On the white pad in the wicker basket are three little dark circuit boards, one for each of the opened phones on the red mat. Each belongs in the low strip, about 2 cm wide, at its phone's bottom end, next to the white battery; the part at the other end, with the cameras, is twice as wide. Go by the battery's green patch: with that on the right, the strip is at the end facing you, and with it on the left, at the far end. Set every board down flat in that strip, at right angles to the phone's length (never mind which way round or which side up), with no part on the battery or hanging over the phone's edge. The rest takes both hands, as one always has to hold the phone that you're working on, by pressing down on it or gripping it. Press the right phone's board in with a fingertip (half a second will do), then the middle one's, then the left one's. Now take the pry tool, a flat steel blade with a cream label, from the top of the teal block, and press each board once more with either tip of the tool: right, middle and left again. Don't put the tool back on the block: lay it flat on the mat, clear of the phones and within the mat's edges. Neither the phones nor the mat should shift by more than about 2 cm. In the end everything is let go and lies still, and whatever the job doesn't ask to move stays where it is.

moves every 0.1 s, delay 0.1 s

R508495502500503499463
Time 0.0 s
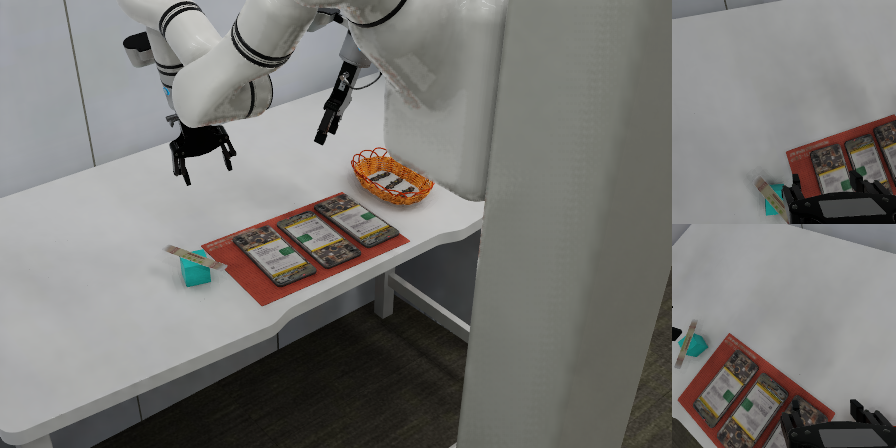C535 R493678576466594491529520594062e566608555 L446671533509597522592483536062e465608473

R516490504500507499463
R519492505501507499475
R517496505501506499493e517503505
R514500503500511498500e514501505
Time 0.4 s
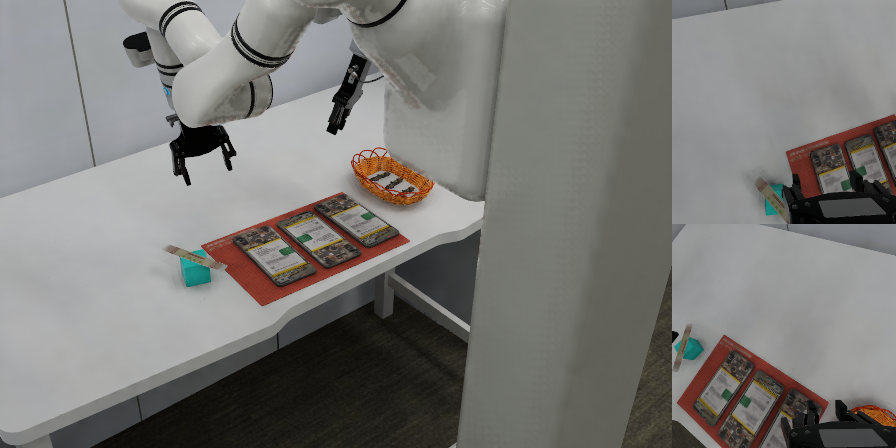C535 R499675577466594494538519591026e569610554 L446671533509597522592483536062e465608473

R512502505499516497500
R510506504499518496500
R509508501499518496500
R509509500499518497500e505503497
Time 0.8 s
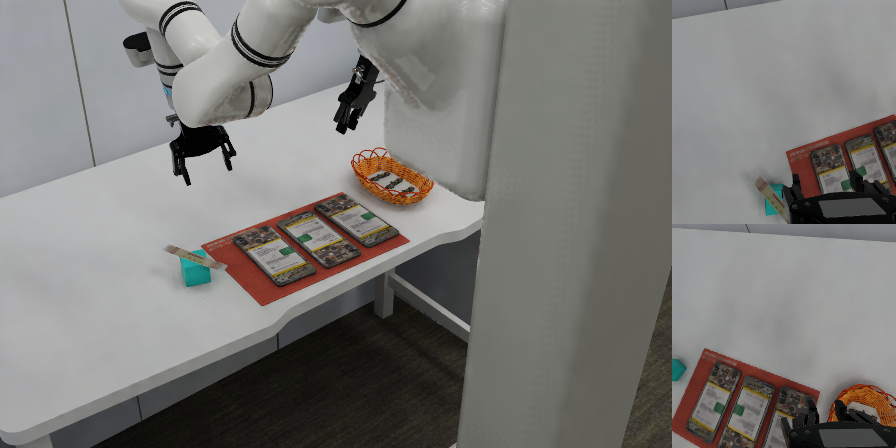C535 R503676579470596501561518577026e572611554 L446671533509597522592483536062e465608473

R509510500499518497500e506502500
R509510504499519497500
R508510504499519496500
R508510501499519496500
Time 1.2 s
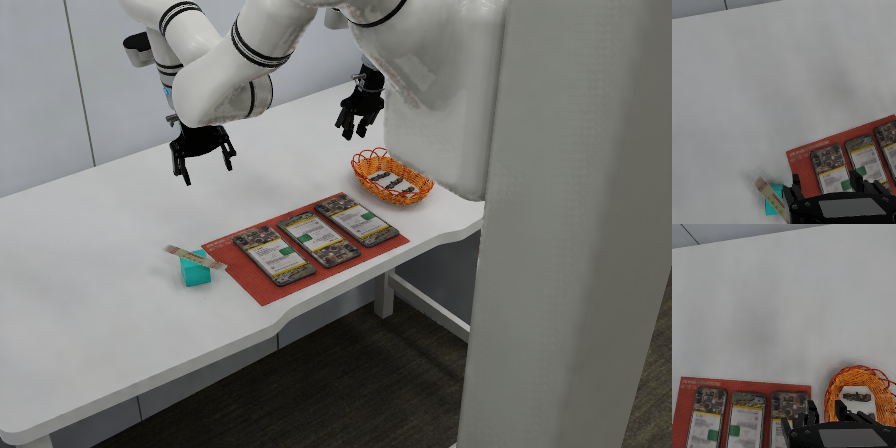C535 R506680580476597507581516557026e573612552 L446671533509597522592483536062e465608473

R508510500499518497500e500499502
R507510500499518497500e502497505
R510510504499519496500
R508509504500519496500
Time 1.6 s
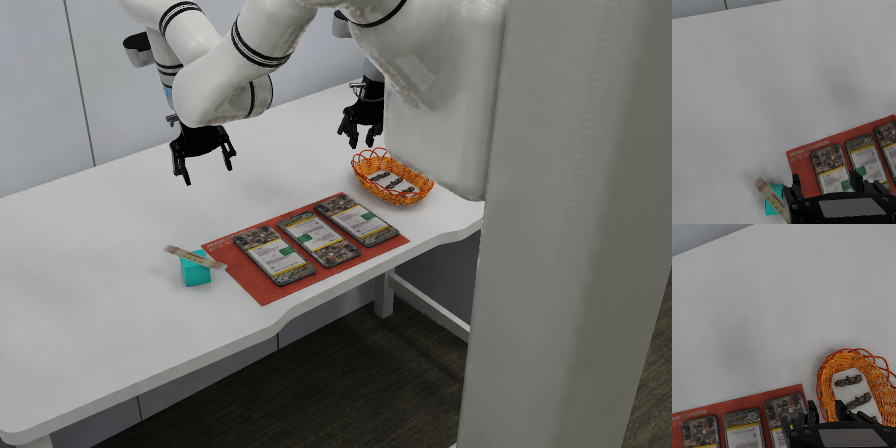C535 R510684580484598511594512531026e572612552 L446671533509597522592483536062e465608473

R507509501499518497500
R507509500498518498500e498496506
R507509501497519498500e500495510
R508509504497518499500
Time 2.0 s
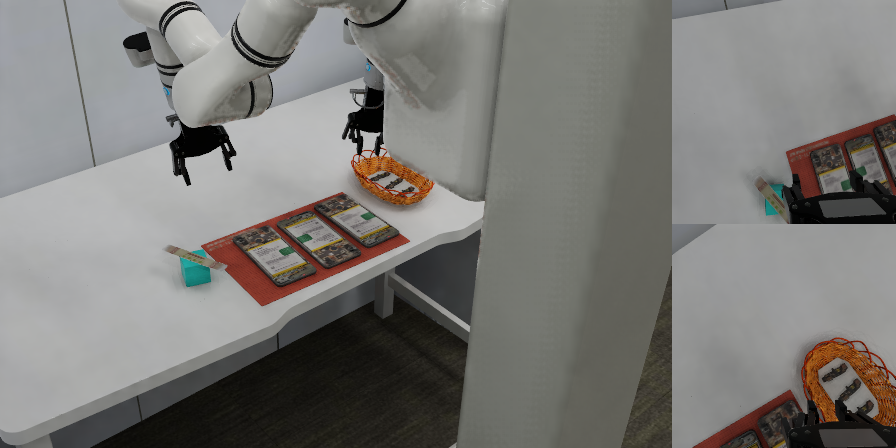C535 R513688580491599511600509503026e570612551 L446671533509597522592483536062e465608473

R507509504497518499500
R507510501497519499500
R506509501497519499500e499496506
R506508501496517499500e501495509
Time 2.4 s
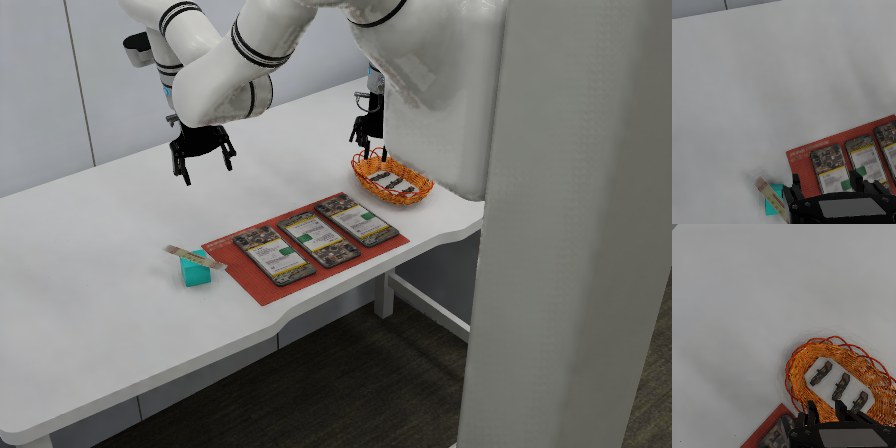C535 R516693580495599509596507475026e569611552 L446671533509597522592483536062e465608473

R507507505497516499500
R507507503498517500500
R506508501498516500500
R506509500497514499500e500496507
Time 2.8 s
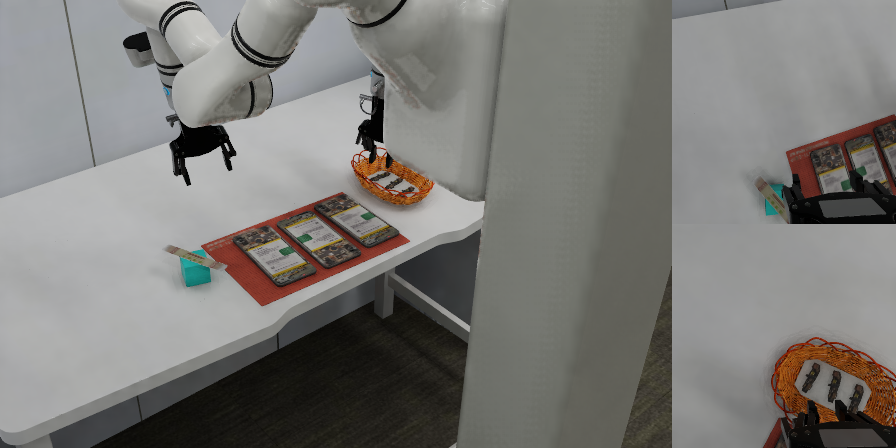C535 R519695582497600506588505452026e569610554 L446671533509597522592483536062e465608473

R506508501497513499500e500494509
R502502504499508500500
R503502503499508500500
R502504501498510500500
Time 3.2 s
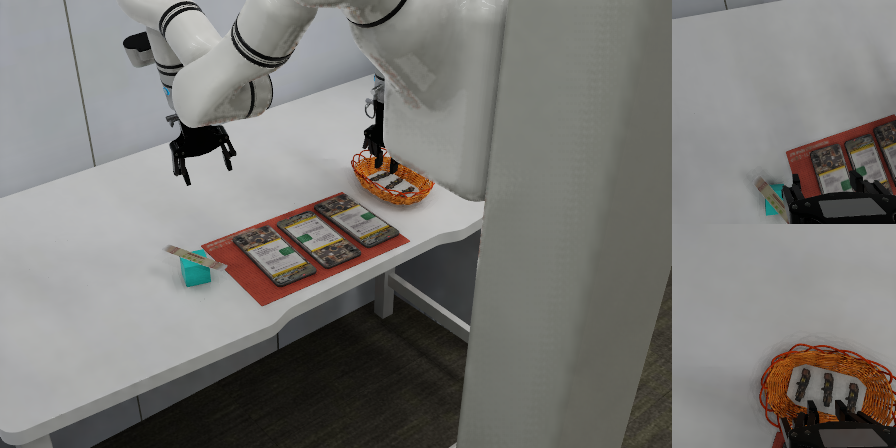C535 R521698582499600503580503440026e569609555 L446671533509597522592483536062e465608473

R503504501499507499500
R501503500499506500500e501496507
R501503500499507500500e501495508
R503502504499506500500
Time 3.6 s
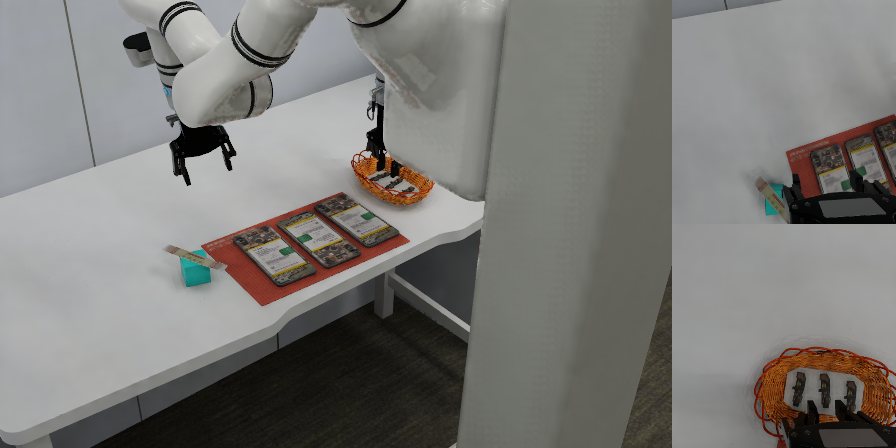C535 R523700582500600501572501431026e568608556 L446671533509597522592483536062e465608473

R502502503500503500500
R502503502
R502503501
R503503500
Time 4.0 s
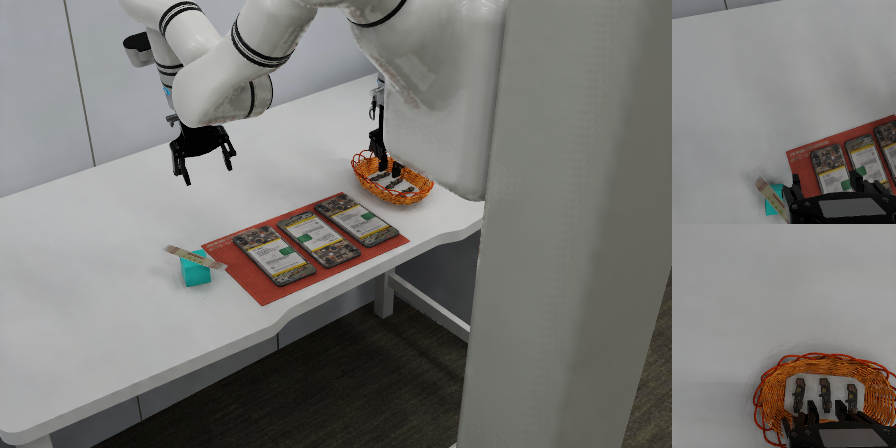C535 R523700583500600501570501429026e569608557 L446671533509597522592483536062e465608473

R503503500
R503504501500501500500e503497506
R503504501e503496507
R503502503
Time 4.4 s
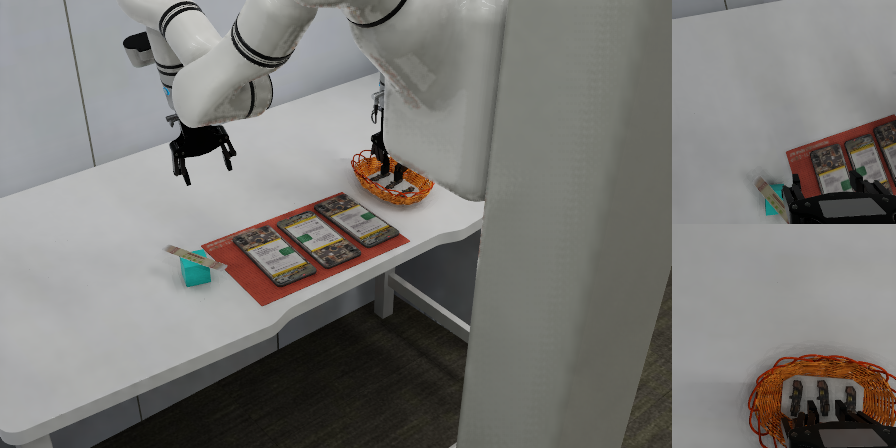C535 R524702582500600500570500428026e570607558 L446671533509597522592483536062e465608473

R502501502
R502502501
R503503501
R503503501499501500500
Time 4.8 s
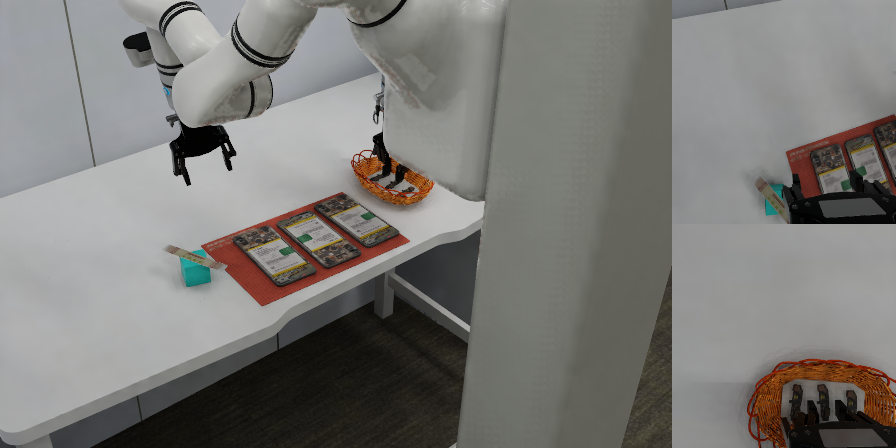C535 R525702583500600501570501428026e571607559 L446671533509597522592483536062e465608473

R503503501
R502502501
hold
Re501497504
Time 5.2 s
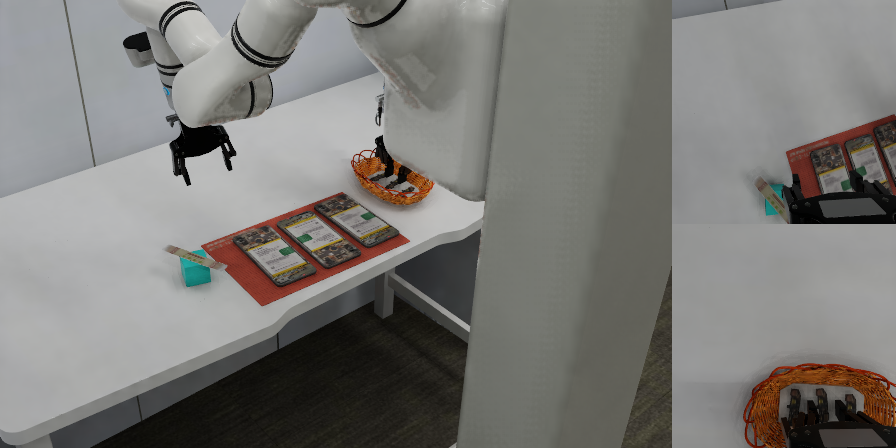C535 R526703583500600500569500428026e571607559 L446671533509597522592483536062e465608473

Re501497504
R500499502
hold
hold
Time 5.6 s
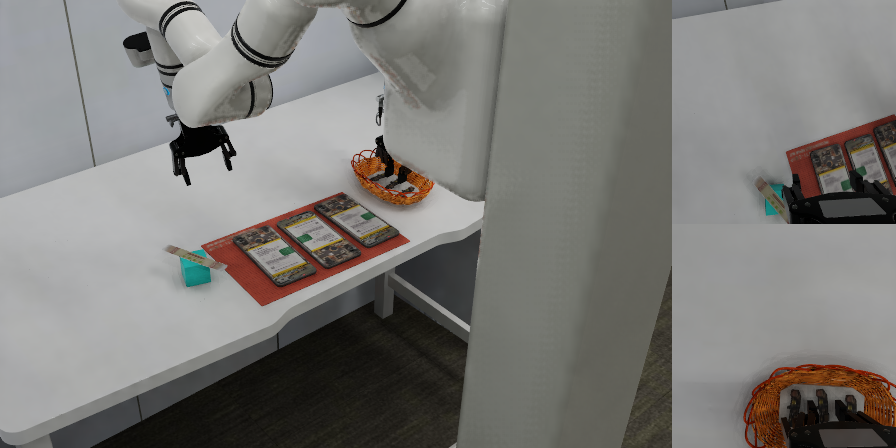C535 R526703583500600500569500428026e571607559 L446671533509597522592483536062e465608473

hold
hold
hold
hold
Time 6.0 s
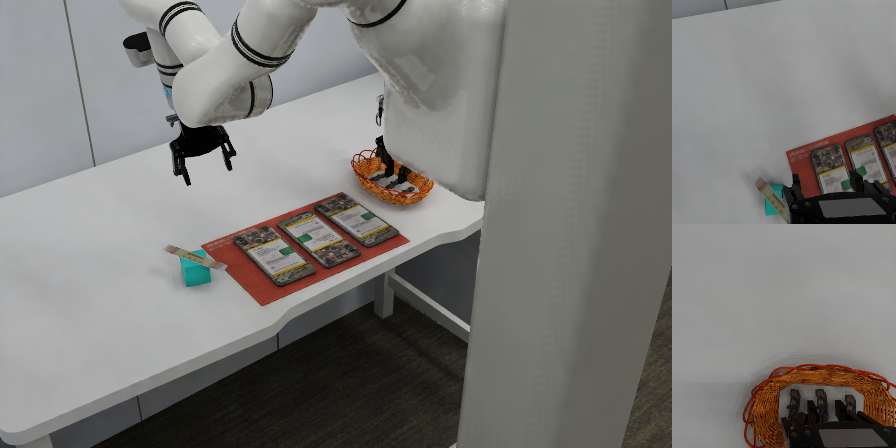C535 R526703583500600500569500428026e571607560 L446671533509597522592483536062e465608473

R499501500500499500500
R498502499500497500500
R499502498
R499502497500498500500
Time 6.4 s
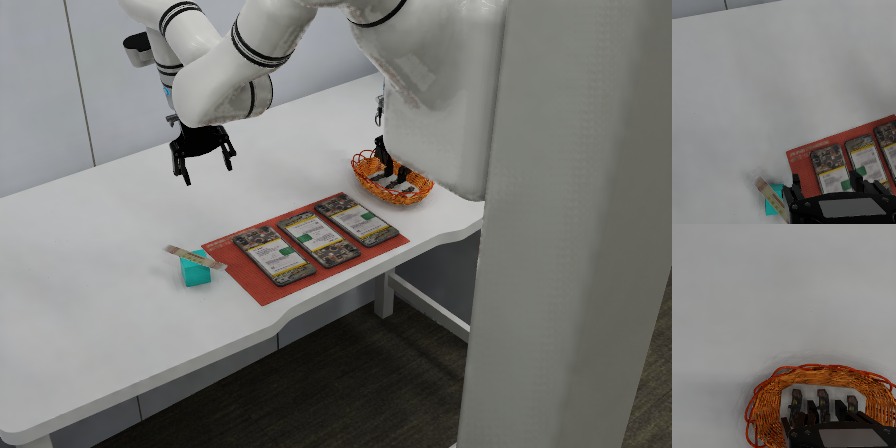C535 R526704583500600500571500429026e571606560 L446671533509597522592483536062e465608473

R499503497500497499500
R499503498
R499502499
R499502499
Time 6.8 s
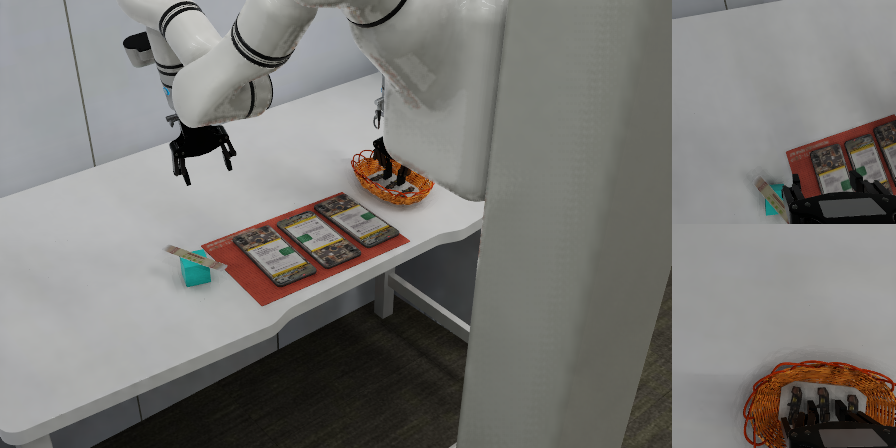C535 R525704583500600500572500431026e570606560 L446671533509597522592483536062e465608473

R500503499
R500504499e501497504
R500504499e502497505
R500502501
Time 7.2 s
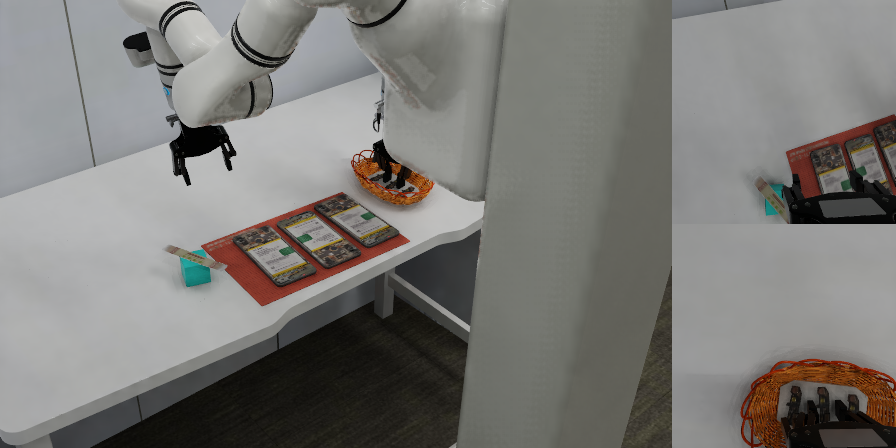C535 R525706582501600500573500431026e569606560 L446671533509597522592483536062e465608473

R500502501
R500503500
R500503499
R500503499
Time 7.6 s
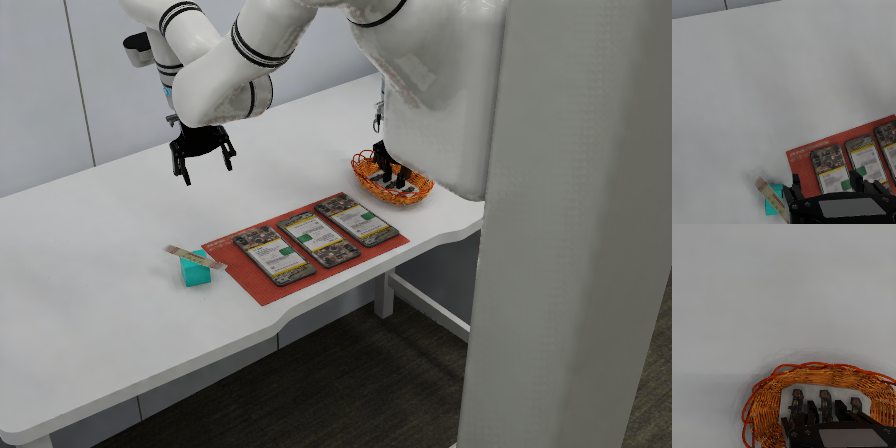C535 R525707583501600500572500431026e569605560 L446671533509597522592483536062e465608473

R500504499
R500500500
hold
hold
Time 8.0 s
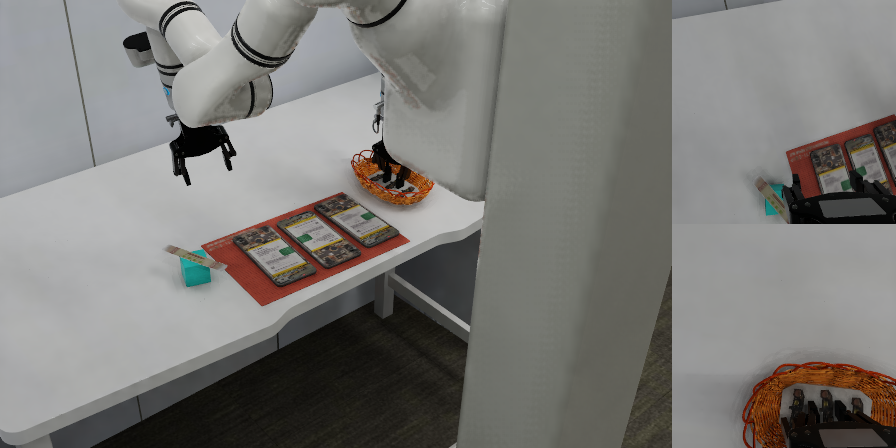C535 R525706583500600500573500431024e569605560 L446671533509597522592483536062e465608473

R502501500
R502502500500500500483
R502503500500500500483
R501502500500500500490
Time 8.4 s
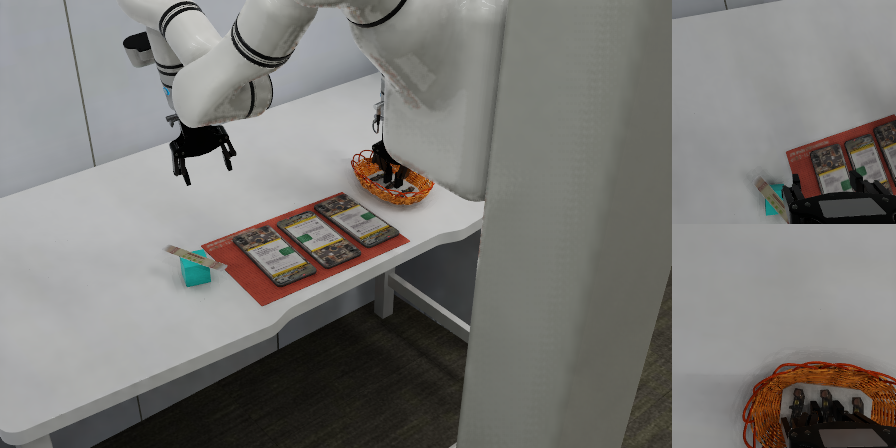C535 R525707583500600500573500431014e569605560 L446671533509597522592483536062e465608473

R500501500500500500494
R500495500500500500494
R500489500500500500494
R501475501
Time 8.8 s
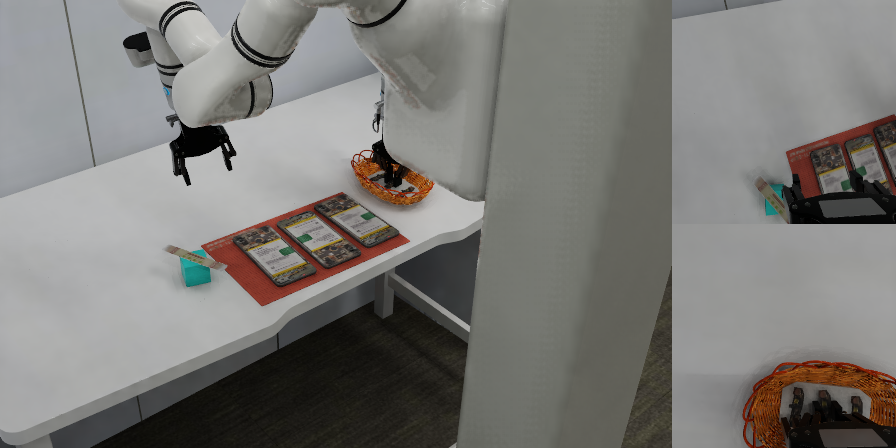C535 R525705583500600500573500431014e570605561 L446671533509597522592483536062e465608473

R502464501
R501475502
R501492501
hold
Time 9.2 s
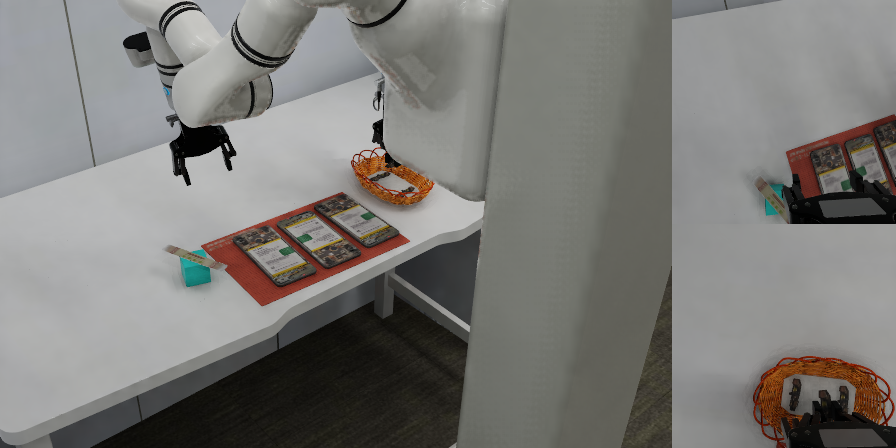C535 R525695583500600500573500431014e573604563 L446671533509597522592483536062e465608473

hold
hold
R495493490
R488486480499501500490
R479478467
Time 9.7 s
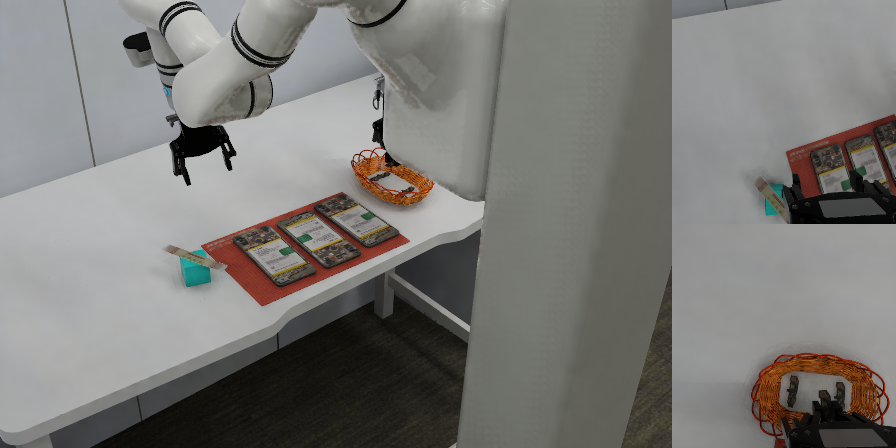C535 R523693579500600499571499430014e572604563 L446671533509597522592483536062e465608473

R474471461499500501490
R471468456499500502490
R472468457499500502490
R471469456499500502490
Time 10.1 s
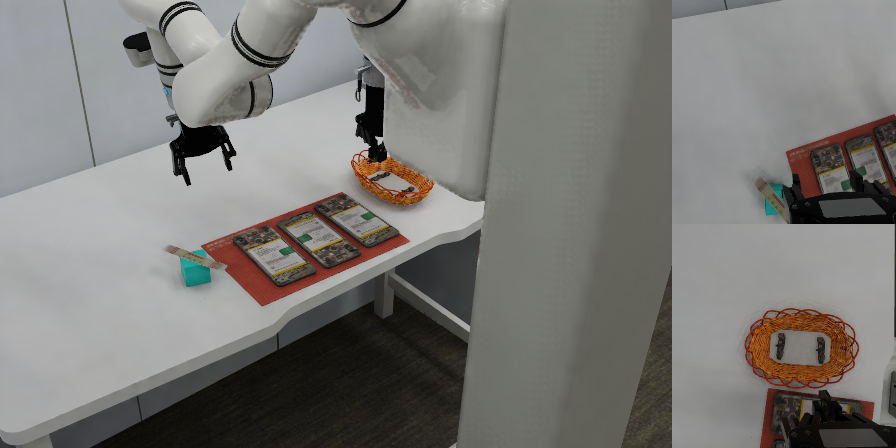C535 R513681563499600498570499428014e565604560 L446671533509597522592483536062e465608473

R471469457499500502490
R477475465e478490497
R483482474499499502490e483488501
R488488485
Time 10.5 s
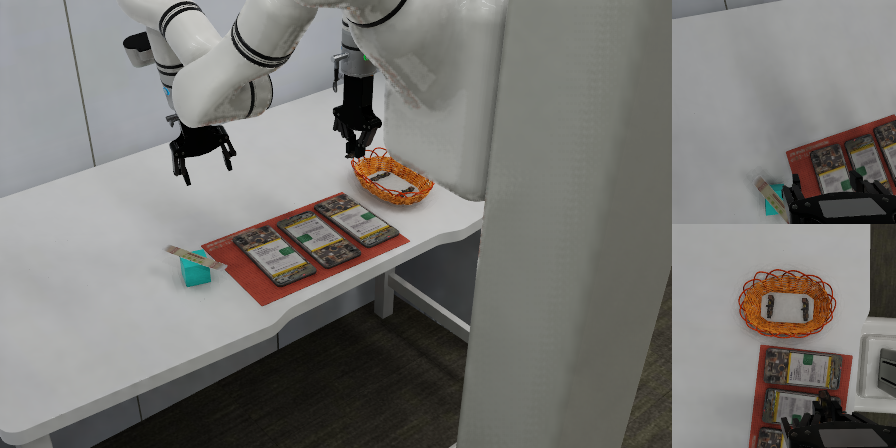C535 R504671549497600496569499427014e557602558 L446671533509597522592483536062e465608473

R490492489
R492497487
R492499486499501501490
R492502488e496494504
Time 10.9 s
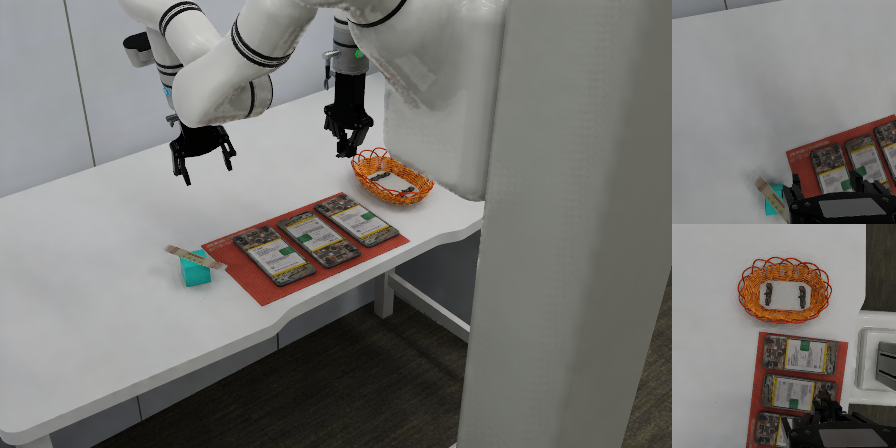C535 R501669544496600496568500427014e554600557 L446671533509597522592483536062e465608473

R491504489499502502490e497493506
R491506492499502503490
R493508492499502503490
R494510490498502502490
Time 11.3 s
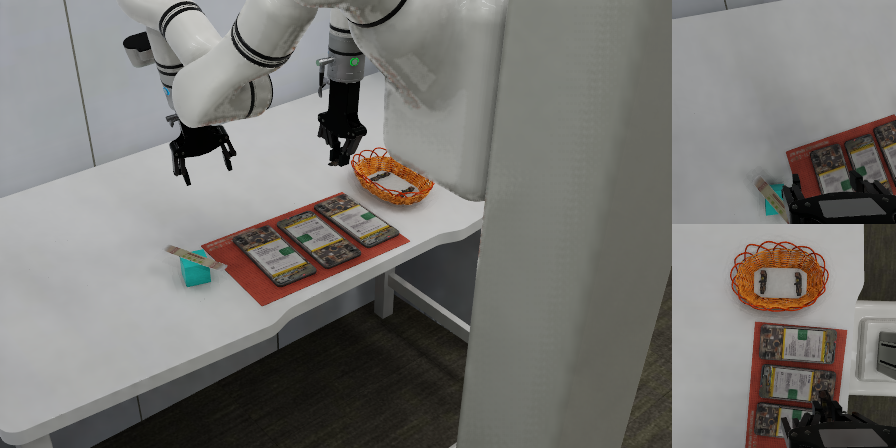C535 R498672540493600495566501425014e553599558 L446671533509597522592483536062e465608473

R494511490e500498502
R494512490499502502490e499496504
R493510493499502503490
R493510493499502502490
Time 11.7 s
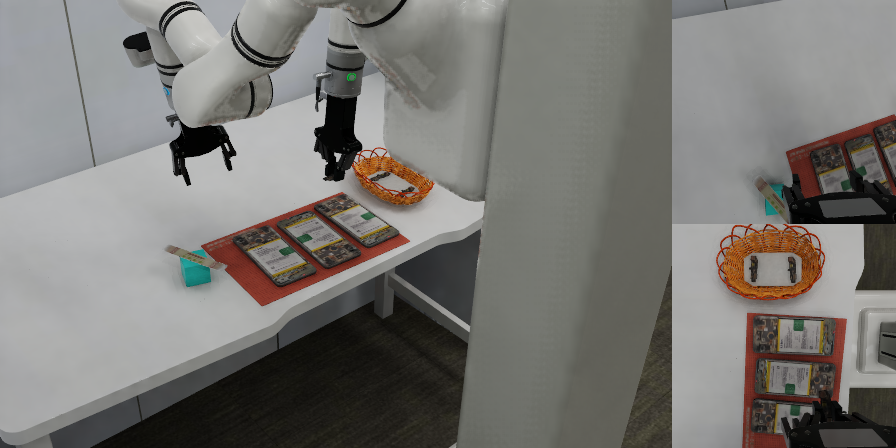C535 R496676536490599493564501423014e554600557 L446671533509597522592483536062e465608473

R494511491499502502490
R494511489498502502490
R495510491e499496503
R495510492499502502490e497494505
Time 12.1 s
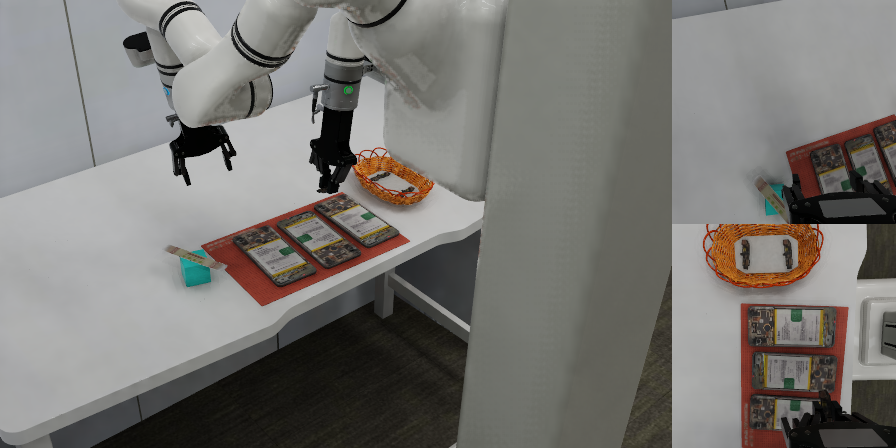C535 R494681532489599491561500421014e554601556 L446671533509597522592483536062e465608473

R493509494499501503490
R493510493499501502490
R494511491499502501490
R494511490499502502490
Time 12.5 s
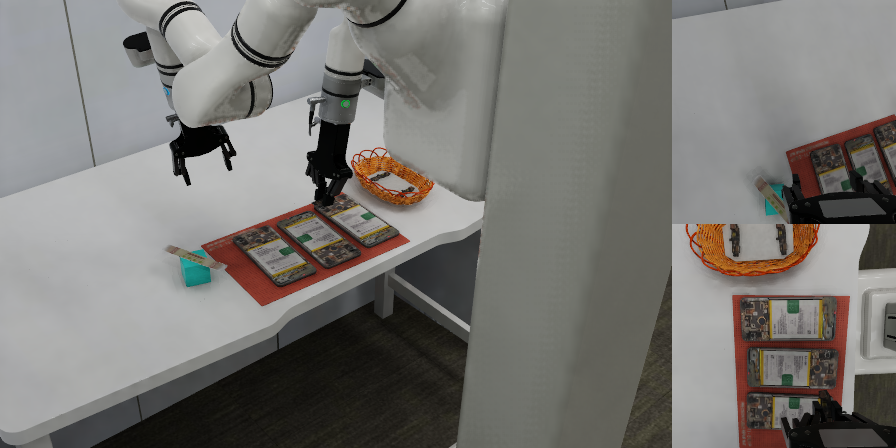C535 R492685530485598490559501420014e553600556 L446671533509597522592483536062e465608473

R495511490499502502490e498498501
R495511490498502502490e497495503
R493508494
R493509495499502502490
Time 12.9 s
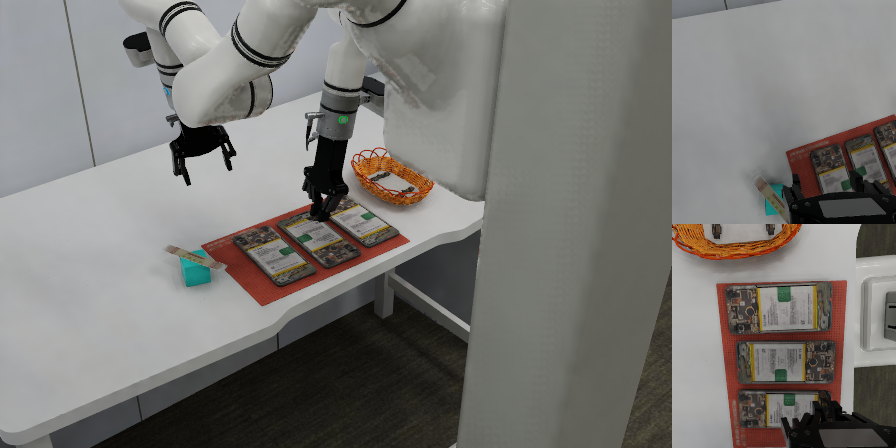C535 R490689527483598489557500418014e553601555 L446671533509597522592483536062e465608473

R493510491499502502490
R495511490499502502490
R495511490499502502490e496497499
R494511490498502502490e494496500
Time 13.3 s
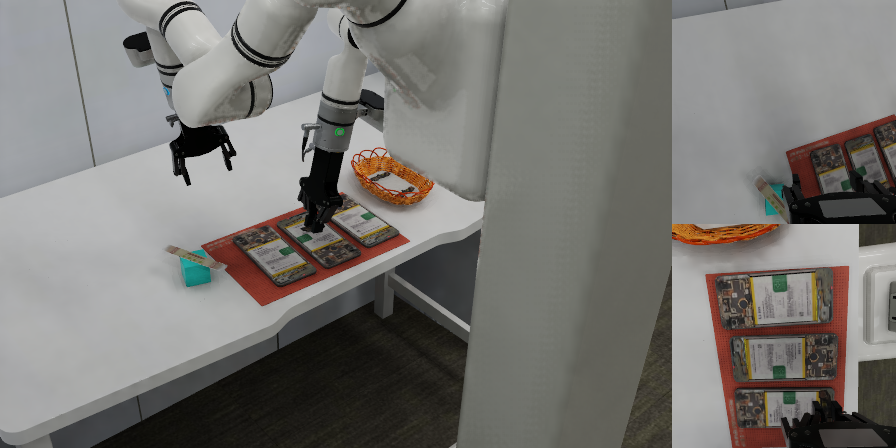C535 R488694523480597488554500416014e552602553 L446671533509597522592483536062e465608473

R492509493
R494509494499501502490
R496505493
R497505495e495496501
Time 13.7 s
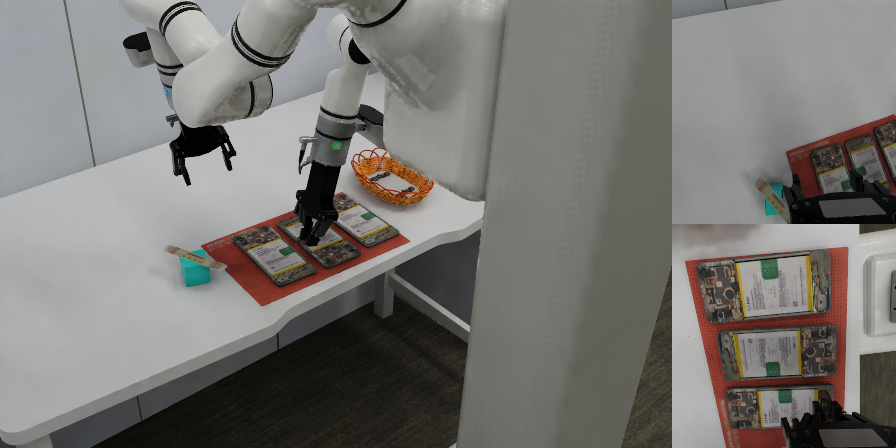C535 R486697521478597486553500415014e551601552 L446671533509597522592483536062e465608473

R496506495500501501490e493494500
R494505496
R496505496500501502490
R496505494
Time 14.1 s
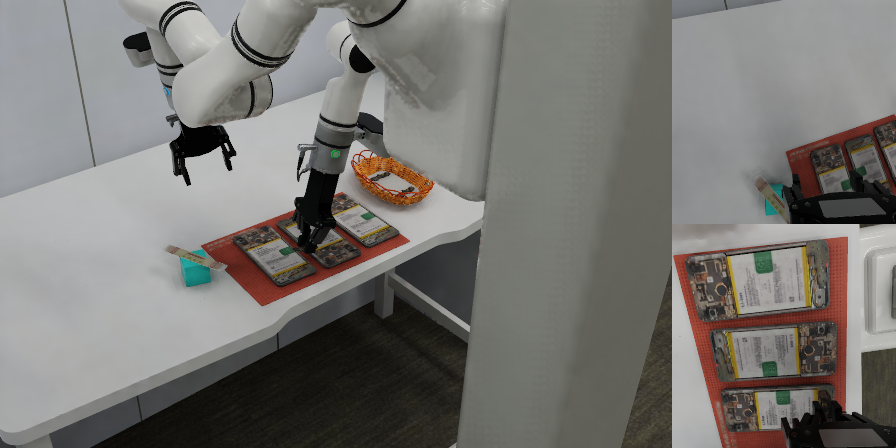C535 R485699519476596487551501414014e549600551 L446671533509597522592483536062e465608473

R497505494e495496499
R497504495e493494500
R496502497499500501490
R497503498
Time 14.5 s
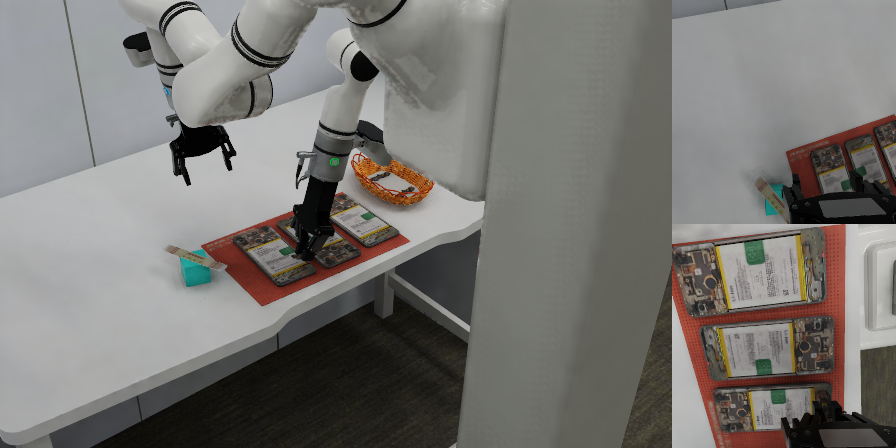C535 R484701517475596486551501414014e548600550 L446671533509597522592483536062e465608473

R498503497
R498503496
R498502496500500501490e494495500
R497502496e494493501
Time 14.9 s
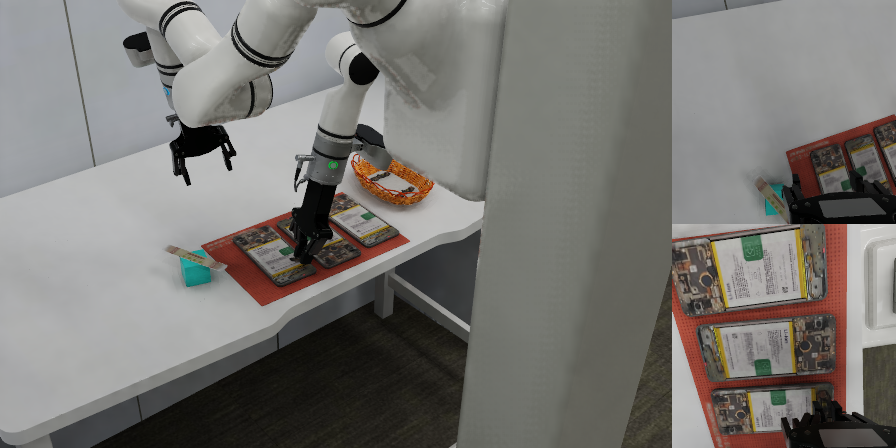C535 R484703516475596486550500413014e547600549 L446671533509597522592483536062e465608473

R496501499
R497501500500500501490
R498502497
R498502497
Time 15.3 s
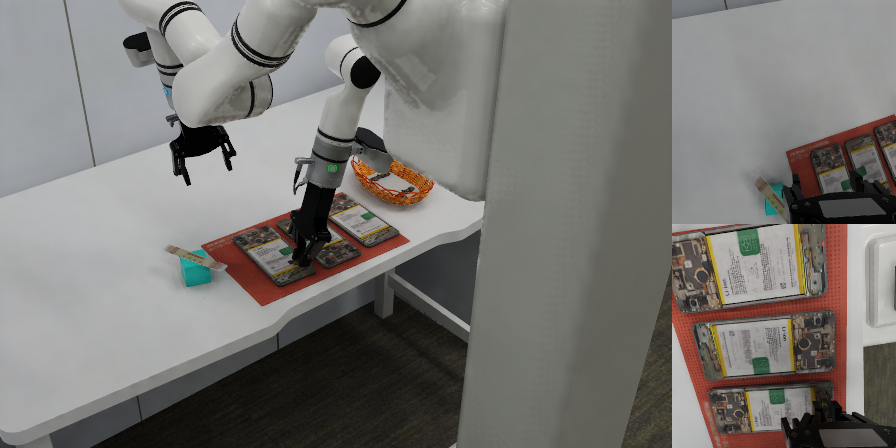C535 R483703516474596486550501414014e546599549 L446671533509597522592483536062e465608473

R498503497499501501490
R498502496
R499503497e496497498
R498503497e495496498
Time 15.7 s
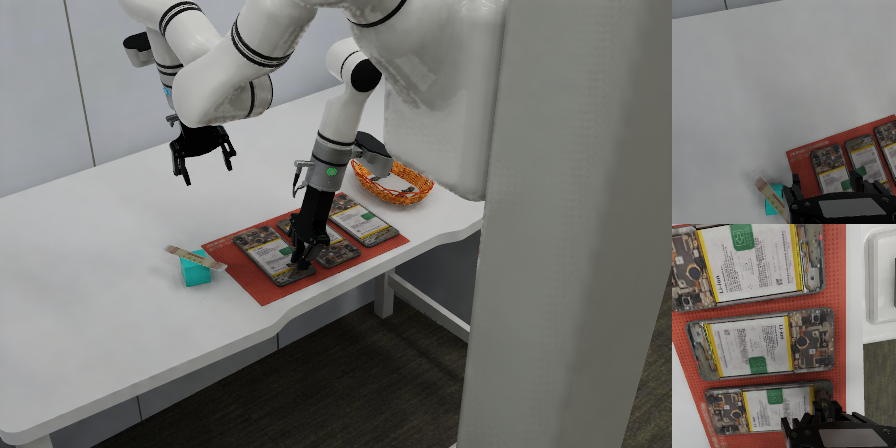C535 R483705515474595485549500413014e546599548 L446671533509597522592483536062e465608473

R497500499
R498499499
hold
hold
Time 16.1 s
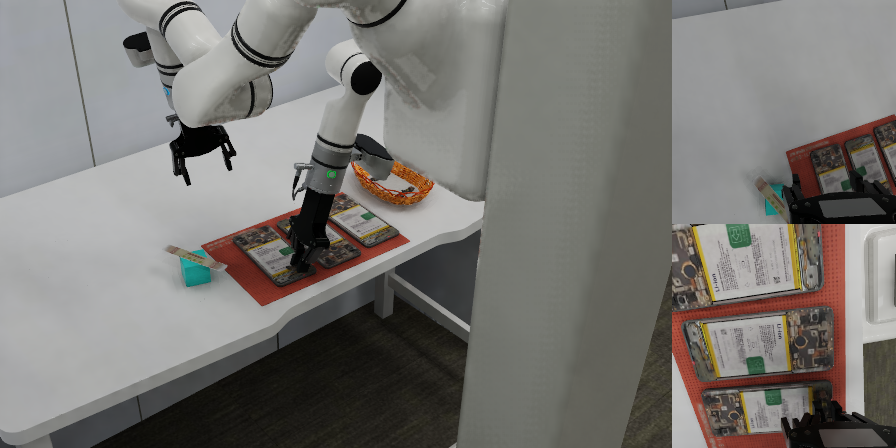C535 R482705515473595485549500413014e545599548 L446671533509597522592483536062e465608473

hold
R500501499
R500503499
R500503499
R501502499
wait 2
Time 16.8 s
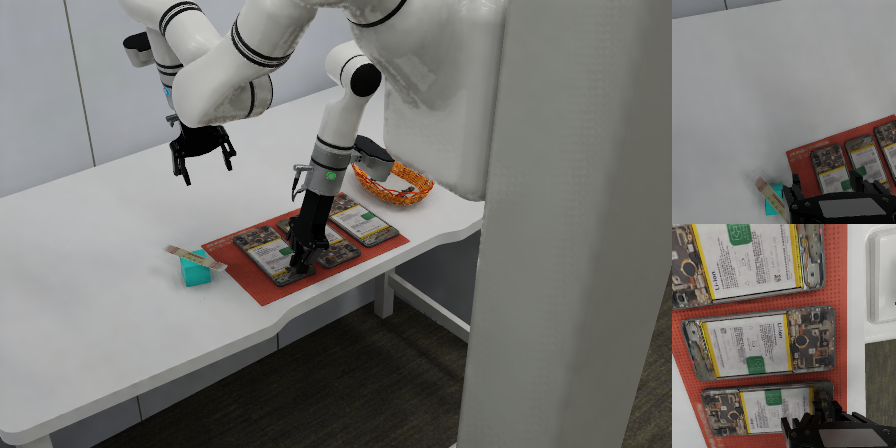C535 R482706514473595485549500413014e545599547 L446671533509597522592483536062e465608473

hold
hold
R500500500500500500514
R500500500500500500508
R500500500500500500506
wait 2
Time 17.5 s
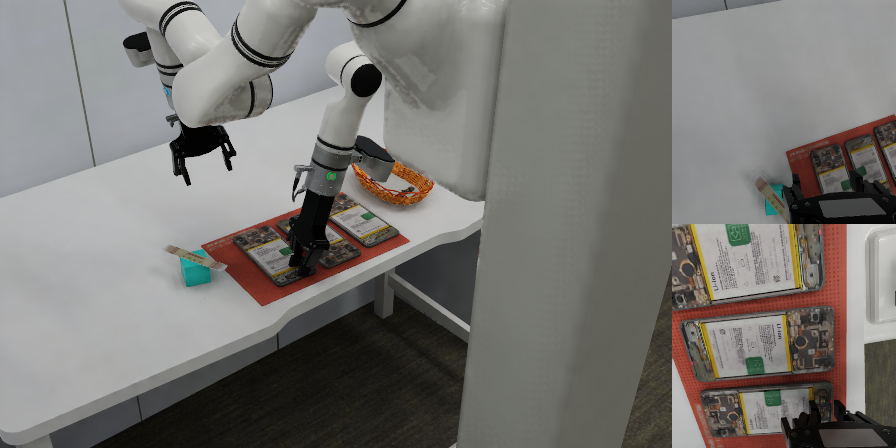C535 R482706514473595485549500413022e545599548 L446671533509597522592483536062e465608473

hold
R500494500
R500488500
R499491503
R498497504
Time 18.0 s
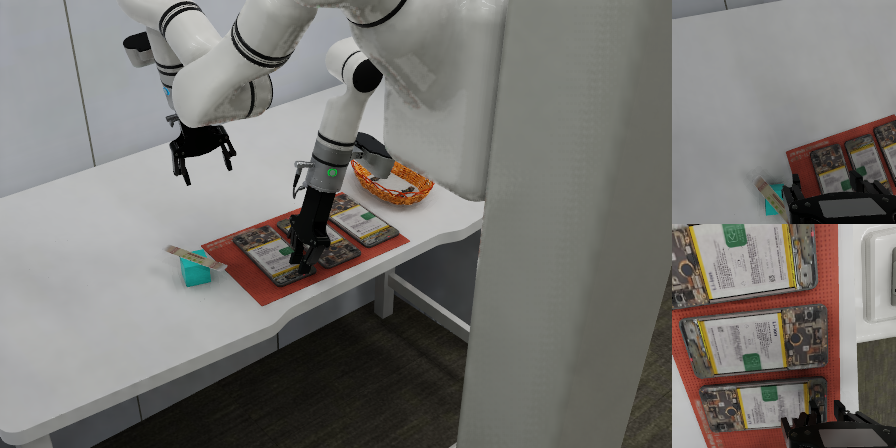C535 R482703514473595485549500413022e545598549 L446671533509597522592483536062e465608473

R499499503
hold
hold
hold
hold
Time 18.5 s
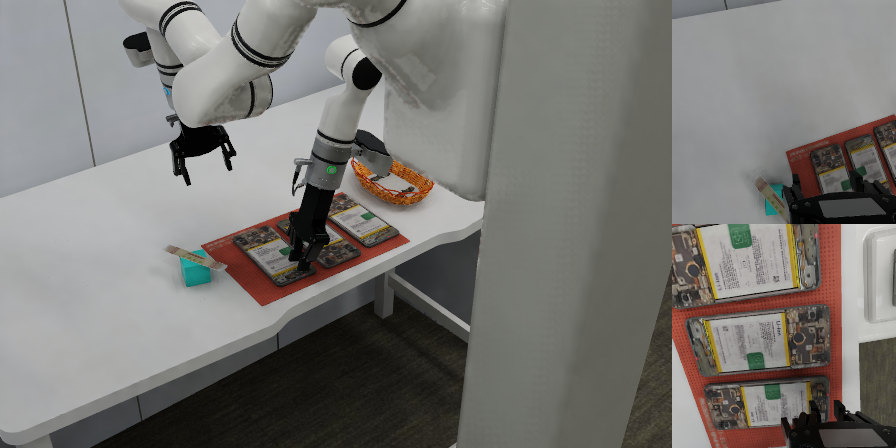C535 R482703514473595485549500413022e545597550 L446671533509597522592483536062e465608473

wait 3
R505494509501495500500
R510487519501491500500
R515479536502487499500
R520474544502484498500
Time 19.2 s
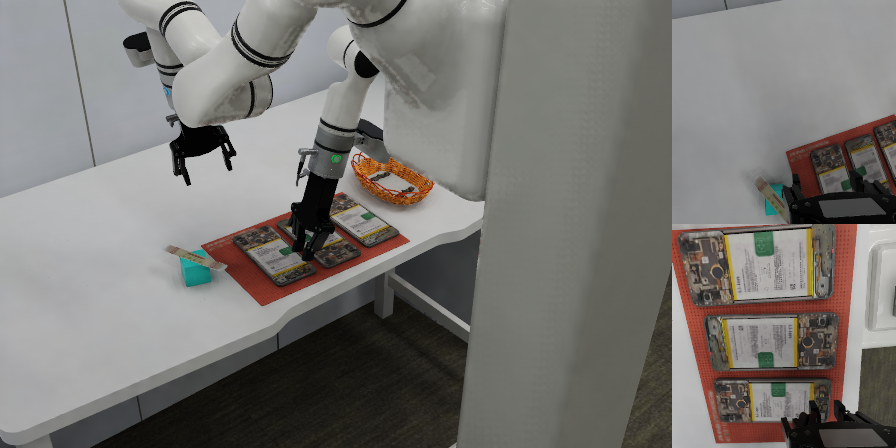C535 R486698520476595482561501421022e548593557 L446671533509597522592483536062e465608473

R520471549502483498500
R520470548502483499500
R520470548502483499500e521480528
R521471547501483498500e521482523
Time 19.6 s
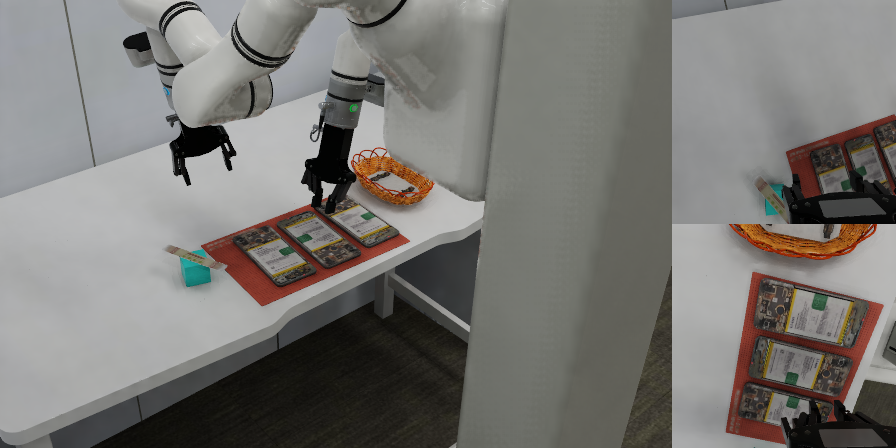C535 R494685538482596479581502442022e554584570 L446671533509597522592483536062e465608473

R523472546501484498500
R522472545502484498500
R517478536502488498500
R511484526501492499500
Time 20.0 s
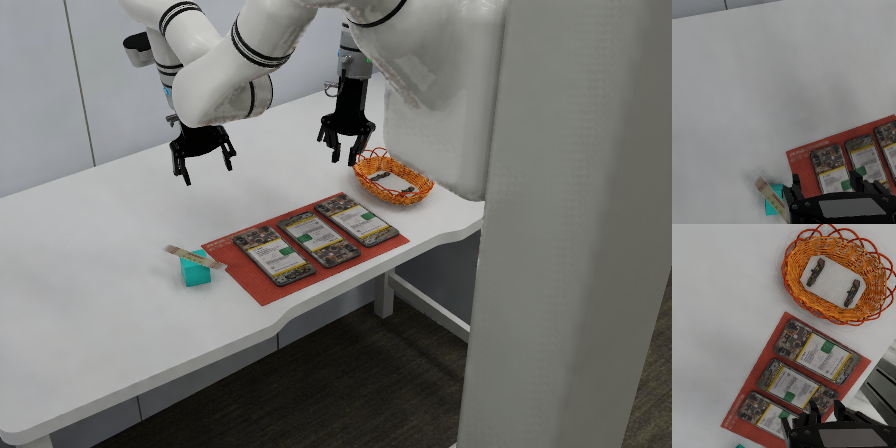C535 R502675555490597478593501463022e560578576 L446671533509597522592483536062e465608473

R508491517500494500500
R507495515500495499500
R507498513501494499500
R506500512501492500500
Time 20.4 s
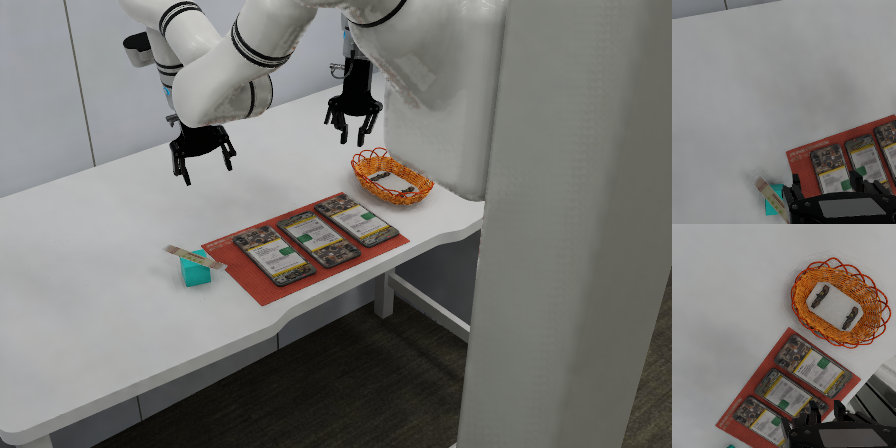C535 R505672560493597478596501472022e561575577 L446671533509597522592483536062e465608473

R504501510501487500500
R504503509502484500500
R503505505502482500500
R504506506502481500500
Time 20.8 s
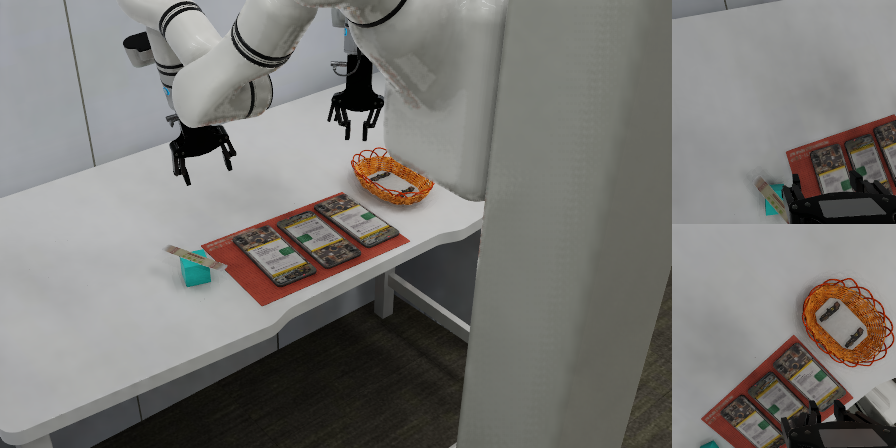C535 R507673564497598479600502495022e559575576 L446671533509597522592483536062e465608473

R504508507502481500500
R504509507502482500500
R504510506502482500500
R504509506502481500500
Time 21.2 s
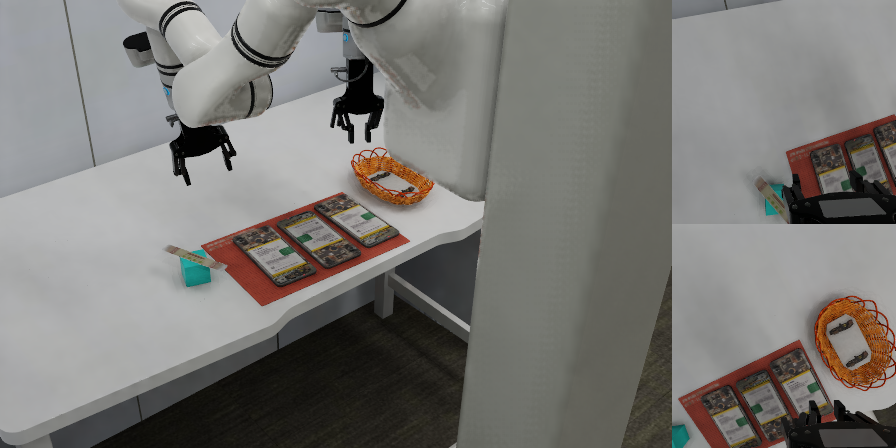C535 R508676567502598481597503524022e556576574 L446671533509597522592483536062e465608473

R504510506502481500500
R504510506502482500500
R504510506502482500500
R503510506502481501500
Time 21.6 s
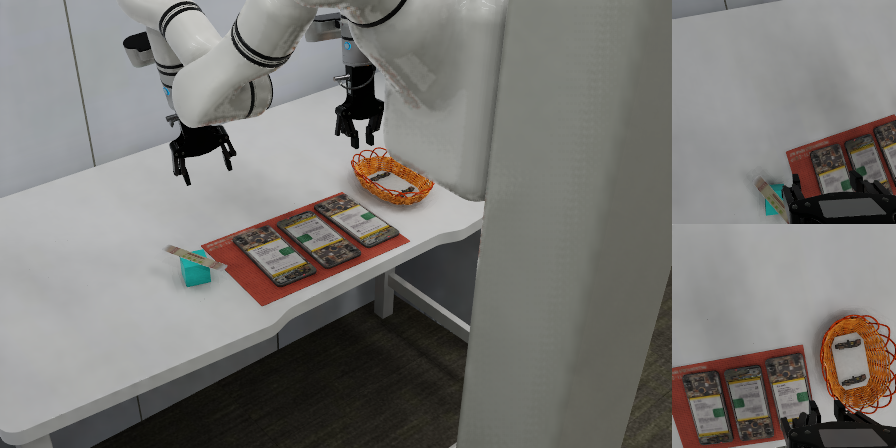C535 R510679570506599485587502550022e553578572 L446671533509597522592483536062e465608473

R503510506502481501500
R504510506502482500500
R504510507502482500500
R503510507502481501500
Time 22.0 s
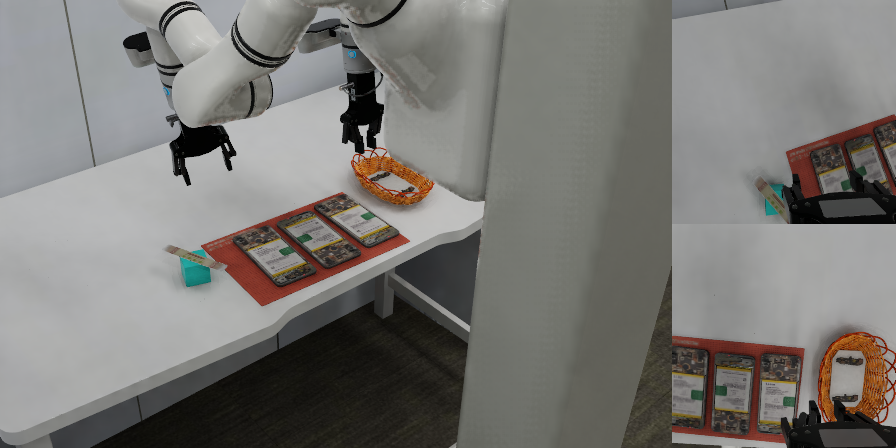C535 R511683573509599490569502572022e552579571 L446671533509597522592483536062e465608473

R503510507502481501500
R504511506501482501500e503510497
R504511506501482501500e505511498
R506512506500482501500
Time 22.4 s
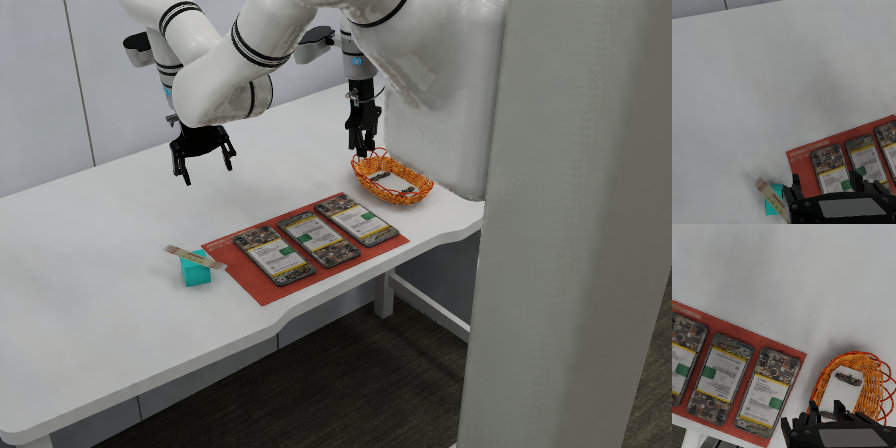C535 R512686576509599494546501589022e552582570 L446671533509597522592483536062e465608473

R505511505500482502500
R504511506500482502500
R505510507500481502500
R505511508500482502500
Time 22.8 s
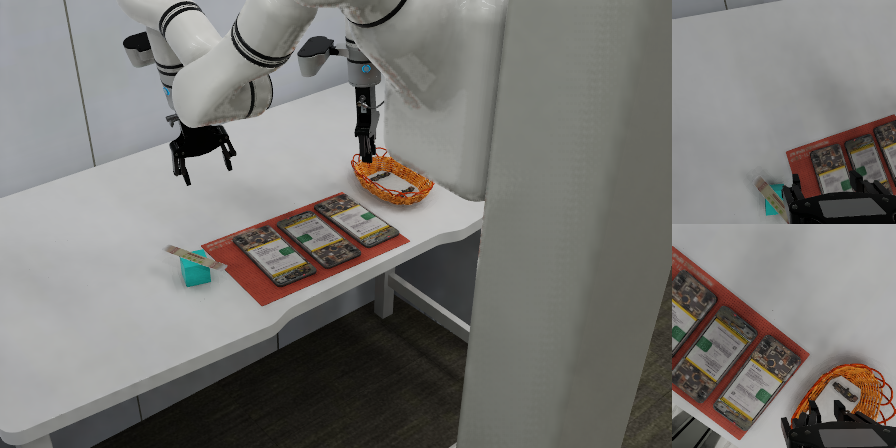C535 R513690578507600496519502598022e554584570 L446671533509597522592483536062e465608473

R505511507500482502500
R505511508501483502500
R505510507500483502500
R505510507500483501500
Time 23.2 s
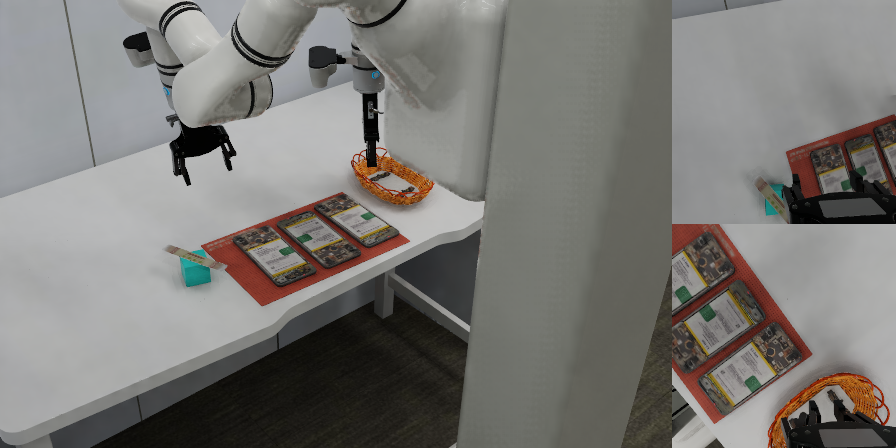C535 R515694581504600498491502600022e556586570 L446671533509597522592483536062e465608473

R505509507500484501500
R504509505500484502500
R504509505500486502500
R505509506501487501500
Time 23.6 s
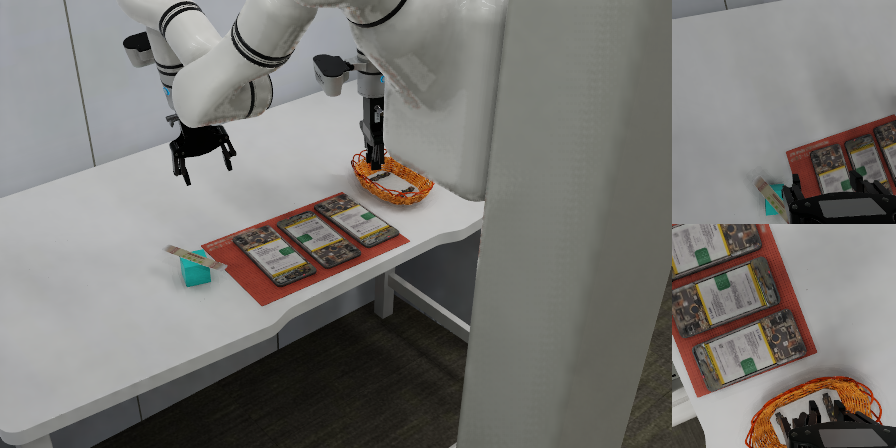C535 R516697584502600499468502595022e557587570 L446671533509597522592483536062e465608473

R504506504500493500500
R503506502500493500500
R502506502500491501500
R502505501500493501500
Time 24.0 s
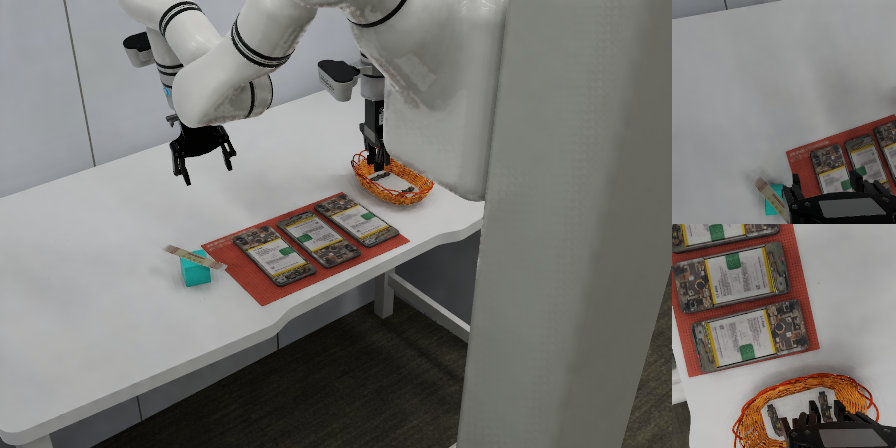C535 R516699585501600500455501589022e558588570 L446671533509597522592483536062e465608473

R503505502500494501500
R503505504500492501500
R503504503500494500500
R502504502
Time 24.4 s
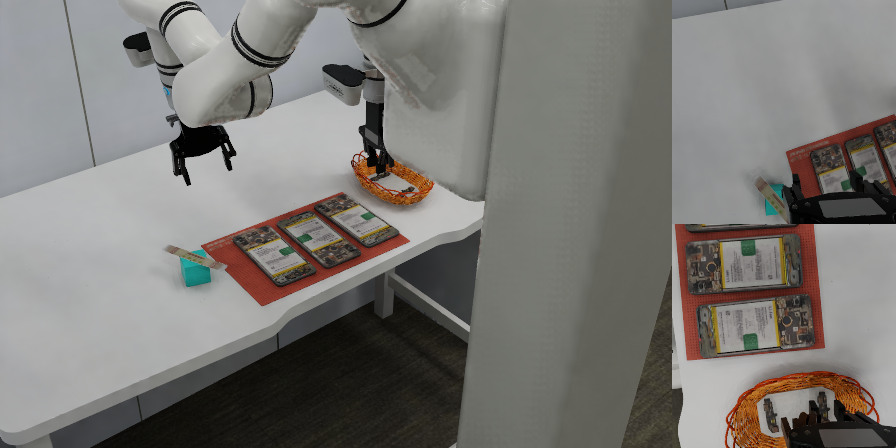C535 R517700587501600500447500585022e559589570 L446671533509597522592483536062e465608473

R501505500
R501504501
R501504501
R501504501500499501500
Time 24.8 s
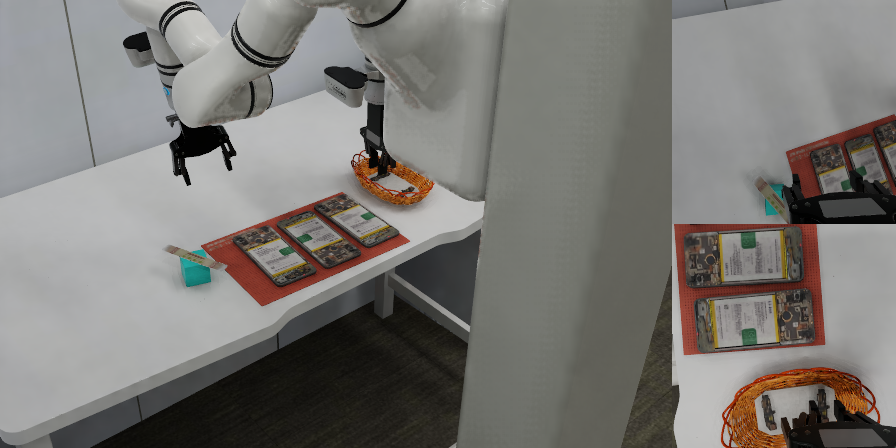C535 R518701587501600500447500584022e558590569 L446671533509597522592483536062e465608473

R501504500
R502504501
R502504503
R501504501
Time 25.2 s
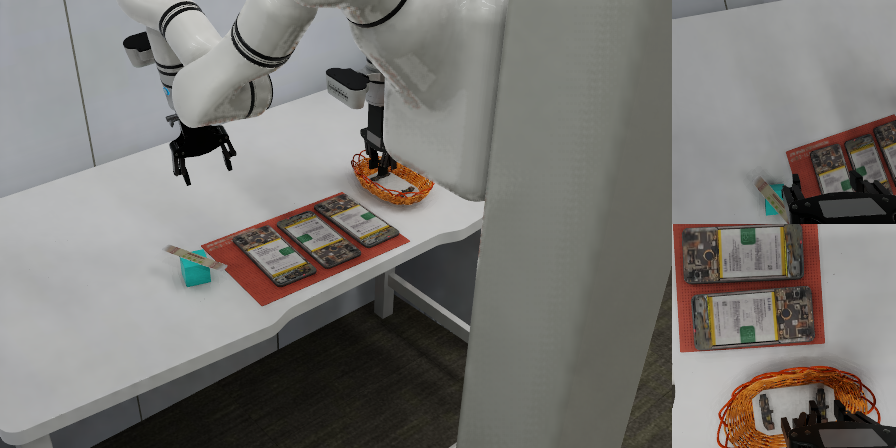C535 R518703588500600500446500584022e558590569 L446671533509597522592483536062e465608473

R501503500
R500503501
R500503501
R500503501
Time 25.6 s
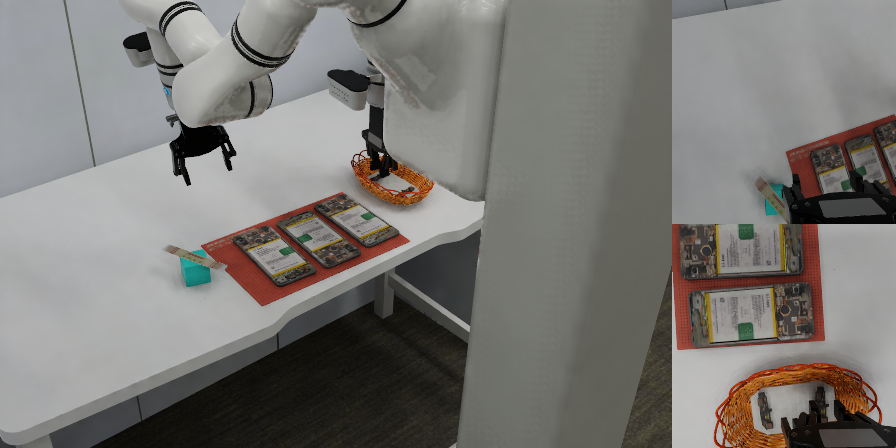C535 R519704589500600500446500584022e558591568 L446671533509597522592483536062e465608473

R500503500
hold
hold
hold
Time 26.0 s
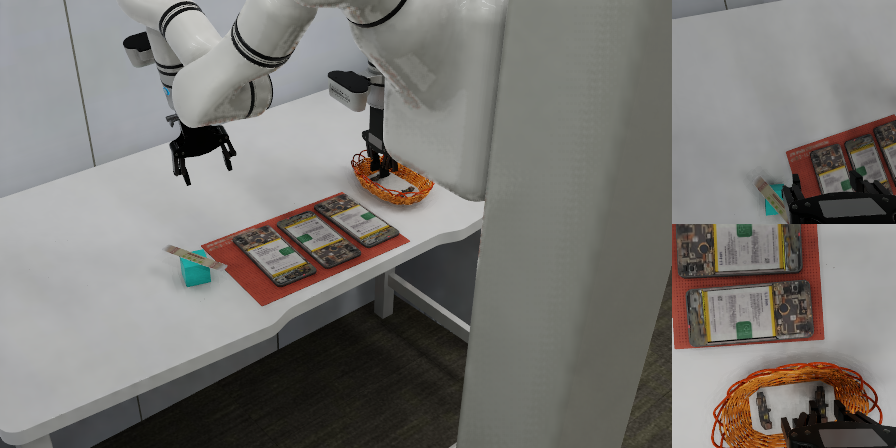C535 R519704589500600500446500584022e557592567 L446671533509597522592483536062e465608473

hold
R500502499
R500503499
R500503499
R500503500
R499503500e493502493
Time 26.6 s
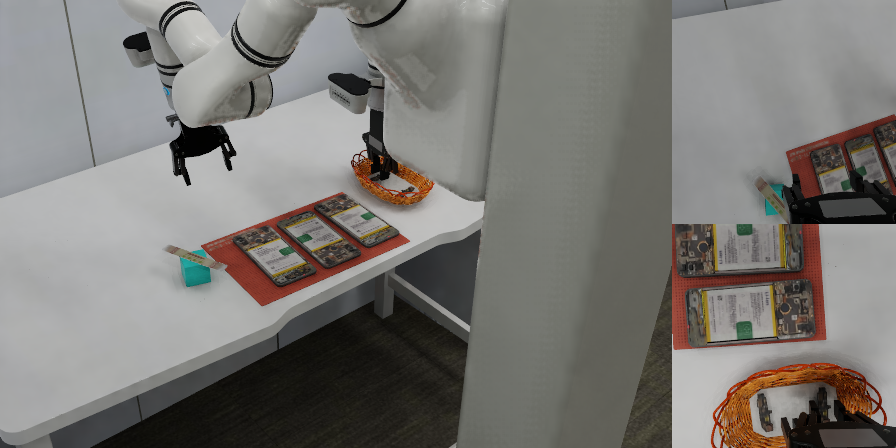C535 R519705589500600500446500584022e556592566 L446671533509597522592483536062e465608473

R499502500e492502493
R498502500
R499502501e491502492
R498502500
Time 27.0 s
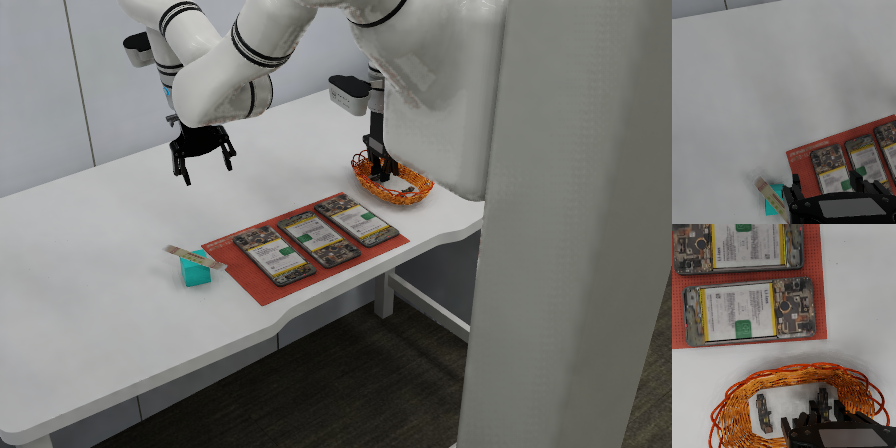C535 R519707589500600500446500584022e555593565 L446671533509597522592483536062e465608473

R498502499e491502491
R500500500
hold
hold
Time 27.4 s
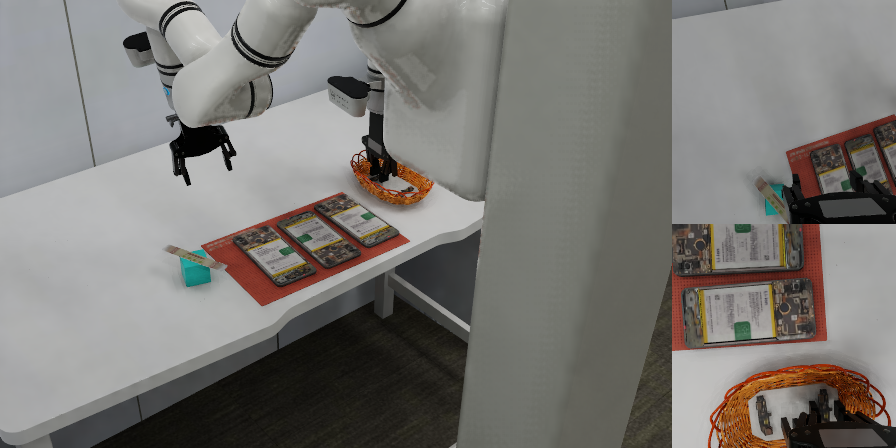C535 R518707589499600500446500584022e555593564 L446671533509597522592483536062e465608473

R502500502
R501501502500500499486
R501502501500500499486e494501494
R499501498500501500491e498501498
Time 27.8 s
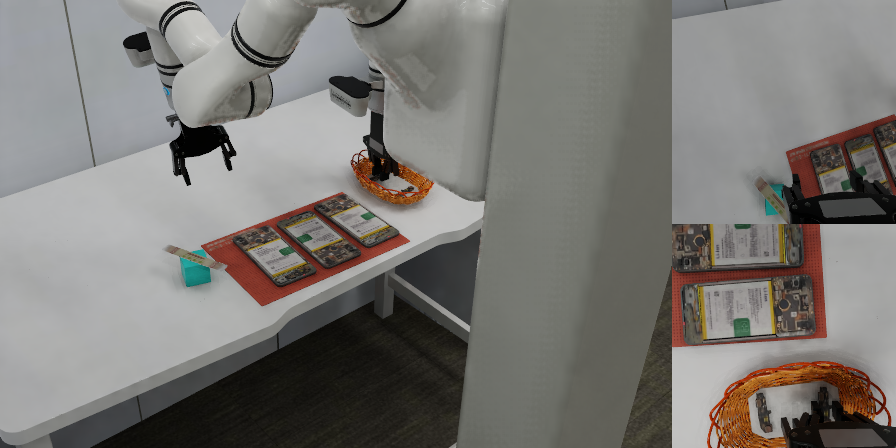C535 R519707590500600500446500584014e554593564 L446671533509597522592483536062e465608473

R499501497500500500494
R501495500500500500494
R501489501500500500494
R502474503
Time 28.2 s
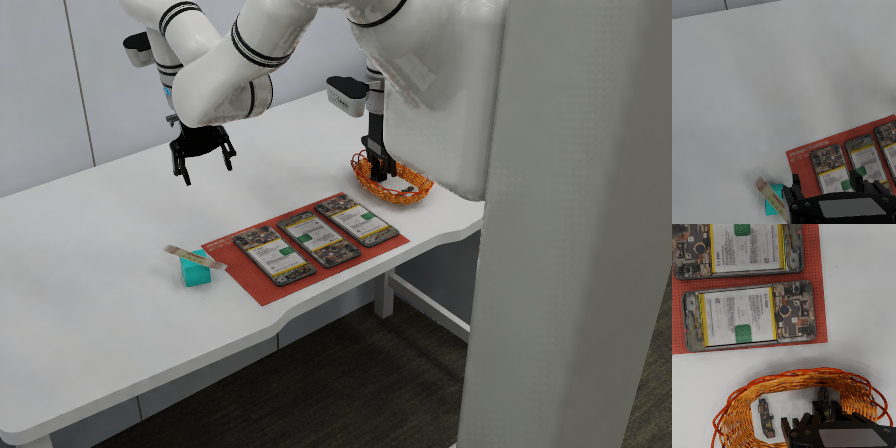C535 R518705588500600500447500585014e557591567 L446671533509597522592483536062e465608473

R503462504
R503474506
R503491507
R501500502
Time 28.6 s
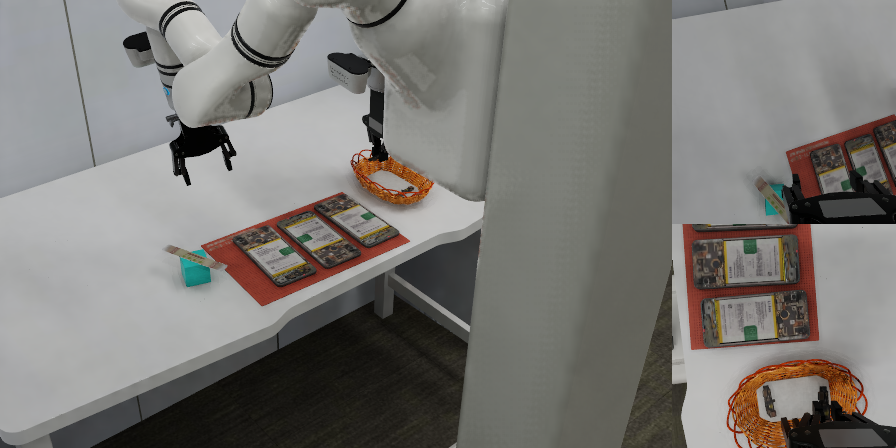C535 R519696589500600500447500585014e563586573 L446671533509597522592483536062e465608473

hold
hold
hold
hold
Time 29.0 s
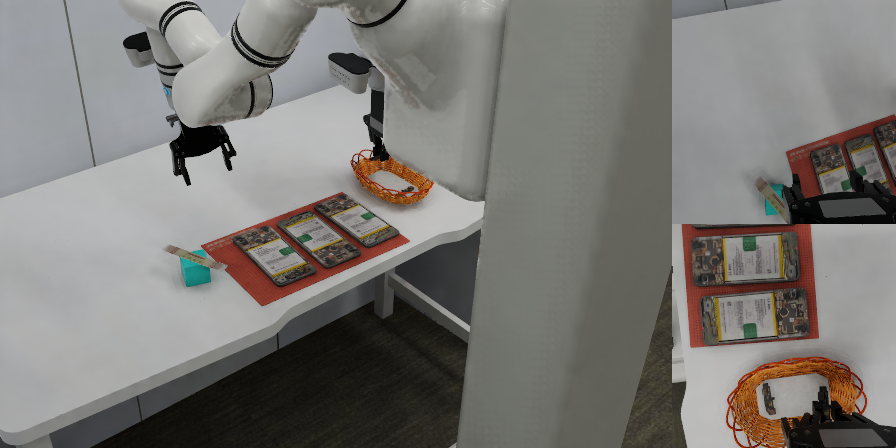C535 R519696589500600500447500585014e562586573 L446671533509597522592483536062e465608473

hold
hold
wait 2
R492493492500506500490
R484486485499512499490
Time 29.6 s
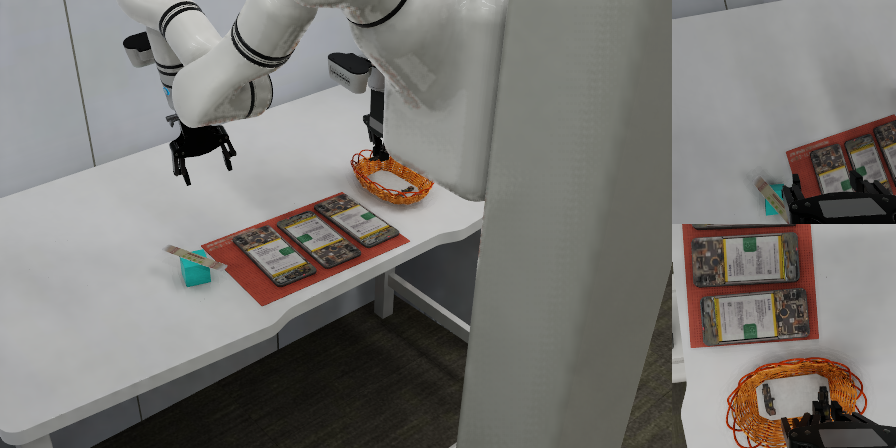C535 R518695588500600500451500587014e561586573 L446671533509597522592483536062e465608473

R477480480499515499490
R474478478500518499490
R473478475500516499490
R474479476499516499490
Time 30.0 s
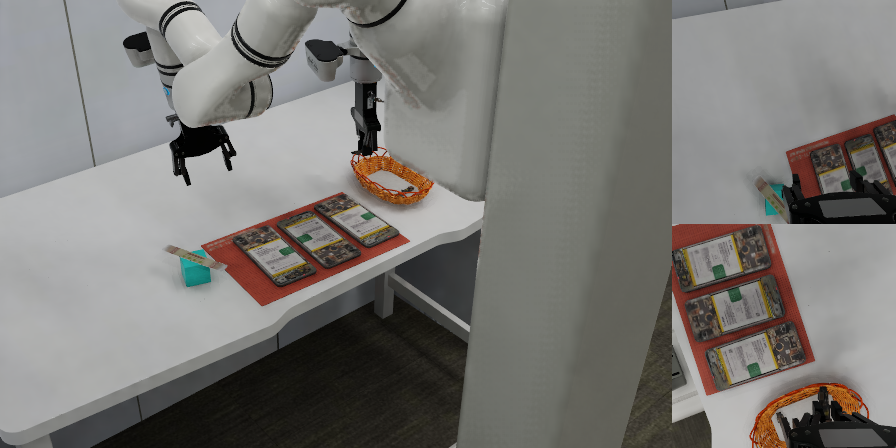C535 R508687580502600499474502597014e555582571 L446671533509597522592483536062e465608473

R481485482499512500490
R487490489500508500490
R495495494500504499490
R493496493500504500490
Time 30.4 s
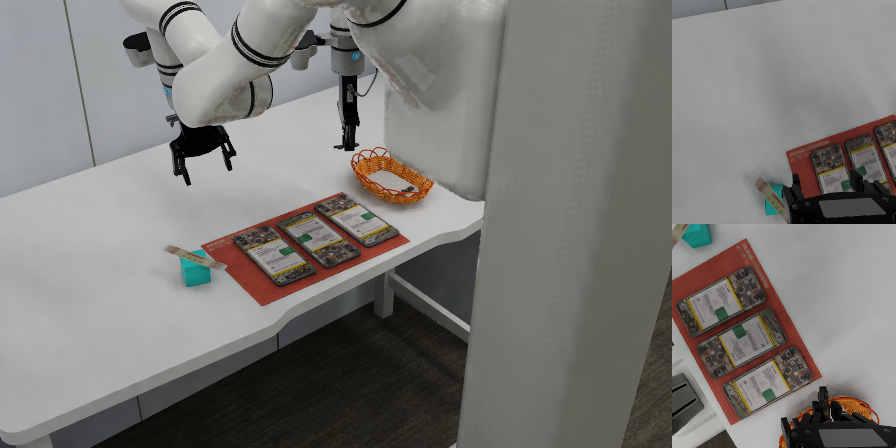C535 R502682574502600497487503599014e550580569 L446671533509597522592483536062e465608473

R492497492500507500490
R491499492499510500490
R492501493499513499490
R494502494499516499490
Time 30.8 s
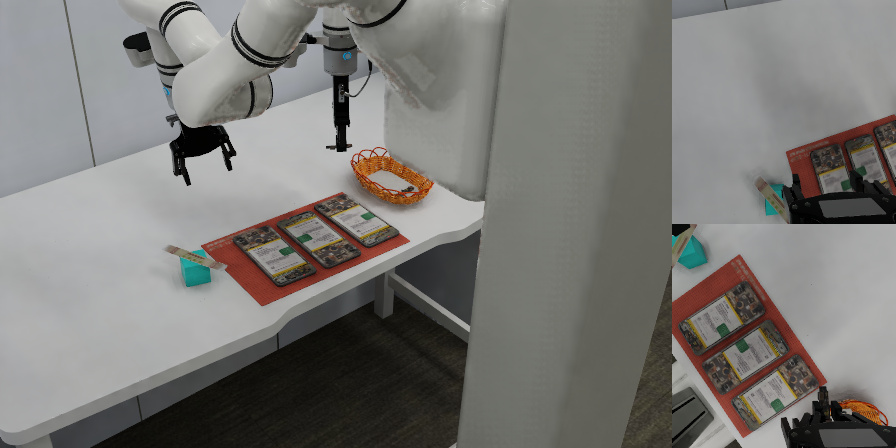C535 R500681572502600496502503600014e547580567 L446671533509597522592483536062e465608473

R494502493499518500490
R495503495499519500490
R495503496499518500490
R495504495499518500490
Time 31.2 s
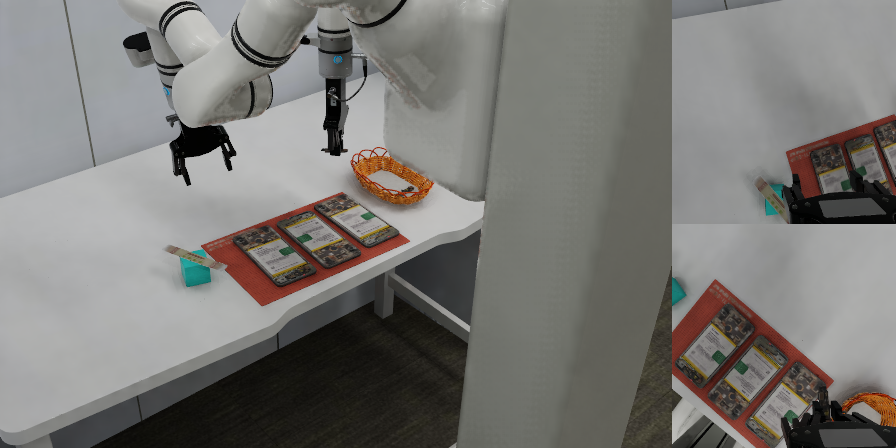C535 R498682569501600494529505596014e545581565 L446671533509597522592483536062e465608473

R494505495498519501490
R494506495498519501490
R496507496499519500490
R497507495499519500490
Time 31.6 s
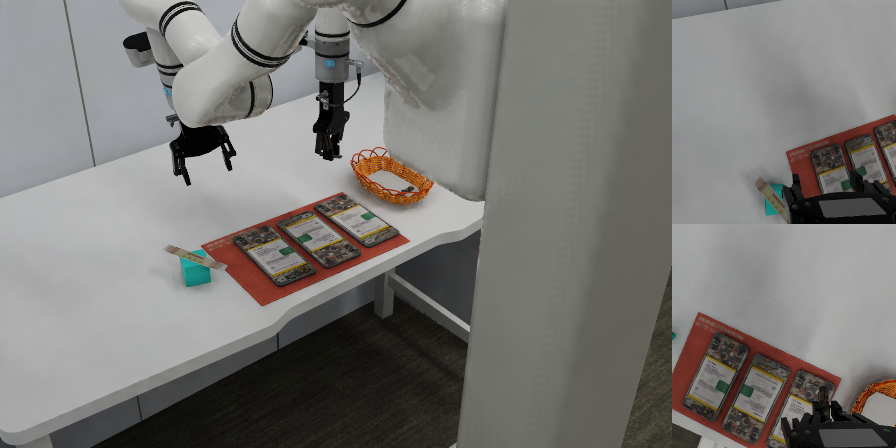C535 R495684567499600493554507584014e544582563 L446671533509597522592483536062e465608473

R496507496498519500490
R497508497498518500490
R496508496499519500490
R495507495499519500490
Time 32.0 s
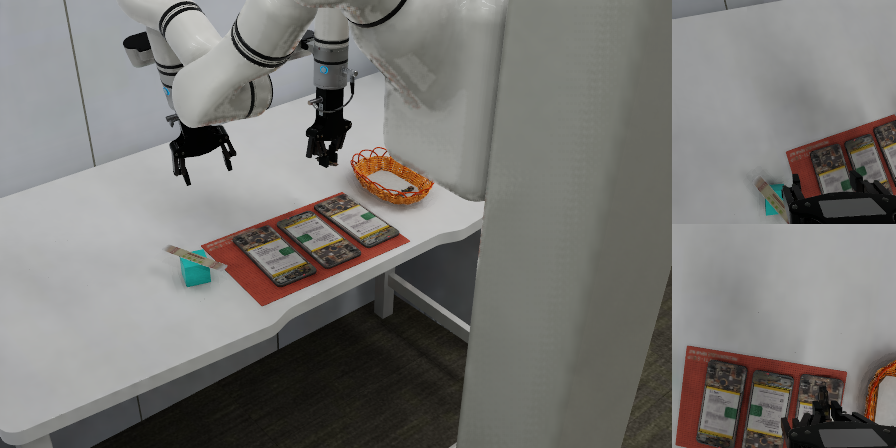C535 R493687566497600491575509565014e544584562 L446671533509597522592483536062e465608473

R497507496499519500490
R497507496498519500490
R497508496498518500490
R496508496499519500490
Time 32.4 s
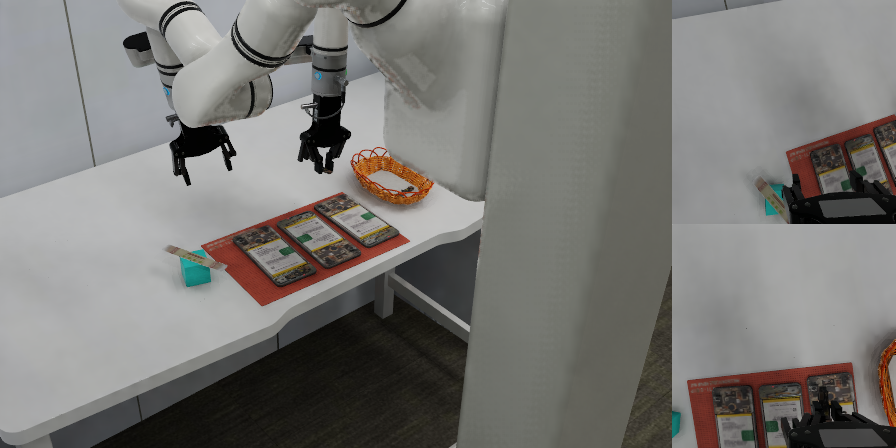C535 R492689564494599490591509541014e544585561 L446671533509597522592483536062e465608473

R496508496499519500490
R497508497499518501490
R497508497499518501490
R497507497500518501490
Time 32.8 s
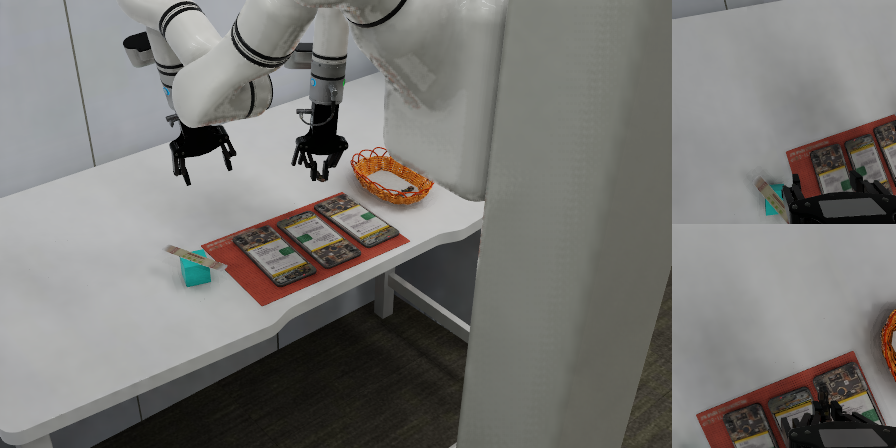C535 R490692562491599490598511515014e545587560 L446671533509597522592483536062e465608473

R496507497500519502490
R497507496500518502490e508510501
R498507499500518501490
R497508496500518501490
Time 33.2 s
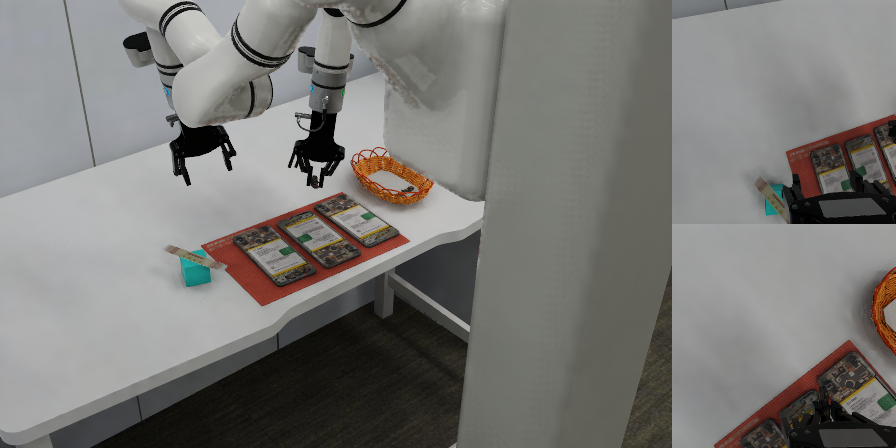C535 R488695561487599494598513486014e547590560 L446671533509597522592483536062e465608473

R496508495500518502490
R497508496500518502490
R497508497499518501490
R496507496499518501490
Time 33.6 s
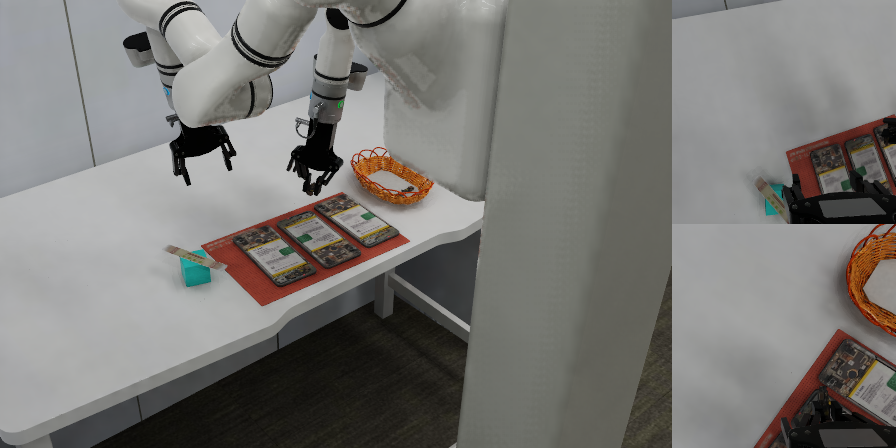C535 R486697560483599497590514460014e548592559 L446671533509597522592483536062e465608473

R496507496500518501490
R498505497500509501490
R498505497500509501490
R498505498500514501490
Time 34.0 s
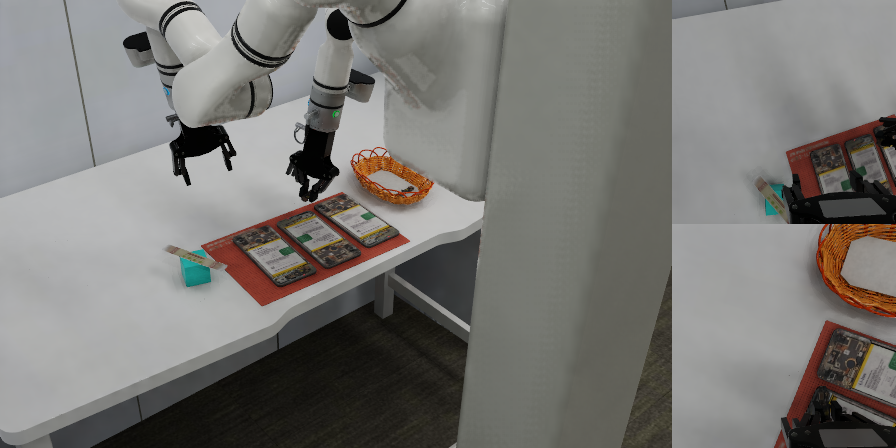C535 R485699559482598501580515442014e548594557 L446671533509597522592483536062e465608473

R499504497500509501490
R499504497500508501490
R498505498500511501490
R498504497500508500490
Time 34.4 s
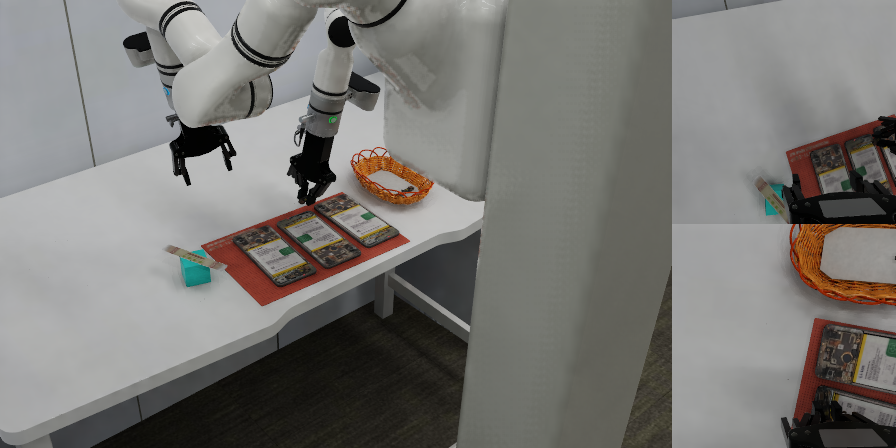C535 R484701557481598504569516430014e547595556 L446671533509597522592483536062e465608473

R499504498500507500490e495497497
R497503499500509501490
R497502499500508501490
R497502499500506501490
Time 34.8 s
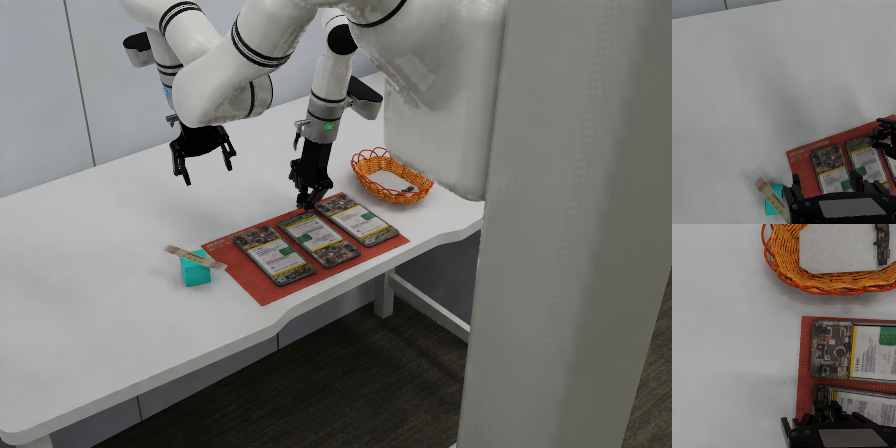C535 R483702557481598505561516422014e546595554 L446671533509597522592483536062e465608473

R498503499500506501490
R498503499500507501490
R498502499500506500490
R498502499500506500490
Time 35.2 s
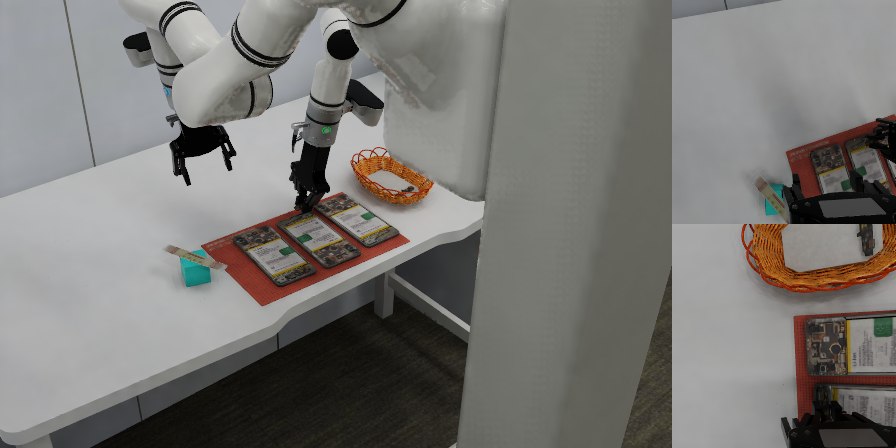C535 R483703556481598507553516417014e545595553 L446671533509597522592483536062e465608473

R498501499500504501490
R499502498
R499503499
R499503500e494496496
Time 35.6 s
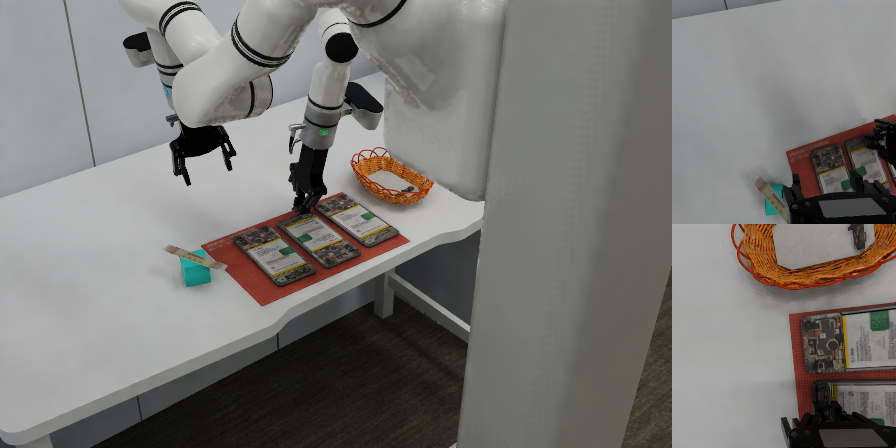C535 R482704556480598508550517415014e544595552 L446671533509597522592483536062e465608473

R498503498e494496496
R496501499
R498502499
R499501499
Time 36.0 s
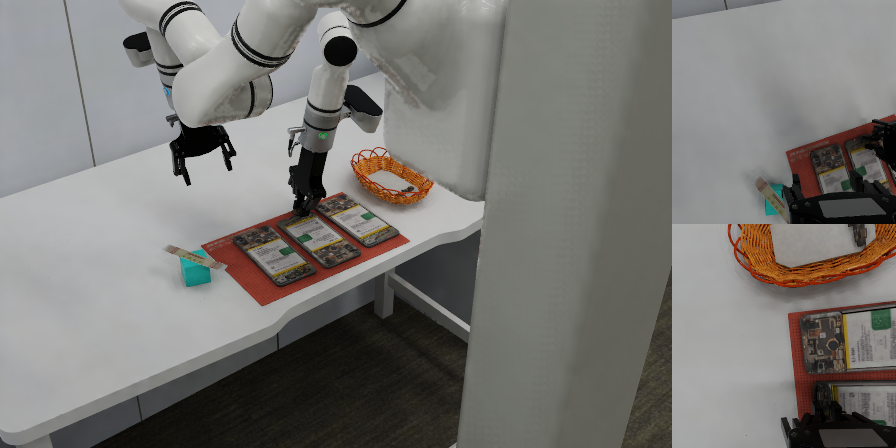C535 R482705555480598508550517415014e543595551 L446671533509597522592483536062e465608473

hold
hold
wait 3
R499501500
R499503500500501500490
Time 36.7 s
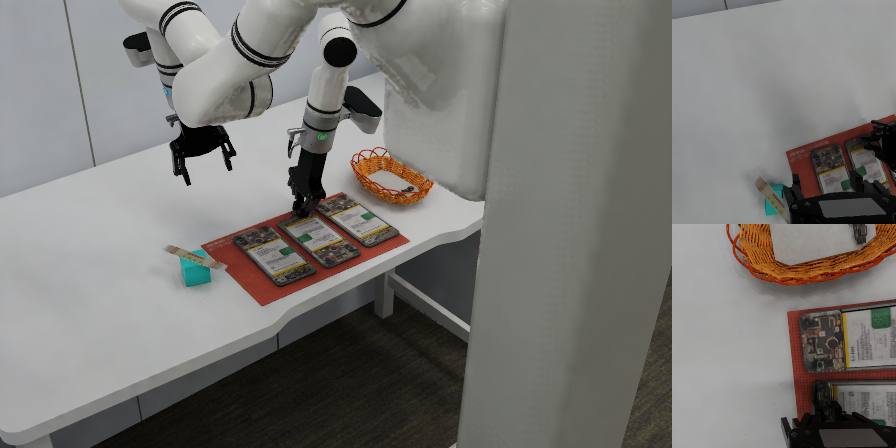C535 R482705556480598508550517415014e542595550 L446671533509597522592483536062e465608473

R499503499
R500502498
R500501499
hold
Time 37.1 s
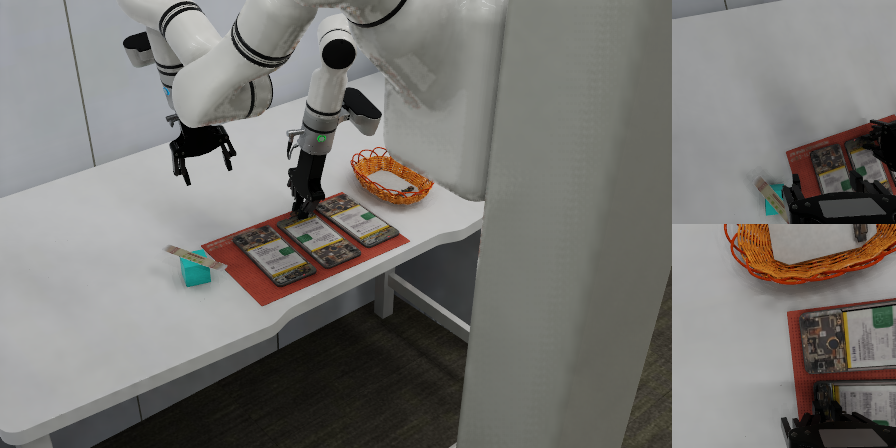C535 R481706555480598508549517415014e542595549 L446671533509597522592483536062e465608473

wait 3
R500501500500500499514
R500501500500500499508
R500500499500500500506
hold
R501500503
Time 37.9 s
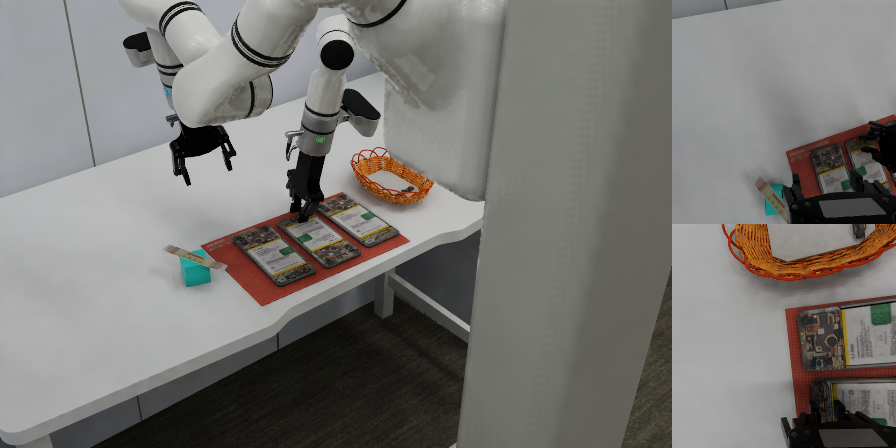C535 R481706555480598508550516415022e542595548 L446671533509597522592483536062e465608473

hold
R500494499
R500488498
R500491503
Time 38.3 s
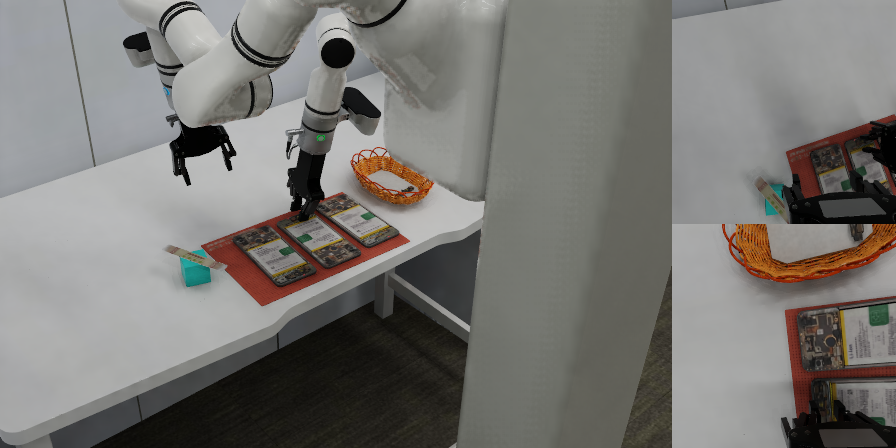C535 R481704554481598507549516415022e542594549 L446671533509597522592483536062e465608473

R501497505
R501500502
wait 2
R511493506 L509493507499497499500
R522486510500499499500 L519486513498494499500
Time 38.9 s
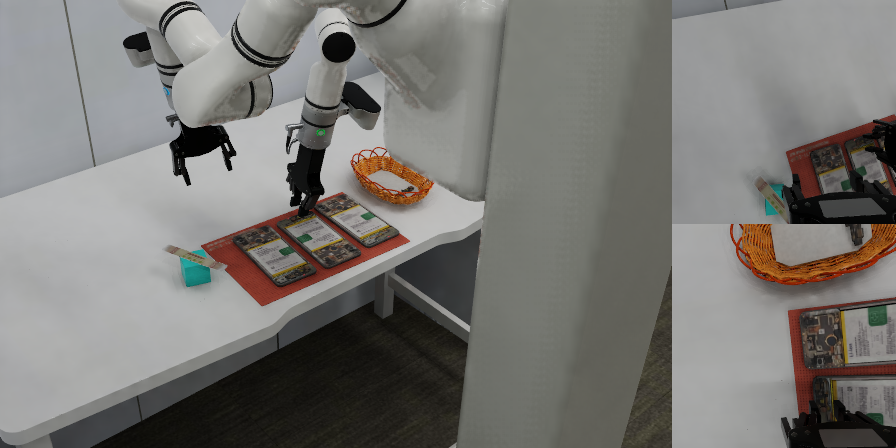C535 R482702554480598507549516415022e545592555 L447670533509597521591483538062e466608475

R536477520 L531476523498492498460
R542472523500499498500 L538472527497490497460e503487524
R545471526500498497500 L539469530498489497460e501483526
R543471525 L536470528498489497469
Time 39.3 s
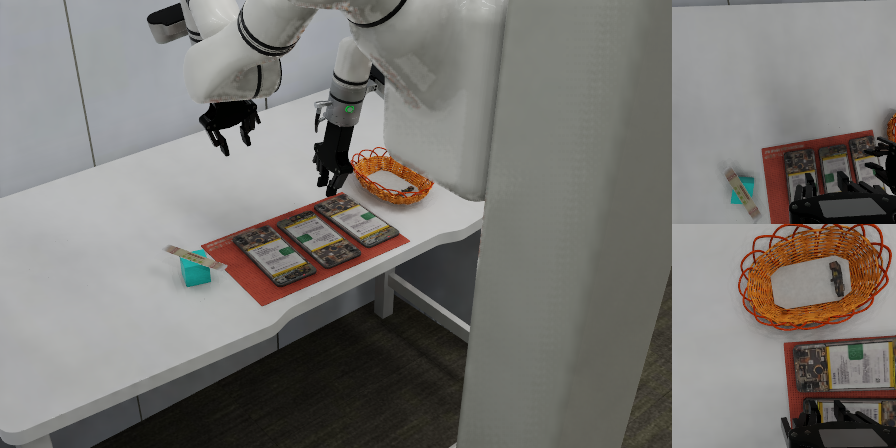C535 R497692561483598506553514416022e556587569 L461660543510598519582481553020e469604483

R534479519500500498500 L528478521497489497480
R524486514 L521486515497489497494
R515491508e517498507 L514492509498488496500e496490508
R513495506500499500500e516500505 L512494509498488496500e492492504
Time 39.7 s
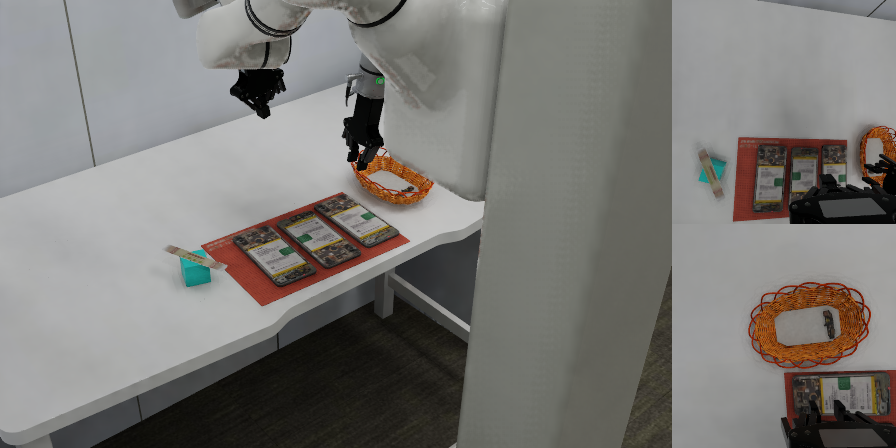C535 R508685566484599506553513416022e566581577 L471653549512598517570479568000e471599491

R514499506500499499500 L507502506499489496500
R514501506500499498500 L506508506500491497500
R513504506499498498500 L506513503500491497500
R512506505499498497500 L506513504500491497500e495503494
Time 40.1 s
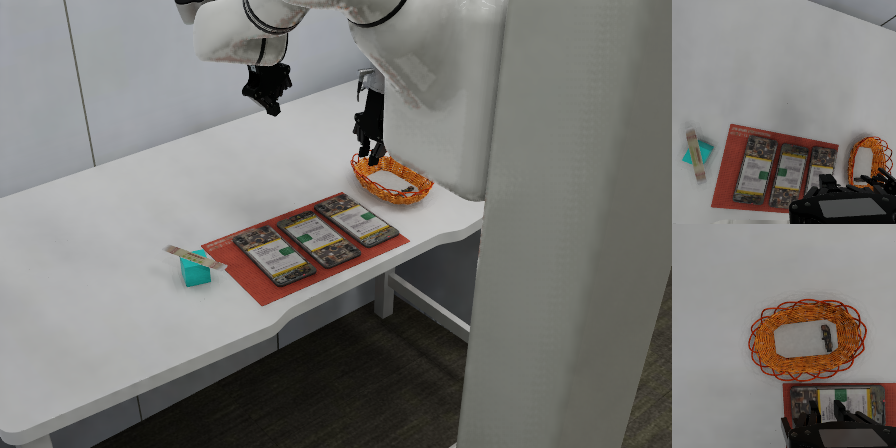C535 R513685568486599505556512418022e570581578 L473656552514597518558477578000e470598491

R511508505499499497500 L506513503499491496500e492502493
R510509504499498497500 L504512504500491496500
R509511503499498497500 L504513504500490497500
R508511502 L507514503499491496500
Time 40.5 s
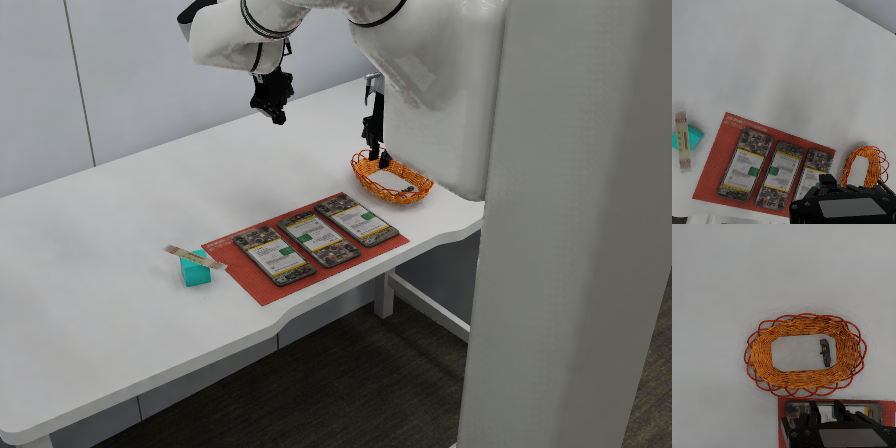C535 R518689570491599504559509419022e571582578 L475661553516597520546475585000e469600489

R508511501499498498500 L507514504499491496500e495502494
R508511502499498498500 L505512504500491497500e492502493
R506510501499499498500 L503512503500491497500
R507510501499499498500 L504513503500490497500
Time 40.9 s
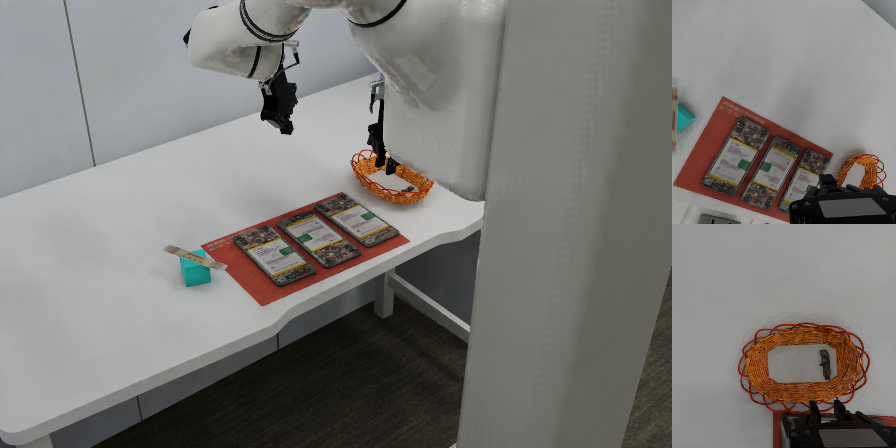C535 R521693572494600503561506421022e571583578 L477666555518596521533474591000e469601487

R507509501499498498500 L507514504500491496500
R507509501 L506512504500492496500e495502495
R506508500499499498500e503509496 L505512504500491497500e492500495
R506508501e502510496 L503512504500490497500
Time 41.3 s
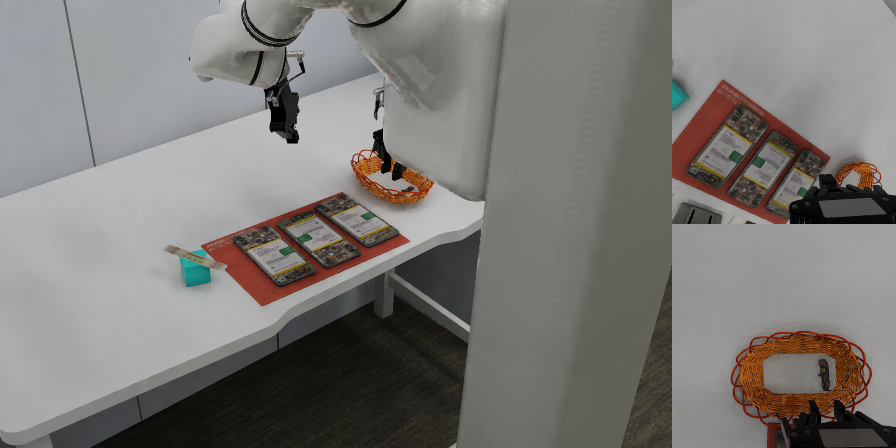C535 R523696572496600502563504422022e571585577 L480671556520595524519472594000e470603485

R506509501499499498500 L505513503500490496500
R506508501 L506513503500491496500
R504507500499499499500 L506513503500491497500e497502496
R504506500 L506513504500491497500e494501494
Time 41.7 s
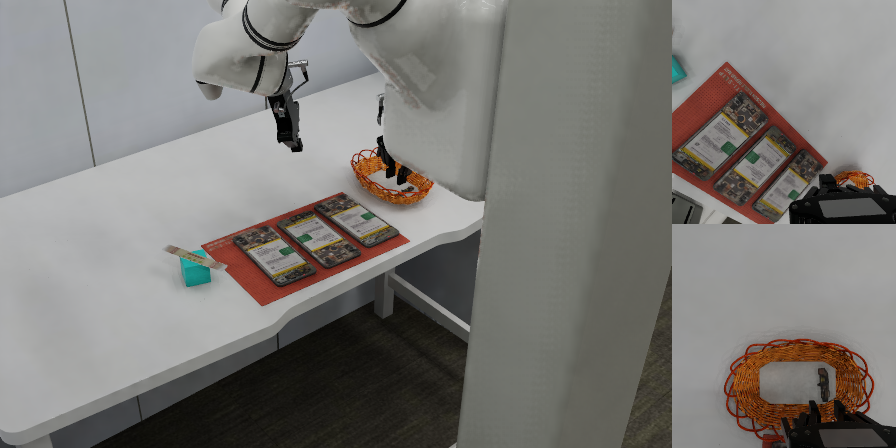C535 R526699573498600501564502423022e572588576 L482676558521594527505472596000e470604484

R504506500499499499500 L504512504501491497500
R504506500 L503512504501491497500
R503506500 L506513503502491497500
R503505500 L506513504502491497500e498505491
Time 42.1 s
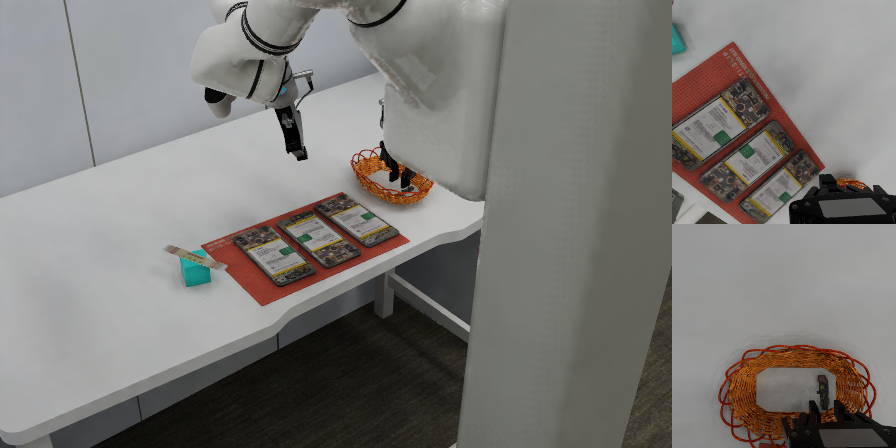C535 R527701574499600501565501424022e572589575 L484681560521593531491470595000e470606481

R503505500500500499500 L507514503502491497500e495503491
R503504500 L503511504502491498500
R502504499 L503512503502491498500
R502503500 L506512505503491497500
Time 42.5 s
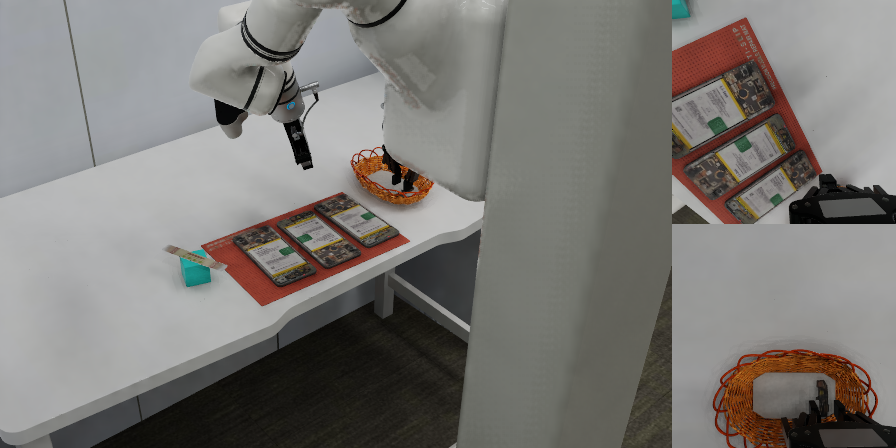C535 R528703574500600501565500424022e572589575 L486686561520591536478468592000e470608478

R502503500 L507514504502490497500e499503493
R501503501 L506512503501492497500e495500495
R502503501 L503511503502493498500
R502504500 L503512504503491498500
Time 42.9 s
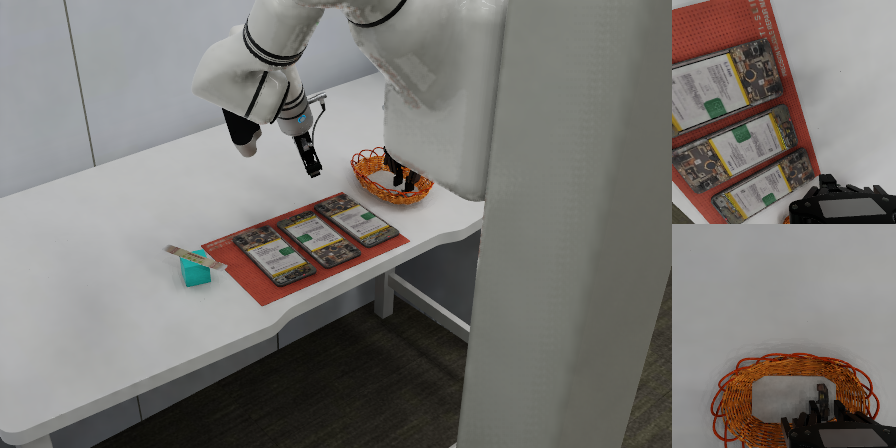C535 R529704575500600501565500424022e572590575 L488690563518589541465467587000e471609476

R502504500 L507513503502491497500
R501503500 L505509502501493498500e495499499
L504508502501494498500e492497500
L500507504502494499500
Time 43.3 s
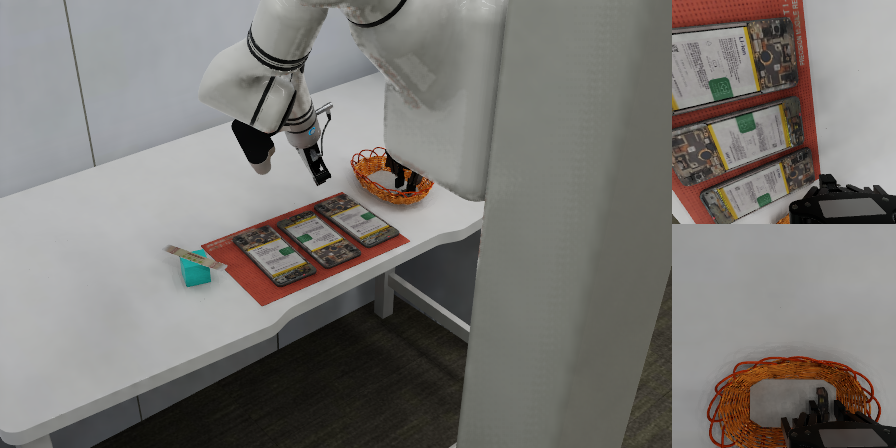C535 R530705575500600501565500424022e573590574 L491695564517588545454466582000e473611475

L502508504502494498500
L505508502501495498500
L504508501501495499500e495497502
L504507502501496499500e492496503
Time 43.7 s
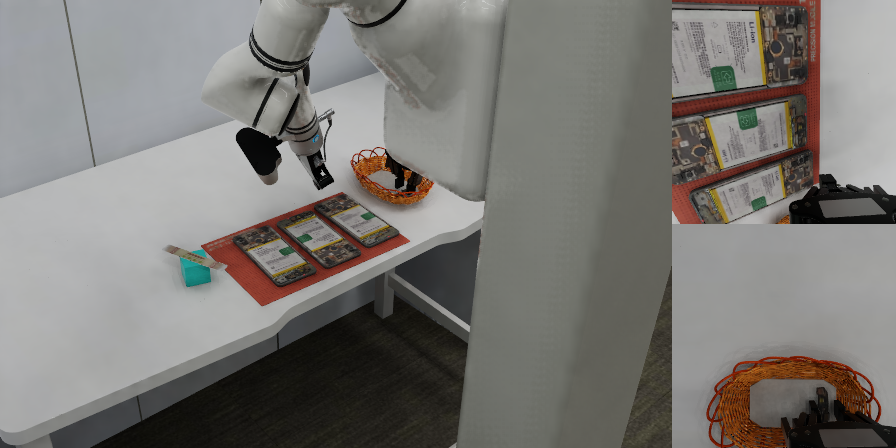C535 R530705575500600501565500424022e573591574 L492698565515586548446466577000e473611475

Re503504498 L499505503501497500500
Re503504498 L500504503501497499500
L503504502501498499500
L503505501501497499500e496496504
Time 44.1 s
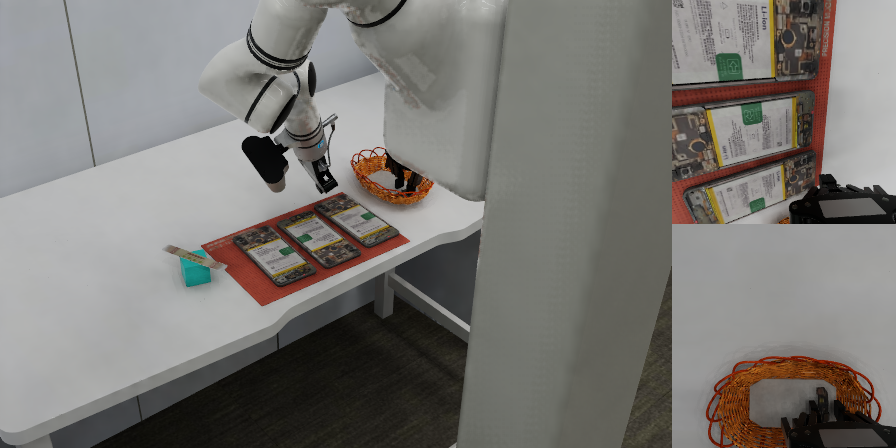C535 R530705575500600500565500424022e573591574 L492700566514586550443466575000e472610475

L503504501e494495505
L499502502501499500500
L499502502
L501503501500498500500
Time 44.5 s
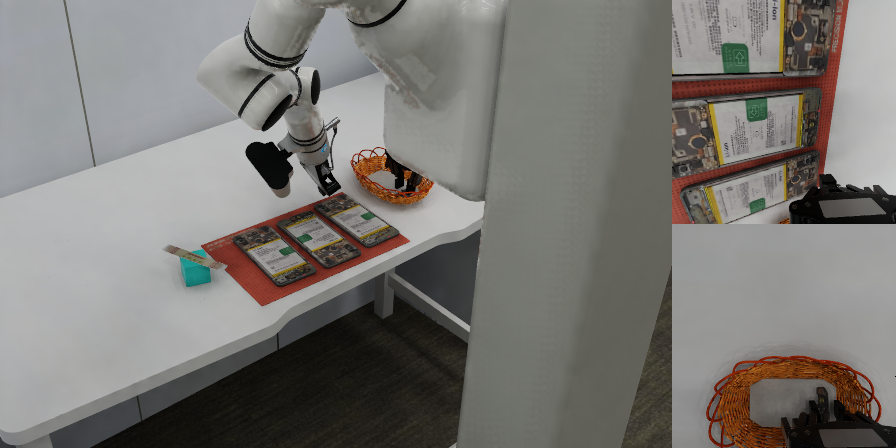C535 R530705575500600501565500424022e573591574 L493701566513585551441466573000e471609476

L502503501e497496505
L503502502500499499500e494494506
L499501502501499500500
L499501502
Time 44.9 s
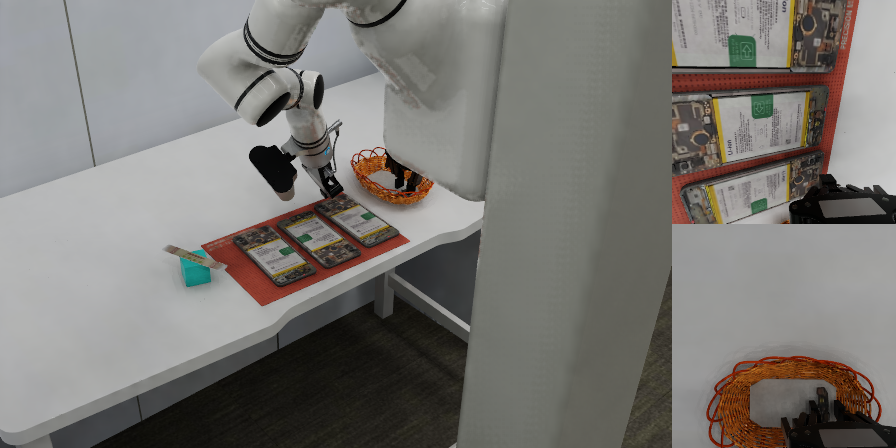C535 R530705575500600501565500424022e573592574 L493702567513585551439466571000e471608478

L501502500
L502502500e496495506
L501502501e495493507
L498501503
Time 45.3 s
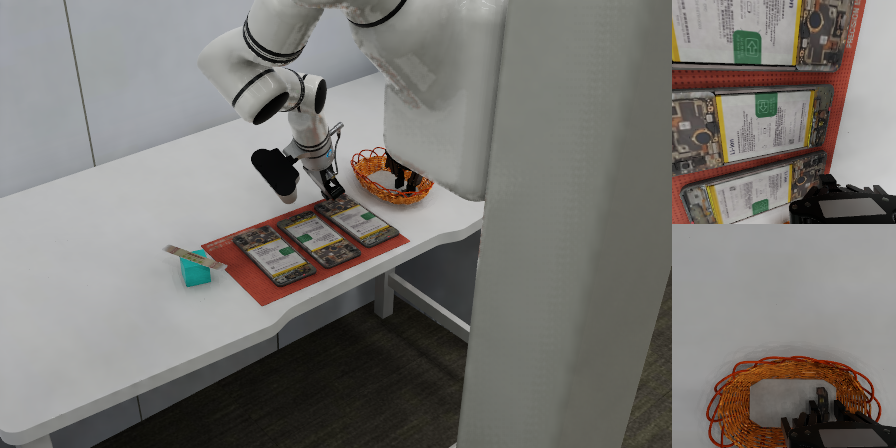C535 R530705575500600501565500424022e573592574 L494703567513585551439466571000e471608479

L499501502
L502502501
L503502501
L502502501e497495506
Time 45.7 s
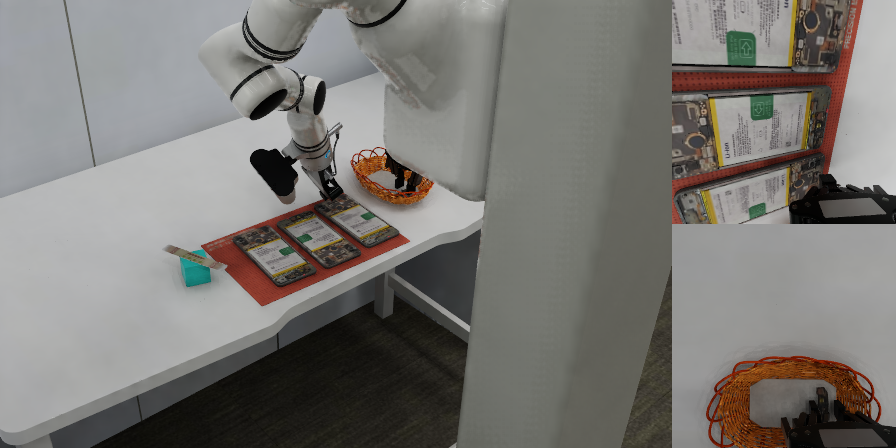C535 R530705575500600501565500424022e573592574 L494704567512585552439466571000e470607480

Le496494506
L499499502
hold
hold
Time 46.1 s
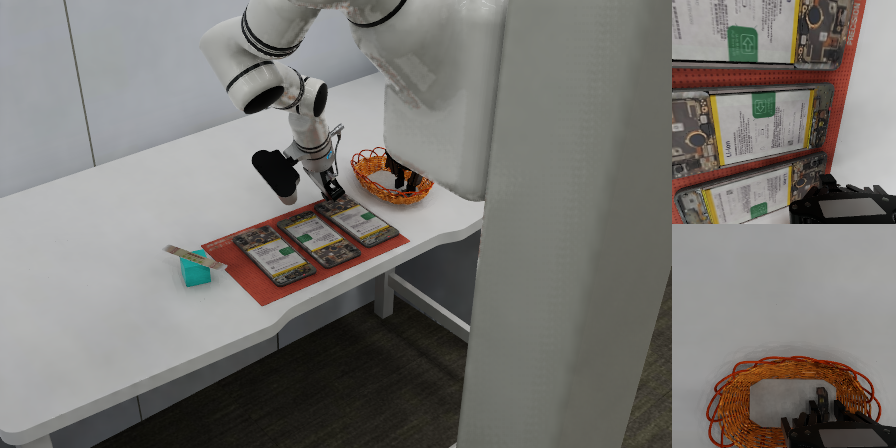C535 R530705575500600501565500424022e573592574 L495704567513585552439466571000e470606481

hold
R500501500500499500500
R500502501499497500500
hold
R499501500
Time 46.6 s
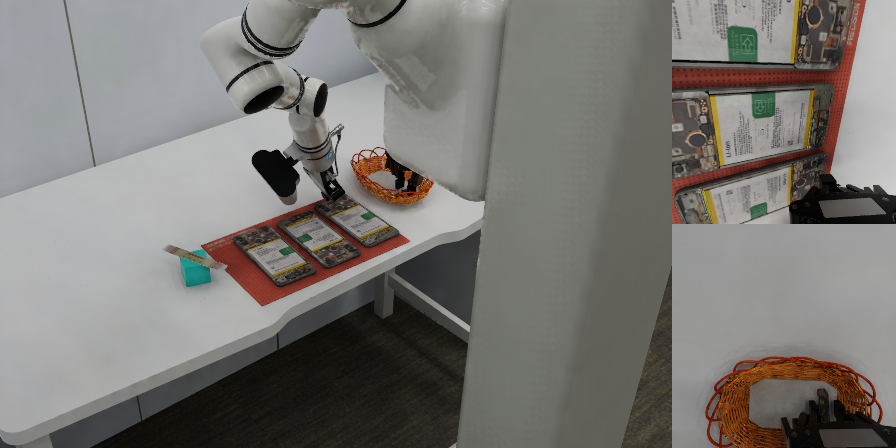C535 R530705575500600500567500426022e573592574 L494704567512585552439466571000e470606481

R498502499
R499503499
R499503499
R499503500
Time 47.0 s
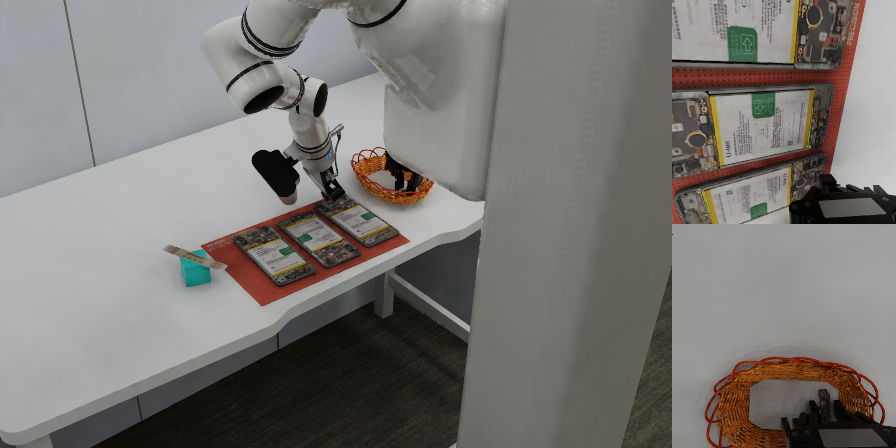C535 R530706575500600500567500426022e573592573 L494704567512585552439466571000e470606481

R499502500
R499502499
R499503499
R500500500
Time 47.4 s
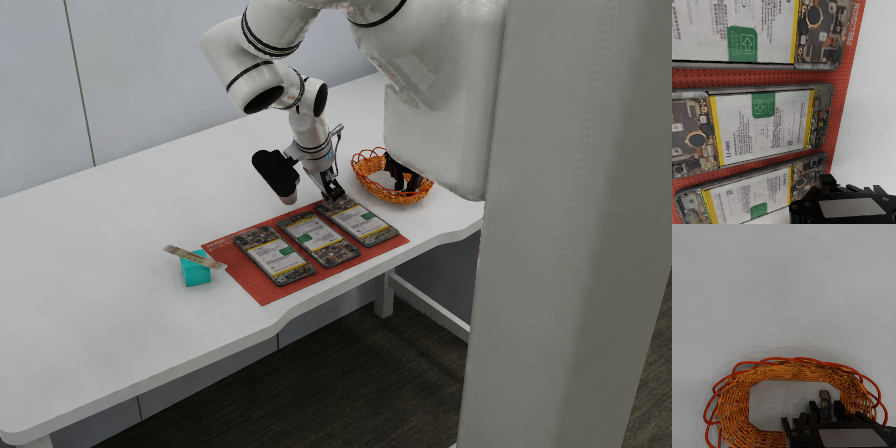C535 R530707575500600500567500426021e573593573 L494704567512585552439466571000e470606481

hold
hold
hold
R500501501500500500487
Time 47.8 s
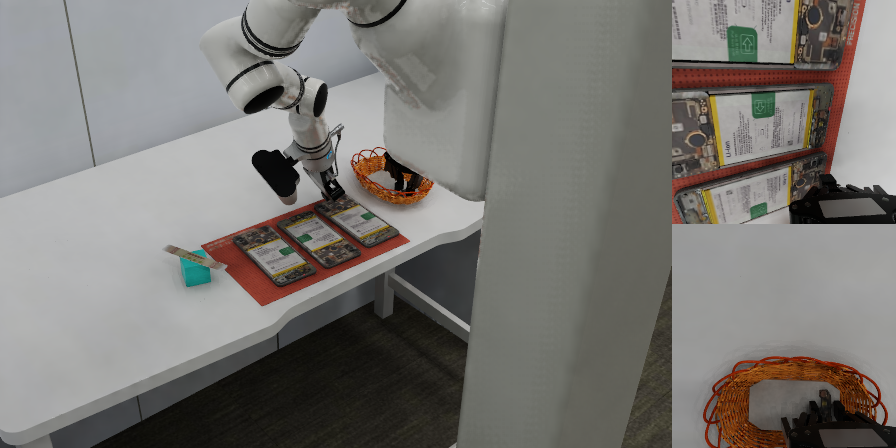C535 R530707575500600500567500426021e573593573 L494704567512585552439466571000e470606481

R500502501500500500487
R500502500500500500491
R499501499500500500494
R499495499500500500494
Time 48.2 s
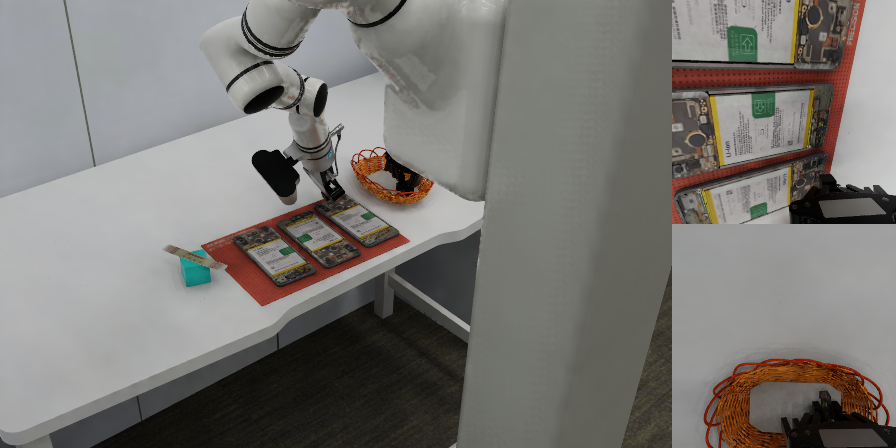C535 R530707575500600500567500426014e573592573 L494704567512585552439466571000e470606481

R499489499500500500494
R500474501
R499462503
R499473504
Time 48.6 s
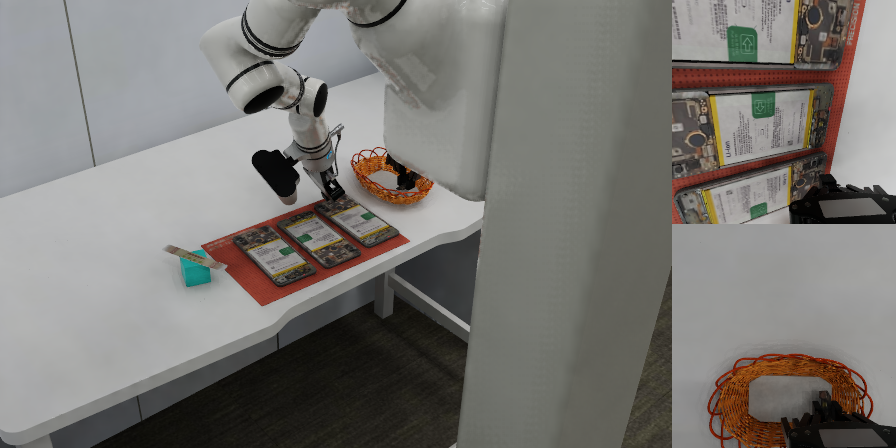C535 R530698574500600499566499425014e574589575 L494704567512585552439466571000e470606481

R499490504
hold
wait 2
R495492490
R491485478
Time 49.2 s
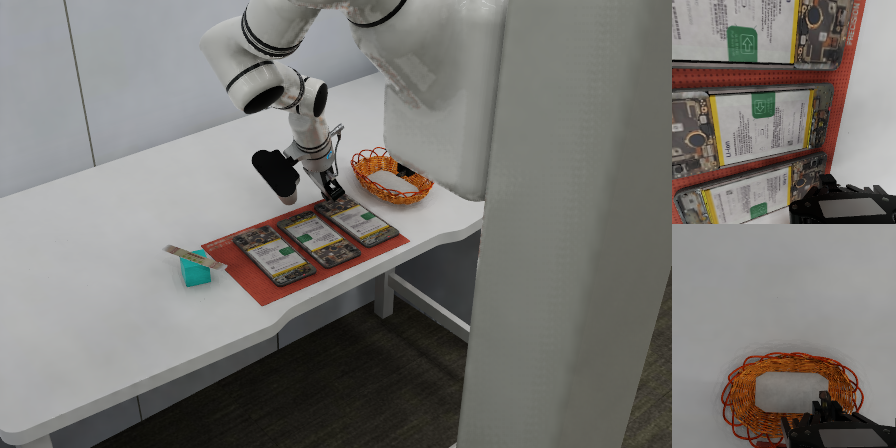C535 R530695574501600500566499425014e575586577 L494704567512585552439466571000e470606481

R489482473500500500490
R490482475
R491487480
R492492485
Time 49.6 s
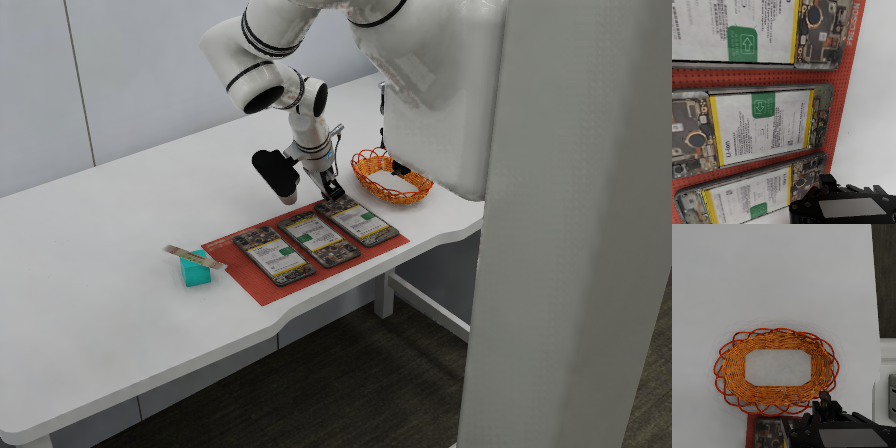C535 R526688563501600499565499424014e572584578 L494704567512585552439466571000e470606481

R495496488
R494498487500500501490
R494501486500501501490
R495503486500502500490
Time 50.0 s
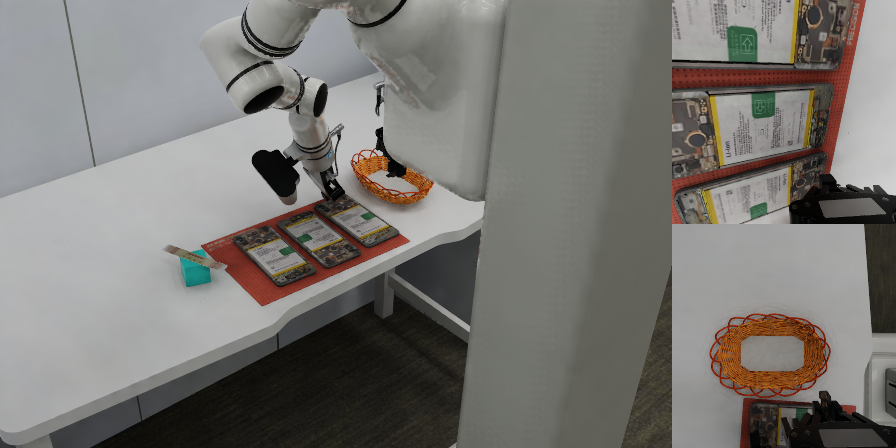C535 R524687559500600500564500423014e569585577 L494704567512585552439466571000e470606481

R495506487
R495508489500502500490
R496509489e496513492
R496510489500502500490
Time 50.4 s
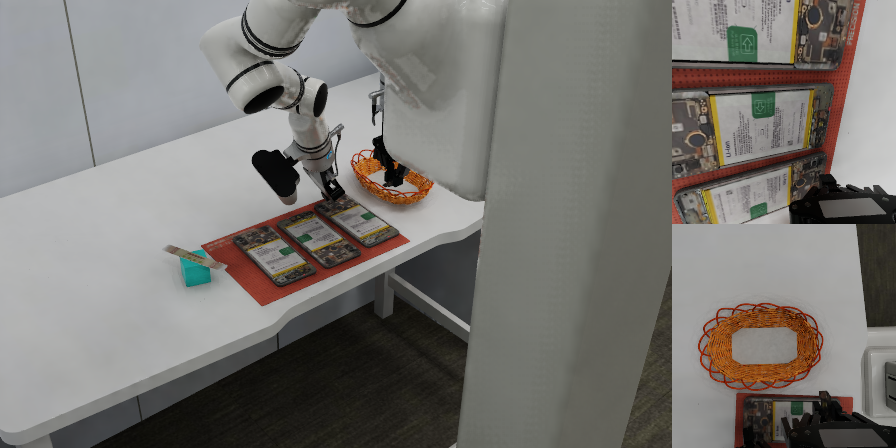C535 R522690555500600500562500422014e567587574 L494704567512585552439466571000e470606481

R497512489
R497512489500502500490
R496512488
R497512488499502500490
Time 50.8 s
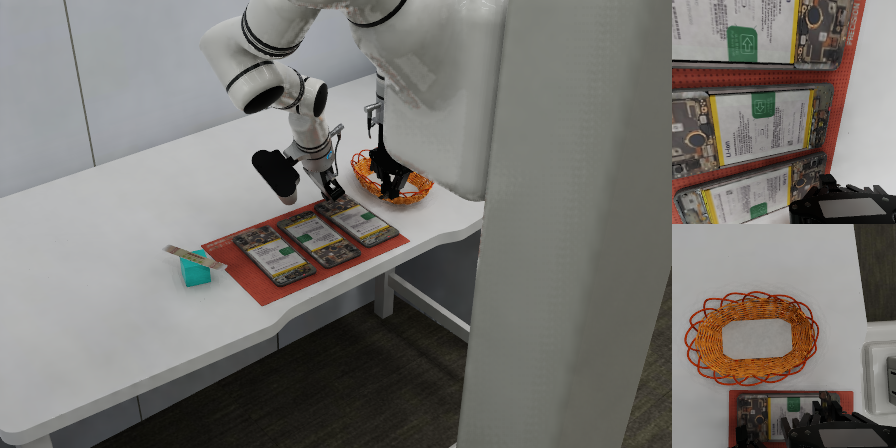C535 R521695551500600500560500420014e565591571 L494704567512585552439466571000e470606481

R497510490
R497510491500502500490
R497509492
R498508491
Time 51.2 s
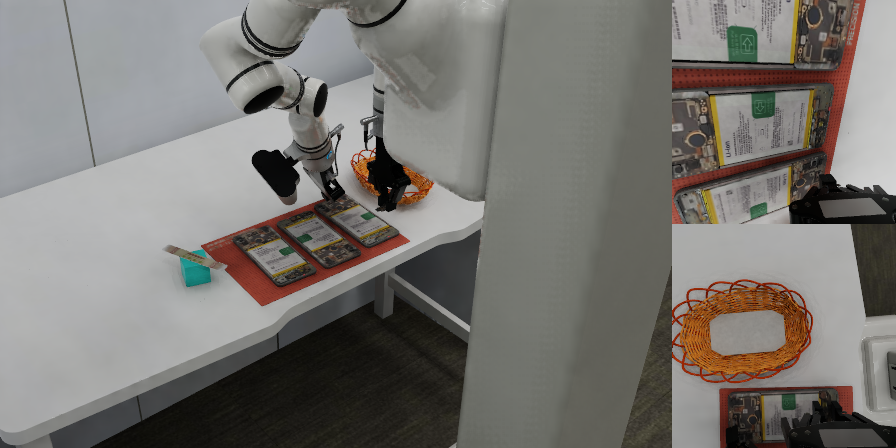C535 R519698547500600500558500418014e563594568 L494704567512585552439466571000e470606481

R498507493500501500490
R498507493
R498506494500501500490
R498506494
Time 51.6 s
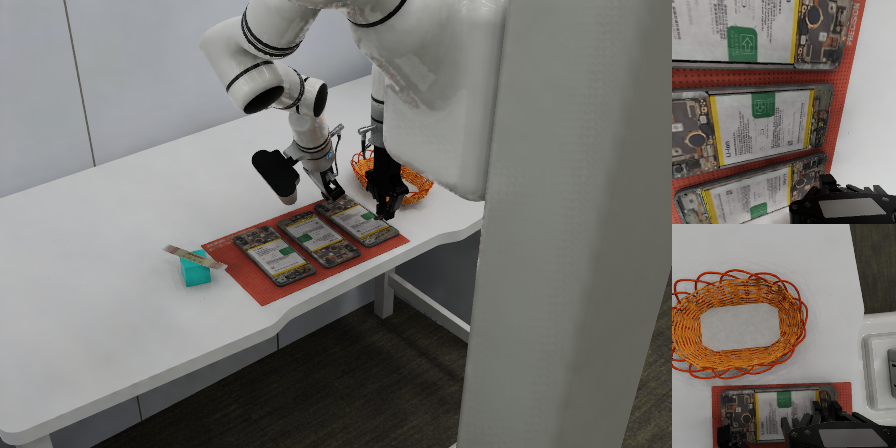C535 R519701545501600501557500418014e562596566 L494704567512585552439466571000e470606481

R499505495499501501490
R499505495
R499504496
R499504497500501500490
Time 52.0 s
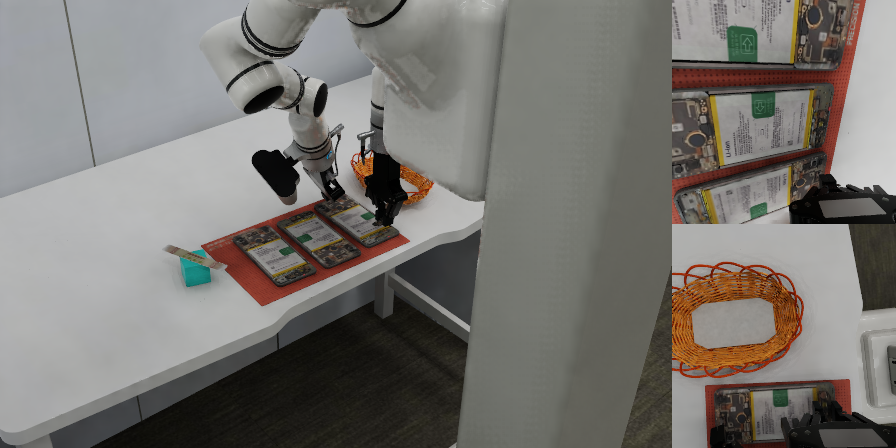C535 R518703544500600500556500417014e561597565 L494704567512585552439466571000e470606481

R499504496
R499503497
R499503496
R499503497
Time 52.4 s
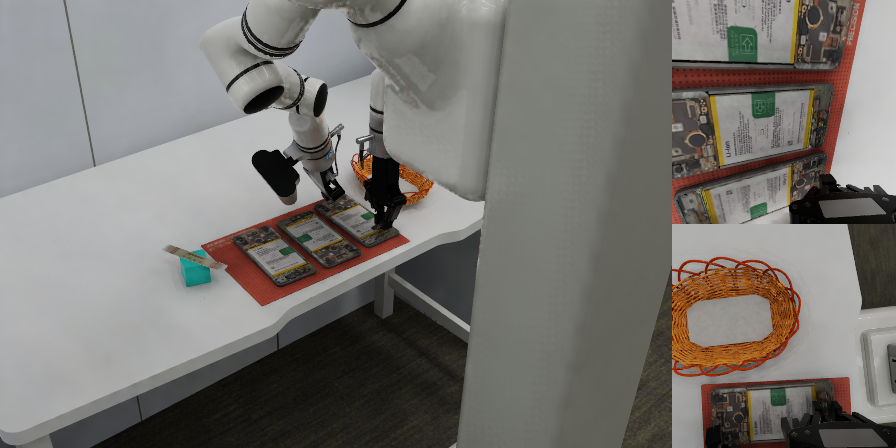C535 R518704543500600500555500417014e561598564 L494704567512585552439466571000e470606481

R499503497
R499503497500501500490
R499503497
R499503497
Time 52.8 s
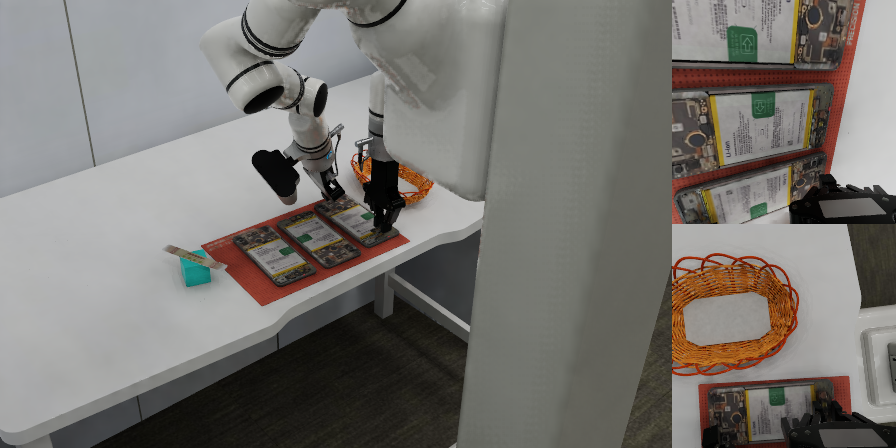C535 R517705542500600500554500416014e560599563 L494704567512585552439466571000e470606481

R499503497
R499503497
R499503497
R500502498
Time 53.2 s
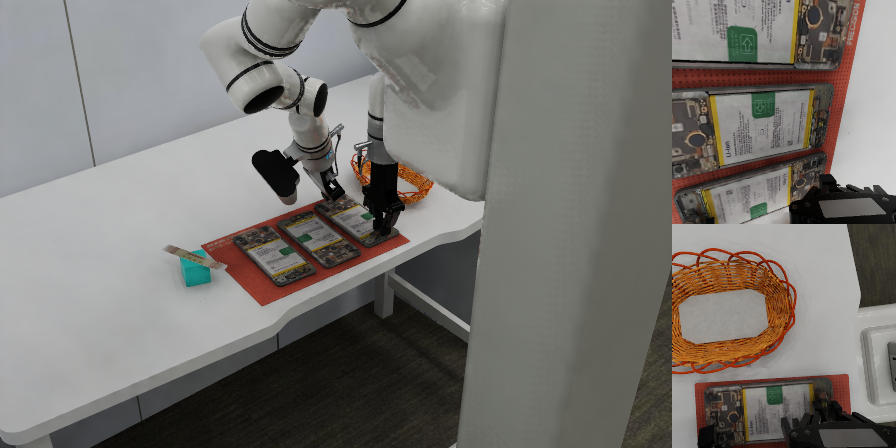C535 R517706541500600500554500416014e560599562 L494704567512585552439466571000e470606481

hold
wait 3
R499501498
R499502498
R499502498
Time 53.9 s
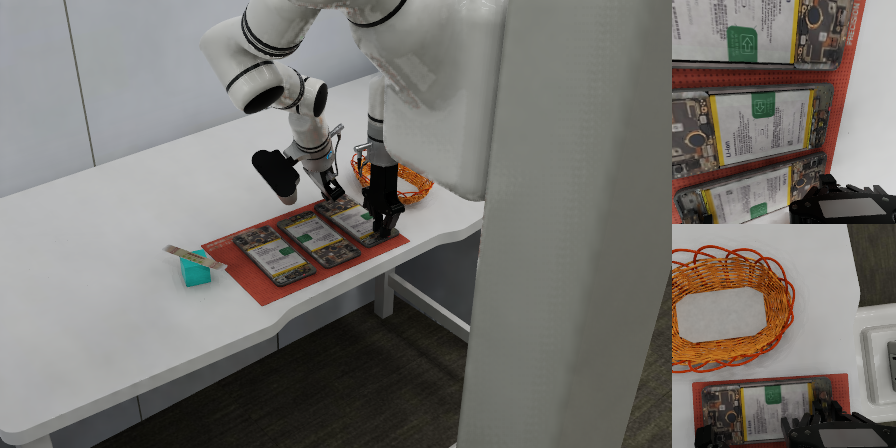C535 R517706541500600500554500416014e560600562 L494704567512585552439466571000e470606481

R499502499
R499502499
R499502500
hold
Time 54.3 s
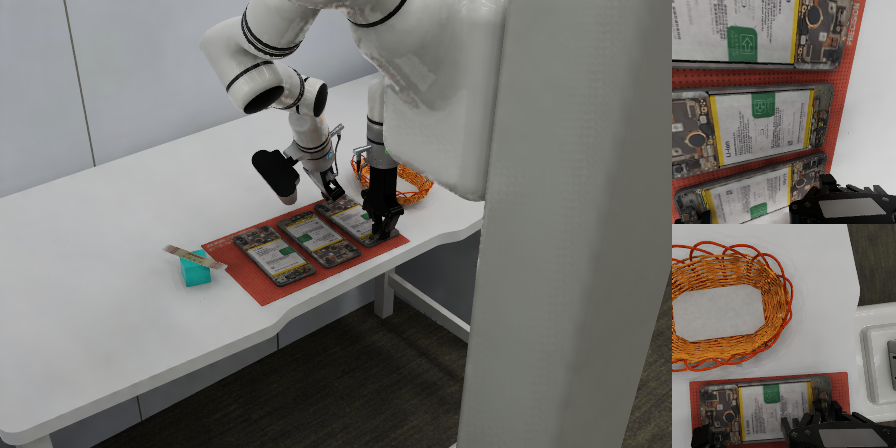C535 R517707540500600500554500416014e559600561 L494704567512585552439466571000e470606481

hold
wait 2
R500500500500500500514
R500500500500500500508
R500500500500500500505
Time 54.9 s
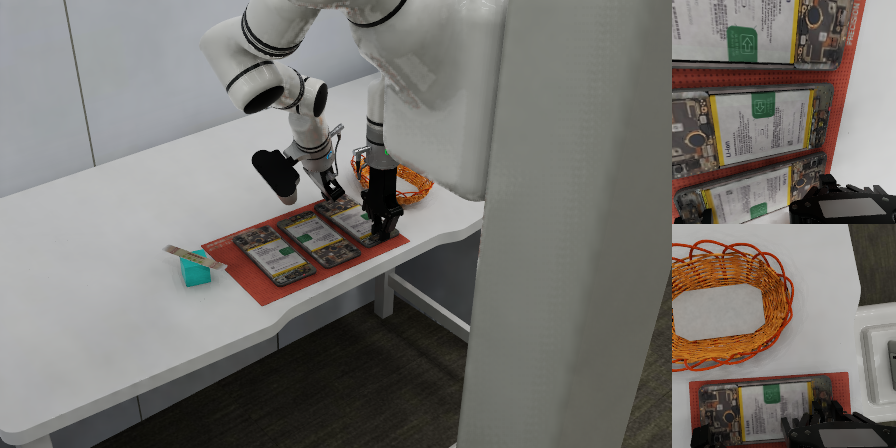C535 R517707540500600500554500416023e559600561 L494704567512585552439466571000e470606481

hold
hold
hold
R500494500
R500488500
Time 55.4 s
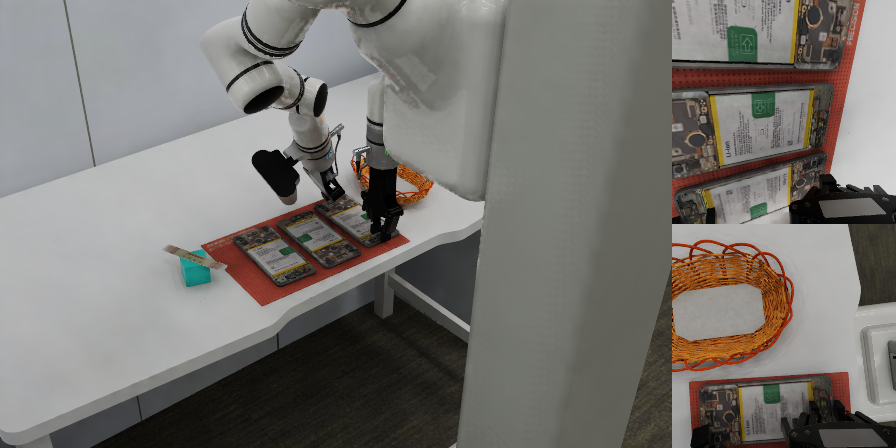C535 R517706540500600500554500416022e559600561 L494704567512585552439466571000e470606481

R500491502
R500497502
hold
hold
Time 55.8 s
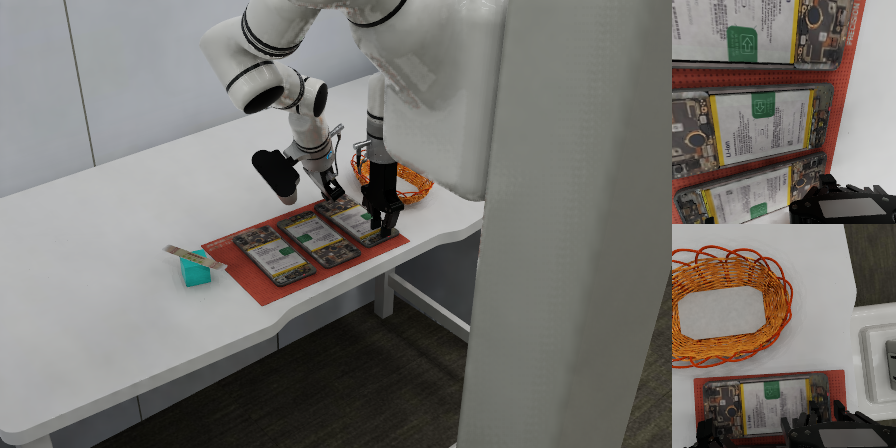C535 R517704540500600500555500416022e559599562 L494704567512585552439466571000e470606481

R500500501500500500478
R500502501500499500478 L499501500
R500503500500499500488 L499502500
R500503499 L500502500
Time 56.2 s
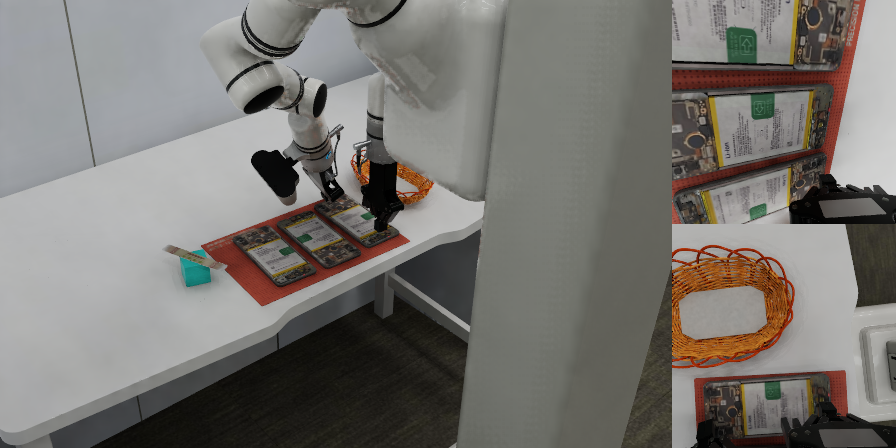C535 R517705540500600500555500417000e559599562 L494705567512585552439466571000e470606482

R499502499500498500500 L502502500
R500503500 L502502500e498495506
R500503499 L501502500e498494507
R499503498500498500500 L498500502
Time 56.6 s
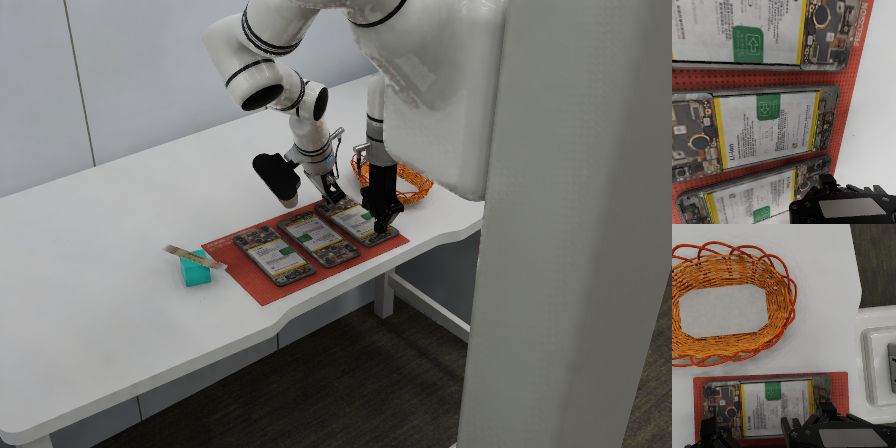C535 R517706540500600500556500417000e559599561 L495706567513585552439466571000e470605483

R499503499 L498501501
R499502499 L500502500
R500502499500499500500
R500502499
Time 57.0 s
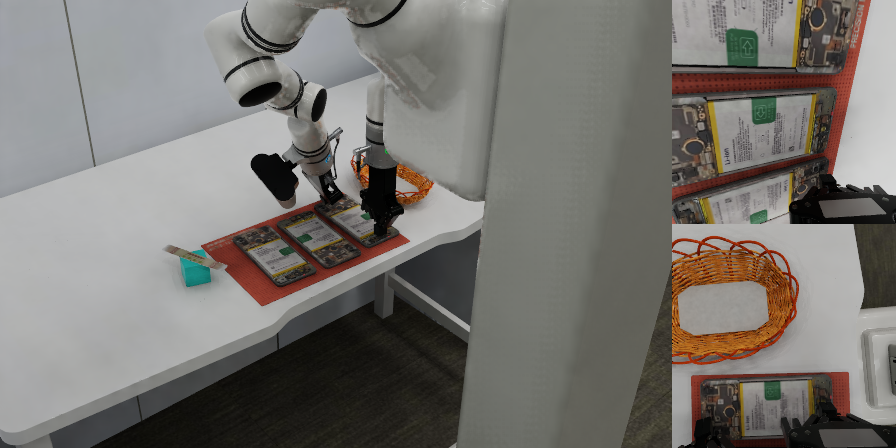C535 R517707540500600500558500418000e559600561 L494706567512585552439466571000e470604483

R499502499500498500500
R499502499 Le498495505
Le498495505
L498499502
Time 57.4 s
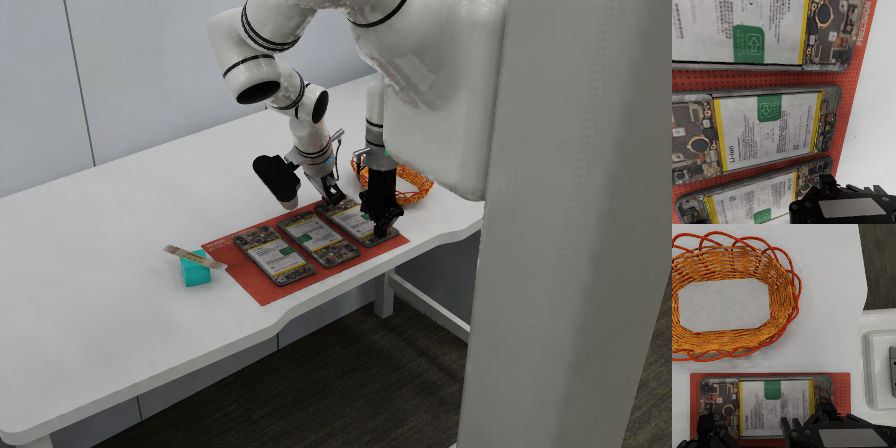C535 R516707540500600500559500419000e558600560 L495706567513585552439466571000e470604484

hold
hold
hold
hold
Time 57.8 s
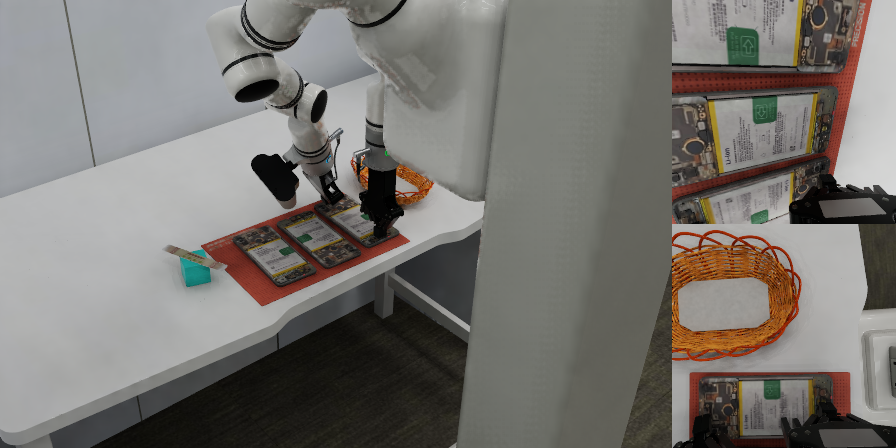C535 R516707540500600500559500419000e558600560 L494706567512585552439466571000e469603484

hold
hold
L499501500
L499502500
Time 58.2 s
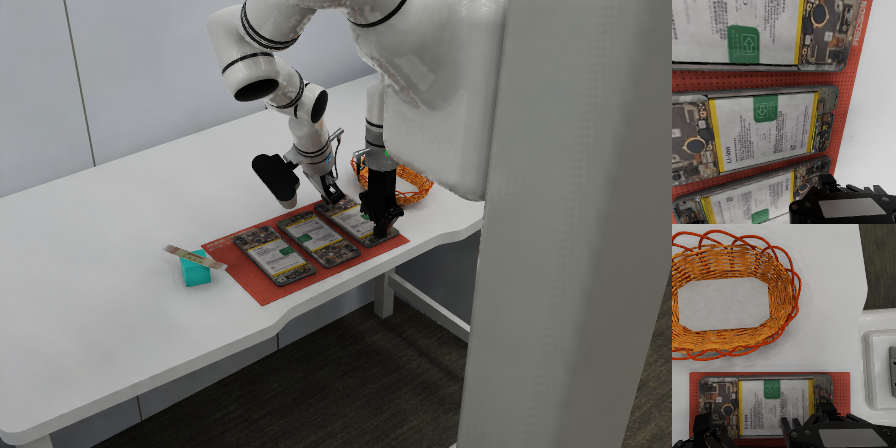C535 R516707540500600500559500419000e558600560 L494706567512585552439466571000e469603485

L500502500
L502502500
L502502500
L500500500
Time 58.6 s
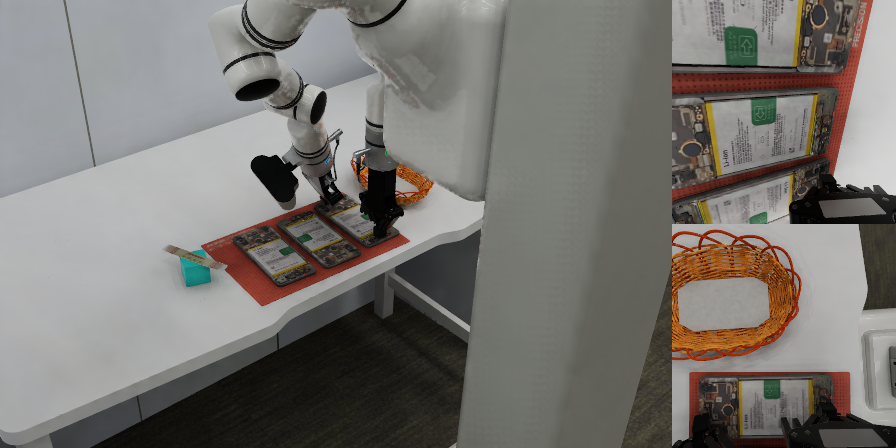C535 R516707540500600500559500419000e558600560 L494707568512584552439465571000e470603485

L500500500
hold
hold
hold
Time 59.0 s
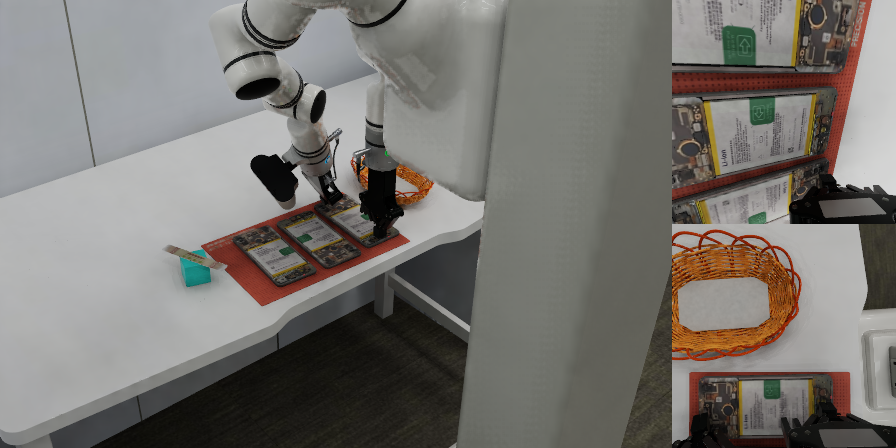C535 R516707540500600500559500419000e558600560 L494707568512585552439466571000e470603485

L501502500
hold
hold
L500501498
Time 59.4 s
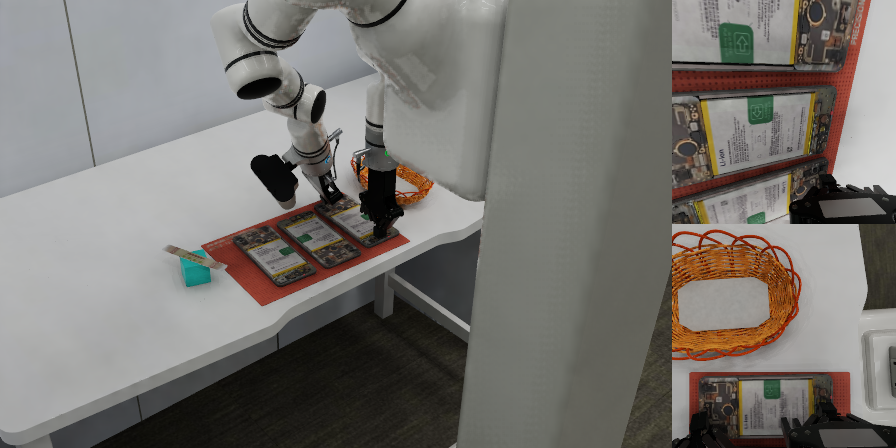C535 R516707540500600500559500419000e558600560 L494707568512584552439465571000e470603485

L500501498
L500501498
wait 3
R500501500
R500502500
R500502500
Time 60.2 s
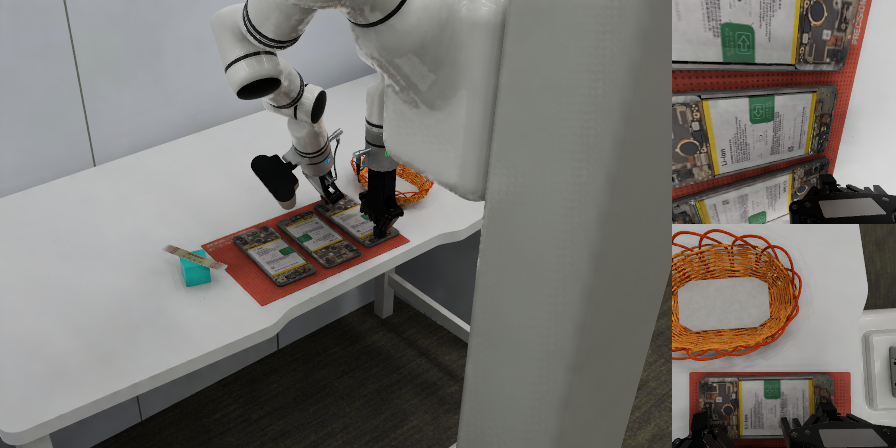C535 R516708540500600500559500420000e558600560 L494707568513584552439465571000e470603485

R500502500
R501502500
R501502500
R501502500
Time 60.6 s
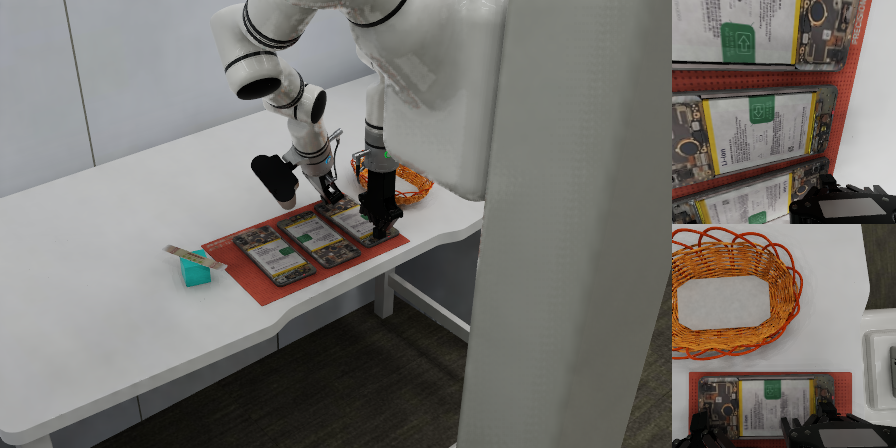C535 R516708540500600500560500420000e558600560 L494707568513584552439465571000e470603485

R501502500
R500500500
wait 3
R500501500
hold
hold
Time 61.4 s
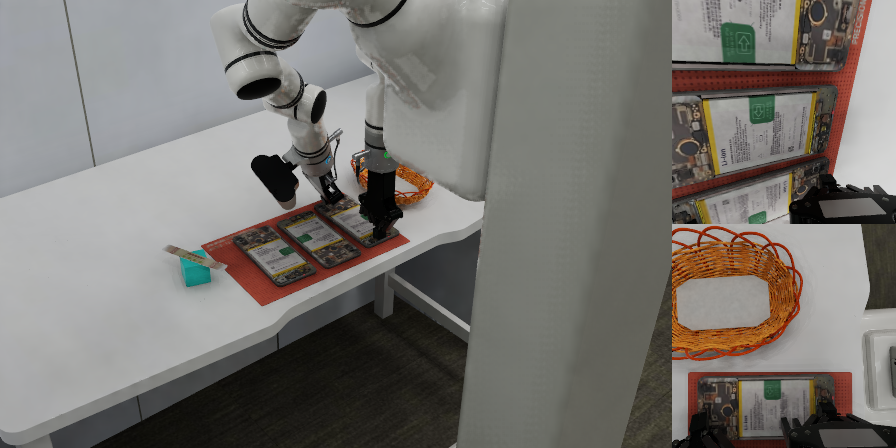C535 R516708540500600500559500420000e558600560 L494707568513584552439465571000e470603485

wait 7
R500491500 L500495499
R500481500 L500490499
R499483508501500502500 L498488497
R498490514 L496490493499500501500
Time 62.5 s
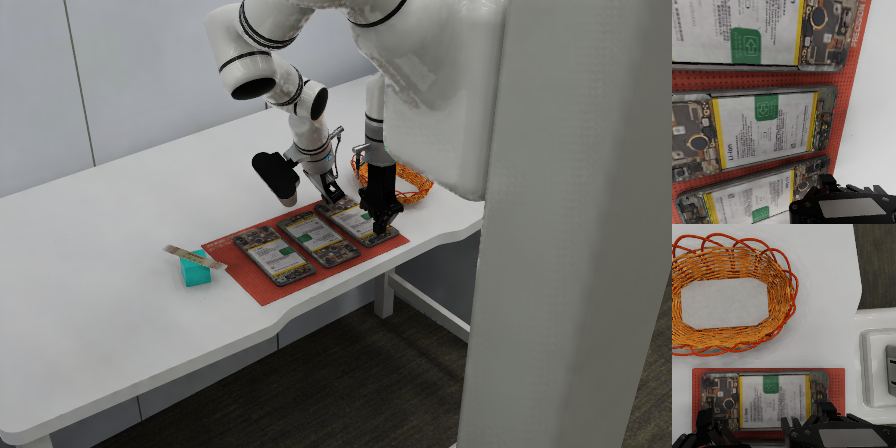C535 R516703540499600500560501420000e559598562 L495704566513585551439466571000e467603484

R499494517501500503500 L495492490
R498493515500500504500 L497491491498501501500
R499494516500501503500 L497492490e487493498
R498494516500501503500 L497491490498500500500
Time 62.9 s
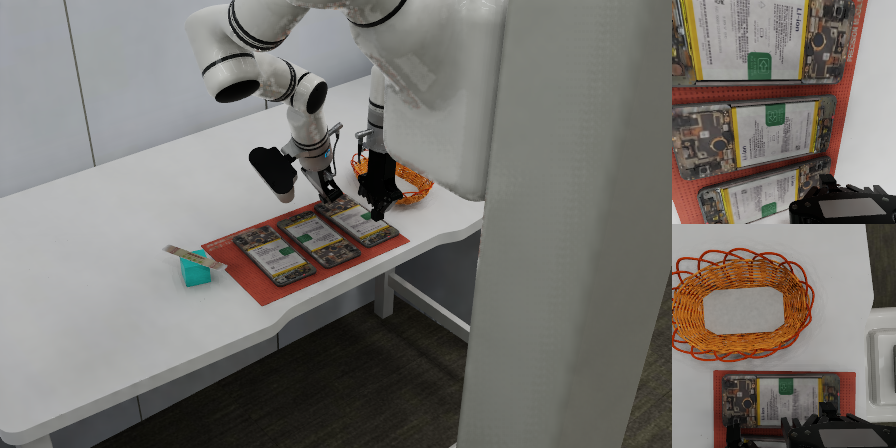C535 R515701546495600501560504420000e562596566 L493702561512587547439469573000e463602481

R499494514500501503500 L496490491498501501500
R499494513500501503500 L497491493
R499494514500501503500 L498492493499500500500
R498494514500501503500 L498492491498500501500
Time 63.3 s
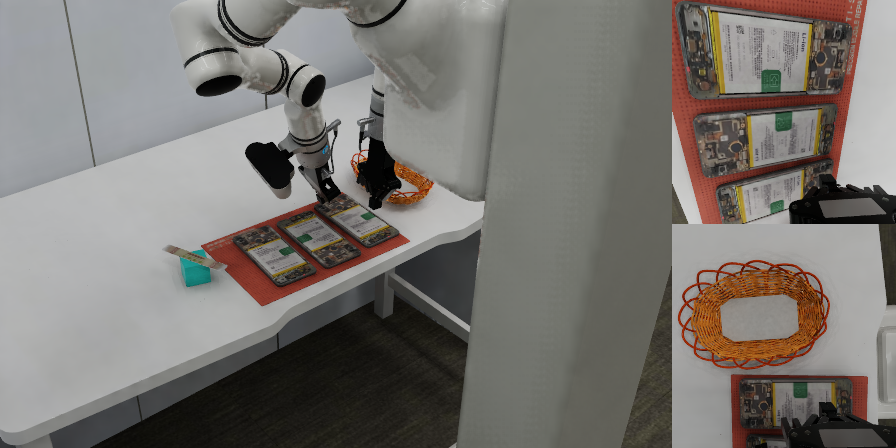C535 R514698550490600501559506419000e566594570 L492699556511589544440470574000e458599480

R498494515501500503500 L498491490497500501500
R498494514501500503500e513500505 L498492491
R496495513500501504500e513501503 L497492492499501500500
R496497512500501504500 L498492491498501500500
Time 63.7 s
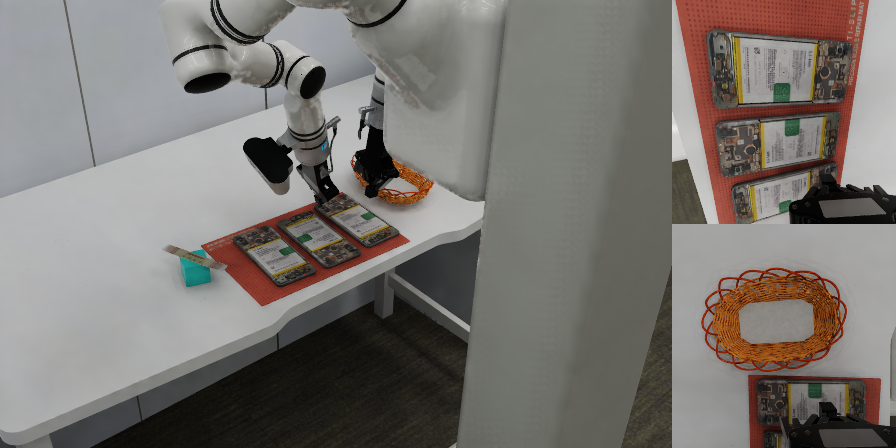C535 R512696555486599501558509419000e570593572 L491697551510591541440473575000e455598479

R491499511500501504500 L498492490498500500500
R488500509501501505500 L499491491498500500500
R487502505500501504500 L499493490498501501500
R488504501500500504500 L500494490498501501500
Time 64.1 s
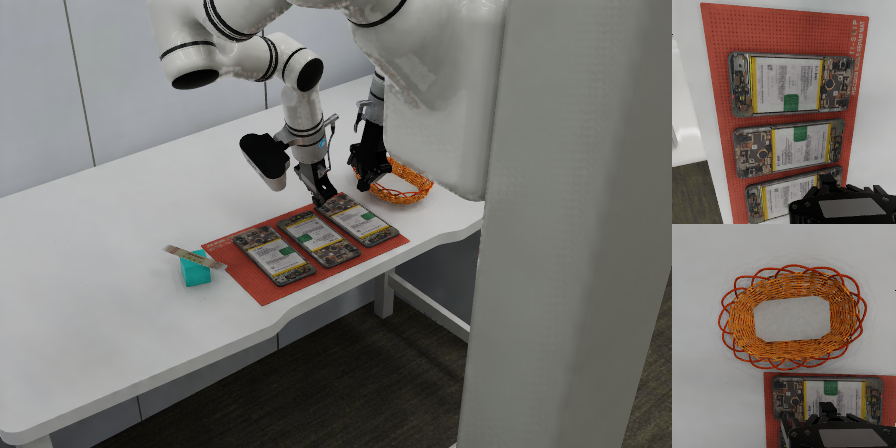C535 R508696559480598502557513419000e571594572 L490695546509593537440476577000e453596478

R486504499500501504500 L502497490498501501500
R487505497500501503500 L502499490497500500500
R487506497500500503500 L504501490497500500500
R486505497500500503500 L506503491497500501500
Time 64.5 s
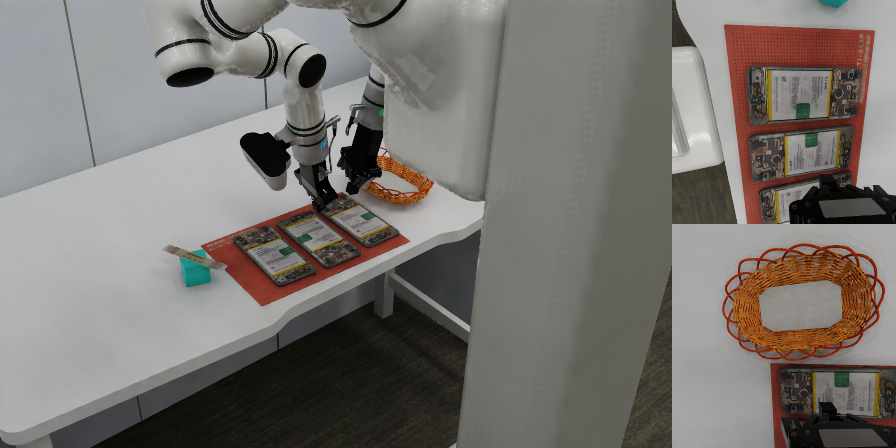C535 R503698558475597502556516419000e570596570 L490695540508594532441479578000e452596477

R486505498501500503500 L508505493e507508498
R485504498501500503500 L509506496499501500500e507509498
R485504498500500504500 L509507495498501500500
R485505498500500504500 L509507496498501500500
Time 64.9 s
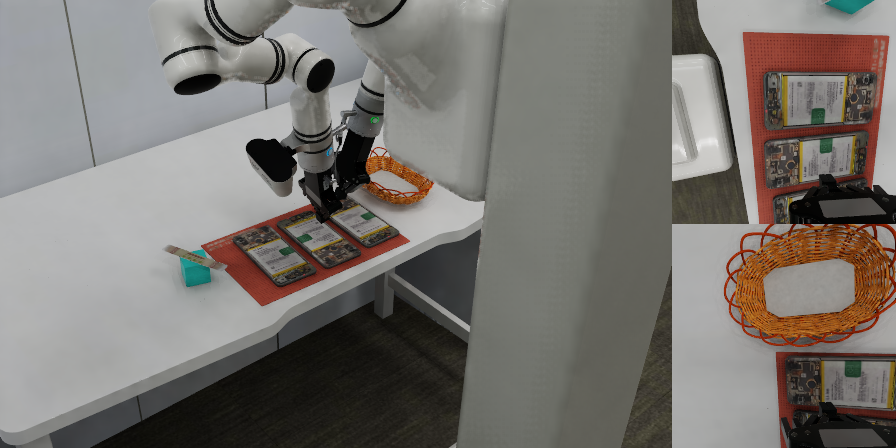C535 R497700558471596503555519419000e568598568 L493698537507596528441481579000e454598477

R486505498500500503500 L509507495498501500500
R486506497500500503500 L509507495
R485504497500500503500e496508490 L509507496498500500500
R490503498 L506504498
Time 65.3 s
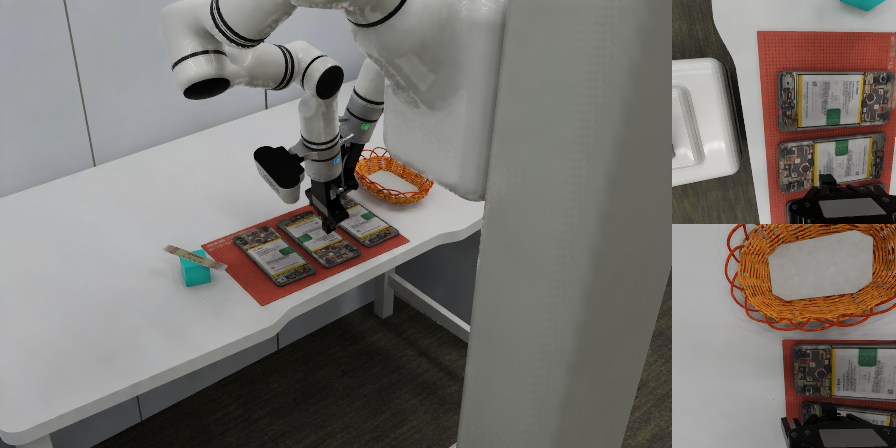C535 R491701557466594503554522419000e566600565 L495701533506597525442483579000e456600478

R493504497500501502500 L506502499
R492504499 L506504499500501500500
R491504498500500502500 L507505498
R491503498 L506504499500501500500
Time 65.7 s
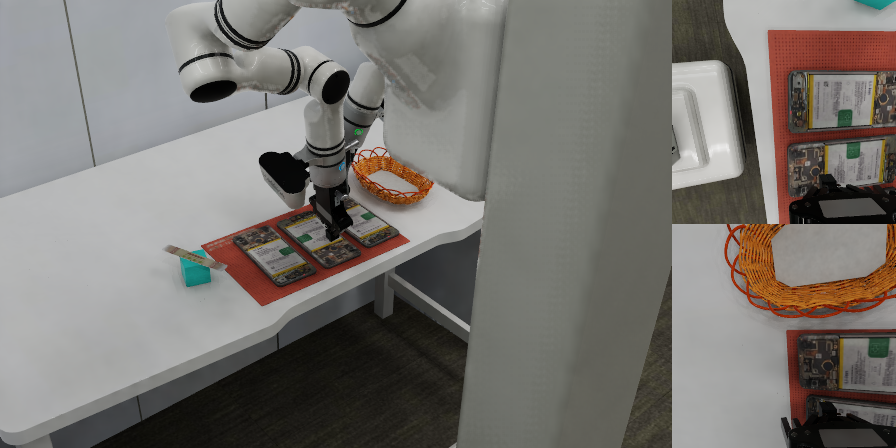C535 R488703557465593503553523418000e564601562 L497703532505597523442484580000e458601478

R491502498500500502500 L505503499
R491502498 L505503500499500499500
R493502499500500502500 L505503500
R493502499 L505501501e505506497
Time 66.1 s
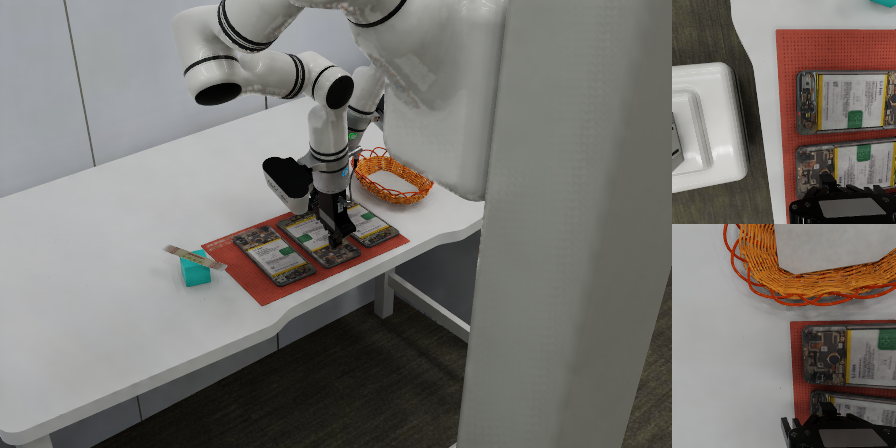C535 R485704556462593503553524418000e563602561 L497705530505598521442486580000e460602478

R494502499 L505501501e505506496
R495501499500500501500 L505502500500500500500
R494500498 L505501501
R496501500500500501500e495496501 L504501502
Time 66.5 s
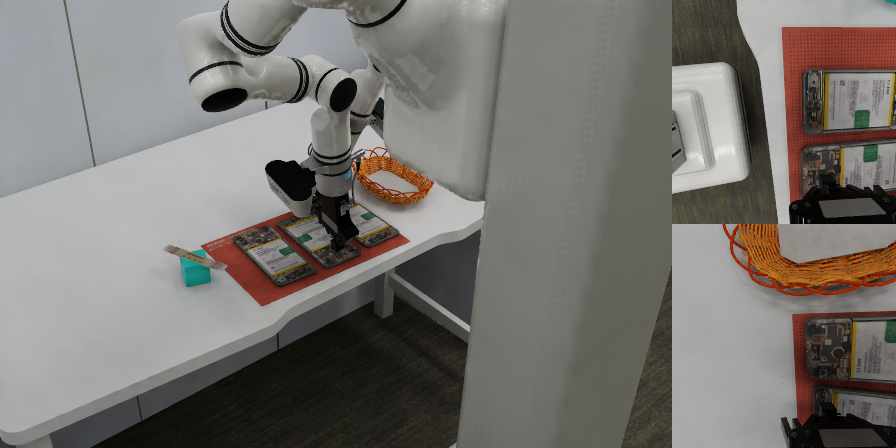C535 R483705556461592503552525418000e561602560 L499706529505598520442486580000e461603477

R496501499e495496502 L503501502
R496500501501500501500 L503501502
R497501502 L504500502
R497501499 L503500502500500500500
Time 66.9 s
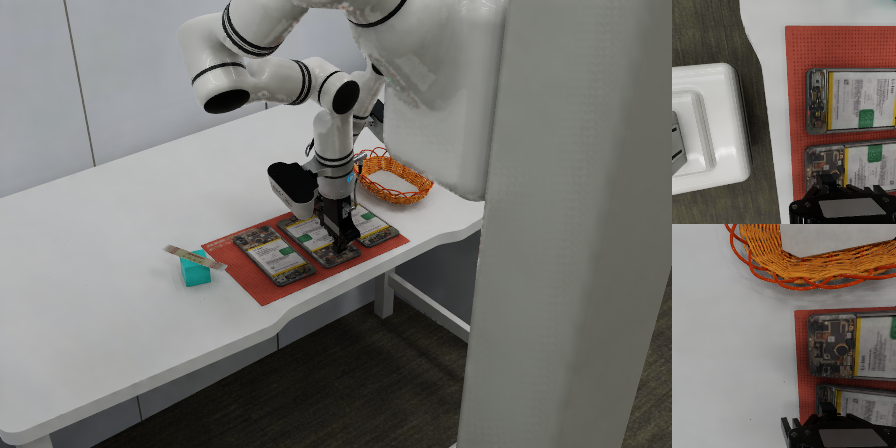C535 R482705556460592504552526418000e560602560 L499707528505598520442486580000e461604477

R497501500500500501500 L503500502
R498500499 L503500503
R499501500 L503500503
R499501500e495496501 L503500503
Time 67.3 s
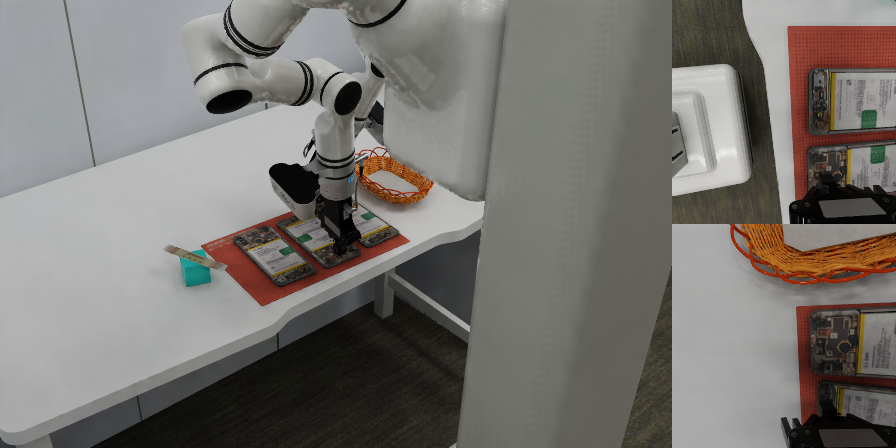C535 R481705556459591504552526418000e559602559 L499707528504598519442486581000e462604477

R498501499e494495501 L503501504
R496499501 L502502503
R497500502 L502502503
R498501500 L502502503
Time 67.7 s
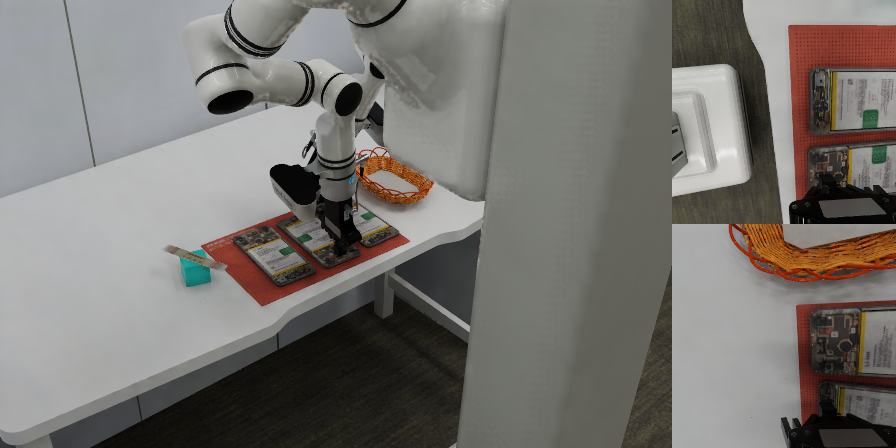C535 R480706556460591504551526418000e558601559 L499708528504598519442486581000e462604477

R498501499 L502501503
R497500499 L502501503
R497500499 L502501503
R498500499 L502501503
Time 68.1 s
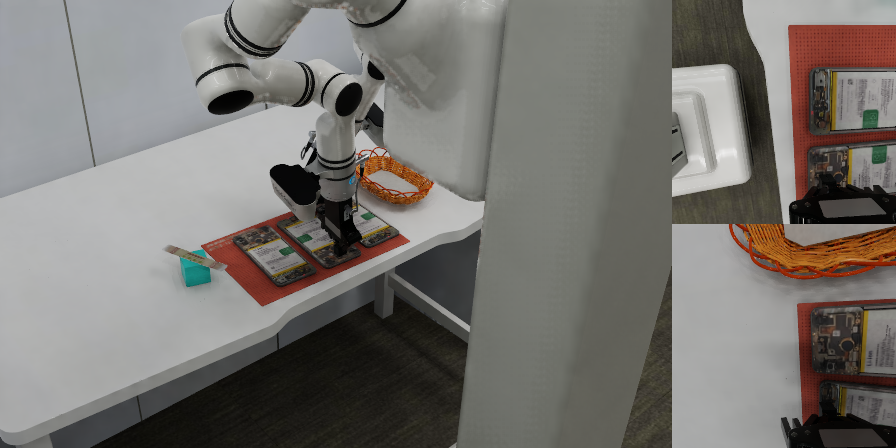C535 R479706556460591504552526418000e557601559 L499708528504598519442486581000e462604477

L502501503
L502501503
L502501503
L502501503
L502501503
L502501503
L502501503
L502501503
R500501500 L502501503
R500502500 L502501503
R500503500 L502501503
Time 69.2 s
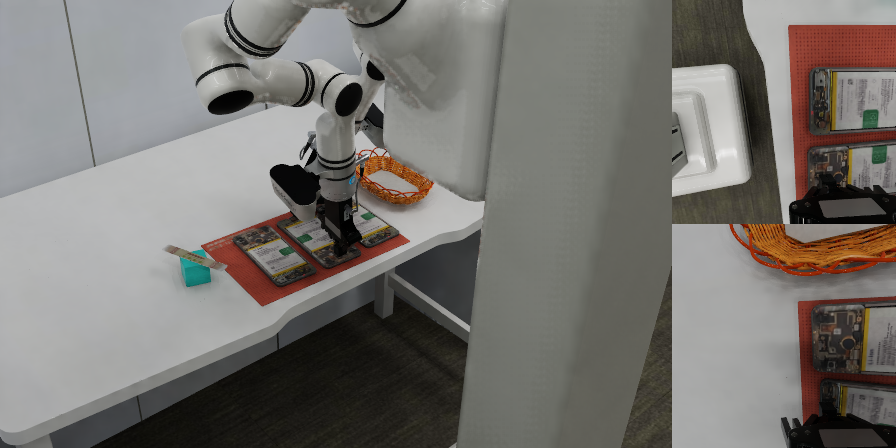C535 R479707556459591504552526418000e557601558 L499708528504598519442486581000e462604477

R500502500 L502501503
R501502500 L502501503
L502501503
L502501503
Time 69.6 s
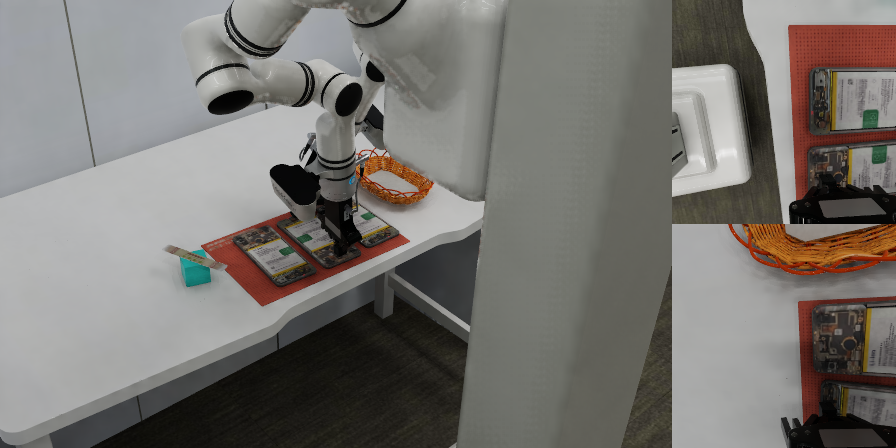C535 R479707556459591504552527418000e557601558 L499708528504598519442486581000e462604477

L502501503
L502501503
L502501503
L502501503
L502501503
L502501503
L502501503
L502501503
L502501503
L502501503
L502501503
L502501503
L502501503
R501501500 L502501503
L502501503
L502501503
L502501503
L502501503
L502501503
L502501503
L502501503
L502501503
L502501503
L502501503
L502501503
L502501503
R501491500 L502496503
R501481500 L502490503
R498484503 L497488502
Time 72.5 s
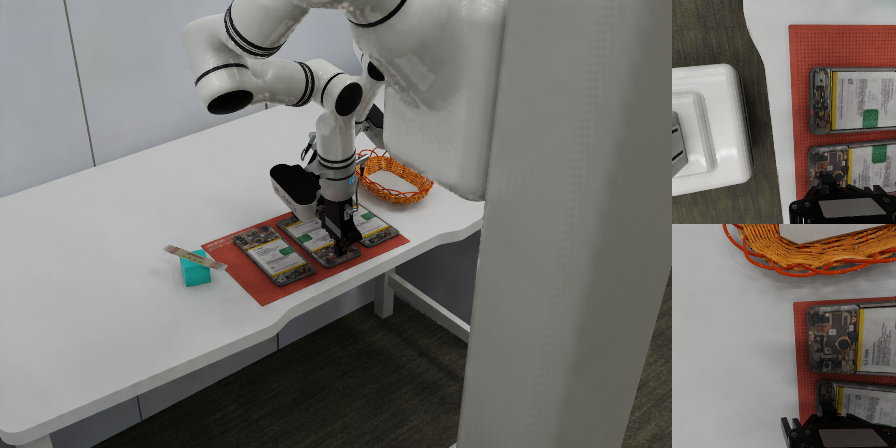C535 R480704554460592503551525418000e557601559 L500707528504598519442487581000e461604477

R497492505 L491489502
R497496502 L487491500
R496497501 L488491500
R496497502 L489492500
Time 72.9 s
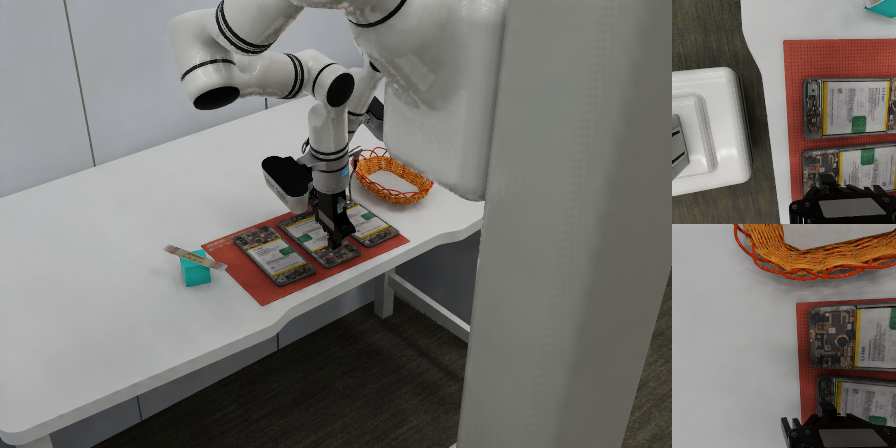C535 R480703555460592504552526418000e558599561 L496703527504598520442486581000e457602476

R496497501 L489491500
R497498500 L488491500
R498499500 L488491500
L488491500e491497490
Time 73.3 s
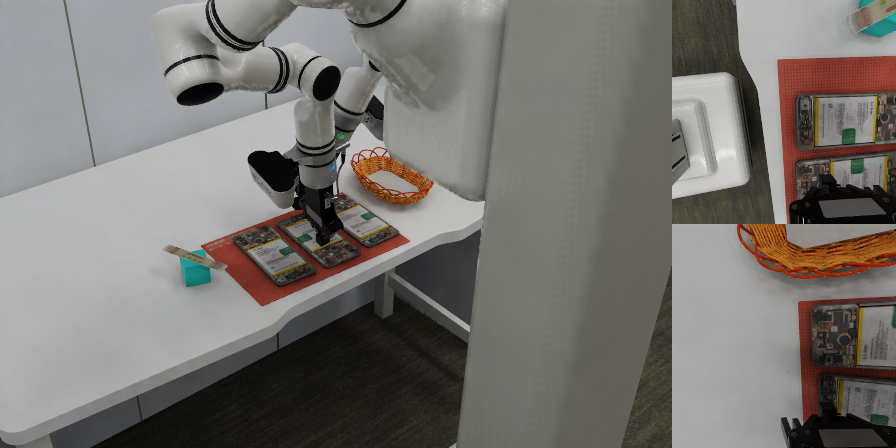C535 R480703555460591504552526418000e558599561 L491700526504598520442486581000e453599473

Re497495503 L488490500e491497489
Re497495503 L488491499
L488491499
L489491500
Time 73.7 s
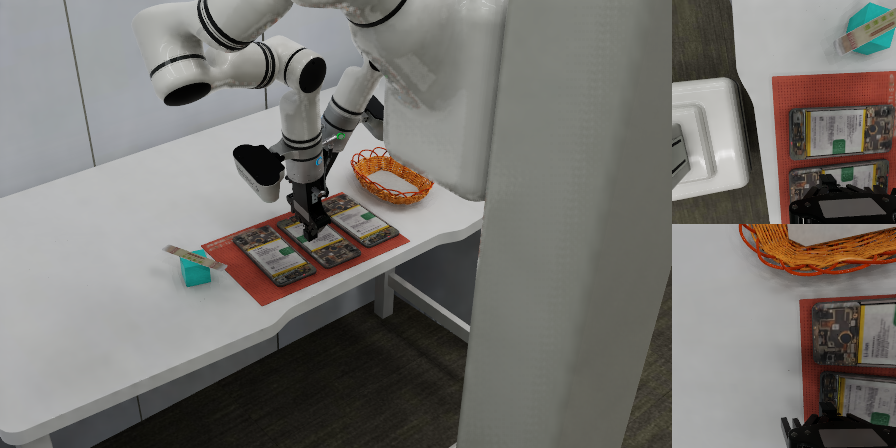C535 R479702555459591504552526419000e557598561 L486697524505598520442487581000e450597470

R502498495 L489491500
R502494490499500500500 L489491500
R502492487 L489492500
R503493489498500500500 L489492501
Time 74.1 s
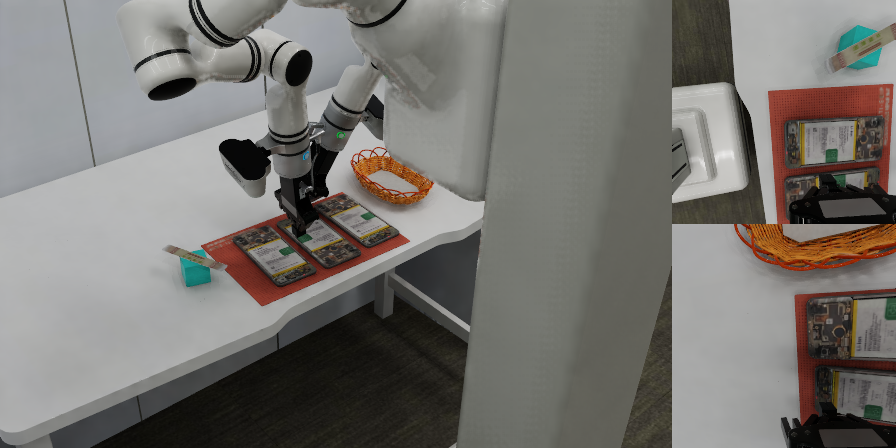C535 R479700552459591503551526418000e558598562 L481694523504598519442487581000e446595468

R502493488 L490491501
R502493489499500501500 L493493502
R502493487499499501500 L496496503
R503494488 L498497504
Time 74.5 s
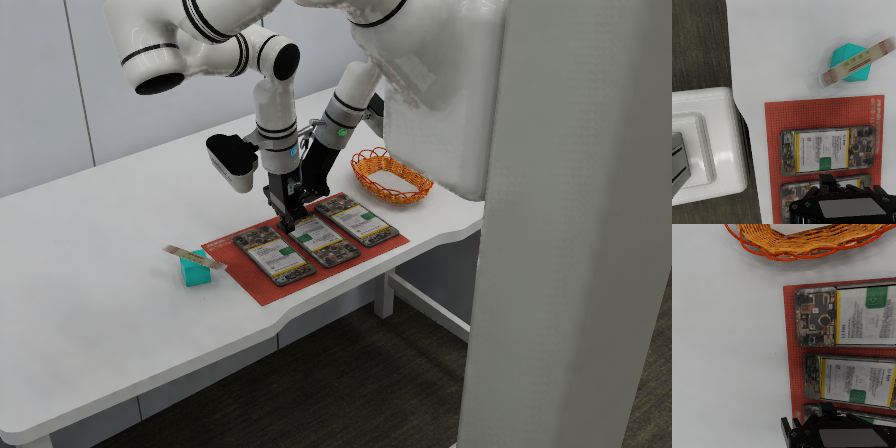C535 R480697547458591501552525418000e559598563 L478692522504598519442487581000e444593467

R502493487498500500500 L498497504
R502493487 L498497504
R503493488498500500500 L498496504
R503493487 L498496504
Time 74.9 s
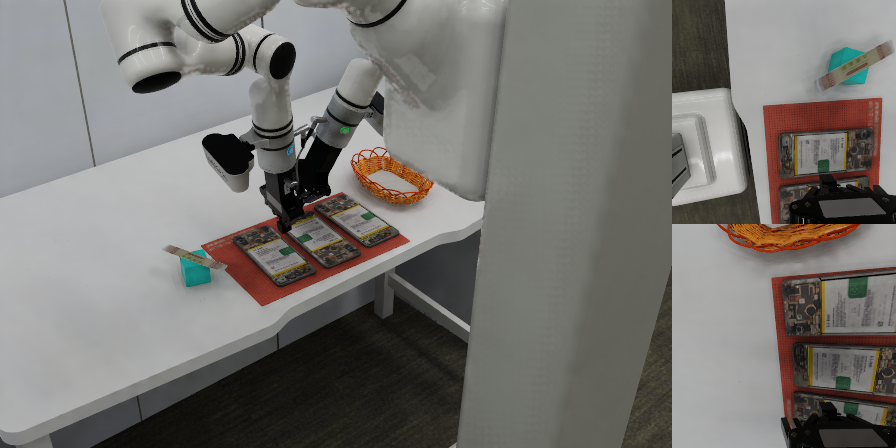C535 R480694542458591499552523418000e560598563 L476692522504598519442487581000e443592466

R502495491 L499497504
R502495489499500501500 L496498505
R502494487 L493498506
R503494486498499500500 L491498506501501499500
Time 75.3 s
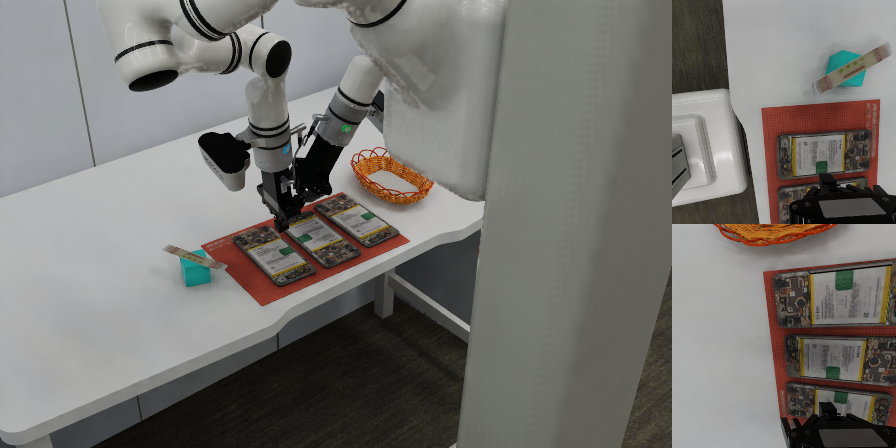C535 R480691538457590498551523417000e560598563 L474691522504598519442487581000e443591466

R502496486 L491501508
R502497485498500500500 L490503511e502503499
R502498483496499501500 L492505513e504506501
R503501483495499502500 L495508511
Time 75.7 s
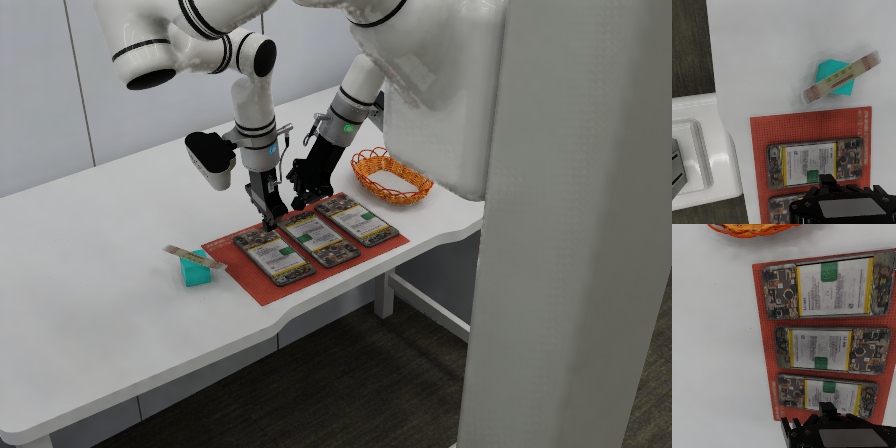C535 R481689533456590495552521417000e561599563 L470693524505598519443487581000e443591466

R503505485494499502500 L496508512
R503507485493499502500 L496507513
R503510487492499502500 L497506514
R504512488493499502500 L497507514
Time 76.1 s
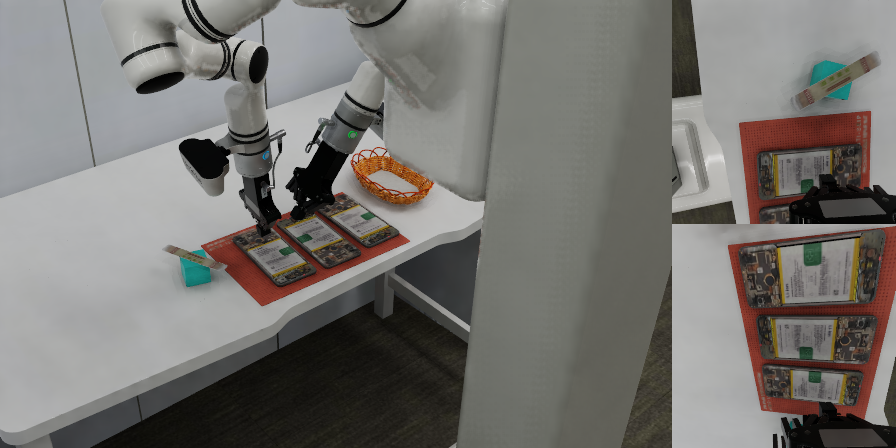C535 R481692527453587486553516417000e563601563 L467697527505598519443487581000e444593467

R504512489493500502500 L497507514
R503512488493499502500 L497507513
R503511488493499501500 L497506513
R502507491495500501500 L498503511
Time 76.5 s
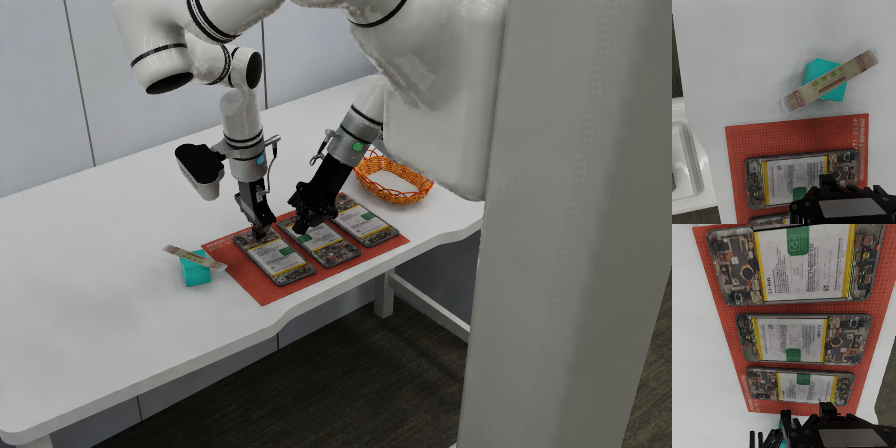C535 R481696524450584478554510416000e566602562 L465701530505598519443487581000e446594470

R501506491495500501500 L499503511
R502508490495499501500 L498504511
R502509491496500501500e503506495 L498504511
R500507492496500501500e504507494 L499503510
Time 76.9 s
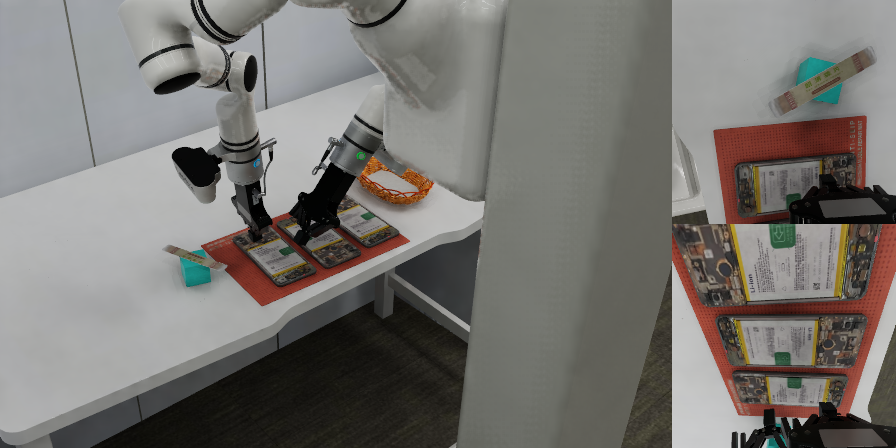C535 R481699521449582474555508417000e566603562 L464703532505598519443488581000e448595472

R502507491495500500500 L499502510
R501505493496501500500 L499502510
R501505493497500501500 L499502510
R501504493497499501500 L500502509
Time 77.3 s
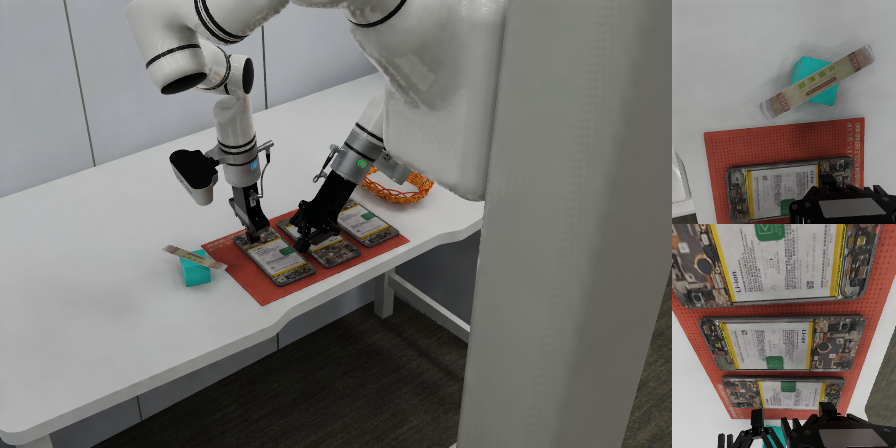C535 R482701519448580470555505417000e567605560 L462705533505598519443488581000e449596473

R502505495497500500500e504506494 L500501509502501500500
R499503496497501501500e506508493 L500500508
R503505494496502499500 L500500508
R502504495 L500500508
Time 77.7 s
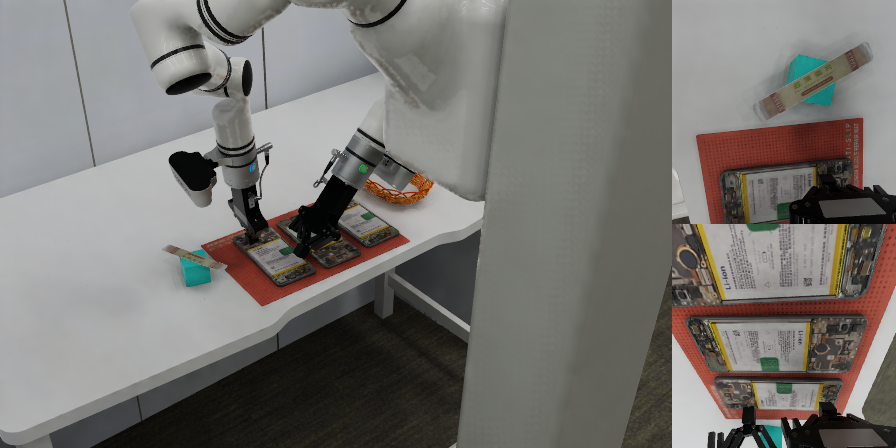C535 R482702517447578467555502417000e567606558 L462706534505598519444487582000e450596474

R501503495498500500500 L500500508
R501503495 L500500508
R501503497 L500500507
R500502497498500501500e504506494 L501499507
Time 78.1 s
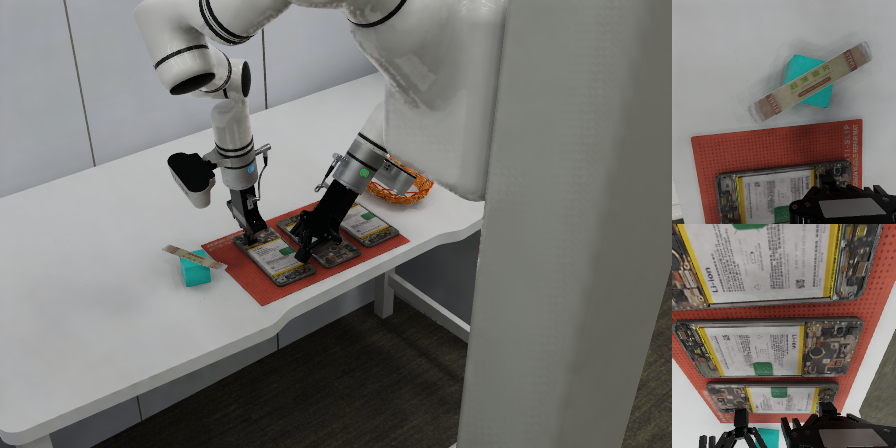C535 R482704516447578466556501417000e568607557 L461707535505598519444487582000e451597475

R500502497e505506494 L500499507
R503503497498502499500 L500499507
R502501496 L501499507
R501501497 L502500506
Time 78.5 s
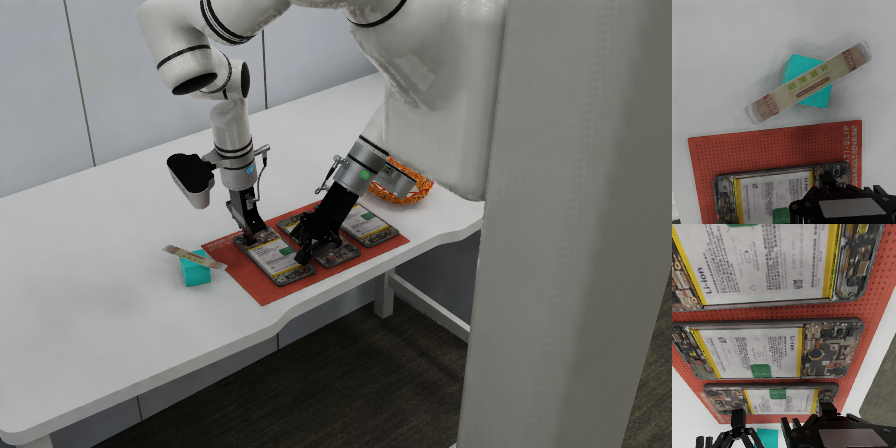C535 R482704516446577465555501417000e569609555 L461707535505598519444487582000e452597475

R501502497 L501500506
R501503497 L501501506
R501503497 L501501506
R500502498 L501501506
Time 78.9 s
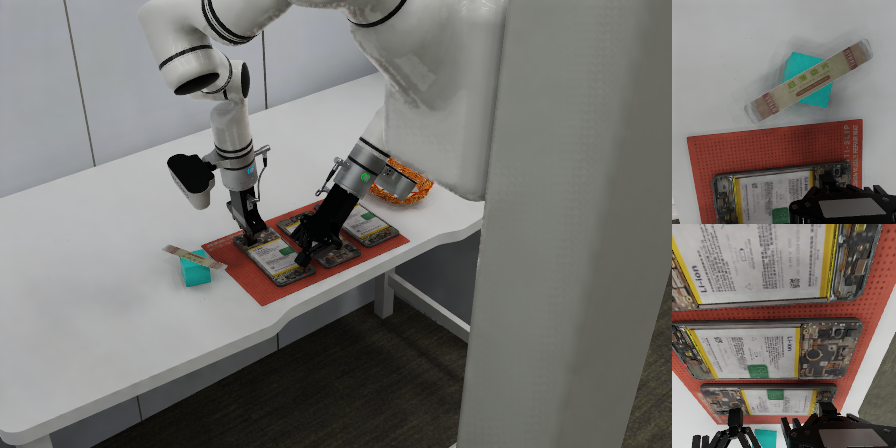C535 R482705515446577465556501417000e568609555 L461708535505598519444488582000e452597476

R500501497 L501501506
R501502497 L501501506
R500500500 L500500500500500500500
R500500500
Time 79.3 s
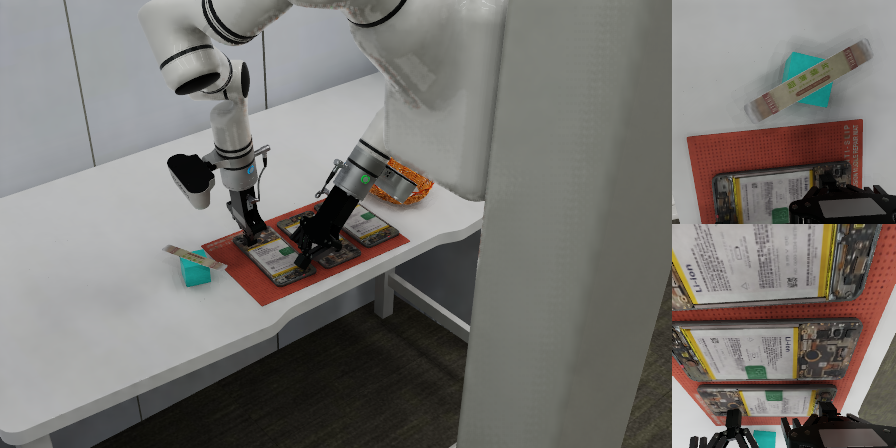C535 R482705515446577465555501417000e568609554 L461708535505598518444488582000e452597476

L500495500
L500494500
L499496502
L499498503
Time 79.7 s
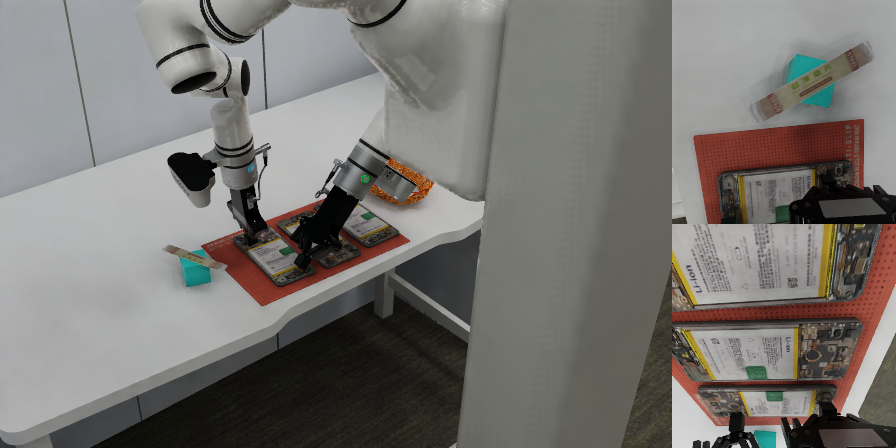C535 R482705515446577465555501417000e568609554 L461707534506598518443488582000e451596475

L499499503
L499499504
L499499504
L500498504
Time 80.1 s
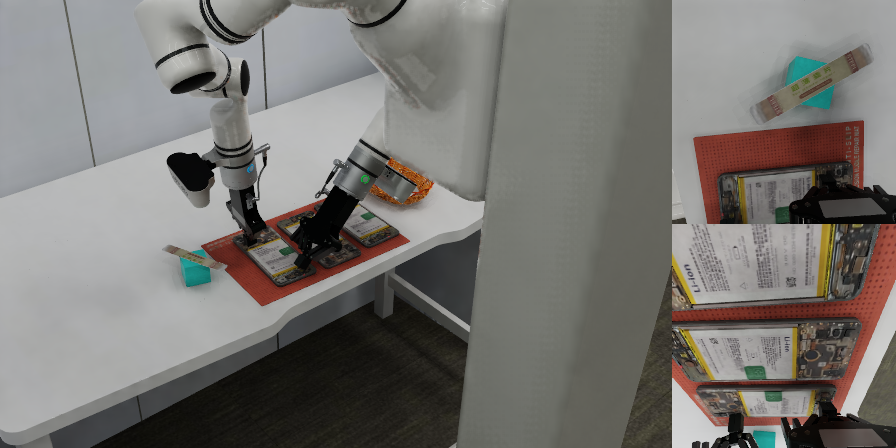C535 R482705515446577465555501417000e568609554 L461707534505598518443488582000e451596475

L500499503
L500499502
hold
hold
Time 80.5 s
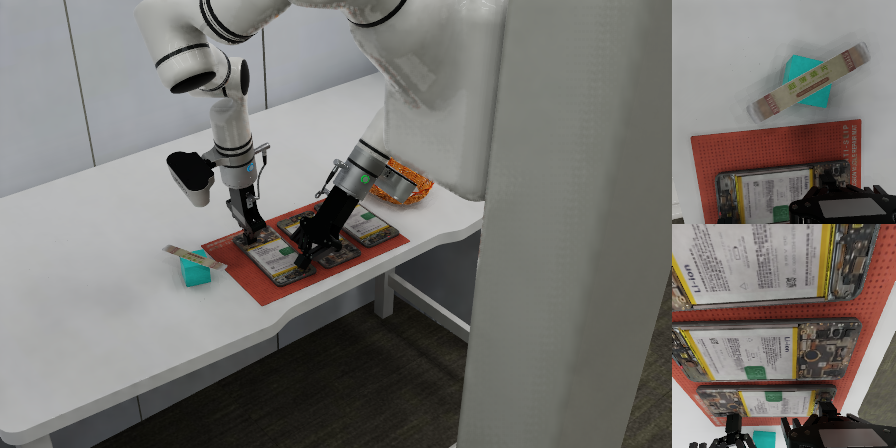C535 R482705515446577465555501417000e568609554 L461707535505598519444488582000e451596475

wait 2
L500501500
hold
L500502500
L501502500
L501502500
L501502500
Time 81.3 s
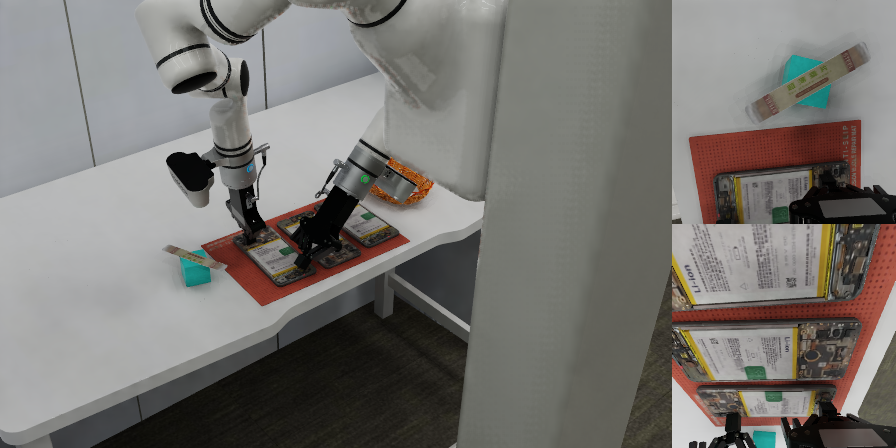C535 R482705515446577465555501417000e568609554 L461707535505598519444488582000e452597475

L501503500
L501503500
L501502500
L500500500
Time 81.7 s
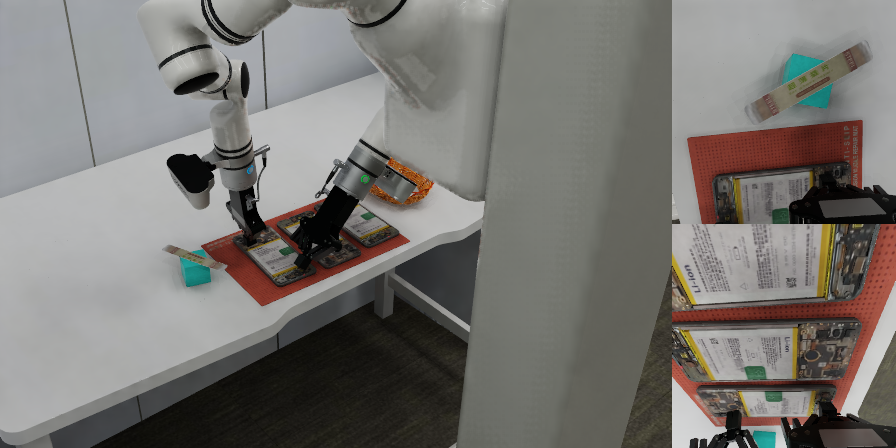C535 R482705515446577465555501417000e568609554 L461708535505598519443488582000e452597476

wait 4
L500501500
hold
hold
hold
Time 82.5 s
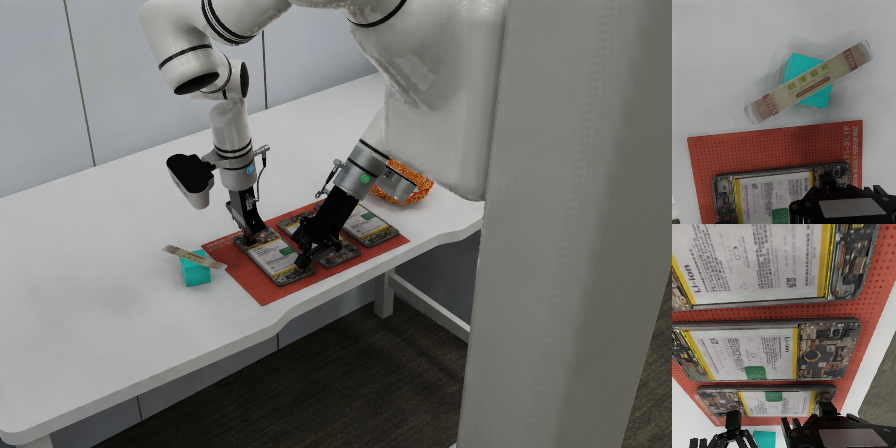C535 R482705515446577465555501417000e568609554 L461708535506598519443488582000e452597476

hold
R501501500
R501502499
R502503498
R502502497
R501502498
R500502499
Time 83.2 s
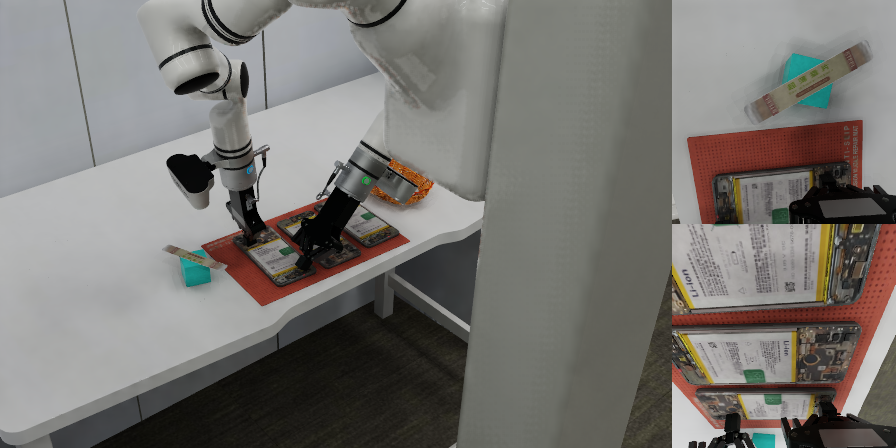C535 R482706515446577465556501417000e568610554 L461708535506598519443488582000e452597476

R501502499
R502503498
R502502498
R502502499
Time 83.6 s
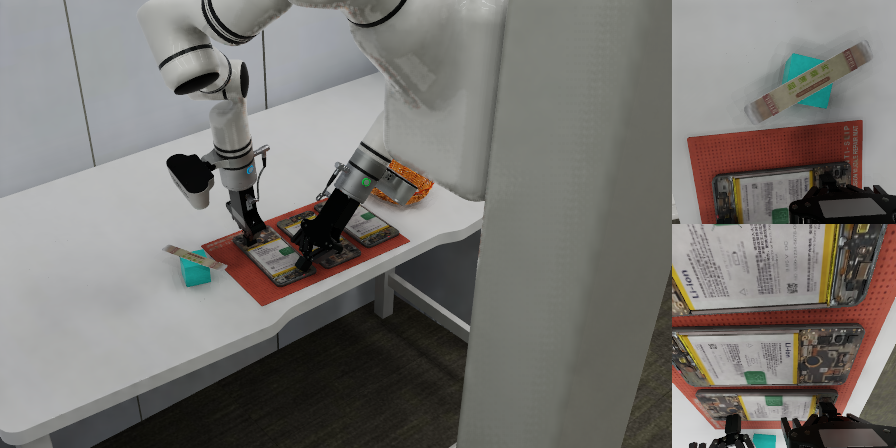C535 R482706515446576465555501417000e568610553 L461708535506598519443488582000e452597476

R502502499
R502502499
R502501499
R503501499
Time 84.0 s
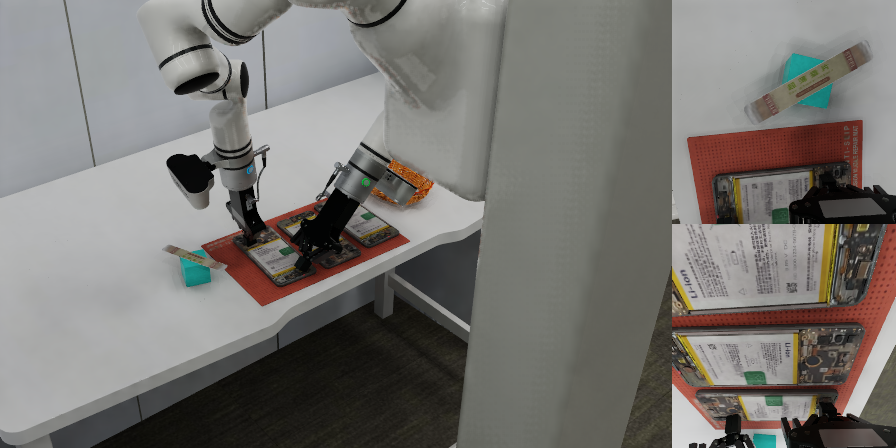C535 R482706515446576465555501416000e568610553 L461708535506598519443488582000e452597476

R503502499
R502502499
R502501500
R502501500
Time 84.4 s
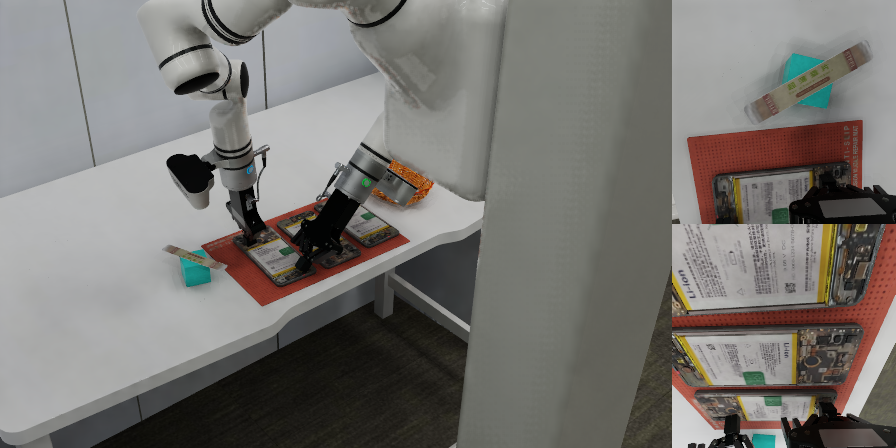C535 R482706515446576465555501417000e569610553 L461708535506598519443488582000e452597476

R502501500
R502501500
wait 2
R501491500 L500495500
R501481500 L500490500
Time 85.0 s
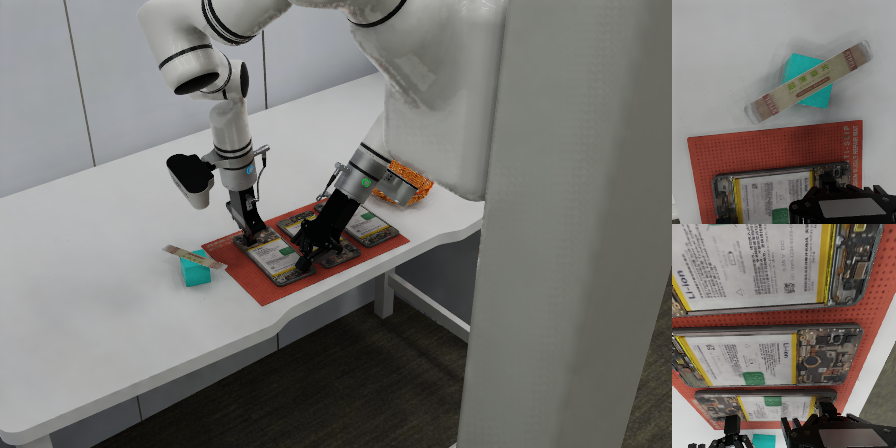C535 R484706514447577465554499416000e569609555 L462707536506598519443488581000e451596475

R500476513503498501500 L489485493499507501532
R501478524504498501500 L478483487498513502532
R504480533504499500500e512488519 L470481483497515502525
R503478534504500499500e512487519 L471480482497517502507
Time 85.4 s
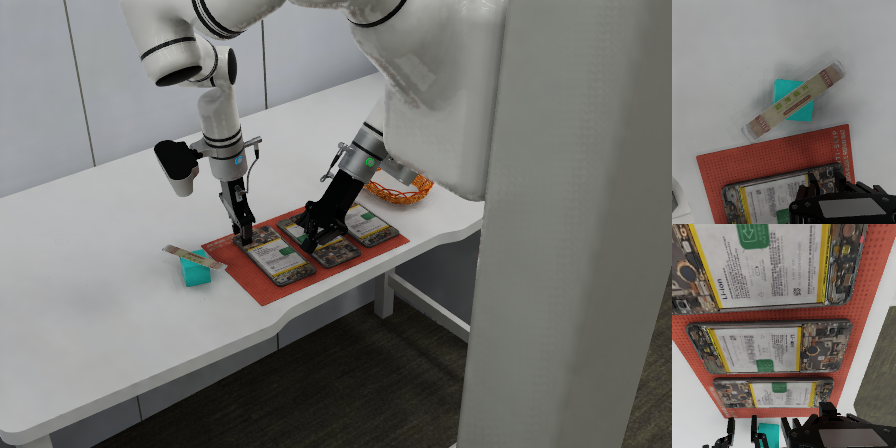C535 R485697521448578466556502417000e571604563 L456701531507599516458489590031e446592473

R505478534504500498500 L470479482497517502500
R505478533504499498500 L470479482497517502500
R503480530504500498500 L474482485497514502500
R502483525504500498500 L478485487498511502500
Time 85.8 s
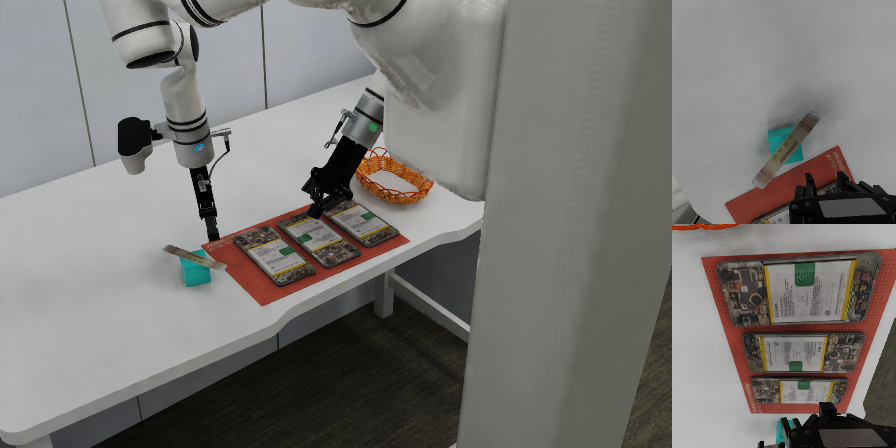C535 R488690534451582471556503417000e574598569 L444693525508599510483492598032e441586470

R500488517504500499500 L485490491498508501500
R499492512504500499500 L488494493498506501500
R500499509503499499500 L493498495499509501500e501502499
R500503511502499499500 L493500496499513502500e502503500
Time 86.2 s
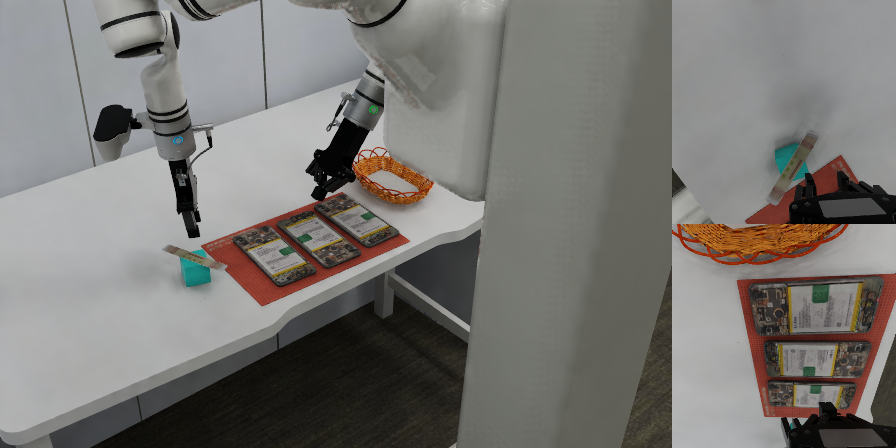C535 R489688540454585475556506418000e574594572 L440690523507599507496493600032e439583470

R500506512502500499500 L494504493498516503500
R499505511502500499500 L495504495498517503500
R499506509502500499500 L496505497498517503500
R499506509502500499500 L496505497498517503500
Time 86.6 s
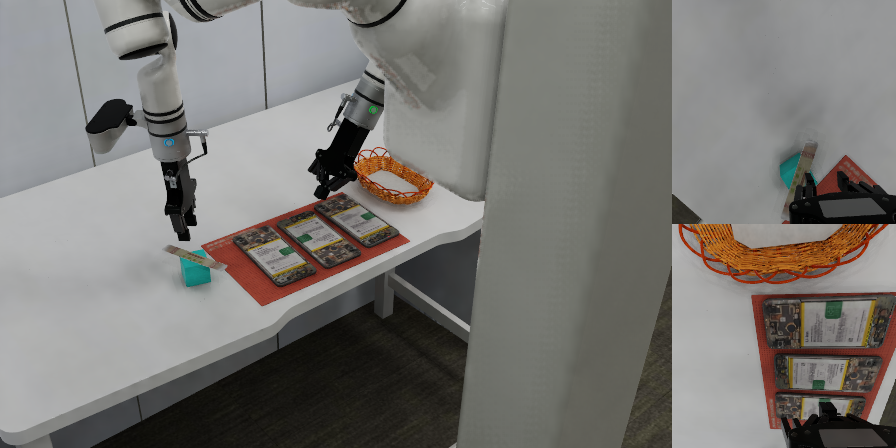C535 R490691545456587478556507418000e573594572 L437691521505600504520495598032e440584471

R500506509502500499500 L496505497498516503500
R499505509502500499500 L496505497498514502500
R499506509 L497505497499513502500
R499506509502499500500e499505496 L497504497499512502500
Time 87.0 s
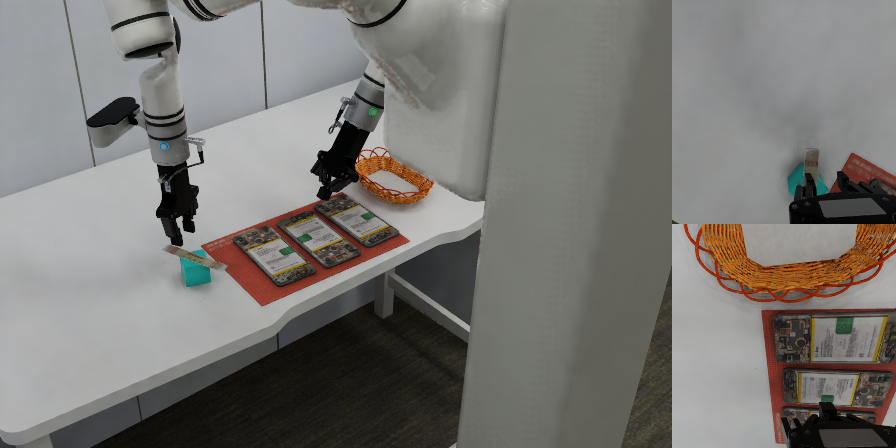C535 R491695550458589480557509418000e572594572 L436693520502600501541498591032e441585473

R499505509502500499500 L497504497499509502500
R500506508 L497504498499506501500
R499506509502500499500 L497504499500503501500
R499506510 L497503499
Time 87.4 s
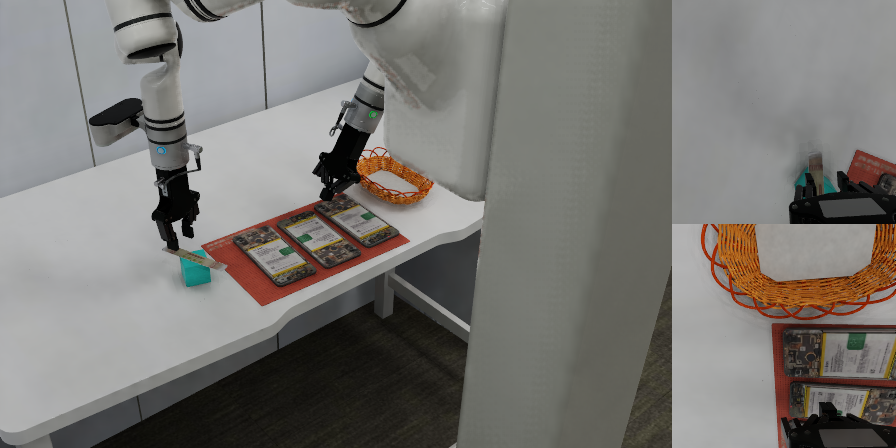C535 R493698554460590483557510418000e571595571 L435695519500600500550500587032e442585473

R498505509502500500500 L498503497
R498505509502501499500 L498504497
R498505507 L498504497
R498504507501499500500 L498503497
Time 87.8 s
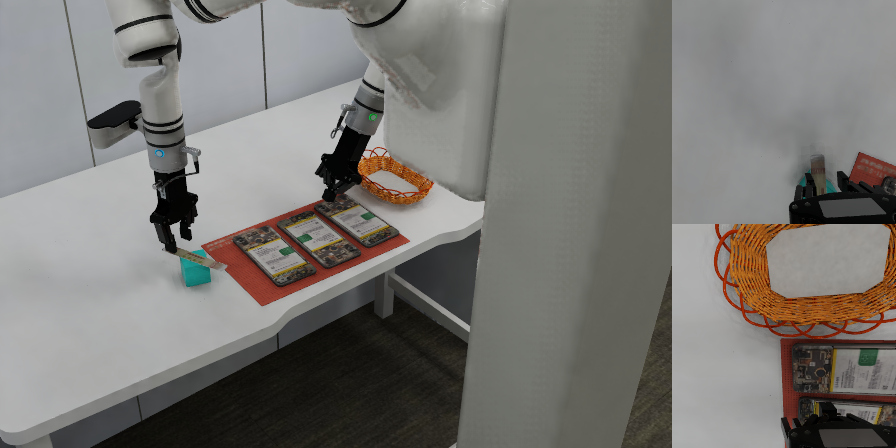C535 R494701559462591486558511419000e570596570 L434696519500600501550500587032e442586473

R498503506501500500500 L498503497
R497501503 L499502498
R496501502
R497501503501500500500
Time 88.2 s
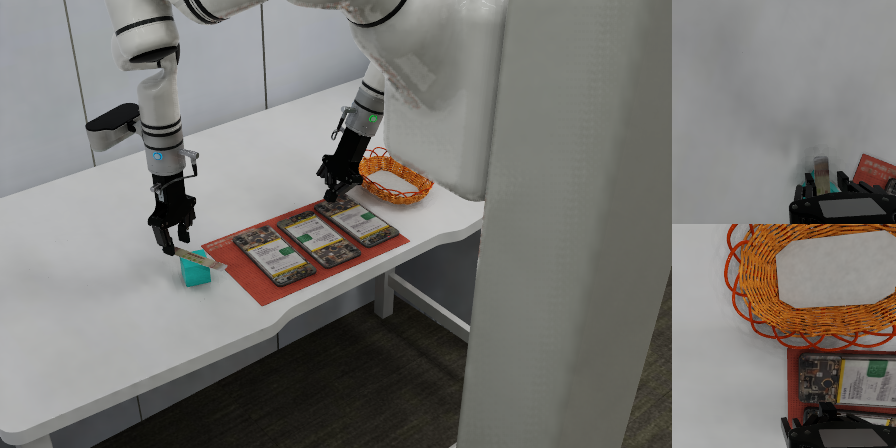C535 R494703561463592487558512419000e569596569 L433696518500600501550500587032e442586473

R498502504
R497501503
R497501503
R497501502500500500500
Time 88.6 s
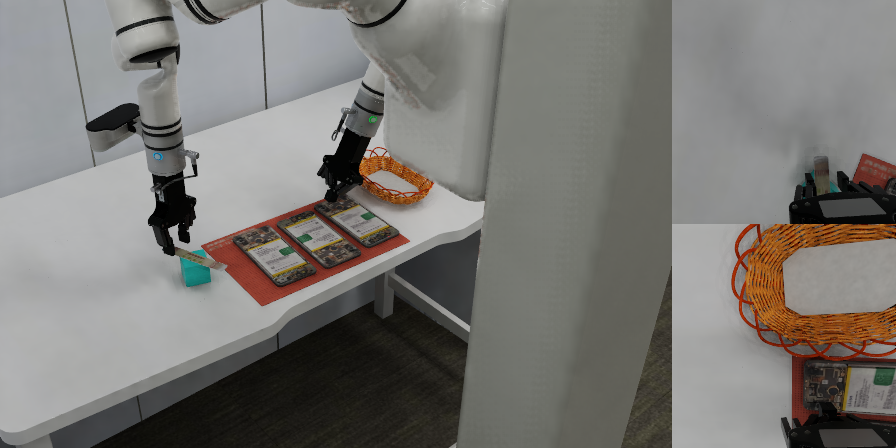C535 R494704563463592488558512420000e568597568 L433696518500600500550500587032e442586473

R497501502
R496500501
R496500501
R497500501501500501500
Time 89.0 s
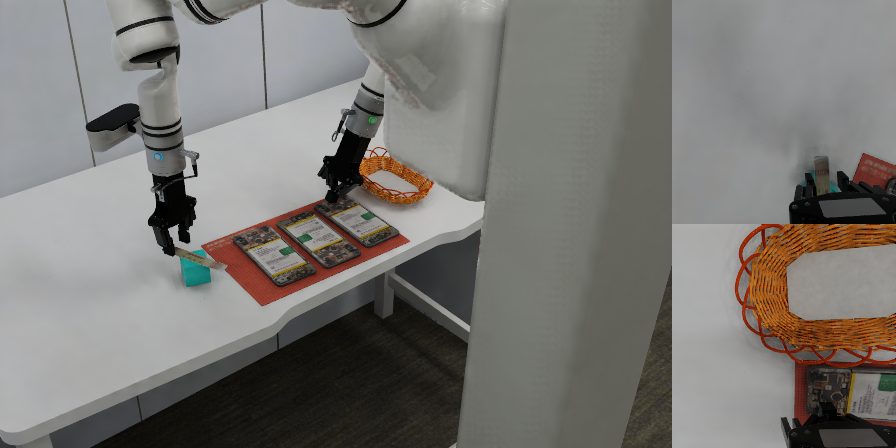C535 R495705565464593488558512420000e567597568 L433696518500600500550500587032e442586473

R497500500
R497499501
R497500502
R497500501
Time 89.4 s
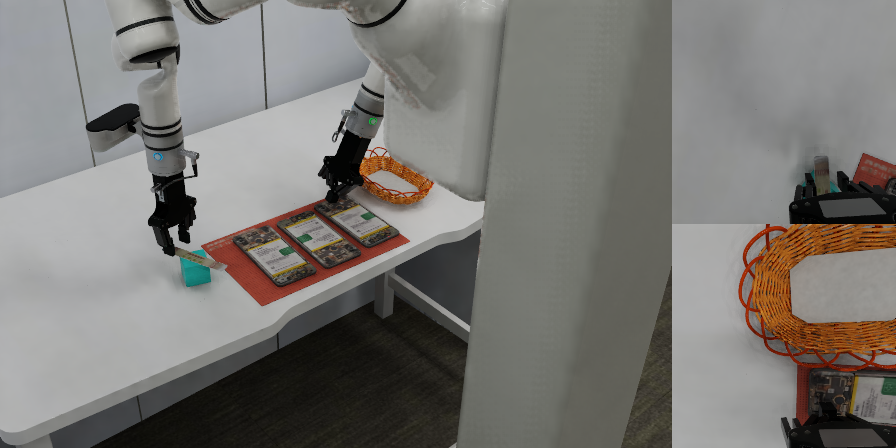C535 R495706566464593489558513420000e567598567 L433696518500600500550500587032e442586473

R497500500
R497500500500501500500
R497499499
R497499498
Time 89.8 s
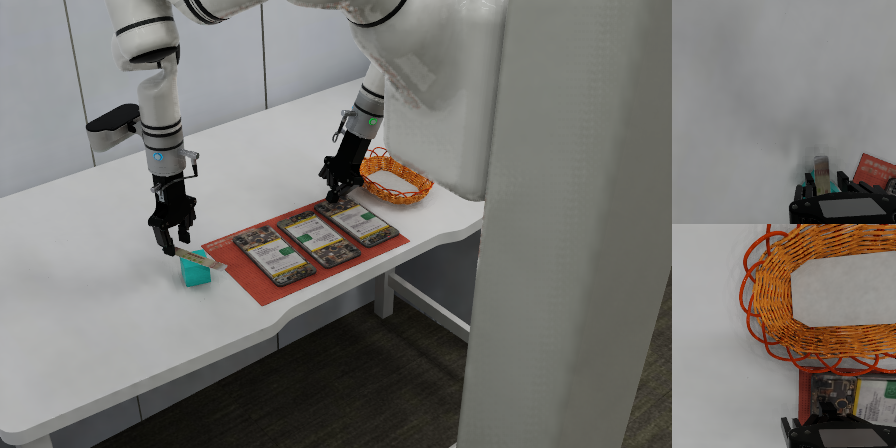C535 R495707566465593489557513419000e567598567 L433696518500600500550500587032e442586473

R496500499
R496501499
R497501499
R497501499
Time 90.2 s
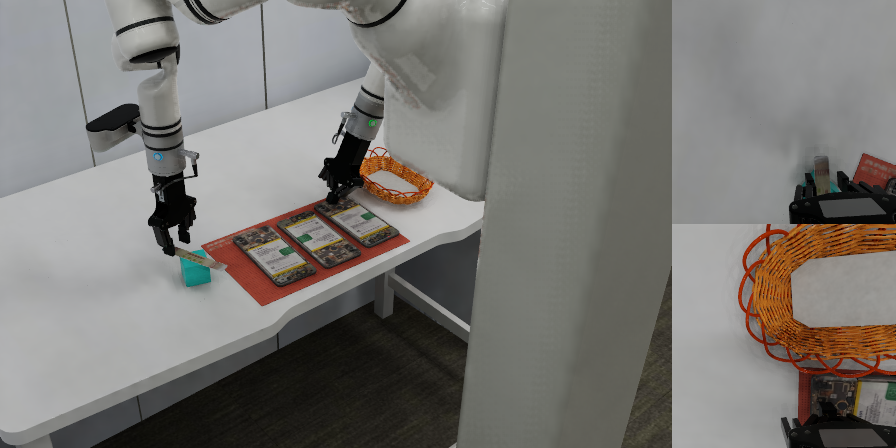C535 R495707566465593489558513419000e566598567 L433696518500600500550500587032e442586473

R497500500
R498500499
hold
hold
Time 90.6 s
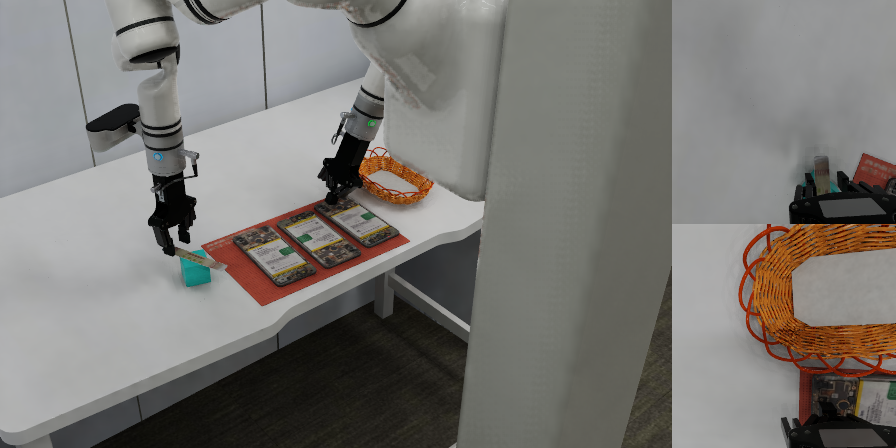C535 R495707566464593489558513419000e566598566 L433696518500600500550500587032e442586473

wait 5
L499502500
L499503500
L500503501500501499500
L500503501
L500503502
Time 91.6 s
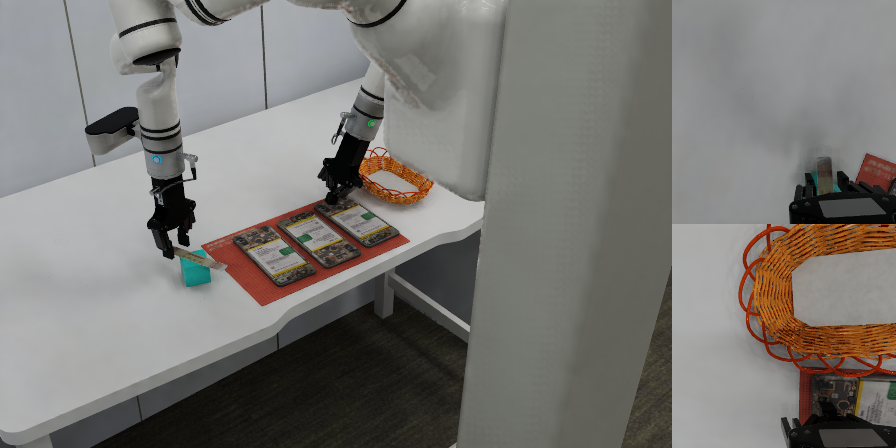C535 R495707566464593489558513419000e566598566 L433698517500600500550500586032e443587473

L500503503
L501502503
L501502502
L500502502
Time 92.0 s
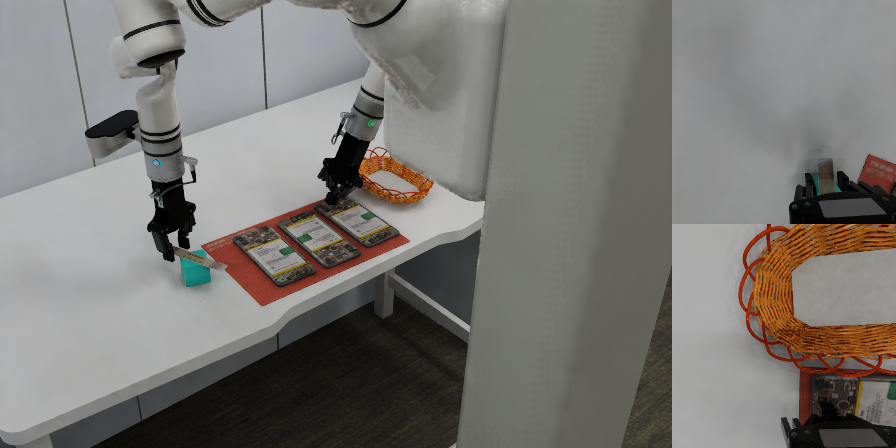C535 R495707566464593489558513419000e566598566 L433699518501600500550500586032e444588474

L499503501
L500501502
L501500502
L500499502500500500475
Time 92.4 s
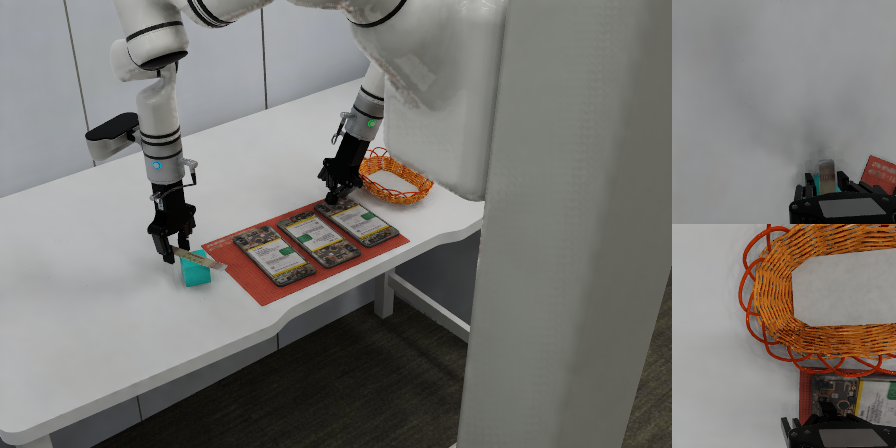C535 R495707566464593489558513419000e566598566 L433700518500600500550500586032e444588474

L500499502500500500475
L500499502500500500485
L500500501500500500489
L500500501500500500489
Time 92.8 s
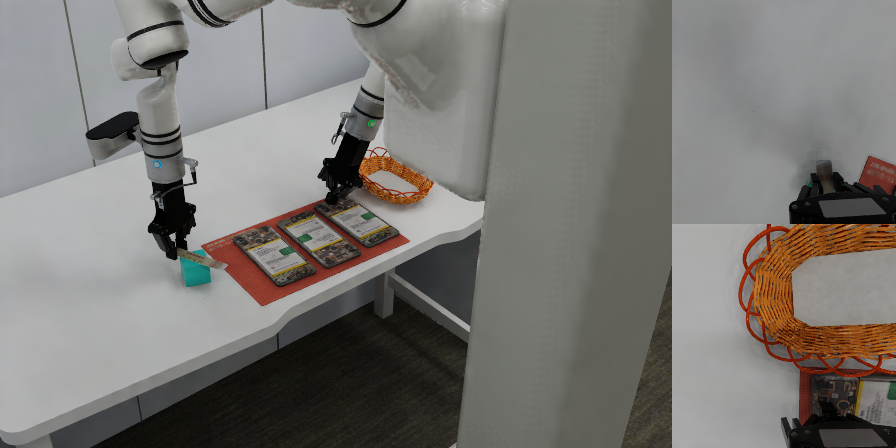C535 R495707566464593489558513419000e566598566 L433700518500600500550500586019e445588475

L500500500500500500489
L500497500
L500494500
L498488499
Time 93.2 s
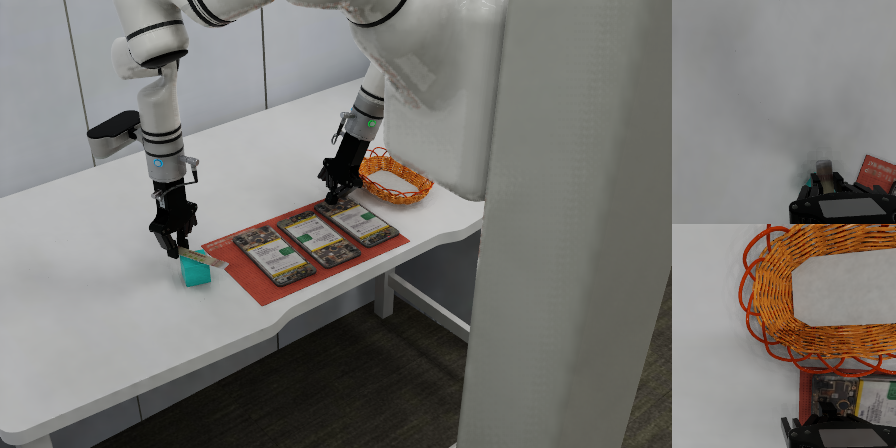C535 R495707566464593489558513419000e566598566 L434699518501600500550500586019e444587474

L498484499
L496490499
L496497499
L498500499
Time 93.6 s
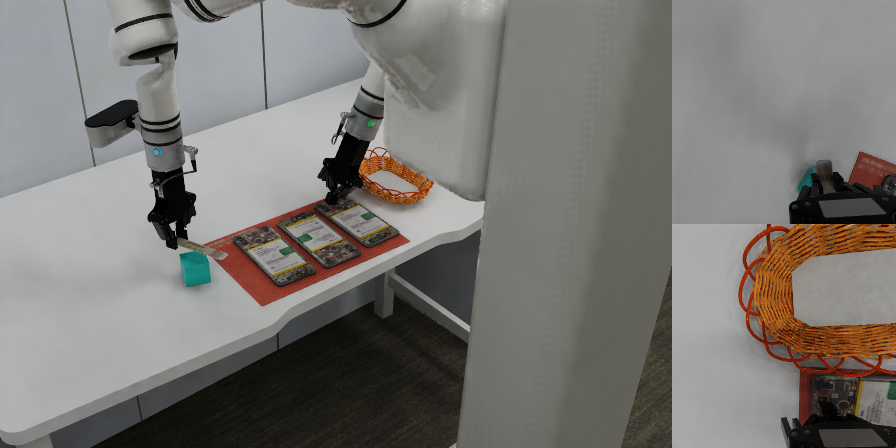C535 R495707566464593489558513419000e566598566 L433695518501600500550500586019e442585473

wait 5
L510493502500499500490
L520486506500497499490
L534478511499496497490
L541472513499494497490
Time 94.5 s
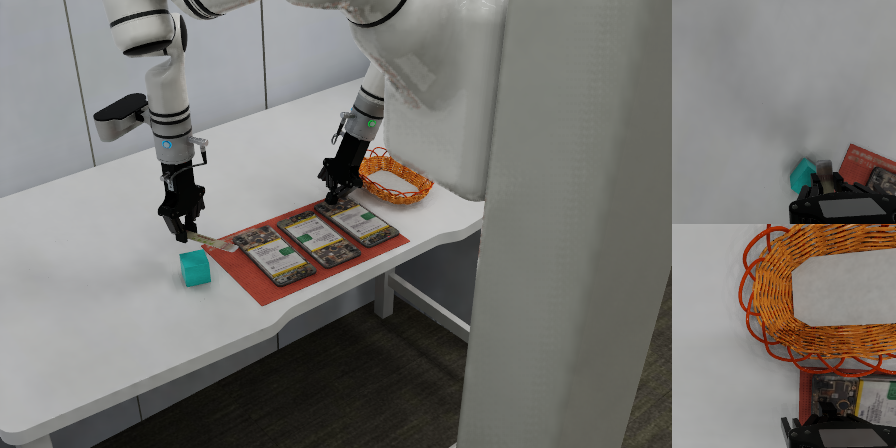C535 R495707566464593489558513419000e566598566 L441690520502600499545500589019e441583474

L547469516499494497490
L546469515499494497490
L547468516499495497490
L547468515499495496490
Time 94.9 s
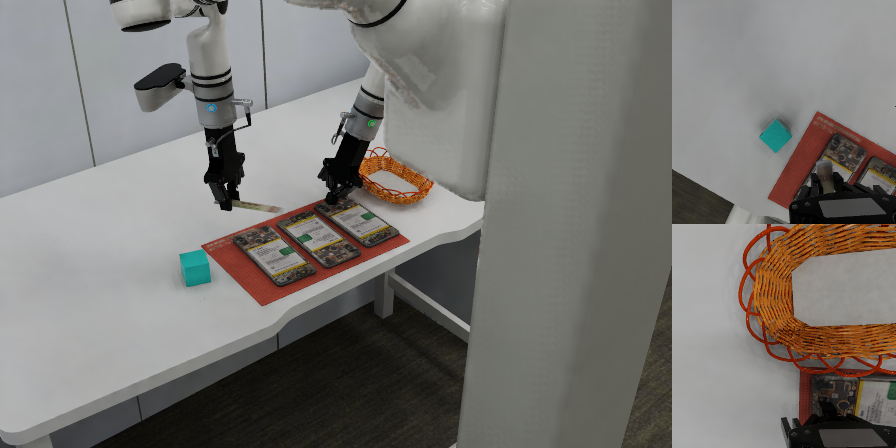C535 R495707566464593489558513419000e566598566 L460677525507600497535500594019e442578479

L547470515499495496490e510498517
L546472514499494497490e512500518
L535480509499496498490
L524486507500499498490
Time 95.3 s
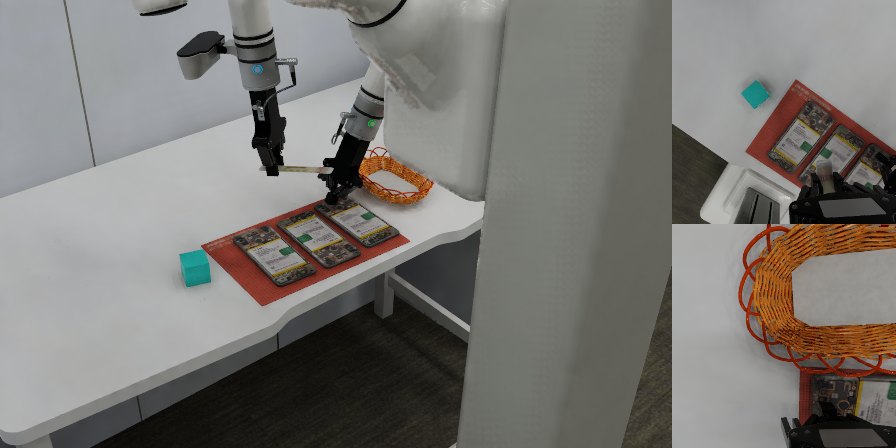C535 R495707566464593489558513419000e566598566 L477666531511599497527500596018e445576485

L516492505499498498490
L516495504
L515499504500497498490
L516500504500495497490
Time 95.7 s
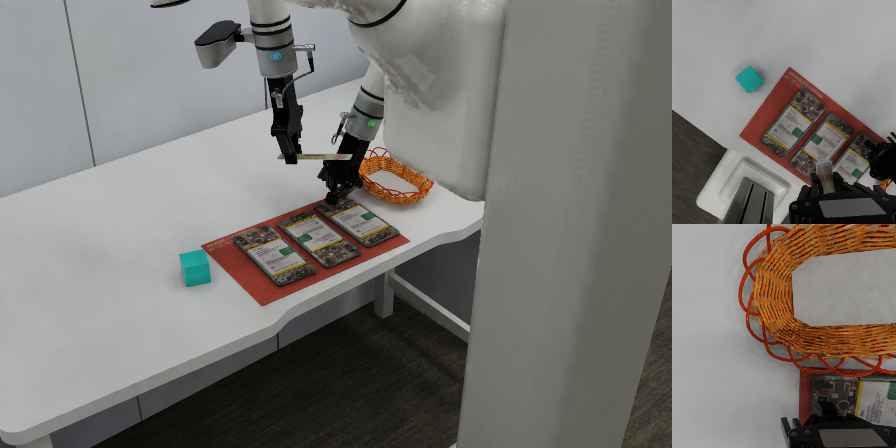C535 R495707566464593489558513419000e566598566 L482664532513599497524500597018e447576488

L515503504500492496490
L515506504500491495490
L514508504500490494490
L513509503501490494490
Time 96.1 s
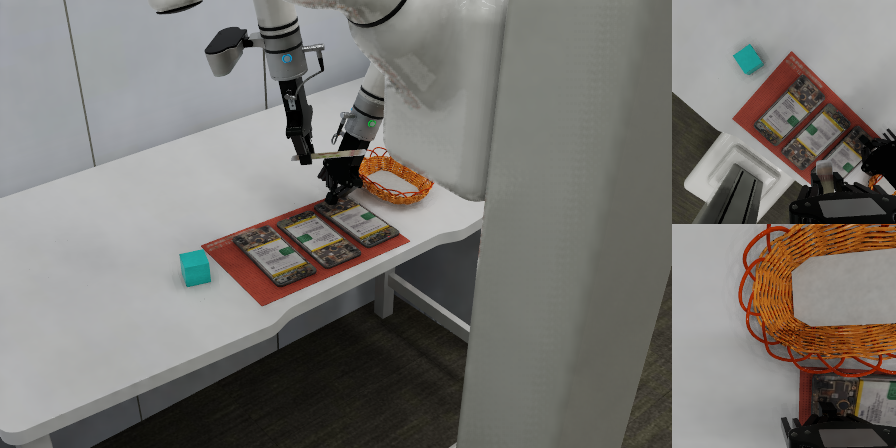C535 R495707566464593489558513419000e566598566 L487666534519598499512499599018e448578488

L512511503501491495490
L511511503500492495490
L511511503500491495490
L511510502500491495490
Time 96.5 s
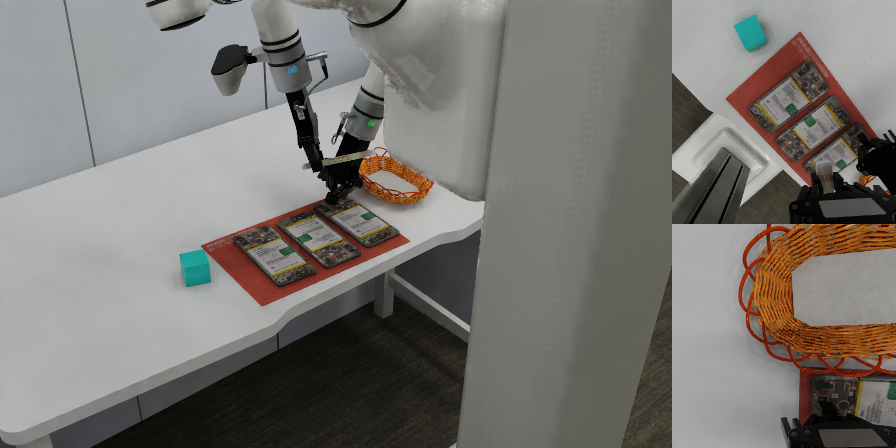C535 R495707566464593489558513419000e566598566 L491670535526597502499498600018e449583486

L511511502500492495490
L511511503500491495490
L511511504501491495490
L511510503501492496490
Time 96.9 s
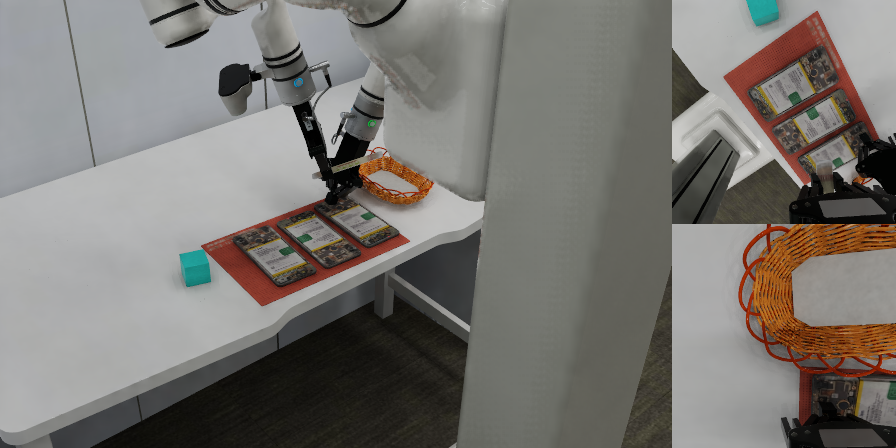C535 R495707566464593489558513419000e566598566 L495675536531595506486498599018e449587483

L511510502500492496490
L512511502500492495490e506516492
L511512503500491495490e507517490
L511511502500491495490
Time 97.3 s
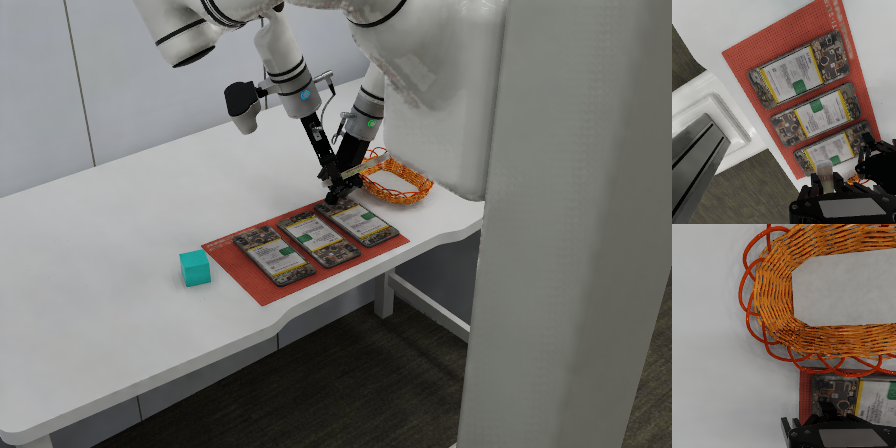C535 R495707566464593489558513419000e566598566 L499679537536593510475499597018e451592480

L511510503501491495490
L511510504502491496490
L512511503502491496490
L511510502502492496490
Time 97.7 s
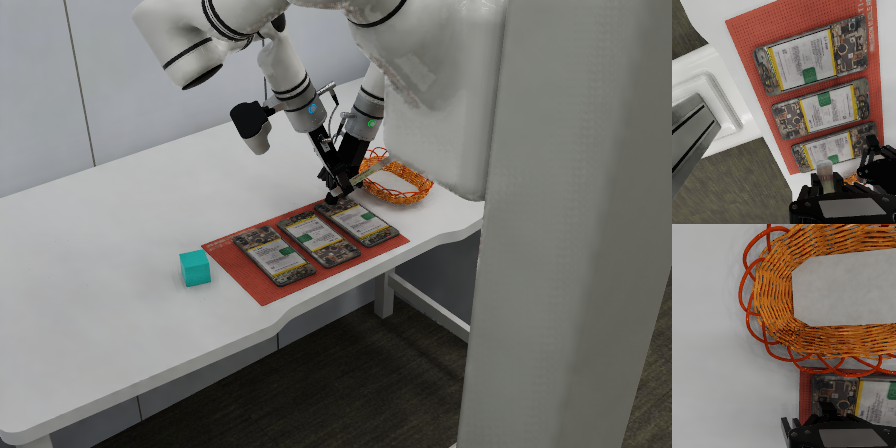C535 R495707566464593489558513419000e566598566 L503683539539590517462499593018e453597476

L510510502503492496490
L511510503503491496490
L512511503502491496490
L511510503502492496490
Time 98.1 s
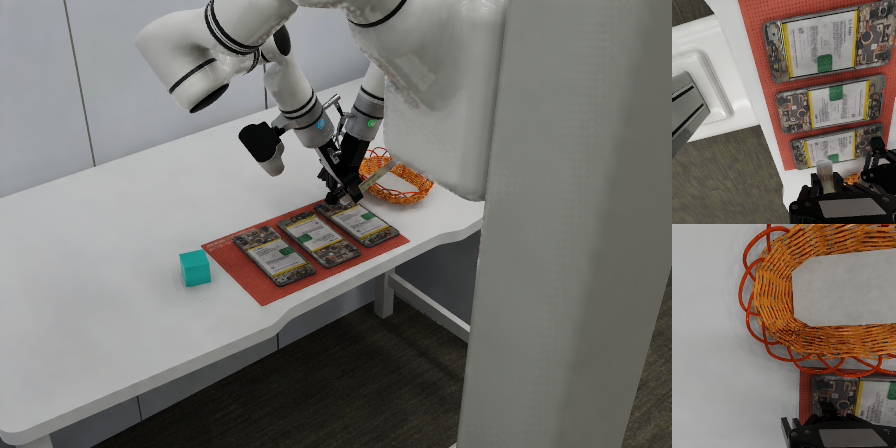C535 R495707566464593489558513419000e566598566 L506687540541588525451498587018e455602471

L511510503503492496490
L511511503503491496490
L512510503503491496490
L509507502502493497490
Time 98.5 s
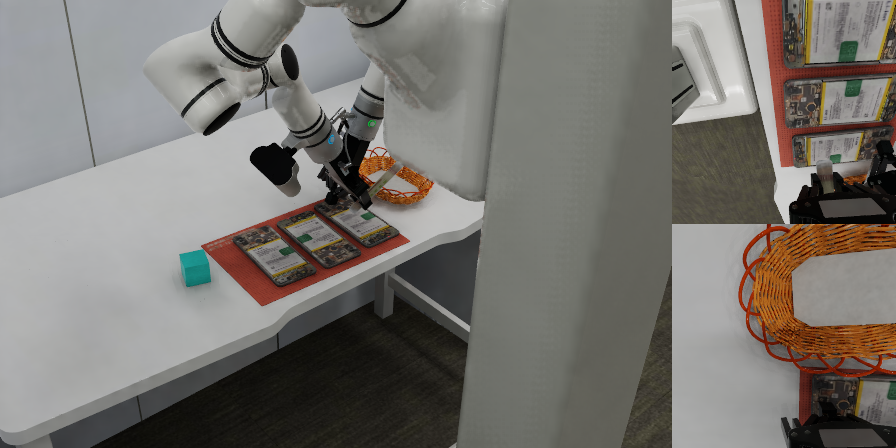C535 R495707566464593489558513419000e566598566 L510691541542585533441498581019e458607466

L509507502502494497490
L510508503502493496490
L510509502502492496490
L509508502502493497490
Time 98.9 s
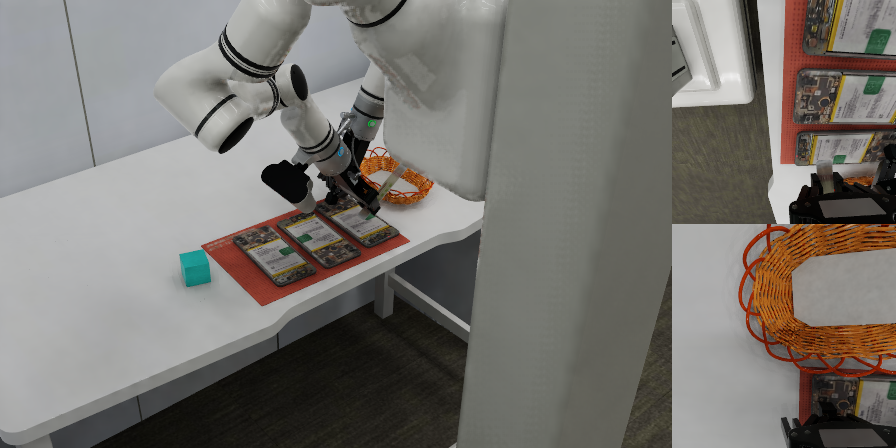C535 R495707566464593489558513419000e566598566 L513695542542582539433498574019e461610462

L508507502502494497490e504504495
L506505502501496498490e501501498
L504504502501496498490
L505504503502496498490
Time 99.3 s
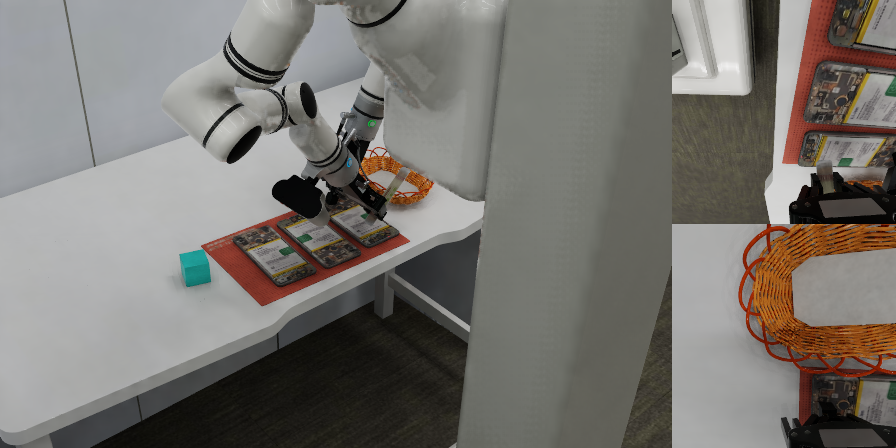C535 R495707566464593489558513419000e566598566 L515697543541580544429499570019e464612460

L506505502501496498490
L505505501501497499490e501500501
L505503502501497499490e499499501
L502503502501498499490
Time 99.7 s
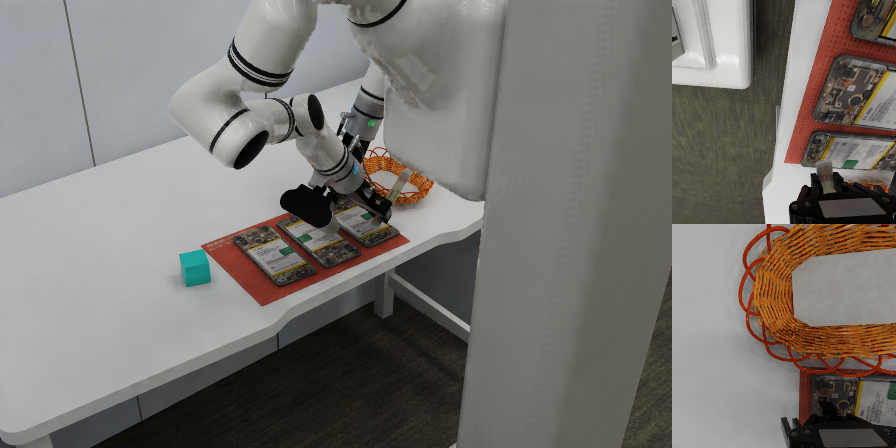C535 R495707566464593489558513419000e566598566 L517699543541579547425499566019e465613459

L502503502501498499490
L504503501
L505502501501498499490
L504502501
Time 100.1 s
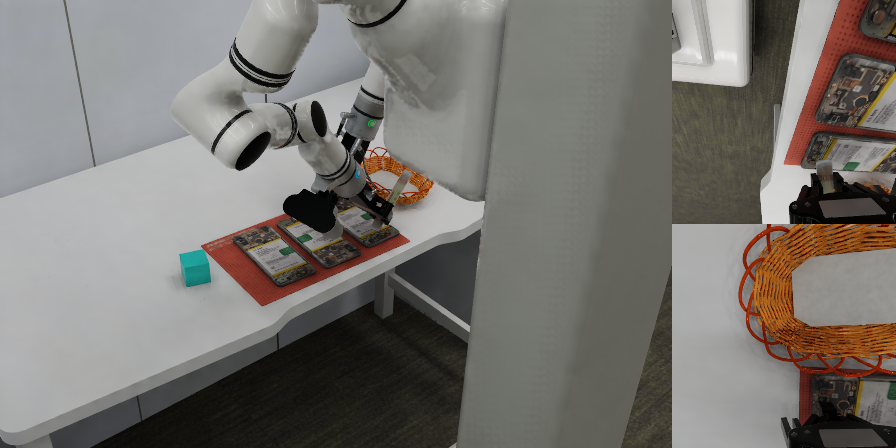C535 R495707566464593489558513419000e566598566 L518700544540578549424499565019e466613459

L504502501500498499490e498499502
L503501502e496498504
L501500502501499500490
hold
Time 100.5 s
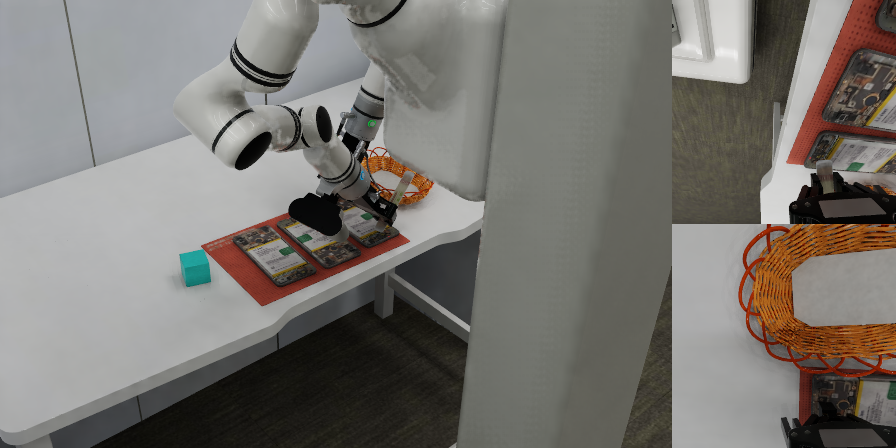C535 R495707566464593489558513419000e566598566 L519701544540577549422500563019e466613459

L502501500
L503501501
L503502501e496497505
L503502501e496497506
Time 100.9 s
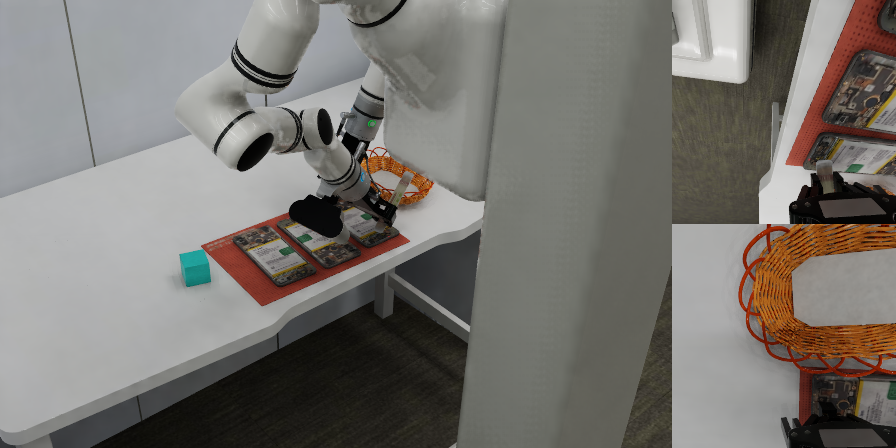C535 R495707566464593489558513419000e566598566 L520702544540577549422500562019e466613459

L501500503
L501501501
L503501501
L504501501
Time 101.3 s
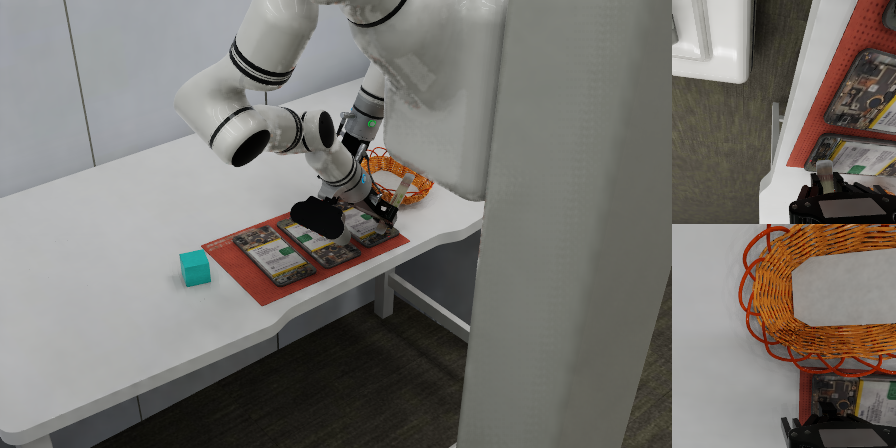C535 R495707566464593489558513419000e566598566 L519702544539577550422500562019e466613461

L503500501
Le497498503
Le496498503
hold
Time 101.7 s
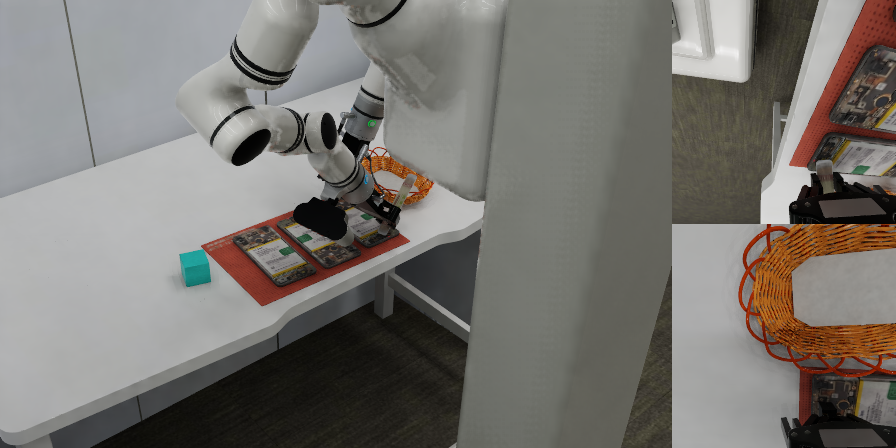C535 R495707566464593489558513419000e566598566 L520702544540577550422500562019e466613461

hold
hold
hold
hold
hold
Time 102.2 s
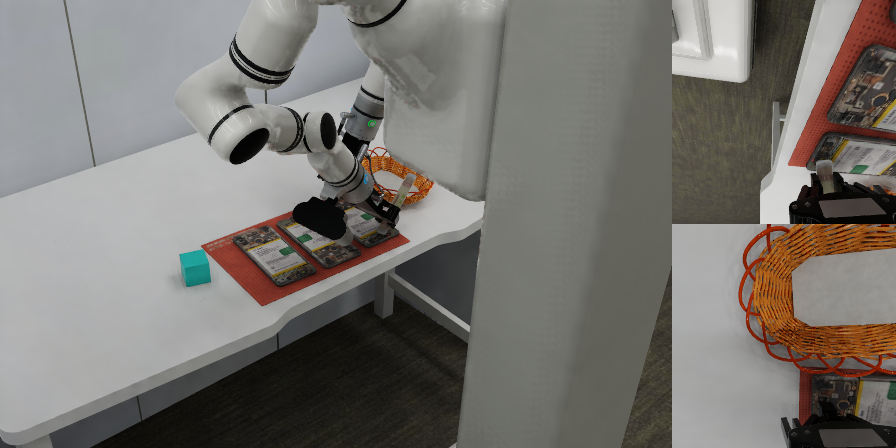C535 R495707566464593489558513419000e566598566 L520702544540577550422500562019e465612461

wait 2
L500501499
L499501498
L499501498
L500501498
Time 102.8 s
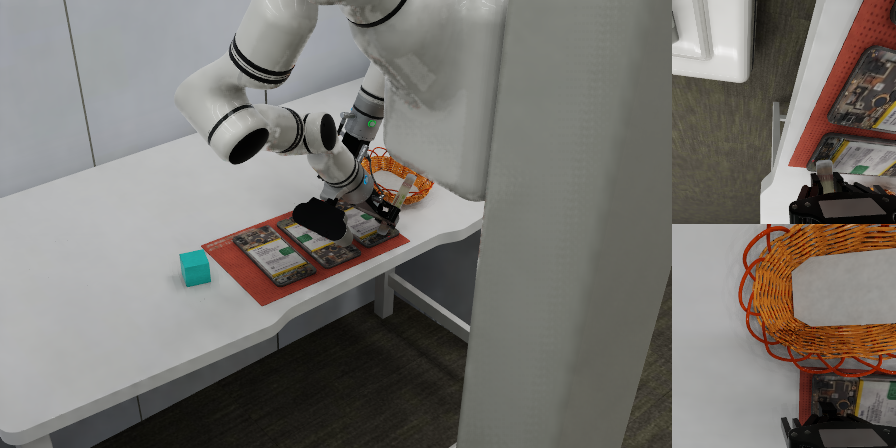C535 R495707566464593489558513419000e566598566 L520703544539577550422500562019e465612461

L501500498
Le495497502
L500501499e495497504
hold
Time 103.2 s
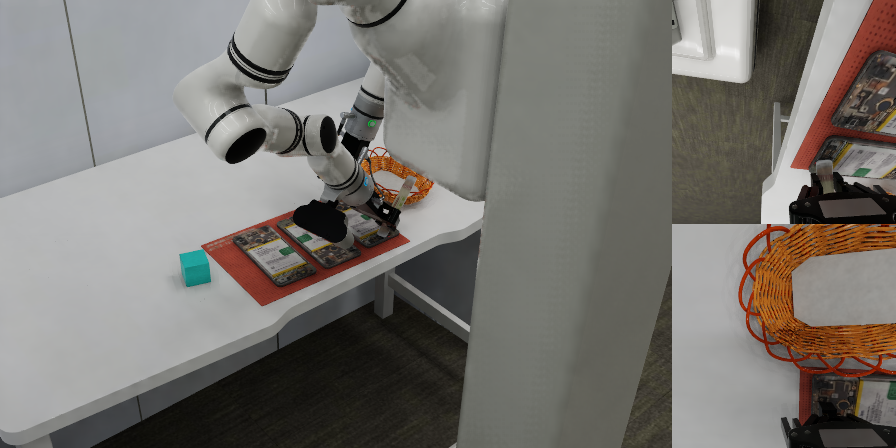C535 R495707566464593489558513419000e566598566 L520703543540577550422500562019e465612462

L500501500
L501502498
L500502499
L500502499
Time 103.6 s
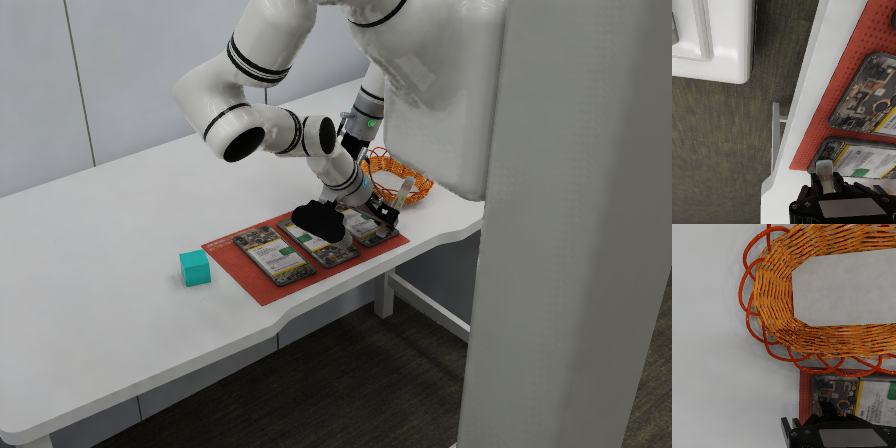C535 R495707566464593489558513419000e566598566 L520703543540577550422500562019e464612462

L500502499
L499502498
L500500500
hold
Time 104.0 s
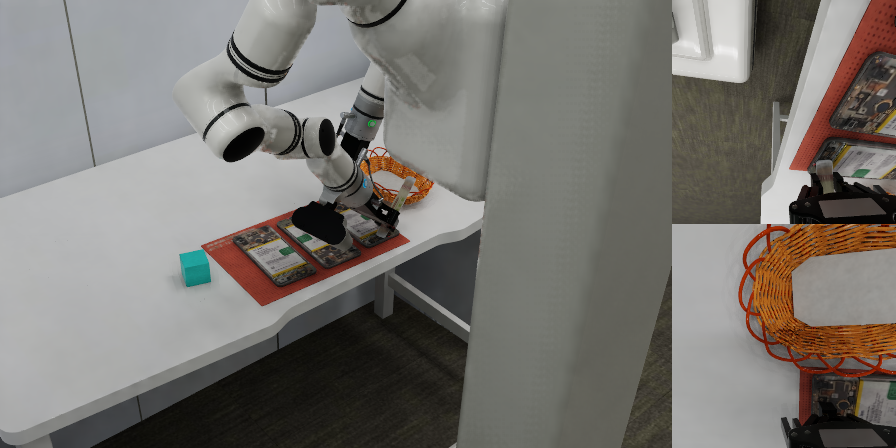C535 R495707566464593489558513419000e566598566 L520703543540577550422500562019e464612462

hold
hold
L500501499
L500502499
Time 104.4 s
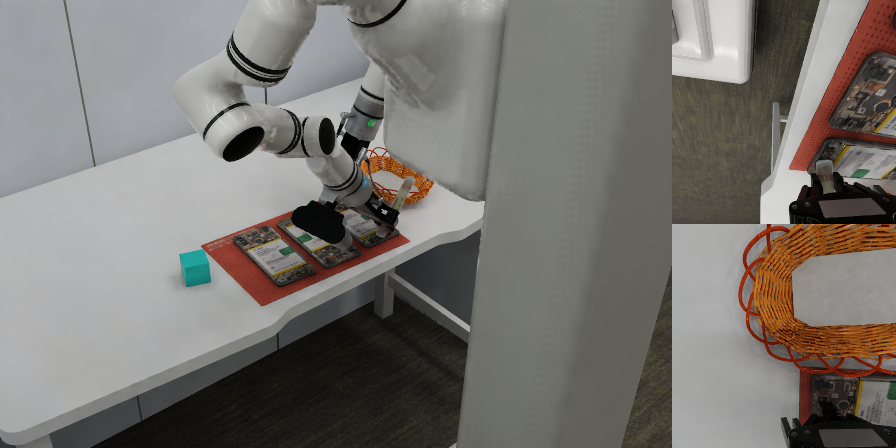C535 R495707566464593489558513419000e566598566 L520703543540577550422500562019e464612462

L499502499
L498502499
L499502498
L499502498
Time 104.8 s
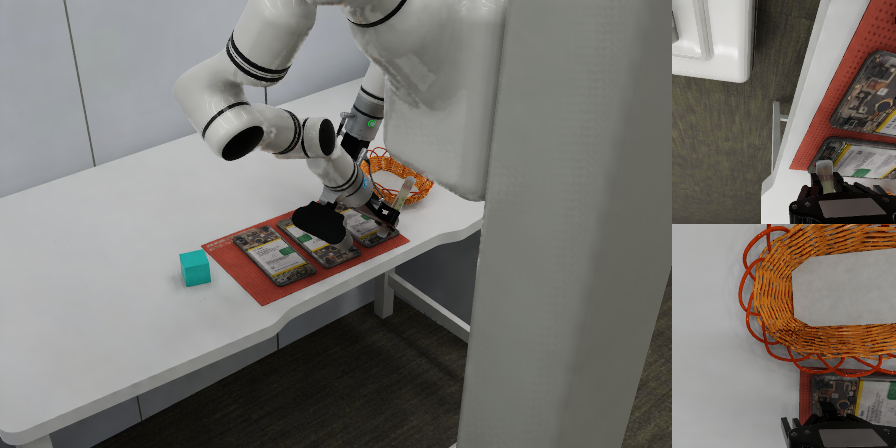C535 R495707566464593489558513419000e566598566 L520703544540577550422500562019e464612462

L498502498
L498502498
L499502498
L499502498
L499502499
L499501499
L499501499
L499501499
L499501499
R498494499 L499491499
R498489499 L499481499
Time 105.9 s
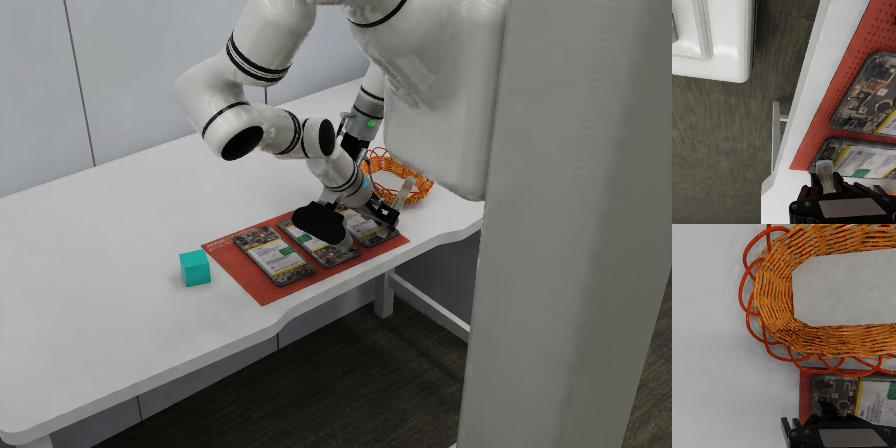C535 R495707565464593489557512419000e567598567 L520703543539578549422500563019e463611462

R498491502 L495481501
R499495503 L490489500501499499490
R499498501 L486492500501497499490
R498499500 L489491502
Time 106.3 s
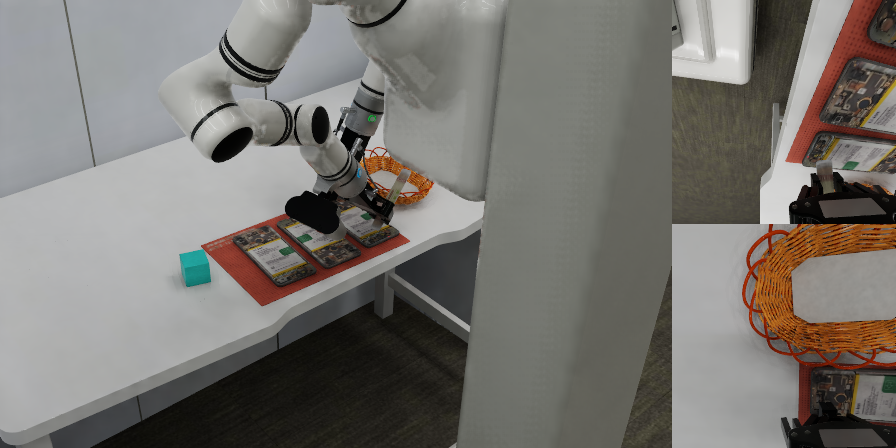C535 R495705566464593489558513419000e568597568 L516698542539577550421500561019e460610459

R504496500 L489491501
R509493499 L488491501501498500490
R513493502 L488490502
R513493503 L488491501
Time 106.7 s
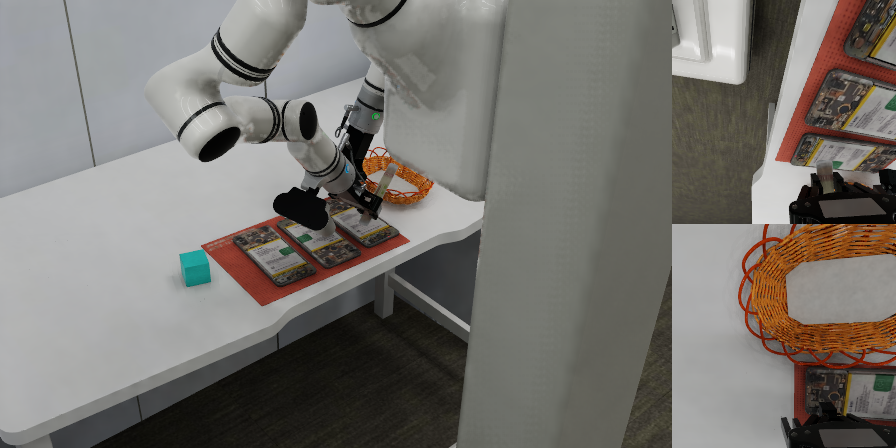C535 R498703565464593489558513419000e571595570 L511695542538577551420500560019e457608456

R513493502 L487491501501498500490
R513493502 L488490502
R514493502 L489490501501498499490
R511494502 L489492502
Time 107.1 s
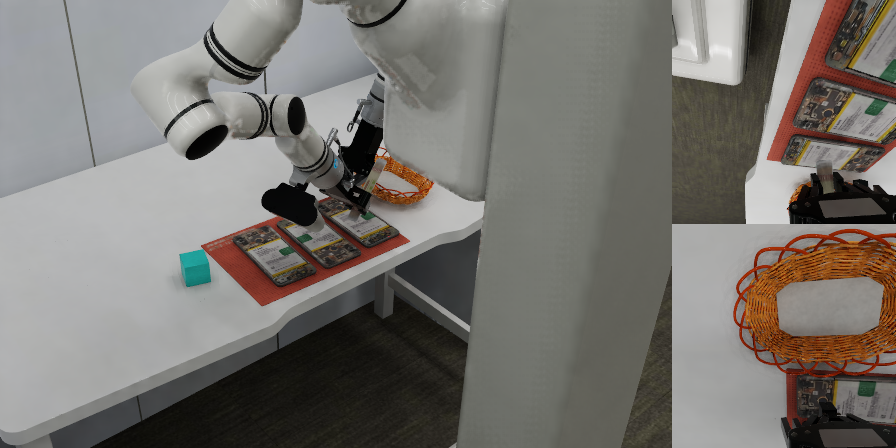C535 R503700565464593489558513419000e576593573 L506693541536577552418500558019e454606455

R511494502 L490491502
R512493501 L489490502501499499490
R514493501 L488490502501498500490
R514493502 L488490502e496497494
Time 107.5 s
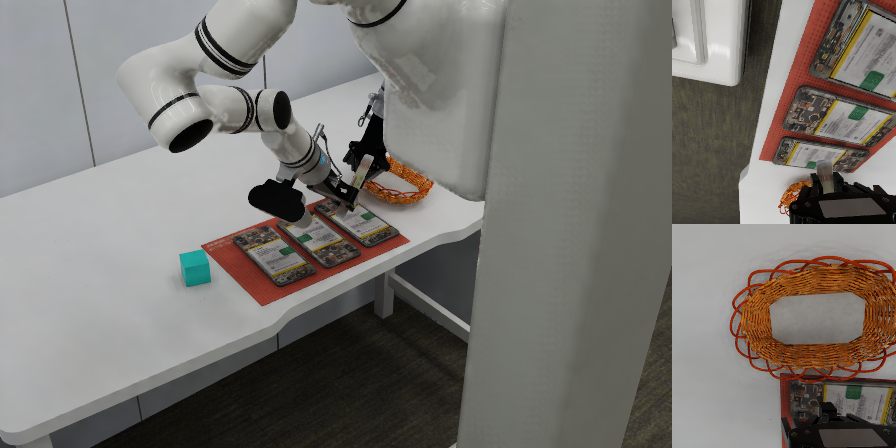C535 R508698565464593489558513419000e582591576 L501690541535577553417500556019e451604453

R513493501 L489490501501498499490
R513493501 L488491500
R514493501 L488491501500498499490
R512494502e515499500 L490491502
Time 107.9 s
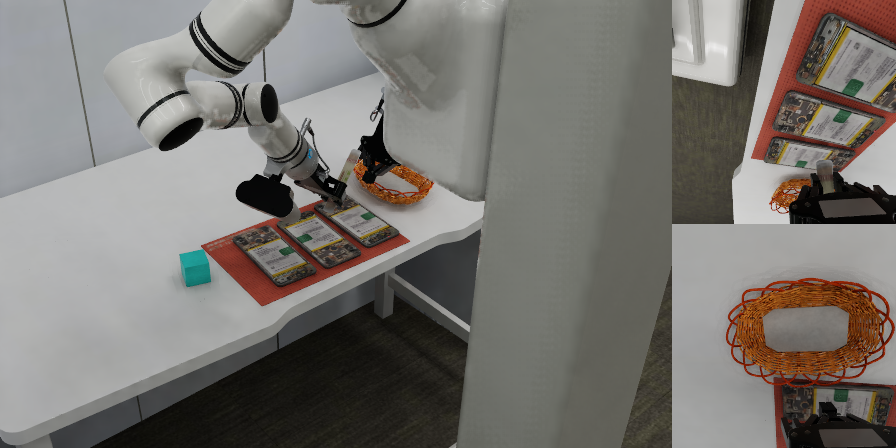C535 R513695565464593489558513419000e587589577 L495688540535577553416500554019e448602451

R511495500500501500500e515500500 L491491503501499500490
R512495497 L489491503501498500490
R510496493 L488492504
R507498490 L488494505501498499490
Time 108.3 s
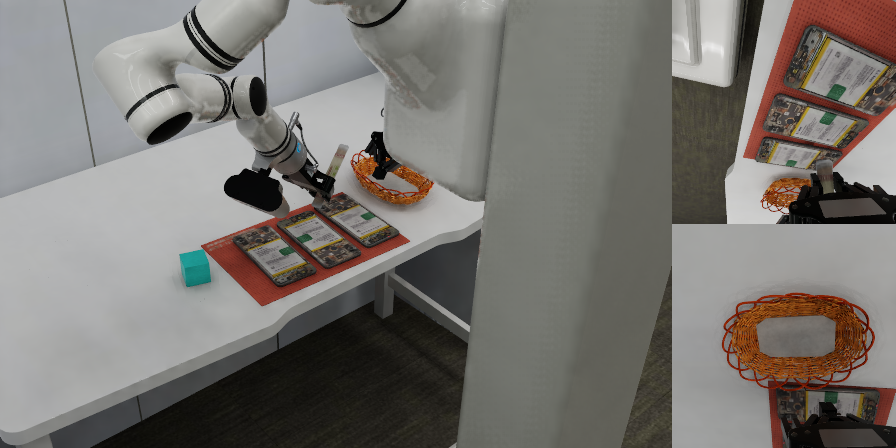C535 R517693564464593490557513419000e591588577 L491686540533578554415500553019e446599451

R501501487500501500500 L489498508502498499490
R497503487 L491501510501497500490
R493504485 L495504512
R492504485 L499504514502499499490
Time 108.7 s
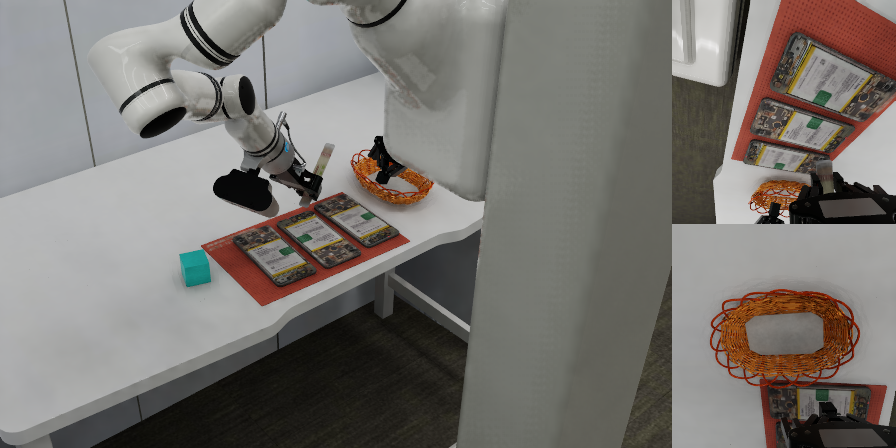C535 R516694560464593490556513418000e592590576 L486687543531578555413500550019e445598452

R493504485 L500505514502498499490
R493504485 L501506514e508508508
R492505485 L502506514
R492504487 L503506513501498499490
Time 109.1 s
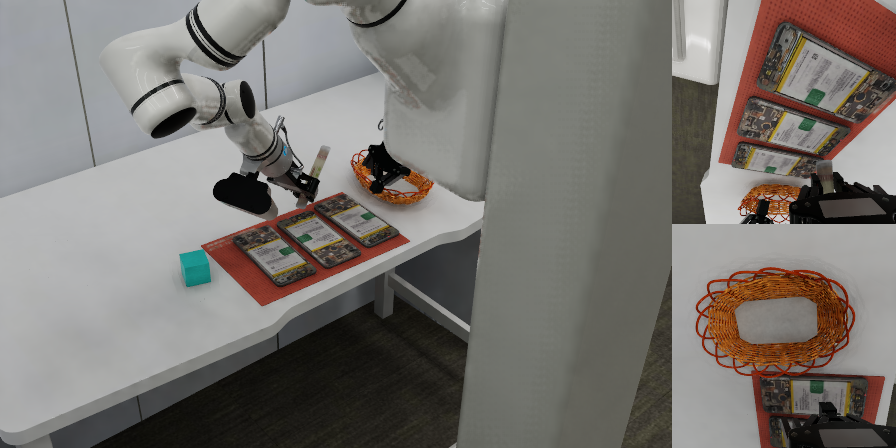C535 R514696554464593490556513418000e589594574 L485691547530577556412499548019e447600456

R493504487 L502505513
R493504487e496512491 L503504513
R492505486e496513490 L502504512501499499490
R493505486 L503504511
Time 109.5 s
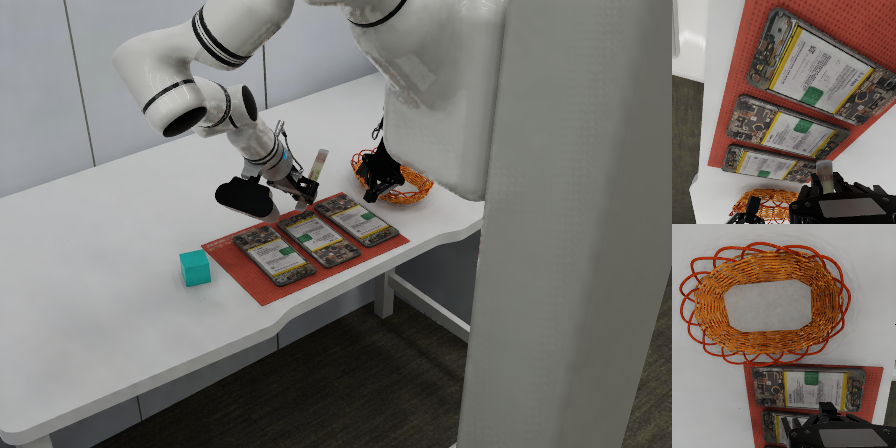C535 R511697550464593490557513419000e587598571 L484694550529577556411499546019e450602459

R492504486 L502504511501498499490
R492504487 L502503511
R492504486500501500500 L503503511
R492504487 L502503511
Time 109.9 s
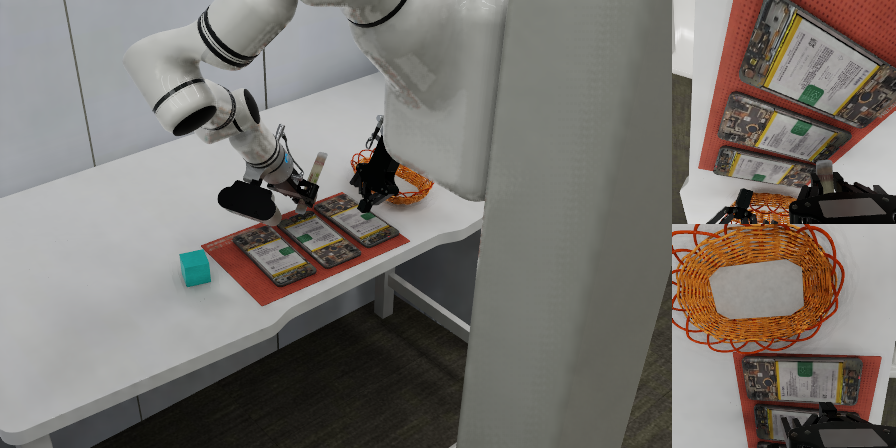C535 R508699545464593491556513418000e584601568 L484697553528578556411499545019e452603462

R492504486 L502502511501498499490
R492504487 L502501510
R492504486 L502501510
R491503486 L502502510
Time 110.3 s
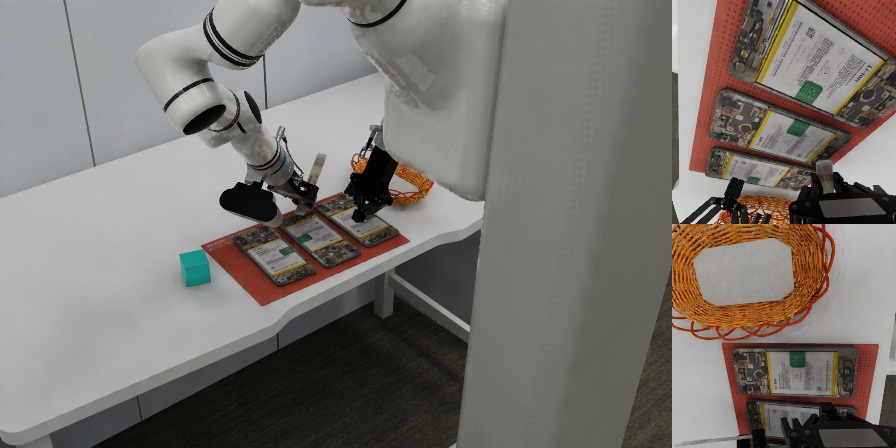C535 R505701541464593491556513418000e581604565 L484699555527578557410499544019e454604465

R491504486 L503502509501498499490
R492503489 L503501507
R493502489 L502500507
R493502489e497507490 L501500508
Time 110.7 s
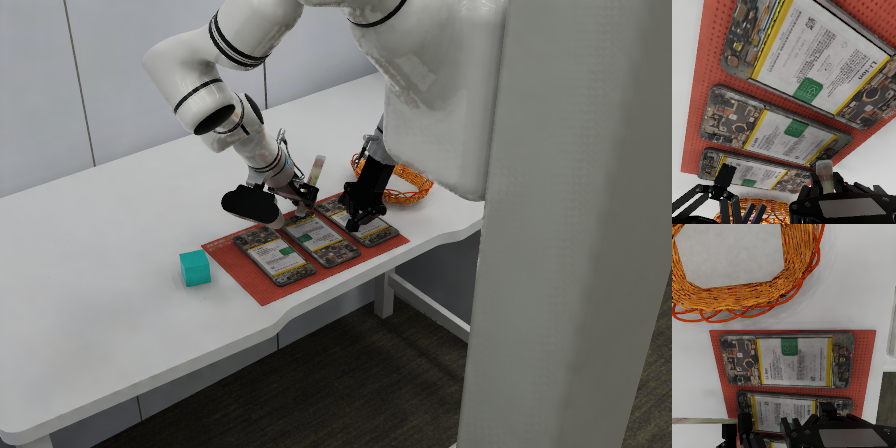C535 R503703536465593491556513418000e579607562 L483701557527578557410499543019e456605467

R493503488e496508490 L502500507
R494503489 L503500507
R494503490499501501500 L503500506
R494503491 L503500506
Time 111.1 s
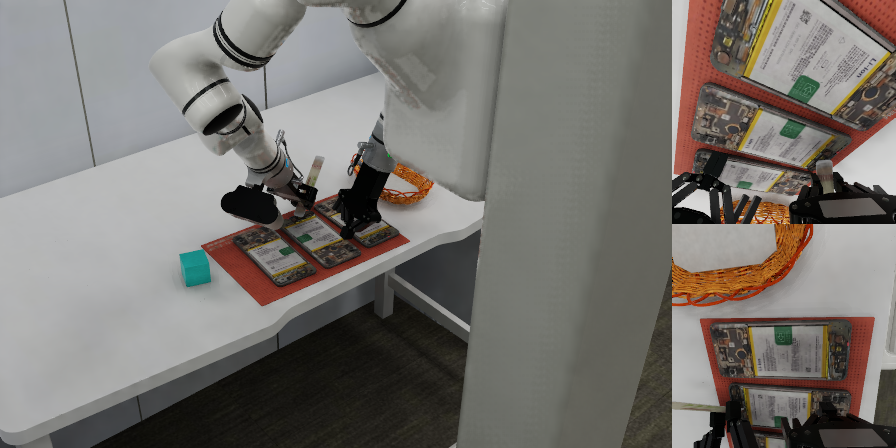C535 R501704533464593491555513418000e577609559 L483702559527577557410499543019e458606468

R495502491 L502500506
R496501492 L502499506
R496501493 L502498505
R497502494e492499500 L502499505
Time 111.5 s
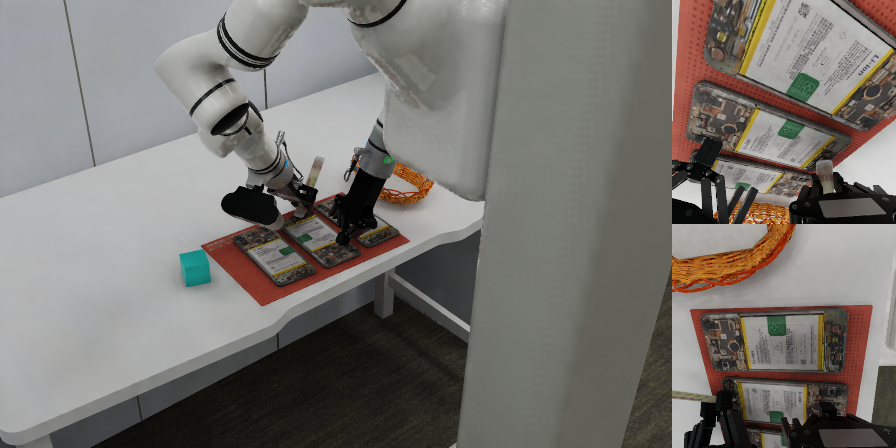C535 R499705530464593490555513418000e575610557 L483703559527577557410500543019e460607469

R497501496e493497502 L502498505
R495500497 L503498504
R496500497 L502498503
R496500495 L502497503
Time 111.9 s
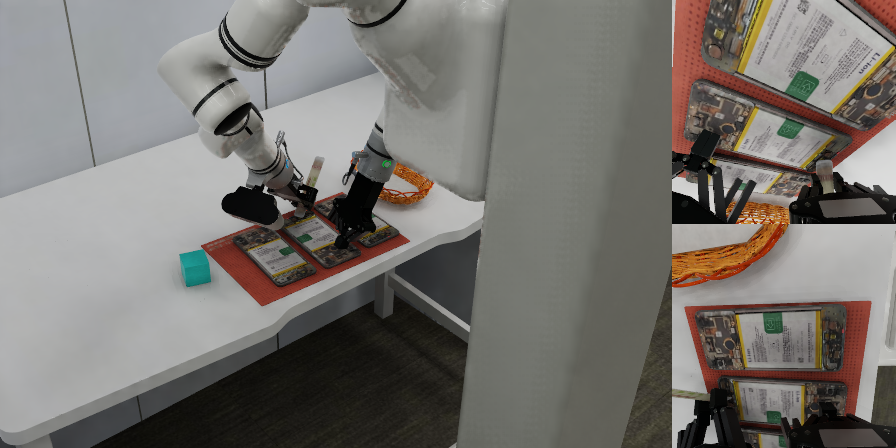C535 R499706529464593490555513418000e574609557 L483703560527577557410499543019e460607469

R496500495 L502497503
R497500496 L501498503
R497500496 L500499502
R497500497e493497502 L501499502
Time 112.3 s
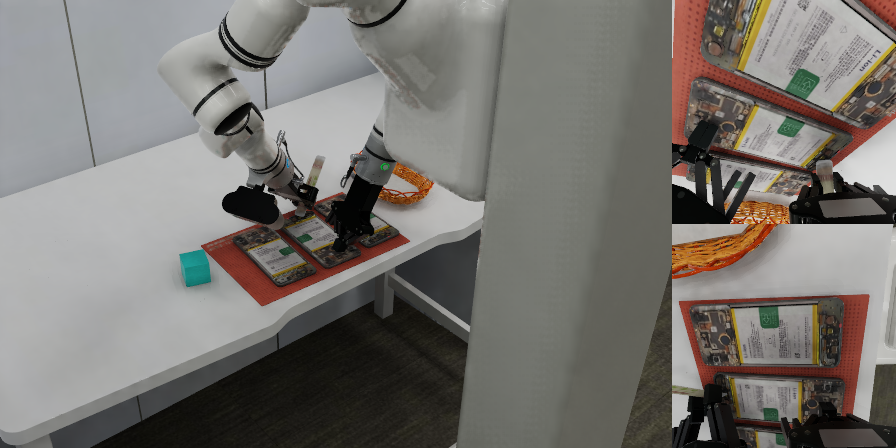C535 R498706528464593490555513418000e573610556 L484703560527577558410499543019e460607469

R497500497e492496502 L501499501
R496499498
R497500499 Le496496503
R497500497 Le496496503
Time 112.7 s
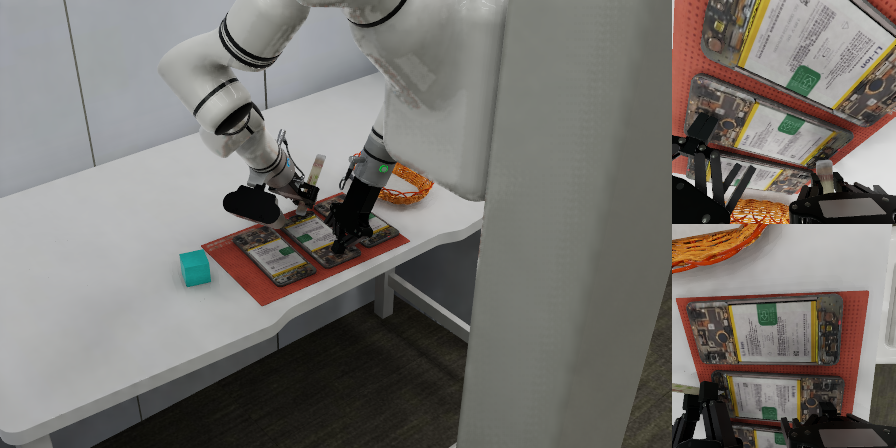C535 R497707527464593490555513418000e571609556 L484703560527577558410500543019e460607470

R497500497 L498499501
R498500497
R498501498
R498501499
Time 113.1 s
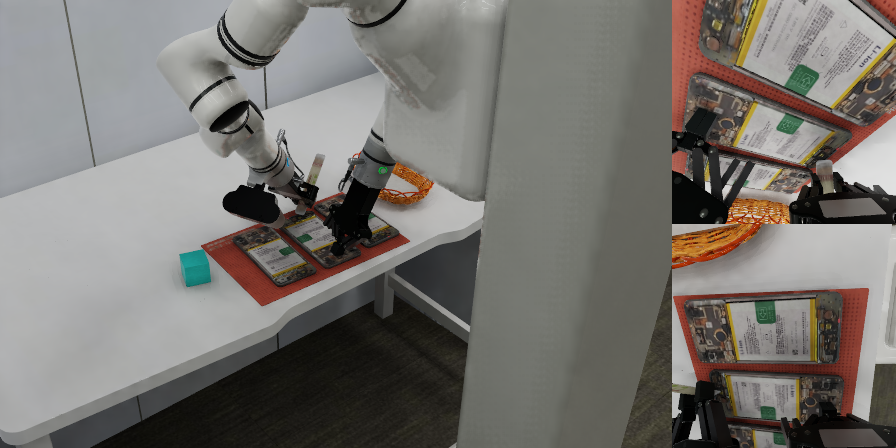C535 R497707526464593490555513418000e571609556 L484703561527577558410500543019e459606470

R498502499
R499502499
R500502499
R501502499
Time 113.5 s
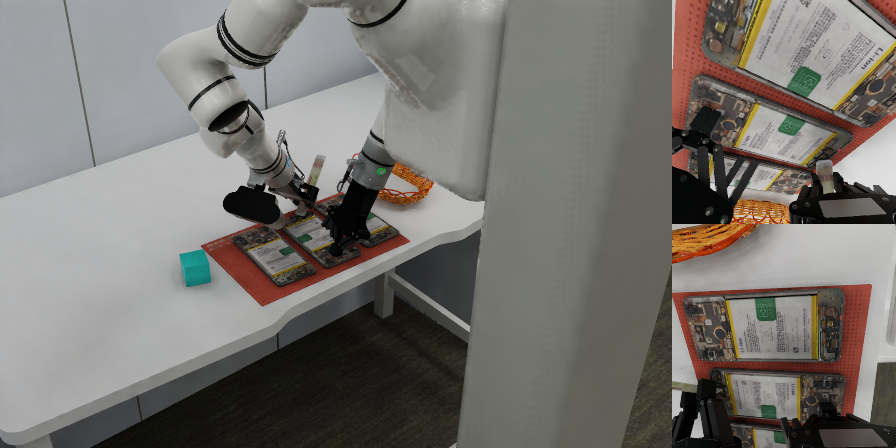C535 R496707526463592490555513418000e571609556 L484703560527577558410500543019e459606470

R501502499
R501502499
R501502499
R501502499
R501502500
R501502500
R502502500
R502502500
R502502500 L501500501
R502502500 L502500501
R502502500 L502501501
R502502500 L502502500
R502502500 L501502500
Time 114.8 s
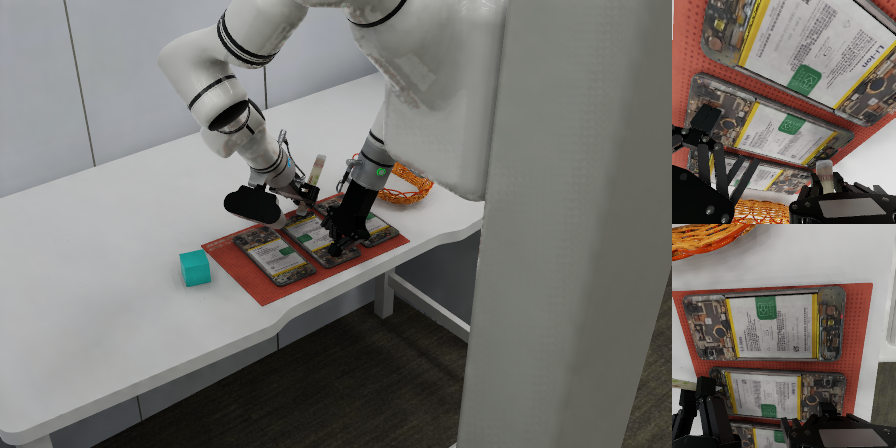C535 R496707526463592490555513418000e571609555 L484703561527577558410499543019e460606470

R502502500
R502502500 L501502499
R502502500 L501503498
R502502500 L500503498
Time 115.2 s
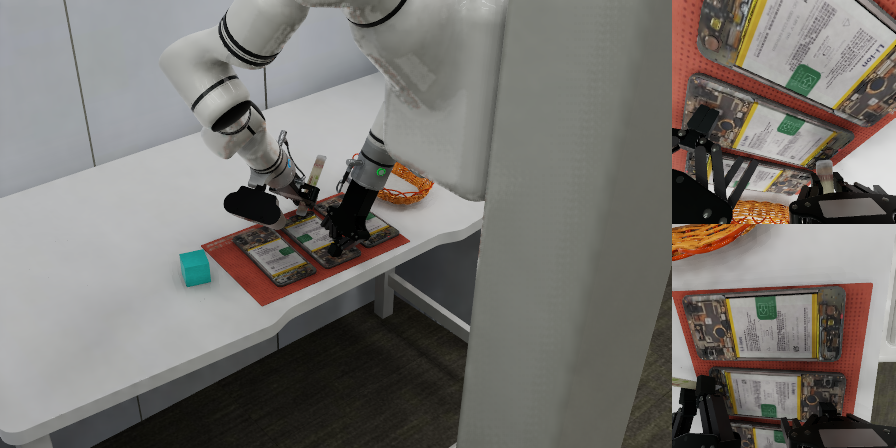C535 R496707526463592490555513418000e571609555 L484703561527577558410499543019e460606471

R502502500 L500503498
R502502500 L500503497
R502502500 L500503497
R502502500 L500503497
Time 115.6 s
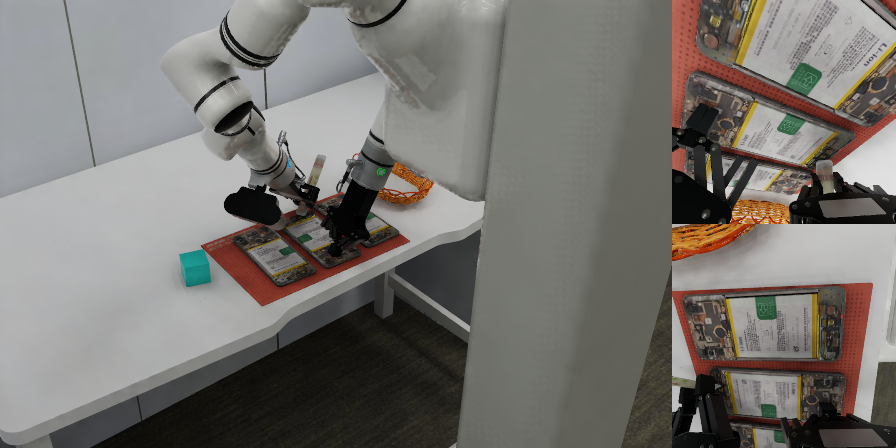C535 R496707526463592490555513418000e571609555 L484703561527576559409499543019e461607470

R502502500 L500502497
R502502500 L500502497
R502502500 L500503497
R502502500 L500502497
R502502500 L500502498
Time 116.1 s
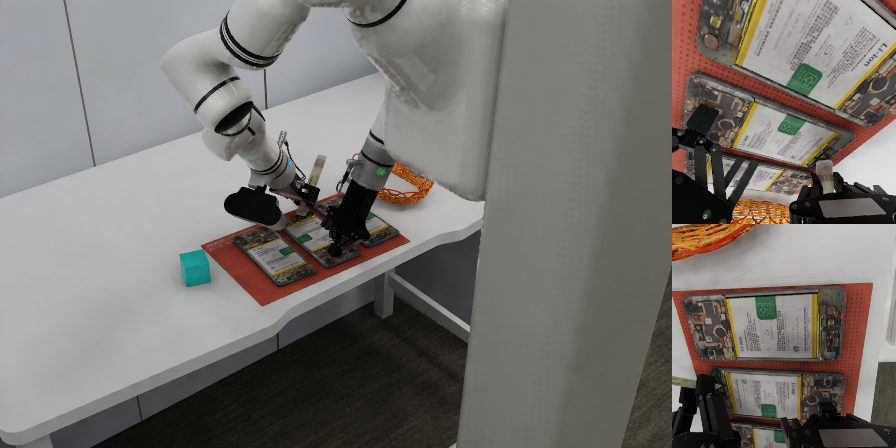C535 R496707526463592490555513418000e571609555 L484703561527576559409499542019e460607470

R502502500 L500502498
R502502500 L500502498
R502502500 L500502498
R502502500 L500502498
R502502500 L500502498
R502496500 L500492498
R502491500 L500482498
R500492500 L494481497
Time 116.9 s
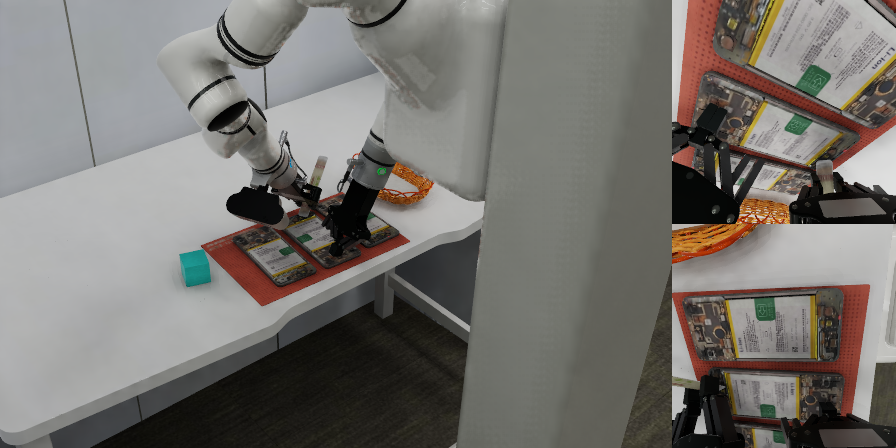C535 R497706526464593490555513418000e571609556 L486701559528577557409502542019e458605469

R498496501 L490487495502503502490
L491492490
L493492489
L493492489500502500490
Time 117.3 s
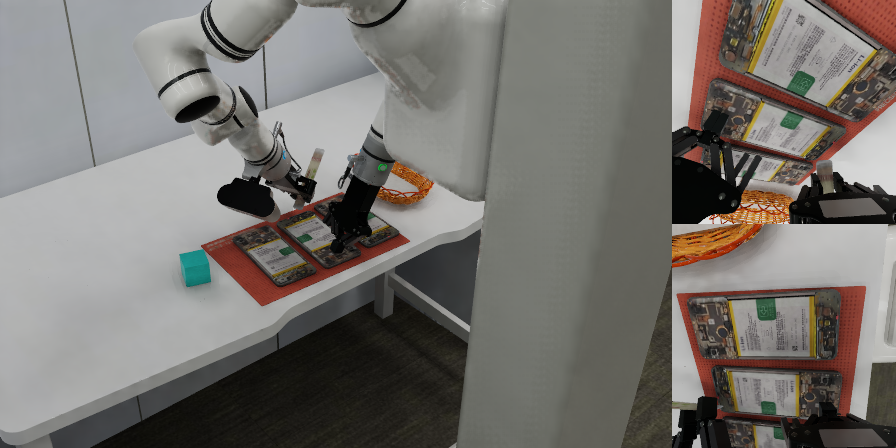C535 R497705526464593490555513418000e571609556 L483697556528577557410500544019e451601466

L492492490
L493491490
L494492489501501500490
L492492490e494498485
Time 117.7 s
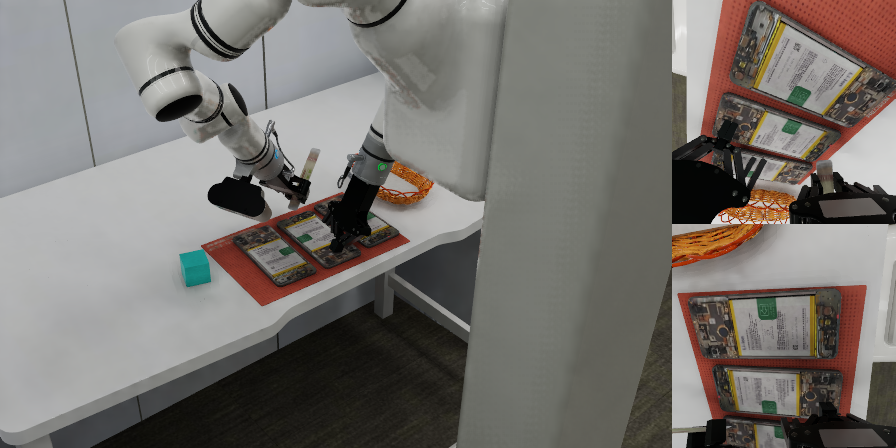C535 R497705526464593490555513418000e571609557 L480694551530577557412499547019e448599462

L494493491500501499490
R501497505e499495507 L495493491
R503494510e503493511 L494492491500501500490
R504493514501500501500 L493492490
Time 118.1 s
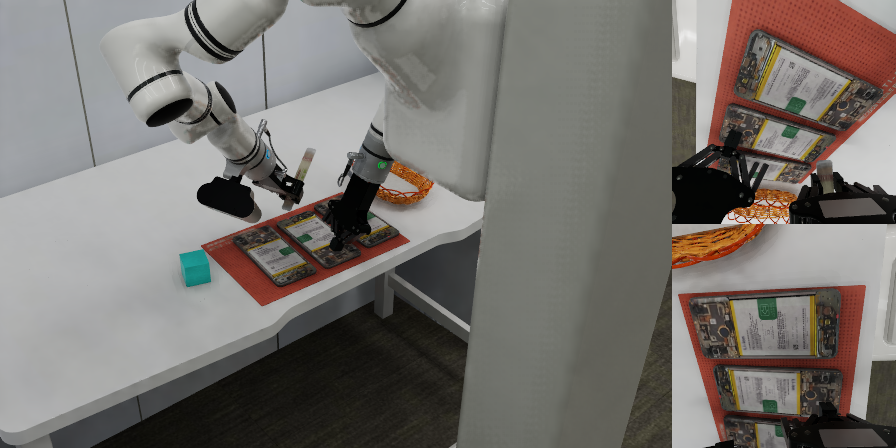C535 R497704527463592490555513417000e571607558 L478691547531577556413500548019e445598457

R504494514 L493492489500501500490
R505495514500501501500 L494493488
R504494514 L493492489500501500490
R505494513 L493492489
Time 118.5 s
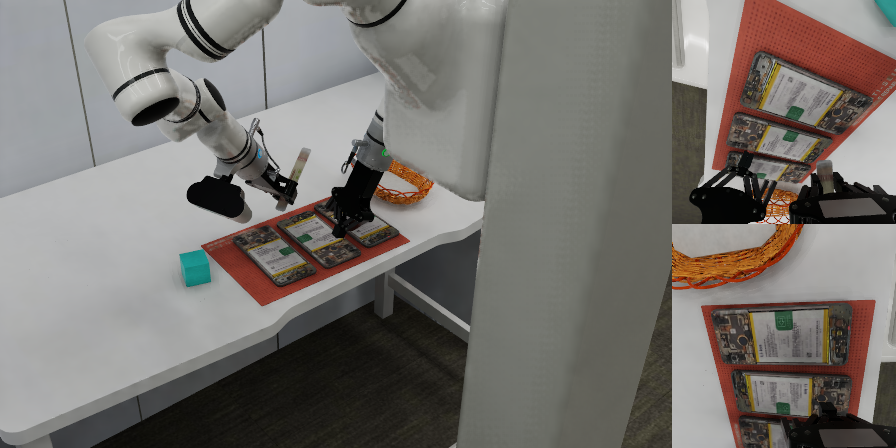C535 R498701533462592490554514417000e574605562 L476689542532577555414500551019e443595453

R504495511499500501500 L494492492501501500490
R503494512 L495493492
R503494513 L494492491500501499490
R504494514500500501500 L494492489
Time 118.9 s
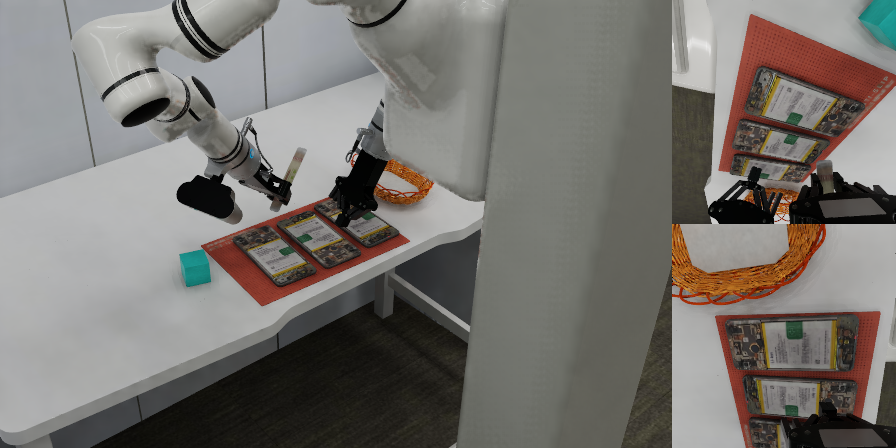C535 R500699537461592490554513417000e577602566 L474687538533577555415500553019e441593448

R503493514 L493491489500501499490
R504494514 L494492489
R504494514500500501500 L493492490500501500490
R503493514e511495505 L495492489
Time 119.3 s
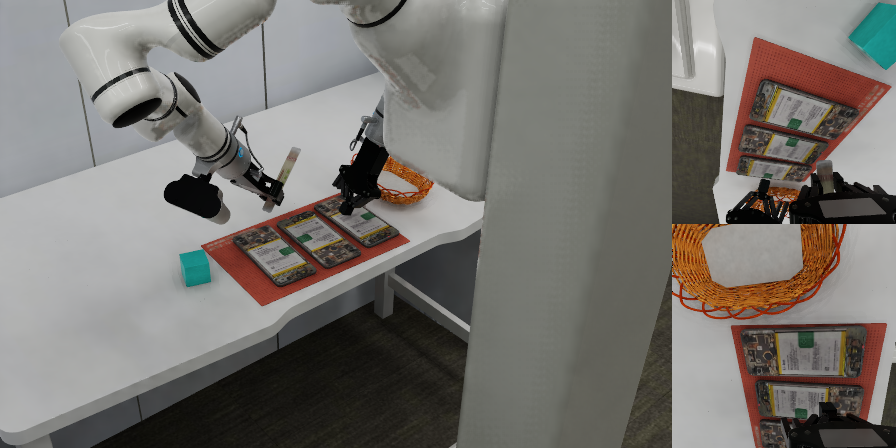C535 R501696542460591489554514417000e580600569 L472684533535577554416500554019e440591444

R503494512500501501500 L494492492
R502496510499501501500 L495493491501501500490e501499488
R500497511 L495493491e501499487
R494499511500501502500 L497496487500501499490
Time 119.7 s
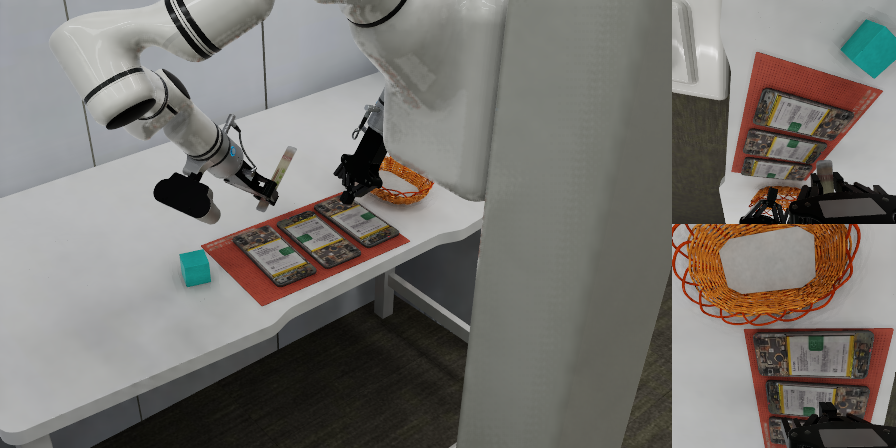C535 R501694547458590488554514417000e582598570 L470681529536577553417500556019e440590440

R489500507 L497496488500502500490
R487503500 L500500489500502500490
R486504497499500502500 L503503490500502500490
R486504494 L506506492500501499490
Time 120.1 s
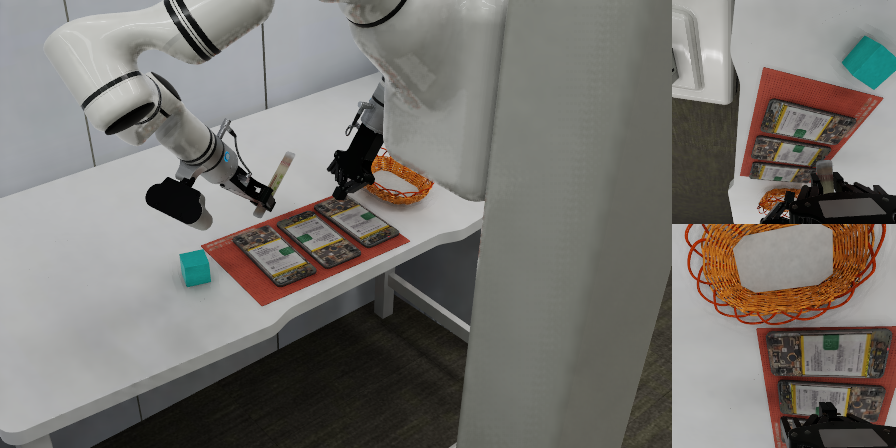C535 R496694548456589489553516417000e580598570 L470682524537577552419499559019e440590436

R487505495 L508508496500501499490
R486505494500499501500 L509510498500501499490
R486505494 L509510498500502500490
R486506494500500501500 L510510498
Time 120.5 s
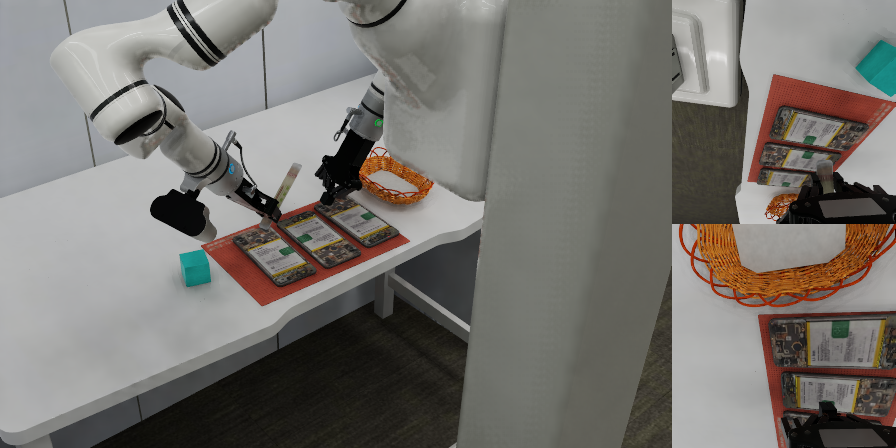C535 R491696547455588489552516416000e575600568 L473686522539577551420500561019e442592435

R487505494 L509509499501501500490
R487505494499500502500 L508509499
R486505495 L507509499500501499490
R486505494 L508509499
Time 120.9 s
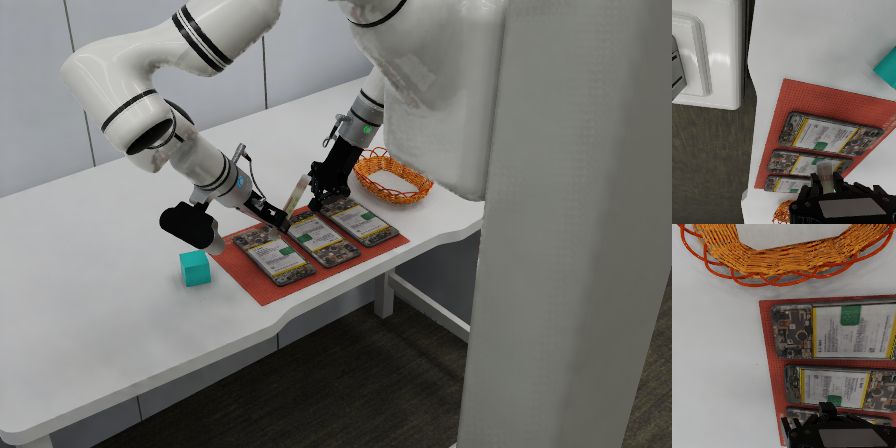C535 R486699546453588489552517416000e571601566 L476690521540577550422500562019e444595435

R486504494 L508508500500501499490
R487504494500499502500 L508507500
R487505495e491506490 L508507499501501500490
R487506494 L508508499
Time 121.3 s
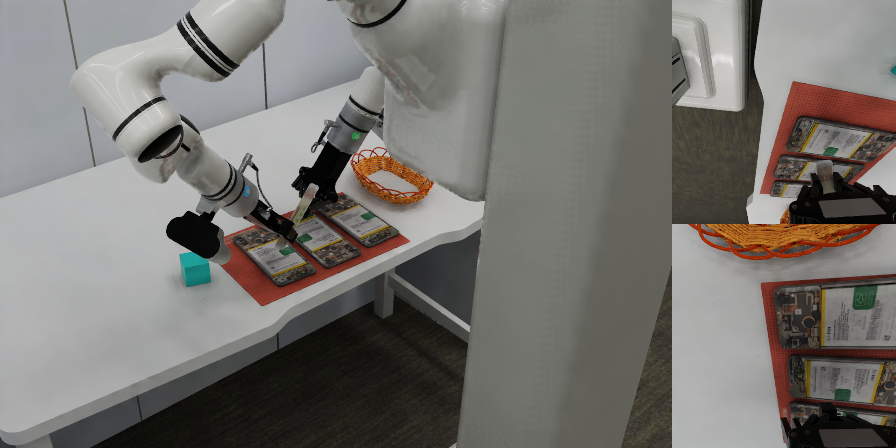C535 R481700545452587489552518417000e567602563 L479693520541577549423500564019e446598436

R486506493499500501500 L507509499500501500490
R486505493 L507508499
R488504494 L506507499
R488503494499500501500 L506506500501501500490
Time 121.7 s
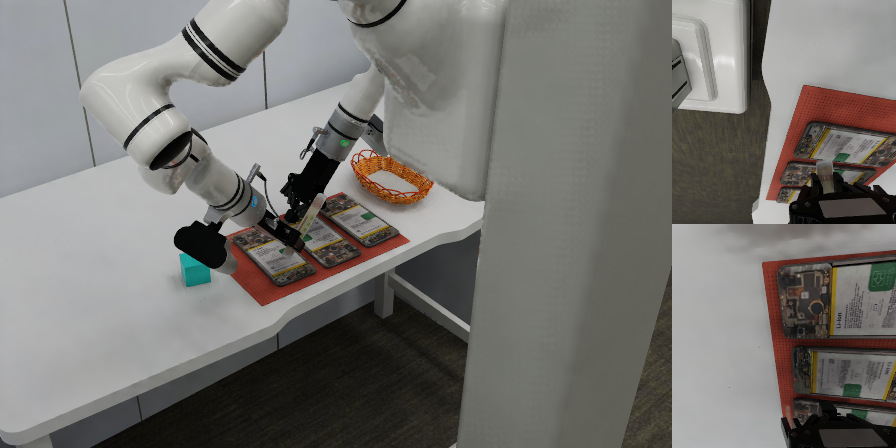C535 R476702543451586488552518416000e562603559 L481697518542577549424500565019e448600436

R490504495 L505505500
R491504496 L505504501
R492503496 L503504501
R492502496500500501500 L503503501
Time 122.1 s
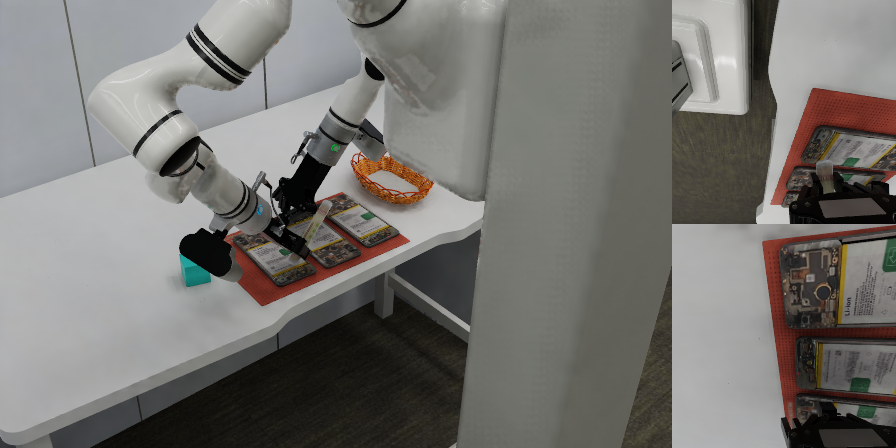C535 R472704542450586488551518416000e558604556 L483699518542577549424500566019e450602436

R494503496 L503502501500500500490
R494503496 L502502501
R495502496e492496498 L501502502
R495501496499500501500e492496499 L502501502
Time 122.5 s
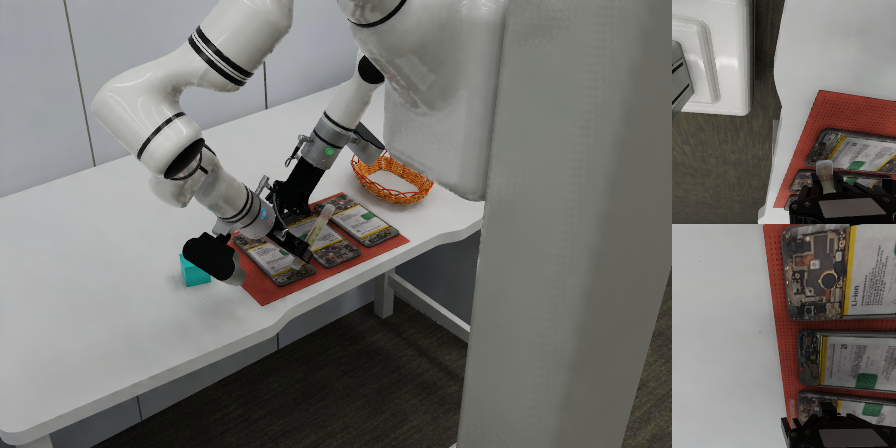C535 R470705541450586488551518416000e556604554 L484701517542577548425500566019e451602436

R495501498 L502501502
R496502500 L502501501e505505499
R497502497 L501501501
R497501497 L502501501
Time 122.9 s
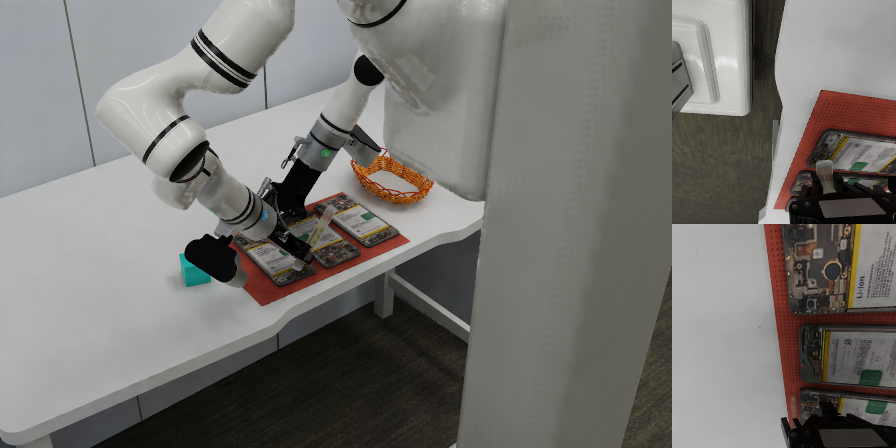C535 R468705541449585487551518416000e554603553 L485701517542577548425500566019e452603436

R497501498
R498501498 L501500502
R498502498 L500501502
R498502498 L501502501
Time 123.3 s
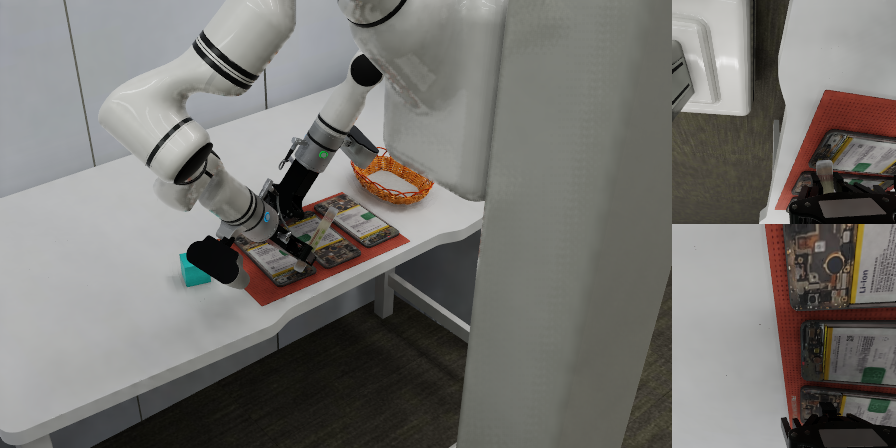C535 R467705541449585487551518416000e553603552 L485702517542577548425500566019e452604436

R498502498
R498501497 L501500502
R499501498e496497500 L500500502
R499502498
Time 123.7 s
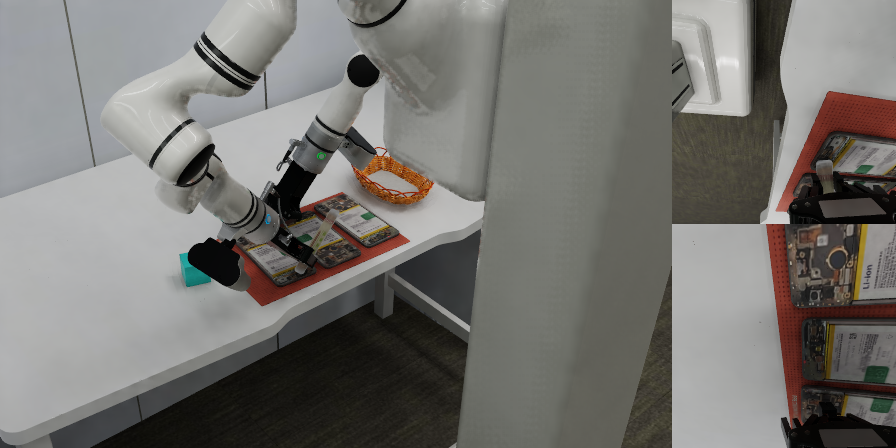C535 R466706540449585487551518416000e551603550 L486703517542577548425500566019e453604436

R499502501
R500503499 L500499502
R500503498 L500499502
R500503498
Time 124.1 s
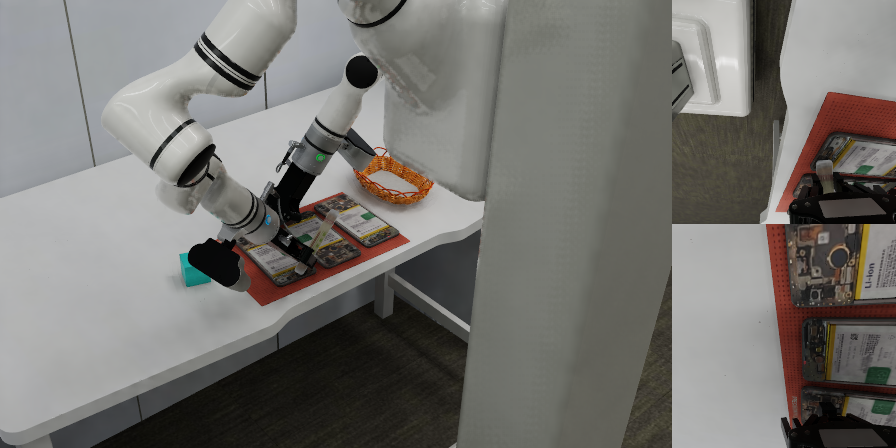C535 R466707540449585487551518416000e551603550 L486703517542577548425500566019e453604436

R500502499
R501502498
R502502498
R502501498
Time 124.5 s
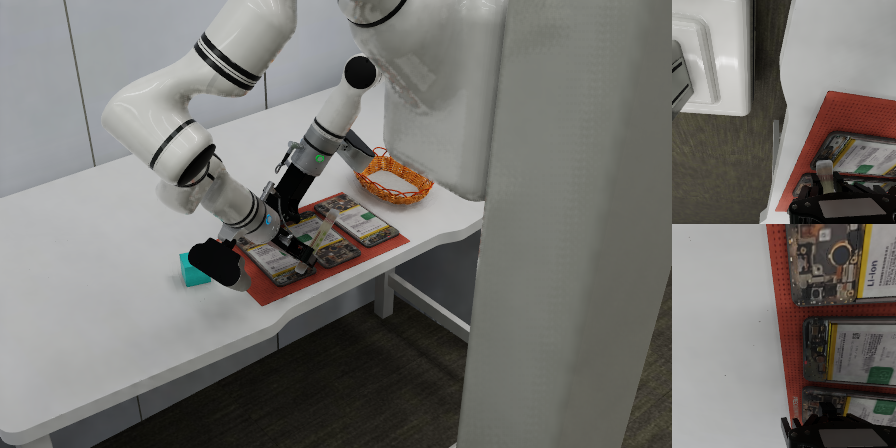C535 R466707541448585487551518416000e550603549 L486703517542577548425500566019e453604436

R502501498
R502502500
R501502501
hold
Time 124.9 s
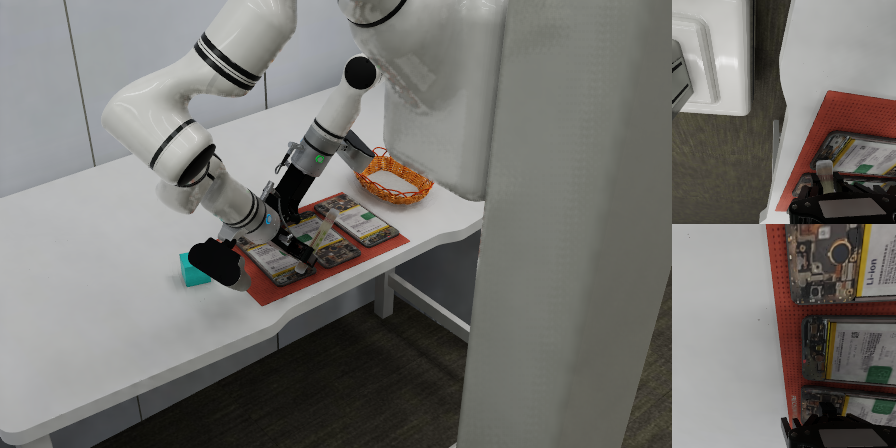C535 R465707540448585487551518416000e550603549 L486703517542577548424500566019e453604436

R502501500
R502501500
R502501500
R502501500 L500501501
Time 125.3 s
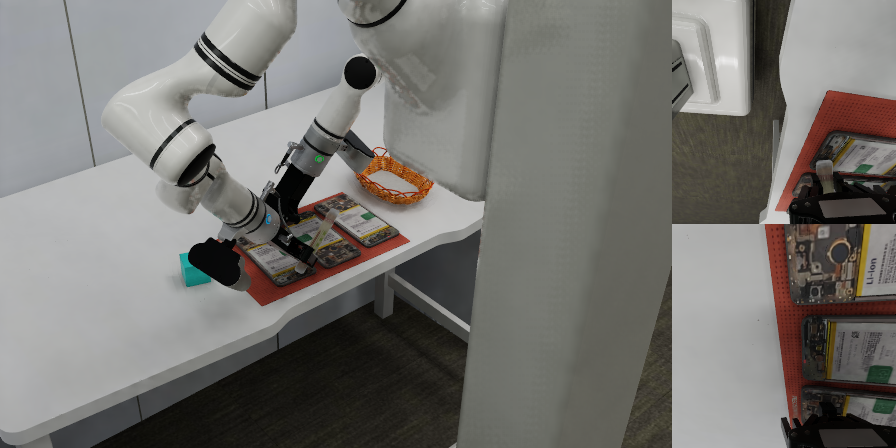C535 R465707540448585487551518416000e550603549 L486702517542577548425500566019e453604436

R502501500 L500502501
R502501500 L500501501
R502501500 L500502500
R502501500 L500503500
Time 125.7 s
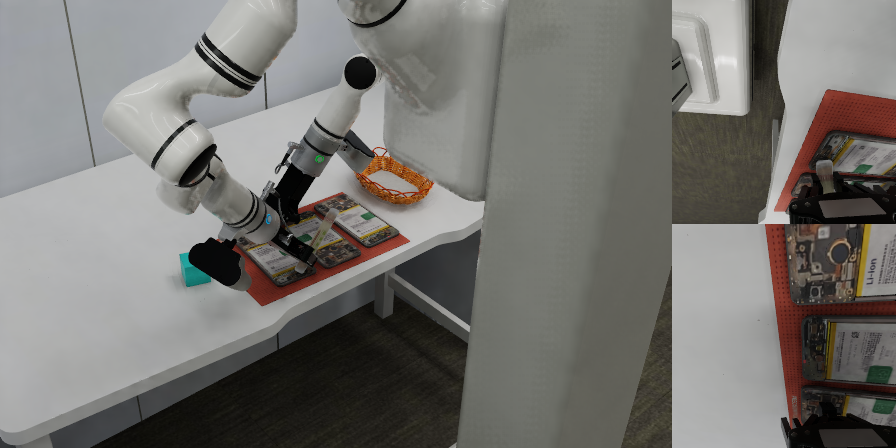C535 R466707540448585487551518416000e550603549 L486703518542577549424500565019e453605436

L500502499
L500502499
L500502498
L499503497
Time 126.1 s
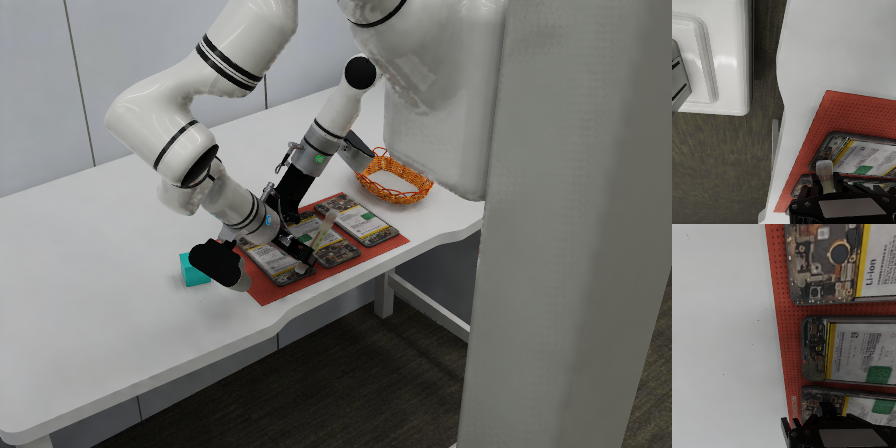C535 R466707540448585487551518416000e550603549 L486703518542576549424500565019e454605437

L499503497
L499503497
L499502497
L499502497
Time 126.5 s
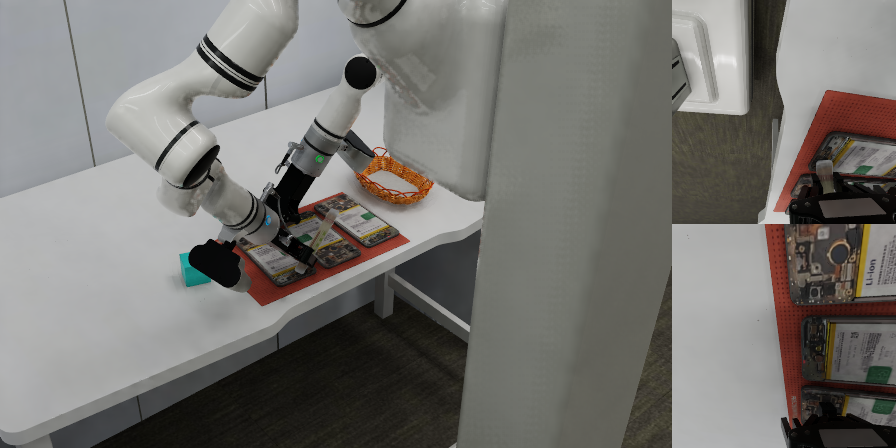C535 R466707540448585487551518416000e551602550 L486703518542576549424500565019e453604437

L499502497
L499502497
L499502497
L499502497
L500502497
L500502498
L499502498
L499502498
L500502498
L500502498
R501496500 L499492498
R501490500 L499482498
R504483506 L488478504499507502490
R509480513 L477480509498513504490
R514479518501499502540 L469478515497515505490
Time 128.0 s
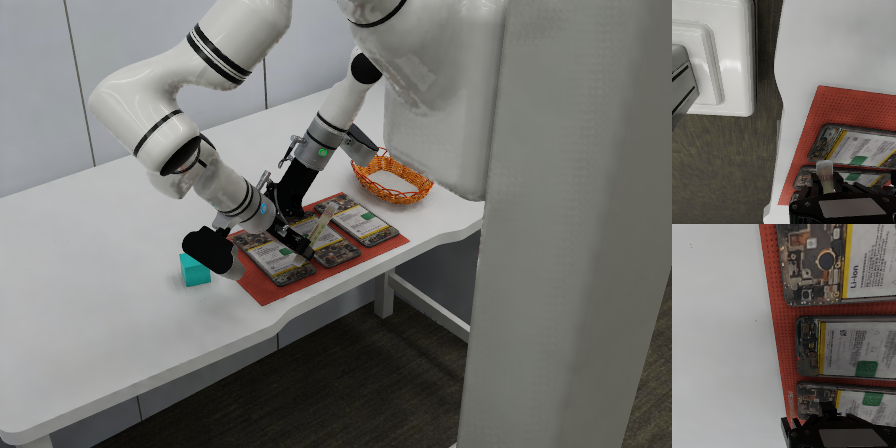C535 R469702541449585487551517416000e554600557 L481697518544579543430500572019e448600440

R516478519501500501540 L469477515497516504490
R512483515501500501540 L476481513498513503490
R507488511501499501533 L485487509498508502490
R504494505500500501521 L495493505499505501490
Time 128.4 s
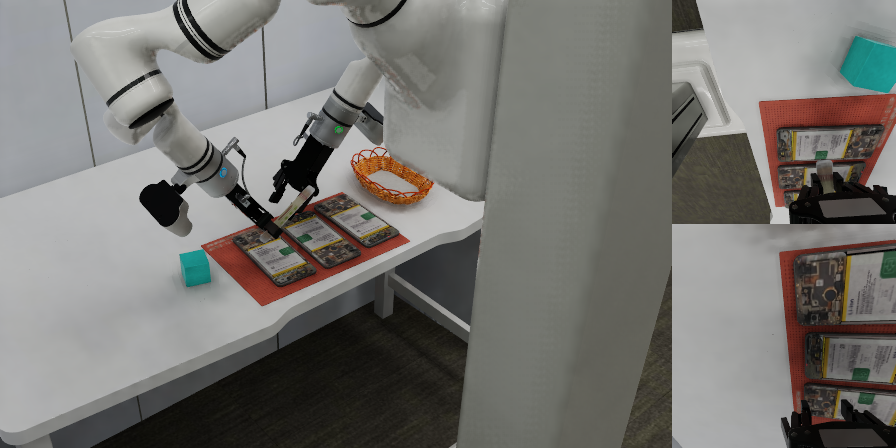C535 R474696546449585487551518416051e560596565 L472691522547583531444500583019e442594451

R503496504500501501510e509503503 L493496506500505501490
R504497504 L492497505499507502490
R502497502 L493498507499512504490
R499496501 L496499506499517505490
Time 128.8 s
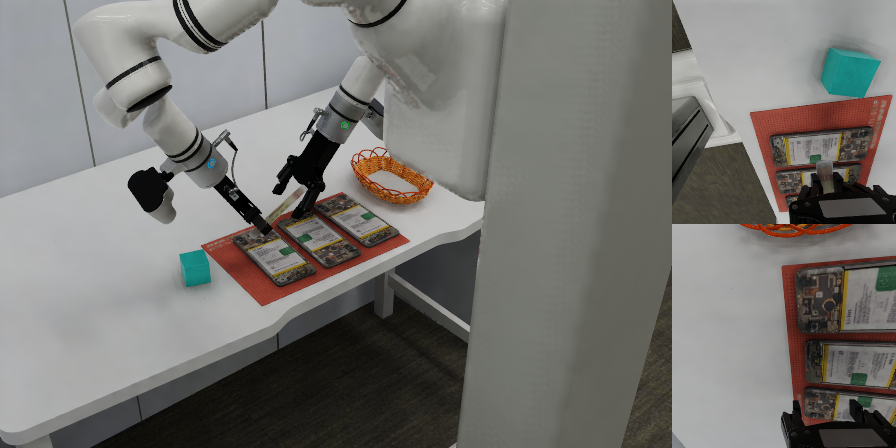C535 R477695548449585488551519416061e563596567 L467690523546585525453499588019e441592458

R497496499 L497501505499518506490
R497496500 L497502505499518507490
R497496499 L497503504499519507490
R497495499 L497504505499519506490
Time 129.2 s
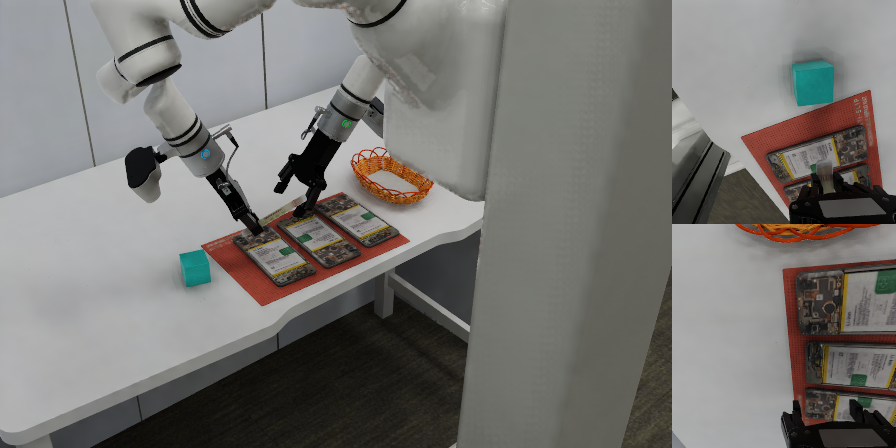C535 R477695548449585488551518416061e563596567 L465692524542590512478497598019e444590470

R497495499 L498505505499518506490
R497495500 L499505505499518506490
R496495499 L498505504499518506490
R496494499 L498505504498518507490
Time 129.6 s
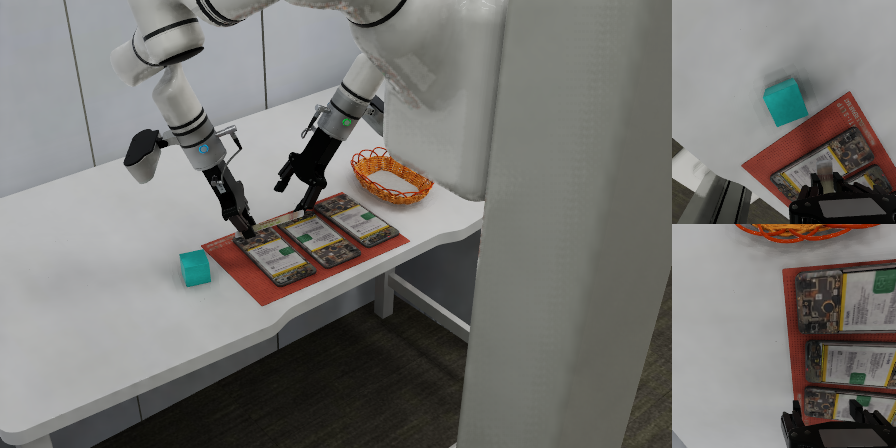C535 R477694548449585488551518416061e564595568 L462694525535594501504498600019e450589482

R496494499 L498506504499518507490
R496494500 L499506505500519506490
R496494500 L498506504502518506490
R496493499 L499506505503518505490
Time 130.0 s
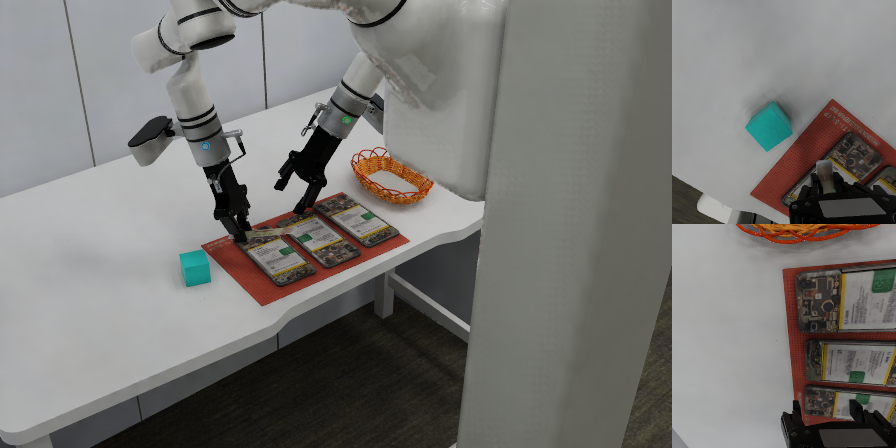C535 R477693548449585488551518416061e564595568 L460697526524597493530500595019e457589489

R496493499 L496506504504518505490e500503498
R496493499 L495506504504517506490e497503495
R496493499 L497506504504518505490
R496493499 L493507502504518506490
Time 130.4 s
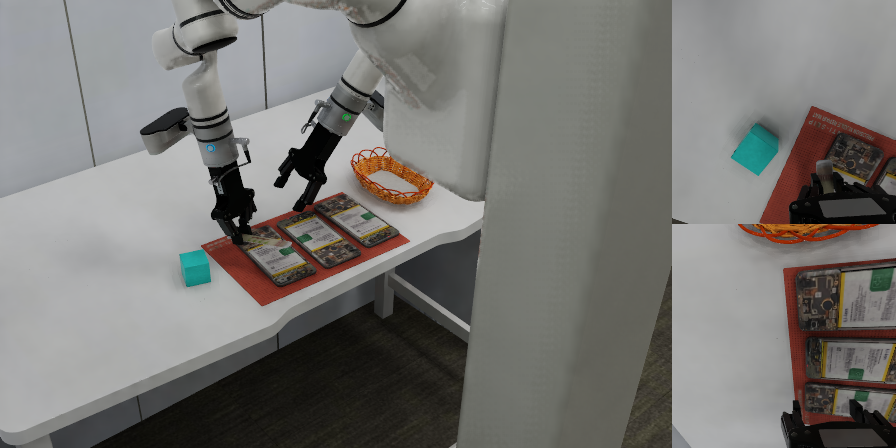C535 R477692548449585488551518416061e564594569 L458700527515599493554498584018e457590489

R496493500 L495507503504517505490
R496493500 L496506503504516505490
R496494499 L497503502502509503490
R496495499 L498503502502509502490
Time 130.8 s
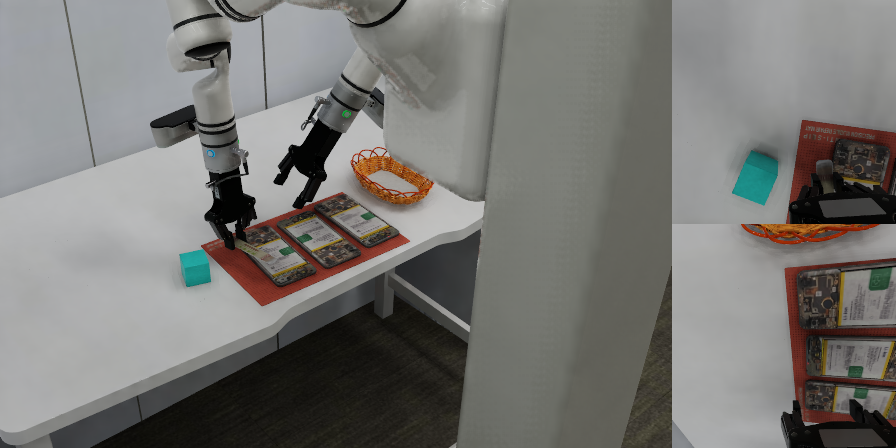C535 R477690548449585488551518416061e564594569 L456702528507600495570499571019e456590487

R496494499 L497504502503511503490
R496494499 L500503502502508502490
R496494499 L498502502502508503490
R497495499 L497503503502510503490
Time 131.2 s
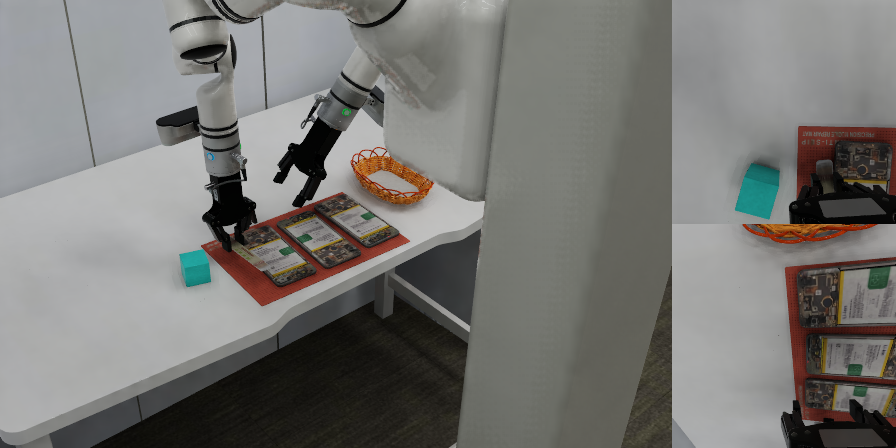C535 R477690548449585488551518416061e564593570 L454704528502600498579500561019e455591486

R496495499 L499503502502508502490
R496495499 L499503501501503501490
R496494499 L500502501
R496494499 L499502502
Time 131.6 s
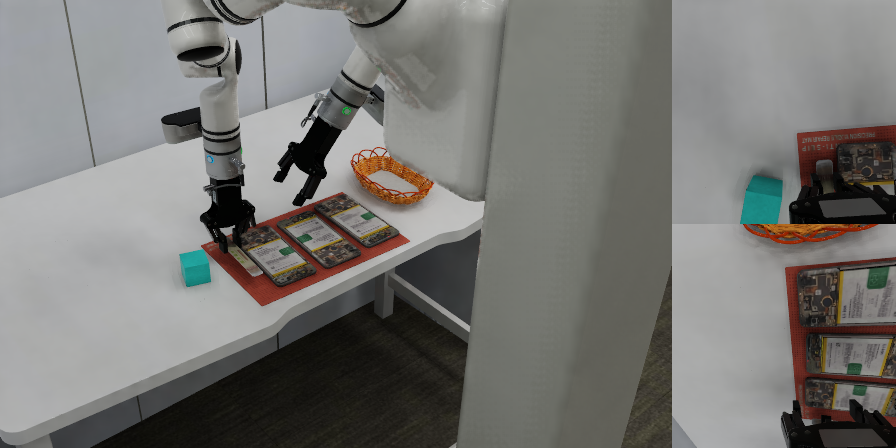C535 R477689548449585488551518416061e565593570 L453705528499600499583501556019e455591486

R496494499 L501503503
R496495499 L502502503
R496495499e502502499 L503501503
R497495499 L502501503
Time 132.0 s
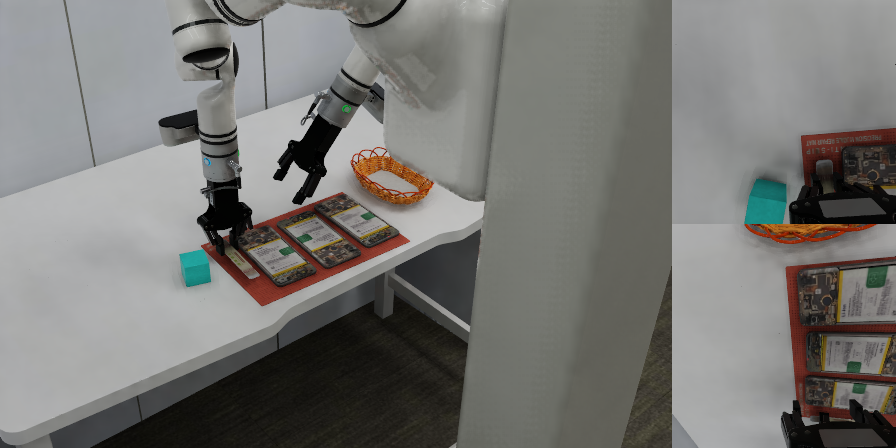C535 R476688548449585488551519416061e565593570 L452706528499600499583501556019e456592486

R498496498 L502502503
R498497498 L502501503
R497497499 L503501503
R497496498 L503501502
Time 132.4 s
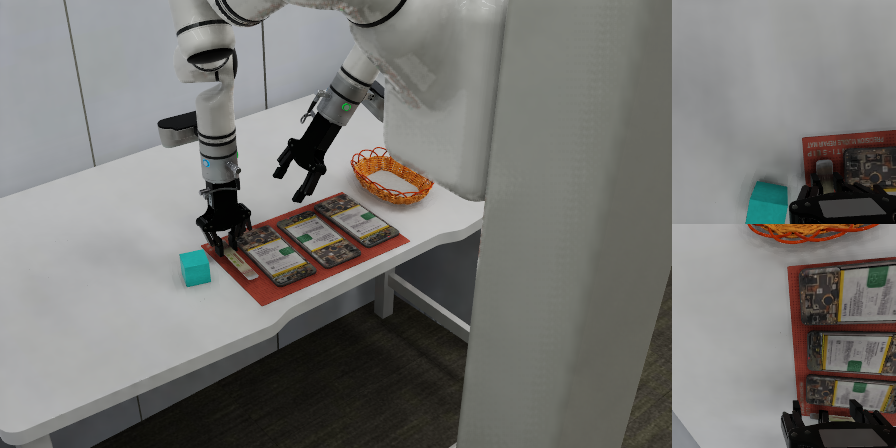C535 R477688548449585488551519416061e565593570 L451707529499600499583501556019e457592487

R497496498 L503502502
R497495499 L503502502
R497496500 L503502502
R498497500 L503502503
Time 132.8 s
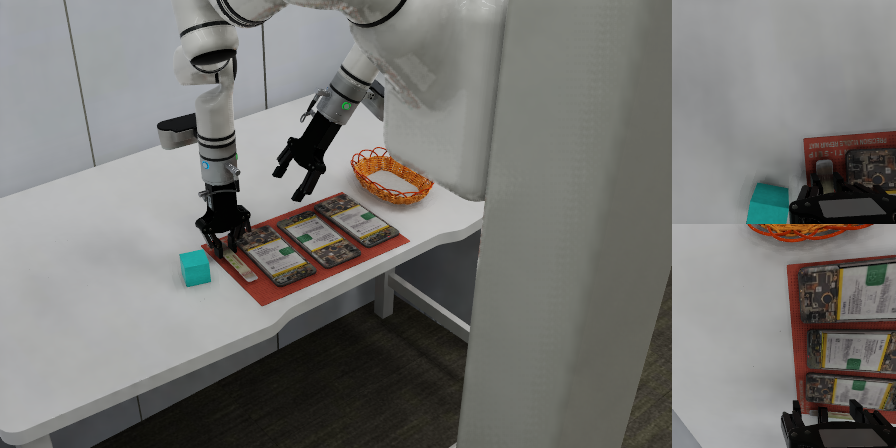C535 R476687548449585488551519416061e565593570 L451708529499600499583501556019e458593487

R498497499 L503502503
R499497499 L504501503
R499498499 L504500502
R498498500 L503500502
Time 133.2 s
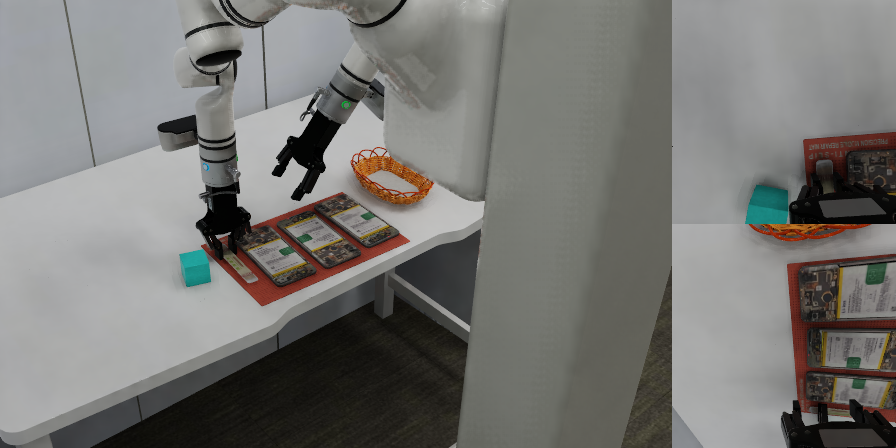C535 R476686548449585488551519416061e565593571 L451708529499600499583501556019e459593488

R498498500 L502500502
R499498500 L502500501
R499499500 L503499502
L501499501
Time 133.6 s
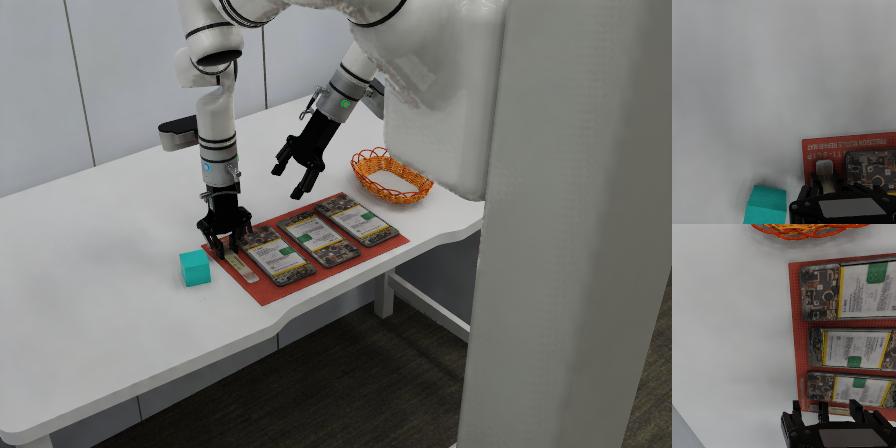C535 R476686548448585488550519416061e565593571 L452708529500600499583500556019e459593488

R500500499
hold
hold
L500500500500501500514
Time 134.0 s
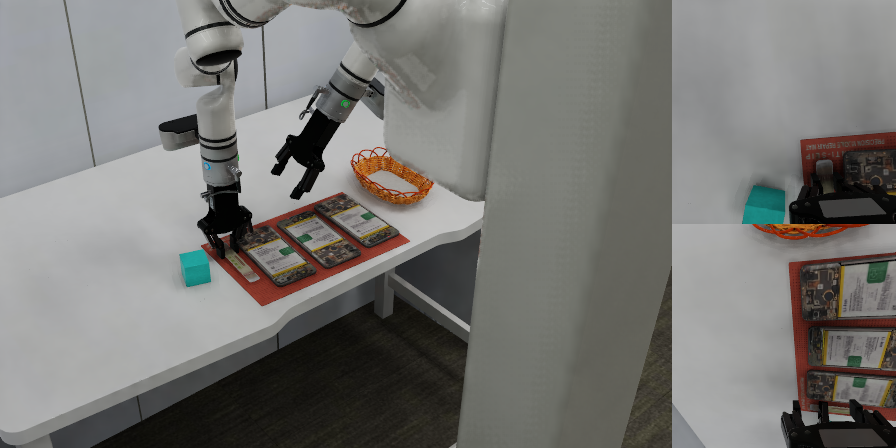C535 R476686548448585488551519416061e565592571 L452708529500600499583500556019e459593488

L500500500500501500507
hold
hold
hold
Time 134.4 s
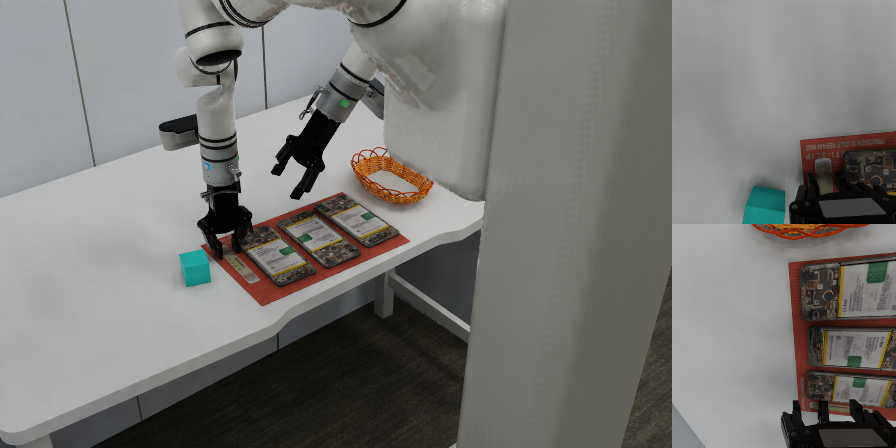C535 R476686548448585488551519416061e565593571 L452708529500600499583500555025e459593488

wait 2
L500496500
L500492500
L498482499
L497474498
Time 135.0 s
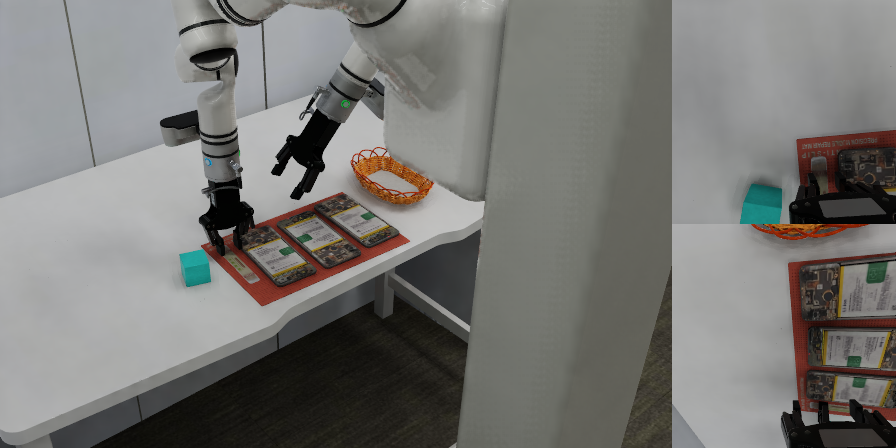C535 R476686548448585488550519416061e565593571 L453704530501600499583500556025e455590486

L496467499500500501537
L495464499500500501537
L495472500500501501526
L495480500500500501507
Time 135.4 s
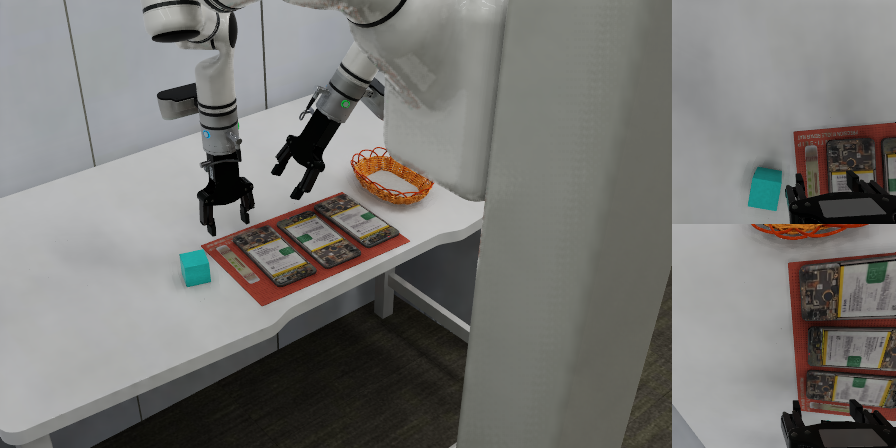C535 R476686548448585488550519416061e565593571 L452692529500600499583500555061e448584484

L499491500
L499497500
hold
hold
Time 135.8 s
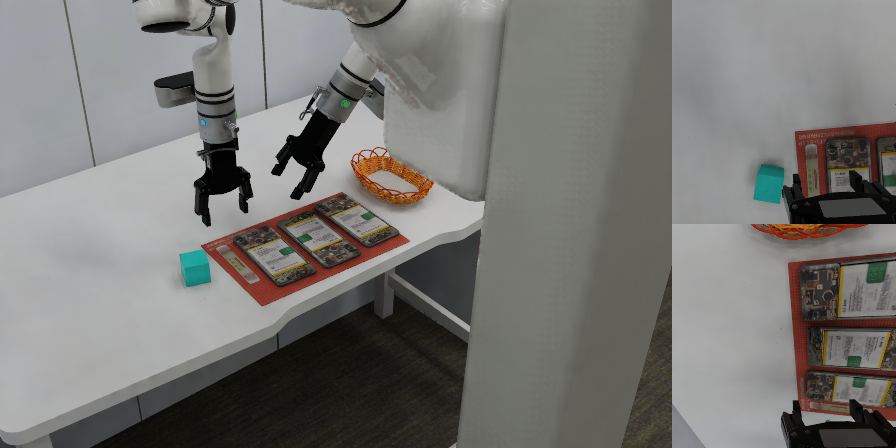C535 R476686548448585488550519416061e565593571 L452689530500600500583500555061e446581483

hold
hold
R500502501500500499460 L504497500500499500460
R500504502501500499460 L510494500500498500460
R500505503502500499460 L512492500500498500460
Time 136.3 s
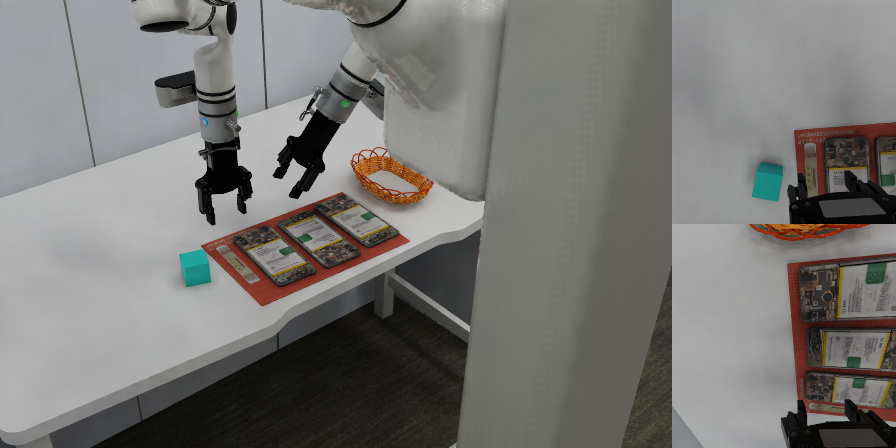C535 R476687548449585488550518416030e565593570 L454688529500600499582500557031e446581483

R501505502502500499470 L512492500500498500469
R501505502502500499481 L510492500500498500481
R500505502502499499495 L511492500500498500500
R500505502 L511492500500497500500
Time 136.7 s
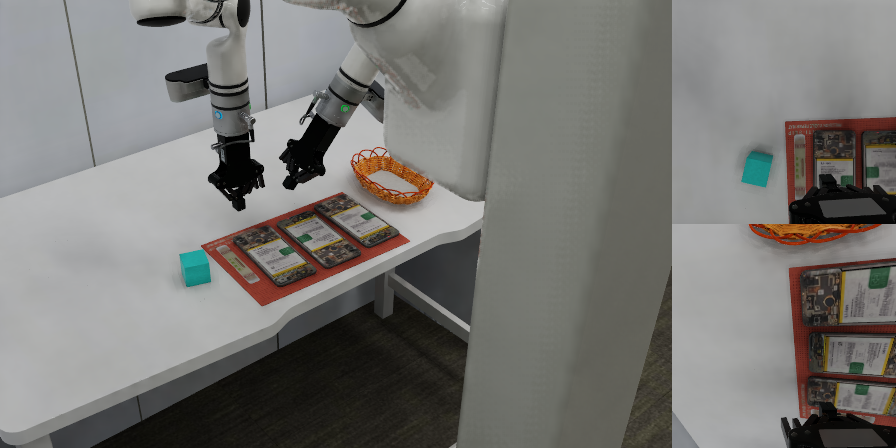C535 R477689549450586490551520416000e564593569 L459685529501600499580500561000e445579484

R500503502501500499500 L512492501500497500500
R500503502 L511491501
R500504502502500499500 L512491501500498500500
R500504502 L512491501500497499500
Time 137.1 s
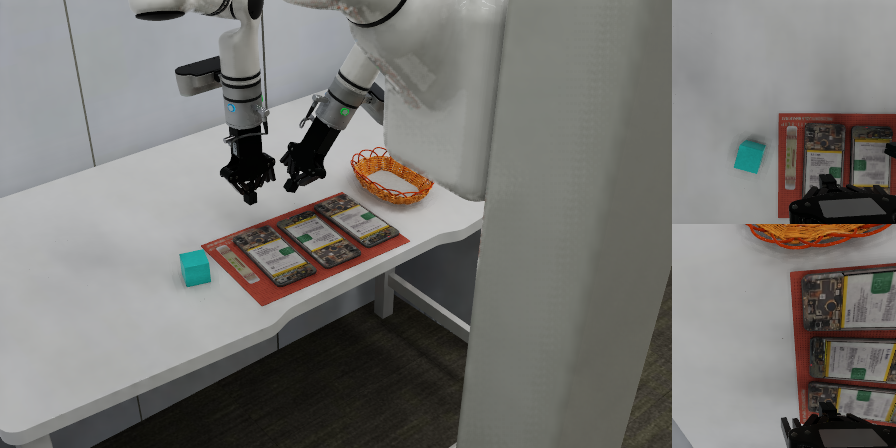C535 R477691550451587492551520416000e563594569 L464682529501600499577500564000e445578484

L507494501
R500505503502500499500 L507495501500499500500
R501509504503500498500 L511494500500497500500
R501506502 L509495501
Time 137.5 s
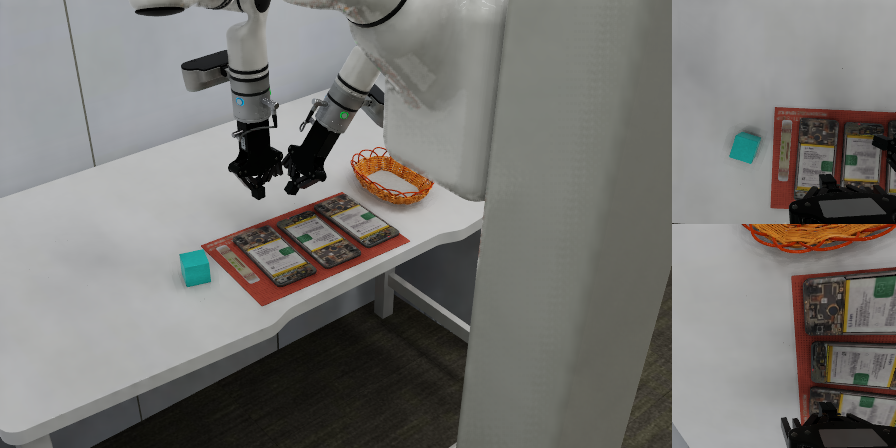C535 R477693551453588494551521417000e562595568 L468680528502600499574500567000e445577485

R500506502502500499500 L509497501501499500500
R500508504503500498500 L511497501500497500500
R501510504503500498500 L514499500500493499500
R501509504503500498500 L515502500501489498500
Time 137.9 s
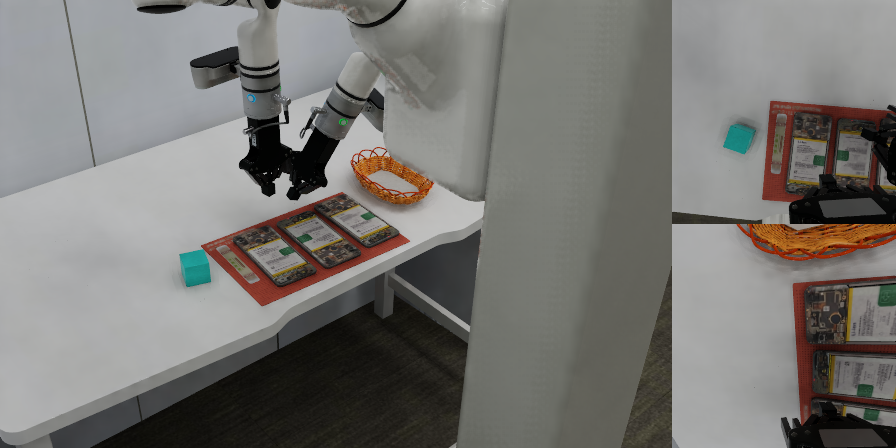C535 R478696552455589497551523417000e561596566 L472679529502600499570499572000e446577486

R501508504502500498500 L515505500501487498500
R500508503502500498500 L514507500501486498500
R500507503503500499500 L513509501501486497500e504515496
R500507502503500499500 L512510500500486497500e505517495
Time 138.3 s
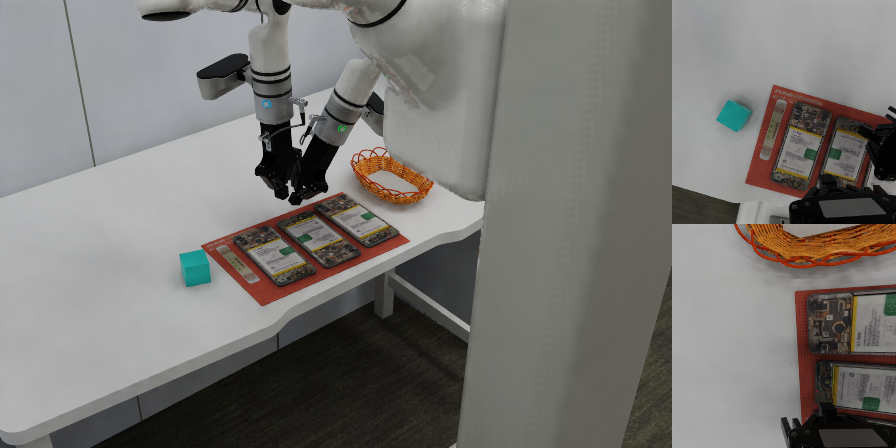C535 R479700553457590500551524418000e559597564 L477681529505600502553496584000e447580485

R501507503 L511511499500486498500
R501506503502500498500 L511511499500487498500
R500505502 L511511500501487498500
R500505501502500499500 L511511500501487498500
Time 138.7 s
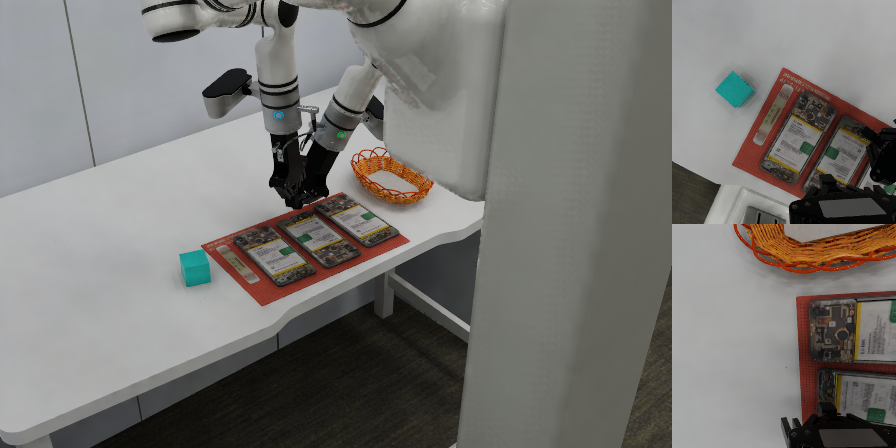C535 R479702554459591502552525418000e557598562 L481685528507600503534495594000e448585483

R500505502 L511511500501487498500
R500504502 L511511500500487498500
R500503502 L511511499500487498500
R500503501 L511511500501487498500
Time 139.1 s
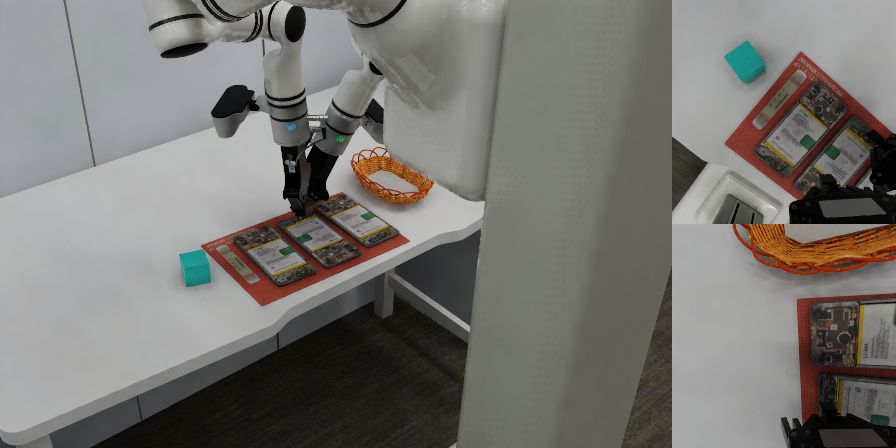C535 R479704555459591503552526418000e557598561 L484690528509599505515493599000e450590482

R501504501 L511511500501487498500
R501504501 L512511500502487498500
R501503501 L511511499502487499500e508517491
R500503501 L511510499501488499500
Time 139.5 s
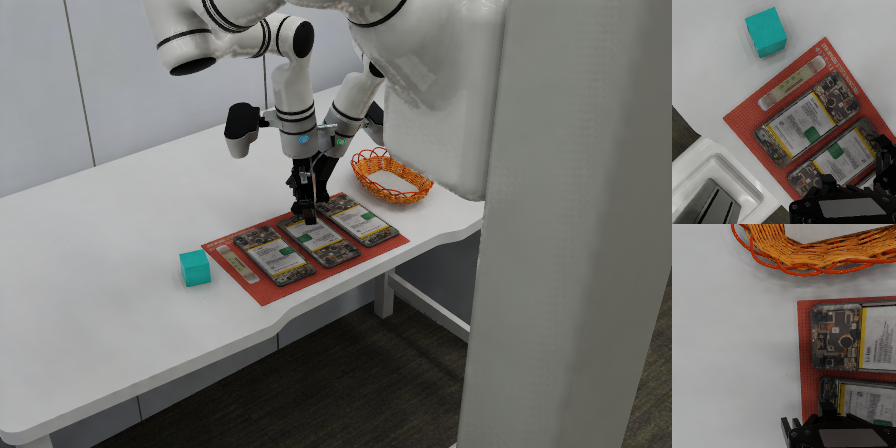C535 R479705555459591503552526418000e556599560 L488694528509599509494491599000e452594479

R501503501 L511510499501488499500
R501504501 L510509500502489499500
R501502501 L510509500502490499500
L510509500501490498500
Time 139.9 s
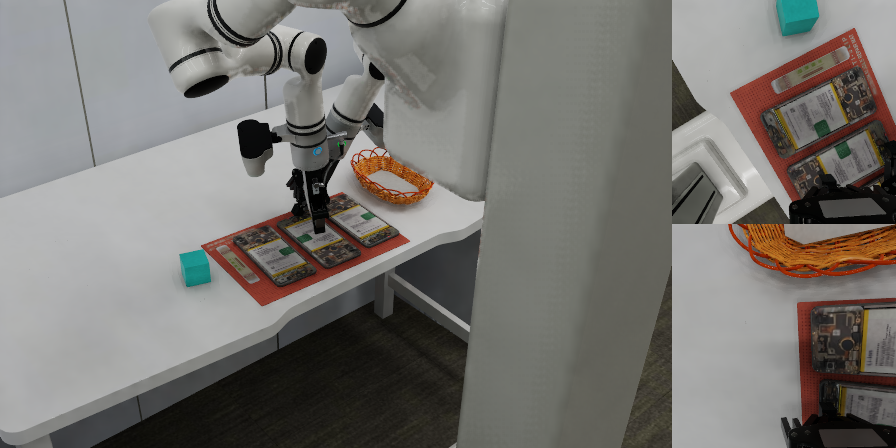C535 R480706556459591503552526418000e556599560 L491698528508599513477489597000e455599476

L510509500501489498500
L508508500501489499500
L509508500502491499500
L508507500501492499500
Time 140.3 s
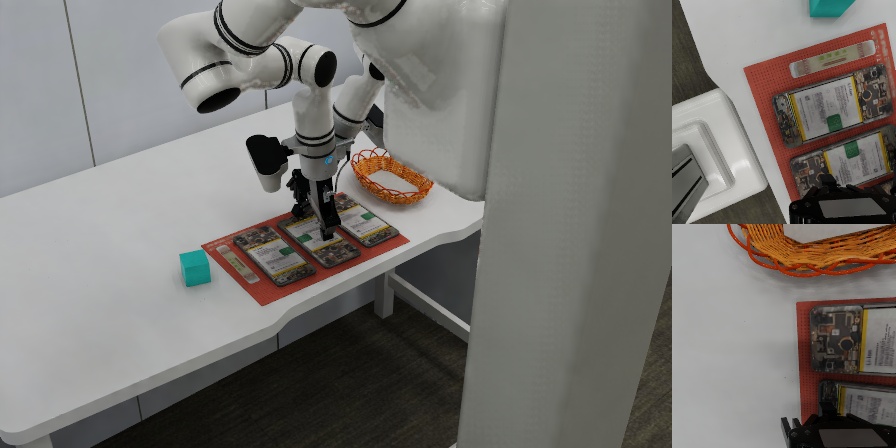C535 R480706555459591503552526418000e556599560 L494701528508598516462488592000e458603474

L507506499501493499500
L506505500501493500500
L505504500501496500500
L505503500500497499500
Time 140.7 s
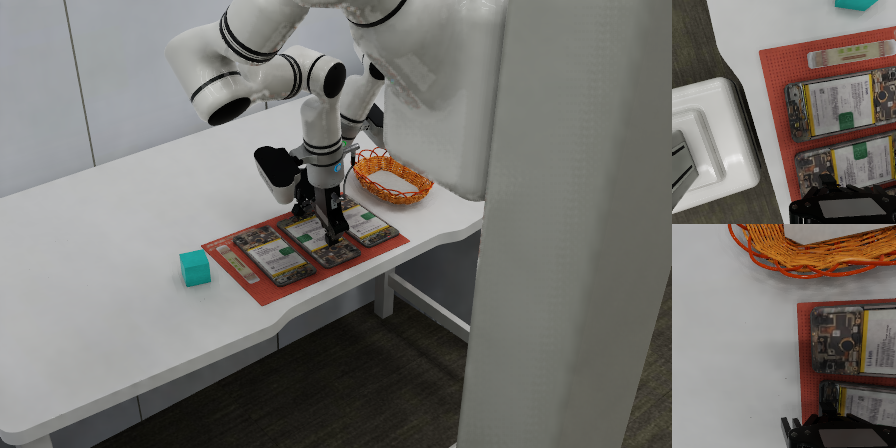C535 R480706556459591503552526418000e556599560 L497703528507598518454487588000e461605473

L504504500500495499500e501499503
L505504501501495500500e501499504
L504503501501496500500
L504503501501496500500
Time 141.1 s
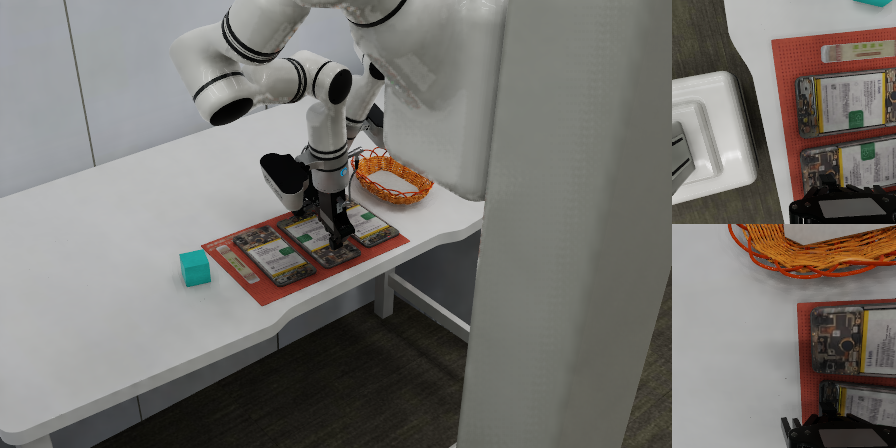C535 R480706556459591503552526418000e556599560 L498704528506598519448487584000e462606473

L503502500
L503502500
L502502500500499500500
L503503500e498496505
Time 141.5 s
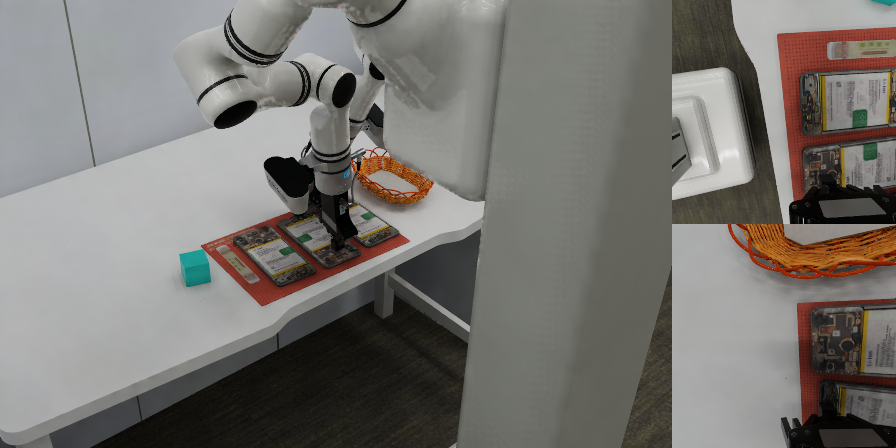C535 R480706556459591503552526418000e556599560 L498705528505598519446487583000e462606473

L503503500500499499500e498495506
L502501502
L501501501
L502502501500499500500
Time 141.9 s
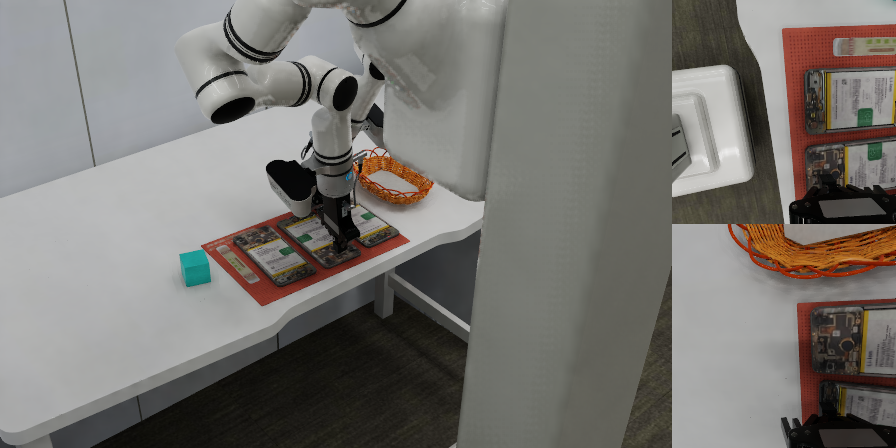C535 R480706556459591503552526418000e556599560 L499706528506598519445487582000e462606475

L503502501
L503501501
L502502500
L501502500e498497504
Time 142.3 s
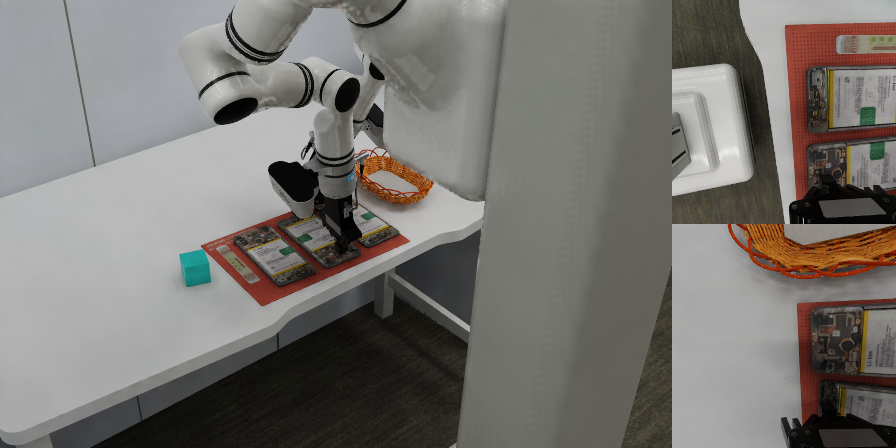C535 R480706556459591503552526418000e556599560 L500707528506598519444487582000e463606475

L501503500e498496505
L500502502
L500502501
hold
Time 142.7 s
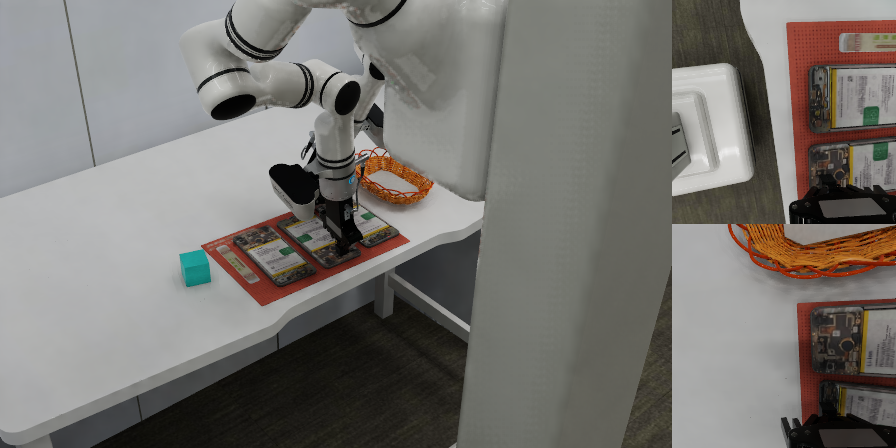C535 R480706556459591503552526418000e556599560 L500708528506598519444487582000e463605476

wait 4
R500501500
R500502500
R499502499
R499503498
R499502498
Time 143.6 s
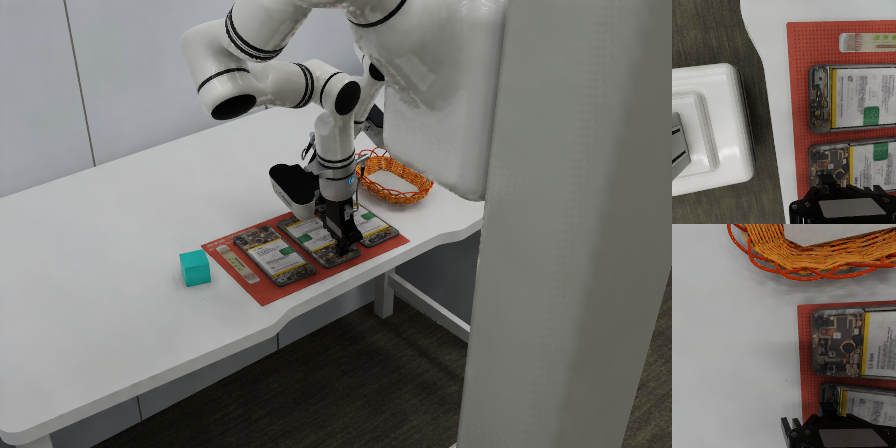C535 R480707556459591504551526418000e556600559 L500708528506598519444487582000e463605476

R500502499
R501502499
R501502498
R501501498
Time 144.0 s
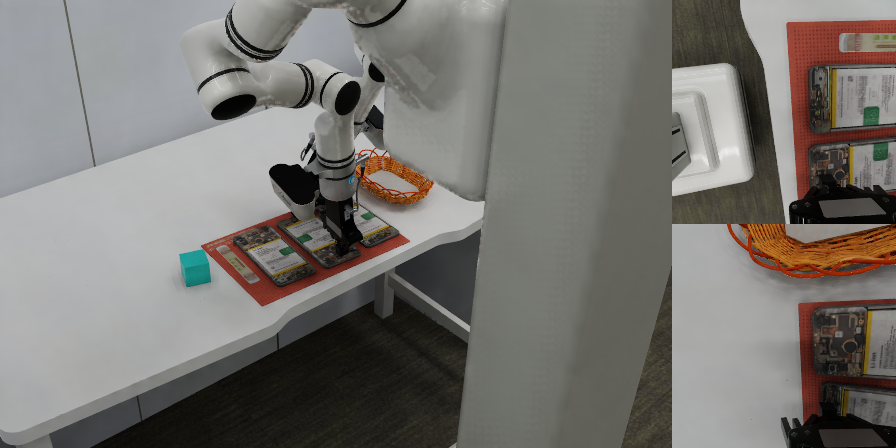C535 R479707556459591504551526418000e556600559 L500708528506598519444487582000e463605476

R502501498
R502501499
R502502499
R502502499
R502501500
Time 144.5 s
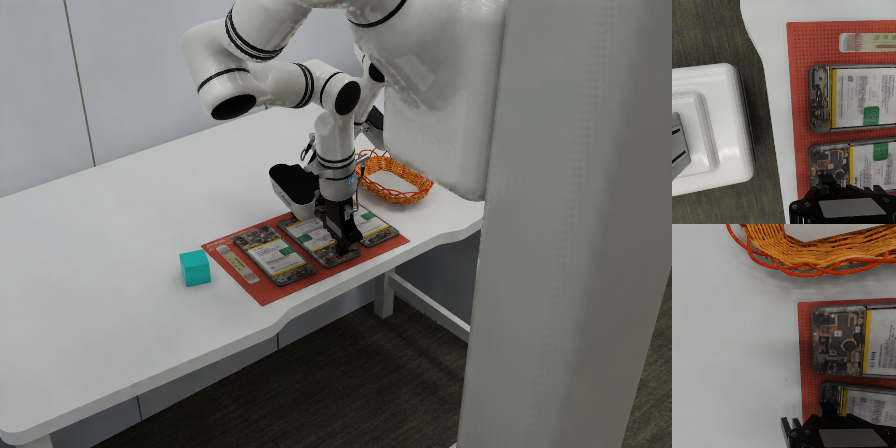C535 R479707556459591503551526418000e556600559 L500708528506598519444487582000e463605476

R502501500
R502501500
R502501500
R502502500
R502502500
R502501499
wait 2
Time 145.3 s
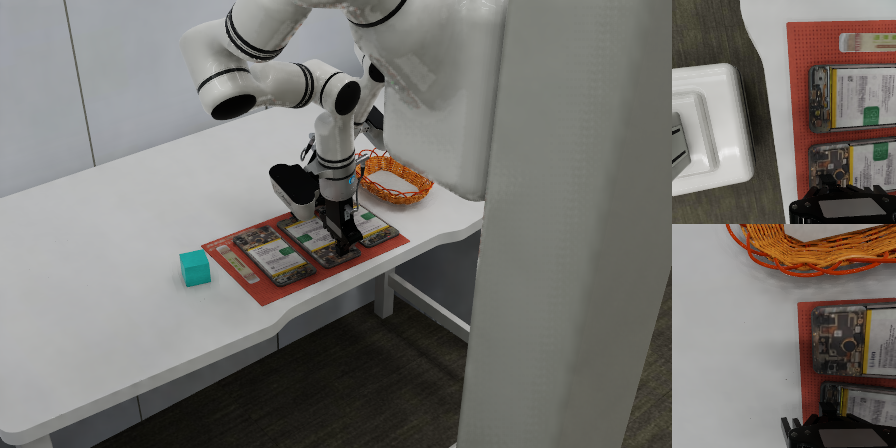C535 R479707556459591503551526418000e556600559 L500708528506598519444487582000e463605476

R501501500
R499501499
R498500499
R498500499
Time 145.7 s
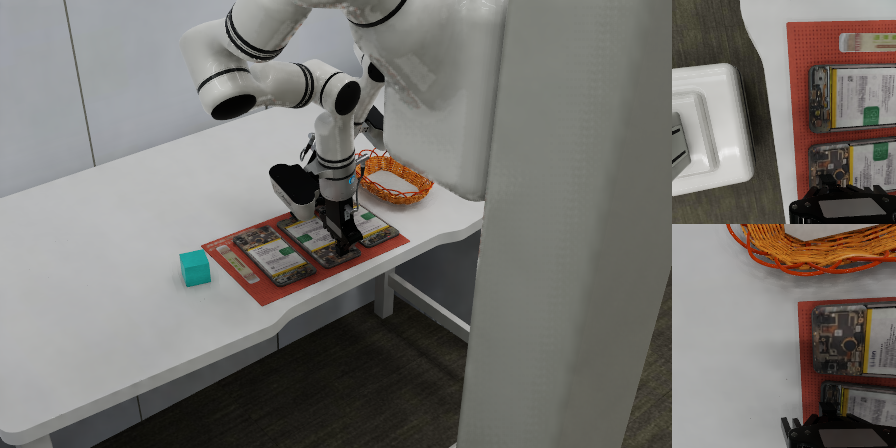C535 R479707556459591503551526418000e556600559 L500708528506598519444487582000e463605476

R498499499
R498499498
R497499498
R496499498
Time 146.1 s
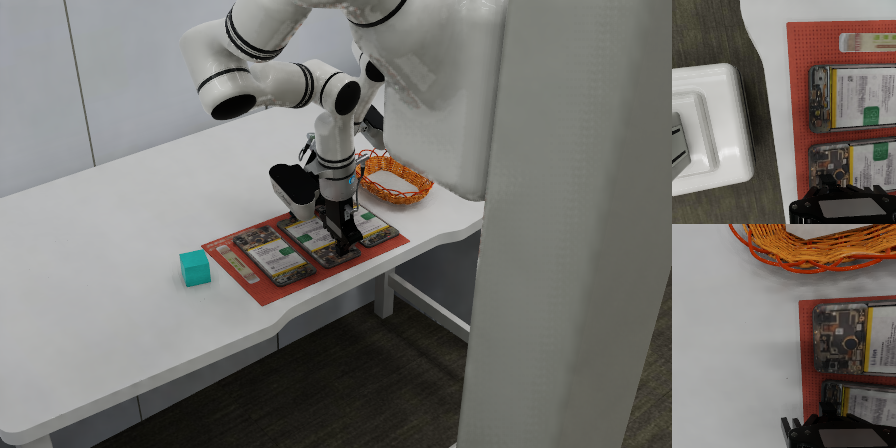C535 R479707556459591504551526418000e555600558 L500708528506598519444487582000e463605476

R497499498
R498499499
R498499499
R498499499
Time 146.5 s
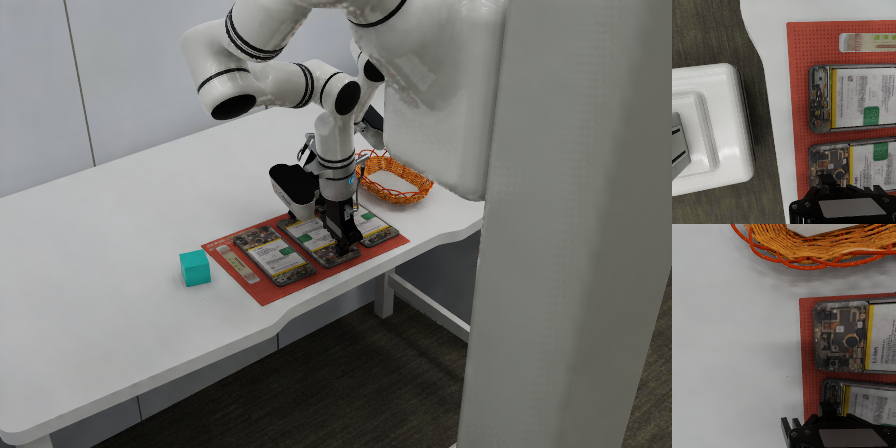C535 R478707556459591503551526418000e555600558 L500708528506598519444487582000e463605476

R498499499
hold
R500500500
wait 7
R500490500 L500496501
R500480500 L500490501
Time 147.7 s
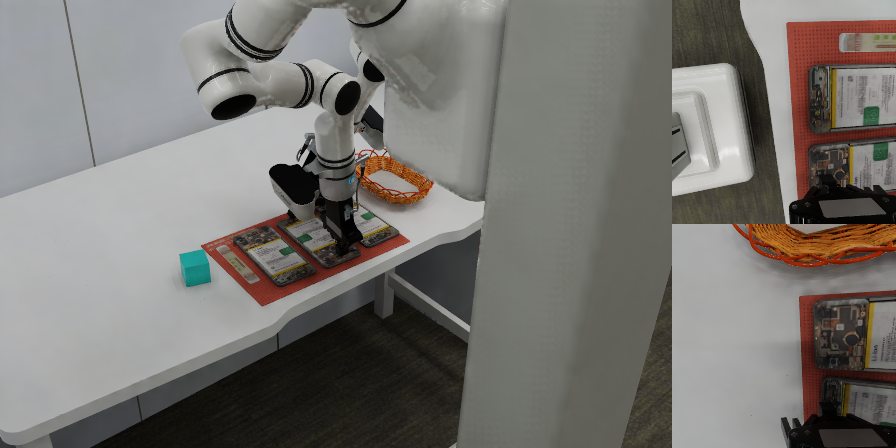C535 R478706555459591503551525418000e554599559 L500707528506598519444487582000e462605475

R494479495 L492486495501499500500
R487482489499499501500 L484485489502499500500
R487488485 L481490488502500500500
R490492488 L485494491502500500500
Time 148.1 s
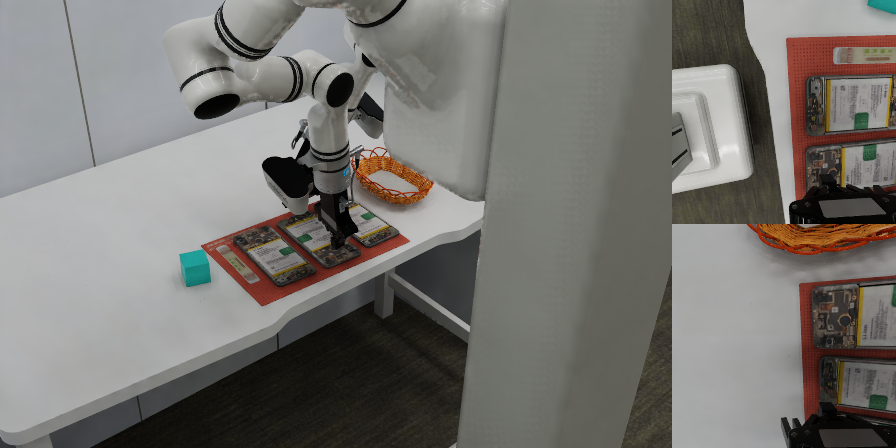C535 R475699551458591502551525418000e554596561 L496702525506597521443486581000e457603472

R492496489499500501500 L488497493503500500500
R491497489 L490499493503500499500
R492501489497499502500 L490502493503500499500
R492502490496499503500 L491503494504501499500e497505476
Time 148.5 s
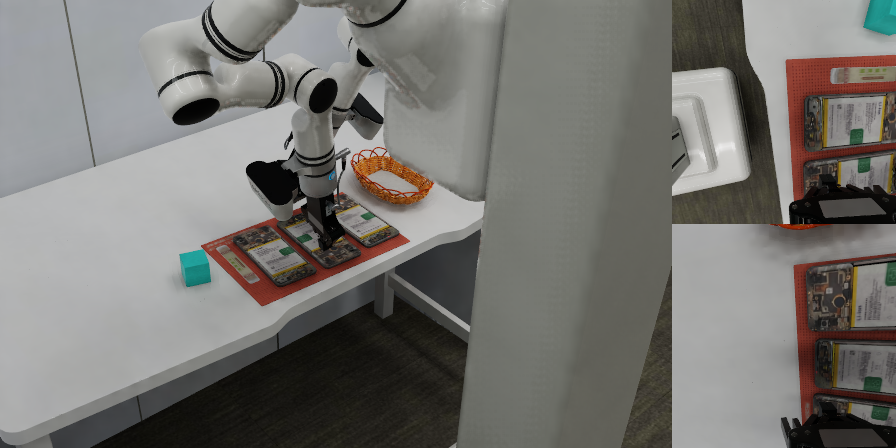C535 R472698547457590500552524418000e552597559 L492701523507596525443483581000e453603465

R494504492495500503500 L492504495504501499500e499506475
R495506492495500503500 L493504495504499499500
R495507493496501502500 L494504495504500499500
R496507493496501502500 L494504495504500499500
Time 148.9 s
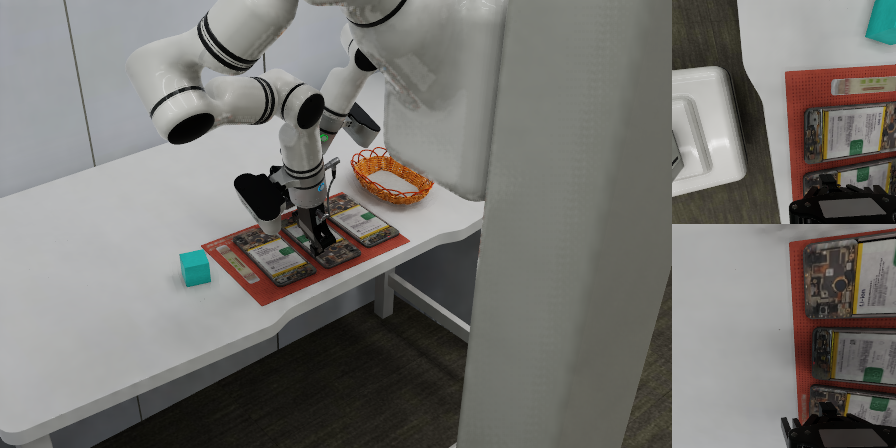C535 R469700545453588495551522417000e553598558 L490703521509595531444479580000e451604457

R496506493497500502500 L494503496503500499500
R498506495497500502500 L495502496503500499500
R497505494497500502500 L496502497
R498505495497501501500e496500496 L496503496502501499500
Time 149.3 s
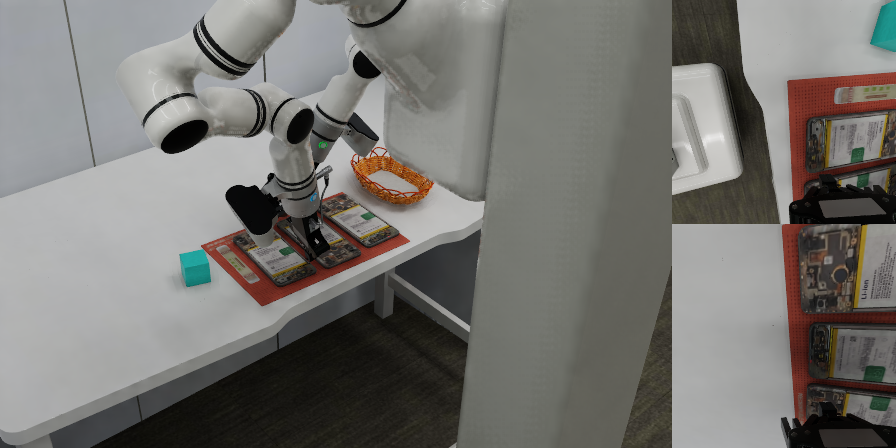C535 R468702543451587491551521417000e553600555 L487704519510593535443477579000e451604451

R497504495e496499496 L496502498e503503486
R496502497498500501500 L495503497502500500500e504504485
R496502496 L498503496
R499503497498501501500 L499502497502500499500
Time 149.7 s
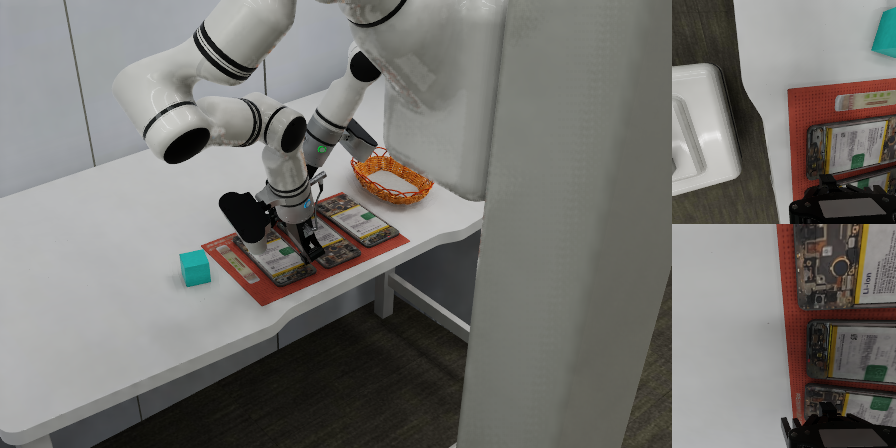C535 R467704542450586489551519416000e552601554 L486705518511592537444475579000e451604448

R498503496 L497501499
R499503497498500501500 L497502498
R499502497 L498501499
R500502498 L498501498
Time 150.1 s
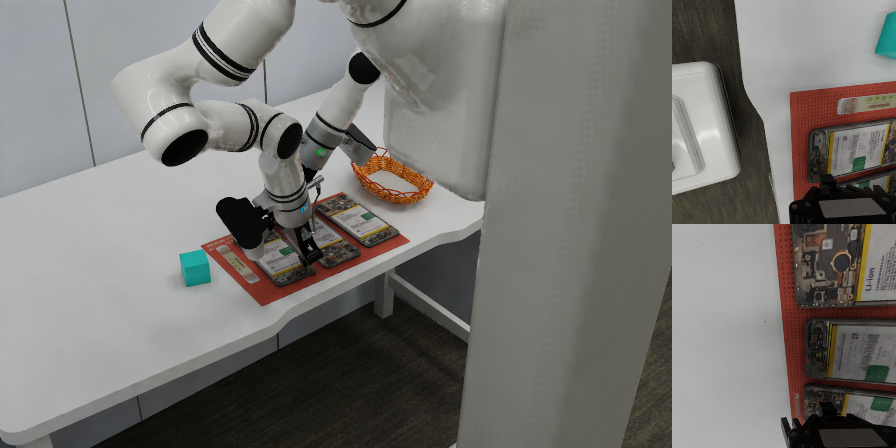C535 R467705541449585487551518416000e552602552 L485705518512592538444474579000e451604446

R499502497 L499501498e503502494
R498502497e495497498 L499501498e503503494
R498502497e495497498 L499502498
R497500498 L499502499
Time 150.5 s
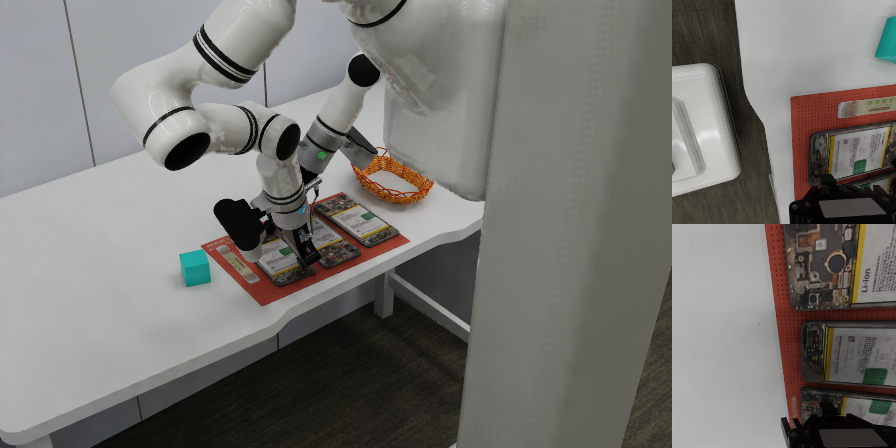C535 R467706541449585487551518416000e551602551 L485705517512592538444474579000e451604445

R498500498
R498501499 L499500499
R498501499 L498501499
R499502498 L498501499
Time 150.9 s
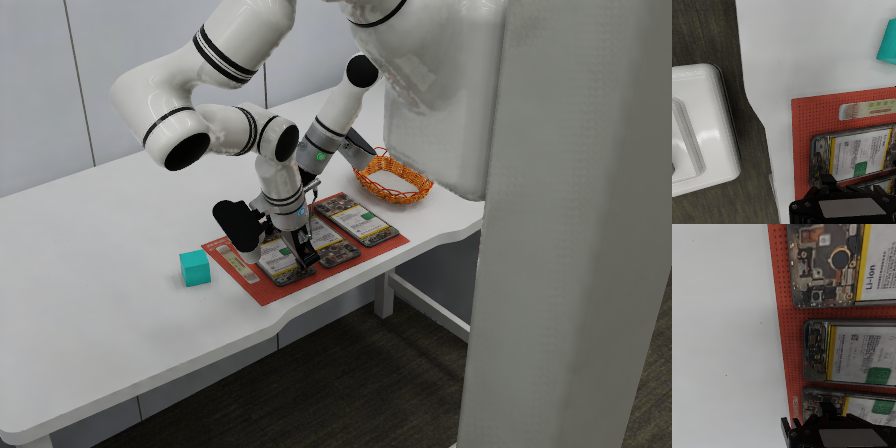C535 R466706541449585487551518416000e550602550 L484706517512592538444474579000e451604444

R499502498 L498501498
R500502498 L498501498
R500502498 L499501499
R501501498
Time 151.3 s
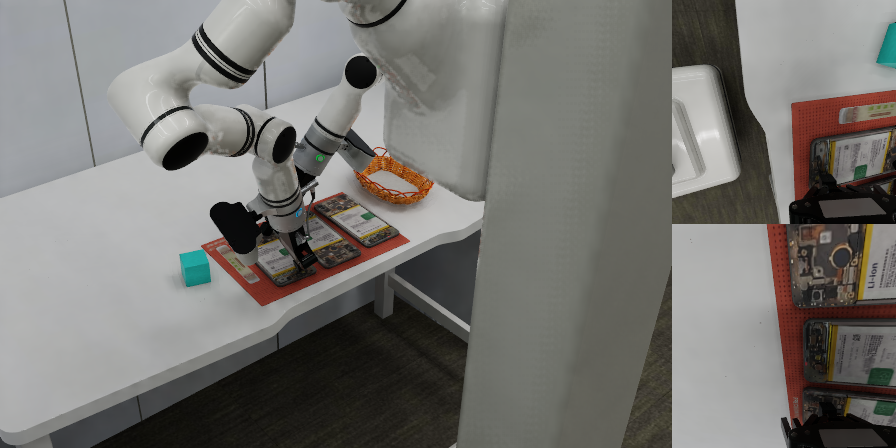C535 R466707541448585487551518416000e550602549 L483706516512592538444474579000e451604444

R501501498
R502501498
R502501499
R501501499
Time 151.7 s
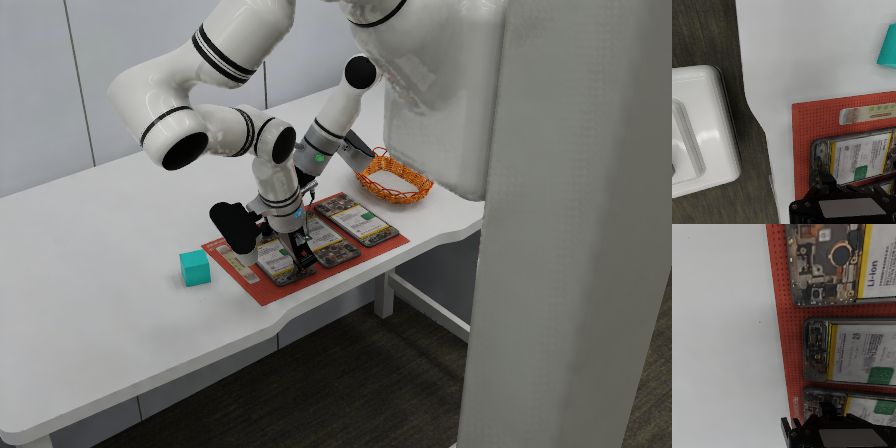C535 R466707541448585487550518416000e550603549 L483706516512592538444474579000e451604444

R501501499
R501501499
R501501499
R501501499 L500501500
R501501499
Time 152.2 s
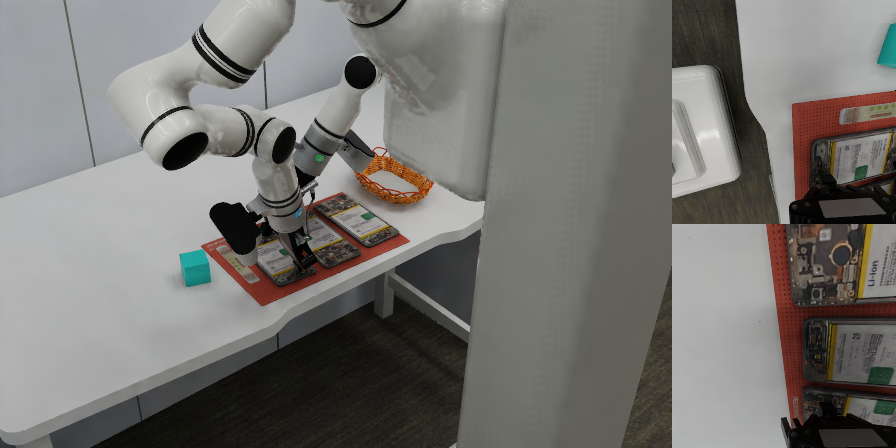C535 R466707541448585487551518416000e550603549 L483706516512592538444474579000e451604444

R501501499 L500502500
L501503500
R501501499 L500502500
R501501499 L500502499
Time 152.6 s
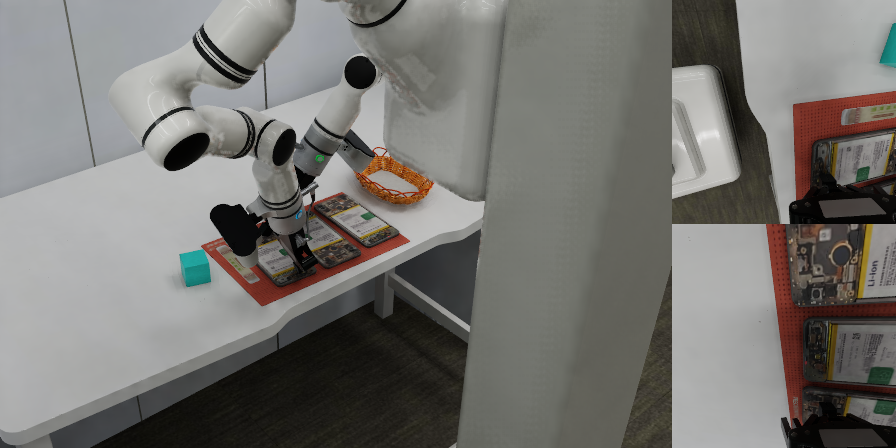C535 R466707541448585487551518416000e550603549 L483707516512592538444474579000e451604444

L499502499
L499502499
L499502498e503502496
L499501498
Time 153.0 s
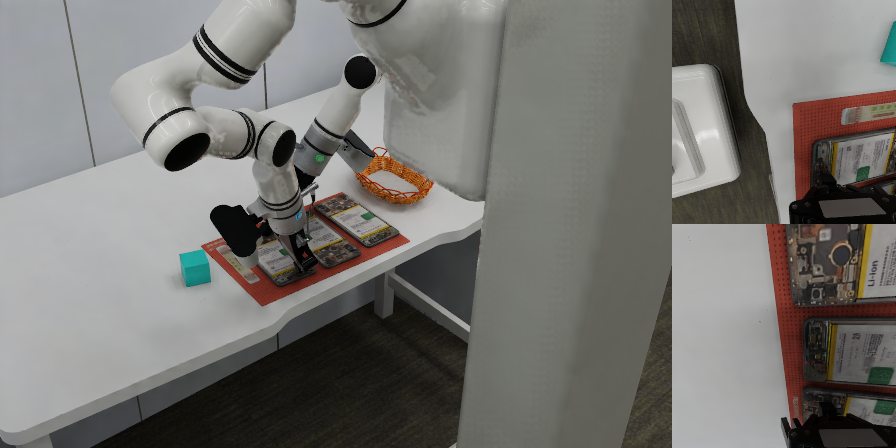C535 R466707541448585487551518416000e550603549 L484707517512591539444474579000e451605444

L499502497
L499502498
L499501498
L499501498
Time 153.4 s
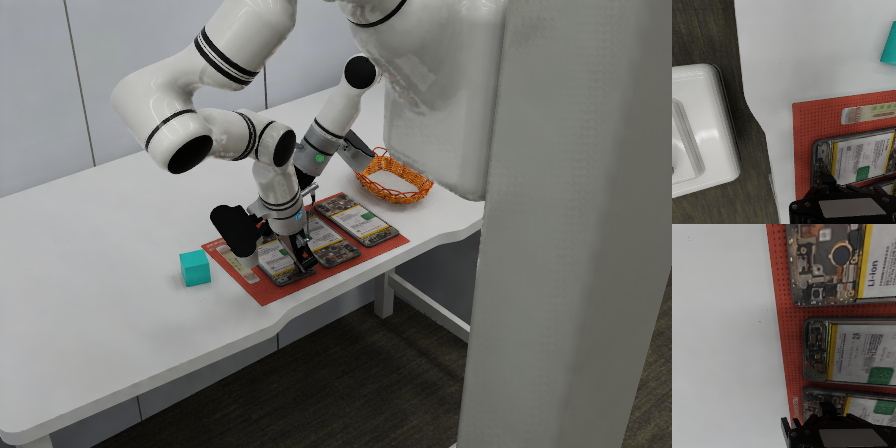C535 R466707541448585487551518416000e550603549 L484707517512591539444474579000e452605444

L499501498
L499501498
L499501498
L499501498
L499501498
L499501498
L499501498
L499501498
L499501498
L499501498
L499501498
L499501498
L499501499
L498501499
L498500500
R501501499 L497500500
L497500501
L497500501
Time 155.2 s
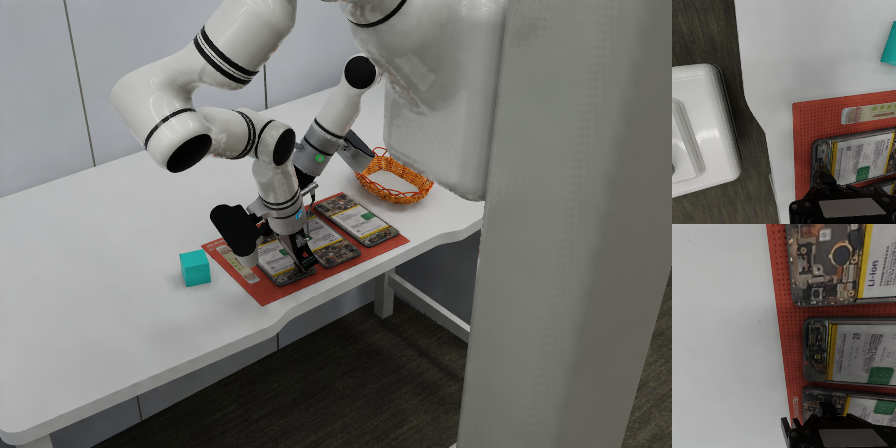C535 R466707541448585487551518416000e550603549 L483707517512592538444475579000e452605444

R501501499 L497500501
L497500500
R501501499 L497500500
R501501499 L498500500
R501501499 L498500500
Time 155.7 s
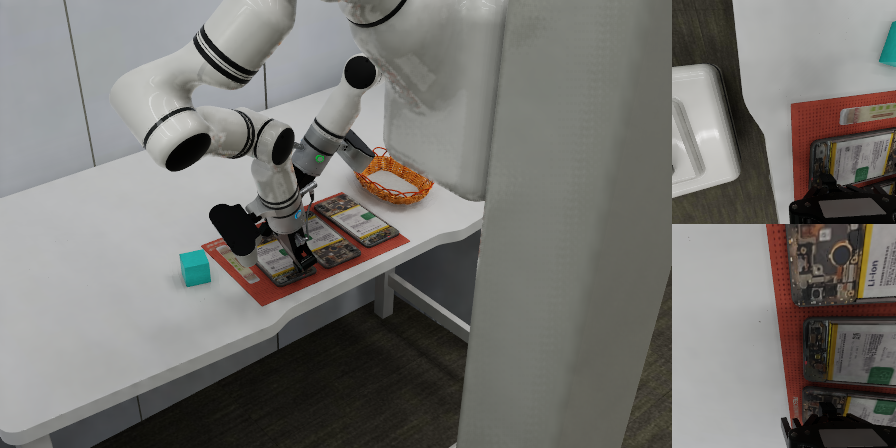C535 R466707541448585487551518416000e550603549 L483707517512592538444475579000e451605444

R501501499
R501501499 L500500500
R501501499
R501501499
R501501499
R501501499
R501501499
R501501499
R501501499
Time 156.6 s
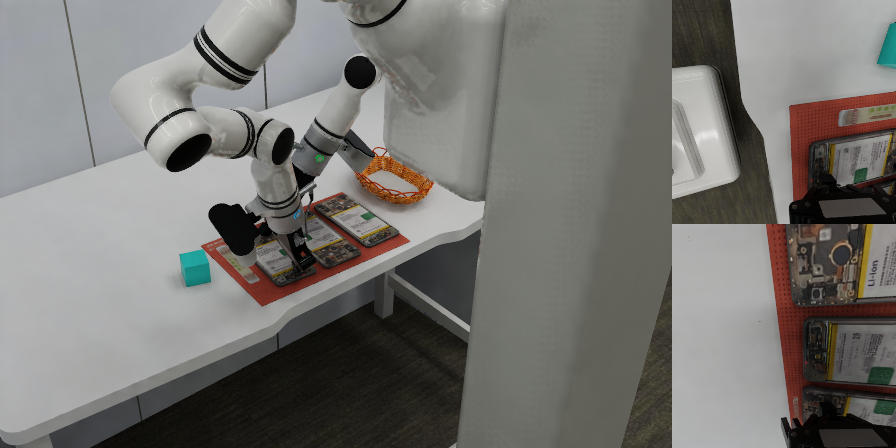C535 R466707541448585487551518416000e550602550 L483707517512592538444474579000e451604444

R501501499
R501501499
R501501499
R502501499
R502496499 L500490500
R501490499 L500480500
R501483504501500500540 L492473496500500500540
R501478507501499501540 L486471491500500500540
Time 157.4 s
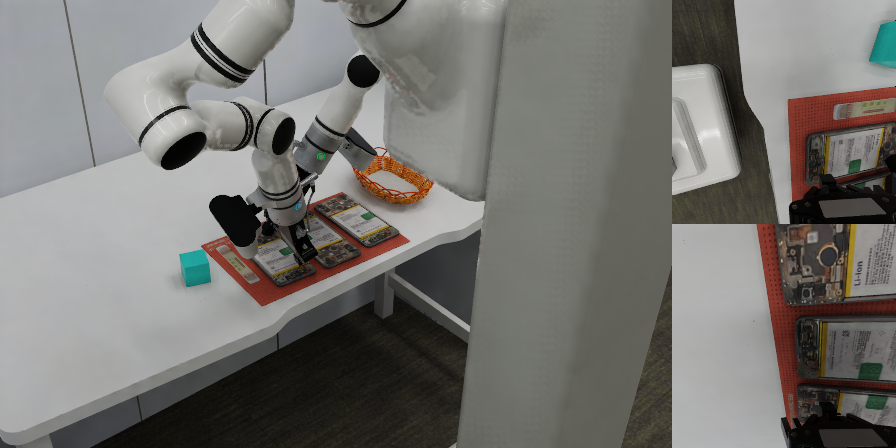C535 R467704539450585487549516415008e551599554 L483700516513592538444475579008e449601442

R506471512502498501540 L481469489500500501540
R511467516502500501533 L481469489500500501534
R508477514502498501521e517492521 L487481493500500501521e493489488
R503489510502498501510e513502507 L493494498500500501510e501499493
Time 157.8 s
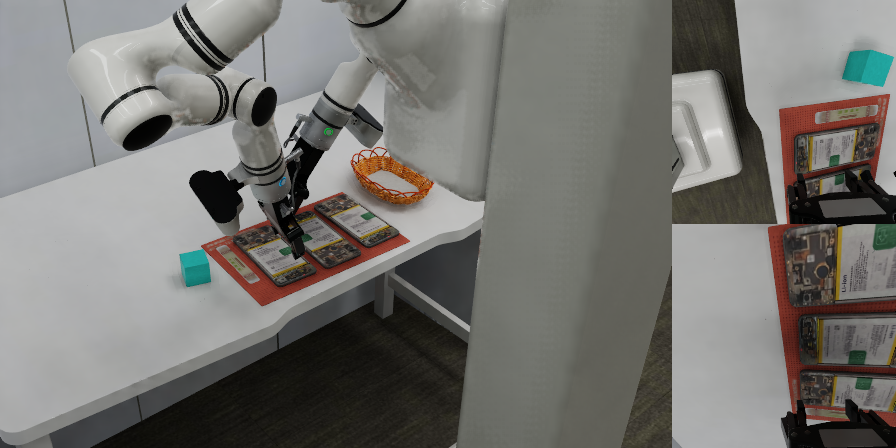C535 R470693543449585487552519416059e555594564 L477690513512592538445474579060e443595438

R503498503
R501497501
R500496502
R501496502
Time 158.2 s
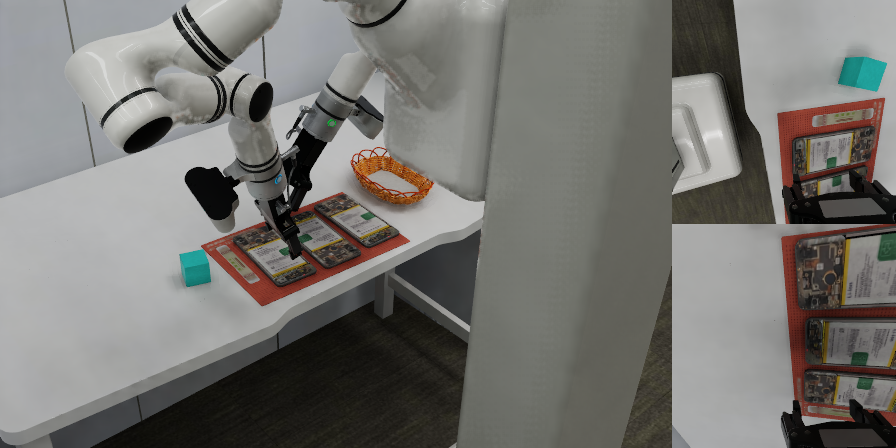C535 R471692544449585487551518416061e557594565 L477690512512592538444475579061e443595437

R501497502
R500497502
R500497502
R500496501
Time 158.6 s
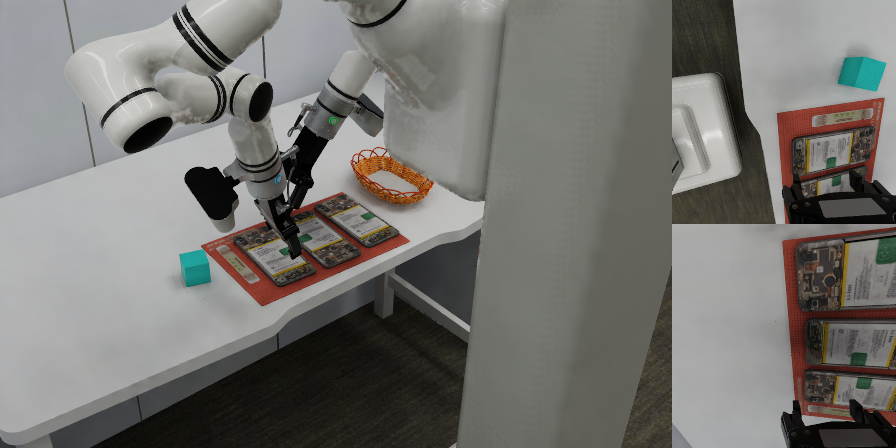C535 R471691544449585487551518416061e558593566 L477690512512592538444475579061e443595437

R500497501
R500497502
R500497502
R500497502e505503501
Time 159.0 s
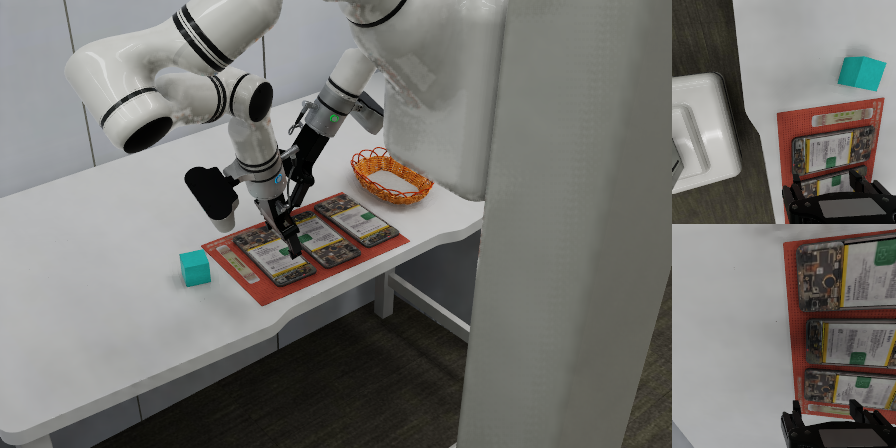C535 R472691545449585487551518416061e559593567 L477690512512592538444474579061e443595437

R500497501e505503500
R501498500
R500498499
R499498501
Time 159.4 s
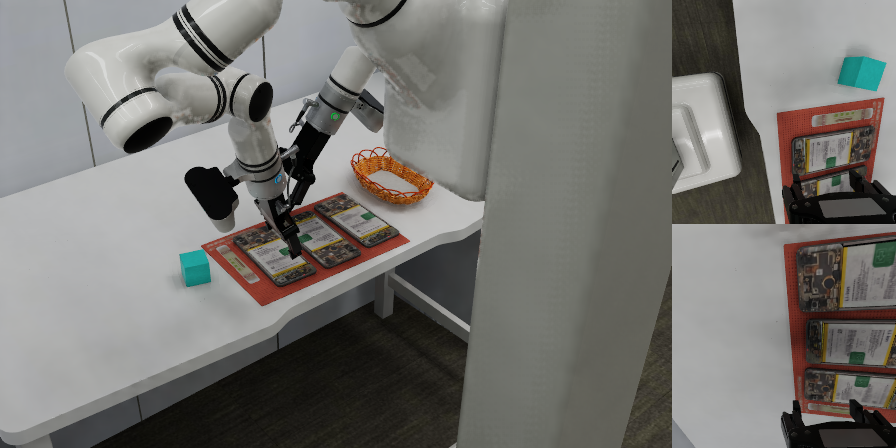C535 R472690545449585487551518416061e560594567 L477690512512592538444474579061e443595437

hold
hold
hold
hold
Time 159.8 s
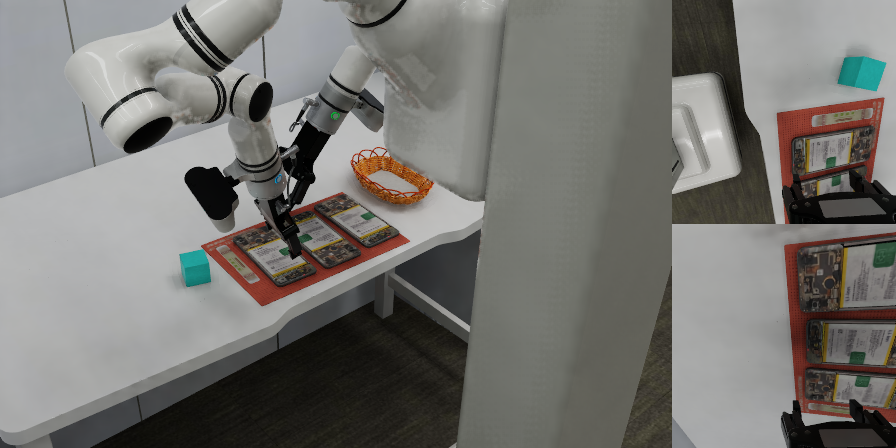C535 R472690545449585487551518416061e560594567 L477690512512592538444474579061e443595437

hold
hold
hold
hold
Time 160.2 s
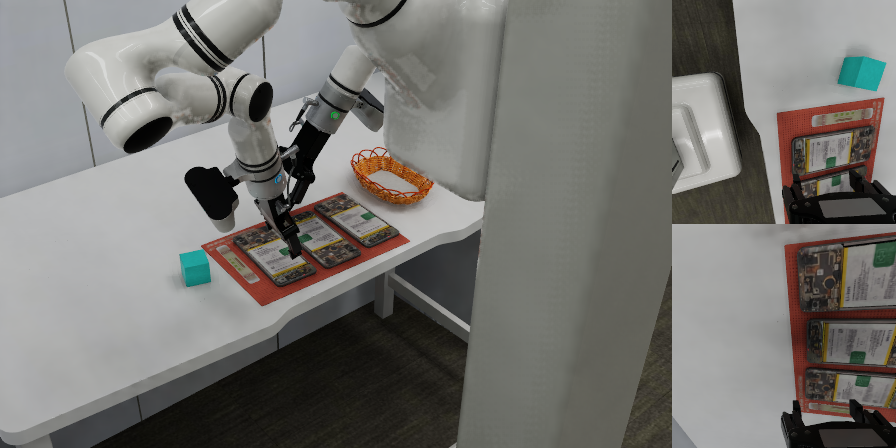C535 R472690545449585487551518416061e560593567 L477690512512592538444474579061e443595437

hold
hold
hold
hold
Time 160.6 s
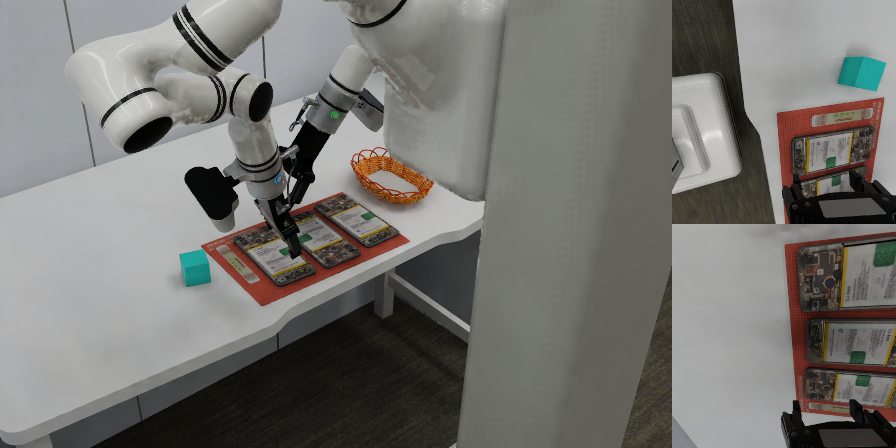C535 R472690545449585487551518416061e560593567 L477690512512592538444474579061e443595437

done
